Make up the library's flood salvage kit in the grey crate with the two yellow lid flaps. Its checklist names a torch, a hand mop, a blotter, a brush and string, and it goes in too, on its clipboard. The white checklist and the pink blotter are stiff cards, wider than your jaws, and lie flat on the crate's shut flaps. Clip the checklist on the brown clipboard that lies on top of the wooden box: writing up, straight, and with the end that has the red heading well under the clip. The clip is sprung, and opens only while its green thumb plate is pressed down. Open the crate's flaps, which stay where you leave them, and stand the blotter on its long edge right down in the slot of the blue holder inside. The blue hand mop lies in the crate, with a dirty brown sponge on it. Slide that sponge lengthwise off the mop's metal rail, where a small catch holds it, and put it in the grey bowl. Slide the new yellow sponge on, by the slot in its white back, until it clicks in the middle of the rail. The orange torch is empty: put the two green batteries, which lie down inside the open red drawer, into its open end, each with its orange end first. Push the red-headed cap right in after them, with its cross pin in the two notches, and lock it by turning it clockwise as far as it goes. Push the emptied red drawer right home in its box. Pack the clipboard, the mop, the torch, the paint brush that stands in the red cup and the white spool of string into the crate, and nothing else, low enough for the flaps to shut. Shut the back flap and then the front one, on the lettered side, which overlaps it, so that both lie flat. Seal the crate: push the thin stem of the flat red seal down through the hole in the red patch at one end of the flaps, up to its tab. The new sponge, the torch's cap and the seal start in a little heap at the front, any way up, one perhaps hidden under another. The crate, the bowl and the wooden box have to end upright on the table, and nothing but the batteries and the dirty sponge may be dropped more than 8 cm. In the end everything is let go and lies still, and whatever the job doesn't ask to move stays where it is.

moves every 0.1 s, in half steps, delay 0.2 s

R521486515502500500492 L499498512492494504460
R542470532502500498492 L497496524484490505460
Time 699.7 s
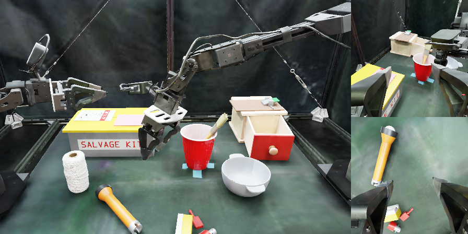C525 R485587381459591494540524589060 L455553403591503542542489410061

R553450545 L498490532480486505460
R538448538 L500484526486490501472
R542456536504502502500 L498484528486488501486
R552458541 L498482534484488503500
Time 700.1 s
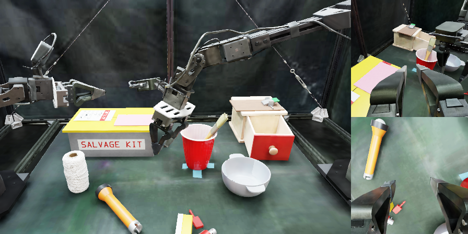C525 R492584386462592495541522589053 L455555407588512546548482414000

R559456548506500502500 L498482538480486505500
R544462541 L496484530488488503500
R544468541504500502488 L498488528488488503500
R554468541504498500488 L500490530484488505500
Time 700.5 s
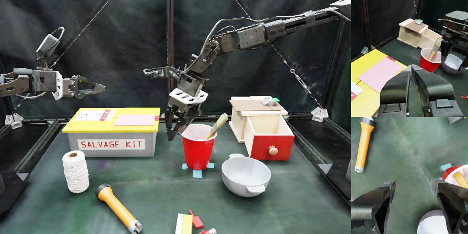C525 R501579393462592497542520589053 L454554411584520551554474420000

R563464550504500500494 L500492536480486507500
R546472539 L498490528486488503500
R546474539 L498492526486488503500
R554476541504500500500 L498494528482488505500
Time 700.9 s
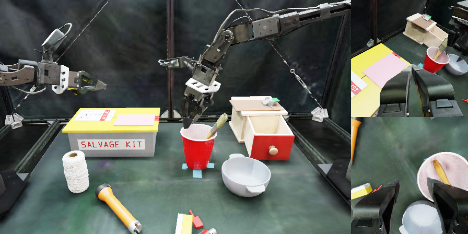C525 R510575400463593499542517589042 L454555415579529553561469427000

R563474550 L498496534478486507500
R546478539 L498492526486488505500
R548482537504502500492 L498494526486488505500
R554482541504500500492 L500496528484488505500
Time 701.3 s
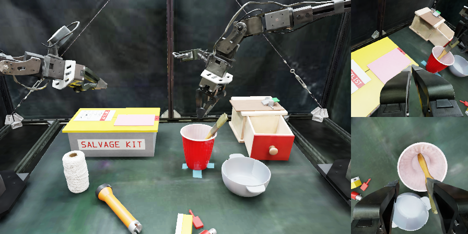C525 R519572407464593501542516589042 L453556419574539554567463435000

R565480550504500498500 L500498532482488507500
R548482541 L498494526486490505500
R548486537502502500500 L499494524486490505500
R554486539504500500500 L498498526484488505500
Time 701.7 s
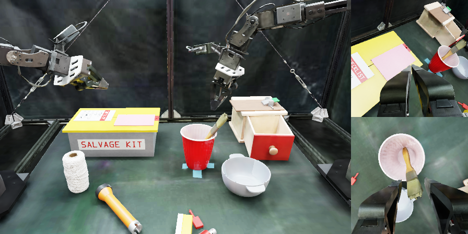C525 R528570415465594503543513589034 L453557422569548554572460444000

R565484550 L498500530480486507500
R550488539502502500500 L499496524486490503500
R548490537502502498488 L499496524486490503500
R554492539504500498488 L498498526484488505500
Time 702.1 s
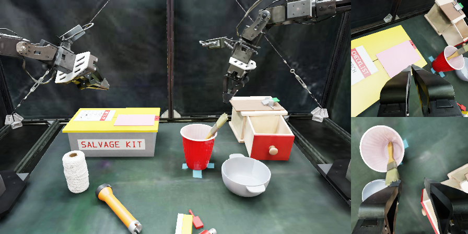C525 R538568422465594505543511590034 L453559425563557552577457453000

R565492548504502498494 L498502528482486507500
R550492539 L499496522488490505500
R548494537502502498500 L499498522488490505500
R554496539 L498498526484488505500
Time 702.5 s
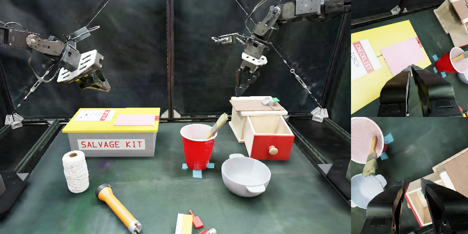C525 R547567429467594508544508589023 L452562428557566549582457463000

R565494548502502498500 L496504530482488507500
R550496539 L499496524488490503500
R546498535502502500492 L499496524488490503500
R552498539504500498492 L499500524484488505500
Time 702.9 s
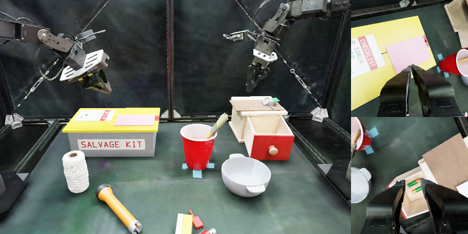C525 R557566437468594510545506589023 L452565431550574544586458473000

R565498550504502498495 L496504528480486507500
R550498537 L499498522488490503500
R548502535502502500493 L499498522488490503500
R552506539502500498494 L499500524486488503500
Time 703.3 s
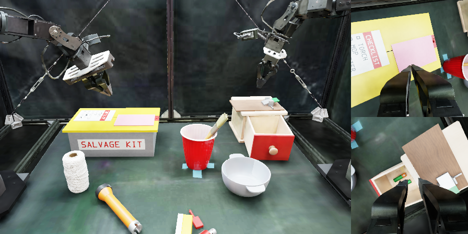C525 R566566444470595512545503589015 L451568434544581538590460483000

R563506550 L496504526482488505500
R548506539 L499498522488490503500
R546514539500504498492 L499498522486490503500
R546516543502502500492 L499502522484488503500
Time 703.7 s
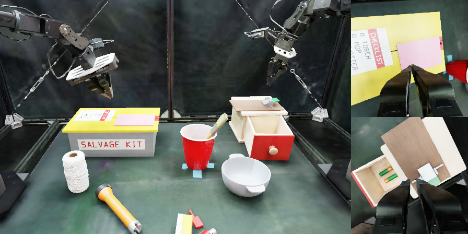C525 R576567450471595513545501589008 L451571437538587532592462492000

R551518547504502500500 L496502526484488503500
R546516543 L499496524488490503500
R525512525 L498502526484488505500
R507506512 L498506526480486505500
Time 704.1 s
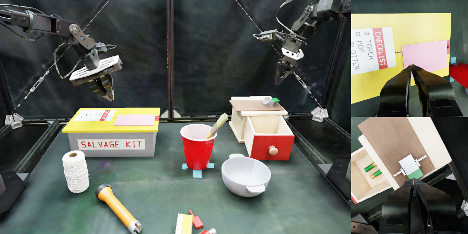C525 R584569457472595516545498589000 L451575439533591524594466501000

R500502508 L496506526482488505500
R500500506 L497496520490492501500
R498502506 L499492518492492502500
R498502506 L499492518492492502500
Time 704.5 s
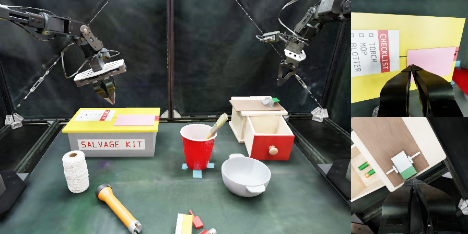C525 R585570457472595516545499589000 L450579442527595514595472511000

R500500506 L497494518492492502500
R500496506 L497494518492492502500
R500496504 L499492518492492502500
L499492518492492502500
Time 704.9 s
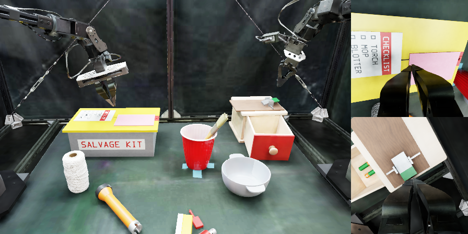C525 R585570458472595515545499589000 L450581444523597508596476516000

L499488516496494500500
L499482512
L499478510504496496500
L499478510504496496500
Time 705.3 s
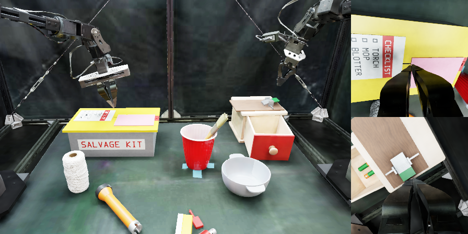C525 R585570458472595515545499589000 L450583445521598504596479519000

L499478510504498496500
L500480508
L500484504
L502490502
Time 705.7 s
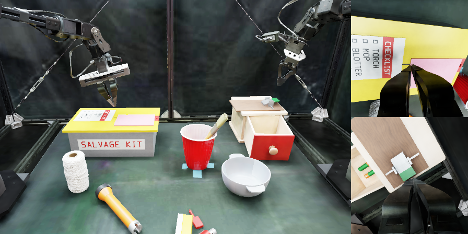C525 R585570458472595515545499589000 L450581446522598504595478520000

L500494500
hold
hold
hold
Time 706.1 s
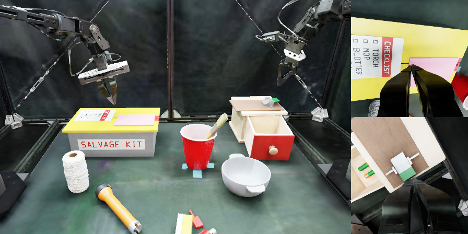C525 R585570458472595515545499589000 L450580446523597506595477520000

hold
L500524502
L502546504500498498500
L502556500
L500556498
L498550496
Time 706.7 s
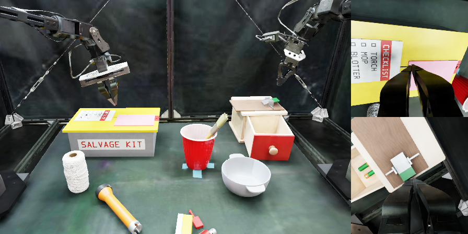C525 R585570458472595515545499589000 L451584447524597507594475521000

L496546494
L496536494
L496526494
L486520495
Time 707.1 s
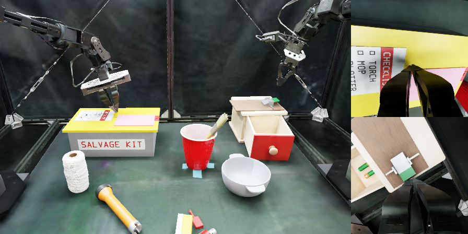C525 R585570458472595515545499589000 L451589447524597507594474521000

L478518493
L470518494
L464518496
L460518496
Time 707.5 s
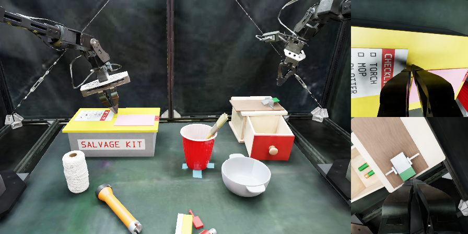C525 R585570458472595515545499589000 L450589447525596507594474521000

L460520494
L462520494
L462520494
L460520494
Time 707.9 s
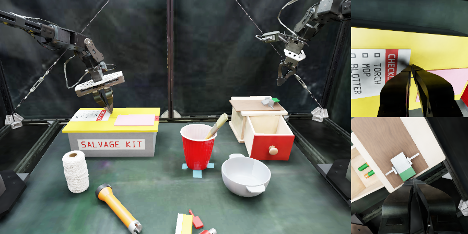C525 R585570458472595515545499589000 L445589447526596508594473521000

L458522494
L458522494496500506500
L460522494
L468520492496500504500
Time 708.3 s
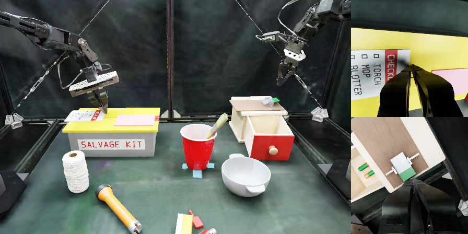C525 R585570458472595515545499589000 L441589448526596508594473520000

L478516493496500504500
L484514493496500506500
L488510493496500506500
L488510491496500504500
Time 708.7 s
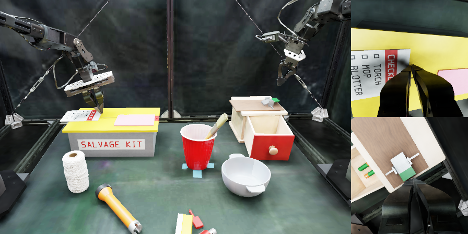C525 R585570458472595515545499589000 L438589448525596508594473520000

L490506493
L496488494
L502470494
L506472498
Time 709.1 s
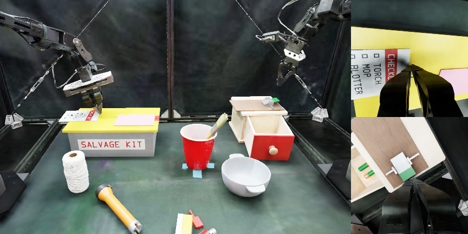C525 R585570458472595515545499589000 L437589447524597507595475521000

L506488496
L504500496
L504502498
L504502498
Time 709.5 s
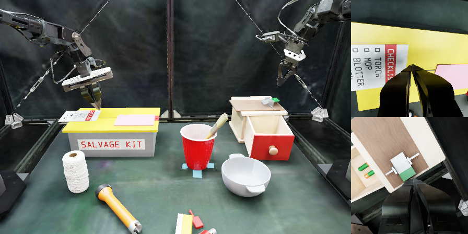C525 R585570458472595515545499589000 L437585447524597507595475521000

L504500498
L504502496
L504502496
L502500498
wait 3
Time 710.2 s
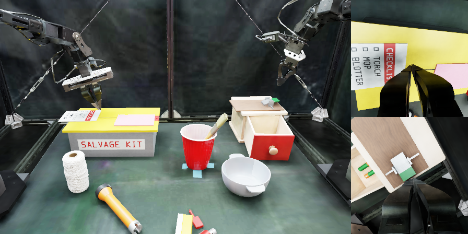C525 R585570458472595515545499589000 L438585447524597506595475521000

L478498499503500486514
L458496498508498470507
L436496498508494460506
L428496500508492458500
L432498494507492456505
L436498492507492456500
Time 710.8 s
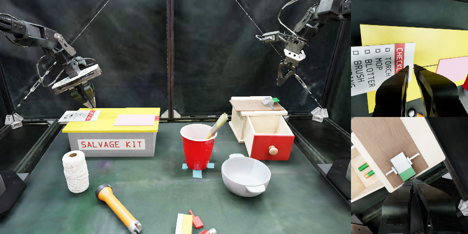C525 R585570458472595515545499589000 L429584447543590511588456517007

L434496492507492456507
L436496490507494454505
L438496490507494454507
L438498490505494454505
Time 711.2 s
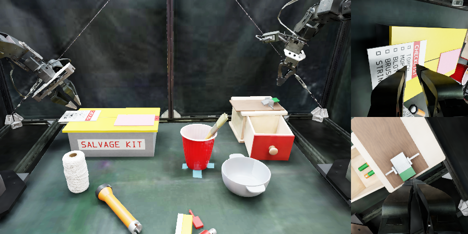C525 R585570458472595515545499589000 L418582446564575517574434514015

L443502489503494454505
L445502489505494452500
L461514490505496452505
L473526488505496452500
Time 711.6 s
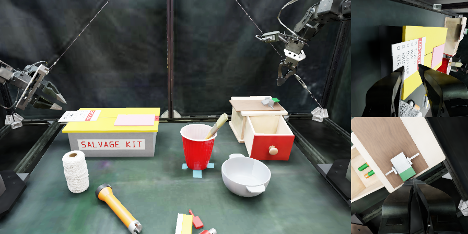C525 R585570458472595515545499589000 L407582445580556521555417510021

L487536487505496452514
L493540488507494452512
L505534490504494460506
L514524495502496468500
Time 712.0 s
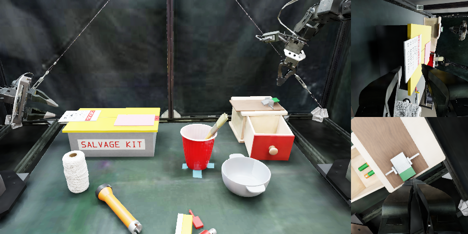C525 R585570458472595515545499589000 L403588444592532523531405505036

L524510499499496480494
L526502500499496488494
L528498498498498494500
L520500495
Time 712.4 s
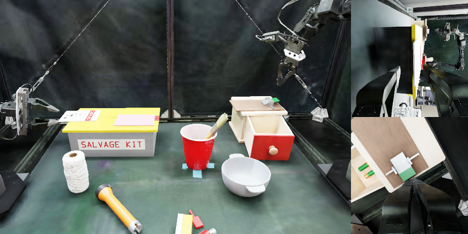C525 R585570458472595515545499589000 L406591445594520526520402505031

L518500495498500496495
L518498497500498496495
L520498497
L522498495
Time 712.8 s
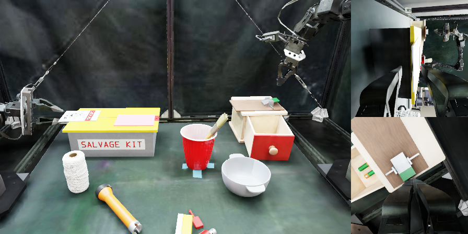C525 R585570458472595515545499589000 L408591445595520526519402505027

L516496495
L510496493
L506496492
L504496492
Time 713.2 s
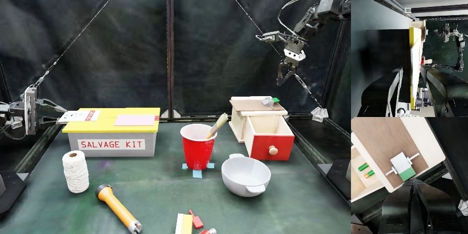C525 R585570458472595515545499589000 L411591446595520526519402505026

L504498492
L504498492
L504496494
L502496496
hold
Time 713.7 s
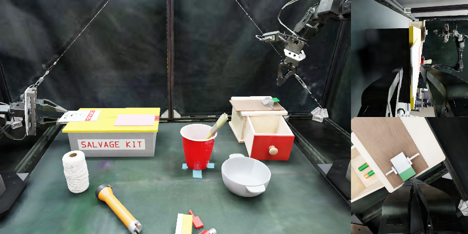C525 R585570458472595515545499589000 L411591445595519526518402505026

hold
hold
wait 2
L500500500500502500474
L500500500500500500474
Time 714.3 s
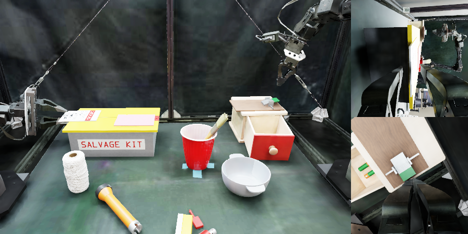C525 R585570458472595515545499589000 L411590445595518526518402505026

L500502500498500500487
hold
hold
hold
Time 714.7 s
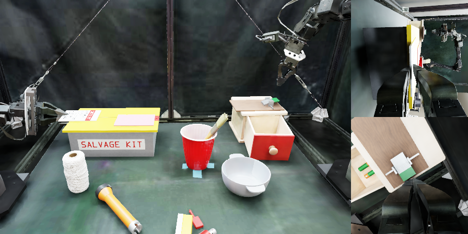C525 R585570458472595515545499589000 L411590444595518526517402505004

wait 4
L502472496
L504442494
L504448496
L521456479
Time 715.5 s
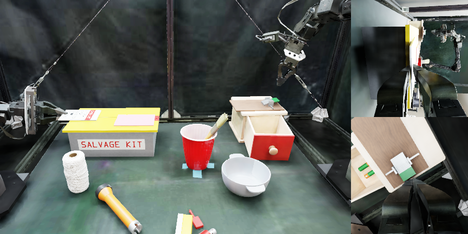C525 R585570458472595515545499589000 L411586444595519526518402507003

L538454464
L553446455
L536462472
L542470474
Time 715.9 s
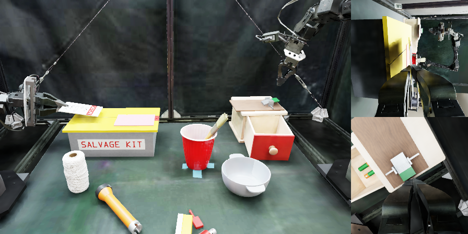C525 R585570458472595515545499589000 L417579440595520526519402506002

L554470475
L568464470502500498498
L551472477
L553474483
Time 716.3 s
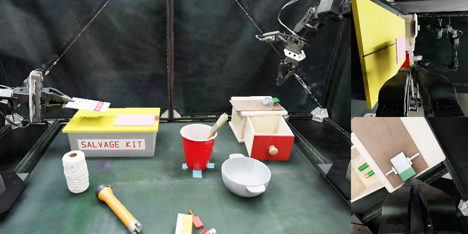C525 R585570458472595515545499589000 L426574435595520526519402506002

L561474486
L575472480502500498498
L555478485
L555480489
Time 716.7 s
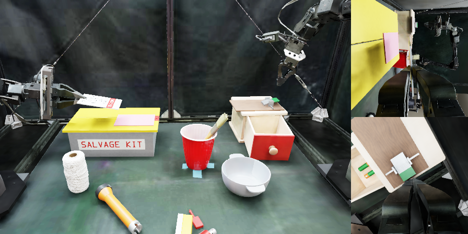C525 R585570458472595515545499589000 L436570431595520525519402505002

L562480494
L579478489
L561484491
L558482499500498500498
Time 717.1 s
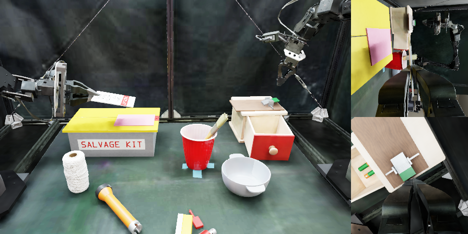C525 R585570458472595515545499589000 L448567428595520525520402504002

L566480506
L582476503
L562478504
L562482508
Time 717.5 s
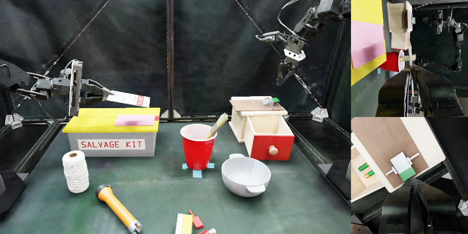C525 R585570458472595515545499589000 L459565427594522525521402505002

L569482514
L586484507
L564484506
L563486512502500498498
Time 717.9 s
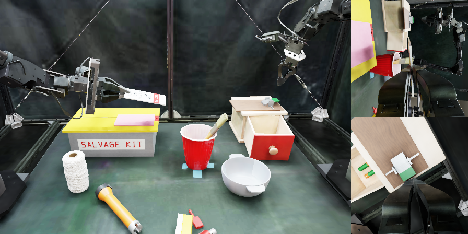C525 R585570458472595515545499589000 L471564427594522526521402505002

L571484518
L585486515504500500498
L566486508
R502512498 L563486514
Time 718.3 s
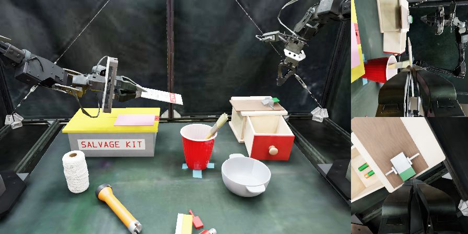C525 R585570458472595515545499589000 L482564428594523526522403505002

R500524496 L573488518
R500532494498502498500 L585488521
R500526494 L565488512
R500528494 L563486516
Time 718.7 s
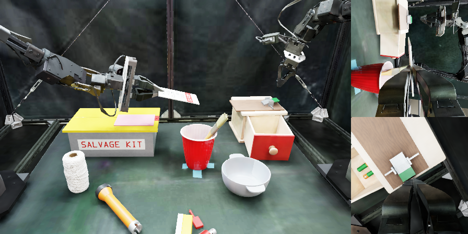C525 R585572458472595516546498589000 L494565430594524526523403505002

R500530494 L571488524504500498498
R498534492 L583488525
R498526492 L563488516
R498522494 L563488520
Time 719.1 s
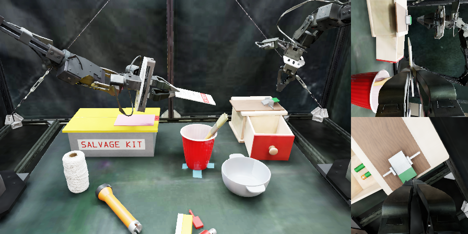C525 R586576458473595516546498589000 L506566432594524526524403505002

R498518494 L570488528504500496498
R498518496 L582490529
R498516496 L561486522
R498514496 L561490524504502496498
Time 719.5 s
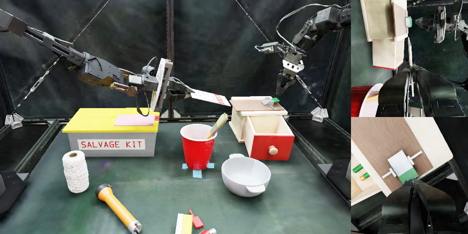C525 R586578457473595516546498589000 L517568436593525526525403505002

R498516496 L566490532504502496498
R498516494 L576494536
R498514494 L557486527506502496498
R498514496 L554490529506502496498
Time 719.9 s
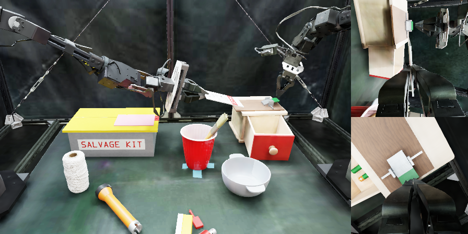C525 R586580458473595516546499589000 L528571440593526525525403505002

R498514496 L560494538506502496498
R498516494 L564498542504502496498
R498514496 L550490533506500496498
R500514494 L538486534506500496498
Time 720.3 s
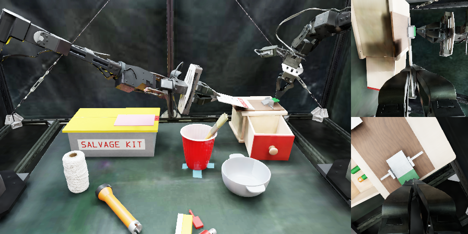C525 R585581458473595516546498589000 L537575446593526525526404505002

R500514494 L532484534506502494498
R498514494 L526486534506502494498
R498514492 L520480531506500494498
R498514492 L514482533504498496498
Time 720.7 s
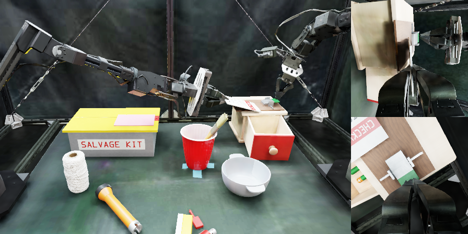C525 R585582458472595516546498589000 L543578449593526524526404504002

R500514492 L510482531504498496498
R498512494 L506486530
R500512494 L504486532
R500512494 L502488530
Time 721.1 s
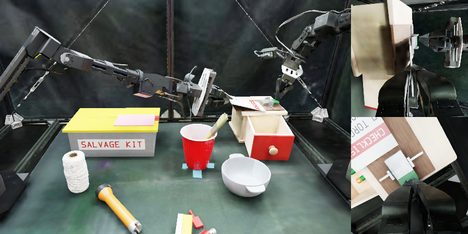C525 R586582458472595517546498589000 L547579451594525524525403503002

R500512494 L502492534
R500508494 L498492530
R498506494 L494490528
R498506496 L491488523
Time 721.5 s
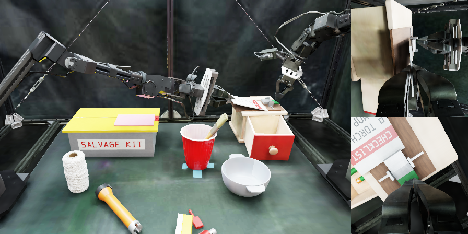C525 R585583458472595516546498589000 L548579453594525523525403503002

R498506496 L491488523
R498504494 L491488522
R498502496 L491490523
L491490522
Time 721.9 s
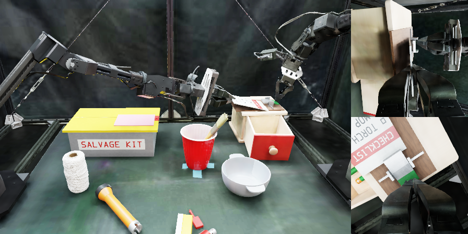C525 R585583458472595516546498589000 L549579453594525523525403503002

L493488520
L493490516
L498490506
L502492496
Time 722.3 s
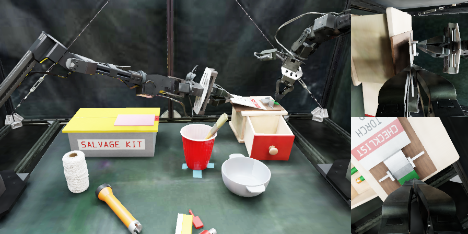C525 R585583458473595516546498589000 L547579456594525525525403502002

L507492490
L507494490
L507494490
L507494490
L507494490
L504494494
L502496494
L502496494
L502496494
L502496496
hold
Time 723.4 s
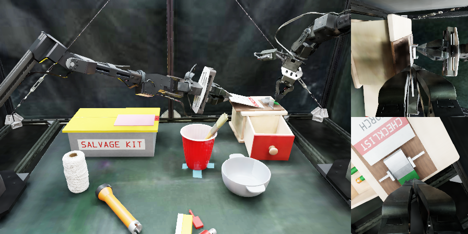C525 R585583458473595516546498589000 L547579457594524526525403502002

L500496500
L500496500
L500496500
hold
L496506500
L494514500502500496498
L490522499
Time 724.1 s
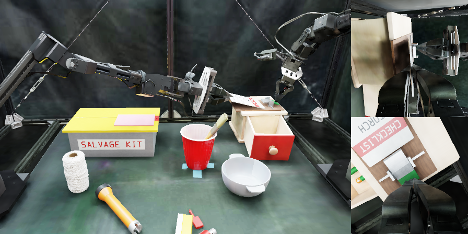C525 R585583458473595516546498589000 L547578457594524526524403502002

L488530499498498496498
L488530499
L492522502
L498520502
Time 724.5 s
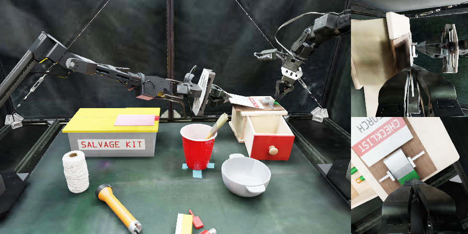C525 R585583458473595516546498589000 L546579456594520526521402499002

L502520502
L508520500
L512520501
L512520499
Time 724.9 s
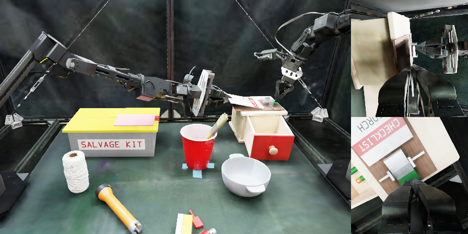C525 R585583458473595516546498589000 L547580456594520526521402500002

L514520499
L514518497
L514516499
L512514497
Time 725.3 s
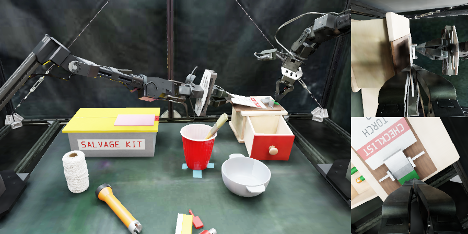C525 R585583458473595516546498589000 L549580457594520527521402500002

L510508499
L510504501
L510504501
L506508500
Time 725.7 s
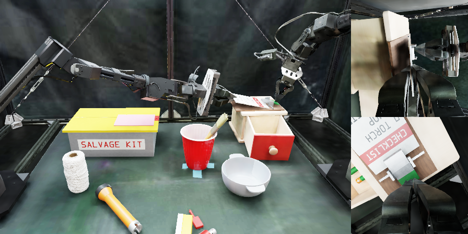C525 R585583458473595516546498589000 L551579456594520527521402500002

L504508496
L502508498
L502510498
L502508498
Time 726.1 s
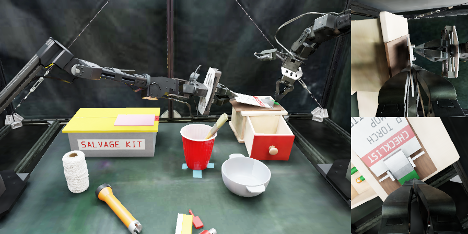C525 R585583458473595516546498589000 L551579457594521527522402500002

L502510498
L502506498
L502508498
L502506498
L502508498
L500508498
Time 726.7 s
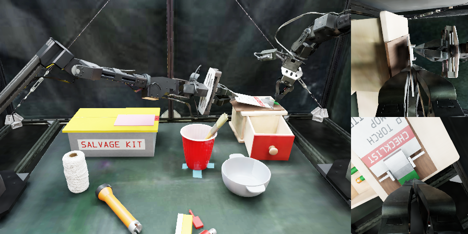C525 R585583458473595516546498589000 L552579457594521527522402501002

L500508498
L500508498
L500508498
L500508498
R500494500 L500508498
R500486500 L500506498
R500472500 L500508498
R500458506 L500506498
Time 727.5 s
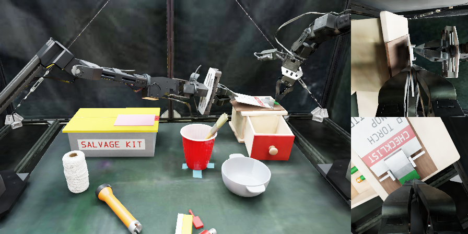C525 R586583457473595515546499589000 L552579457594521527521402501002

R499432510 L500506498
R501412512506502500500
R503424518510504503500
R503450518510504503500
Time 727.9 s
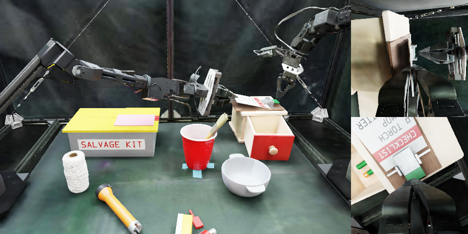C525 R585577455474596511544502590000 L552579457594521527522402501002

R505468520510504503500
R505474518508504502500 L500502498500502500514
R505476518508504502500 L500500500500500500508
R505474520510504503500
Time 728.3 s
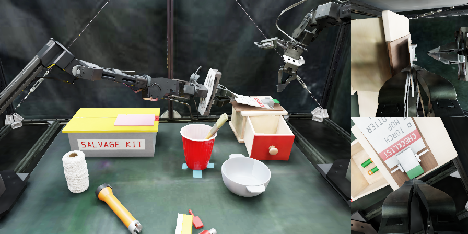C525 R585574455474596510544502590000 L552579456594521526522402501005

R505482516508504502500
R503488510504504500500
R504494506
R502498502
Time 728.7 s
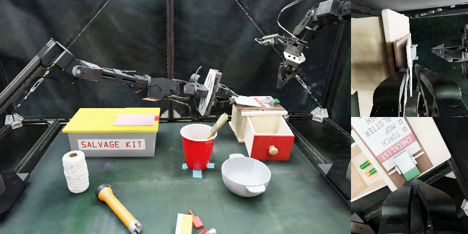C525 R585571457473595514545499589000 L552579456594521526522402501010

L484498499
L470494492
L458480492
L454464495
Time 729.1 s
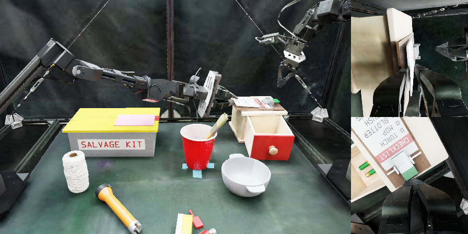C525 R585571457473595515545499589000 L550583455594523526524403501010

L447458485504504502500
L437454480508508506500
L435452474515516515500
L438460470519520521500
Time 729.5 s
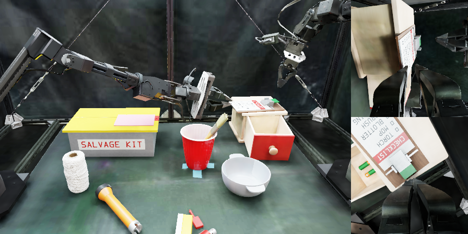C525 R585571457473595515546499589000 L543579450594525523526403498010

L437470474524524527500
L437474478526526530500
L437480486526526532500
L434484490526526532500
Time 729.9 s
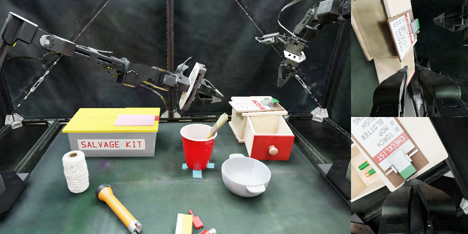C525 R585571457473595515546499589000 L534574443592537512538409483010

L434488494526526530500
L434490496526526530500
L434492498524524529500
L434492498524524531500
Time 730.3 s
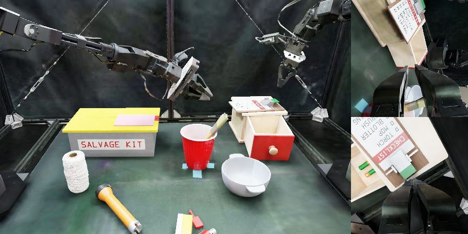C525 R585571457473595515546499589000 L525572439585552502549421462009

L436490500524524529500
L438486504526524528500
L439484511524522527500
L441484513524524527500
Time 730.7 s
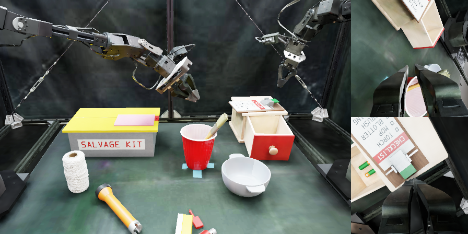C525 R585571457473595515546499589000 L514573436574568496554438443010

L441486513524524527500
L439488513524524527500
L439488516526522528500
L441490515526524528500
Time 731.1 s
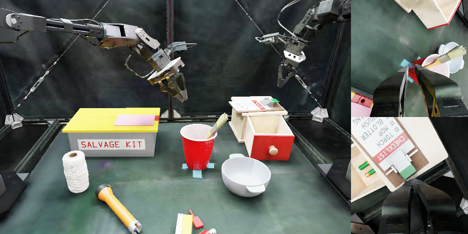C525 R585571457473595515546499589000 L505573436559581494552457426010

L441490517524524527500
L443492515524524527500
L443492515525524525500
L445496513525526525500
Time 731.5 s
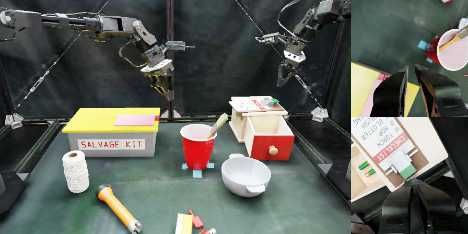C525 R585571457473595515546499589000 L494573437542591498545477414009

L445496513524526527500
L443504515524524529500
L443508515524524529500
L441512519522524529500
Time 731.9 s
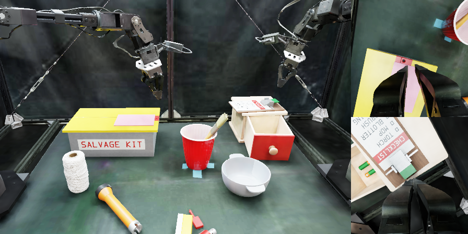C525 R585571457473595515546499589000 L485573439527596506531497405010

L441514521522524529500
L447512523521522525500
L459512518515516519500
L467512518511510515490
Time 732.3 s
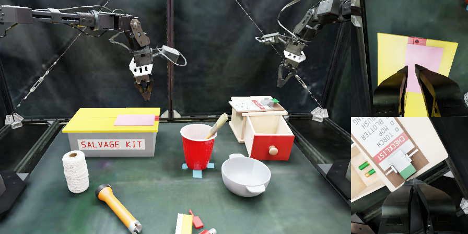C525 R585571457473595515546499589000 L476575442512598516514514402009

L475512519509508513490
L479510519509506511500
L481510517508504506500
L483512515506504506500
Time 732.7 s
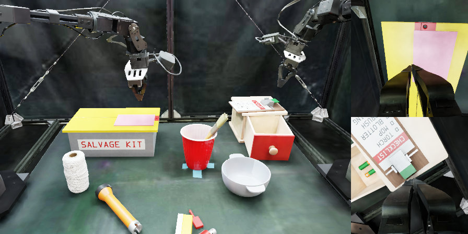C525 R585571457473595515546499589000 L471576445505598521505521402000

L483510515506504506500
L483508515506502506500
L483510515506502506500
L487508513
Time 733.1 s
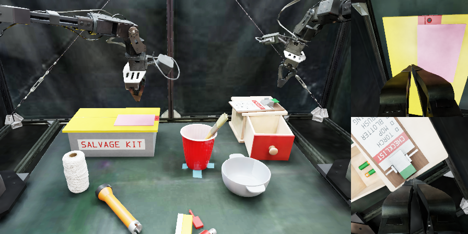C525 R585571457473595515546499589000 L470578446503597524500524403000

L491506510
L494504508
L494506506
L494504506
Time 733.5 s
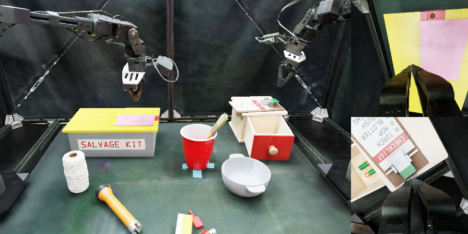C525 R585571457473595515546499589000 L469578447501597525498525403000

L494504506
L496504506
L496502506
L496502504
L496502502
hold
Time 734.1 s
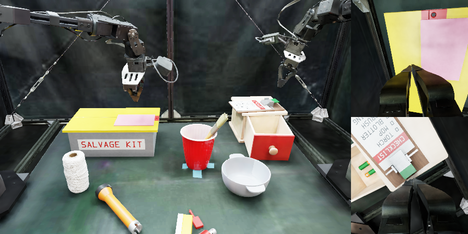C525 R585571457473595515546499589000 L468578448501597526498526403000

hold
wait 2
L504524498498500498500
L506546494
L506556496498498498500
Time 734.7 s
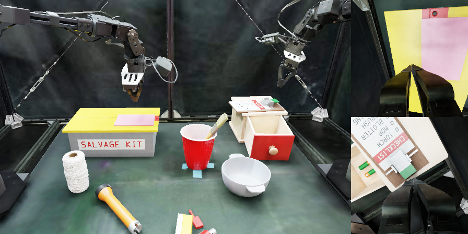C525 R585571457473595515546499589000 L468579448501597526499526403000

L506556494
L506546496
L502542496
L502528496
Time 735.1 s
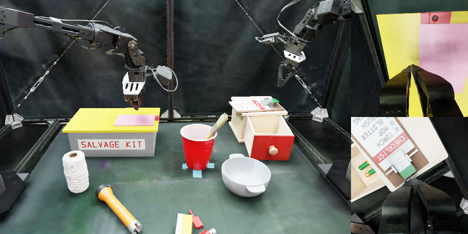C525 R585571457473595515546499589000 L469587448502597525501525403000

L502516496
R470496492495504510514 L503512490
R441494485489510517510 L501514482
R421494477485512523506 L501514476
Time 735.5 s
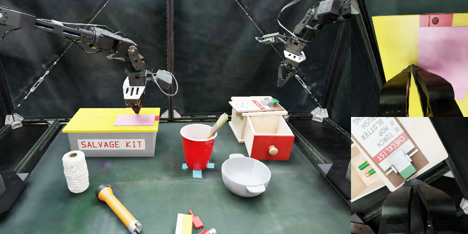C525 R584571457472595515547500588003 L469589448503597526501526403000

R413498477485510523500 L500514474
R413504479485510523500 L502512468
R413508479485512523500 L504514466
R413510477483512523514 L504512464496502504500
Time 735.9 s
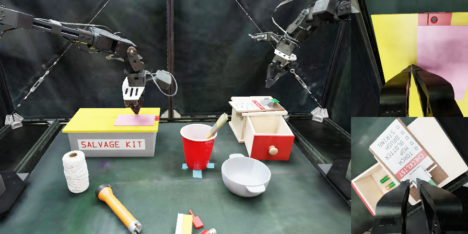C525 R571570452460591509552515584009 L468589447503596527502527404000

R415514475483512523514 L504514460496502504500
R417518473481512523508 L506514460496504504500
R417522473481512523505 L506514458496504502500
R418522471481512523505 L506514460494504502500
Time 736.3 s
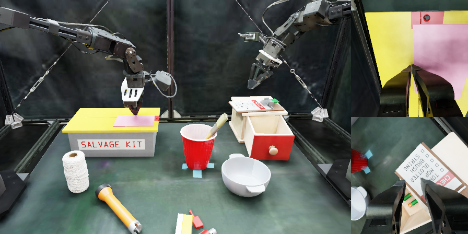C525 R555570449447585506555529578023 L468589444502596527503527404000

R418524471481512523500 L508514458494504504500
R418524471481514523506 L508514458496504504500
R417524473481514523505 L509514456496504504500
R418526471479512523500 L509514456496504502500
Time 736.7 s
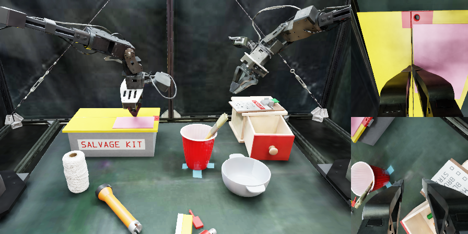C525 R541572445435576502555545570030 L468589441502596527503527404000

R447520479485508513500 L508514464496504502500
R449522479487508513505 L508514464496504502500
R439524478485510517505 L508514462496504504500
R425528474483510519500 L508514458494506504500
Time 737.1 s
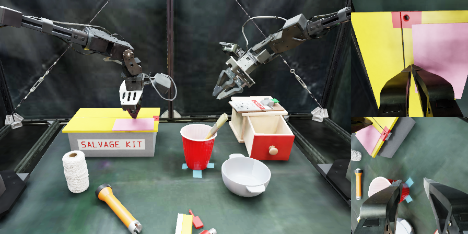C525 R529574442427568501554557562034 L468589438503596527503527404000

R449522477487506511500 L508514464496506504500
R449522479489508513510 L506512470496504504500
R439526478487510517510 L505510474496504502500
R425530474483510519506 L505508476496504502500
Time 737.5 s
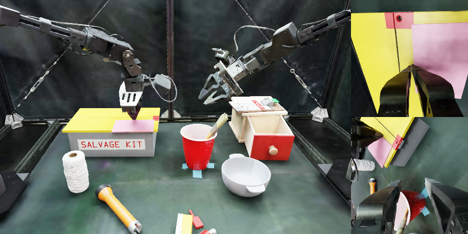C525 R518576439420560501551567554041 L468589436502596527502527404000

R449524477487506513500 L507510478496504502500
R449524477487508513505 L505508480496504504500
R439524478487510517505 L505506480496504504500
R431528474485510519500 L507504480496504502500
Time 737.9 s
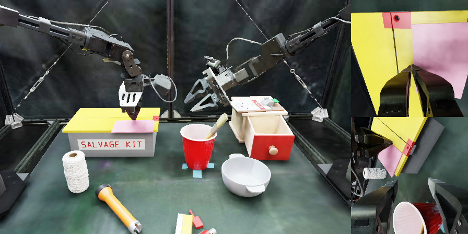C525 R507579436414551502546576546048 L468589435503596527502527404000

R445520477489506513500 L507506482
R453516483491506512510 L509498484
R457512487493506512510 L509492486
R461512490493504512505 L507488490
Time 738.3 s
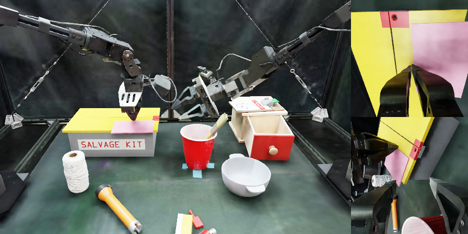C525 R497584432410543503541583537055 L467589435502597526502526403000

R463510486495502512500 L510484493
R469506488497500510500 L510482495
R475502491498500508500 L512480499
R477504489498500506500 L514482499
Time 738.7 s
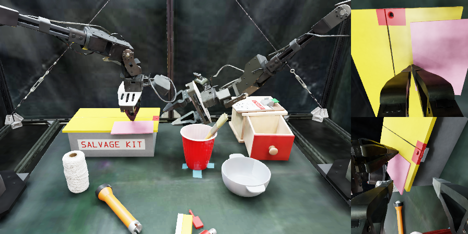C525 R492587431408538505538587532060 L467588434500597524502524403000

R478502491500500506500 L512482499
R479502489500498508500 L512482497
R479502489500498508500 L512484499
R484498491502498506500 L512484499
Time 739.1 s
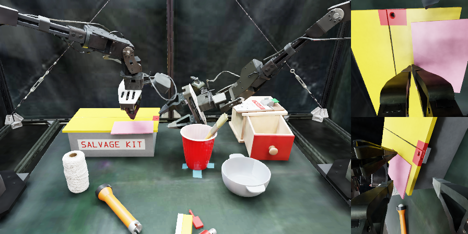C525 R489588430407536506536589529060 L467587434500597524502524403000

R488494493 L510486499
R492494494 L510488499
R494494494 L510488499
R494494494 L510488499
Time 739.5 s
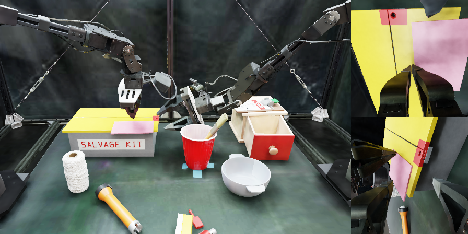C525 R488588430406535507535590527060 L467586434500597524502524403000

R494496492 L508492498
R494496494 L506496496
R496498496 L506498496
hold
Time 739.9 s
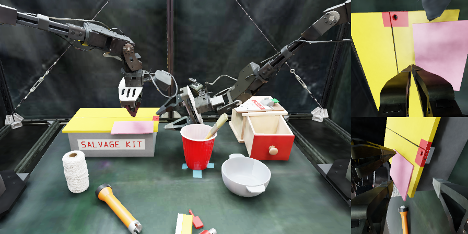C525 R487588429406534506534589529060 L468585434502597524501524403000

hold
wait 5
L499500486516498501514
L500496472530498502507
L500494458540500502506
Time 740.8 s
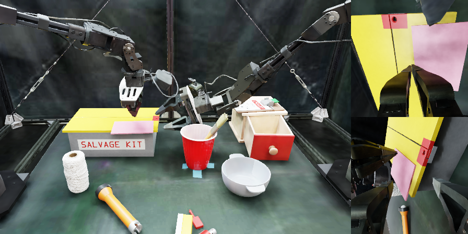C525 R487588429406534505534590529060 L468585434502596527502527404003

L499496456544502505500
L494498460544500505506
L494498464544500505505
L492496463546500505507
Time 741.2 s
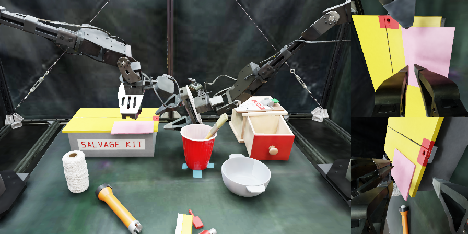C525 R487588429406534505534590529060 L470583425501586550503550414009

L492496463546498507505
L492496463546498507507
L490502465546498507505
L492504467546498507500
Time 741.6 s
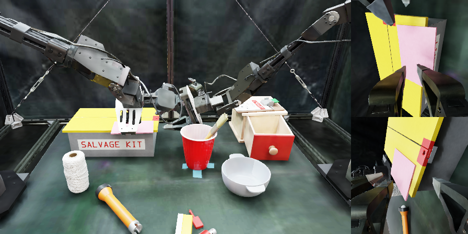C525 R487588429406534505534590529060 L470581418500570571504571430018

L492506469546498509500
L491518477548498509505
L491528485548498507505
L490540493548498507515
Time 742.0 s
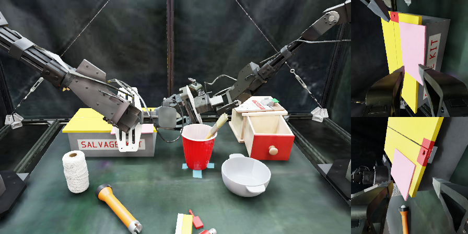C525 R487588429406534505534590529060 L470581411498549587505587451022

L492544496548498507512
L492536508540498508506
L491526518532498506500
L490514527518498503494
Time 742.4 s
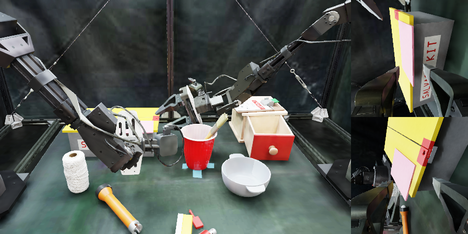C525 R487588429406534505534590529060 L470588409496526597503597474036

L490504529510498503494
L488500531
L489502525
L487504521502498502495
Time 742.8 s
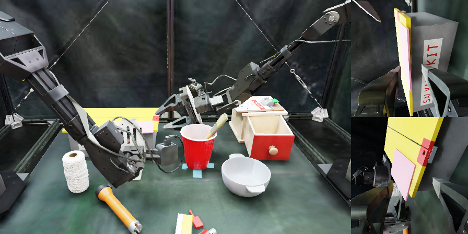C525 R487588429406534505534590529060 L471589412496519598503598481031

L487504521504500504495
L487502525
L486500527
L487500523
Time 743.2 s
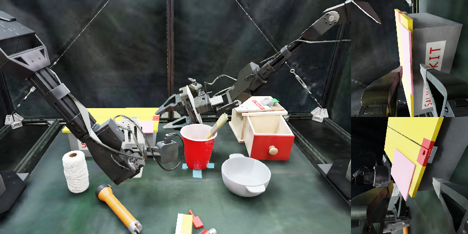C525 R487588429406534505534590529060 L471589414497519598502598481026

L487502515
L487502511
L487502509
L487502509
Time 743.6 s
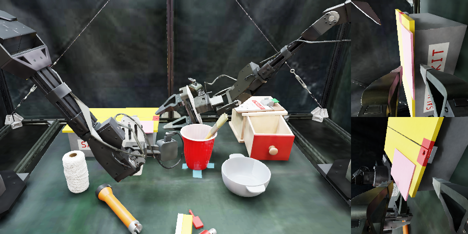C525 R487588429406534505534590529060 L471589416497518598502598482026

L487502509
L488500507
L492500506
L496500502
hold
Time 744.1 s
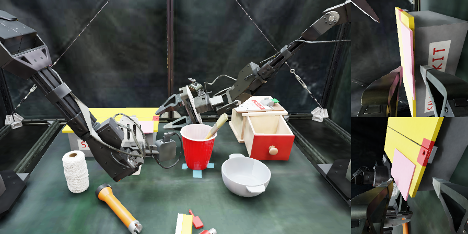C525 R487588429406534505534590529060 L469589417496518598501598482026

hold
hold
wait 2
L500500500500500500474
L500500500500500500474
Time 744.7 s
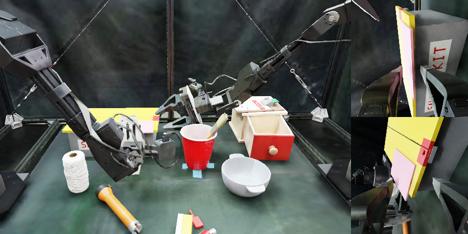C525 R487588429406534505534590529060 L469589417496517598501598483026

L500500500500500500487
hold
hold
hold
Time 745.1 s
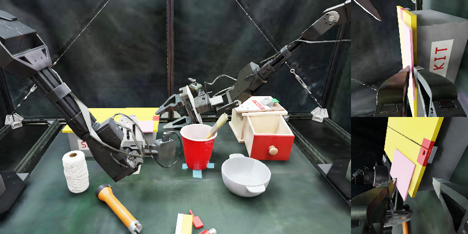C525 R487588429406534505534590529060 L469589417496516599501599484004

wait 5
L500472500
L500442500498500500496
L494418502490500499497
L490410503486500499500
L488408507482498497500
L483410509476498497500
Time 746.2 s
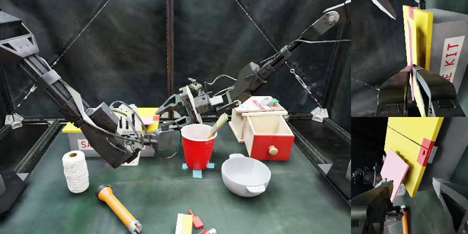C525 R487588429406534505534590529060 L469579417496523597500597477003

L481408511470500496498
L488424507474500495498
L485428509470500494498
L483426509464500496498
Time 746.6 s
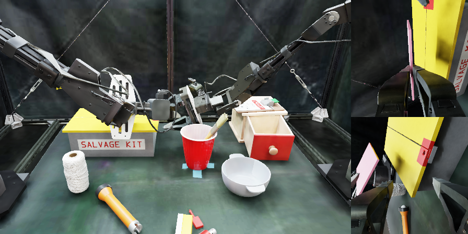C525 R487588429406534505534590529060 L465566418496540592500592460003

R482508505500502498500 L479424511458500496498
R463516510 L479426513456498493498
R460504506 L479434511456498493498
R466490498 L479440511456498495498
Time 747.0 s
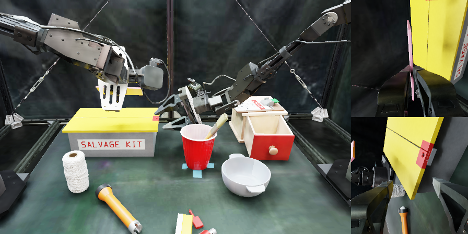C525 R484589430406534507535589529060 L461555420496561579499579439003

R480470501498500500500 L479446509456500495498
R488460501 L477450511456500495498
R486446507500500496500 L477456511456500495498
R479426513502500494500 L477460511456498497498
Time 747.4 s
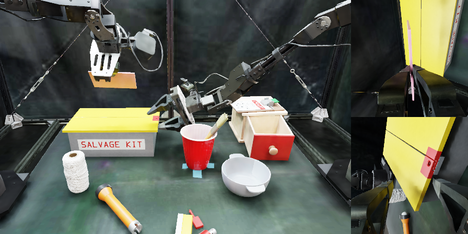C525 R480589431407537506537589527060 L457547421497581559500559419003

R476416507505498488500 L479470509454500497498
R472402500507498488500 L479478509454500499498
R475398483511496489500 L479490509454500499498
R478402463513496489500 L481498509454502499498
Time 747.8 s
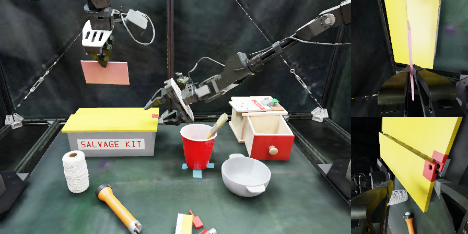C525 R478583433412547506547586522060 L452543423497594534501534406003

R481408447511494489500 L481520509454502499498
R480418437511492489500 L481540509454502497498
R482430431511492491500 L490530507470502498498
R482440427509492490500 L496514504486502499498
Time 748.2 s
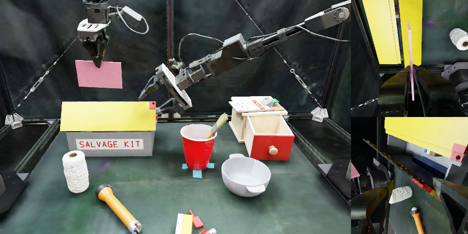C525 R476574427418557506556580522061 L448546425497600506501506400003

R484450425509494490500 L502504500
R484462423507494490500 L504502498
R486472425507494490500 L504502498
R488484431505494490500
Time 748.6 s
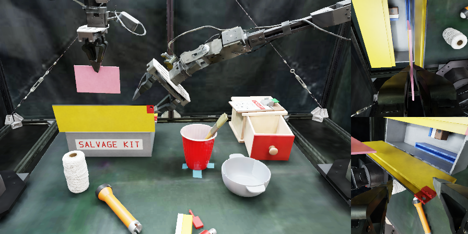C525 R474572416424565505564573523061 L447548426498600501503501400003

R490494437504496494500
R491504443
R503484482 L502496500
R515462521
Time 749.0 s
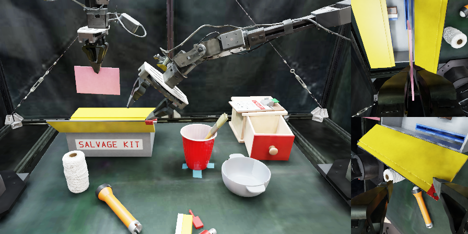C525 R473572405428569504568569525061 L447548426497600500501500400003

R518462533
R536454538497496510500
R554450535495490518500
R566456534491490518500
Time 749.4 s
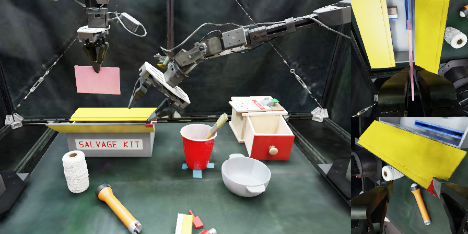C525 R476570407428570501567569528061 L447548426498600500501500400003

R565478548489498521500
R559498552489502525500
R557512559489504525500
R538504544491508518500
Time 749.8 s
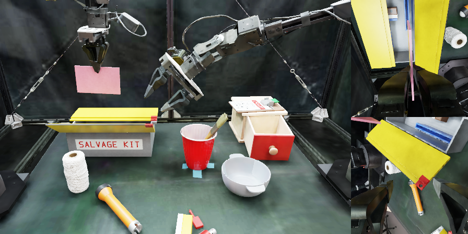C525 R486568413421561493557576530061 L447548426498600500501500400003

R525514548495512518500
R519524549501512520500
R520538563501516522500
R519538553495516514500
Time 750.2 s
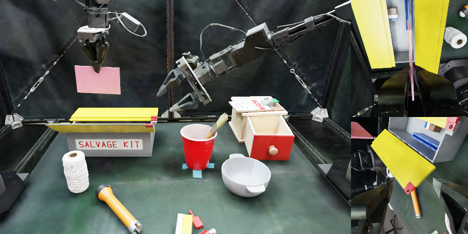C525 R491570421414551494547583529061 L447548426498600500501500400003

R509544553499516510500
R497552550505516510500
R495560554507518510500
R499548544504516506500
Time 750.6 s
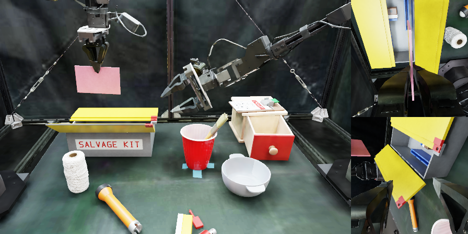C525 R492575430410543501542586528061 L447548426498600500501500400003

R496538536504514504500
R490534529506510504500
R489534525506510502500
R485522519506508504500
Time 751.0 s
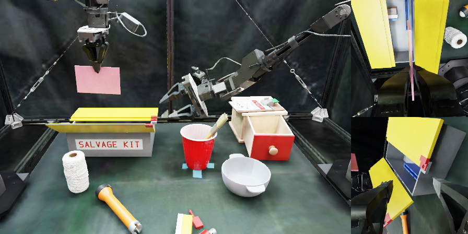C525 R490584438408539511540587530061 L447548426498600500501500400003

R485514513506506504500
R485510509504502504500
R488510507504502502500
R488508505506502502500
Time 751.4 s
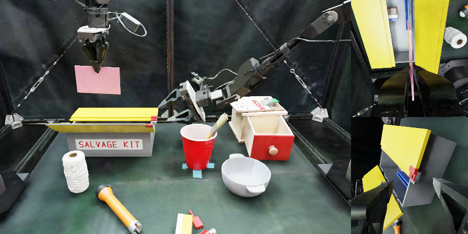C525 R488588441409537516540586531061 L447548426498600500501500400003

R488508507506502502500
R488506503
R492502504
R494498500
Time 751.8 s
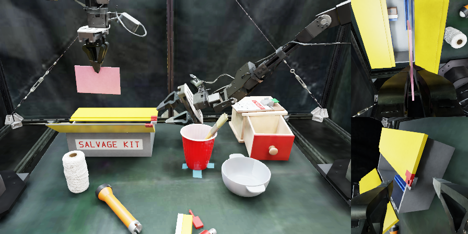C525 R487590443409536519540585533061 L447548426498600500501500400003

R494494498
R496496498
R496496498
R496496498
R498496496
R498500496
hold
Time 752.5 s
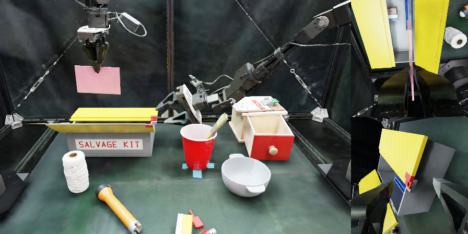C525 R486590443408535519540586533061 L447548426498600500501500400003

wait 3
R480496501500502502500
R460498502
R460492500
R470486498
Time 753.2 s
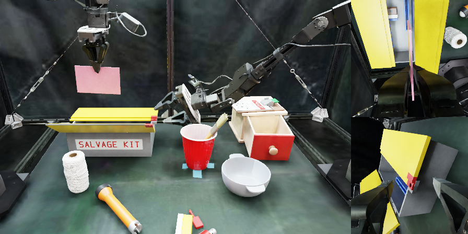C525 R483589443408534519539586533061 L447548426498600500501500400003

R482474497502500498500
R488466495504500494500
R487456485513496487500
R481438479521492483500
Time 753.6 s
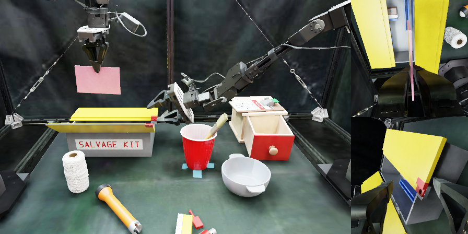C525 R479589442409537519541585534061 L447548426498600500501500400003

R479430483529490480500
R475416487535486480500
R474406495537488486500
R476412503535490492500
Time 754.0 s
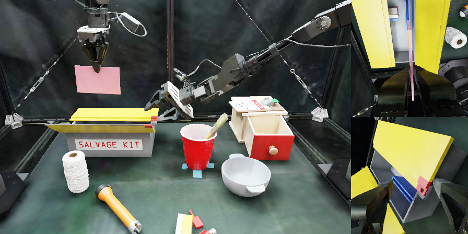C525 R478587440415549520553573543061 L447548426498600500501500400003

R480424503531490492500
R484432503526492494500
R483432511529492492500
R483432515528496494500
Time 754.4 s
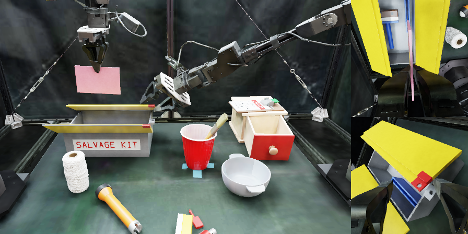C525 R476581442419554523557562553061 L447548426498600500501500400003

R483432521533496490500
R485438521529498492500
R486444537529502488500
R487452551529508484500
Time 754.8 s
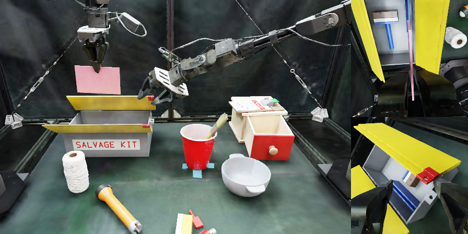C525 R475576444424558528561551561061 L447548426498600500501500400003

R486468563529516478500
R488484569527520476500
R486490567523524475500
R488498567519528477500
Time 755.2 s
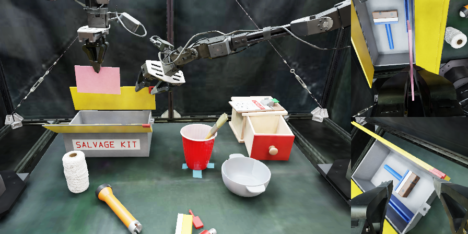C525 R473572452435564542572533561061 L447548426498600500501500400003

R488504561515532477500
R491506560513536479500
R503488516508516492500
R516464473504496506500
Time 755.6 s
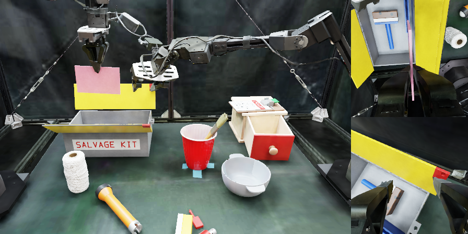C525 R471575462456569557586515549061 L447548426498600500501500400003

R512460469503492512500
R532446474503486512500
R557456479502478506500
R565458486502478504500
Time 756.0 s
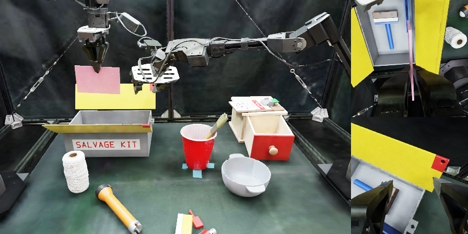C525 R474576457455569556585514551061 L447548426498600500501500400003

R576462504502482502500
R582472509500480500500
R586476509500480498500
R586476511500480500500 L516524501502500500498
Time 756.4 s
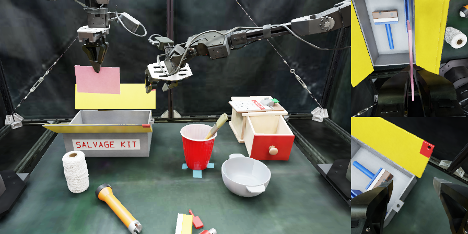C525 R486573455449571548576511565061 L447548426498600500501500400003

R586480509500482498500 L534550500504500502498
R584482509500482498500 L546572499
R560484507500490502500 L534560498
R560484509500490502500 L532562500502500504498
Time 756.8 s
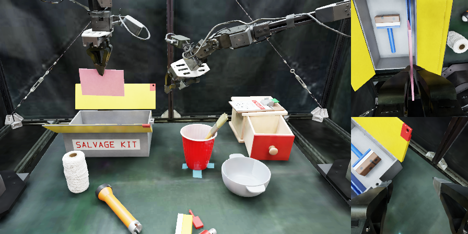C525 R501572455446574540565507576061 L452553426499600502501502400003

R566488504500486500500 L536570502
R580488507500484496500 L544580499504500506498
R564490510498492500500 L532562498
R566492508498490498500 L522562497
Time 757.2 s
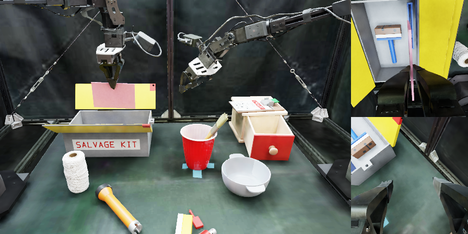C525 R511572455445576534556504583061 L459563426498600504501504400003

R574494504498484496500 L518566499
R586494507500482494500 L518574499
R590494509498484496500 L512572497
R590496507498484494500 L502568498
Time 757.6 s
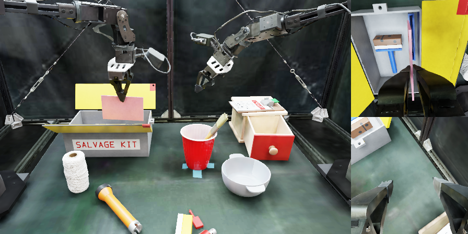C525 R523572456445579526545501589061 L463572426497600505500505400003

R590500505498484494500 L498564498
R590502503498484492500 L496546498
R590502503496482492500 L494526498
R588502503496482492500 L494514498
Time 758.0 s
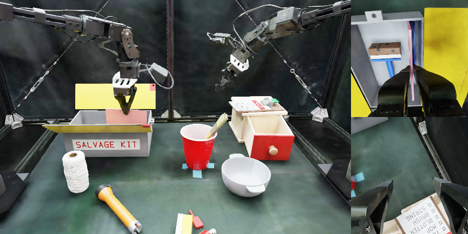C525 R538571456446582519531499595061 L464581426497600505500505400003

R590502503496482492500 L494512498
R590504503498482492500 L494512498
R588504503498484492500 L494512498
R590504501498484492500 L494510498
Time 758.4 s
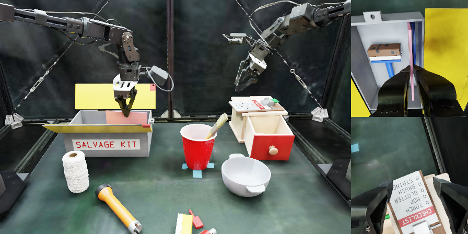C525 R553571457449586510515498599061 L464582426497600505500505400003

R588506499497482490500 L496506500
R584506501497484490500 L498504500
R560506501498490494500
R548504505498492496500
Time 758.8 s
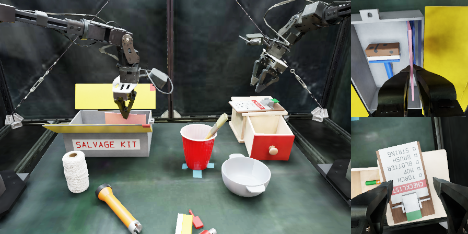C525 R568572456454589502501498600061 L463583426496600505500505400003

R544502505498492496500
R544502507498494496500
R540504508500498496500
R530504508500498496500
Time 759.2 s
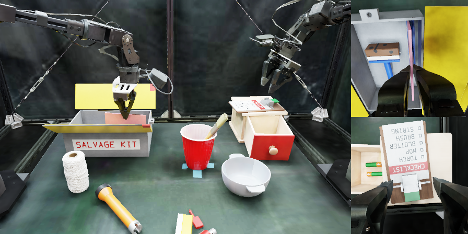C525 R576572456457590499493498600061 L463583426496600505500505400003

R526504507
R524504507498500498500
R523504509498500498500
R522506509498500498500
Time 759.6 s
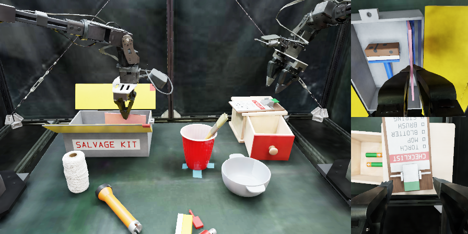C525 R580572456459591497489498599061 L463583425496600505500505400003

R522506509498500498500
R516506509
R512506509
R506504508
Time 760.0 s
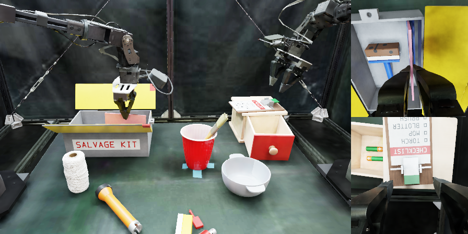C525 R582572456460592496486499599061 L463583425496600505500505400003

R506506508
R506506508
R506506508
R504504506
R502502504
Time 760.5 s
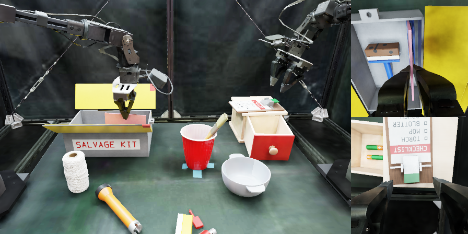C525 R583572456460592496487499599061 L463583425496600505500505400003

hold
hold
hold
hold
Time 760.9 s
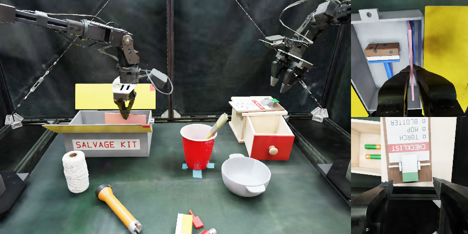C525 R583573457460592496488499599061 L463583425496600505500505400003

hold
R490518495 L494498500
R484534493498498500500 L490498499502498500498
R483534489 L488498497
R483534485 L492494500
R485534485 L496492500
R485534487 L498492502
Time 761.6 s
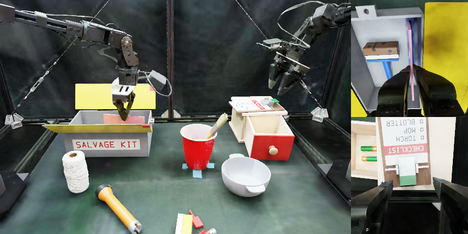C525 R581576457460591497489498599061 L462584425495600505501505400003

R489526485 L498492500
R489522485 L500494500
R491522487 L500496500
R489526487
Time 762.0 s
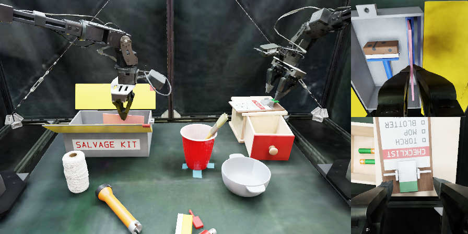C525 R580580457460591497489499599061 L462583425495600505501505400003

R489526485
R489524485
R493520486
R495512488
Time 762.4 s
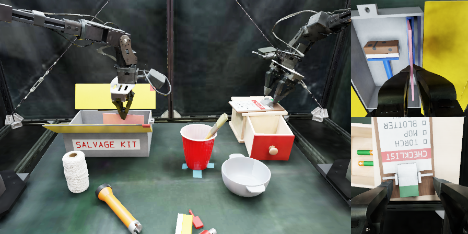C525 R579582457460591497489499599061 L462583425495600505501505400003

R497512486
R497510486
R497510486
R497508486
R497506490
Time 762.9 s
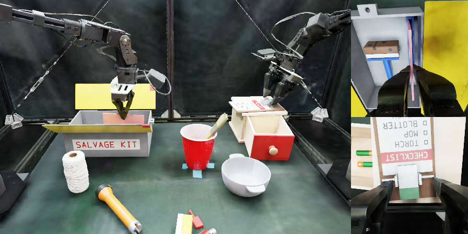C525 R578583457460591497489499599061 L462583425495600505501505400003

R498504494
hold
hold
hold
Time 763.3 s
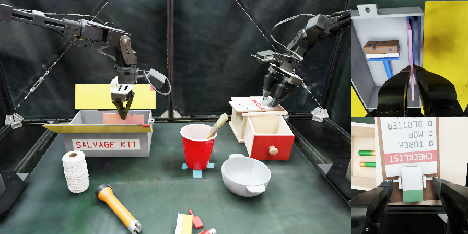C525 R578584456460592495488500599061 L462583425495600505501505400003

hold
R500498502500500500460 L500506502498500502498
R500500500500500500460 L502512502
R500500500500500500460 L502516500496500504498
R500498502500500500462 L502520502496500506498
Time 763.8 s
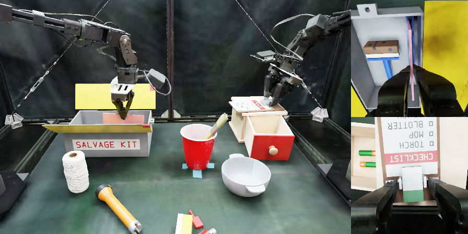C525 R578584456460592495488500599039 L462584425495600505501505400003

R500498502500500500462 L502530502496500500498
R500500500500500500462 L500540502496500494498
L496550502496500494498
L496552500494500494498
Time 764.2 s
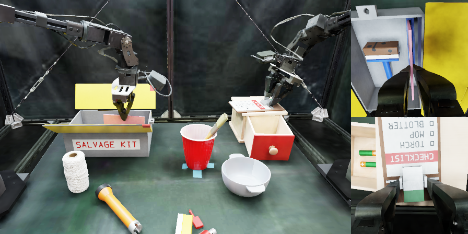C525 R578584456460592495487500599039 L462585425496600505501505400003

L498552496494500496498
L498552494494500500498
L496558496494498502498
L496564494492500502498
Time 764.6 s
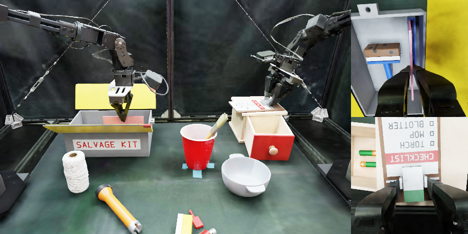C525 R578584456460592495487500599039 L462586426502600506501506400003

L494570492490500501498
L494574492490500501498
L492576492490498503498
L492576492492498506498
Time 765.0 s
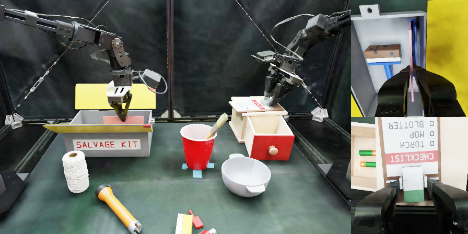C525 R578584456460592495487500599039 L462586426506600506501505400003

L492576492492498508498
L492576492492500508498
L492576494492500508498
L492576494491500510498
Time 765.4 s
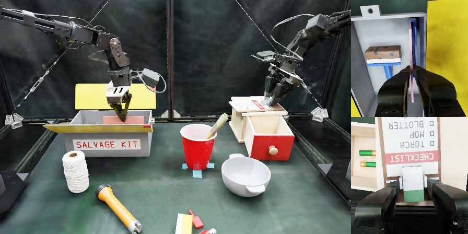C525 R578584456460592495487500599039 L462586426507600506501506400003

L492576492489500509498
L492576492491500510498
L492576494491500510498
L492576492491500510498
L492576492489500509498
L492576492491500510498
L492576492491500510498
L492576492491500510498
L492576492491500510498
L500500500500500500498
hold
L500496500
hold
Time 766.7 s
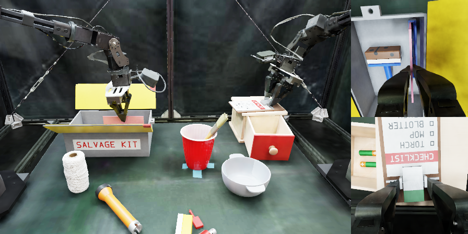C525 R578584456460592495487500599039 L462586426508600506501506400003

hold
hold
hold
L504500500
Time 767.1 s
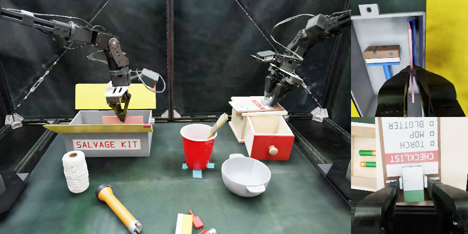C525 R578584456460592495487500599039 L461586426507600505501505400003

L504500502
hold
hold
hold
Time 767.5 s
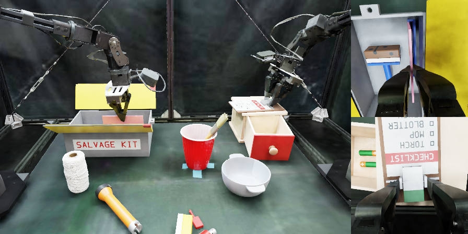C525 R578584456460592495487500599039 L461585426507600505501505400003

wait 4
R490474495 L500492500
R478446493500504498490 L500484500
R453444485 L500484496496500506498
R431456480504504498490 L500488494493500512498
R419470475 L500492492491500516498
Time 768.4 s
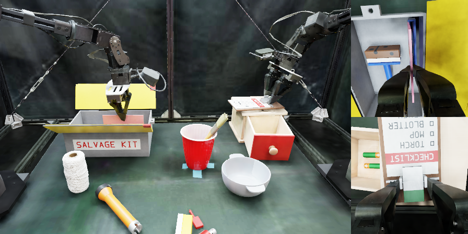C525 R575580454461592494490502599039 L462584426506600504501504400003

R443476487 L502496492493500512498
R443476489 L502498494496500506498
R437474486506504502490
R421470479506500504490 L500498496
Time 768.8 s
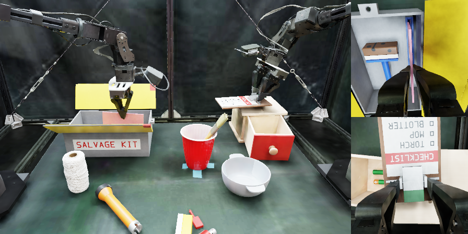C525 R564578450462592494490502599039 L462583426500600500502500400003

R441476485504498504490
R443476487
R437478488504504502490
R425480482504504504490
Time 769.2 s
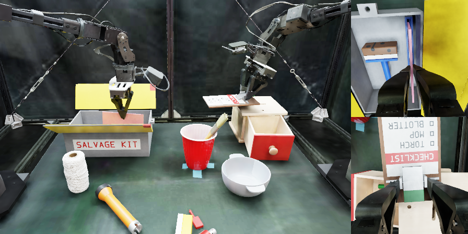C525 R553575446461592495490501599039 L462583426499600500502500400003

R439482484
R450484491502504504490
R456484493502506504490
R458486496502508504490
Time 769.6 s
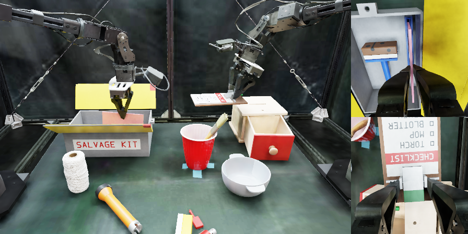C525 R542573443460592496491500600039 L462583426499600500502500400003

R462486494502506504490
R468488496502506504490
R474488498
R478488501
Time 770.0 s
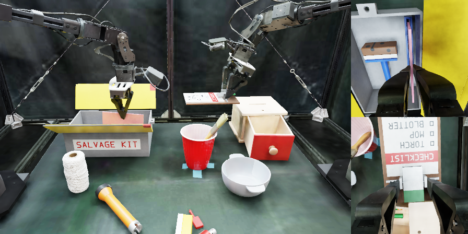C525 R536572441459591497495501600039 L462583425499600500502500400003

R478490499500504502490
R478488499
R478488499502504504490
R484488501
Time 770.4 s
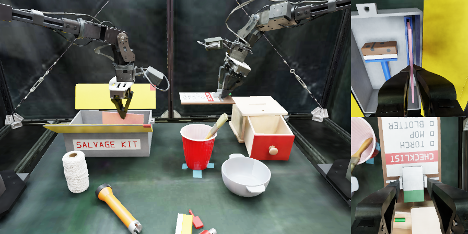C525 R533572440459591498497501600039 L462583425499600500502500400003

R488490501
R492490504
R494490504
R494490506
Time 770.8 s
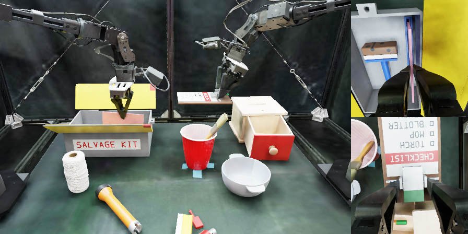C525 R532571440458591498497501600039 L462583425499600500502500400003

R494490506
R496492504
R498496502
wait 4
L500504500
L502510502500500502498
L502514502
L502518500498500504498
L502520502496500504498
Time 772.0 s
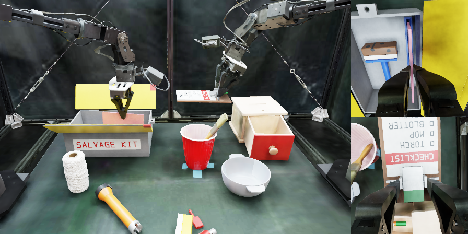C525 R531571440457590499498500600039 L462583425499600500502500400003

L502522502496500506498
L500530502498500500498
L496538502500500494498
L494532502
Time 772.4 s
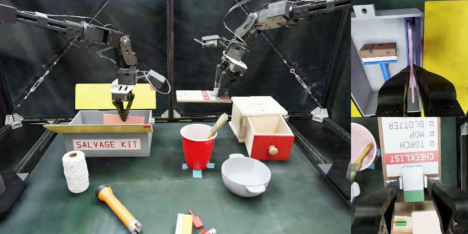C525 R531571440457590499498500600039 L462586426498600499502499400003

L494528500500500494498
L494526500500500492498
L494528500500498492498
L496520500
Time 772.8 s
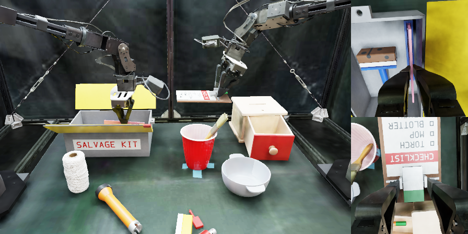C525 R531571440457590499498500600039 L462591425502600500501500400003

L496518500500500496498
L496518500500500494498
L496520500500500494498
L496522500500500494498
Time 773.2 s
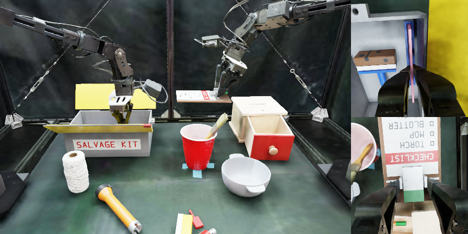C525 R531571440457590499498500600039 L462594425505600501501501400003

L496520500
L496514500
L498508500
L496506500
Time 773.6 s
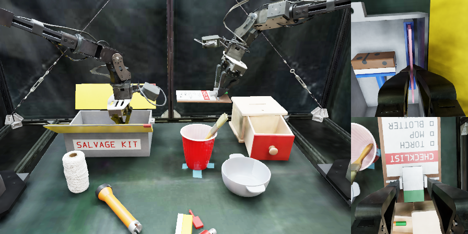C525 R531571440457590499498500600039 L461596425507600501501501400003

L498506500
L496506500
L496506500
L496504500
hold
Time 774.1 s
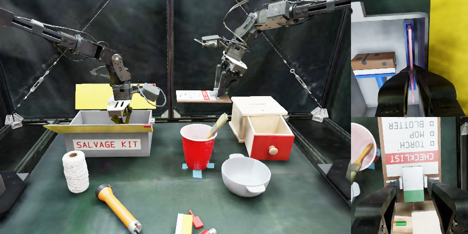C525 R531571440457590499498500600039 L461596425507600501501501400003

L496502500
L496502502
L496502502
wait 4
L498500500500500500514
L500500500500500498511
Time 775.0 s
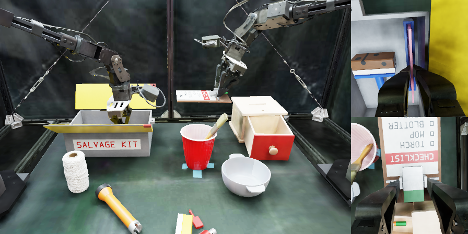C525 R531571440457590499498500600039 L461597425507600501501501400003

L500500500498500500508
L502498496
L502500496
L504498498
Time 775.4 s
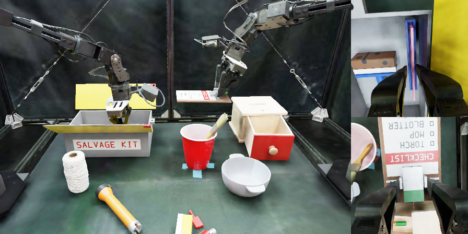C525 R531571440457590499498500600039 L460597426508600501502501400013

L500474502
L498450506502500498500
L470436528506500494511
L447432551510502493511
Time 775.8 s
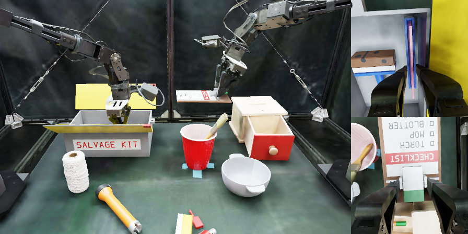C525 R531571440457590499498500600039 L460594425507600499502499400013

L432464566510498493513
L430500564508496494507
L439522553508498496500
L447542543506500496506
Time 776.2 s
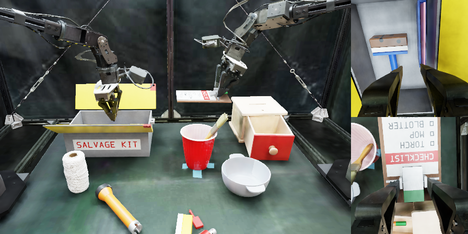C525 R531571440457590499498500600039 L452586433511599504500504400028

L456556538506500496506
L460562532
L473566522502498498500
L485566515
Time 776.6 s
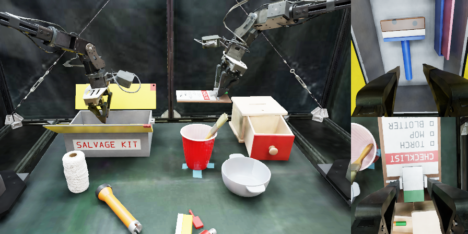C525 R531571440457590499498500600039 L443594441514599509499509400035

L492556508
L496546506
L496542504
L496538504
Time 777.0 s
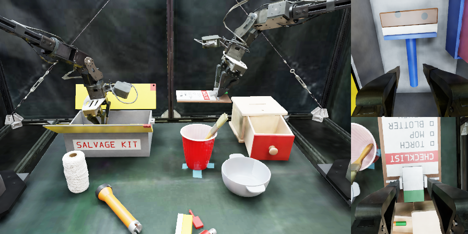C525 R531571440457590499498500600039 L442602443515598510500510400035

L494528502
L494524500
L494524502
L496526500
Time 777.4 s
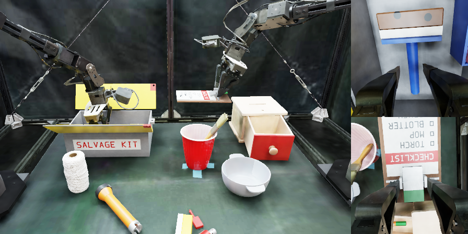C525 R531571440457590499498500600039 L442606443515598510500510400035

L496528500
L496526500
L494520500
L494514500
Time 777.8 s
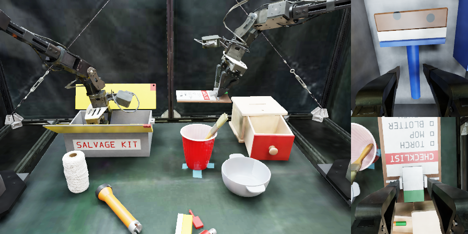C525 R531571440457590499498500600039 L442609444515598510500510400035

L494510500
L494510498
L494510498
L494510498
L496508500
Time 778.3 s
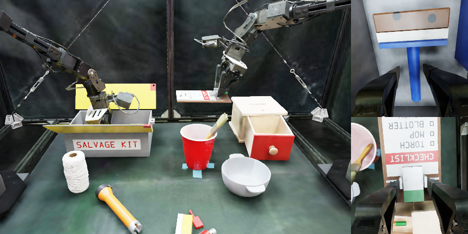C525 R531571440457590499498500600039 L442609444515598509500510400035

L496504500
L496502500
hold
hold
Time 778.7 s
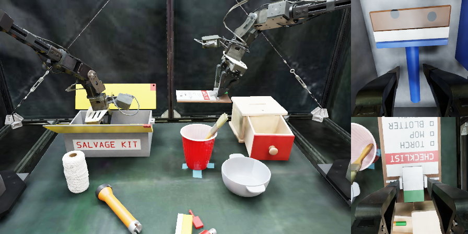C525 R531571440457590499498500600039 L442610443514599509500509400035

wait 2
L500500502500500500465
L500500502500500500465
L502500500500500500479
L502500500500500500484
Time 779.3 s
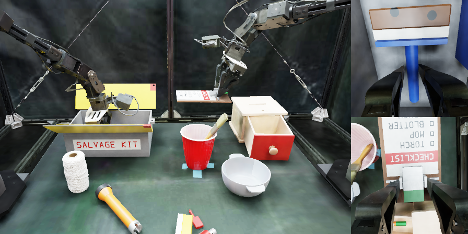C525 R531571440457590499498500600039 L442610443514599509500509400017

L502500500500500500484
L502500500500500500483
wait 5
L500470500
L500440500
L504434502
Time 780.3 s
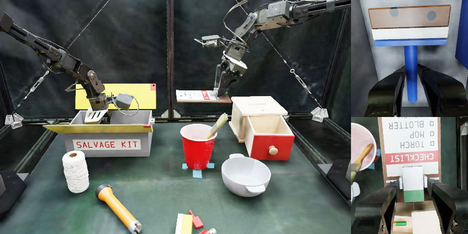C525 R531570440457590499498500600039 L441610443514599508500508400017

L506420508506498498490
L506412506
L506420506504500496490
L510418501506498496490
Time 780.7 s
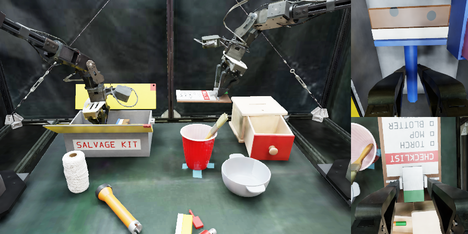C525 R531570440457590499498500600039 L441600443512599507501507400017

L514412495510494499490
L516412495512494501490
L527416484518488503490
L534420472524482505490
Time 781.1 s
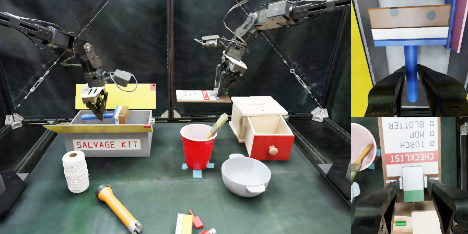C525 R531570440457590499498500600039 L441588442511599510504510401017

L536430472522486505490
L540436466524488503490
L542436462528484502490
L540442464526486502490
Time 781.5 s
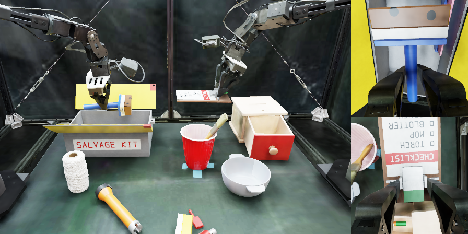C525 R531570440457590499498500600039 L446578437504598522515521403017

L546446459528488500490
L547448457530486498490
L544450461528488496490
L549454455530490494490
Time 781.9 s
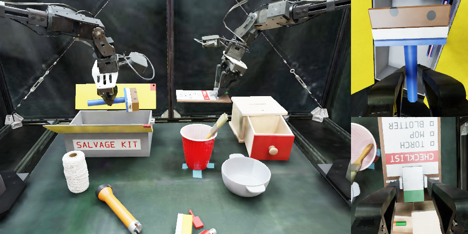C525 R531570440457590499498500600039 L453572429498593536525536410017

L551456455535486490490
L544464461529490492490
L549472457531492490490
L553472455533488486490
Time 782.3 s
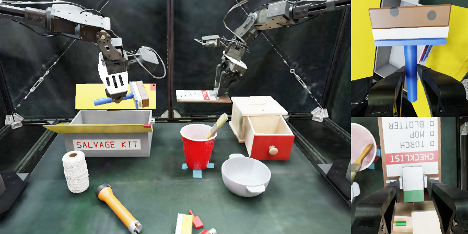C525 R531570440457590499498500600039 L461566420498586551534549419017

L544478464527494490490
R470504500498500498490 L540482466525496489490
R440506499496498496490 L536484472527494488490
R420516495494496494490 L538484470529492486490
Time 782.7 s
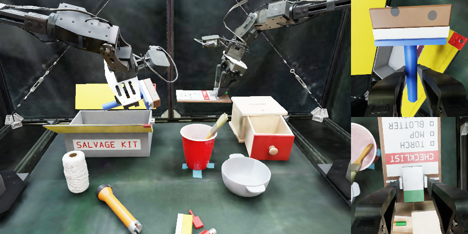C525 R531570441457590499498500600039 L467565413499578562541557429017

R414520493496496494490 L542486464529494484490
R414520497498496496490 L542488466529496482490
R416520499498496496490 L538488468527496482490
R416520499 L536492470527496482490
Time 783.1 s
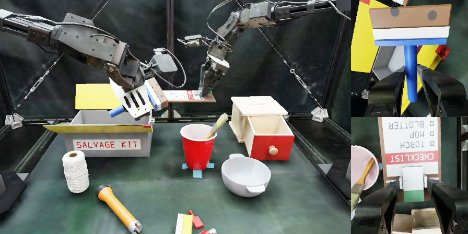C525 R516571440459591497497501600039 L474565406501567574551564442017

R416518499500496498490 L534494472527496482490
R416518499 L536494472527496480490
R416518499502498502490 L534494474527498480490
R416518497 L534496474529500480490
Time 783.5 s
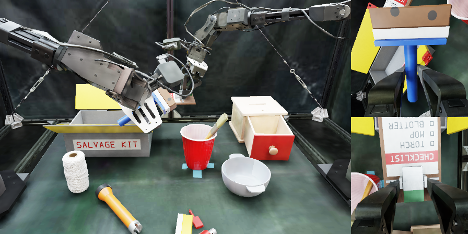C525 R501573440459591497495501600039 L479567401505555583559565453017

R414514497502498502490 L532498474527500480490
R414516497502500504490 L527500476527500478490
R414514499504500506490 L525502475527502478490
R414514501506502506490 L525504477527504478490
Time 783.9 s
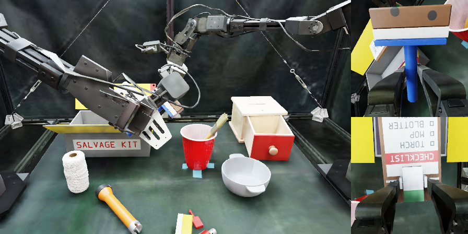C525 R486575440457590497494500600039 L483569396509542590568564463017

R414514499504504508490 L523510479527504480490
R416518497504506508490 L519516481529506480490
R420516497504506508490 L517518481527506482490
R448542499502504502490 L511506487519506489490
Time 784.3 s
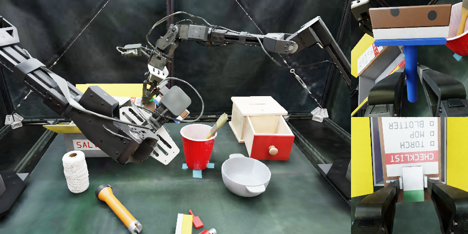C525 R471577440452588500497498600039 L487573392514527595576559472017

R472562498500502496490 L504494492510504495490
R488548499 L502488498506502496490
R496554504498502496490 L500488498504502496490
R496556504498500496490 L500488498
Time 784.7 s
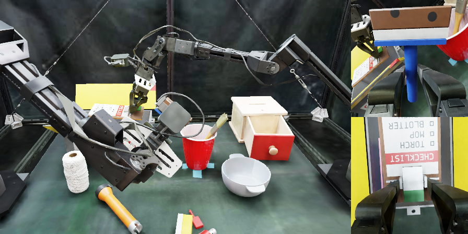C525 R465586440454589501499498600039 L489576391517521596577558474017

R498552500 L500488498
R500550498498500494490 L500488498
R502544500498500494490 L498490498
R502544500498500494490 L498492500
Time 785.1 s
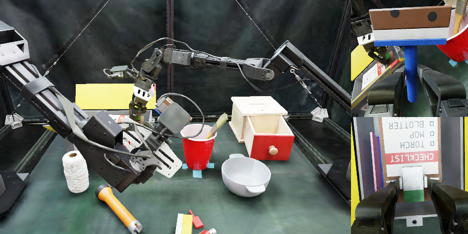C525 R464594440455589500499499600039 L489575391518519597577558474017

R498536498 L500492500
R498522500 L500494500
R498516500
R500518500
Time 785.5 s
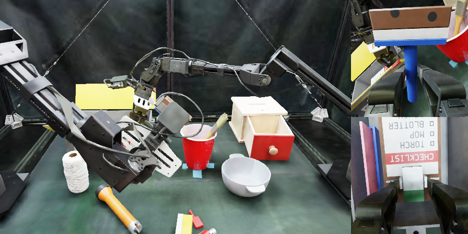C525 R464600440457590499499500600039 L489575391518519597578557474017

R502524498
R502524496
R502526494
R500522494
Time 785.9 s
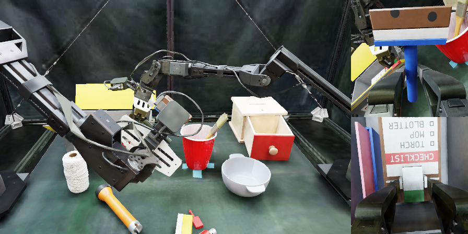C525 R464602441457590500500500600039 L489574391518519597578557474017

R502516496
R502512496
R502506496
R502508494
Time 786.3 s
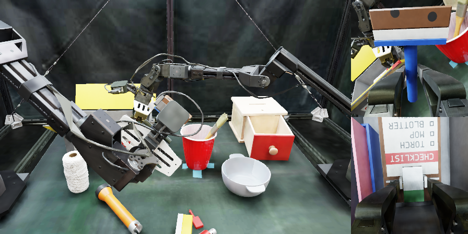C525 R464604440457590500500500600039 L489574391518519597578557474017

R502506496
R500504496
R500502496
R500502496
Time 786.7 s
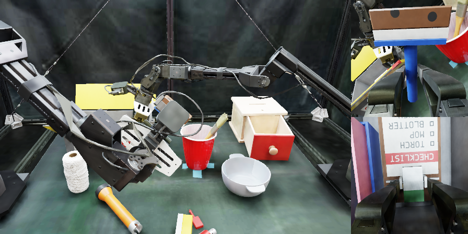C525 R464605440457590500499500600039 L489574391518519597578557474017

hold
hold
hold
R500498504
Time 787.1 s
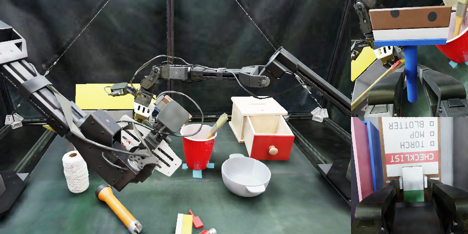C525 R464606440458591499499500600039 L489574391518519597578557474017

R500496500
hold
hold
R500496502
R500496502
R500498500500500498514
R500500500500500498512
R498496502500500500510
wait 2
R500508500
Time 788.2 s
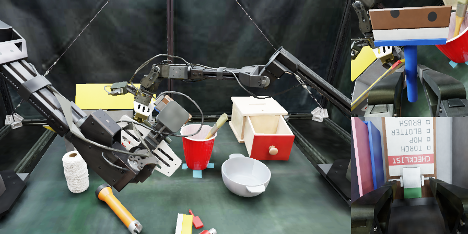C525 R464605440458591500499500600050 L489574391518519597578557474017

R500474500
R500442500500500502500
R502412498502502504500
R502396498504502506500
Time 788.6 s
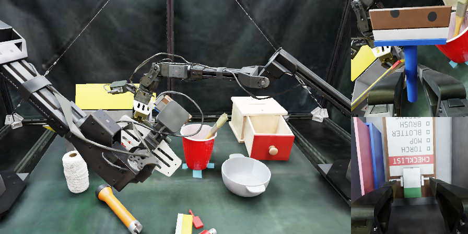C525 R464602439458591499498500600050 L489574391518519597578557474017

R513362487501502510500
R520346473499504512500
R537352452495506512500
R550366439493508510500
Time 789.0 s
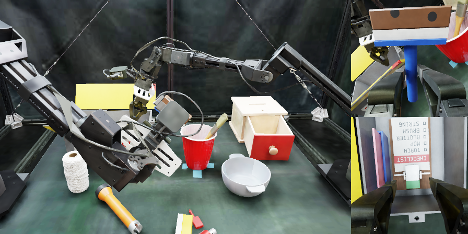C525 R466585438456590499500501600050 L489574391518519597578557474017

R558378425491508512500
R565388420491508512500
R571404414489508511500
R577412412487510511500
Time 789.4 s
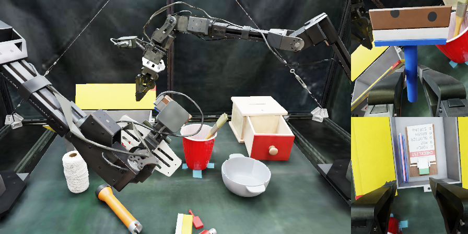C525 R475565427451587497505505600050 L489574391518519597578557474017

R571434420487510509500
R562452427490508507500
R558466435490508505500
R541480454494506504500
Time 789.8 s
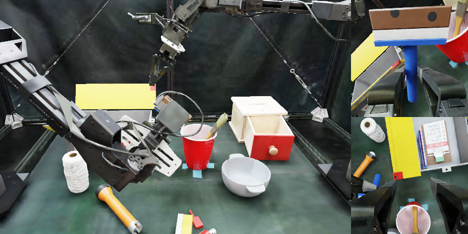C525 R486552413445584495510513599050 L489574391518519597578557474017

R541488452494506506500
R549498445492506506500
R554496437492506506500
R543498450494504504500
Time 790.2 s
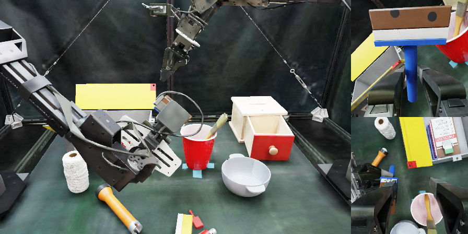C525 R494548405442581493513517598050 L489574391518519597578557474017

R534514460494504504500
R530528470494504502500
R526530473494504502500
R521530475496504500500
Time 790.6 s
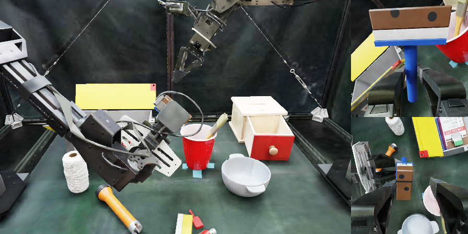C525 R500548397439579492515521597050 L489574391518519597578557474017

R517526479
R515524483498502500500
R515522485
R513522487496502498500
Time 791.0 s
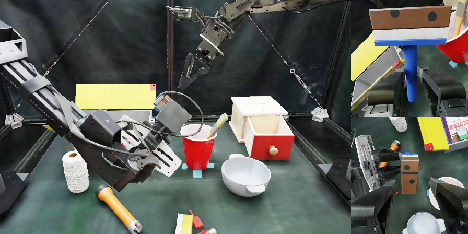C525 R503550393438578492516523596050 L489574391518519597578557474017

R513522487
R513524485
R509518490
R506516492
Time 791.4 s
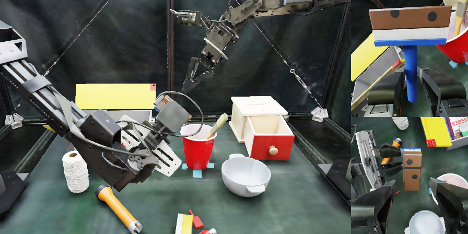C525 R505552392437577491517524596050 L489574391518519597578557474017

R504514496
R504516496
R504514498
R504514498
R502510498
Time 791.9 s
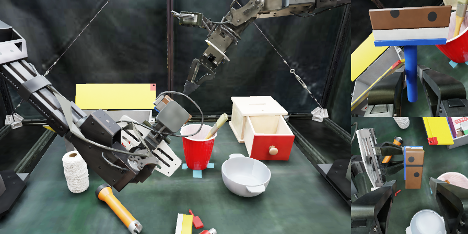C525 R505552391437577491517524596050 L489574391518519597578557474017

R502506498
R500506500
R500504500
hold
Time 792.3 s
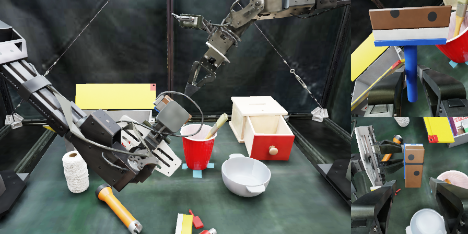C525 R506553391438578491517524596050 L489574391518519597578557474017

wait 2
R488518501496504502500
R478530503496506502500
R482530503496504500500
R482530499
R482530499498502498500
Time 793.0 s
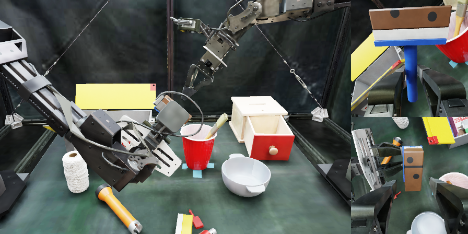C525 R503556391437577491519526595050 L489574391518519597578557474017

R482530499
R488520497
R490516499
R488516499
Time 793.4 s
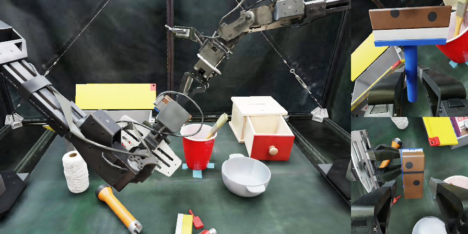C525 R501560391437577491519527594050 L489574391518519597578557474017

R488520499
R486516499
R488518499
R490510499
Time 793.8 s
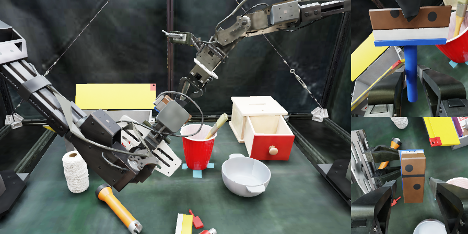C525 R499562390437577491520527594050 L489574391518519597578557474017

R494506502
R496504500
R496502500
R496502500
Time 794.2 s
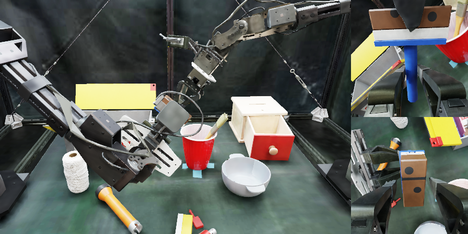C525 R498564390437578491520527594050 L489574391518519597578557474017

hold
hold
R498494500
R498496500
R498496500
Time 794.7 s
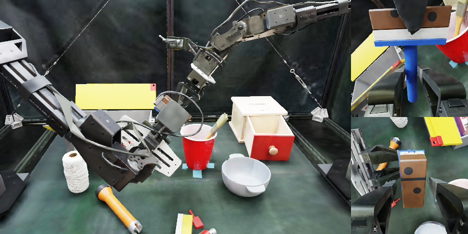C525 R498564390438578491520527594050 L489574391518519597578557474017

hold
hold
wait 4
R500500500500500500460
R500500502500500502460
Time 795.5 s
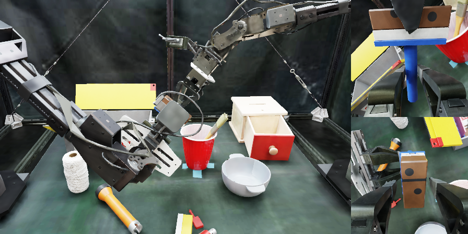C525 R498564390437577491520527594050 L489574391518519597578557474017

R500502502500500500464
R500500500500500500469
R502502500500500500469
R502502500500500500469
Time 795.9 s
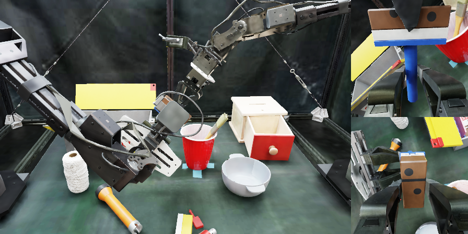C525 R498564390437577491520527594032 L489574391518519597578557474017

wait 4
R506506498
R512508497
R525518491
R533524486
R541530482
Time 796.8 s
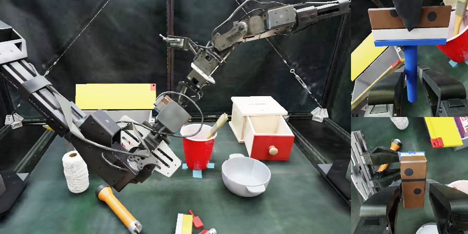C525 R499564390436576491520527594032 L489575390518519596578557474017

R545534481
R547536481
R547536479
R545536481
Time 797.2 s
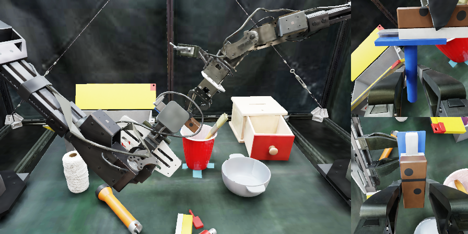C525 R505569387436576491520528594032 L489574390518519596578557474017

R545536481
R553538481500498492490
R559540483503498484490
R567540490506496470490
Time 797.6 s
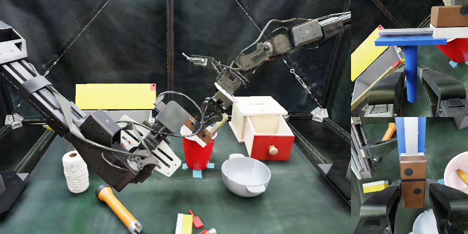C525 R512575384437577491520527594032 L489574391518519597578557474017

R570536494508494462490
R572530498508494458490
R570526500508494458490
R564522500510494459490
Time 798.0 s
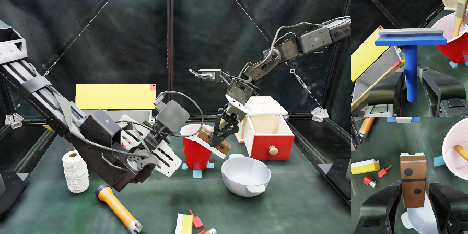C525 R524582383455589492522519596032 L489574391518518597578557474017

R562522502510494459490
R564528502511494457490
R564530502509494454490
R550546503508496464490
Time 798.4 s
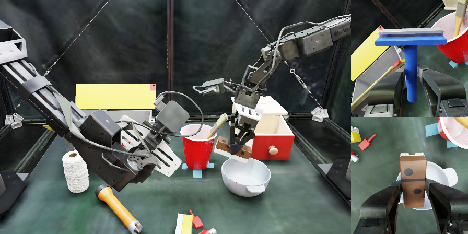C525 R536587383478598496522509597032 L489574391518519597578557474017

R536558502505498474490
R522550501505500484490
R518550501503500490490
R512548501502500494490
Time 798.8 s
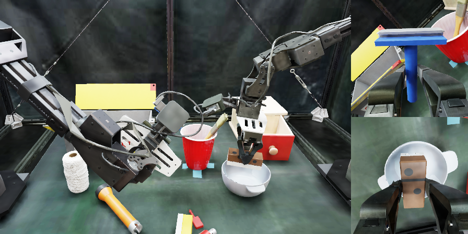C525 R542594383494600499521502598032 L489574391518519597578557474017

R510546503
R510540501
R510532499
R510526499
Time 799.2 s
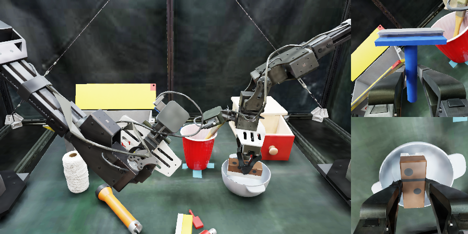C525 R542601383494600500520501598032 L489574391518519597578557474017

R510524501
R512524501
R510524501
R512524501
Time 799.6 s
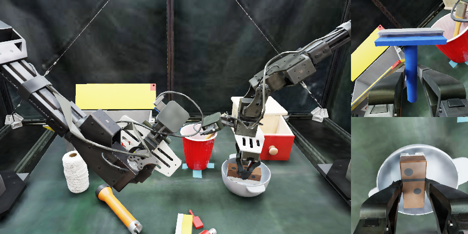C525 R542604383494600500520501598032 L489574391518519597578557474017

R512520501
R512514501
R512510501
R512508501
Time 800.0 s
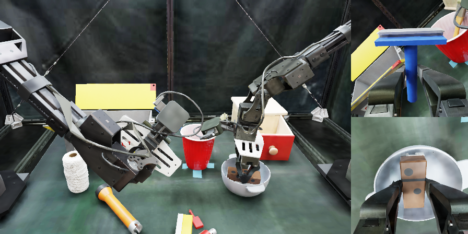C525 R542606383494600500520501598032 L489574391518519597578557474017

R510508501
R508506500
R508504498
R504502498
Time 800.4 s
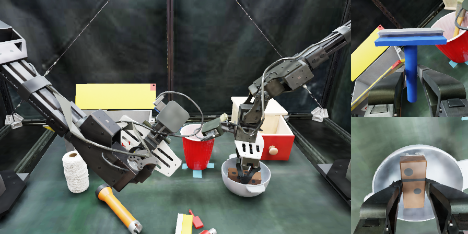C525 R543607383496600500521501598032 L489574391518519597578557474017

hold
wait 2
R500498502500500500515 L472498498
R500500500500500500515 L440500499
R498498500500500500513 L442502497
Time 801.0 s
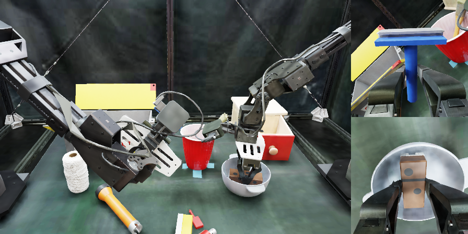C525 R544607383496600500521500598033 L488574391518519597578557474017

L436504494
L426504496
L438504496
L434504496
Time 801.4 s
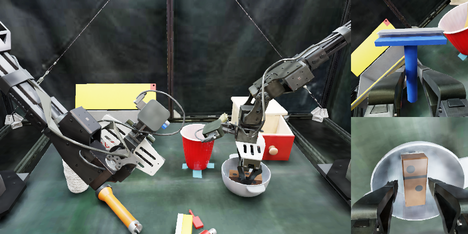C525 R544607383497600500521500598045 L477574390518519596579556474017

L424508496
L436506496
L464506498
L484506501
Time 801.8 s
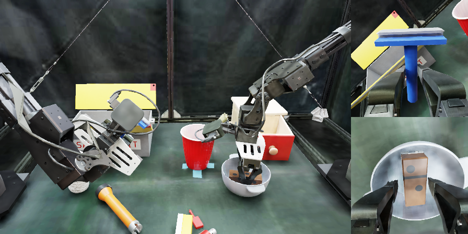C525 R544607383497600500521500598045 L466573389518519596579556474017

R498470500 L490508501
R498440500 L492508502
R498442500 L494506500
R486434493495490510500 L496504500
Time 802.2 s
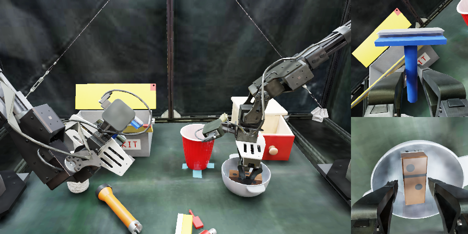C525 R544604383498600500521500598045 L464574390518519596579556474017

R479424489493482514500
R467432484489472517500
R463450482487466521500
R461470482487464521500
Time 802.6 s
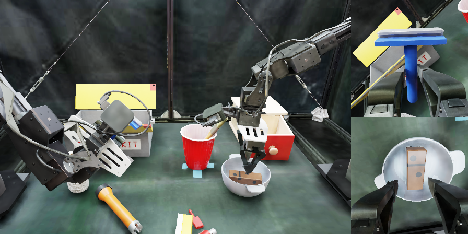C525 R542594381494600496510504599045 L464574390518519597578557474017

R459474480487464523500
R457478479487462525500
R457484479485464523500
R457488481485464523500
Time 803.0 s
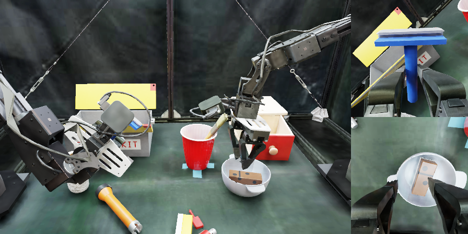C525 R537591378486598487488511599045 L464574390518519597578557474017

R457492479485464521500
R459496480485464521500
R459498480485464521500
R457500479485466521500
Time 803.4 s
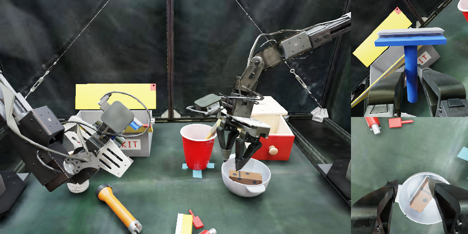C525 R530590373479594472459517589045 L464574390518519597578557474017

R457502479485466519500
R459504478483464519500
R461504478483464519500
R459504480483464521500
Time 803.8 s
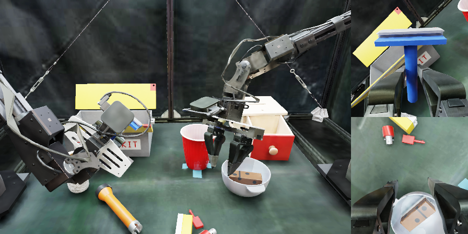C525 R523591369477588459436518575045 L464574390518519597578557474017

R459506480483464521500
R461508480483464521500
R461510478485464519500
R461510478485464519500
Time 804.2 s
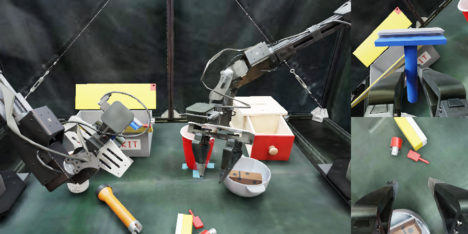C525 R517594365479581446418515555045 L464574390518519597578557474017

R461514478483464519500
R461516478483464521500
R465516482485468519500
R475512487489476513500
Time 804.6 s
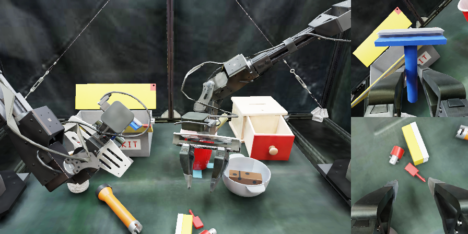C525 R511599361485574435406510532045 L464574390518519597578557474017

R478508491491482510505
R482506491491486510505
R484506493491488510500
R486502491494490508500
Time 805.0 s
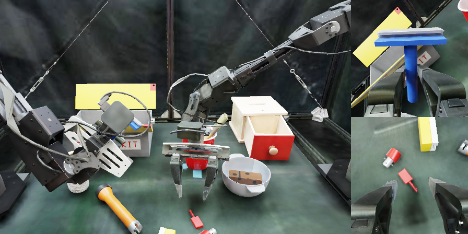C525 R507603359490570429402505519050 L464574390518519597578557474017

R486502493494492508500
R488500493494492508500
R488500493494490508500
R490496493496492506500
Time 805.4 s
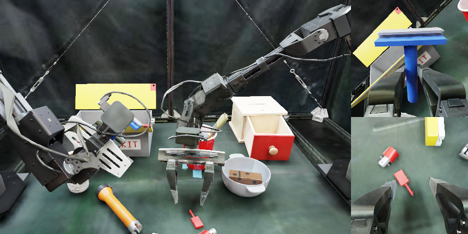C525 R506605358492568427401503513050 L464574390518519597578557474017

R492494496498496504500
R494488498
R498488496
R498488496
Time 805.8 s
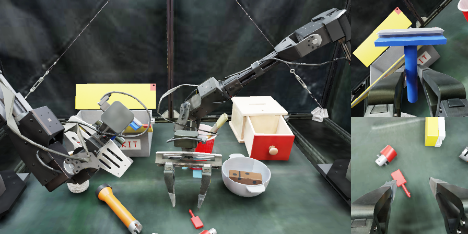C525 R505607358493567426401502511050 L464574390518519597578557474017

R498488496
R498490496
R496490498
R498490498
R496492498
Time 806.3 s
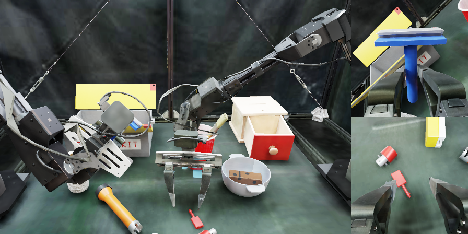C525 R505606358494567426401502510050 L464574390518519597578557474017

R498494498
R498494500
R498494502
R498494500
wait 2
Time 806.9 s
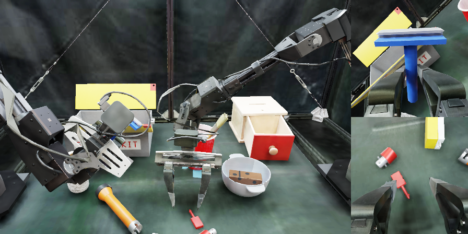C525 R504606357493567426401501510050 L464574390518519597578557474017

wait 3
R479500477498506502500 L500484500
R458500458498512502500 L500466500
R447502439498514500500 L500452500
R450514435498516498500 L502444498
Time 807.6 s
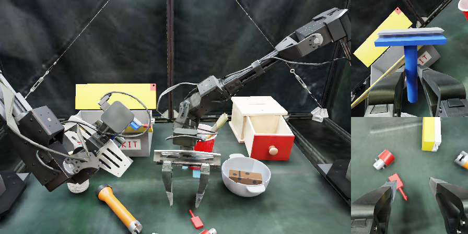C525 R501604355489566426401499513050 L463573390518518597577558475017

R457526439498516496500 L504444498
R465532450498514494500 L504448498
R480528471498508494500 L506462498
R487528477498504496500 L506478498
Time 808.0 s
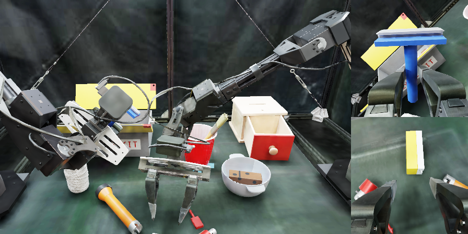C525 R493604344483566426402498521050 L463565390517518597577559475017

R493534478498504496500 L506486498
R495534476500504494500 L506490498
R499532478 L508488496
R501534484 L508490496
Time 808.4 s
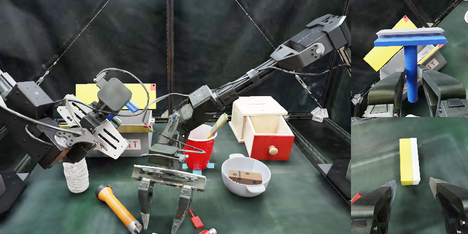C525 R490606340481565427403498523050 L463563390517518597577559475017

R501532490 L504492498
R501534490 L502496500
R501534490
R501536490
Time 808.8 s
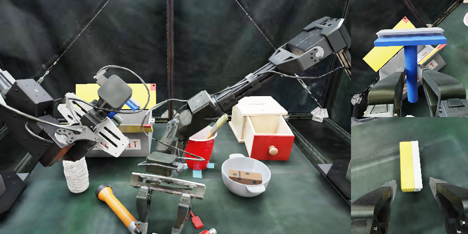C525 R490608337481566427403498523050 L464562390518519597578557475017

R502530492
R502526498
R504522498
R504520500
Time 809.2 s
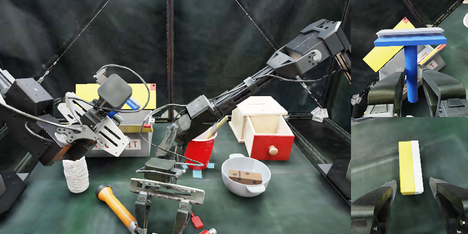C525 R490610336482565427403499523050 L464562390518519597578557475017

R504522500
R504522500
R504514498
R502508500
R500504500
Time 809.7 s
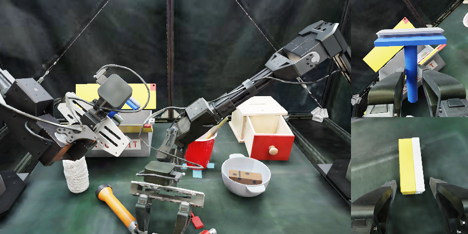C525 R490612336482566427403500523050 L464562390518519597578557474017

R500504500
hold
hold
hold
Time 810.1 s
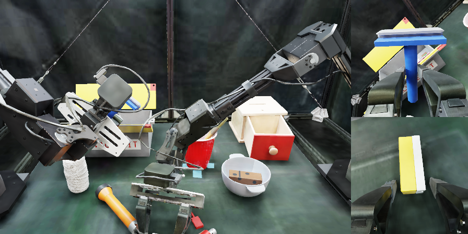C525 R490612336483566427403500524050 L464562390518519597578557474017

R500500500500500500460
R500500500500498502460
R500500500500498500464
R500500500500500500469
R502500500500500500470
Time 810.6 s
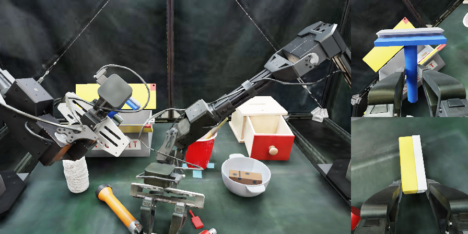C525 R490612336483566427403500523031 L464562390518519597578557474017

R500500500500500500470
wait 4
R502476500 L494486474490506497490
R502452502 L485472449480512495490
R502440502 L484470439476514495490
R511428517500488500490 L490472431474516496490
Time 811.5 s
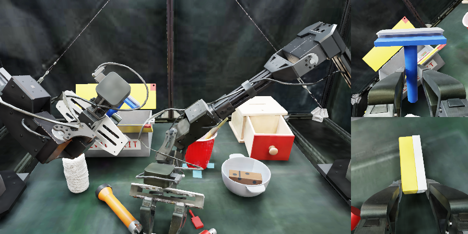C525 R490612336484566427403501523031 L463559387521523595578555470017

R520420531500478500490 L496474428470514498490
R518430537502478500490 L498478436474512498490
R517436549502478498490 L506484432474512502490
R521438553504474498490 L512486427472510504490
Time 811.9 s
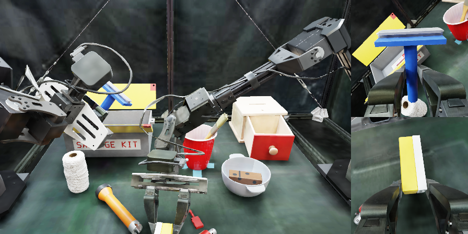C525 R494603338494566425401504512031 L461554375530537588576547454017

R521444547502476498490 L514488429474510504490
R523446549502476498490 L522492427474508506490
R525446548502474498490 L528496424473508510490
R525450548504474496490 L532500424475508511490
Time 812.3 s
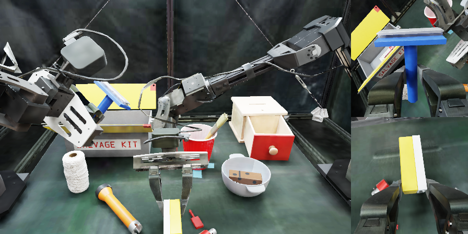C525 R499596345508567426400507496031 L463552364533551579572541443017

R525454550504474496490 L538504424475508513490
R527460550502474496490 L547510423475506515490
R529464550502472494490 L551512423475506515490
R529466552502472494490 L554518429475504515490
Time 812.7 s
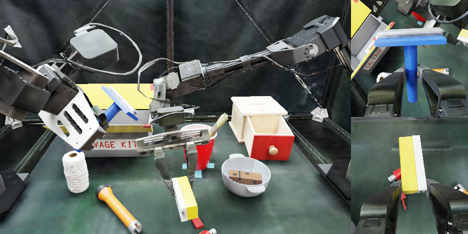C525 R504587352522568430403510480031 L470552351532565569566537434017

R529466550502472494490 L558520437475502513490
R529464552502474494490 L563526444475502513490
R532468544502476494490 L565528448475502513490
R534470534502476494490 L569530452475502513490
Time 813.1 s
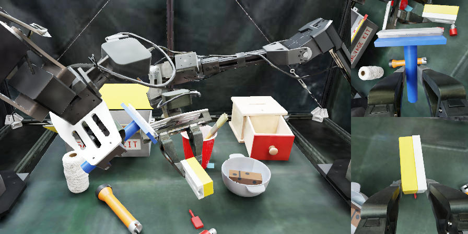C525 R509581359536568436408514463031 L479555339528577558561532428017

R535472526502478494490 L571532456475500513490
R530482506502486496490 L572534464475500511490
R523490489502494500490 L572538468475500511490
R521492475 L576538472475502509490
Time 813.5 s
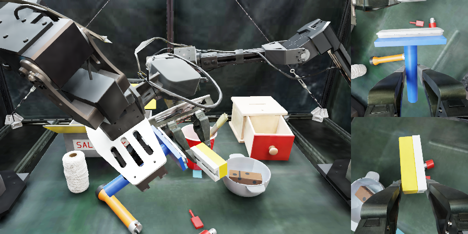C525 R514578363546567442414518453031 L490561331521586546558527423017

R517488479 L575540480476502507490
R511486491 L573542486476500507490
R506486500 L571538492478500505490
R506488504 L550524497482500501490
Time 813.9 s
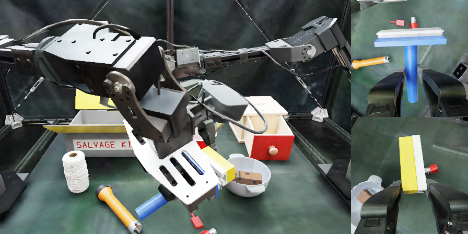C525 R517578360547567443414519452031 L503569327516593534555520419017

R506488504 L540520500486500501490
R504486504 L538516500486500499490
R502490502 L536518502488500499490
R502494502 L532512506490500499490
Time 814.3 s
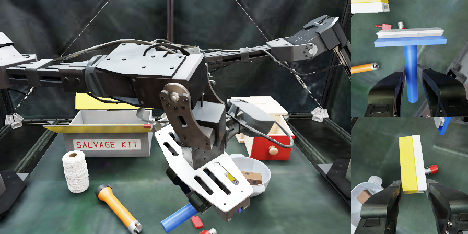C525 R517577360547568443414518452031 L510575327514595527555515418017

L526508504490500499490
L522504503492500498490
L520502503492500498490
L520502503494500498490
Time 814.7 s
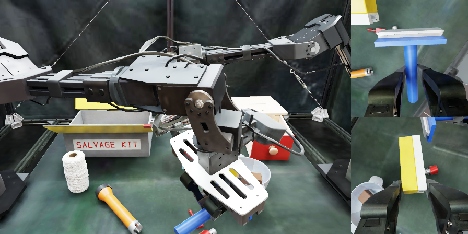C525 R517577360546568443414518452031 L514578328513597523555512417017

L520502505494500498490
L518502503494500498490
L514496503494500498490
L510492501
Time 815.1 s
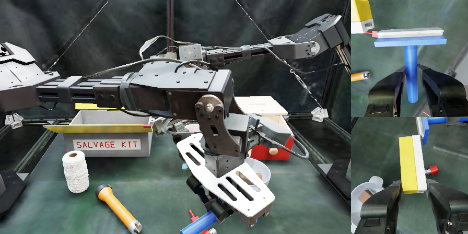C525 R517577360546568443414518452031 L516580328512597521555511417017

L508490500
L506490500
L506490500
L506490500
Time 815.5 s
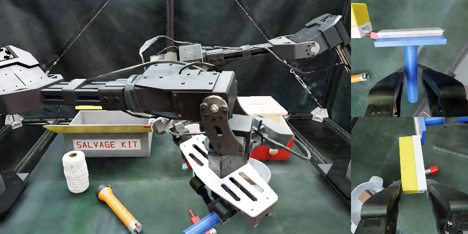C525 R517577360546568443414518452031 L517580328512597520555510417017

L506490502
L504492502
L502496500
L500496498
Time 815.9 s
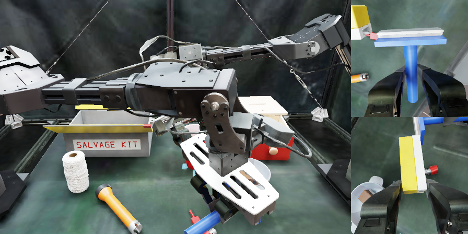C525 R517577360546568443414518452031 L517580329513597519555509417017

hold
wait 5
R502502496498498502490
R502506492498498504490
R501508490498498508490
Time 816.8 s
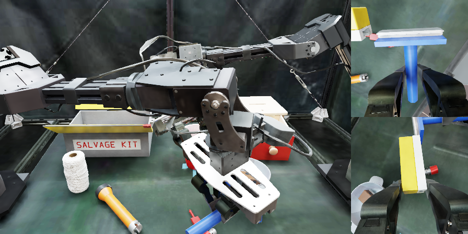C525 R517577360547568443415518451031 L518580328513597519555509417017

R501508488498498508490
R500506492498498506490
R500504492
R500502494
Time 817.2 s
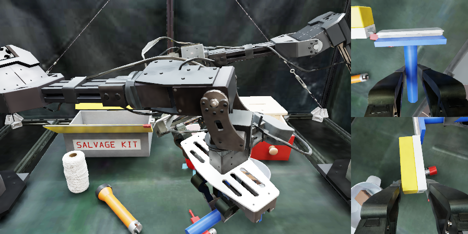C525 R518578359544569442414514450031 L517579329513597519555509417017

R500500494
R500500494
R500502494
R500502494
R500500496
hold
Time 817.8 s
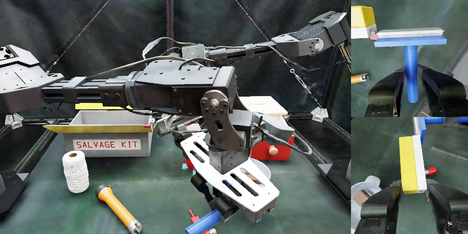C525 R518578359544569442414513450031 L517579329513597519555509417017

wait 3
R500500496
R498500494500498500490
R498500494
hold
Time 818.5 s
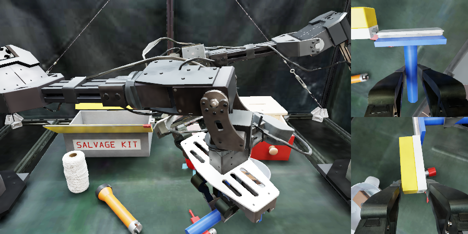C525 R518578358545569442415513449031 L517579329513597519555509417017

hold
hold
hold
hold
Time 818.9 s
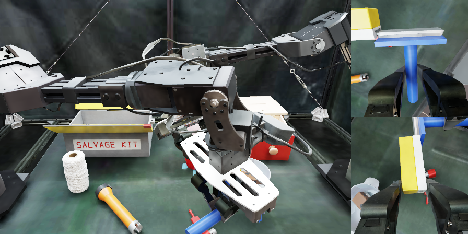C525 R518578357545569443415513449031 L517579329513597519555509417017

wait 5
R502504502
R502504502
hold
R504504496
R507504490500498498490
R509504488
R511504485500496496490
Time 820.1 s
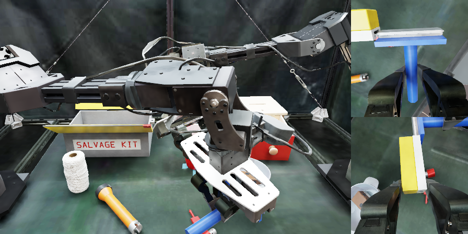C525 R518578357544569443415512449031 L517579329513597519555509417017

R511506481498494496490
R511504483498494496490
R511504487
R511504489
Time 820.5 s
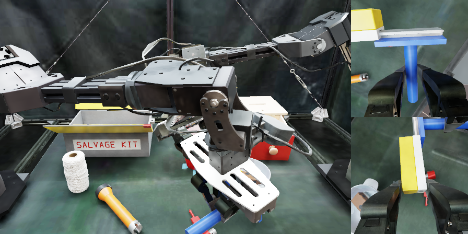C525 R518578356546569444416513447031 L517579328513597519555508417017

R509504488
R509506488
R509504488
R511504489
R509504490
R507504490
R504502492
R504502492 L500500504
R504502494 L500500506
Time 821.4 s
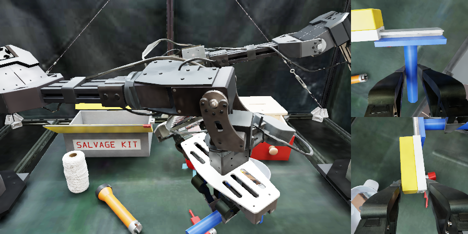C525 R519578355546568443416513447031 L518579328514597518554508416017

R504502494 L500500506
L500500504
R498500506
R496498506
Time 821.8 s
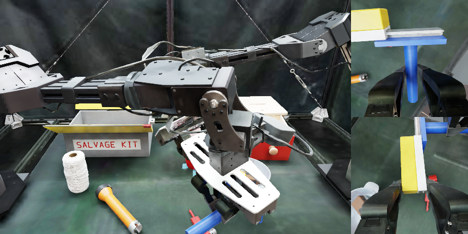C525 R520578354548567444417514446031 L518579328514597519554508416017

R498500504
R498500504
R496500504
R496500506
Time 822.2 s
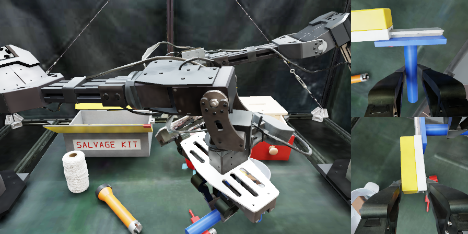C525 R520578353549567444418514445031 L517579329513597519555509417017

R498500504
R498500504
R504500494502504500490
R513500483502506500490
R511498485
R513496483
R515496479504504500490
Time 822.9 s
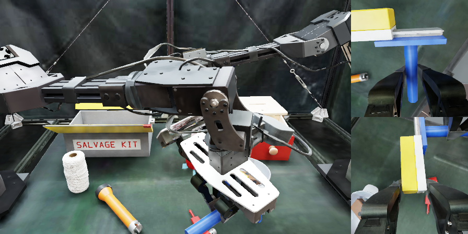C525 R521579352547567443416514447031 L517579328513597518555508417017

R515496477
R511496483
R509496486
R511496485504504500490
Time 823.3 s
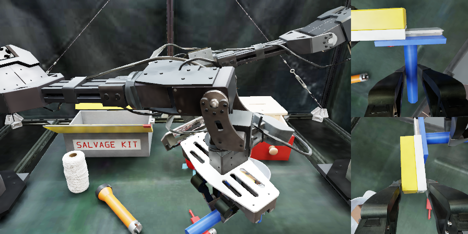C525 R523579349547567443416514448031 L517579328513597519555509417017

R511496483
R513494481
R513494481
R513494481
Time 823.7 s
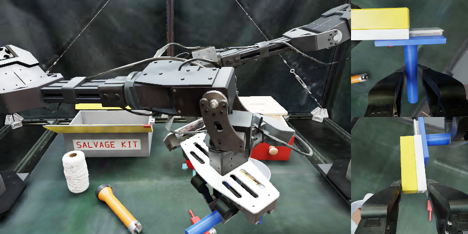C525 R524579348545568442415514450031 L517579328514597518554508416017

R511496483 L500500506
R509494482 L500500506
R511494483
R511494483 L500500506
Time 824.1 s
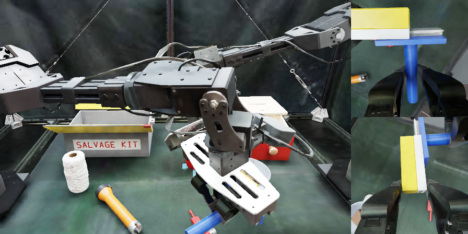C525 R524579348544568442414514451031 L518579328514597518554508416017

R511496483
R509496484 L502498504
R507496486 L500498506
R500496500
R496496508
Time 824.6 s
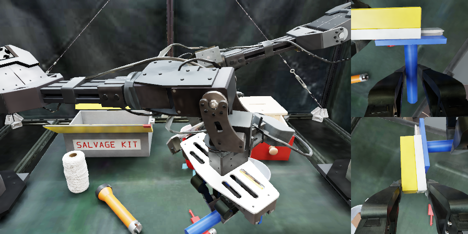C525 R526579345547568444416516449031 L517579328513597519555509417017

R496496508
R496496508
R496496508
R496498506
R496498506
R496498506
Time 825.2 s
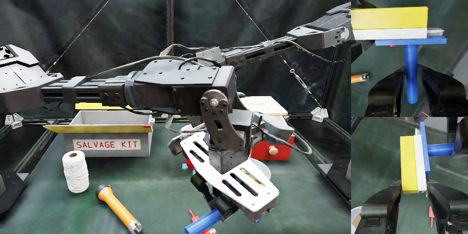C525 R526579345547568443416515449031 L517579329513597519555509417017

R496500502
R496500502
R498498502 L500504498
R498500502
hold
R500500500
R500500500500500500514
R500500500500500500513
R500500500500500498511
L498502496
R504504498 L496502492
R502504500 L496500492
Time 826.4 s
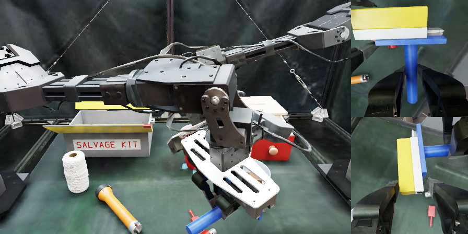C525 R525578345546568443415515449042 L518579330514597519556508417017

R493502514 L496500492
R482502529 L498502496
R476504541 L498500494
R473510547 L498502494
R480510531 L500500494
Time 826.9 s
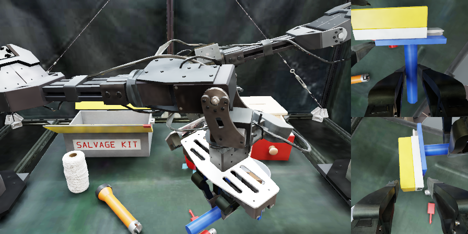C525 R523577349546568443415515449042 L518579330513597519556509417017

R489510515500498500465
R496510504498498500465
R498510500498498500479
R498510500 L500504500
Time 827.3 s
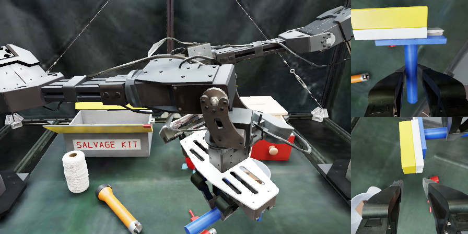C525 R521577353546568443415515450010 L517579329513597519555509417017

R498510498
R498506500
hold
R502502494
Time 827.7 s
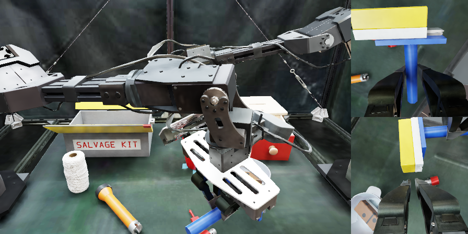C525 R521578353546568443415516449006 L518579329514597519555508417017

R509502484
R513502481
R517498477
R519494475
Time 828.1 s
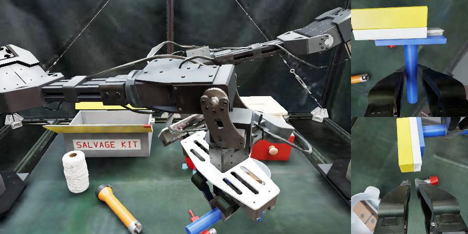C525 R521579352546568443415516450006 L518579329513597519555508417017

R517490477
R515488481
R515488481
R517488479 L502498504
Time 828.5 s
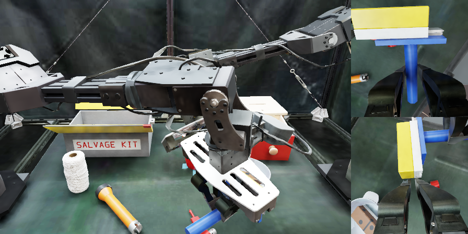C525 R523580349546567443415515450006 L517579328513597519555509417017

R515490479 L502498504
R513490485 L502498502
R511490489
R511490491
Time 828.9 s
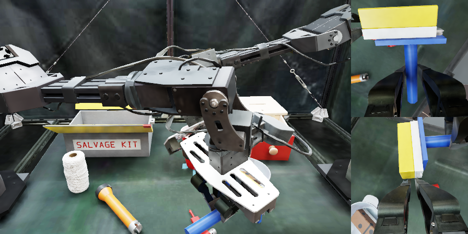C525 R524580347546568443415515449006 L517579328513597519555509417017

R508490492
R510488493
R506490494
R504496496
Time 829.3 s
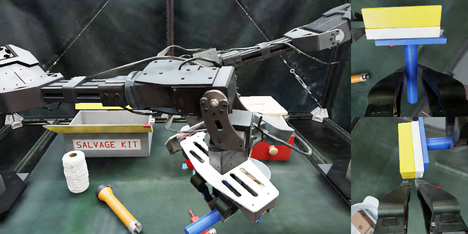C525 R525579347546568443415515449006 L517579328513597519555509417017

hold
hold
hold
hold
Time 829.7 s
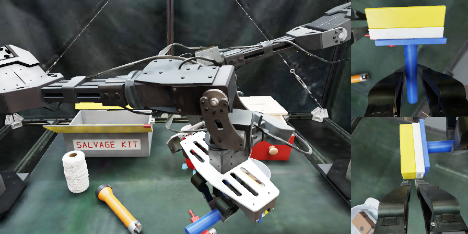C525 R525579346546568443415515449006 L517579328513597519555509417017

hold
R502500498
R502500494
R502500494
R502502496
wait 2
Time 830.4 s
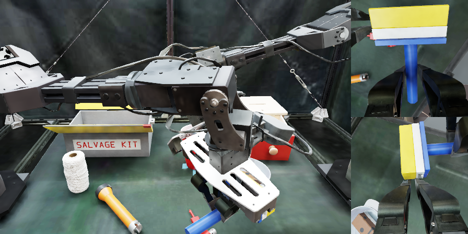C525 R526578345547568443415515449006 L517579328513597519555509417017

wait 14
R487498523
R473498545
R484504567508504502500
R505514580514506503500
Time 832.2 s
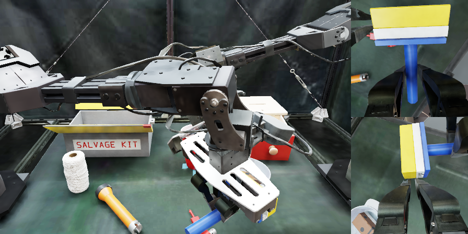C525 R524577348546568443415515449006 L517579328513597519555509417017

R514512567514506503500
R526506564516506505500 L487482521500502500490
R536506564520506507500 L472464540500506500490
R544506569522508507500 L463444558498506498490
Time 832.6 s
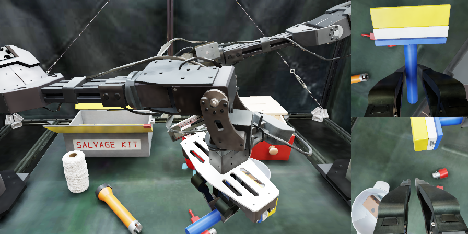C525 R526580360543573447413518454006 L517580329513597519554509417017

R529506548514506505500 L471450542
R529508548514506505505 L467462546498504498490
R535510554518506505505 L457470550500508500490
R542510565520508505500 L450464561500510500490
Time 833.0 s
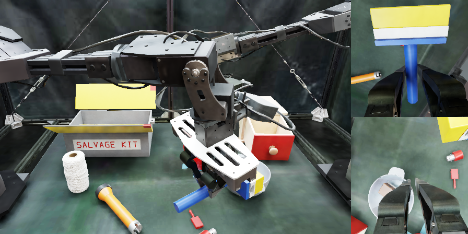C525 R532580369539580453411519459008 L512573337514597518552509415017

R531508550514506503500 L465474546
R531510550514506505500 L465480550498506500490
R537514554518504505500 L457486554498508502490
R542512567520506505500 L448480563498508500490
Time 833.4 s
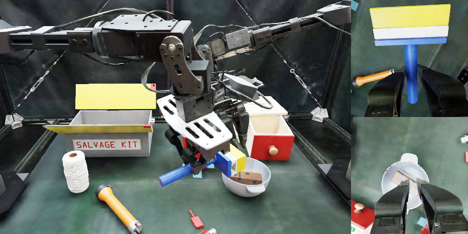C525 R538581378534585460409520465010 L506569346515597518547509412017

R531510550514506503500 L463484548
R531510550514506503500 L463490548500506500490
R537514556518506503500 L455494549500510502490
R544514567520508503500 L448492561498510502490
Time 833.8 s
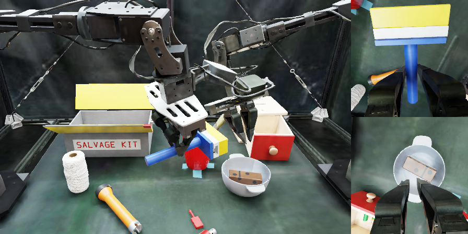C525 R544582387530590467407520470010 L500566355516597517544508410017

R531512550514506503500 L463494548
R533512550514506503505 L463498548498504500490
R537514556516506503505 L455502551500508502490
R546514569520506503500 L448500561500510502490
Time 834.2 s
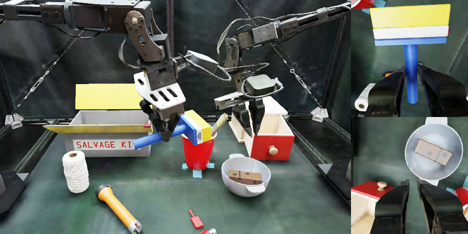C525 R550583396525594476405519476012 L493564364517597516540508408017

R531514550514504501500 L463502548
R533514550514504501500 L461506548498504502490
R537516556516506501500 L455510549498508502490
R546516569520508503500 L448508561498510502490
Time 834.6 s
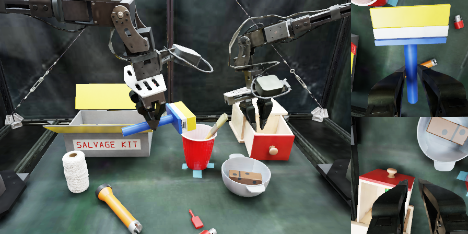C525 R556583405521596484403518482015 L487563374517597515535508407017

R533512550514506501500 L463508546
R535514550514506501505 L463512544498504502490
R539516556516506501505 L457514548498508502490
R546516571520508501500 L448514559498510502490
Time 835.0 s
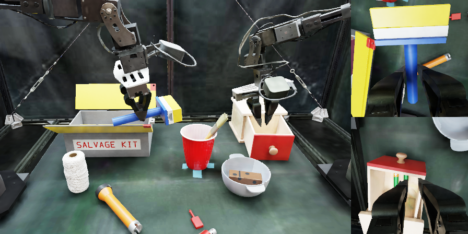C525 R562584415518598493402517488017 L480562383518597514531508405017

R535514550514506499500 L463514546
R535514550514504501500 L463516544498504504490
R541516556516504501500 L459522546498508504490
R546518571520508501500 L450522559498508504490
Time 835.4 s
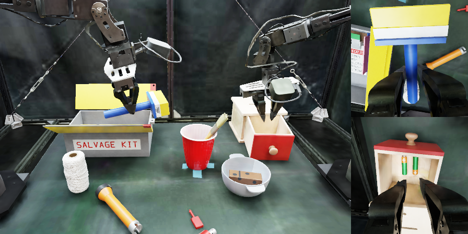C525 R568585424515599502401515494019 L473563393519597513526508404017

R535514550512506499500 L463518544
R521512525 L466522542496504502490
R508510508 L461526546496508502490
R504510504 L452528559496508502490
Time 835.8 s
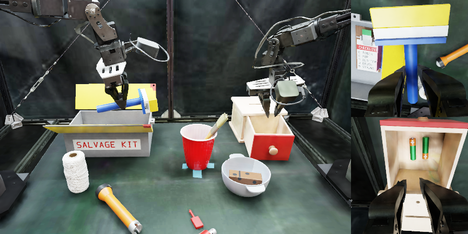C525 R573586432513599510401513499019 L467564402519597512521508403017

R506510504 L464524542
R504510504 L466524540496504502490
R504510502 L463530544496508502490
R502506502 L455534557496508502490
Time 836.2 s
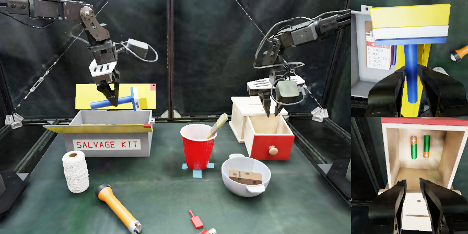C525 R573586433513599511401514498019 L460566411520597512516508402017

L466528540
L468532536496504502490
L466538540496508504490
L457544554494508502490
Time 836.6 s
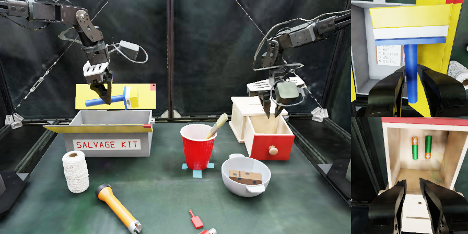C525 R574587433514598510401514498019 L453569421520597511512509401017

L468538538494502504490
L470546534494502502490
L472554534494506502490
L461564548494506502490
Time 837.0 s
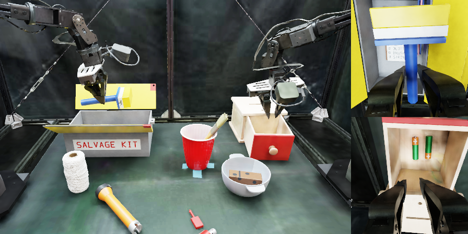C525 R574587433514598510401515498019 L447572429520597511508510401017

L470550532492502504490
L481564517492500502490
L489580509492502502490
L494576506494502502490
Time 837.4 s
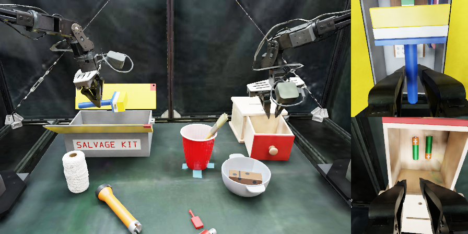C525 R574587433514598510401515498019 L442579437520598510505509401017

L494580502494498502490
L496584494494498500490
L499574490494500500490
L499564490494498500490
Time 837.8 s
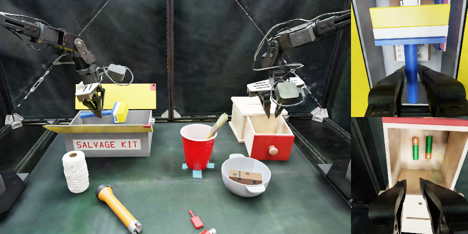C525 R574587433514598510401515498019 L441590439520598510503509401017

L497562490492498502490
L497560490492498502490
L497552488494498502490
L497542488494498502490
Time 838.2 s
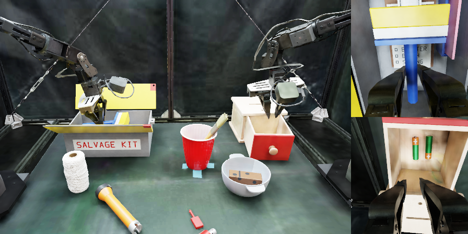C525 R574587433514598510401515498019 L442598439520597509503509400017

L497538488494500502490
L495538486494500502490
L495538486494498502490
L495536488494498502490
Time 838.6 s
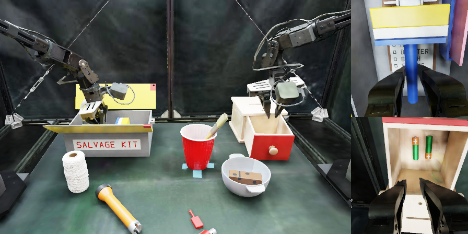C525 R574587433514598510401515498019 L442602439520597510503509400017

L497536488494498502490
L495532486494500502490
L495526486492500502490
L495520486494498502490
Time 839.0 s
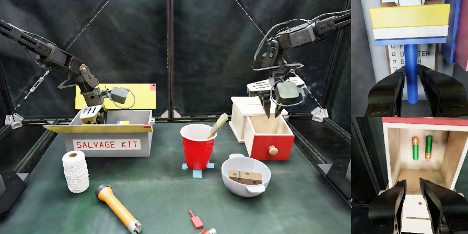C525 R574587433514598510401515498019 L442605439520597510503510401017

L495518486494498502490
L495518488494498502490
L495518486494498502490
L497514490
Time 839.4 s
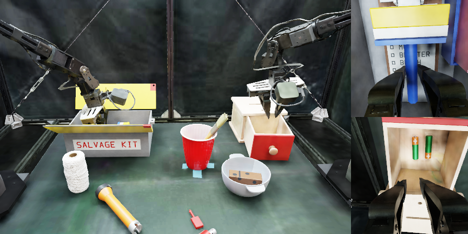C525 R574587433514598510401515498019 L441606439520598509503509400017

L498506494
L498504496
L498502498
hold
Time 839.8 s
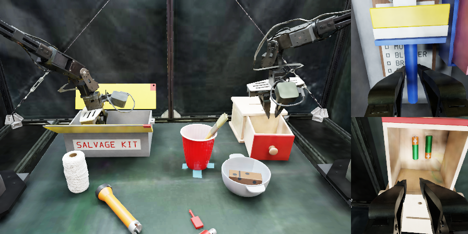C525 R574587433514598510401515498019 L441608438519598507503507400017

hold
hold
R502530498 L502500500500500500516
R502556500 L500500502500500500516
R504578498498500500500 L500500502500500500513
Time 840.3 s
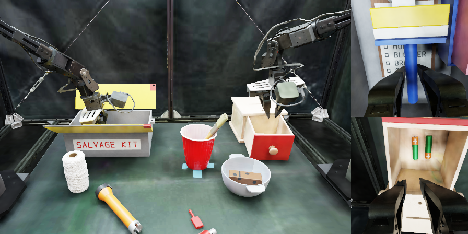C525 R574588433514598510401514498019 L441608438519598507503507400018

R506582494 L500500502
R508576494 L500500502
R508566494
R508554494
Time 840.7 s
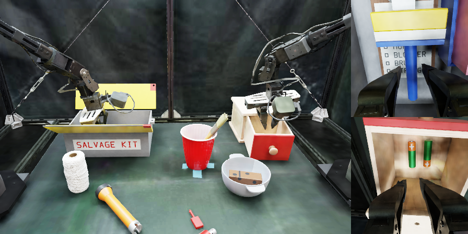C525 R573600434513599510401513497019 L441608438519598507504507400031

R508544494
R508538492 L500468500
R508536492 L500438500
R508526492 L502442502
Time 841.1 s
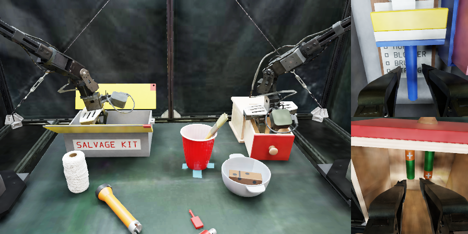C525 R573607434513599510401513497019 L441608437519598506503506400031

R509518490 L504434500
R509510490 L504424496
R509508490 L506428496
R509508490 L511428485502506500500
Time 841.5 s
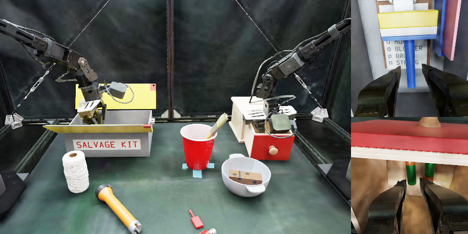C525 R573610434513599510401513497019 L440597437518598506504505400031

R508508492 L516424473502510500500
R506506492 L520418463504514500500
R504504496 L517442475504510500500
R500500498 L520452463502514502500
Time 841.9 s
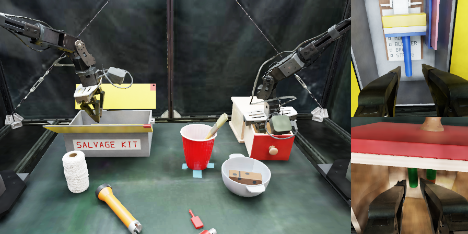C525 R574611433513599510401514498019 L441585434518598506500506400031

L525452451502516504500
L532444436504520504500
L527456451504516502500
L525464449502518502505
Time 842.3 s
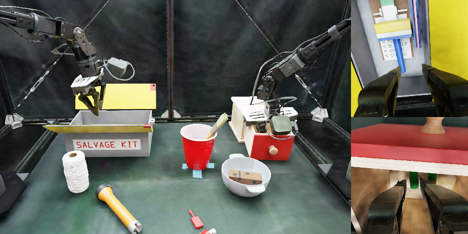C525 R574611433514599510401514498019 L444578426515599505492506400031

L525468441502520504505
L534466426502524504500
L529472444504518502500
L527480443502518502500
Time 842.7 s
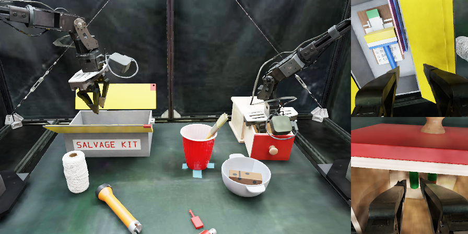C525 R574611433514599510401514498019 L449573416513599503481506402036

L528486437502520504500
L535486422502526504500
L528488439502520504500
L527492441504518502500
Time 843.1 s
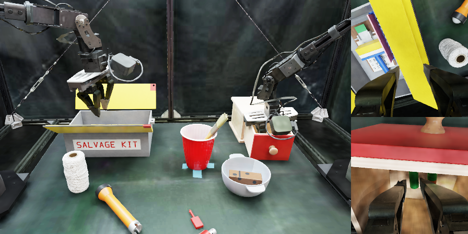C525 R574611433514599510401514498019 L453571405510599502469505405036

L528500437504520504500
L535502422502526504500
L526504439502520504500
L525510443502518504500
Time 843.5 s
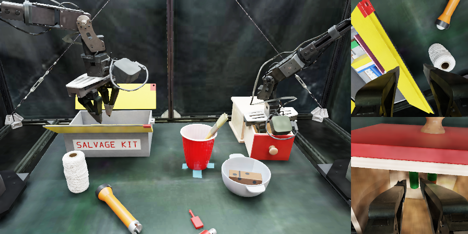C525 R574611433514599510401514498019 L457571394508600502458505409036

L528516437502520504500
L532522424502524506500
L527516441502518504500
L525522445500518504506
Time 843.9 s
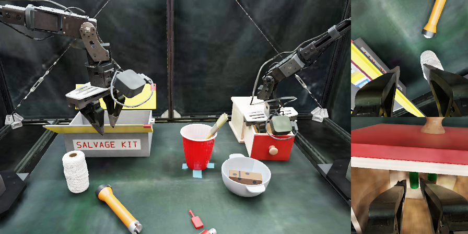C525 R574611433514599510401514498019 L461574384504600502448504415036

L527530443500518504506
L532536432502522504500
L525524445502516502500
L523532451502516502500
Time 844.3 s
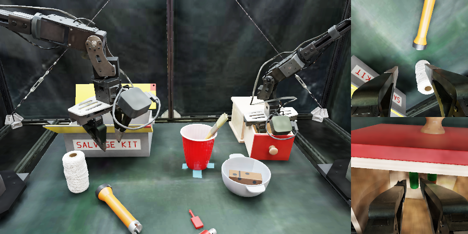C525 R574611433514599510401514498019 L465579374501600502439502421041

L525542451502516502500
L525550443502518502500
L519536453500514502500
L514534465500510502500
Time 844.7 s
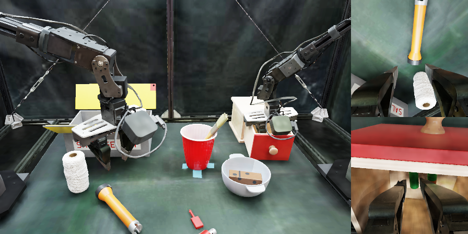C525 R574611433514599510401514498019 L469586366499600502432501427041

L514532473500508500500
L513532475500508500500
L507528474502508500500
L505524478
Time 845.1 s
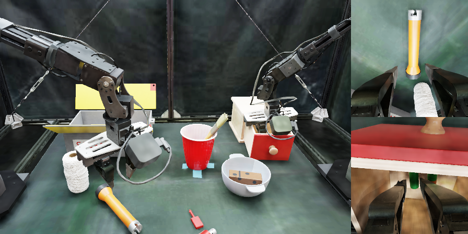C525 R574611433514599510401514498019 L471593362498600502429500430041

L503520482
L501518484500504500500
L499518486
L499518486500506502500
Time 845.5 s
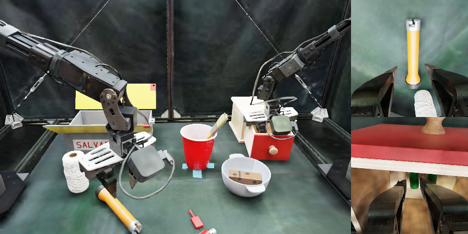C525 R574611433514599510401514498019 L473596359499600503427501431041

L499518486500506502500
L497512488
L497506490
L494504492
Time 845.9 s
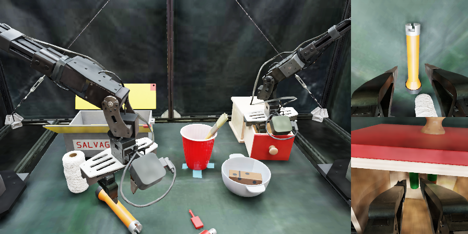C525 R574611433514599510401514498019 L473598358498600503427500432041

L494502492
L496502494
L494502494
L496502494
L498502496
hold
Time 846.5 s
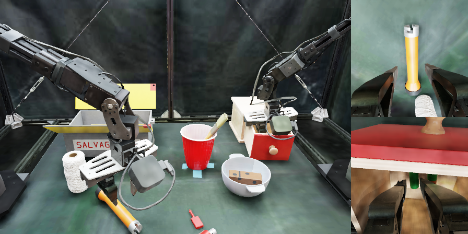C525 R574611433514599510401514498019 L473599357498600503426500433041

hold
hold
R498500502500498500480 L500520498
R500500500500500500480 L502534496
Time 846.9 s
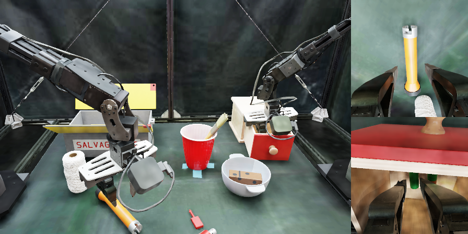C525 R574611433514599510401514498019 L473599357498600503426500433041

R500500500500500500487 L502532494
R500500500500500500487 L500530498
R500500500500498500487 L500526500
L500528500
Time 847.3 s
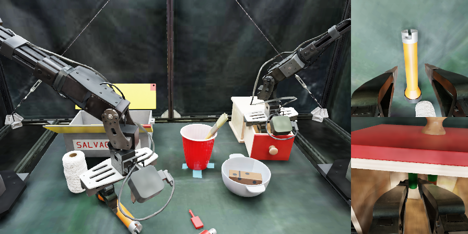C525 R574611433514599510401514498013 L473604356498600503425500434041

L500516500
L500514502
L500514502
L500518502
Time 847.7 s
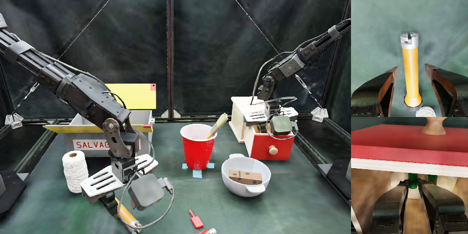C525 R574611433514599510401514498013 L473607356498600503425500434041

L498520502
L500518502
L500512502
L500506502
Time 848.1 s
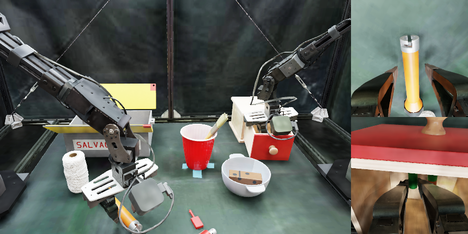C525 R574611433514599510401514497013 L473610356498600503425500434041

hold
hold
hold
hold
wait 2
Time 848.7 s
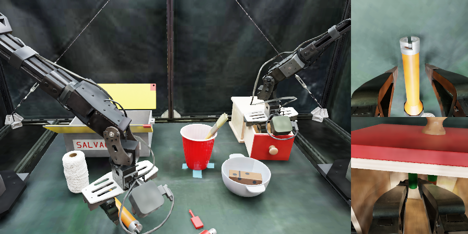C525 R574611433514599510401514497013 L473611356498600503425500434041

hold
hold
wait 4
L500500502500500500460
L500500502500500500460
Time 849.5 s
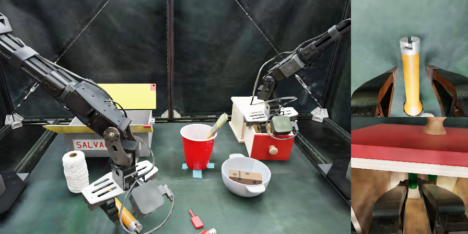C525 R574611433514599510401514497013 L473611356498600503425500433041

L500500502500500500473
L500500500500500500478
L500500500500500500478
L500500500500500500478
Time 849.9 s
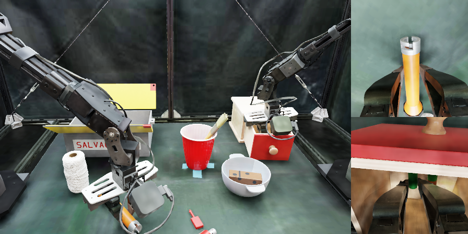C525 R574611433514599510401514497013 L473611356498600503425500433023

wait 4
R500468500 L500468500
R500438498 L500434500
R498414502 L520422505488488495490
R494406506 L541426510478476491490
R492404504504504502490 L551444521475470489490
R490408501508506502490 L555452523477472487490
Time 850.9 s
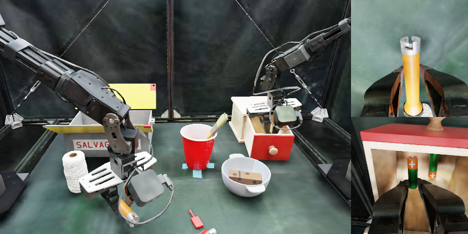C525 R575599432514599509401515497013 L473603356496600498429496429023

R490420499508506502490 L549460517481478489490
R485428489520510507490 L557458519477476487490
R483430479531516510490 L567456526473472484490
R480432473537518510490 L576452534471470482490
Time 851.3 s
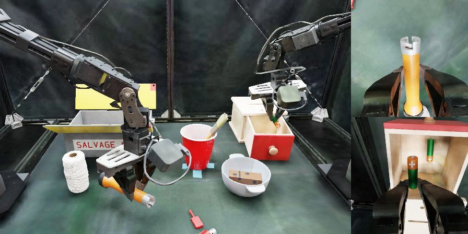C525 R575586431514598514401514502013 L480597360503599484441489420023

R484440469536516508490 L580450537471472480490
R491458479526512504490 L563460526479482485490
R493462482524510503490 L563458524481484485490
R493458480526514504490 L569454526479482483490
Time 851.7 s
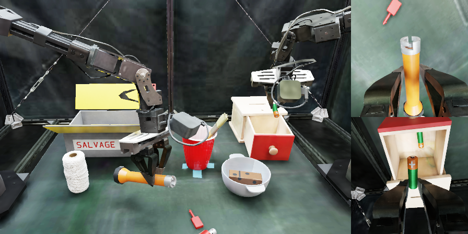C525 R571574426510594533401505514013 L491592366514594470454480413023

R491460479526512504490 L566454528481484481490
R489458479526512505490 L570452534481484479490
R489456481528512506490 L574448534479484479490
R487454481528512506490 L574448534479484479490
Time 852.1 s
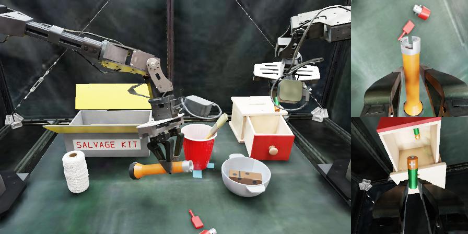C525 R571568422510589545403499523013 L501587370525589462461473412023

R485452481528512506490 L574446536479486477490
R483448481528514508490 L578442537481488475490
R483448483528514508490 L578440537481488475490
R481448481528512508490 L578440535479490475490
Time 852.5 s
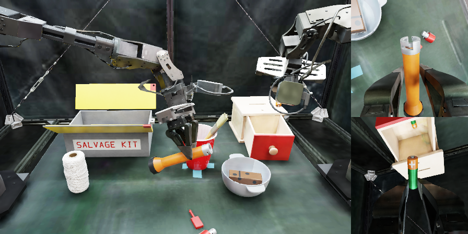C525 R570561418512581558405492530013 L512581375537581454466466412023

R479450479528512506490 L576438536480490473490
R479450479528514506490 L576438538480490473490
R479448479530514508490 L576436538480492471490
R481446477532516508490 L576432538480492469490
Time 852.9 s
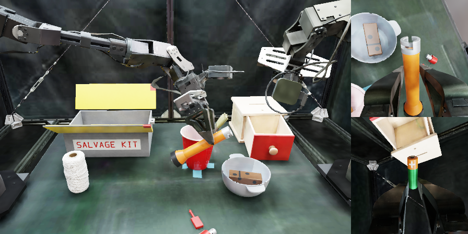C525 R568553414514571569408484536013 L525575381549569448468459415023

R481450477530514508490 L568436536482494471490
R479446475530514508490 L568436536480494469490
R479442475532516508490 L568432534480494467490
R481450477528514508490 L554436529482496471490
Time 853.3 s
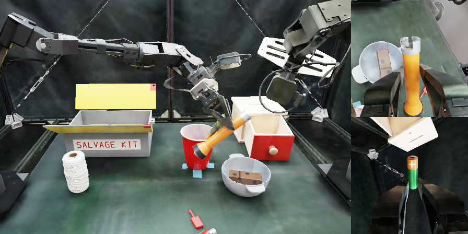C525 R567545410518560578412474540013 L536569386560555442465453419023

R479460477526512507490 L547440527482498471490
R477468477524510507490 L541440524482498471490
R475474479522510507490 L537446522484498473490
R479478481518508507490 L529446518487498477490
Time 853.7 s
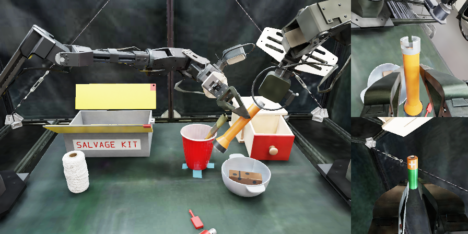C525 R565538406523548585416465542013 L545565390568539438461448424023

R479490487512506505490 L517452513495498484490
R481500489508502504490 L508460508499500488490
R480506491506502504490 L504460506501500490490
R480508493504500504490 L502462506501500490490
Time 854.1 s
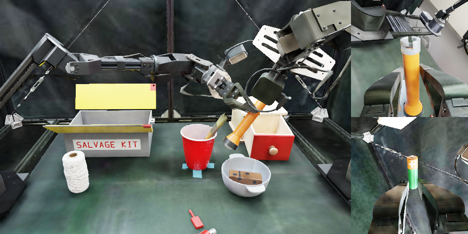C525 R563537403525543587418462543013 L549563392571532437459446427023

R480510493 L502462506501500490490
R480510493 L502464506503500490490
R484506493 L500470504502500492490
R486502493 L498476504
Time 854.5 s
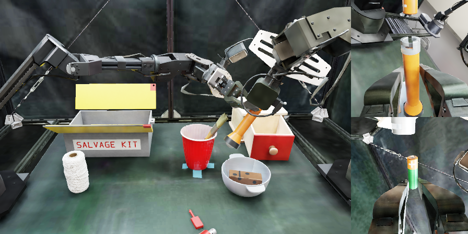C525 R561539403525542587418461542013 L549561392571530437457447427023

R490498495 L498482500
R490498495 L498482500
R490498495 L500484500
R490498495 L500490500
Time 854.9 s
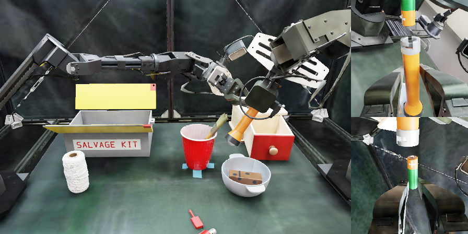C525 R561539402525542587418461542013 L549560392572529437457447427023

R492496498 L500496500
R494496500
hold
hold
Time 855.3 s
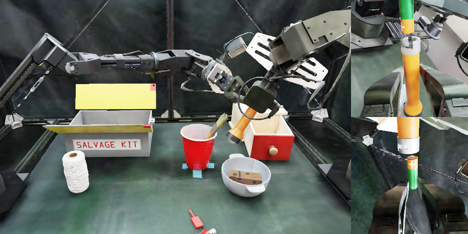C525 R560539402524542587419460542013 L549559392572529437456448427023

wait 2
R500504496
R500508494502498496490
R501510490502494494490
R501512490502494492490
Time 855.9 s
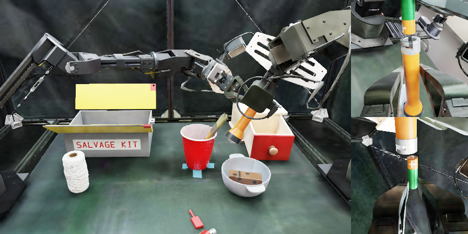C525 R559539402524541588419459541013 L549559392572529437456448427023

R504510494502496492490
R504506498
R506504502
R506506502
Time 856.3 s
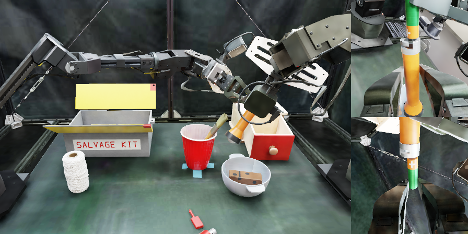C525 R559540400522540589417460539013 L549559392572529437456448427023

R506504502
R506504502
R504502500
hold
hold
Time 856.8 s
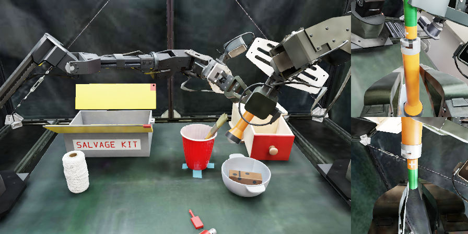C525 R559541400523540589417461539013 L549559392572529437456448427023

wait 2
R502500498502508504490
R506498498501514510490
R504498498501512510490
R502496500500508506490
R498498500498504504490
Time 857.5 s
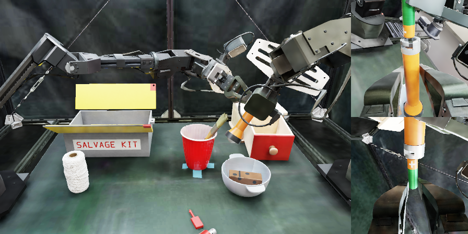C525 R560541400526539589419459542013 L549559392572529437456448427023

hold
hold
R498496502
hold
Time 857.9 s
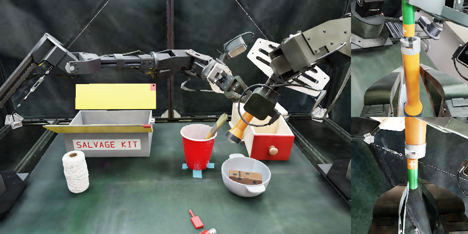C525 R560541400526539588419459542013 L549559392572529437456448427023

hold
hold
hold
hold
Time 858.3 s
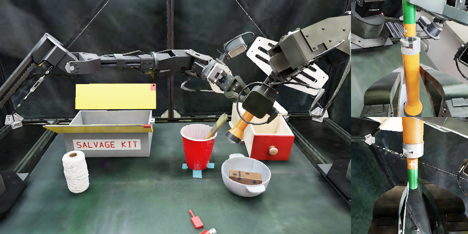C525 R560541400527540588420458543013 L549559392572529437456448427023

R496504500502500498490
R492508498
R490510497502500496490
R488510497502500494490
R492506498
R496504500
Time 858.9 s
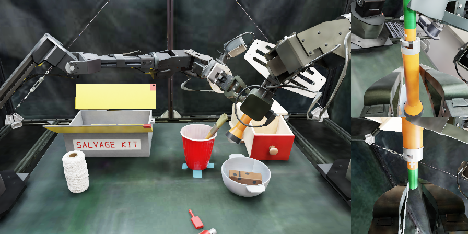C525 R559542399528538588420459543013 L549559392572529437456448427023

hold
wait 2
R496506498500500500490
R492512498500500502490
R490514497
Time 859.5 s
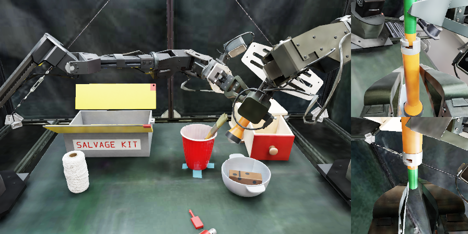C525 R558543399529538588419460543013 L549559392572529437456448427023

R492514498500500504490
R492514496
R492516496500500506490
R494512498
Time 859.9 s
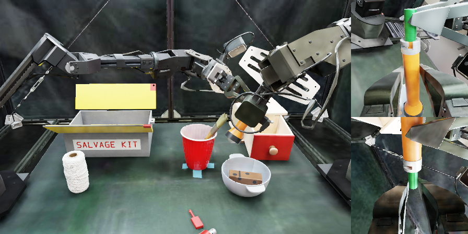C525 R557545399528538588420459543013 L549559392572529437456448426023

R498506498
hold
hold
hold
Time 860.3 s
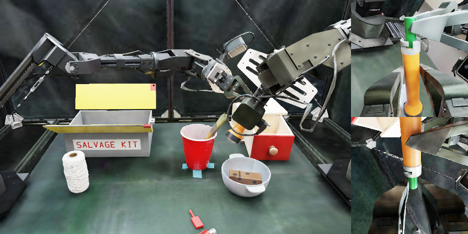C525 R556546398527539588421457544013 L549559393572529437456448426023

hold
R500502500500500500514
R500502500500500500511
R500502500500500500509
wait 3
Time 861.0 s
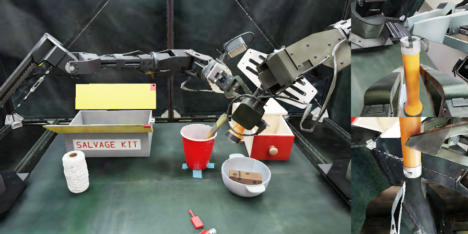C525 R556546398527539588421457544024 L549559393572529437456448426023

R493488476
R487478451
R487470453489500515500
R490470469480500529500
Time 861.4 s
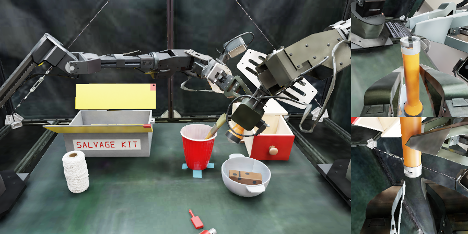C525 R555545395528539588421457544024 L549559393572529437456448426023

R496472492476504537500
R502474502474506541500
R504478508474508541500
R503482512473510543500
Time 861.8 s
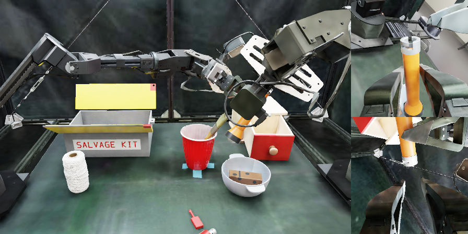C525 R554542392523551583428451549024 L549559393572529437456448426023

R505484516474512541500
R505488516474514541500
R505490518476516539500
R505494518476518539500
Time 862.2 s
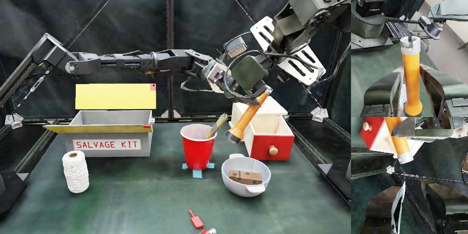C525 R555540394513568572446444563024 L549559393572529437456448426023

R507498518480520535500 L472486498
R507502518480520531500 L446472497500500502490
R507504514485514521500 L442470499
R507506516487516521500 L436468502
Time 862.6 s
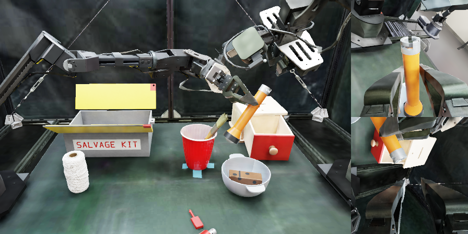C525 R556540397505579561466443575024 L545557391571529437456448427023

R509508519487520523500 L430474502
R507508516487518521500 L438478500498500504490
R507510518487518519500 L436478500498500502490
R507512516487520521500 L430480500
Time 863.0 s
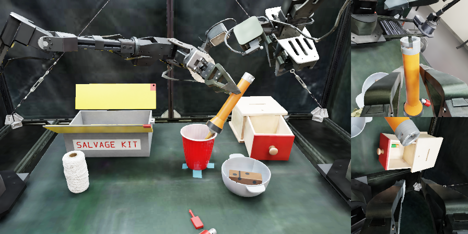C525 R558541400501584555482446582024 L534549391572529437456448426023

R507512516489520519500 L438482498500498500490
R509516519487524521500 L462494502
R509522523485528521500 L484510501
R508526527485534523500 L496518502
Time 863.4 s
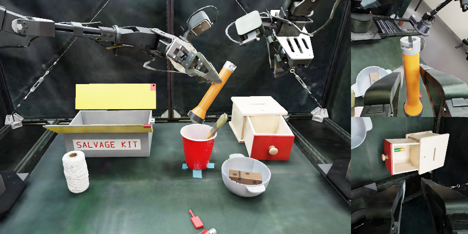C525 R559544403498587549498451587024 L525544391573529437456450426023

R510528529485536523500 L498516502
R510530527485536523500 L500514504
R510532527485536523500 L500514502
R509534525485536521500 L500514502
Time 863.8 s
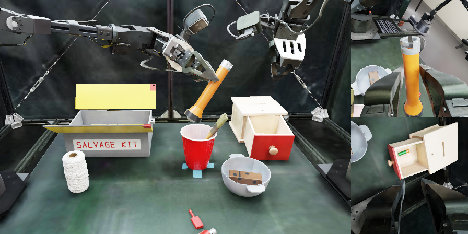C525 R561549408496591541524461589024 L524544391572529437456449426023

R509536525485538519500 L500512502
R509538525485538519500 L500510502
R509538525487538519500 L500508502
R507540524487538517500 L502506502
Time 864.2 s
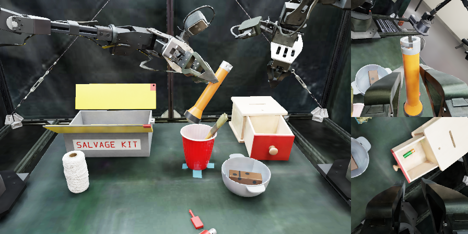C525 R563555412494594534548473584024 L524545391572529437457449426023

R507540524487540517500 L502506500
R507542524485540515500 L502504502
R507546524485540515500
R505550522485540515500
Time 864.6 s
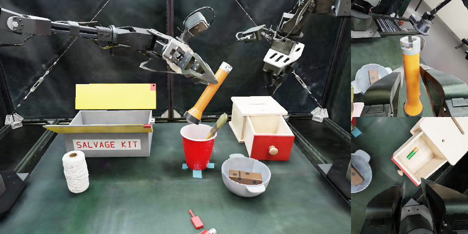C525 R565562416492596528569485571024 L524546391572529437457448426023

R505550522485540513500
R505550520485540513500
R505550520485540513500
R505552518485540513500
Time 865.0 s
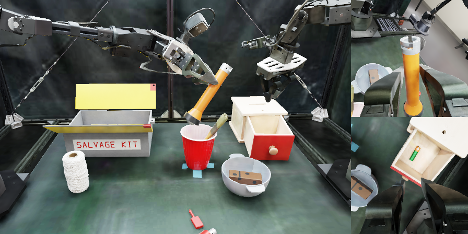C525 R566570420490597522585497552024 L524546391572529437457448426023

R505552518485540513500
R503550516485538511500
R503544514485532509500
R501538510488526507500
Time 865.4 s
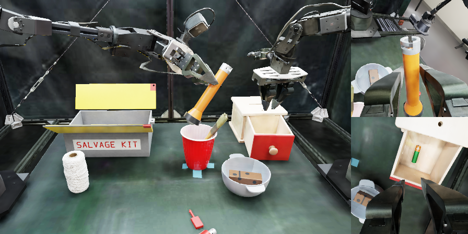C525 R567578423488598516595507529024 L524546391572529437457448426023

R502532508492522508500
R502528504494518506500
R502524504494516504500
R500520504494512504500
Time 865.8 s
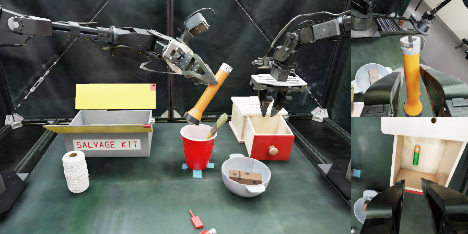C525 R567584424486598513598512515024 L524546391572529437457448426023

R502520506494512502500
R502520506494512502500
R502518504496512502500
R502512502498508502500
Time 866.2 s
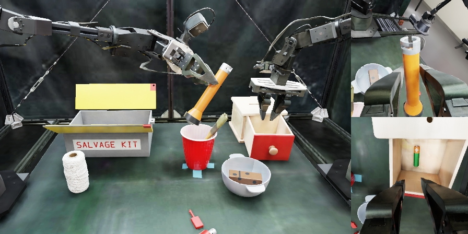C525 R567586425486598510599513508024 L524546391572529437457448426023

R500506502
R500504502
R500504500
R500504500
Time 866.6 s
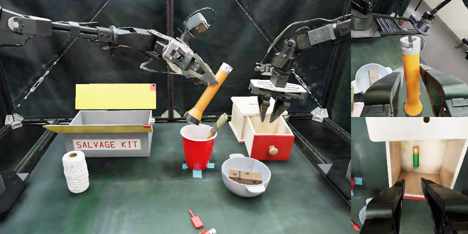C525 R567588425486598510599514505024 L524546391572529437457448426023

hold
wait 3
R500528500
R502554498
R500568498
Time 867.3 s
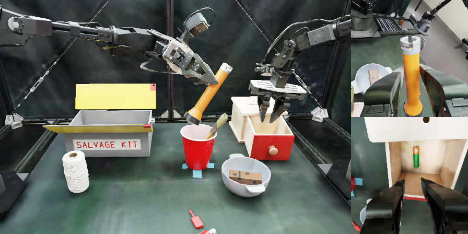C525 R567589425485598510599514504024 L524546391572529437457448426023

R500568500
R500546500
R498540498
R498538498
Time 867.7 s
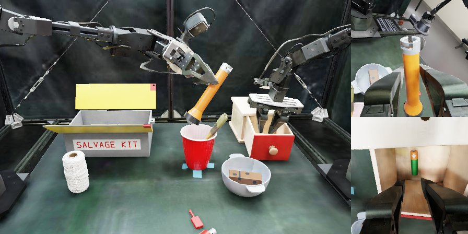C525 R568600425485598510599514503024 L524546391572529437457448426023

R498536498
R498530496
R498524498
R498520496
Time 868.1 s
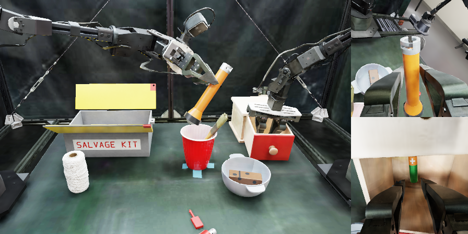C525 R568606426485598510599514502024 L524546391572529437457448426023

R498512496
R498512496
R498514496
R498516496
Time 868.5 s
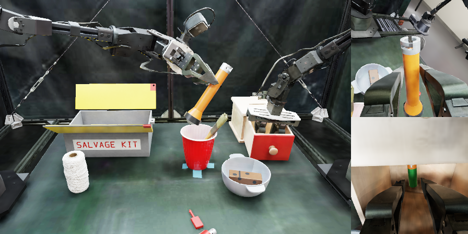C525 R568609426485598510599514502024 L524546391572529437457448426023

R498516496
R498510496
R498504496
R498504494
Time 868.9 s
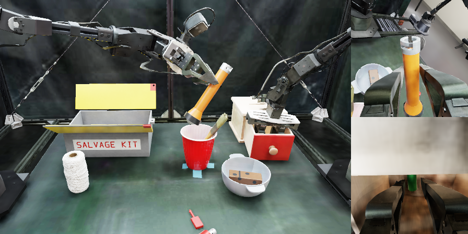C525 R568611426485598510599515502024 L524546391572529437457448426023

R498504494
R498504494
R498502496
R498504494
R498504494
R498502496
R500504494
R498504494
R498502496
R498502496
R498502496500494500476
R498504494498494500476
R498502496500496500487
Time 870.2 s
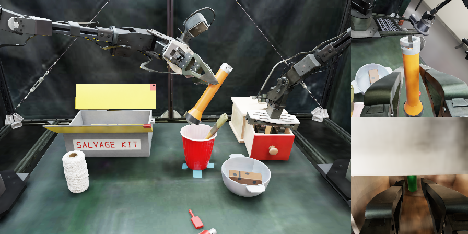C525 R568612426485598510599515503013 L524546391572529437457448426023

R500502496500498500487
R500502496500498500487
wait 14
R498470498
R498440498
R496444500
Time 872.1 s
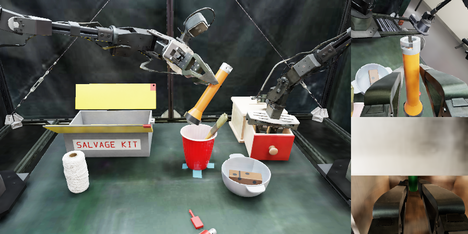C525 R568611425485598510599514504013 L524546391572529437457448426023

R490432507
R490418507
R489428509
R488426505500502506490
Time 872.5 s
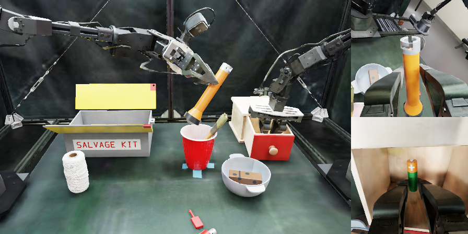C525 R569602424487599508599513505013 L524546391572529437457448426023

R486416501498504506490
R488416501498504506490
R483418485487512513490
R478420469479518519490
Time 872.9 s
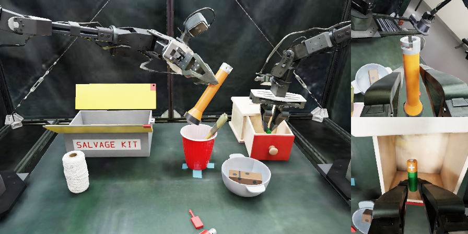C525 R568591422486599505599514504013 L524546391572529437457448426023

R481440477483516515490
R480440473481516515490
R478432465477518519490
R481442477483514515490
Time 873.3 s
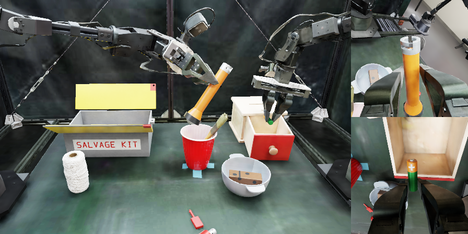C525 R566582416480598494598520493013 L524546391572529437457448426023

R482440473481516517490
R478432463475518519490
R481444475483514515490
R480442471481514517490 L512478529509498486490
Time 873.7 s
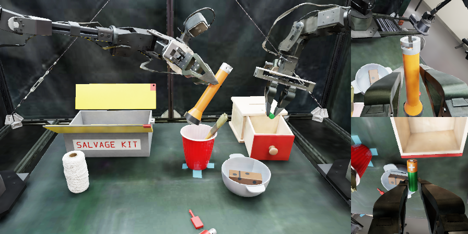C525 R564574409471594482594525479013 L524546391572529437457448426023

R478432463477518519490 L525460554518496473490
R477420455471522520490 L534448572524496463490
R475418452469522522490 L540448572526496463490
R475418450469522524490 L545456561526498463490
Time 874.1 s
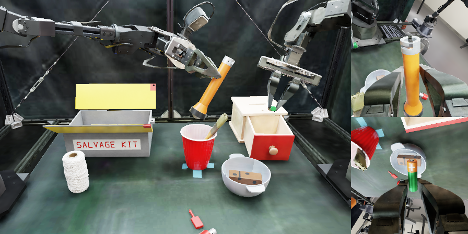C525 R561565402461588471589528465013 L528541398576525440452461422023

R475418450469522524490 L547460547526500463490
R482440469481514517490 L530476528517500477490
R484444465479514515490 L533482522517502477490
R482438459473516516490 L541480522522502471490
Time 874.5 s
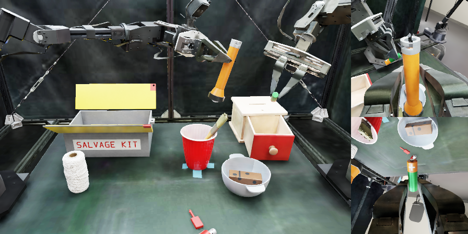C525 R558554394448577462581529449013 L535535407581518444446483417023

R481428449467520520490 L551486517526504465490
R481426445465520522490 L554490509528506464490
R486448463477512517490 L536494498517504477490
R486450463477514515490 L539502482517506477490
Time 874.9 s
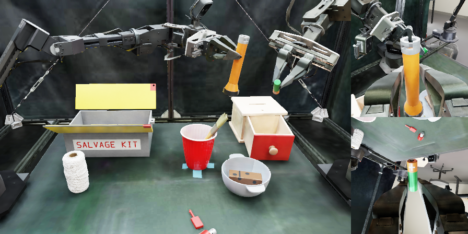C525 R554544386436564457571526434013 L543534412583511445444506417023

R482444457471518516490 L548506471522510469490
R485444455471518518490 L555520451524512467490
R488454457473514518490 L554532441522512471490
R492466469477510515490 L544524440515512477490
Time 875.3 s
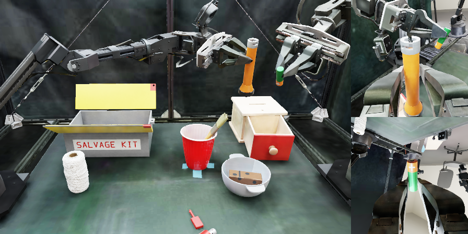C525 R552536379427552456561520423013 L550538411582505443443526422023

R497490486487504509490 L534528438511512483490
R502510498494500506490 L528530435509510486490
R506520506 L524534433509510488490
R504514508 L517522443504508492490
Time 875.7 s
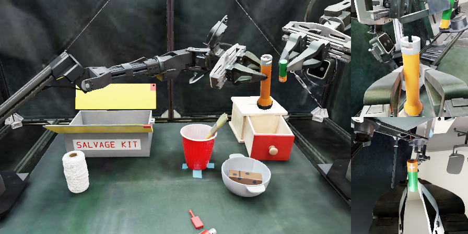C525 R552534376422544455556516419013 L557545402578502438443539428023

R500502506 L511526451502508498490
R498496502 L507524456500508502490
R498494502 L506524460500506502490
R498496500 L504520460500506502490
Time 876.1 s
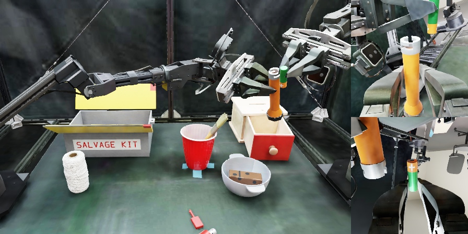C525 R553536377422543455556516419013 L559550394576501435441544432023

R498496502 L504516460500506502490
R498496502 L502510466
L502508470
L502506472
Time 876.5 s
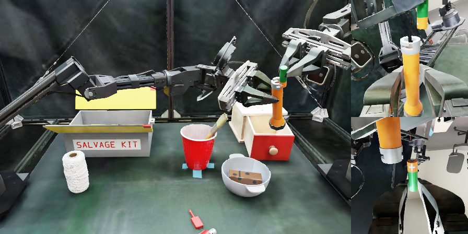C525 R552536377422543454556516419013 L560554390574502433439544434023

L502500474500504500490
L500496472
L499492476
L499492480
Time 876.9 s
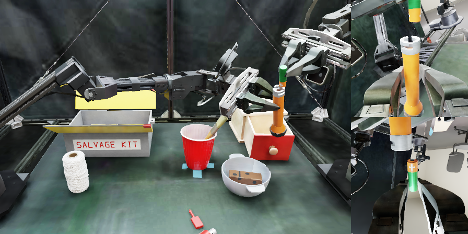C525 R552536377422542454556516419013 L560556388574503433439543434023

L499490482
L499488484
L499488486
L499488486
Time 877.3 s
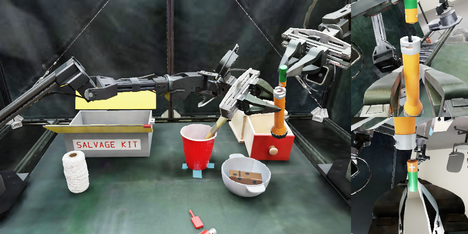C525 R552536377422542454556516419013 L560557388574503433438543434023

L499488486
L498484492
L498486498
L498486500
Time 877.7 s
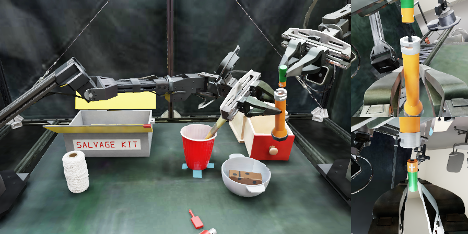C525 R552536377422542454556516419013 L561557386573503432437542435023

L498490502
L498494500
hold
hold
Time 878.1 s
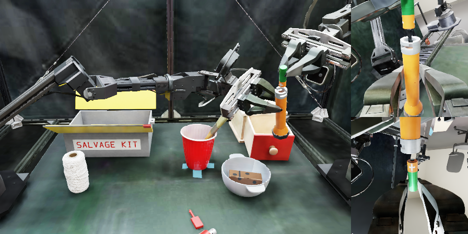C525 R552536377422542454556516419013 L560556386573502432438543435023

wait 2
R500502502498502500490
R500506504496504498490
R500512508496504496490
R502516508494504496490
R502514506494504496490
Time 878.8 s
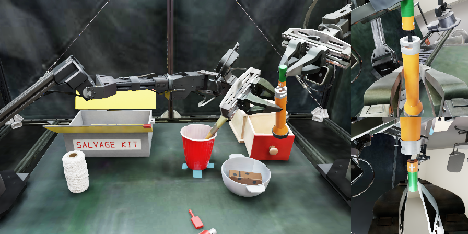C525 R552536377422542454556516419013 L560556386573502432438543435023

R502510504
R500506500
R500508500
R502508498
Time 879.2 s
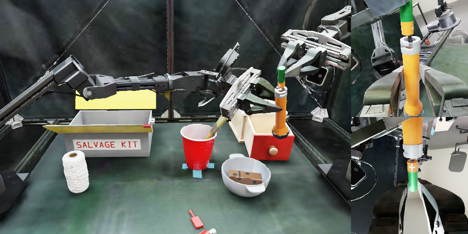C525 R552537379421542455555515418013 L560556386573502432438543435023

R502508498
R500506500
R500504500
hold
hold
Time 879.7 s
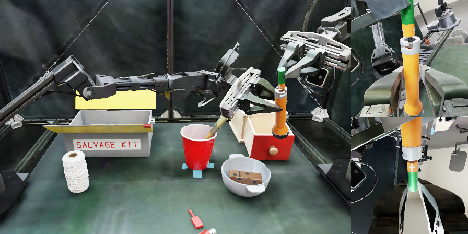C525 R552538378421542455555514417013 L560556386573502432438543435023

hold
hold
hold
hold
R498502500498498500490
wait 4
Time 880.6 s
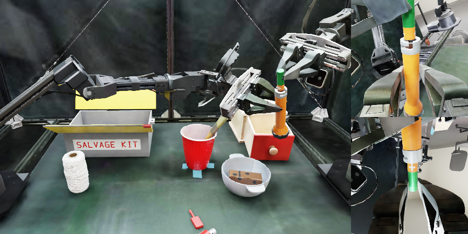C525 R552538379422542455555512417013 L560556386573502432438543435023

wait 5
R502504502500500498490
R504512504498502498490
R504512506496504498490
R502510506
R502508506
R502506506
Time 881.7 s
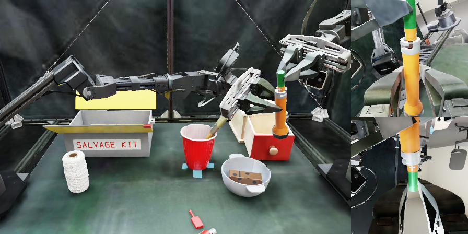C525 R552539379422542454555511417013 L560556386573503432438543435023

R502506504
R502506504
R502506504
R502504504
R502504502
hold
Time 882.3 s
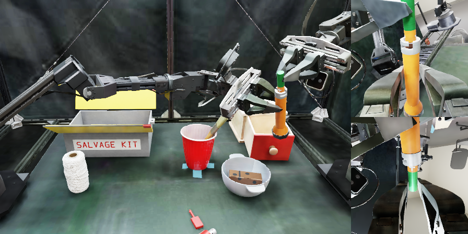C525 R552540379422542455554510416013 L560556385573502432438543435023

hold
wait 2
R500504502504498500490
R504508502506496500490
R504510502506496500490
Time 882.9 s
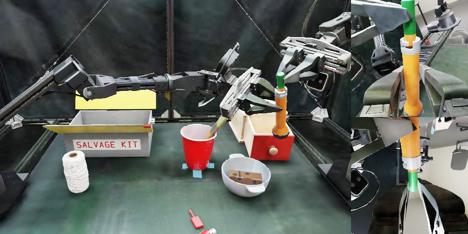C525 R553540379422543455554510416013 L560556385573502432438543435023

R504514504506496500490
R506516504506496500490
R506514504504496500490
R504508502
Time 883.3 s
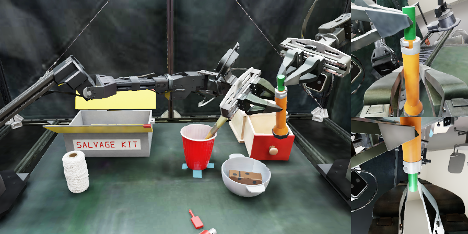C525 R553542380423544454556514419013 L560556385573502432438543435023

R500504500
hold
hold
R500502500500498500514
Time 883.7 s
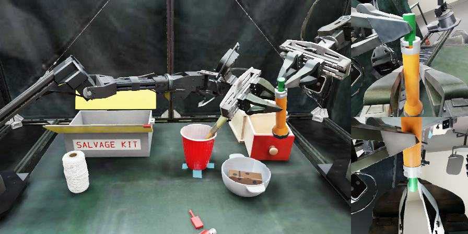C525 R554543380423544454557515419013 L560556385573502432438543435023

R500502500502498500511
R500500500500500500509
hold
hold
hold
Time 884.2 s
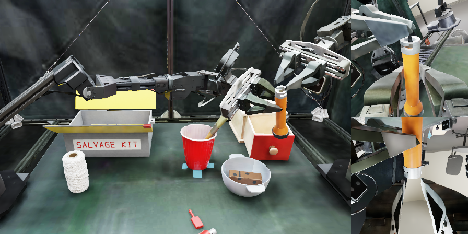C525 R554544380423544454557515419024 L560556385573502432438543435023

R519488511
R541476522
R523464513509502488500
R498458494517502477500
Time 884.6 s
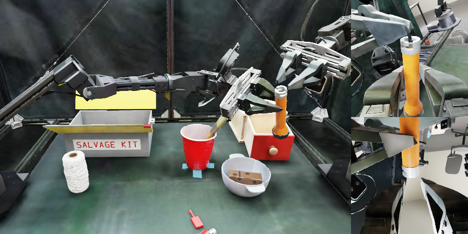C525 R557543381424544453557513419024 L560556385573502432438543435023

R472474466522500469500
R460490460526500467500
R452508459528500468505
R450514461528502468505
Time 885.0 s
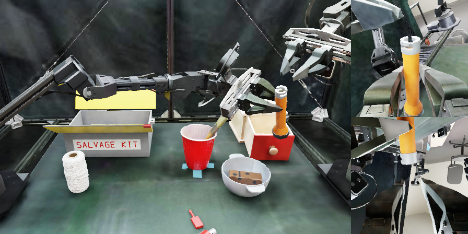C525 R554540378433562459557509419024 L560556385573502432438543435023

R448524465528502468506
R448528465528502470500
R448532467528502470500
R448534467528502470500
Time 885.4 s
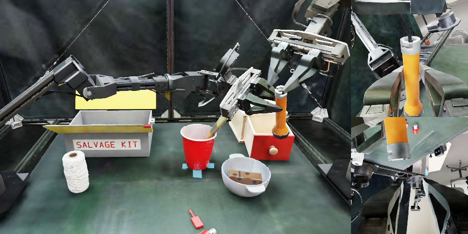C525 R547544371447578468558506419030 L560556385573502432438543435023

R448538469528502470500
R448542469528502470500
R463522480519502481500
R465522478517502481500
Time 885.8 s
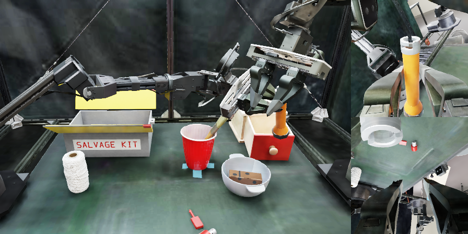C525 R538555363468593483558505419031 L560556385573502432438543435023

R459530478519504477505
R465524476515500483500
R467528474515500483500
R461534474517502479500
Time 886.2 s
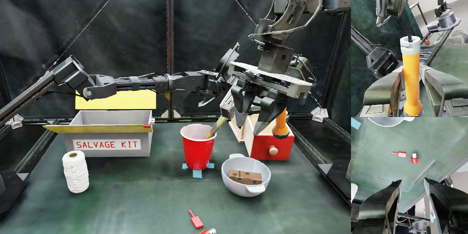C525 R532562358483598492558503418035 L560556385573502432438543435023

R465526476515502483500
R465530474515502483500
R461536474517502481500
R465532476515502483500
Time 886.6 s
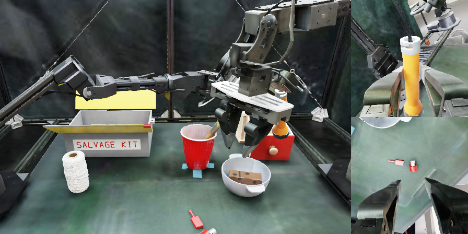C525 R527570354497600500557502418036 L560556385573502432438543435023

R465534474515502483500
R463538474515502481500
R463538474515502483500
R466538472515502483507
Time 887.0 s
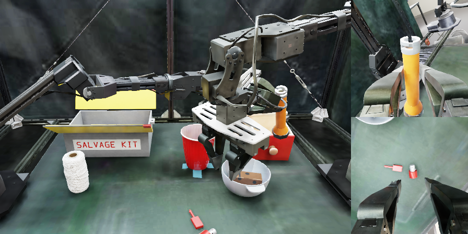C525 R522581349513599509556500417036 L560556385573502432438543435023

R464542472515502485507
R465540474513502485500
R475518483510500493500
R479510487508500496500
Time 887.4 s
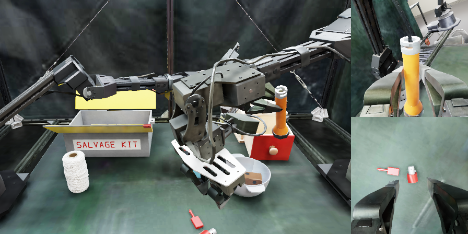C525 R517593345527595517555499416042 L560556385573502432438543435023

R481508487506500498500
R483508487506502500500
R485502489504502500500
R485496489504500502500
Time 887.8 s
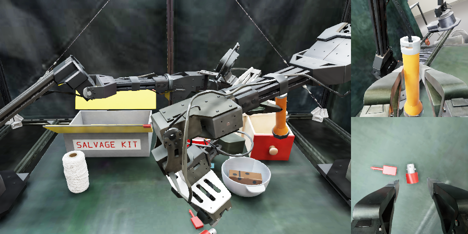C525 R515600343533592520554499416042 L560556385573502432438543435023

R486492491
R486490491504500504500
R486488491
R486486491504500504500
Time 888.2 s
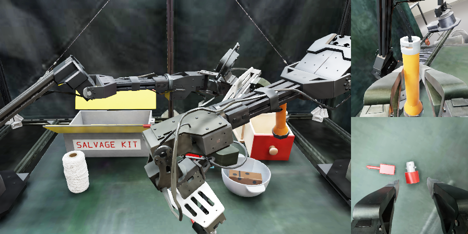C525 R514604342536591521554498416042 L560556385573502432438543435023

R486484491
R488480493
R490476495502500506500
R490472495502500506500
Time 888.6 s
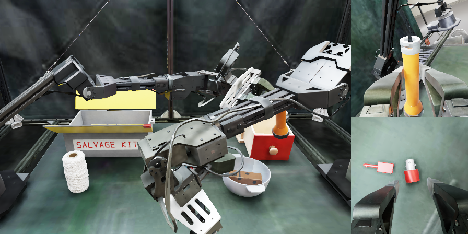C525 R513606342538590522554498416042 L560556385573502432438543435023

R492472496502500506500
R492472498502500508500
R490472497502500508500
R492472496500500508500
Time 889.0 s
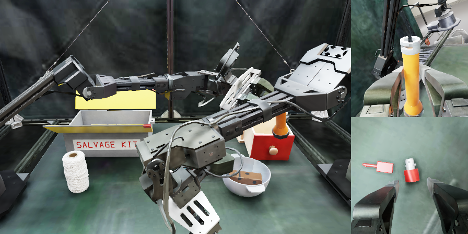C525 R513606342538590523553499415042 L560556385573502432438543435023

R494474496500498506500
R494480498
R496488498
R498492498
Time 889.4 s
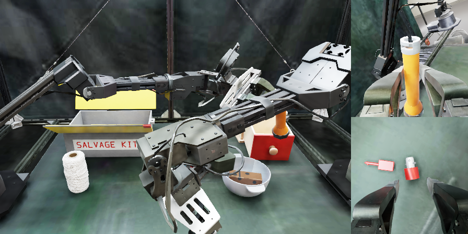C525 R512604341536590523554500416042 L560556385573502432438543435023

R498496500
hold
hold
hold
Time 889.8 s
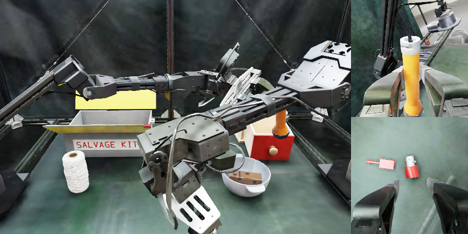C525 R512603341535591523554501416042 L560556385573502432438543435023

R504518502500492500500
R508530502498486502500
R510530505500486500500
R514528507500492498500
R516524509
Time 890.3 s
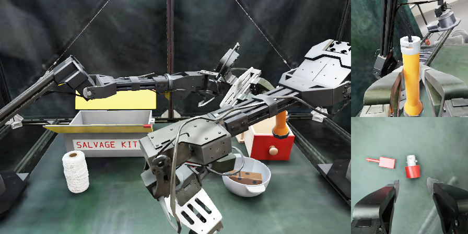C525 R512606341532591524558501419042 L560556385573502432438543435023

R517524511
R516520509
R512520509
R508522508
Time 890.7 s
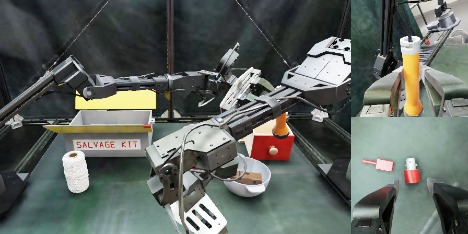C525 R513609342532592525559501420042 L560556385573502432438543435023

R508522508
R510524509
R510522509
R510518509
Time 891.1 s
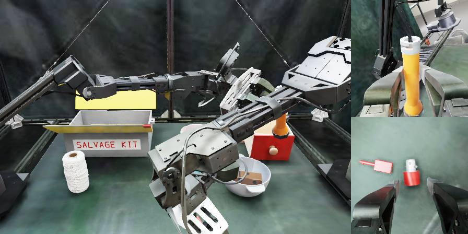C525 R514611342531592524560501420042 L560556385573502432438543435023

R508514508
R508514508
R508514508
R510514509
R508512508
R504510506
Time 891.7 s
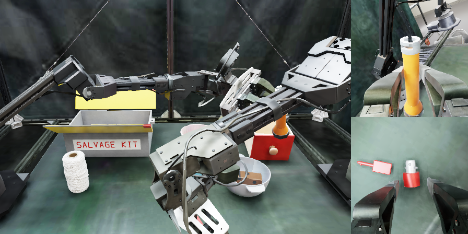C525 R514611342532592525560501420042 L560556385573502432438543435023

R504508504
R502506502
R502506502
R500506504
R500504500
hold
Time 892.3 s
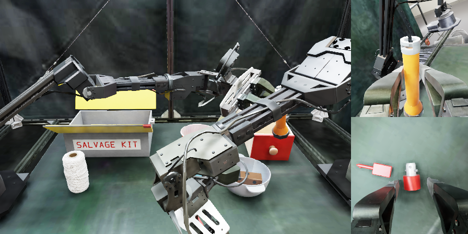C525 R515612342533591525560501420042 L560556385573502432438543435023

hold
hold
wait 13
R498500502500500500460
R500500500500500500460
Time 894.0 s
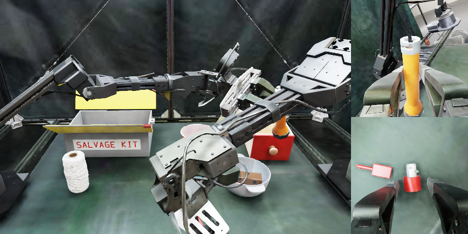C525 R515613343533591525560500420042 L560556385573502432438543435023

R500500500500500500472
R500498500500500500477
R500500500500500500477
R498498500500500502477
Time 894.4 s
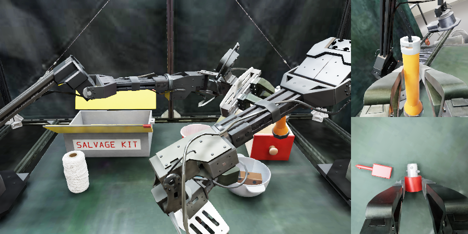C525 R515613343533591525560501420024 L560556385573502432438543435023

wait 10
R502468500 L498502502501496516490
R506440498 L498500502502492530490
R504440498 L496496502503494524490
R523440489496498504490 L496492502505492520490
R539438478492496508490 L496500500505490524490
R552438471491494510490 L496496498504488526490
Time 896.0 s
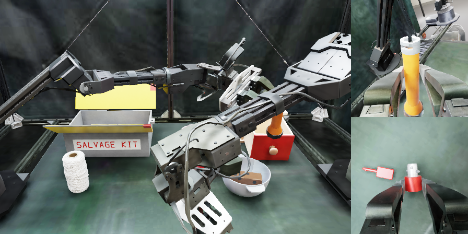C525 R516606343533591525559501420024 L560556387575514435435534432023

R560444467489492511490 L496496496505488524490
R568448472487492513490 L494496498505486524490
R572448476485492515490 L494498498507486524490
R549464483489496509490 L496496498505490514490
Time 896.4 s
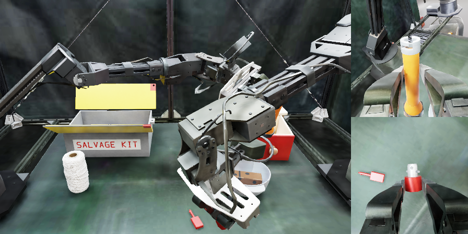C525 R526597340526594521563500422024 L559556387576527442436524427023

R549466487487494511490 L496496498505490514490
R557460489485494513490 L496500500503484518490
R563450490481490517490 L494498502505482522490
R565446492479488519490 L492496500505478522490
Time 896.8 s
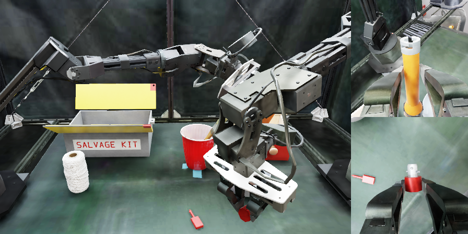C525 R534589338517598514565500424024 L558556388577537448439518423023

R566448496477488521490 L492500500507476522490
R556458499481490517490 L494498500505480516490
R554456503481488519490 L492498504507476516490
R554454505479486521490 L490498505507472518490
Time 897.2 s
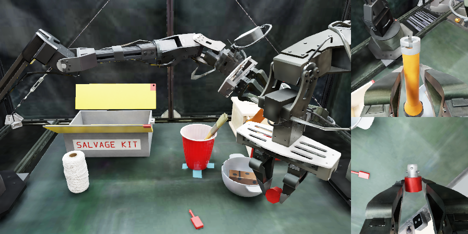C525 R545579338502600502570499428024 L557555388577549459448512415023

R544464505483488515490 L492494506505476514490
R542462508481488517490 L492496506507474512490
R545460515477488519490 L490498507507468514490
R531470512483492515490 L492500506505476510490
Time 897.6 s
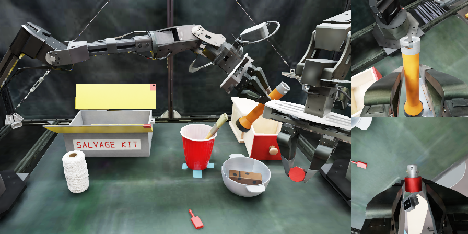C525 R553570340490599490576501435024 L555555390577557473461508408023

R527470516481492515490 L490498505508474506490
R533464520479488519490 L487502511508466508490
R534452530473488524490 L485496513510458507490
R532452534473488524490 L485496511510458503490
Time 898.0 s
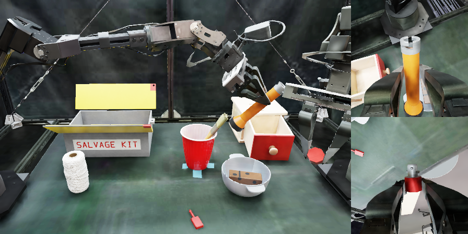C525 R560562343477594475580504440024 L553555391577563489479508402023

R526452536473488522490 L483494511512458497490
R522454535471488522490 L483494513512458495490
R518454539469488522490 L483494517513460489490
R512452541467488522490 L481496517515462485490
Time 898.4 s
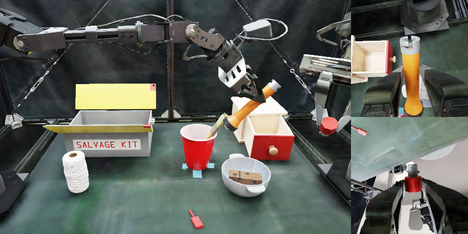C525 R566551351463583459585512448024 L549554393576564512508509401023

R503450544465488522490 L481492517513466479490
R499450546465486522490 L481490515514470473490
R493448554463486524490 L483492513510478467490
R489446559461484524490 L487494509510484465490
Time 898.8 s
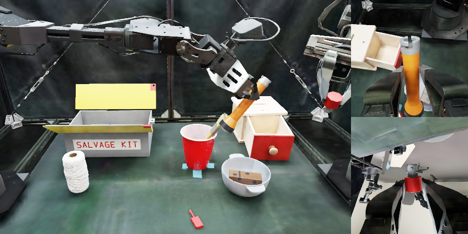C525 R569543359455569444587519453024 L545553395577554533534508406023

R482444567460484526490 L494496504509496478490
R478442573464484528490 L500502498512504493490
R481458555475488521490 L502506494510506501490
R477464559475490519490 L502506494506504502490
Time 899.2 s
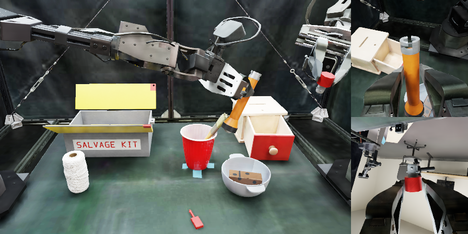C525 R568535369452550428588523458024 L543551397582541540543503410023

R470462568475488523490 L502504494
R468466568475490521490 L502506494
R462472570477492519490 L502504496
R454476573479492519490 L502506496
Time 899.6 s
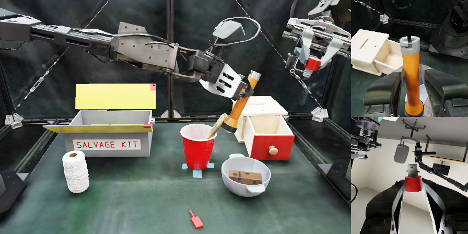C525 R566531377453538420588527461024 L543551397582540540542504409023

R451476577479492521490 L502506498
R463482556485494515490 L502504500
R465494544487494511490 L502506500
R464504538489494511490 L500506500
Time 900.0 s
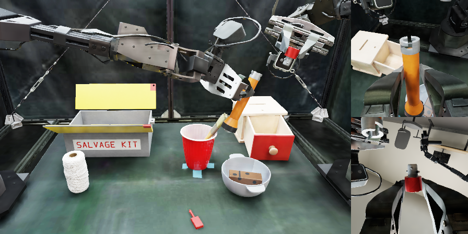C525 R559528389453524415587531461024 L543551396583540540541506409023

R462508538489494509490 L502504500
R464506534491496510490 L500506500
R470502528494498508490 L500504500
R477506519496498506490 L500504500
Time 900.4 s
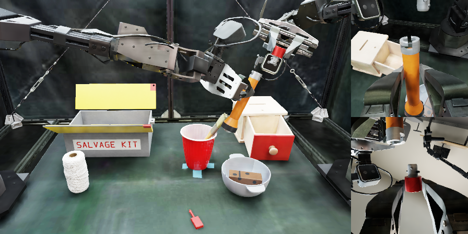C525 R554529393455519413587532462024 L543551396583540540541506409023

R481510513496500506490 L500504500
R483512509496500504490 L500504500
R486514507 L500506500
R486516505494498504490
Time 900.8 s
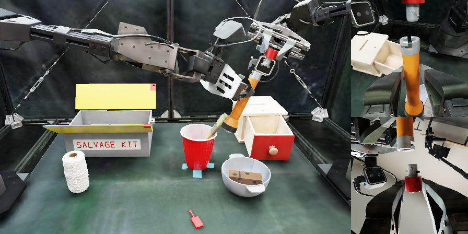C525 R552531395454519413586534462024 L543551396583540540541506409023

R486518505494498504490
R490512505494498502490
R492508506494500502490
R494504506494500502490
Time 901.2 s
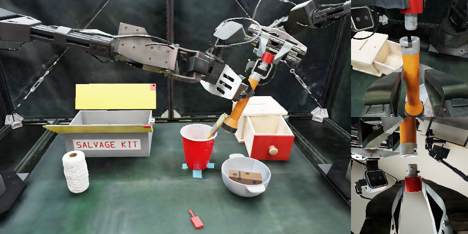C525 R550533394455519413586535463024 L543552396583540540541506409023

R494504506494500502490
R494502508494500502490
R494502506494498502490
R496500504
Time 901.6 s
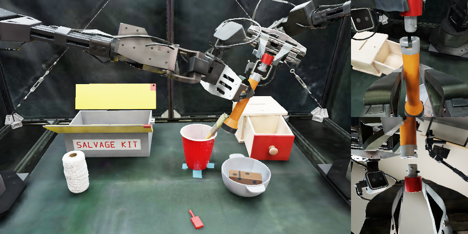C525 R550534395454519413586534462024 L543552396583540540541506409023

hold
R498498502
hold
hold
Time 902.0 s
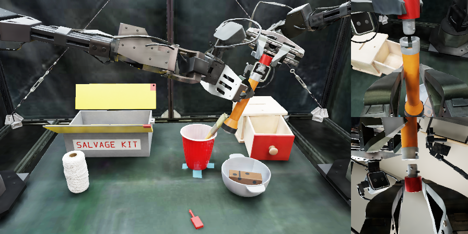C525 R550534395455516412586533462024 L543552396583540540541506409023

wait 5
R498502500
R496506498498498498490
R496506498
R498504498
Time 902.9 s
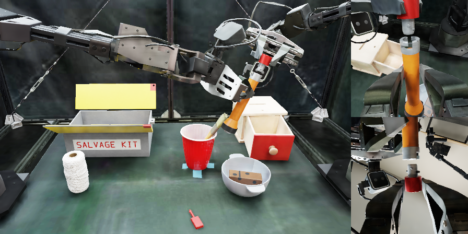C525 R549534395456516412586533463024 L543552396582540540541506409023

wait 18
R498502500496498500490
R496506500
R494510500494498498490
R494510498494496498490
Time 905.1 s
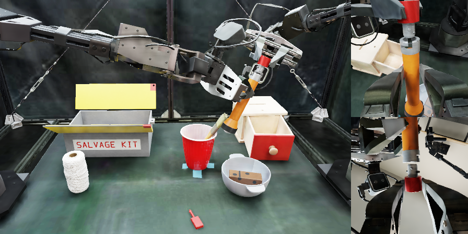C525 R549535395456515411587532463024 L543552396582540540541506409023

R494508498
R498504498
hold
hold
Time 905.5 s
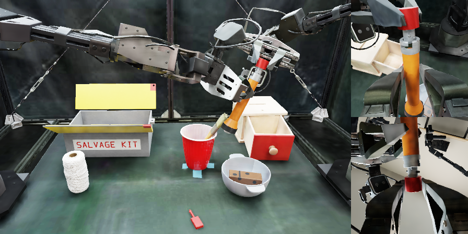C525 R548536395458514410588531463024 L543552396582540540541506409023

hold
R498506498500502500490
R496512498502504500490
R494516498504504502490
R494516498504504502490
R494516498506506502490
R494518498506506502490
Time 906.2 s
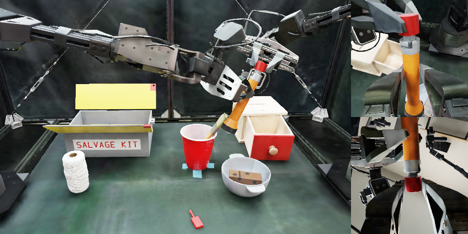C525 R547538394456514411587532462024 L543552396582540540541506409023

R496512498
R498506498
R498504500 L502494502
L502494502
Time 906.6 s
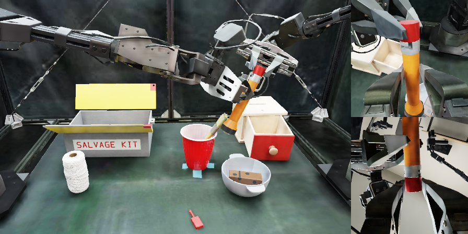C525 R547540394455515412586533461024 L543553396582541540541506409023

L502494500
L502494502
L502494500
L502494502
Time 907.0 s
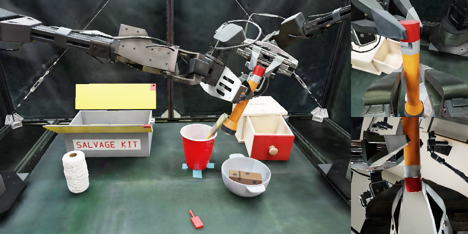C525 R547540394454515412586533461024 L543553396582541540541506409023

L500492502
L500494500
L502494500
L500492502
L500494500
L502496500
R500500500496508498490 L500496500504492498490
R498500500492516498490 L500496502508486500490
R498502500490520495490 L500496502508480502490
R498502502490520495490 L500496504510478503490
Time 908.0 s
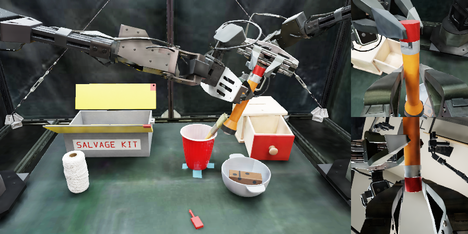C525 R546540394451514414584533457024 L543553396581540544544508411023

R498500502490520495490 L500496504510478501490
R498500502488520497490 L500496502510480501490
R498500502488522497490 L500494502510480501490
R498502502488522495490 L498496504510478503490
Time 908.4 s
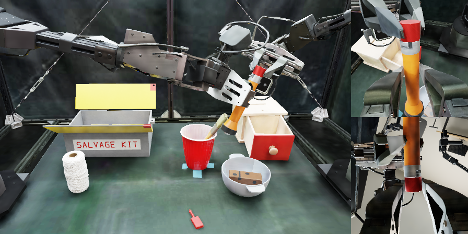C525 R546540394441511420579530446024 L543553396574539555555513417023

R498502502488520495490 L498496504510478503490
R498500502488520495490 L498496504510478503490
R498502502488520495490 L498496504512478503490
R498500502488520497490 L498496504512478503490
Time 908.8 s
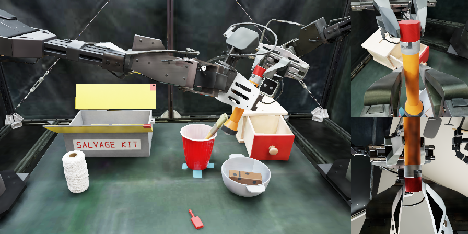C525 R546540394431508428571525434024 L543553396566537566564518426023

R498502502488520497490 L498496504512478503490
R498502504488520495490 L496496506512478503490
R498502502486520495490 L496496504512478503490
R498500502486522497490 L498496504514478503490
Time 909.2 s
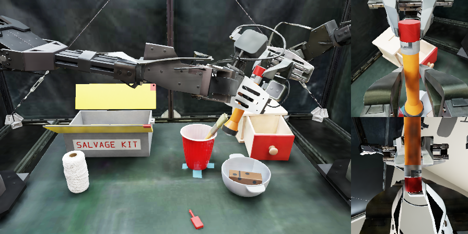C525 R546540394423505437563521425024 L543553397556535575573522436023

R498502502486520497490 L496496504514478503490
R498502504488520497490 L496496504514480503490
R498502504490514497490 L496496504510486503490
R498500506492508498490 L496494506506492502490
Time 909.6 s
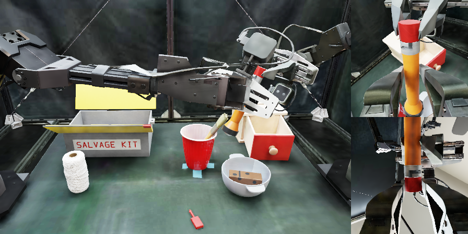C525 R545540394416503446553516417024 L543553396546531583580526446023

R498500506492502498490 L496496504506496502490
R498502506492502498490 L498496504
R500502504492502498490 L496496502
R500502506494502498490 L496496504
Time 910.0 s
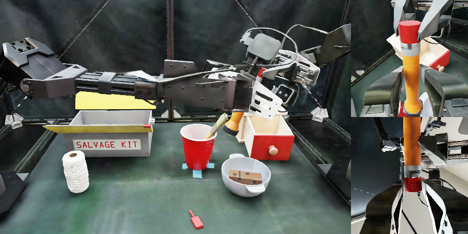C525 R545539394414503449551516415024 L543553396543530585582527449023

R500502506 L498498504
R500502504 L498500506
R500504504
R500502502
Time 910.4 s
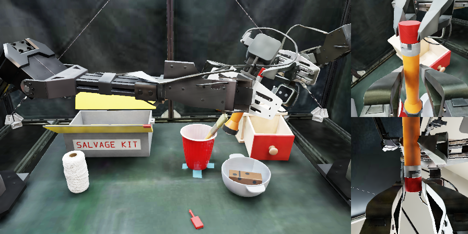C525 R545539394414502449551514415024 L543553397543529586582528450023

hold
hold
hold
R500502502500500500515
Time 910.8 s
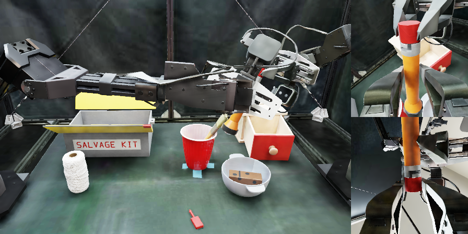C525 R545539394414502449551513415024 L542553397543529586582528450023

R500502502500500500515
R500502500500500500512
R502494494 L498508498
R500492494 L498508496
R500494496 L498508496
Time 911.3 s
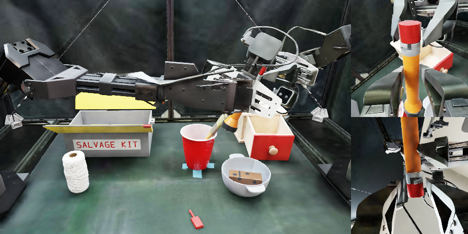C525 R545541395413503450550511414037 L543551397543527586582530451023

R500494496 L498506498
R523496509
R547496525
R550512529514498493500
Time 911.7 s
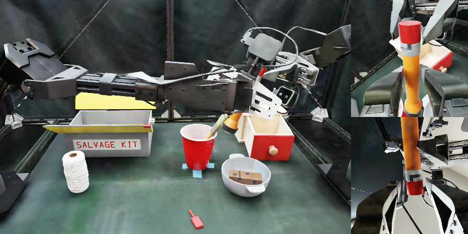C525 R546540395414503449551511415037 L542552397543528586582529450023

R539526524527494484500
R523536515535490478500
R516538509539490478500 L500496498
R512538509541490478500 L500494500
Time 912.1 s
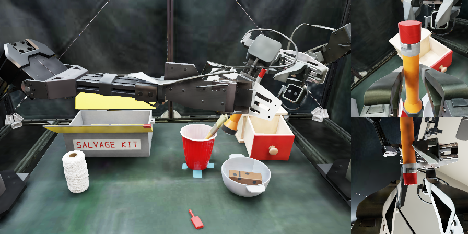C525 R553544398416515447554516418037 L542553397542528586582529450023

R512538509541490476500 L500496500
R510538507541490476500
R510538505543490476500
R510536505543488476500 L483502509499504516490
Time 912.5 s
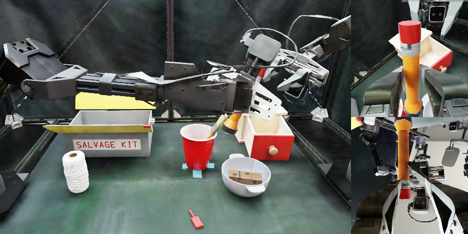C525 R556551399422535448561524424037 L542553397542528586582529450023

R510536509543490478500 L467510518496506532490
R510536509541488478500 L452514529494508540490
R510536509543488478500 L444520541494506542490
R510536509541488476500 L437526550493504544490
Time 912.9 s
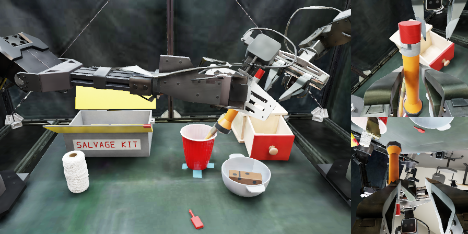C525 R558559399433559456570531435037 L538553397542536584574540446023

R509534511541490476500 L431528552493504544490
R509532513541490478500 L427530552491506544490
R507530512541490480500 L425530550490506541490
R505522510529494486500 L446526539492502530490
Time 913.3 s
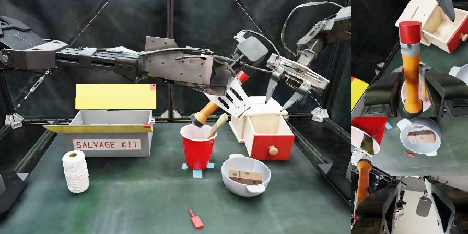C525 R560566400445577467579534448037 L527556405534549580559556441023

R506522508527494486500 L446526539493502526490
R509526511527494484500 L438532538490504529490
R508526506527492484500 L442530539490502527490
R506526506527492486500 L437530546490500527490
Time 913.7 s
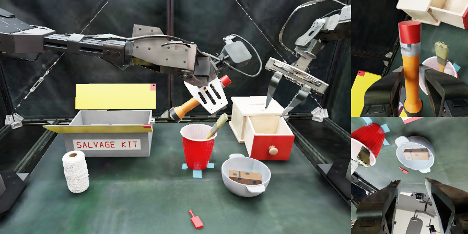C525 R562570401454586478584534457037 L517559410527558577546562437023

R508526508527492486500 L431534546488502529490
R508526508527494484500 L429534546488502529490
R508526508527494484505 L429534548486502527490
R508526508529492486505 L427538546484502527490
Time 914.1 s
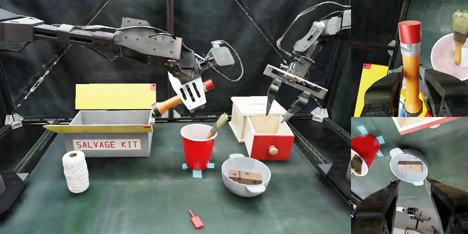C525 R563575401463592489588531464037 L506561418519566573534565432023

R507526510529492486500 L425538546484500527490
R506516508521492489500 L448532533489498519490
R504516508521492489500 L448532533487498517490
R505520510523494487500 L440534535485500519490
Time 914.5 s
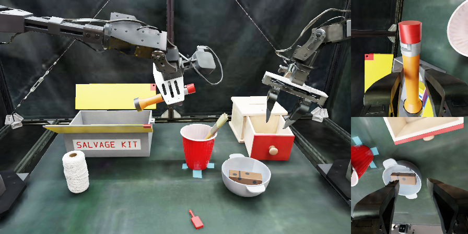C525 R564579401471596500592528472042 L495565425510573567524564427023

R505524510527492486500 L427538544483500521490
R504518508521492489500 L446532537487498515490
R504518508521492489500 L446534535485498515490
R505522510523492487500 L442536533483500515490
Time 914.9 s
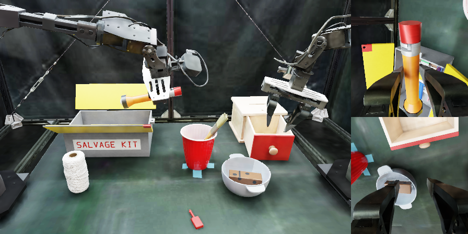C525 R566582402478597511594524477042 L485567431503579562518560422023

R506526508527490484500 L430540540479500519490
R502518508521492489500 L448532533485498513490
R501518510521490489500 L446536531483498511490
R503520512523492487500 L440538531479500513490
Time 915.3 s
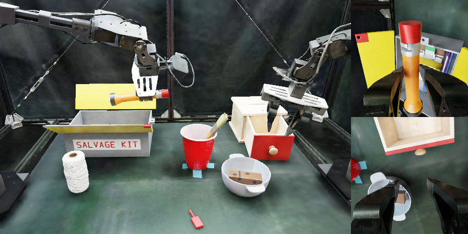C525 R567585402484596521596520482042 L475570437497584555512555417023

R504524508525490483500 L430540538475500513490
R500516506519490489500 L446534533483496509490
R502516508521490489500 L446534531482498507490
R503518510523492487500 L444538529478502507490
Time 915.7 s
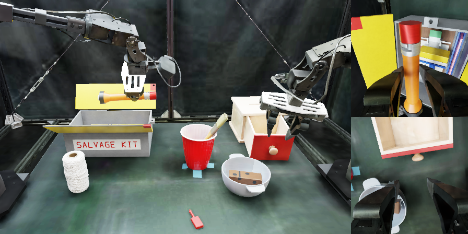C525 R568589403490595531598514487042 L465573443493588546509547412023

R504522508527490484500 L432542538472502506490
R502516506521490487500 L446536533480498505490
R502516508523490487500 L450544527480502503490
R505522510527490484500 L453554523474508500490
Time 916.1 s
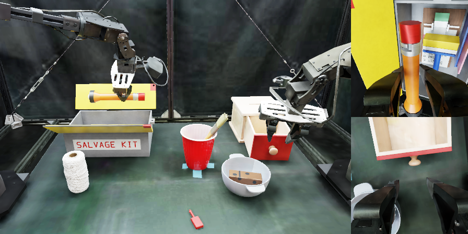C525 R569592403496591542599508491042 L456576449491593536506537407023

R504522508525490483500 L453554523476506499490
R502512506517490489500 L465572520484500499490
R498504506510494497500 L486590505490498501490
R496500506506496498500 L498582496492500504490
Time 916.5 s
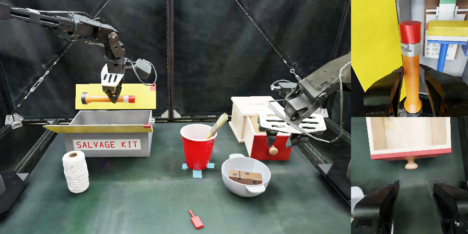C525 R570596404502586551600501494042 L448581453494596528502528404023

R496500504504496500500 L500578494492500504490
R496500504 L498576496492498504490
R496498504 L498574494492498504490
R498500504 L496568494494498504490
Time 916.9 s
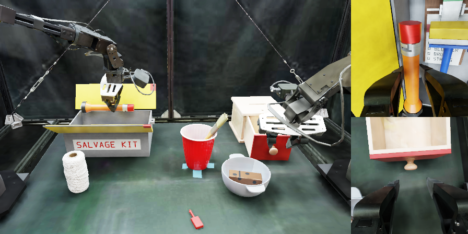C525 R570596404502585553600501494042 L449590453495596527501527404023

R498500502 L496556494494498504490
L496552494494498504490
L494550494492498504490
L494550494492498504490
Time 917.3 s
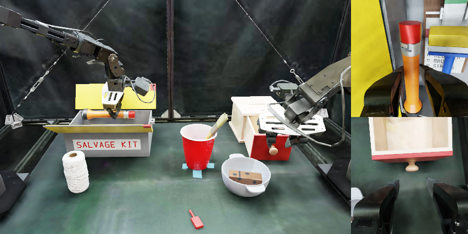C525 R570596405501584554600501496042 L449595453495596528501528404023

L494550494494498504490
L494550492494498504490
L494546494494498504490
L494540492492498506490
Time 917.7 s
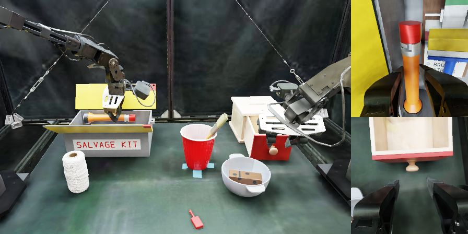C525 R570596405501584554600501496042 L449598453495596528501528404023

L494536492492498504490
L496532492492498504490
L496530492494498504490
L496530494494498504490
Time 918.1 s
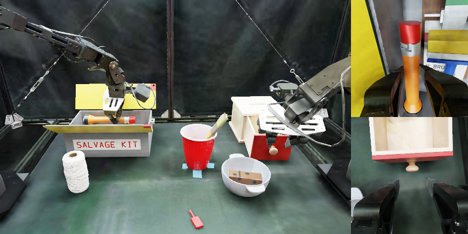C525 R570596405501584554600501496042 L449600453495596527501527404023

L494530494494498504490
L496522494
L498514496
L496508498
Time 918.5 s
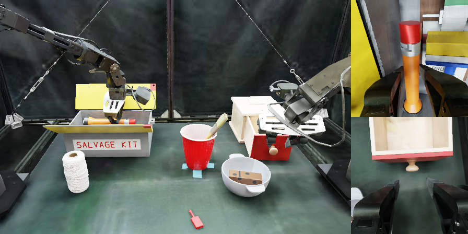C525 R570596405501584554600501496042 L449602453494597525501525403023

L498504498
L496504498
hold
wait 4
R499518510 L500500500500500500514
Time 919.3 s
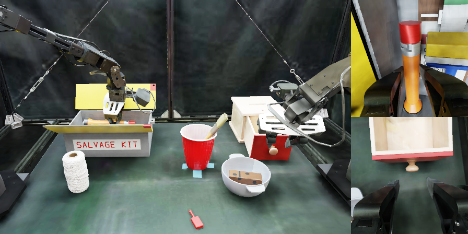C525 R570596405501584554600501496042 L448603452493597525501525403023

R501538522 L500500500500500500509
R504550532 L500500500500500500507
R506552536
R506536538
R506518536
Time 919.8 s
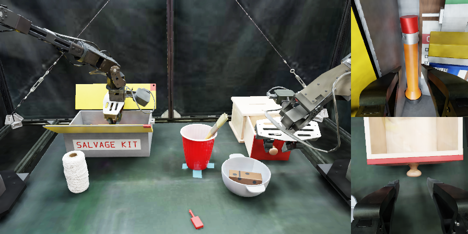C525 R570603409501584554600501496042 L448603453493597525501525403029

R508504533498498498500
R508496531498494498500
R510492529496494500500 L502470498
R508488527496494502500 L500440498
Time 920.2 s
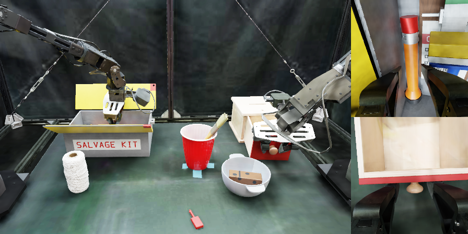C525 R570606414501585553600500498042 L448603453493597525501525403029

R509490521 L502440500
R507492518498498502500 L508424506
R507490520498498502500 L508412506504502496500
R507490522500498500500 L508414506506502494500
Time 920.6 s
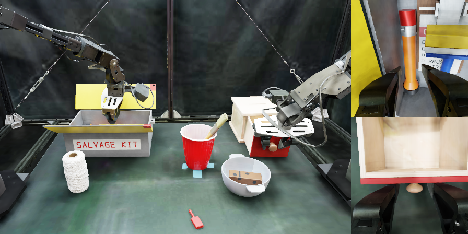C525 R571604417499586551600500502042 L447597451491597522502522403030

R509490525500498500500 L504414494509498490500
R506490526 L501412480511492487500
R504490528500498504500 L500406472511488483500
R501490522 L501436476509494488500
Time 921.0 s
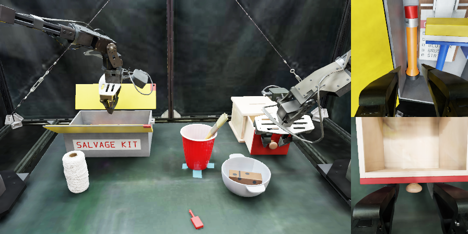C525 R572604420498587550600499504042 L447584450494597524506525403030

R498492526 L498446466509490486506
R498494534504500502500 L495448452511484481507
R498496536 L493448450511484479500
R496494542506502502500 L493454444513482477500
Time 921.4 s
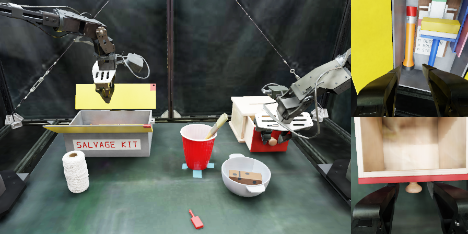C525 R573603423497587550600500505042 L446574443500596528517528405036

R493494548506500502500 L490460437515478475500
R492492540506500502500 L495470452513484481500
R492492542506500502500 L493476448513484479506
R489490547506500502500 L489480441513480477506
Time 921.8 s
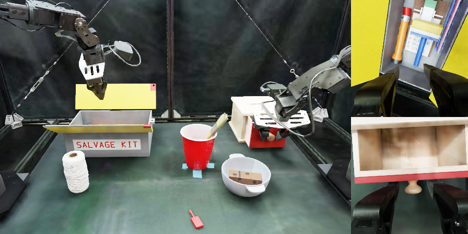C525 R573604429498585552600500505042 L444567433510593535534530411036

R492490542506500502500 L495484454511486483500
R491490544506500502500 L495490450513486481500
R491492548506500502500 L487496443515478477500
R494492540506500502500 L495494456513488483500
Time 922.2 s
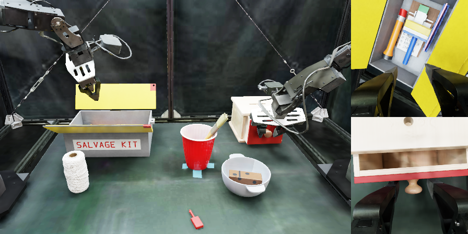C525 R573604434498584554600499505042 L442565423517589542550529418042

R494490534 L495500452513488485505
R492490532 L489506445515480479505
R493490526 L494504458513488485500
R494488528 L495510454513490487500
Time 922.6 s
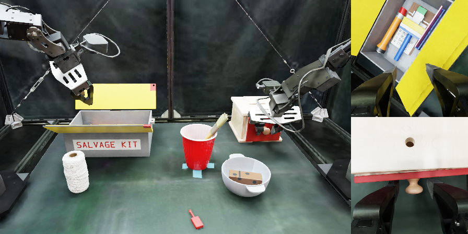C525 R572604439498584555600499505042 L440564413522583551565526429046

R494488528 L487516449515478481500
R495490526 L495512456513488487500
R497490520 L495516454515490487505
R495488516 L489522453515480483505
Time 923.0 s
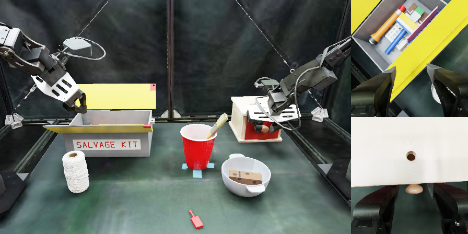C525 R572605442498584555600499505042 L438566402527577557575521437046

R495488514 L495518456515488487500
R495490512 L497524456517488487500
R495488512 L491534455519480485500
R495492510 L495532454517486489500
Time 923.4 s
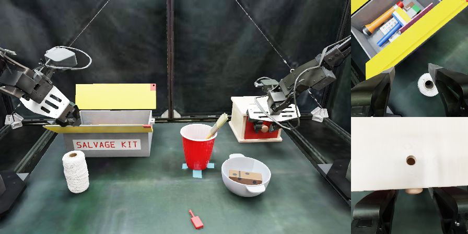C525 R572604442498584555600499505042 L436570394528571565585513449051

R496492508 L497536454517488489507
R498492508 L494546458517484485507
R500496504 L493550453519486487500
L496532472516494495500
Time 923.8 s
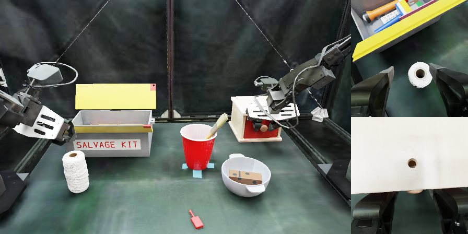C525 R572604443497583555600500505042 L434578385526564572592505462057

R500496502 L499528482512498497500
R500496502 L499532488510496497500
R498496502 L499536486510496497500
L499530486510498499500
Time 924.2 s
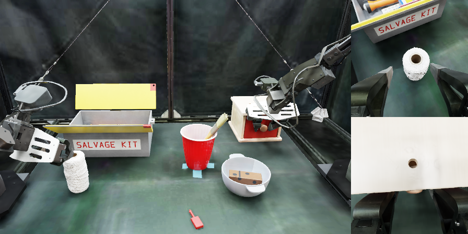C525 R572604443497583555600500505042 L433584380526559576595501467057

L499524490508500498500
L500518492506500500500
L500516494506500500500
L500516496508500500500
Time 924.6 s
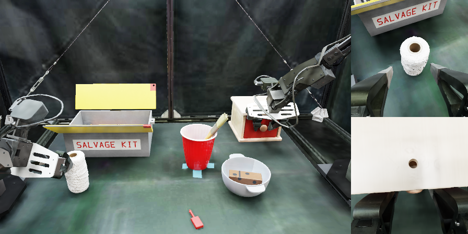C525 R572603443497583555600500505042 L433589377525557578595499470057

L500514494506500498500
L500514494506500500500
L500510496506502500500
L502504500506502500500
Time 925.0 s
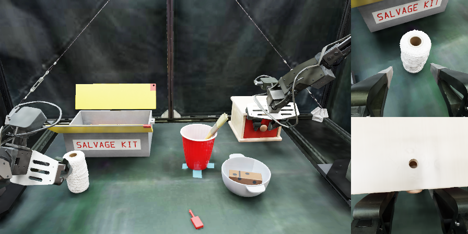C525 R572603443497583556600500505042 L432592376524556579596498472057

L502500500506504502500
L504500502504504502500
L504500502504504502500
L504498500504504502500
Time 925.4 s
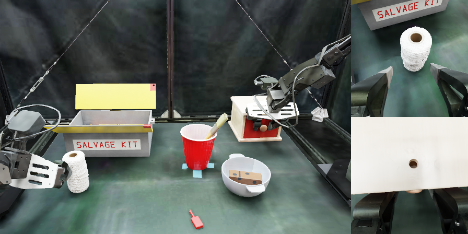C525 R572603443497583556600500505042 L432593375524556580596498472057

hold
hold
hold
hold
hold
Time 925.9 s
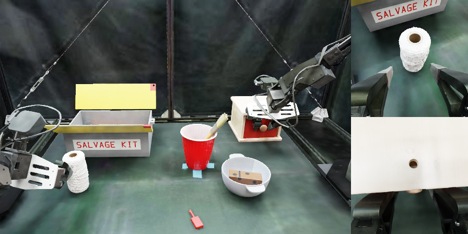C525 R572603443497583556600500505042 L432593375525555580596499471057

R501486480 L511512513
R500472460 L523524523
R495452456500494498500 L520524527
R492440459500486496500 L512518527502498498500
R492440467500484496500 L507512520
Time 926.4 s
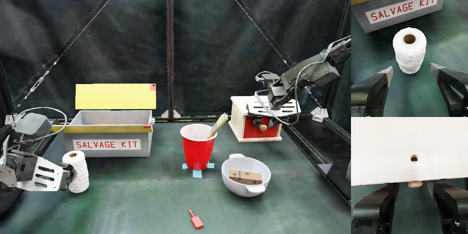C525 R571597440496582557600501506042 L435595378526555580595500470057

R480440473500480494500 L505512518
R470440472498474492500 L503512520
R467446476498474492500 L501512520
R463448474497472490500 L501512520
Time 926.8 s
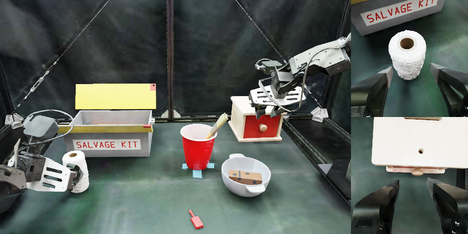C525 R568585435492582557598496520042 L437597380527554580595500469057

R458448470495468488500 L503512522
R463460474495474490500 L501510518
R460464472493474490500 L501510520
R450460469493468486500 L503512522
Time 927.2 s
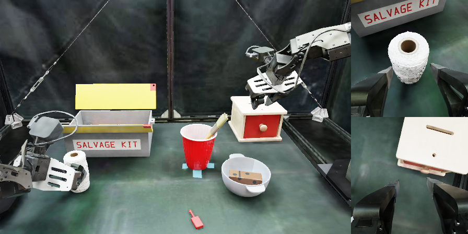C525 R562576431487583554593490537042 L438599383526554580595500469057

R442460465489462483500 L499510518
R440466460487460481500 L497506512
R444474463485462481500 L498502506
R444480463485462479500 L498500506
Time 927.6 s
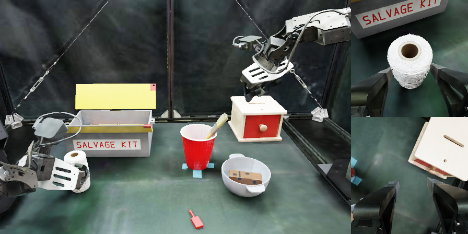C525 R553567426484587547581484556042 L438600385526554580595500469057

R446488465485464479500 L496500506
R446492465485462479500 L496502508
R448498465483462481500 L496502506
R450502467481464481500 L498500502
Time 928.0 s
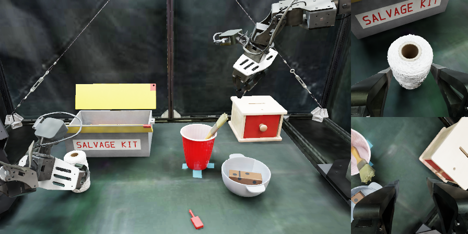C525 R545563421486592537563480575042 L438600385526554580595500469057

R452508467481464481505
R456512467481464481505
R458516470479464481500
R460520472479464481500
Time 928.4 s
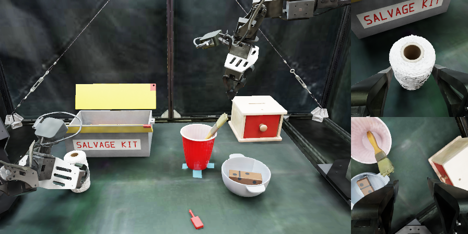C525 R537563416490596525542481589046 L438601386526554580595500470057

R465526474479468481500
R471526478479472483500
R479522483483478487500
R485522487487484489500
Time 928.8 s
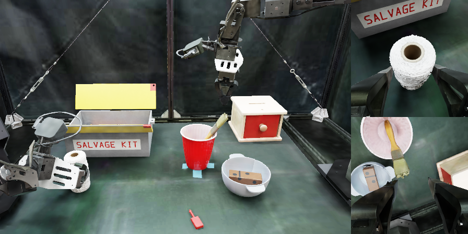C525 R531566412498599512520488597046 L438601386525554580595500470057

R488520491486488491500
R490522493488490491500
R490520495488490493500
R492520494488490493500
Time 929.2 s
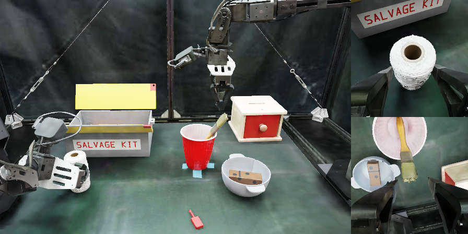C525 R529569411503600506510494599046 L438601386525554580595500470057

R492516496490492495500
R494510496494496498500
R496506498
R498506498
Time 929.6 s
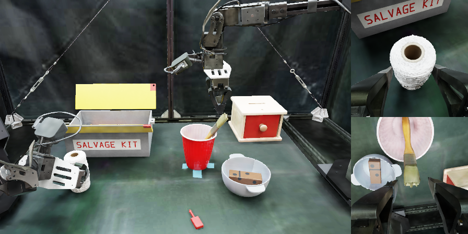C525 R528571410506600502504498600046 L438601386525554580595500470057

R498506498
R498504498
R498504500
hold
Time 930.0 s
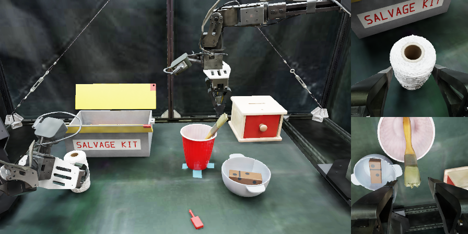C525 R528571410506600501504498600046 L438601386525554580595500470057

hold
hold
hold
R502520500 L500500500500500500460
R504536498498498502500 L500500500500500500460
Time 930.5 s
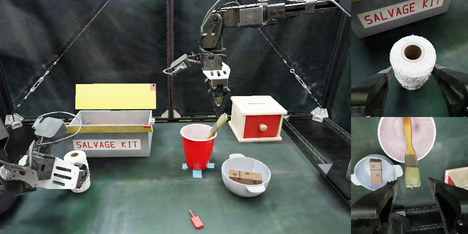C525 R528571410506600501505499600046 L438601386525554580595500470057

R508538498 L500500500500500500460
R510538499 L500500500500500500460
R510536499 L500500500500500500460
R510534499
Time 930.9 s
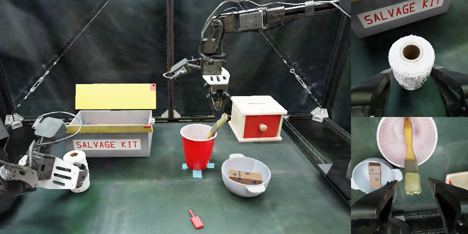C525 R528576410504600501504499600046 L438601386525554580595500470051

R510526497
R510522497
R510522497
R510526497
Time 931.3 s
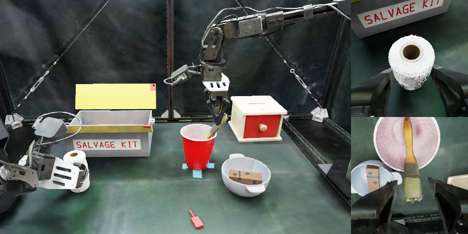C525 R528579410504600501504499600046 L438601386525554580595500470051

R510526497
R510526497
R510520499
R510514497
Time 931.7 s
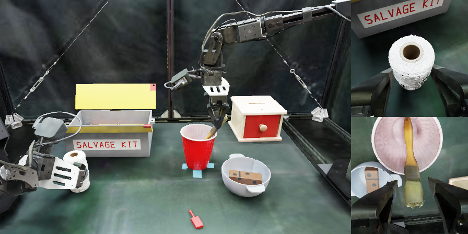C525 R528582410504600501504499600046 L438601386525554580595500470051

R510510497
R510508497
R510508497
R510510499
R506506498
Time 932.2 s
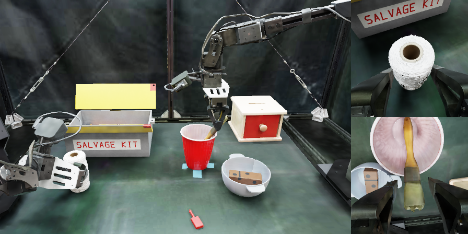C525 R528583410504600500504499600046 L438601386525554580595500470051

R504504498
hold
hold
hold
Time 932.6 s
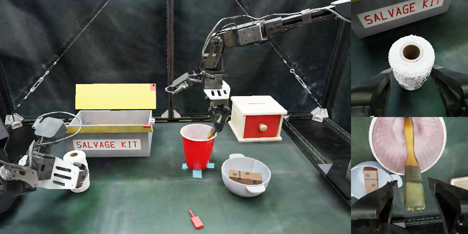C525 R529584410505600500504500600046 L438601386525554580595500470051

R502500498498500498460 L500470498496506506490
R500500500500500500460 L500442496489510511490
R500500502500500500467 L498446498490508507490
R498500502500500500473 L500442494485512511490
R500500502500500500473 L505434488481520519490
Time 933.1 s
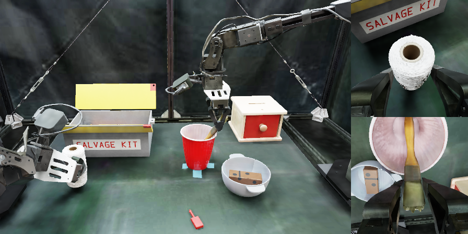C525 R529584410505600500504500600027 L437594385526558577594503465051

R500500502500500500473 L507420486475524523490
L507416486473524522490
L507414488473522520490
L507414488475522521490
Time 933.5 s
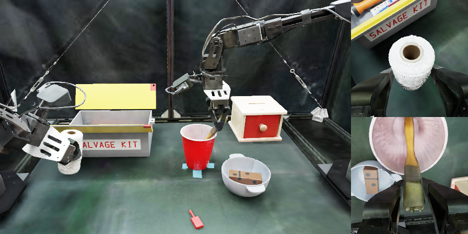C525 R529584410505600500504500600027 L437582384527571565586513450051

L508440492483514511490
L508440502483512509490
L507430512481518513490
L507432516483514511490
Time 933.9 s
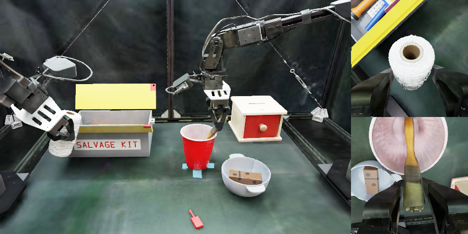C525 R529584410505600499504500600027 L437571383524581553577517439051

L508440533481516511490
L508444543479522517490
L507452558477522519490
L507460560477522519490
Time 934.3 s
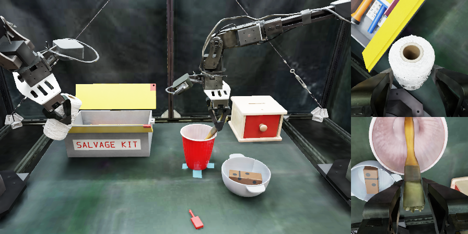C525 R529584410505600499504500600027 L436561388519589540565519427051

L509474561477522521490
L509480561477522521490
L508488563477524521490
L506494562475524521490
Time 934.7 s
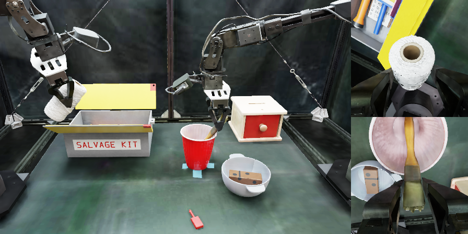C525 R529584410505600499504500600028 L435557399509597525550517415051

L506500564477524521490
L506506566477522521490
L504512566479524521490
L504518568479524521490
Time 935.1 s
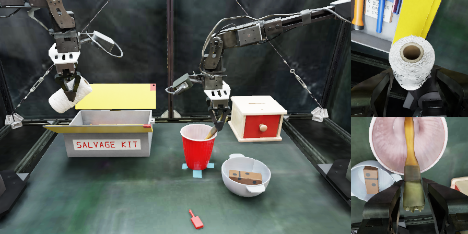C525 R529584410505600499504500600028 L434559409495600508533510406051

L504526568479524521490
L502532568479524521490
L502540568481524519490
L500548566483522519490
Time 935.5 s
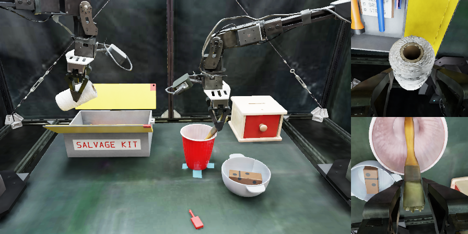C525 R529584410505600499504500600028 L433565419479598495516498401051

L503538550489516513490
L504544540494512508490
L506554536494510506490
L504560534494510506490
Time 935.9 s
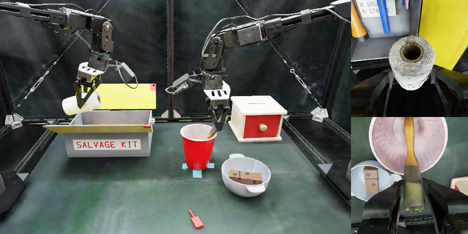C525 R529584410505600499504500600028 L432575427466593488505489401051

L504566526498506502490
L505566518
L503550510
L504544508
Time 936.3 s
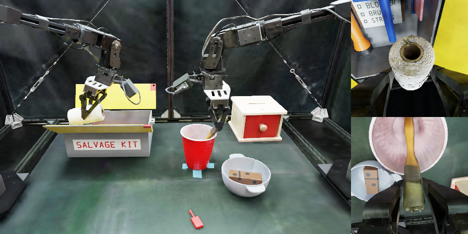C525 R529584410505600499504500600028 L433587431462592486501486401051

L504540508
L504538506
L504532508
L504522508
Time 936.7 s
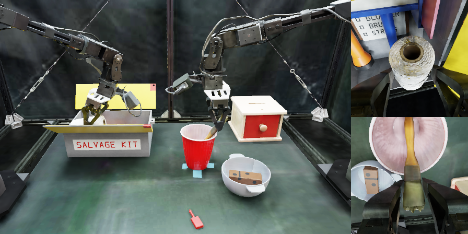C525 R529584410505600499504500600028 L433595431462592486501485401051

L502516508
L502514506
L502514506
L504512506
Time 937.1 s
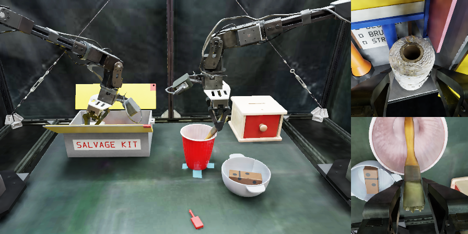C525 R529584410505600499504500600028 L433599431462592486501485401051

L504512508
L504512506
L504508502
L506502502
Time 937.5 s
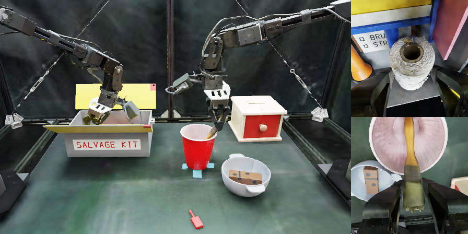C525 R529584410505600499504500600028 L433602432462592487501486401051

L506498502
L506498502
L506498500
L506498500
L506496500
L506496500
L506496502
L504498502
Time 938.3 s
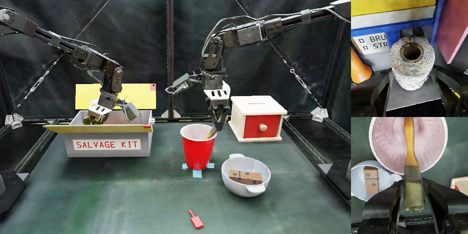C525 R529584410505600499504500600028 L432603432462592487501486401051

L504496502
L504496500
hold
hold
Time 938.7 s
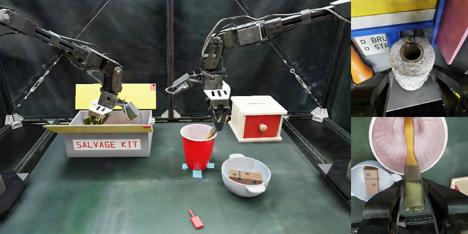C525 R529584410505600499504500600028 L433603432464592487501487401051

R508472498500500502490 L500498500500500500514
R514444499500500506490 L500498500500500500508
R518418499501500516490 L500498502500500500507
R518404499503500524490
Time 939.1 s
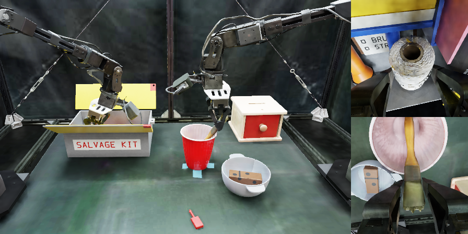C525 R530582410506600499504501600028 L433603432464592487502487401057

R516406497502500528490
R520412495500500526490
R522416495500500526490
R520418495500500526490
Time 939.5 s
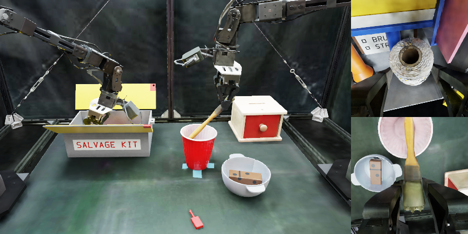C525 R532566410490600501504500600028 L433602432464592487502487401058

R488454505497498522490
R455488515495498518490
R437504522495498514490
R428514526495498512490 L500480500
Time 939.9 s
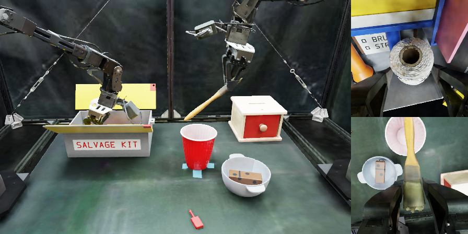C525 R531556412477597500504501600028 L433602432464592487502487401058

R424520526495498510490 L500458500
R420522525495500510490 L500442500
R420522527497500510490 L498434502
R420522527497498512490 L498432502502500496500
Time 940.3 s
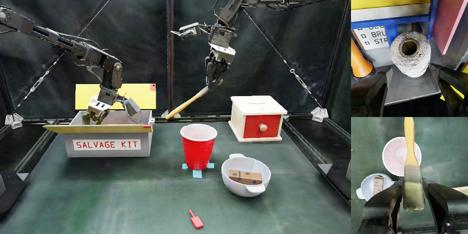C525 R519560416472596498503503600028 L433597432464592486502486401058

R422522530497498512490 L498430504502498494500
R420520529499498512490 L493442510505496486500
R420520529499498512490 L485456517507492478500
R420516527499498514490 L479464521509488475500
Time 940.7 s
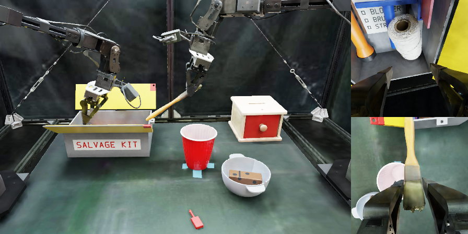C525 R505565422467594496502505600028 L433586432467593487502487401058

R420516527499498514490 L477472519510486473500
R420514527501500514490 L477480515510488473500
R420514527501500516490 L477482515510488473500
R420514527501498518490 L477482517507488474500
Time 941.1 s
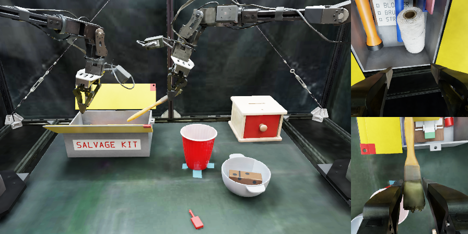C525 R492570427461592496501505600028 L430579435484598492507493400058

R418510527501498518490 L479482515507488474500
R420510529501500518490 L479482517508488472500
R422510530503498520490 L479484517508488472500
R420508529505498522490 L479484515508486472500
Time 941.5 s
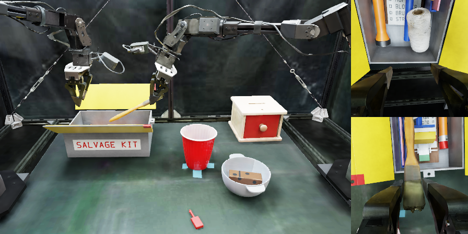C525 R478575432454589496500505600028 L427574438501600497512497401058

R420506529505500522490 L479486515507486474500
R418502529505500524490 L479484517508488472500
R418504527504498526490 L479486517508488472500
R420502527504498528490 L479486517506486472500
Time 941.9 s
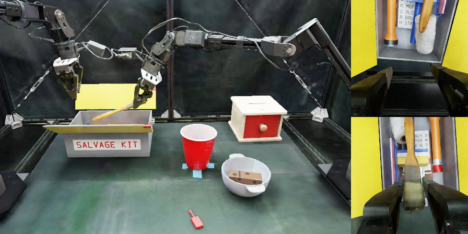C525 R465580437444583498499502600028 L423570441517598504518500402058

R447494519503500520490 L487494511503490482500
R473484510501500512490 L485490513505488478500
R490472503502500508490 L481482517508488468500
R494474502502500506490 L473478524510484465500
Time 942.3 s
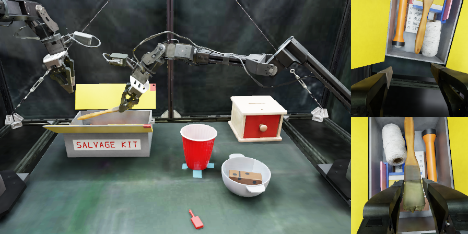C525 R455583440437577498498501600028 L421566443531595509524502403058

R496474500 L473480524508482466500
R496476500 L483484517506486472500
R498478500 L491496512501490482500
R498478500 L493498510501492484500
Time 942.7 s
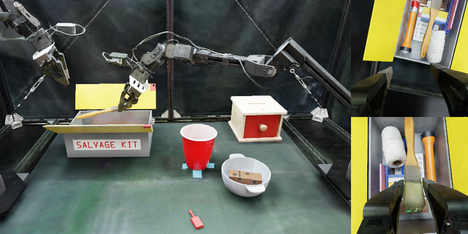C525 R455583440436577498498501600028 L416561447547586519532503405058

R498480500 L493500510501494484500
R500482500 L489498509501492484500
R500482500 L489498509501492486500
R500486498 L491498510501492486500
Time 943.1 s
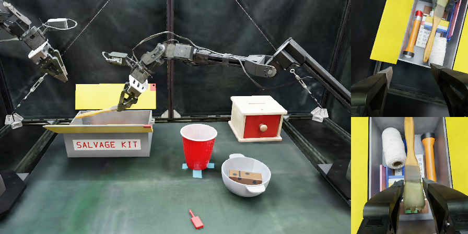C525 R454582440436576498498500600028 L415559449554581522535502406058

R500490500 L491498510501494484500
L492504508501494490500
L496508504496496494500
L500510502
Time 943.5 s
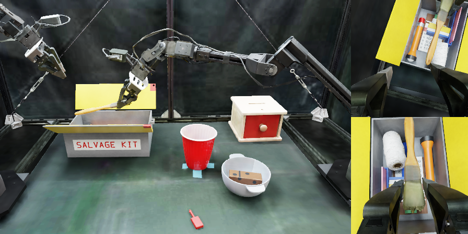C525 R454580440435576499498500600028 L413557450559577526538502408058

L500510502
L500510502
L500510502
L498510502
L498508502
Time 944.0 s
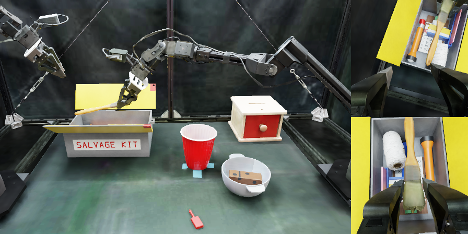C525 R454580440435576499498500600028 L413557450559576526538501408058

L498506502
hold
hold
hold
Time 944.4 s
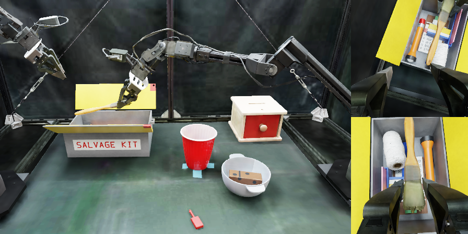C525 R454580440435576499498500600028 L413558450559576525539500408058

hold
R502530502
R502556502
R502564502
R502556504
R502550500
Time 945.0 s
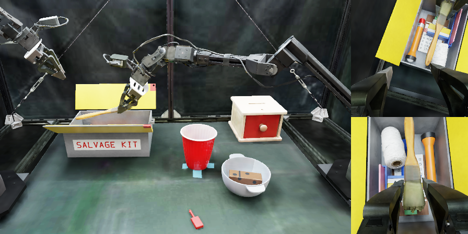C525 R454587441435576499498500600028 L413558450559576525539500408058

R502550500
R502546500
R502542500
R502540500
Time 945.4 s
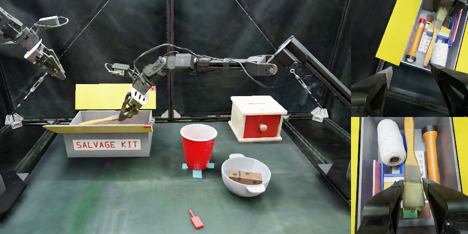C525 R454592441434575499498499600028 L413558450559576525539500408058

R502542498
R504546498
R504552498
R504554498496498496490
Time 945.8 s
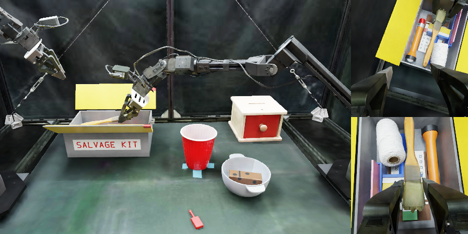C525 R454593441433574499498499600028 L413558450559576525539500408058

R504550498496498496490
R506546498496500494490
R506542500496500494490
R506540498498500494490
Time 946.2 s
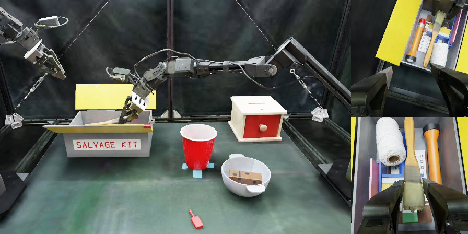C525 R454595441432574499497499600028 L413558450559576525539500408058

R504540498498500494490
R504538498498500494490
R504530498
R502516498
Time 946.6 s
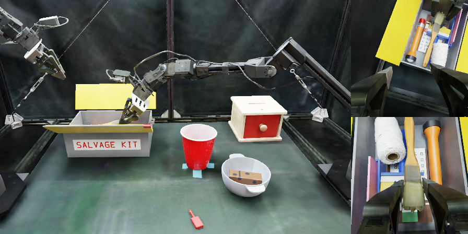C525 R454598441434575498497499600028 L413558450559576525539500408058

R500508498
R500508498
hold
hold
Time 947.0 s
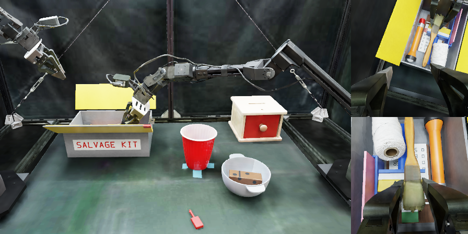C525 R455600441435576498497500600028 L413558450559576525539500408058

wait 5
R500498500500500500514
R500498500500500500511
R500498500500500500509
hold
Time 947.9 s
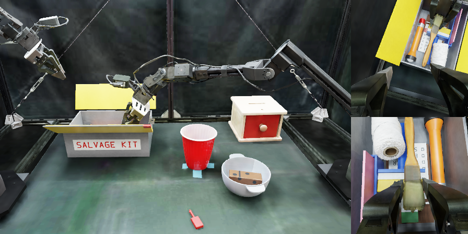C525 R455600441435576498497500600038 L413558450559576525539500408058

hold
hold
R508472500
R514440499
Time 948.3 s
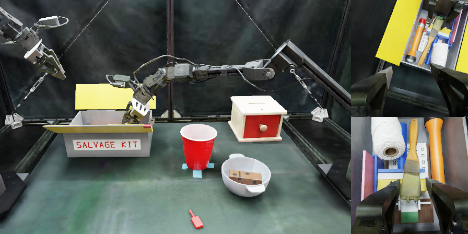C525 R455600441435576498497500600038 L413558450559576525539500408058

R512438499
R512418501500504504500 L527490490
R516414497498508502500 L553480481
R518404495498510502500 L576472470
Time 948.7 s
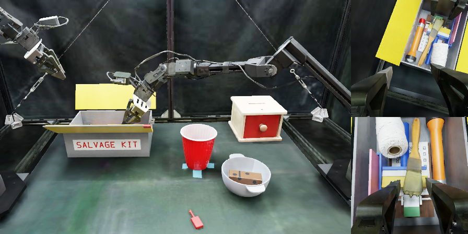C525 R457596440436577497497501600038 L413558450559576526540500408058

R523408483494516500500 L585476479
R526416469490520497500 L585484493
R524424459490522495500 L584486505
R525432447490522493500 L581492521
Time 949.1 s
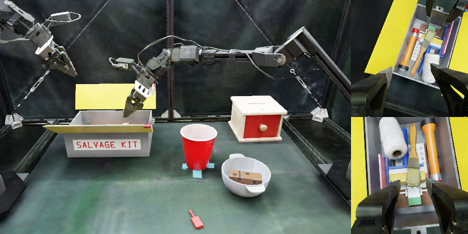C525 R461584439438578500508506599038 L427554446559577525540499408058

R527440441490522493500 L580498531
R531444442490522493500 L580502537
R534450440490522493500 L573506546
R536456436490524491500 L567512554502500498500
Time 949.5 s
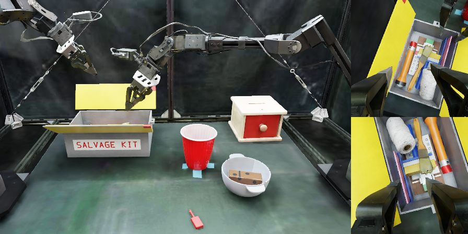C525 R465577430443582503524513596038 L440555451559577525540499408058

R540462434492524492500 L563514558
R542468428493522490500 L550520563
R544472426493522490500 L540522566
R546476427495522490500 L532526568
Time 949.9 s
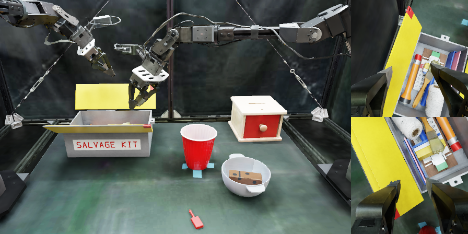C525 R472573418449586506541518589038 L451559460559577525540499408058

R531480452498514494500 L521512547
R531484450498512494500 L514516529
R537490444498516494500 L509522519
R546492433498520492500 L507532516
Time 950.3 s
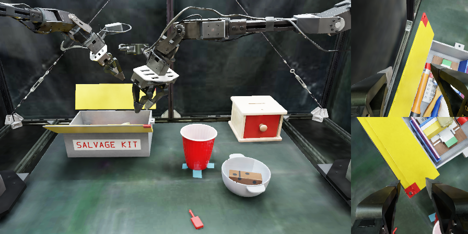C525 R478571408455589508552519583038 L454565469559577524540498408058

R531490444500512494500 L503524510
R533496444500512494500 L502528502
R539502444500516492500 L500532498
R546506437502518492500 L500538496
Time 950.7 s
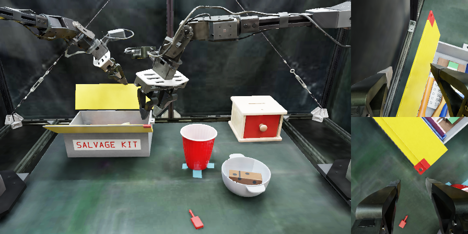C525 R484571397460591511562519576038 L456570471560576525539499408058

R533502446502510494500 L500528496
R531506448504508494500 L500512496
R537514446504514494500 L500502496
R544518436506516492500 L500498496
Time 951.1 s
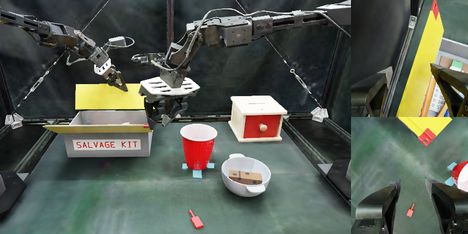C525 R490573387465593514570516569038 L455576471560576525540499408058

R533512448506508494500 L500496498
R533514450508508494500 L500496496
R535522450508512496500 L500496498
R542528440510514495500 L502496498
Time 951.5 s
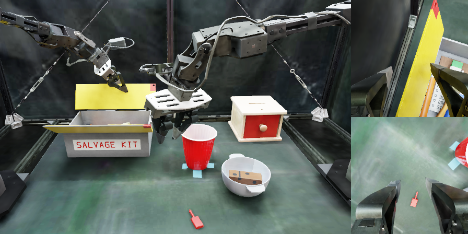C525 R496577378470594519577512562038 L455576471560576525540499408058

R531518452508508496500 L502494498
R531524454510508497500 L500494500
R533532456514512497500 L500494500
R537542446516512497500 L500496500
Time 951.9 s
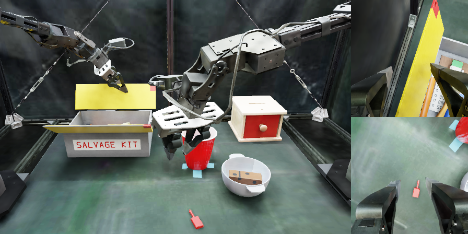C525 R501581368473593524583509556038 L455576471560576525540499408058

R529538456512506495500
R530548460516508495500
R532558464520512497500
R534564458522512499500
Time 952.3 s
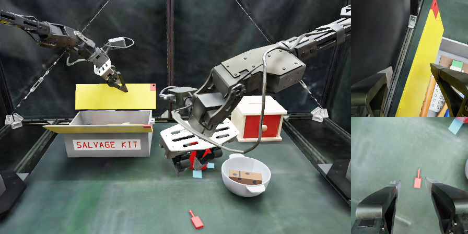C525 R506585360476592532587507548038 L455576471560576525540499408058

R528552462518506497500
R521548475518504499500
R517546487516506499500
R517546487516504499500
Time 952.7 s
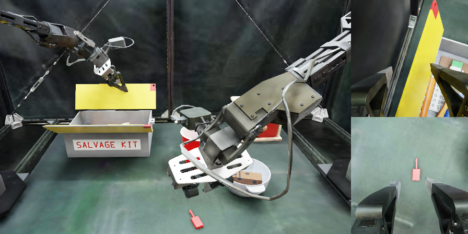C525 R510593353477588541591504542038 L455576471560576525540500408058

R517540489514504499500
R515534491514502499500
R512530493512500499500
R510526495512500499500
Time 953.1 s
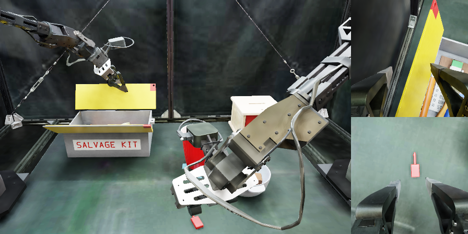C525 R512599350478586546592504538038 L455576471560576525539500408058

R510524495510500499500
R510524497510502499500
R510524495510500499500
R508518496508500498500
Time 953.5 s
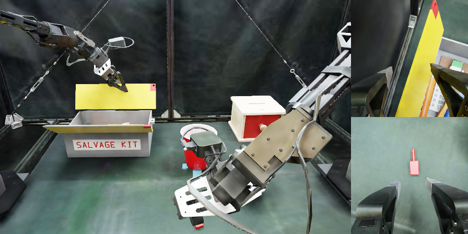C525 R513602349478584549593503536038 L455576471560576525539500408058

R506512498506498498500
R504508500506498498500
R504508502506498498500
R506508502506498496500
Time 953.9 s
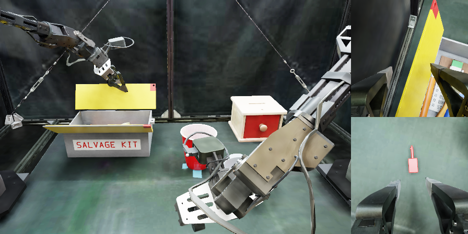C525 R513603348478583551593503535038 L455576471560576525539500408058

R504506500506498498500
R504506498
hold
hold
hold
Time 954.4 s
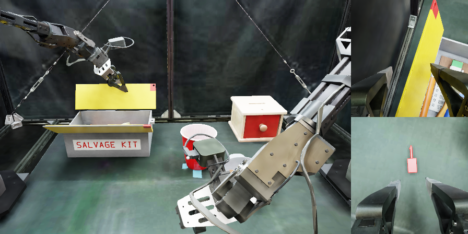C525 R514604348478582552593502536038 L455576471560576525539500408058

hold
R497516514 L499494476500500502500
R493530524502498498500 L501486452500502504500
R488536531 L502480434498502506500
R486534537 L506480428498502508500
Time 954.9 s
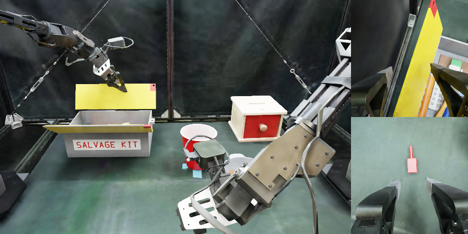C525 R513606349478582553593501538038 L454574468559577525539500408058

R488532531 L504486428496500508500
R493532524 L504496424495500510500
R495524514 L504508424495502510500
R498510508 L504518424495502510500
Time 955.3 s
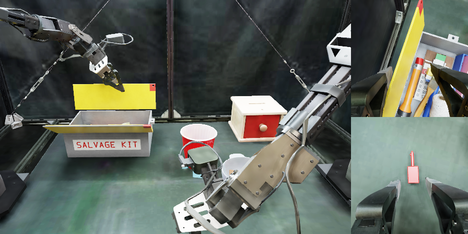C525 R512612353478582553593500538038 L455571456555580525540501408058

R498504508 L504532430495502510500
R500500508 L502540436495500510500
R498500506 L503552446493500510500
R498500506 L502556460493500510500
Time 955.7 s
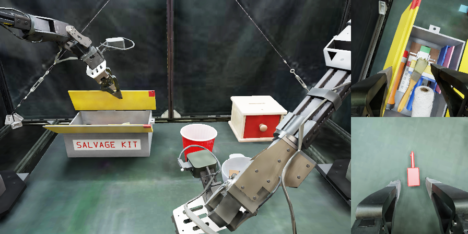C525 R512613354478582553592500538038 L455574444551583523539501408058

R498500504 L500552474495500510500
R500500504 L499548486496500508500
L499546490496500508500
L498544494496498508500
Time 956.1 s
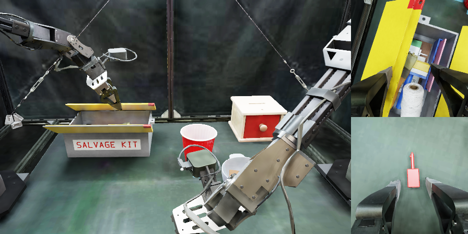C525 R511613354478582553593500538038 L456580438548585521538501408058

L500538494496498506500
L502532494496500504500
L500530496
L500532496496500504500
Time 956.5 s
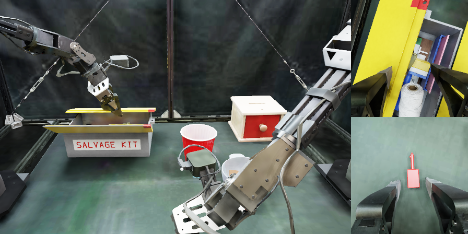C525 R511613354478582553593500538038 L456584438546586521539501408058

L500532498496500506500
L500528498498500506500
L500522498
L500518496
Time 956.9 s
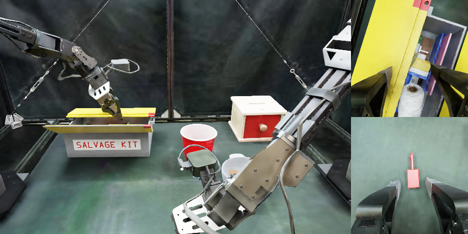C525 R511613354478582553593500538038 L456587438545587520538501408058

L498516496
L498516498
L500512498
L500506498
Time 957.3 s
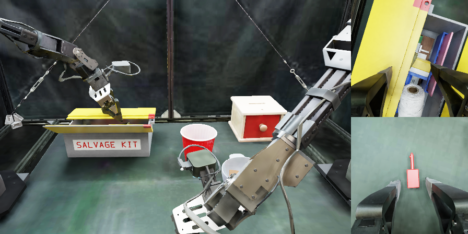C525 R511613354478582553593500538038 L456588438544587520539501408058

L500504498
hold
hold
hold
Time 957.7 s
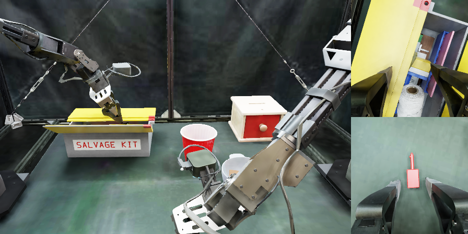C525 R511613354478582553593500538038 L456589438544588519539501408058

R500500500500500500462 L497476490500492502494
R500500500500500500462 L493450482502484506494
R500500500498500500477 L488436461508478508484
R498500500500500500483 L485434449514474509488
R500500500500500500483 L485448455514480507493
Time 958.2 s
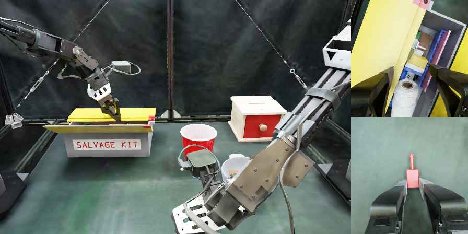C525 R511613354478582553593500538017 L454584434539589523548501413048

R500500500500500500483 L481458451516482505487
L475462444518480499488
L474460434522482497493
L482472457516490499500
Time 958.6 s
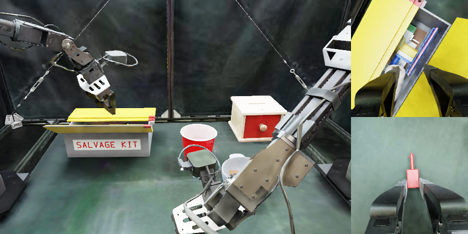C525 R511613354478582553593500538017 L452577425533588533560508420033

L480478459518494495488
L475478452521488487488
L479476443521492485493
L482478437523498477493
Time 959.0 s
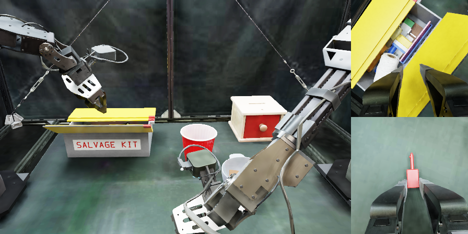C525 R511613354478582553593500538017 L448571414534582547569512429019

L475482440524498471493
L479488443522502465492
L485494451520504463500
L490520469518504469491
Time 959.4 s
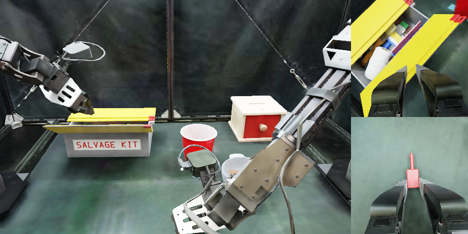C525 R512613354478582553593500538017 L445568401547568556573506432009

L493544484515504479494
L496534496513504491500
L498534502508504498500
L500536506506502502500
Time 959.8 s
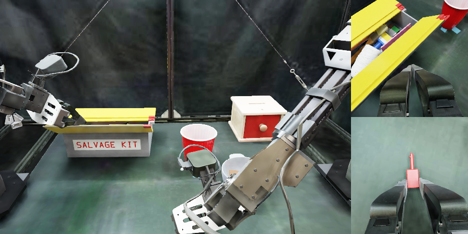C525 R512613354478582553593500538017 L443573396558556559573497431000

L502542506506500504500
L502538506506500504500
L499528512506500504500
L499520516506500504500
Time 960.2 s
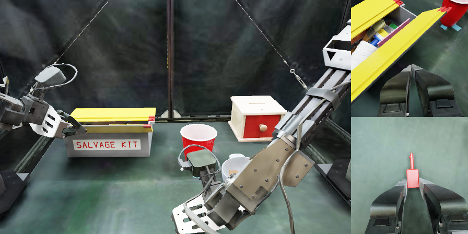C525 R512613354478582553593500537017 L443579396559555559572496431000

L499516520506498504500
L497516524506498504500
L497516524506498504500
L497516522504498504500
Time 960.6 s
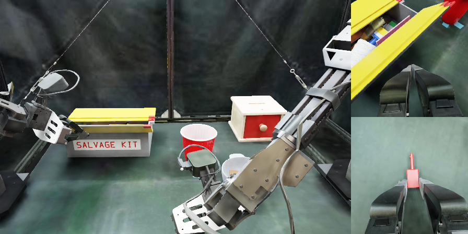C525 R512613354478582553593500537017 L443582397560554559571497430000

L497512518504498504500
L497506514
L497504510504498504500
L496504508
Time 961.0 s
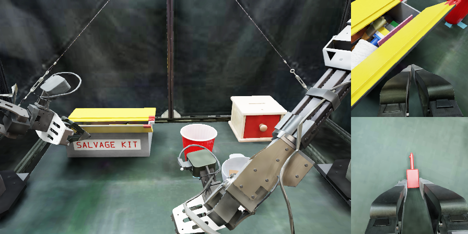C525 R512613354478582553593500537017 L444583399560554559571497430000

L496506508504498504500
L496504508
L496504508
L498502506
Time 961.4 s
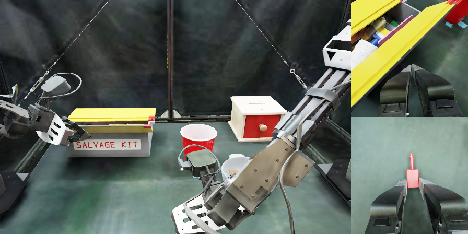C525 R512613354478582553593500537017 L443583399560554559571498430000

hold
hold
hold
hold
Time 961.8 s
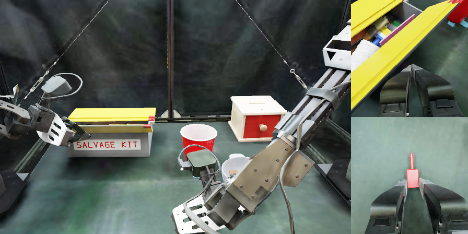C525 R512613354478582553593500537017 L443584400559554560572499430000

R500468500 L499480516
R500434500 L496462530
R493412514500488492490 L499446544494498502500
R487406525501478484490 L503438548492498502500
R484422539501472478490 L505444556486496501500
R483434545501470476490 L509450557484496501500
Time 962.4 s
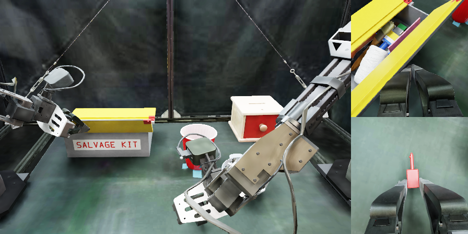C525 R512603357481582554590492544017 L441579406555559559571504429000

R483444543501468476490 L510458563482496501500
R481448543501468476490 L512468565482498503500
R481450543501468476490 L514480567482496501500
R481450543501468476490 L516490567482496501500
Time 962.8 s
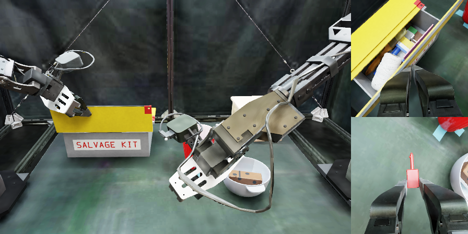C525 R511596366487584553576474560017 L441574417550568554570505429000

R481452543503470476490 L514502567484496503500
R481454543503468476490 L514510565484496505500
R481454543503468476490 L513522555486496507500
R481456545503468476490 L511532547486498507500
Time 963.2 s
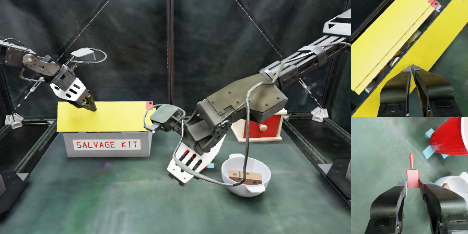C525 R510590374493584553555459573017 L441578428544577546571502430000

R481456545503468476490 L512534533488500507500
R481460545503468476490 L513534523490498507500
R483462545503468476490 L513522513494498504500
R481464545503468476490 L513512511498500500500
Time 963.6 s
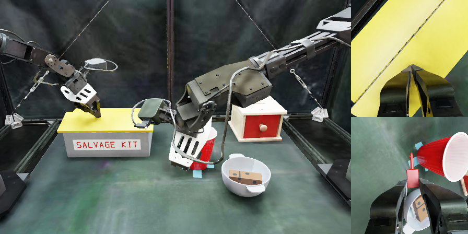C525 R508584383497584555530449580017 L441588434536586537572501430000

R481466547503468476490 L512500507
R481470549505468474490 L510498505
R481474549505468474490 L508500502
R483478549506468472490 L508500502
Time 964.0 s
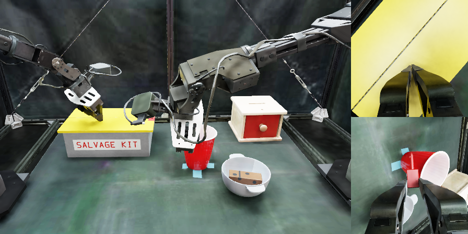C525 R507579391501583556503444583017 L442589435535586537572501430000

R483478549505468474490 L506500502
R483478549505468474490 L506500502
R483478549506468472490 L506498502
R481480549506468472490 L506500500
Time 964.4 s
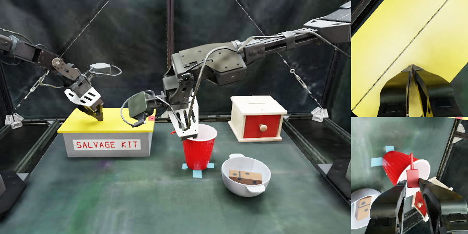C525 R505576399504581559479443579017 L442589435535586537572501430000

R481480549507468474490 L506500500
R483480549507468474490 L506498502
R483480549505466474490 L506498502
R483482551506466472490 L506500500
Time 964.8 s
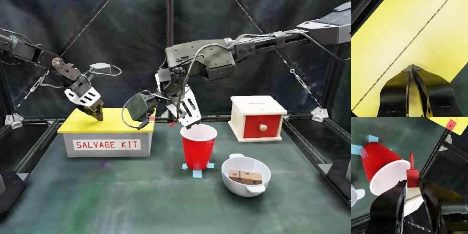C525 R503572409506577563449448569017 L442589435535586537572501430000

R481482553505468474490 L508498500
R483484551507468474490 L506500500
R483484551507468474490 L506500500
R481484549505466474490 L506498502
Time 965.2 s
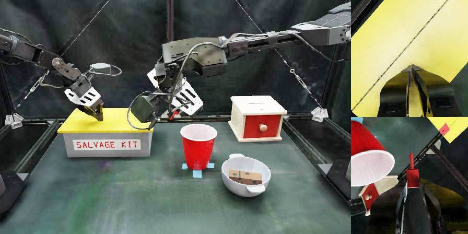C525 R502570417508574567427458554017 L442589435535586537572501430000

R481486551506466472490 L506500500
R481488551506466472490 L506500500
R483490551505466474490 L506500500
R483490551507466474490 L506498502
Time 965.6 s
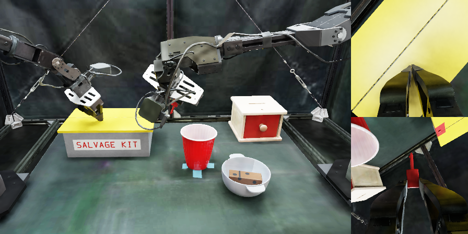C525 R500568426507570571411472536017 L442589435535586537572501430000

R483492549507468476490 L506500500
R485496543505472478490 L506500500
R486498535505478482490 L506498502
R488502529505482484490 L506498502
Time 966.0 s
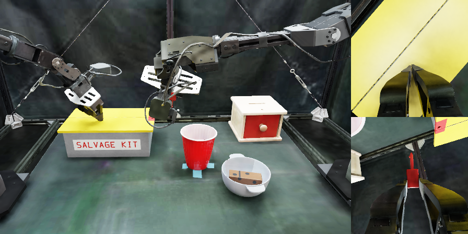C525 R498567434504567574402487517017 L442589435535586537572501430000

R489502521503484488490 L506500500
R489504517503486490490 L506498502
R491502520502486492490 L506500500
R493504520503488490490 L506500500
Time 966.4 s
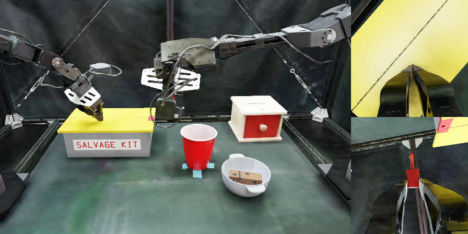C525 R497567438502565576400495507017 L442589435535586537572501430000

R495508520503488490490 L506500500
R497508514502492492490 L506498502
R498504508500496496490 L506498502
R498504504 L506500500
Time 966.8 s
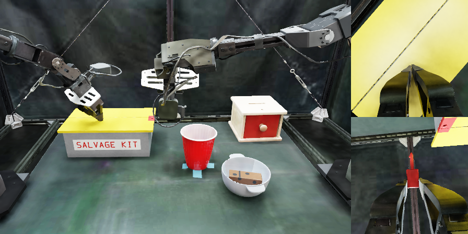C525 R496568440501564577400499501017 L442589435535586537572501430000

R498504504 L506500500
R498502504 L506500500
R498500504 L506498502
R496500502 L506498502
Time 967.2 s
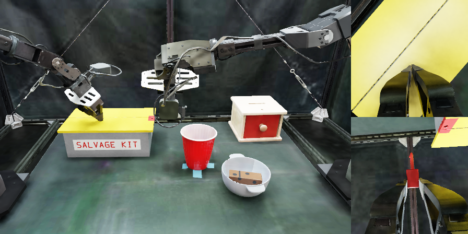C525 R496568440501564577400500501017 L442589435535586537572501430000

L506500500
R496498502 L506500500
R498496500 L506500502
R498498500 L506498502
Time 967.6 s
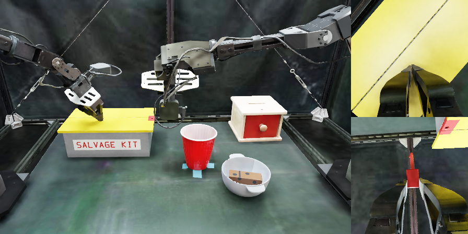C525 R496569441501564577400501501017 L442589435535586537572501430000

L506500502
L506500502
L506498502
L506500500
L506500502
R474508498508500500490 L510474503502506496500
R446516495518502501490 L514452503504512492500
R430522492524502501490 L530446506511520483500
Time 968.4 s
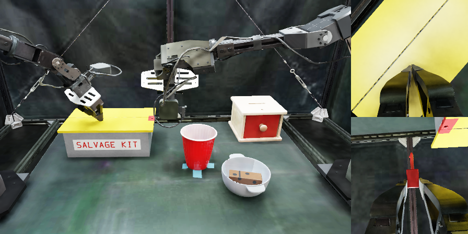C525 R494569441501563577400501501017 L442589435535586536571501429000

R423520486524502501490 L545444511516526473500
R441526485518502501490 L551452515518528467500
R463532488514502503490 L551458517516526465500
R482520493508500502490 L549468515514524465500
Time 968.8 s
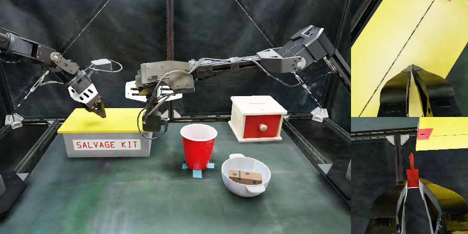C525 R483574440503553585400501502017 L447584435549581533556500417000

R490506493 L547478513512524465500
R494494496 L545484513512522465500
R496492494 L541488510510520469500
R496492494 L531488510505512474500
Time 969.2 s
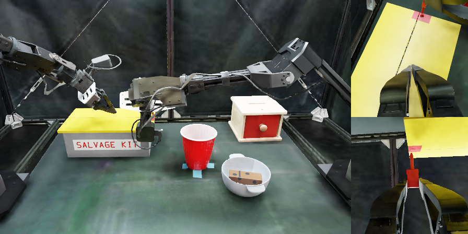C525 R481578440503551586400501503017 L455583436568569527537500407000

R496492494 L524490507503508480500
R496492494 L520494505505506484500
R498494498 L518494505505508486500
R498494498 L516494505505506486500
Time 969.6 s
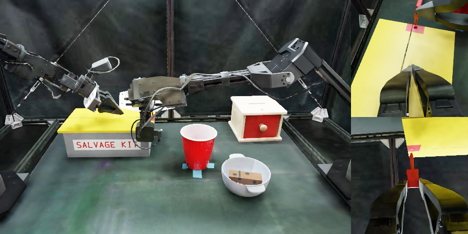C525 R481578440502551586400501503017 L459585437576561522528499404000

L514494507505506486500
L516492507505506488500
L512490505505504490500
L510484507504502492500
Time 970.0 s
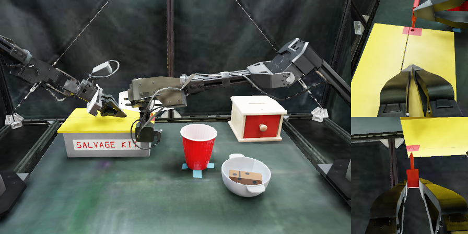C525 R481577440502550586400500502017 L461587437580557518523499403000

L508480508504498492500
L506478508504498494500
L504478508504498494500
L504478506504498496500
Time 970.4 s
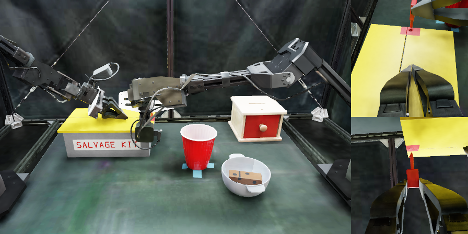C525 R481577440502550586400500502017 L462588437582555517521499402000

L504480506
L504484506
L504488504
L504492502
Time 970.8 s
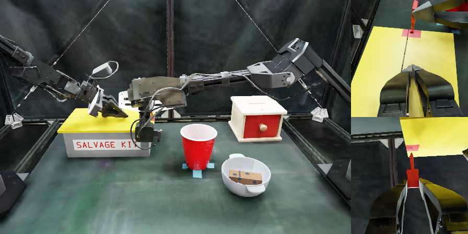C525 R481577440502550586400500502017 L462586438582554519522500402000

hold
hold
hold
hold
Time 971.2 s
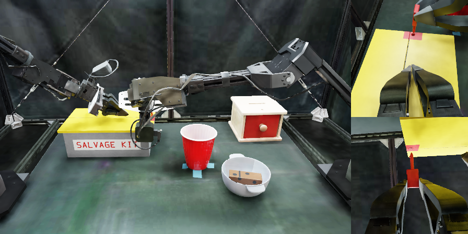C525 R481577440502550586400500502017 L462585438582554519522501403000

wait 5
R502500506490498499490
R501502510482496499490
R501498510486496501490
R503496512494500502490
R503496510
R504498506
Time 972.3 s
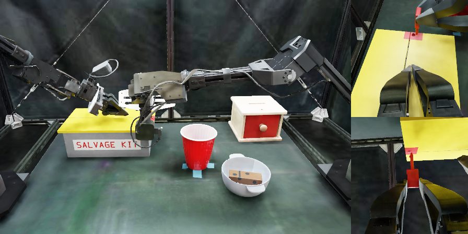C525 R480578440500556583400500500017 L462585438582554519522501403000

R502500506
R502500506
R502500508
R502500506
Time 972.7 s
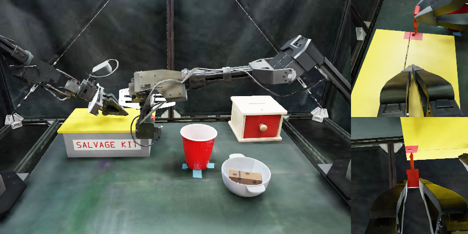C525 R480578440500556583400500500017 L462585438582554519522501403000

R502500504
hold
hold
hold
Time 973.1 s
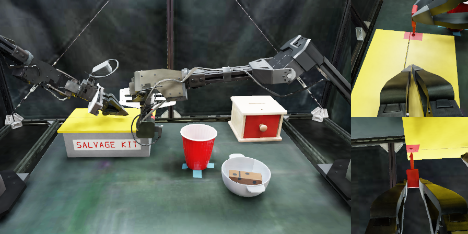C525 R481578440501557582400500501017 L462585438582554519522501403000

R500504502
R498512500498500498490
R498514500
R500520500
R502528502
R502530502500500494490
R502530502500500494490
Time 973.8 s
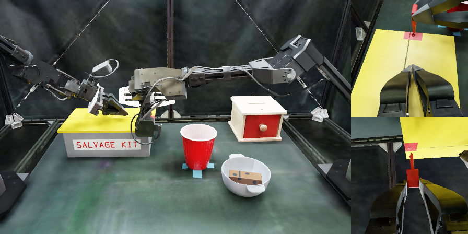C525 R480577440500557582400499500017 L462585438582554519522501403000

R504530502500500494490
R504530502
R504530502500502494490
R506530502500502494490
R504522502
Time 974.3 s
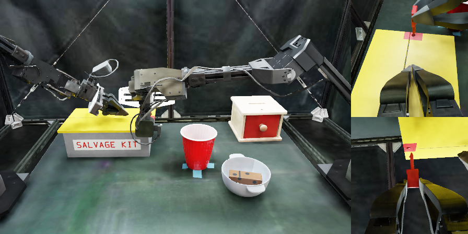C525 R480578440500557582400500500017 L462585438582554519522501403000

R502512500
R502512498
R502510498
R500508498
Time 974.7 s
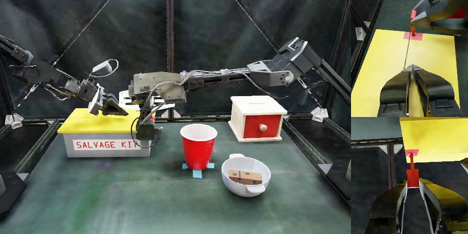C525 R480580441501556583400501500017 L462585438582554519522501403000

hold
hold
hold
hold
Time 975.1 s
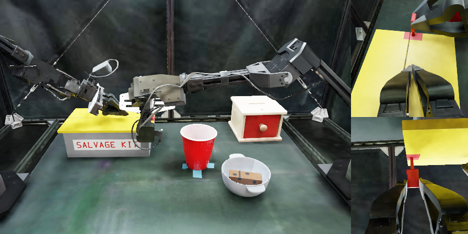C525 R480581441502557582400502501017 L462585438582554519522501403000

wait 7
R500506498
R500512500
R500512500
R500514500
R500520500500498502490
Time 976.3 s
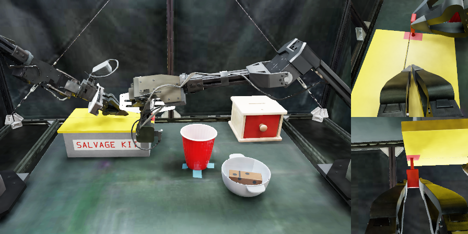C525 R480581441502557582400502501017 L462585438582554519522501403000

R500520500
R500520500
R502516502
R502516502
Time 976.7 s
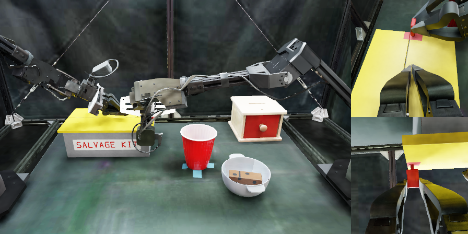C525 R481584441501557582400501501017 L462585438582554519522501403000

R502510500
R502506500
R502504500
R502506500
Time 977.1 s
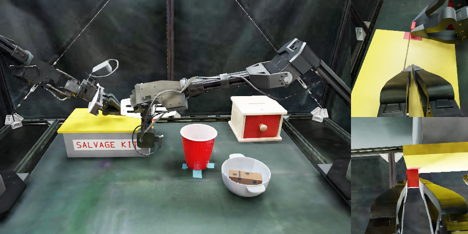C525 R481586441501557582400500501017 L462585438582554519522501403000

R502504500
R500504500
R500504500
R500504500
hold
hold
R500504498
R500504498
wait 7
R500500500500500500514
R500502498500500500513
R500500500500500500510
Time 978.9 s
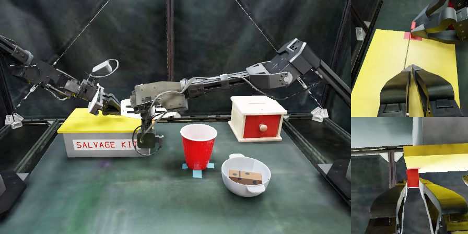C525 R481586441501557582400501500019 L462585438582554519522501403000

hold
R502496502
hold
R501478478
R499458454
R496460458
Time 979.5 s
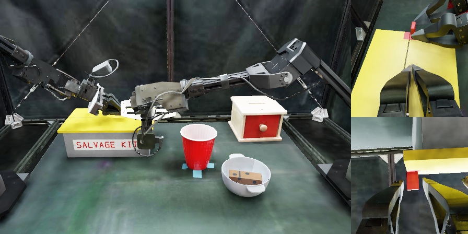C525 R481586441501557582400501501029 L462585438582554519522501403000

R491434455500498504516 L492494500500500500514
R492418461500498506516 L488488499500500500510
R494410470500498508509 L486486499500500500507
R494418470500498508500 L484490501
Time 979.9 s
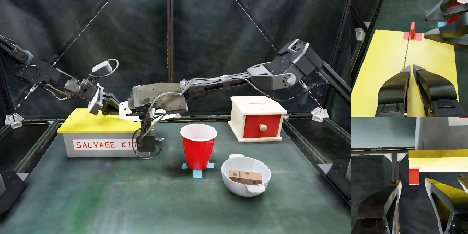C525 R481582434503557582400504501044 L462584438582554518521501402011

R493436478500498506500 L486494503
R495454486500498506500 L480490503498498500509
R494464492500498506500 L476488503498498500509
R494468494500498506500 L476488505500498500506
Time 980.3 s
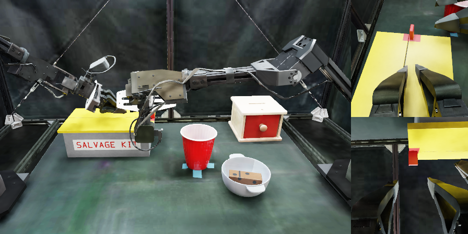C525 R481575430503557582400503501044 L460582437583553518521501402014

R494470496500498506500 L482494503
R494470494500498506500 L484496501498498502511
R496470496500500506500 L484496499498498502510
R496476496 L482494501498498500506
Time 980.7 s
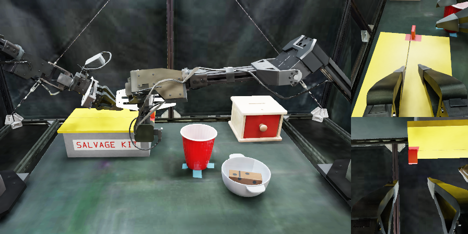C525 R481574430502557582400503501044 L458580438583553519521501402024

R496486496 L480494503
R498494498 L482494501
R498498498 L486500501
L490504501
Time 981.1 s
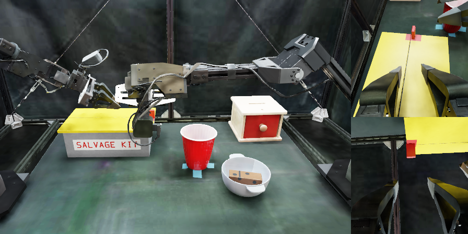C525 R481571430501557582400501501044 L456577438583553519522501402029

L492506500
L492506502
L492506502
L492508502
L494506502
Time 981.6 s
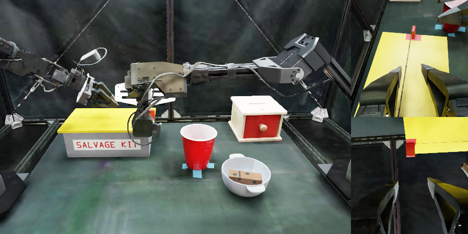C525 R480571430501557582400500501044 L455577438583553519522501402029

L498504500
hold
hold
hold
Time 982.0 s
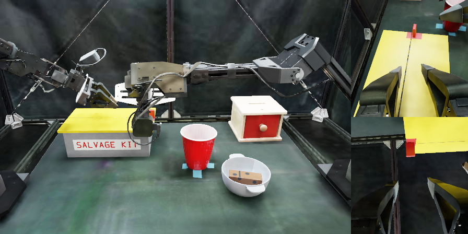C525 R480571430501557582400500501044 L455577438583553519522501402029

hold
hold
hold
hold
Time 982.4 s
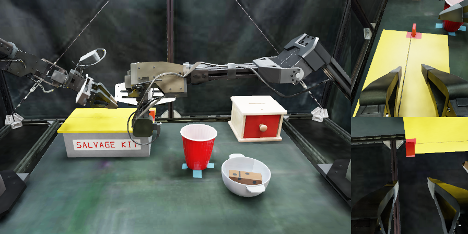C525 R480571430501557582400500501044 L455578438583553519522500402029

hold
hold
hold
hold
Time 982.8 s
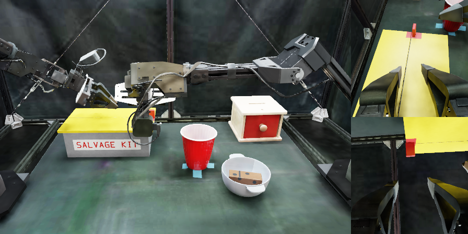C525 R480571430501557582400500501044 L455578438583553519522500402029

hold
hold
hold
hold
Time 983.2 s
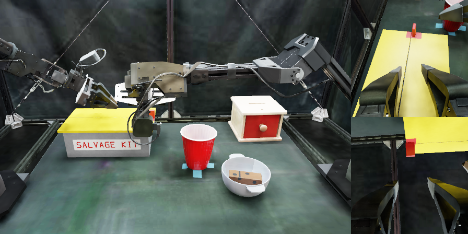C525 R480571430501557582400500501044 L455578438583553519522500402029

done
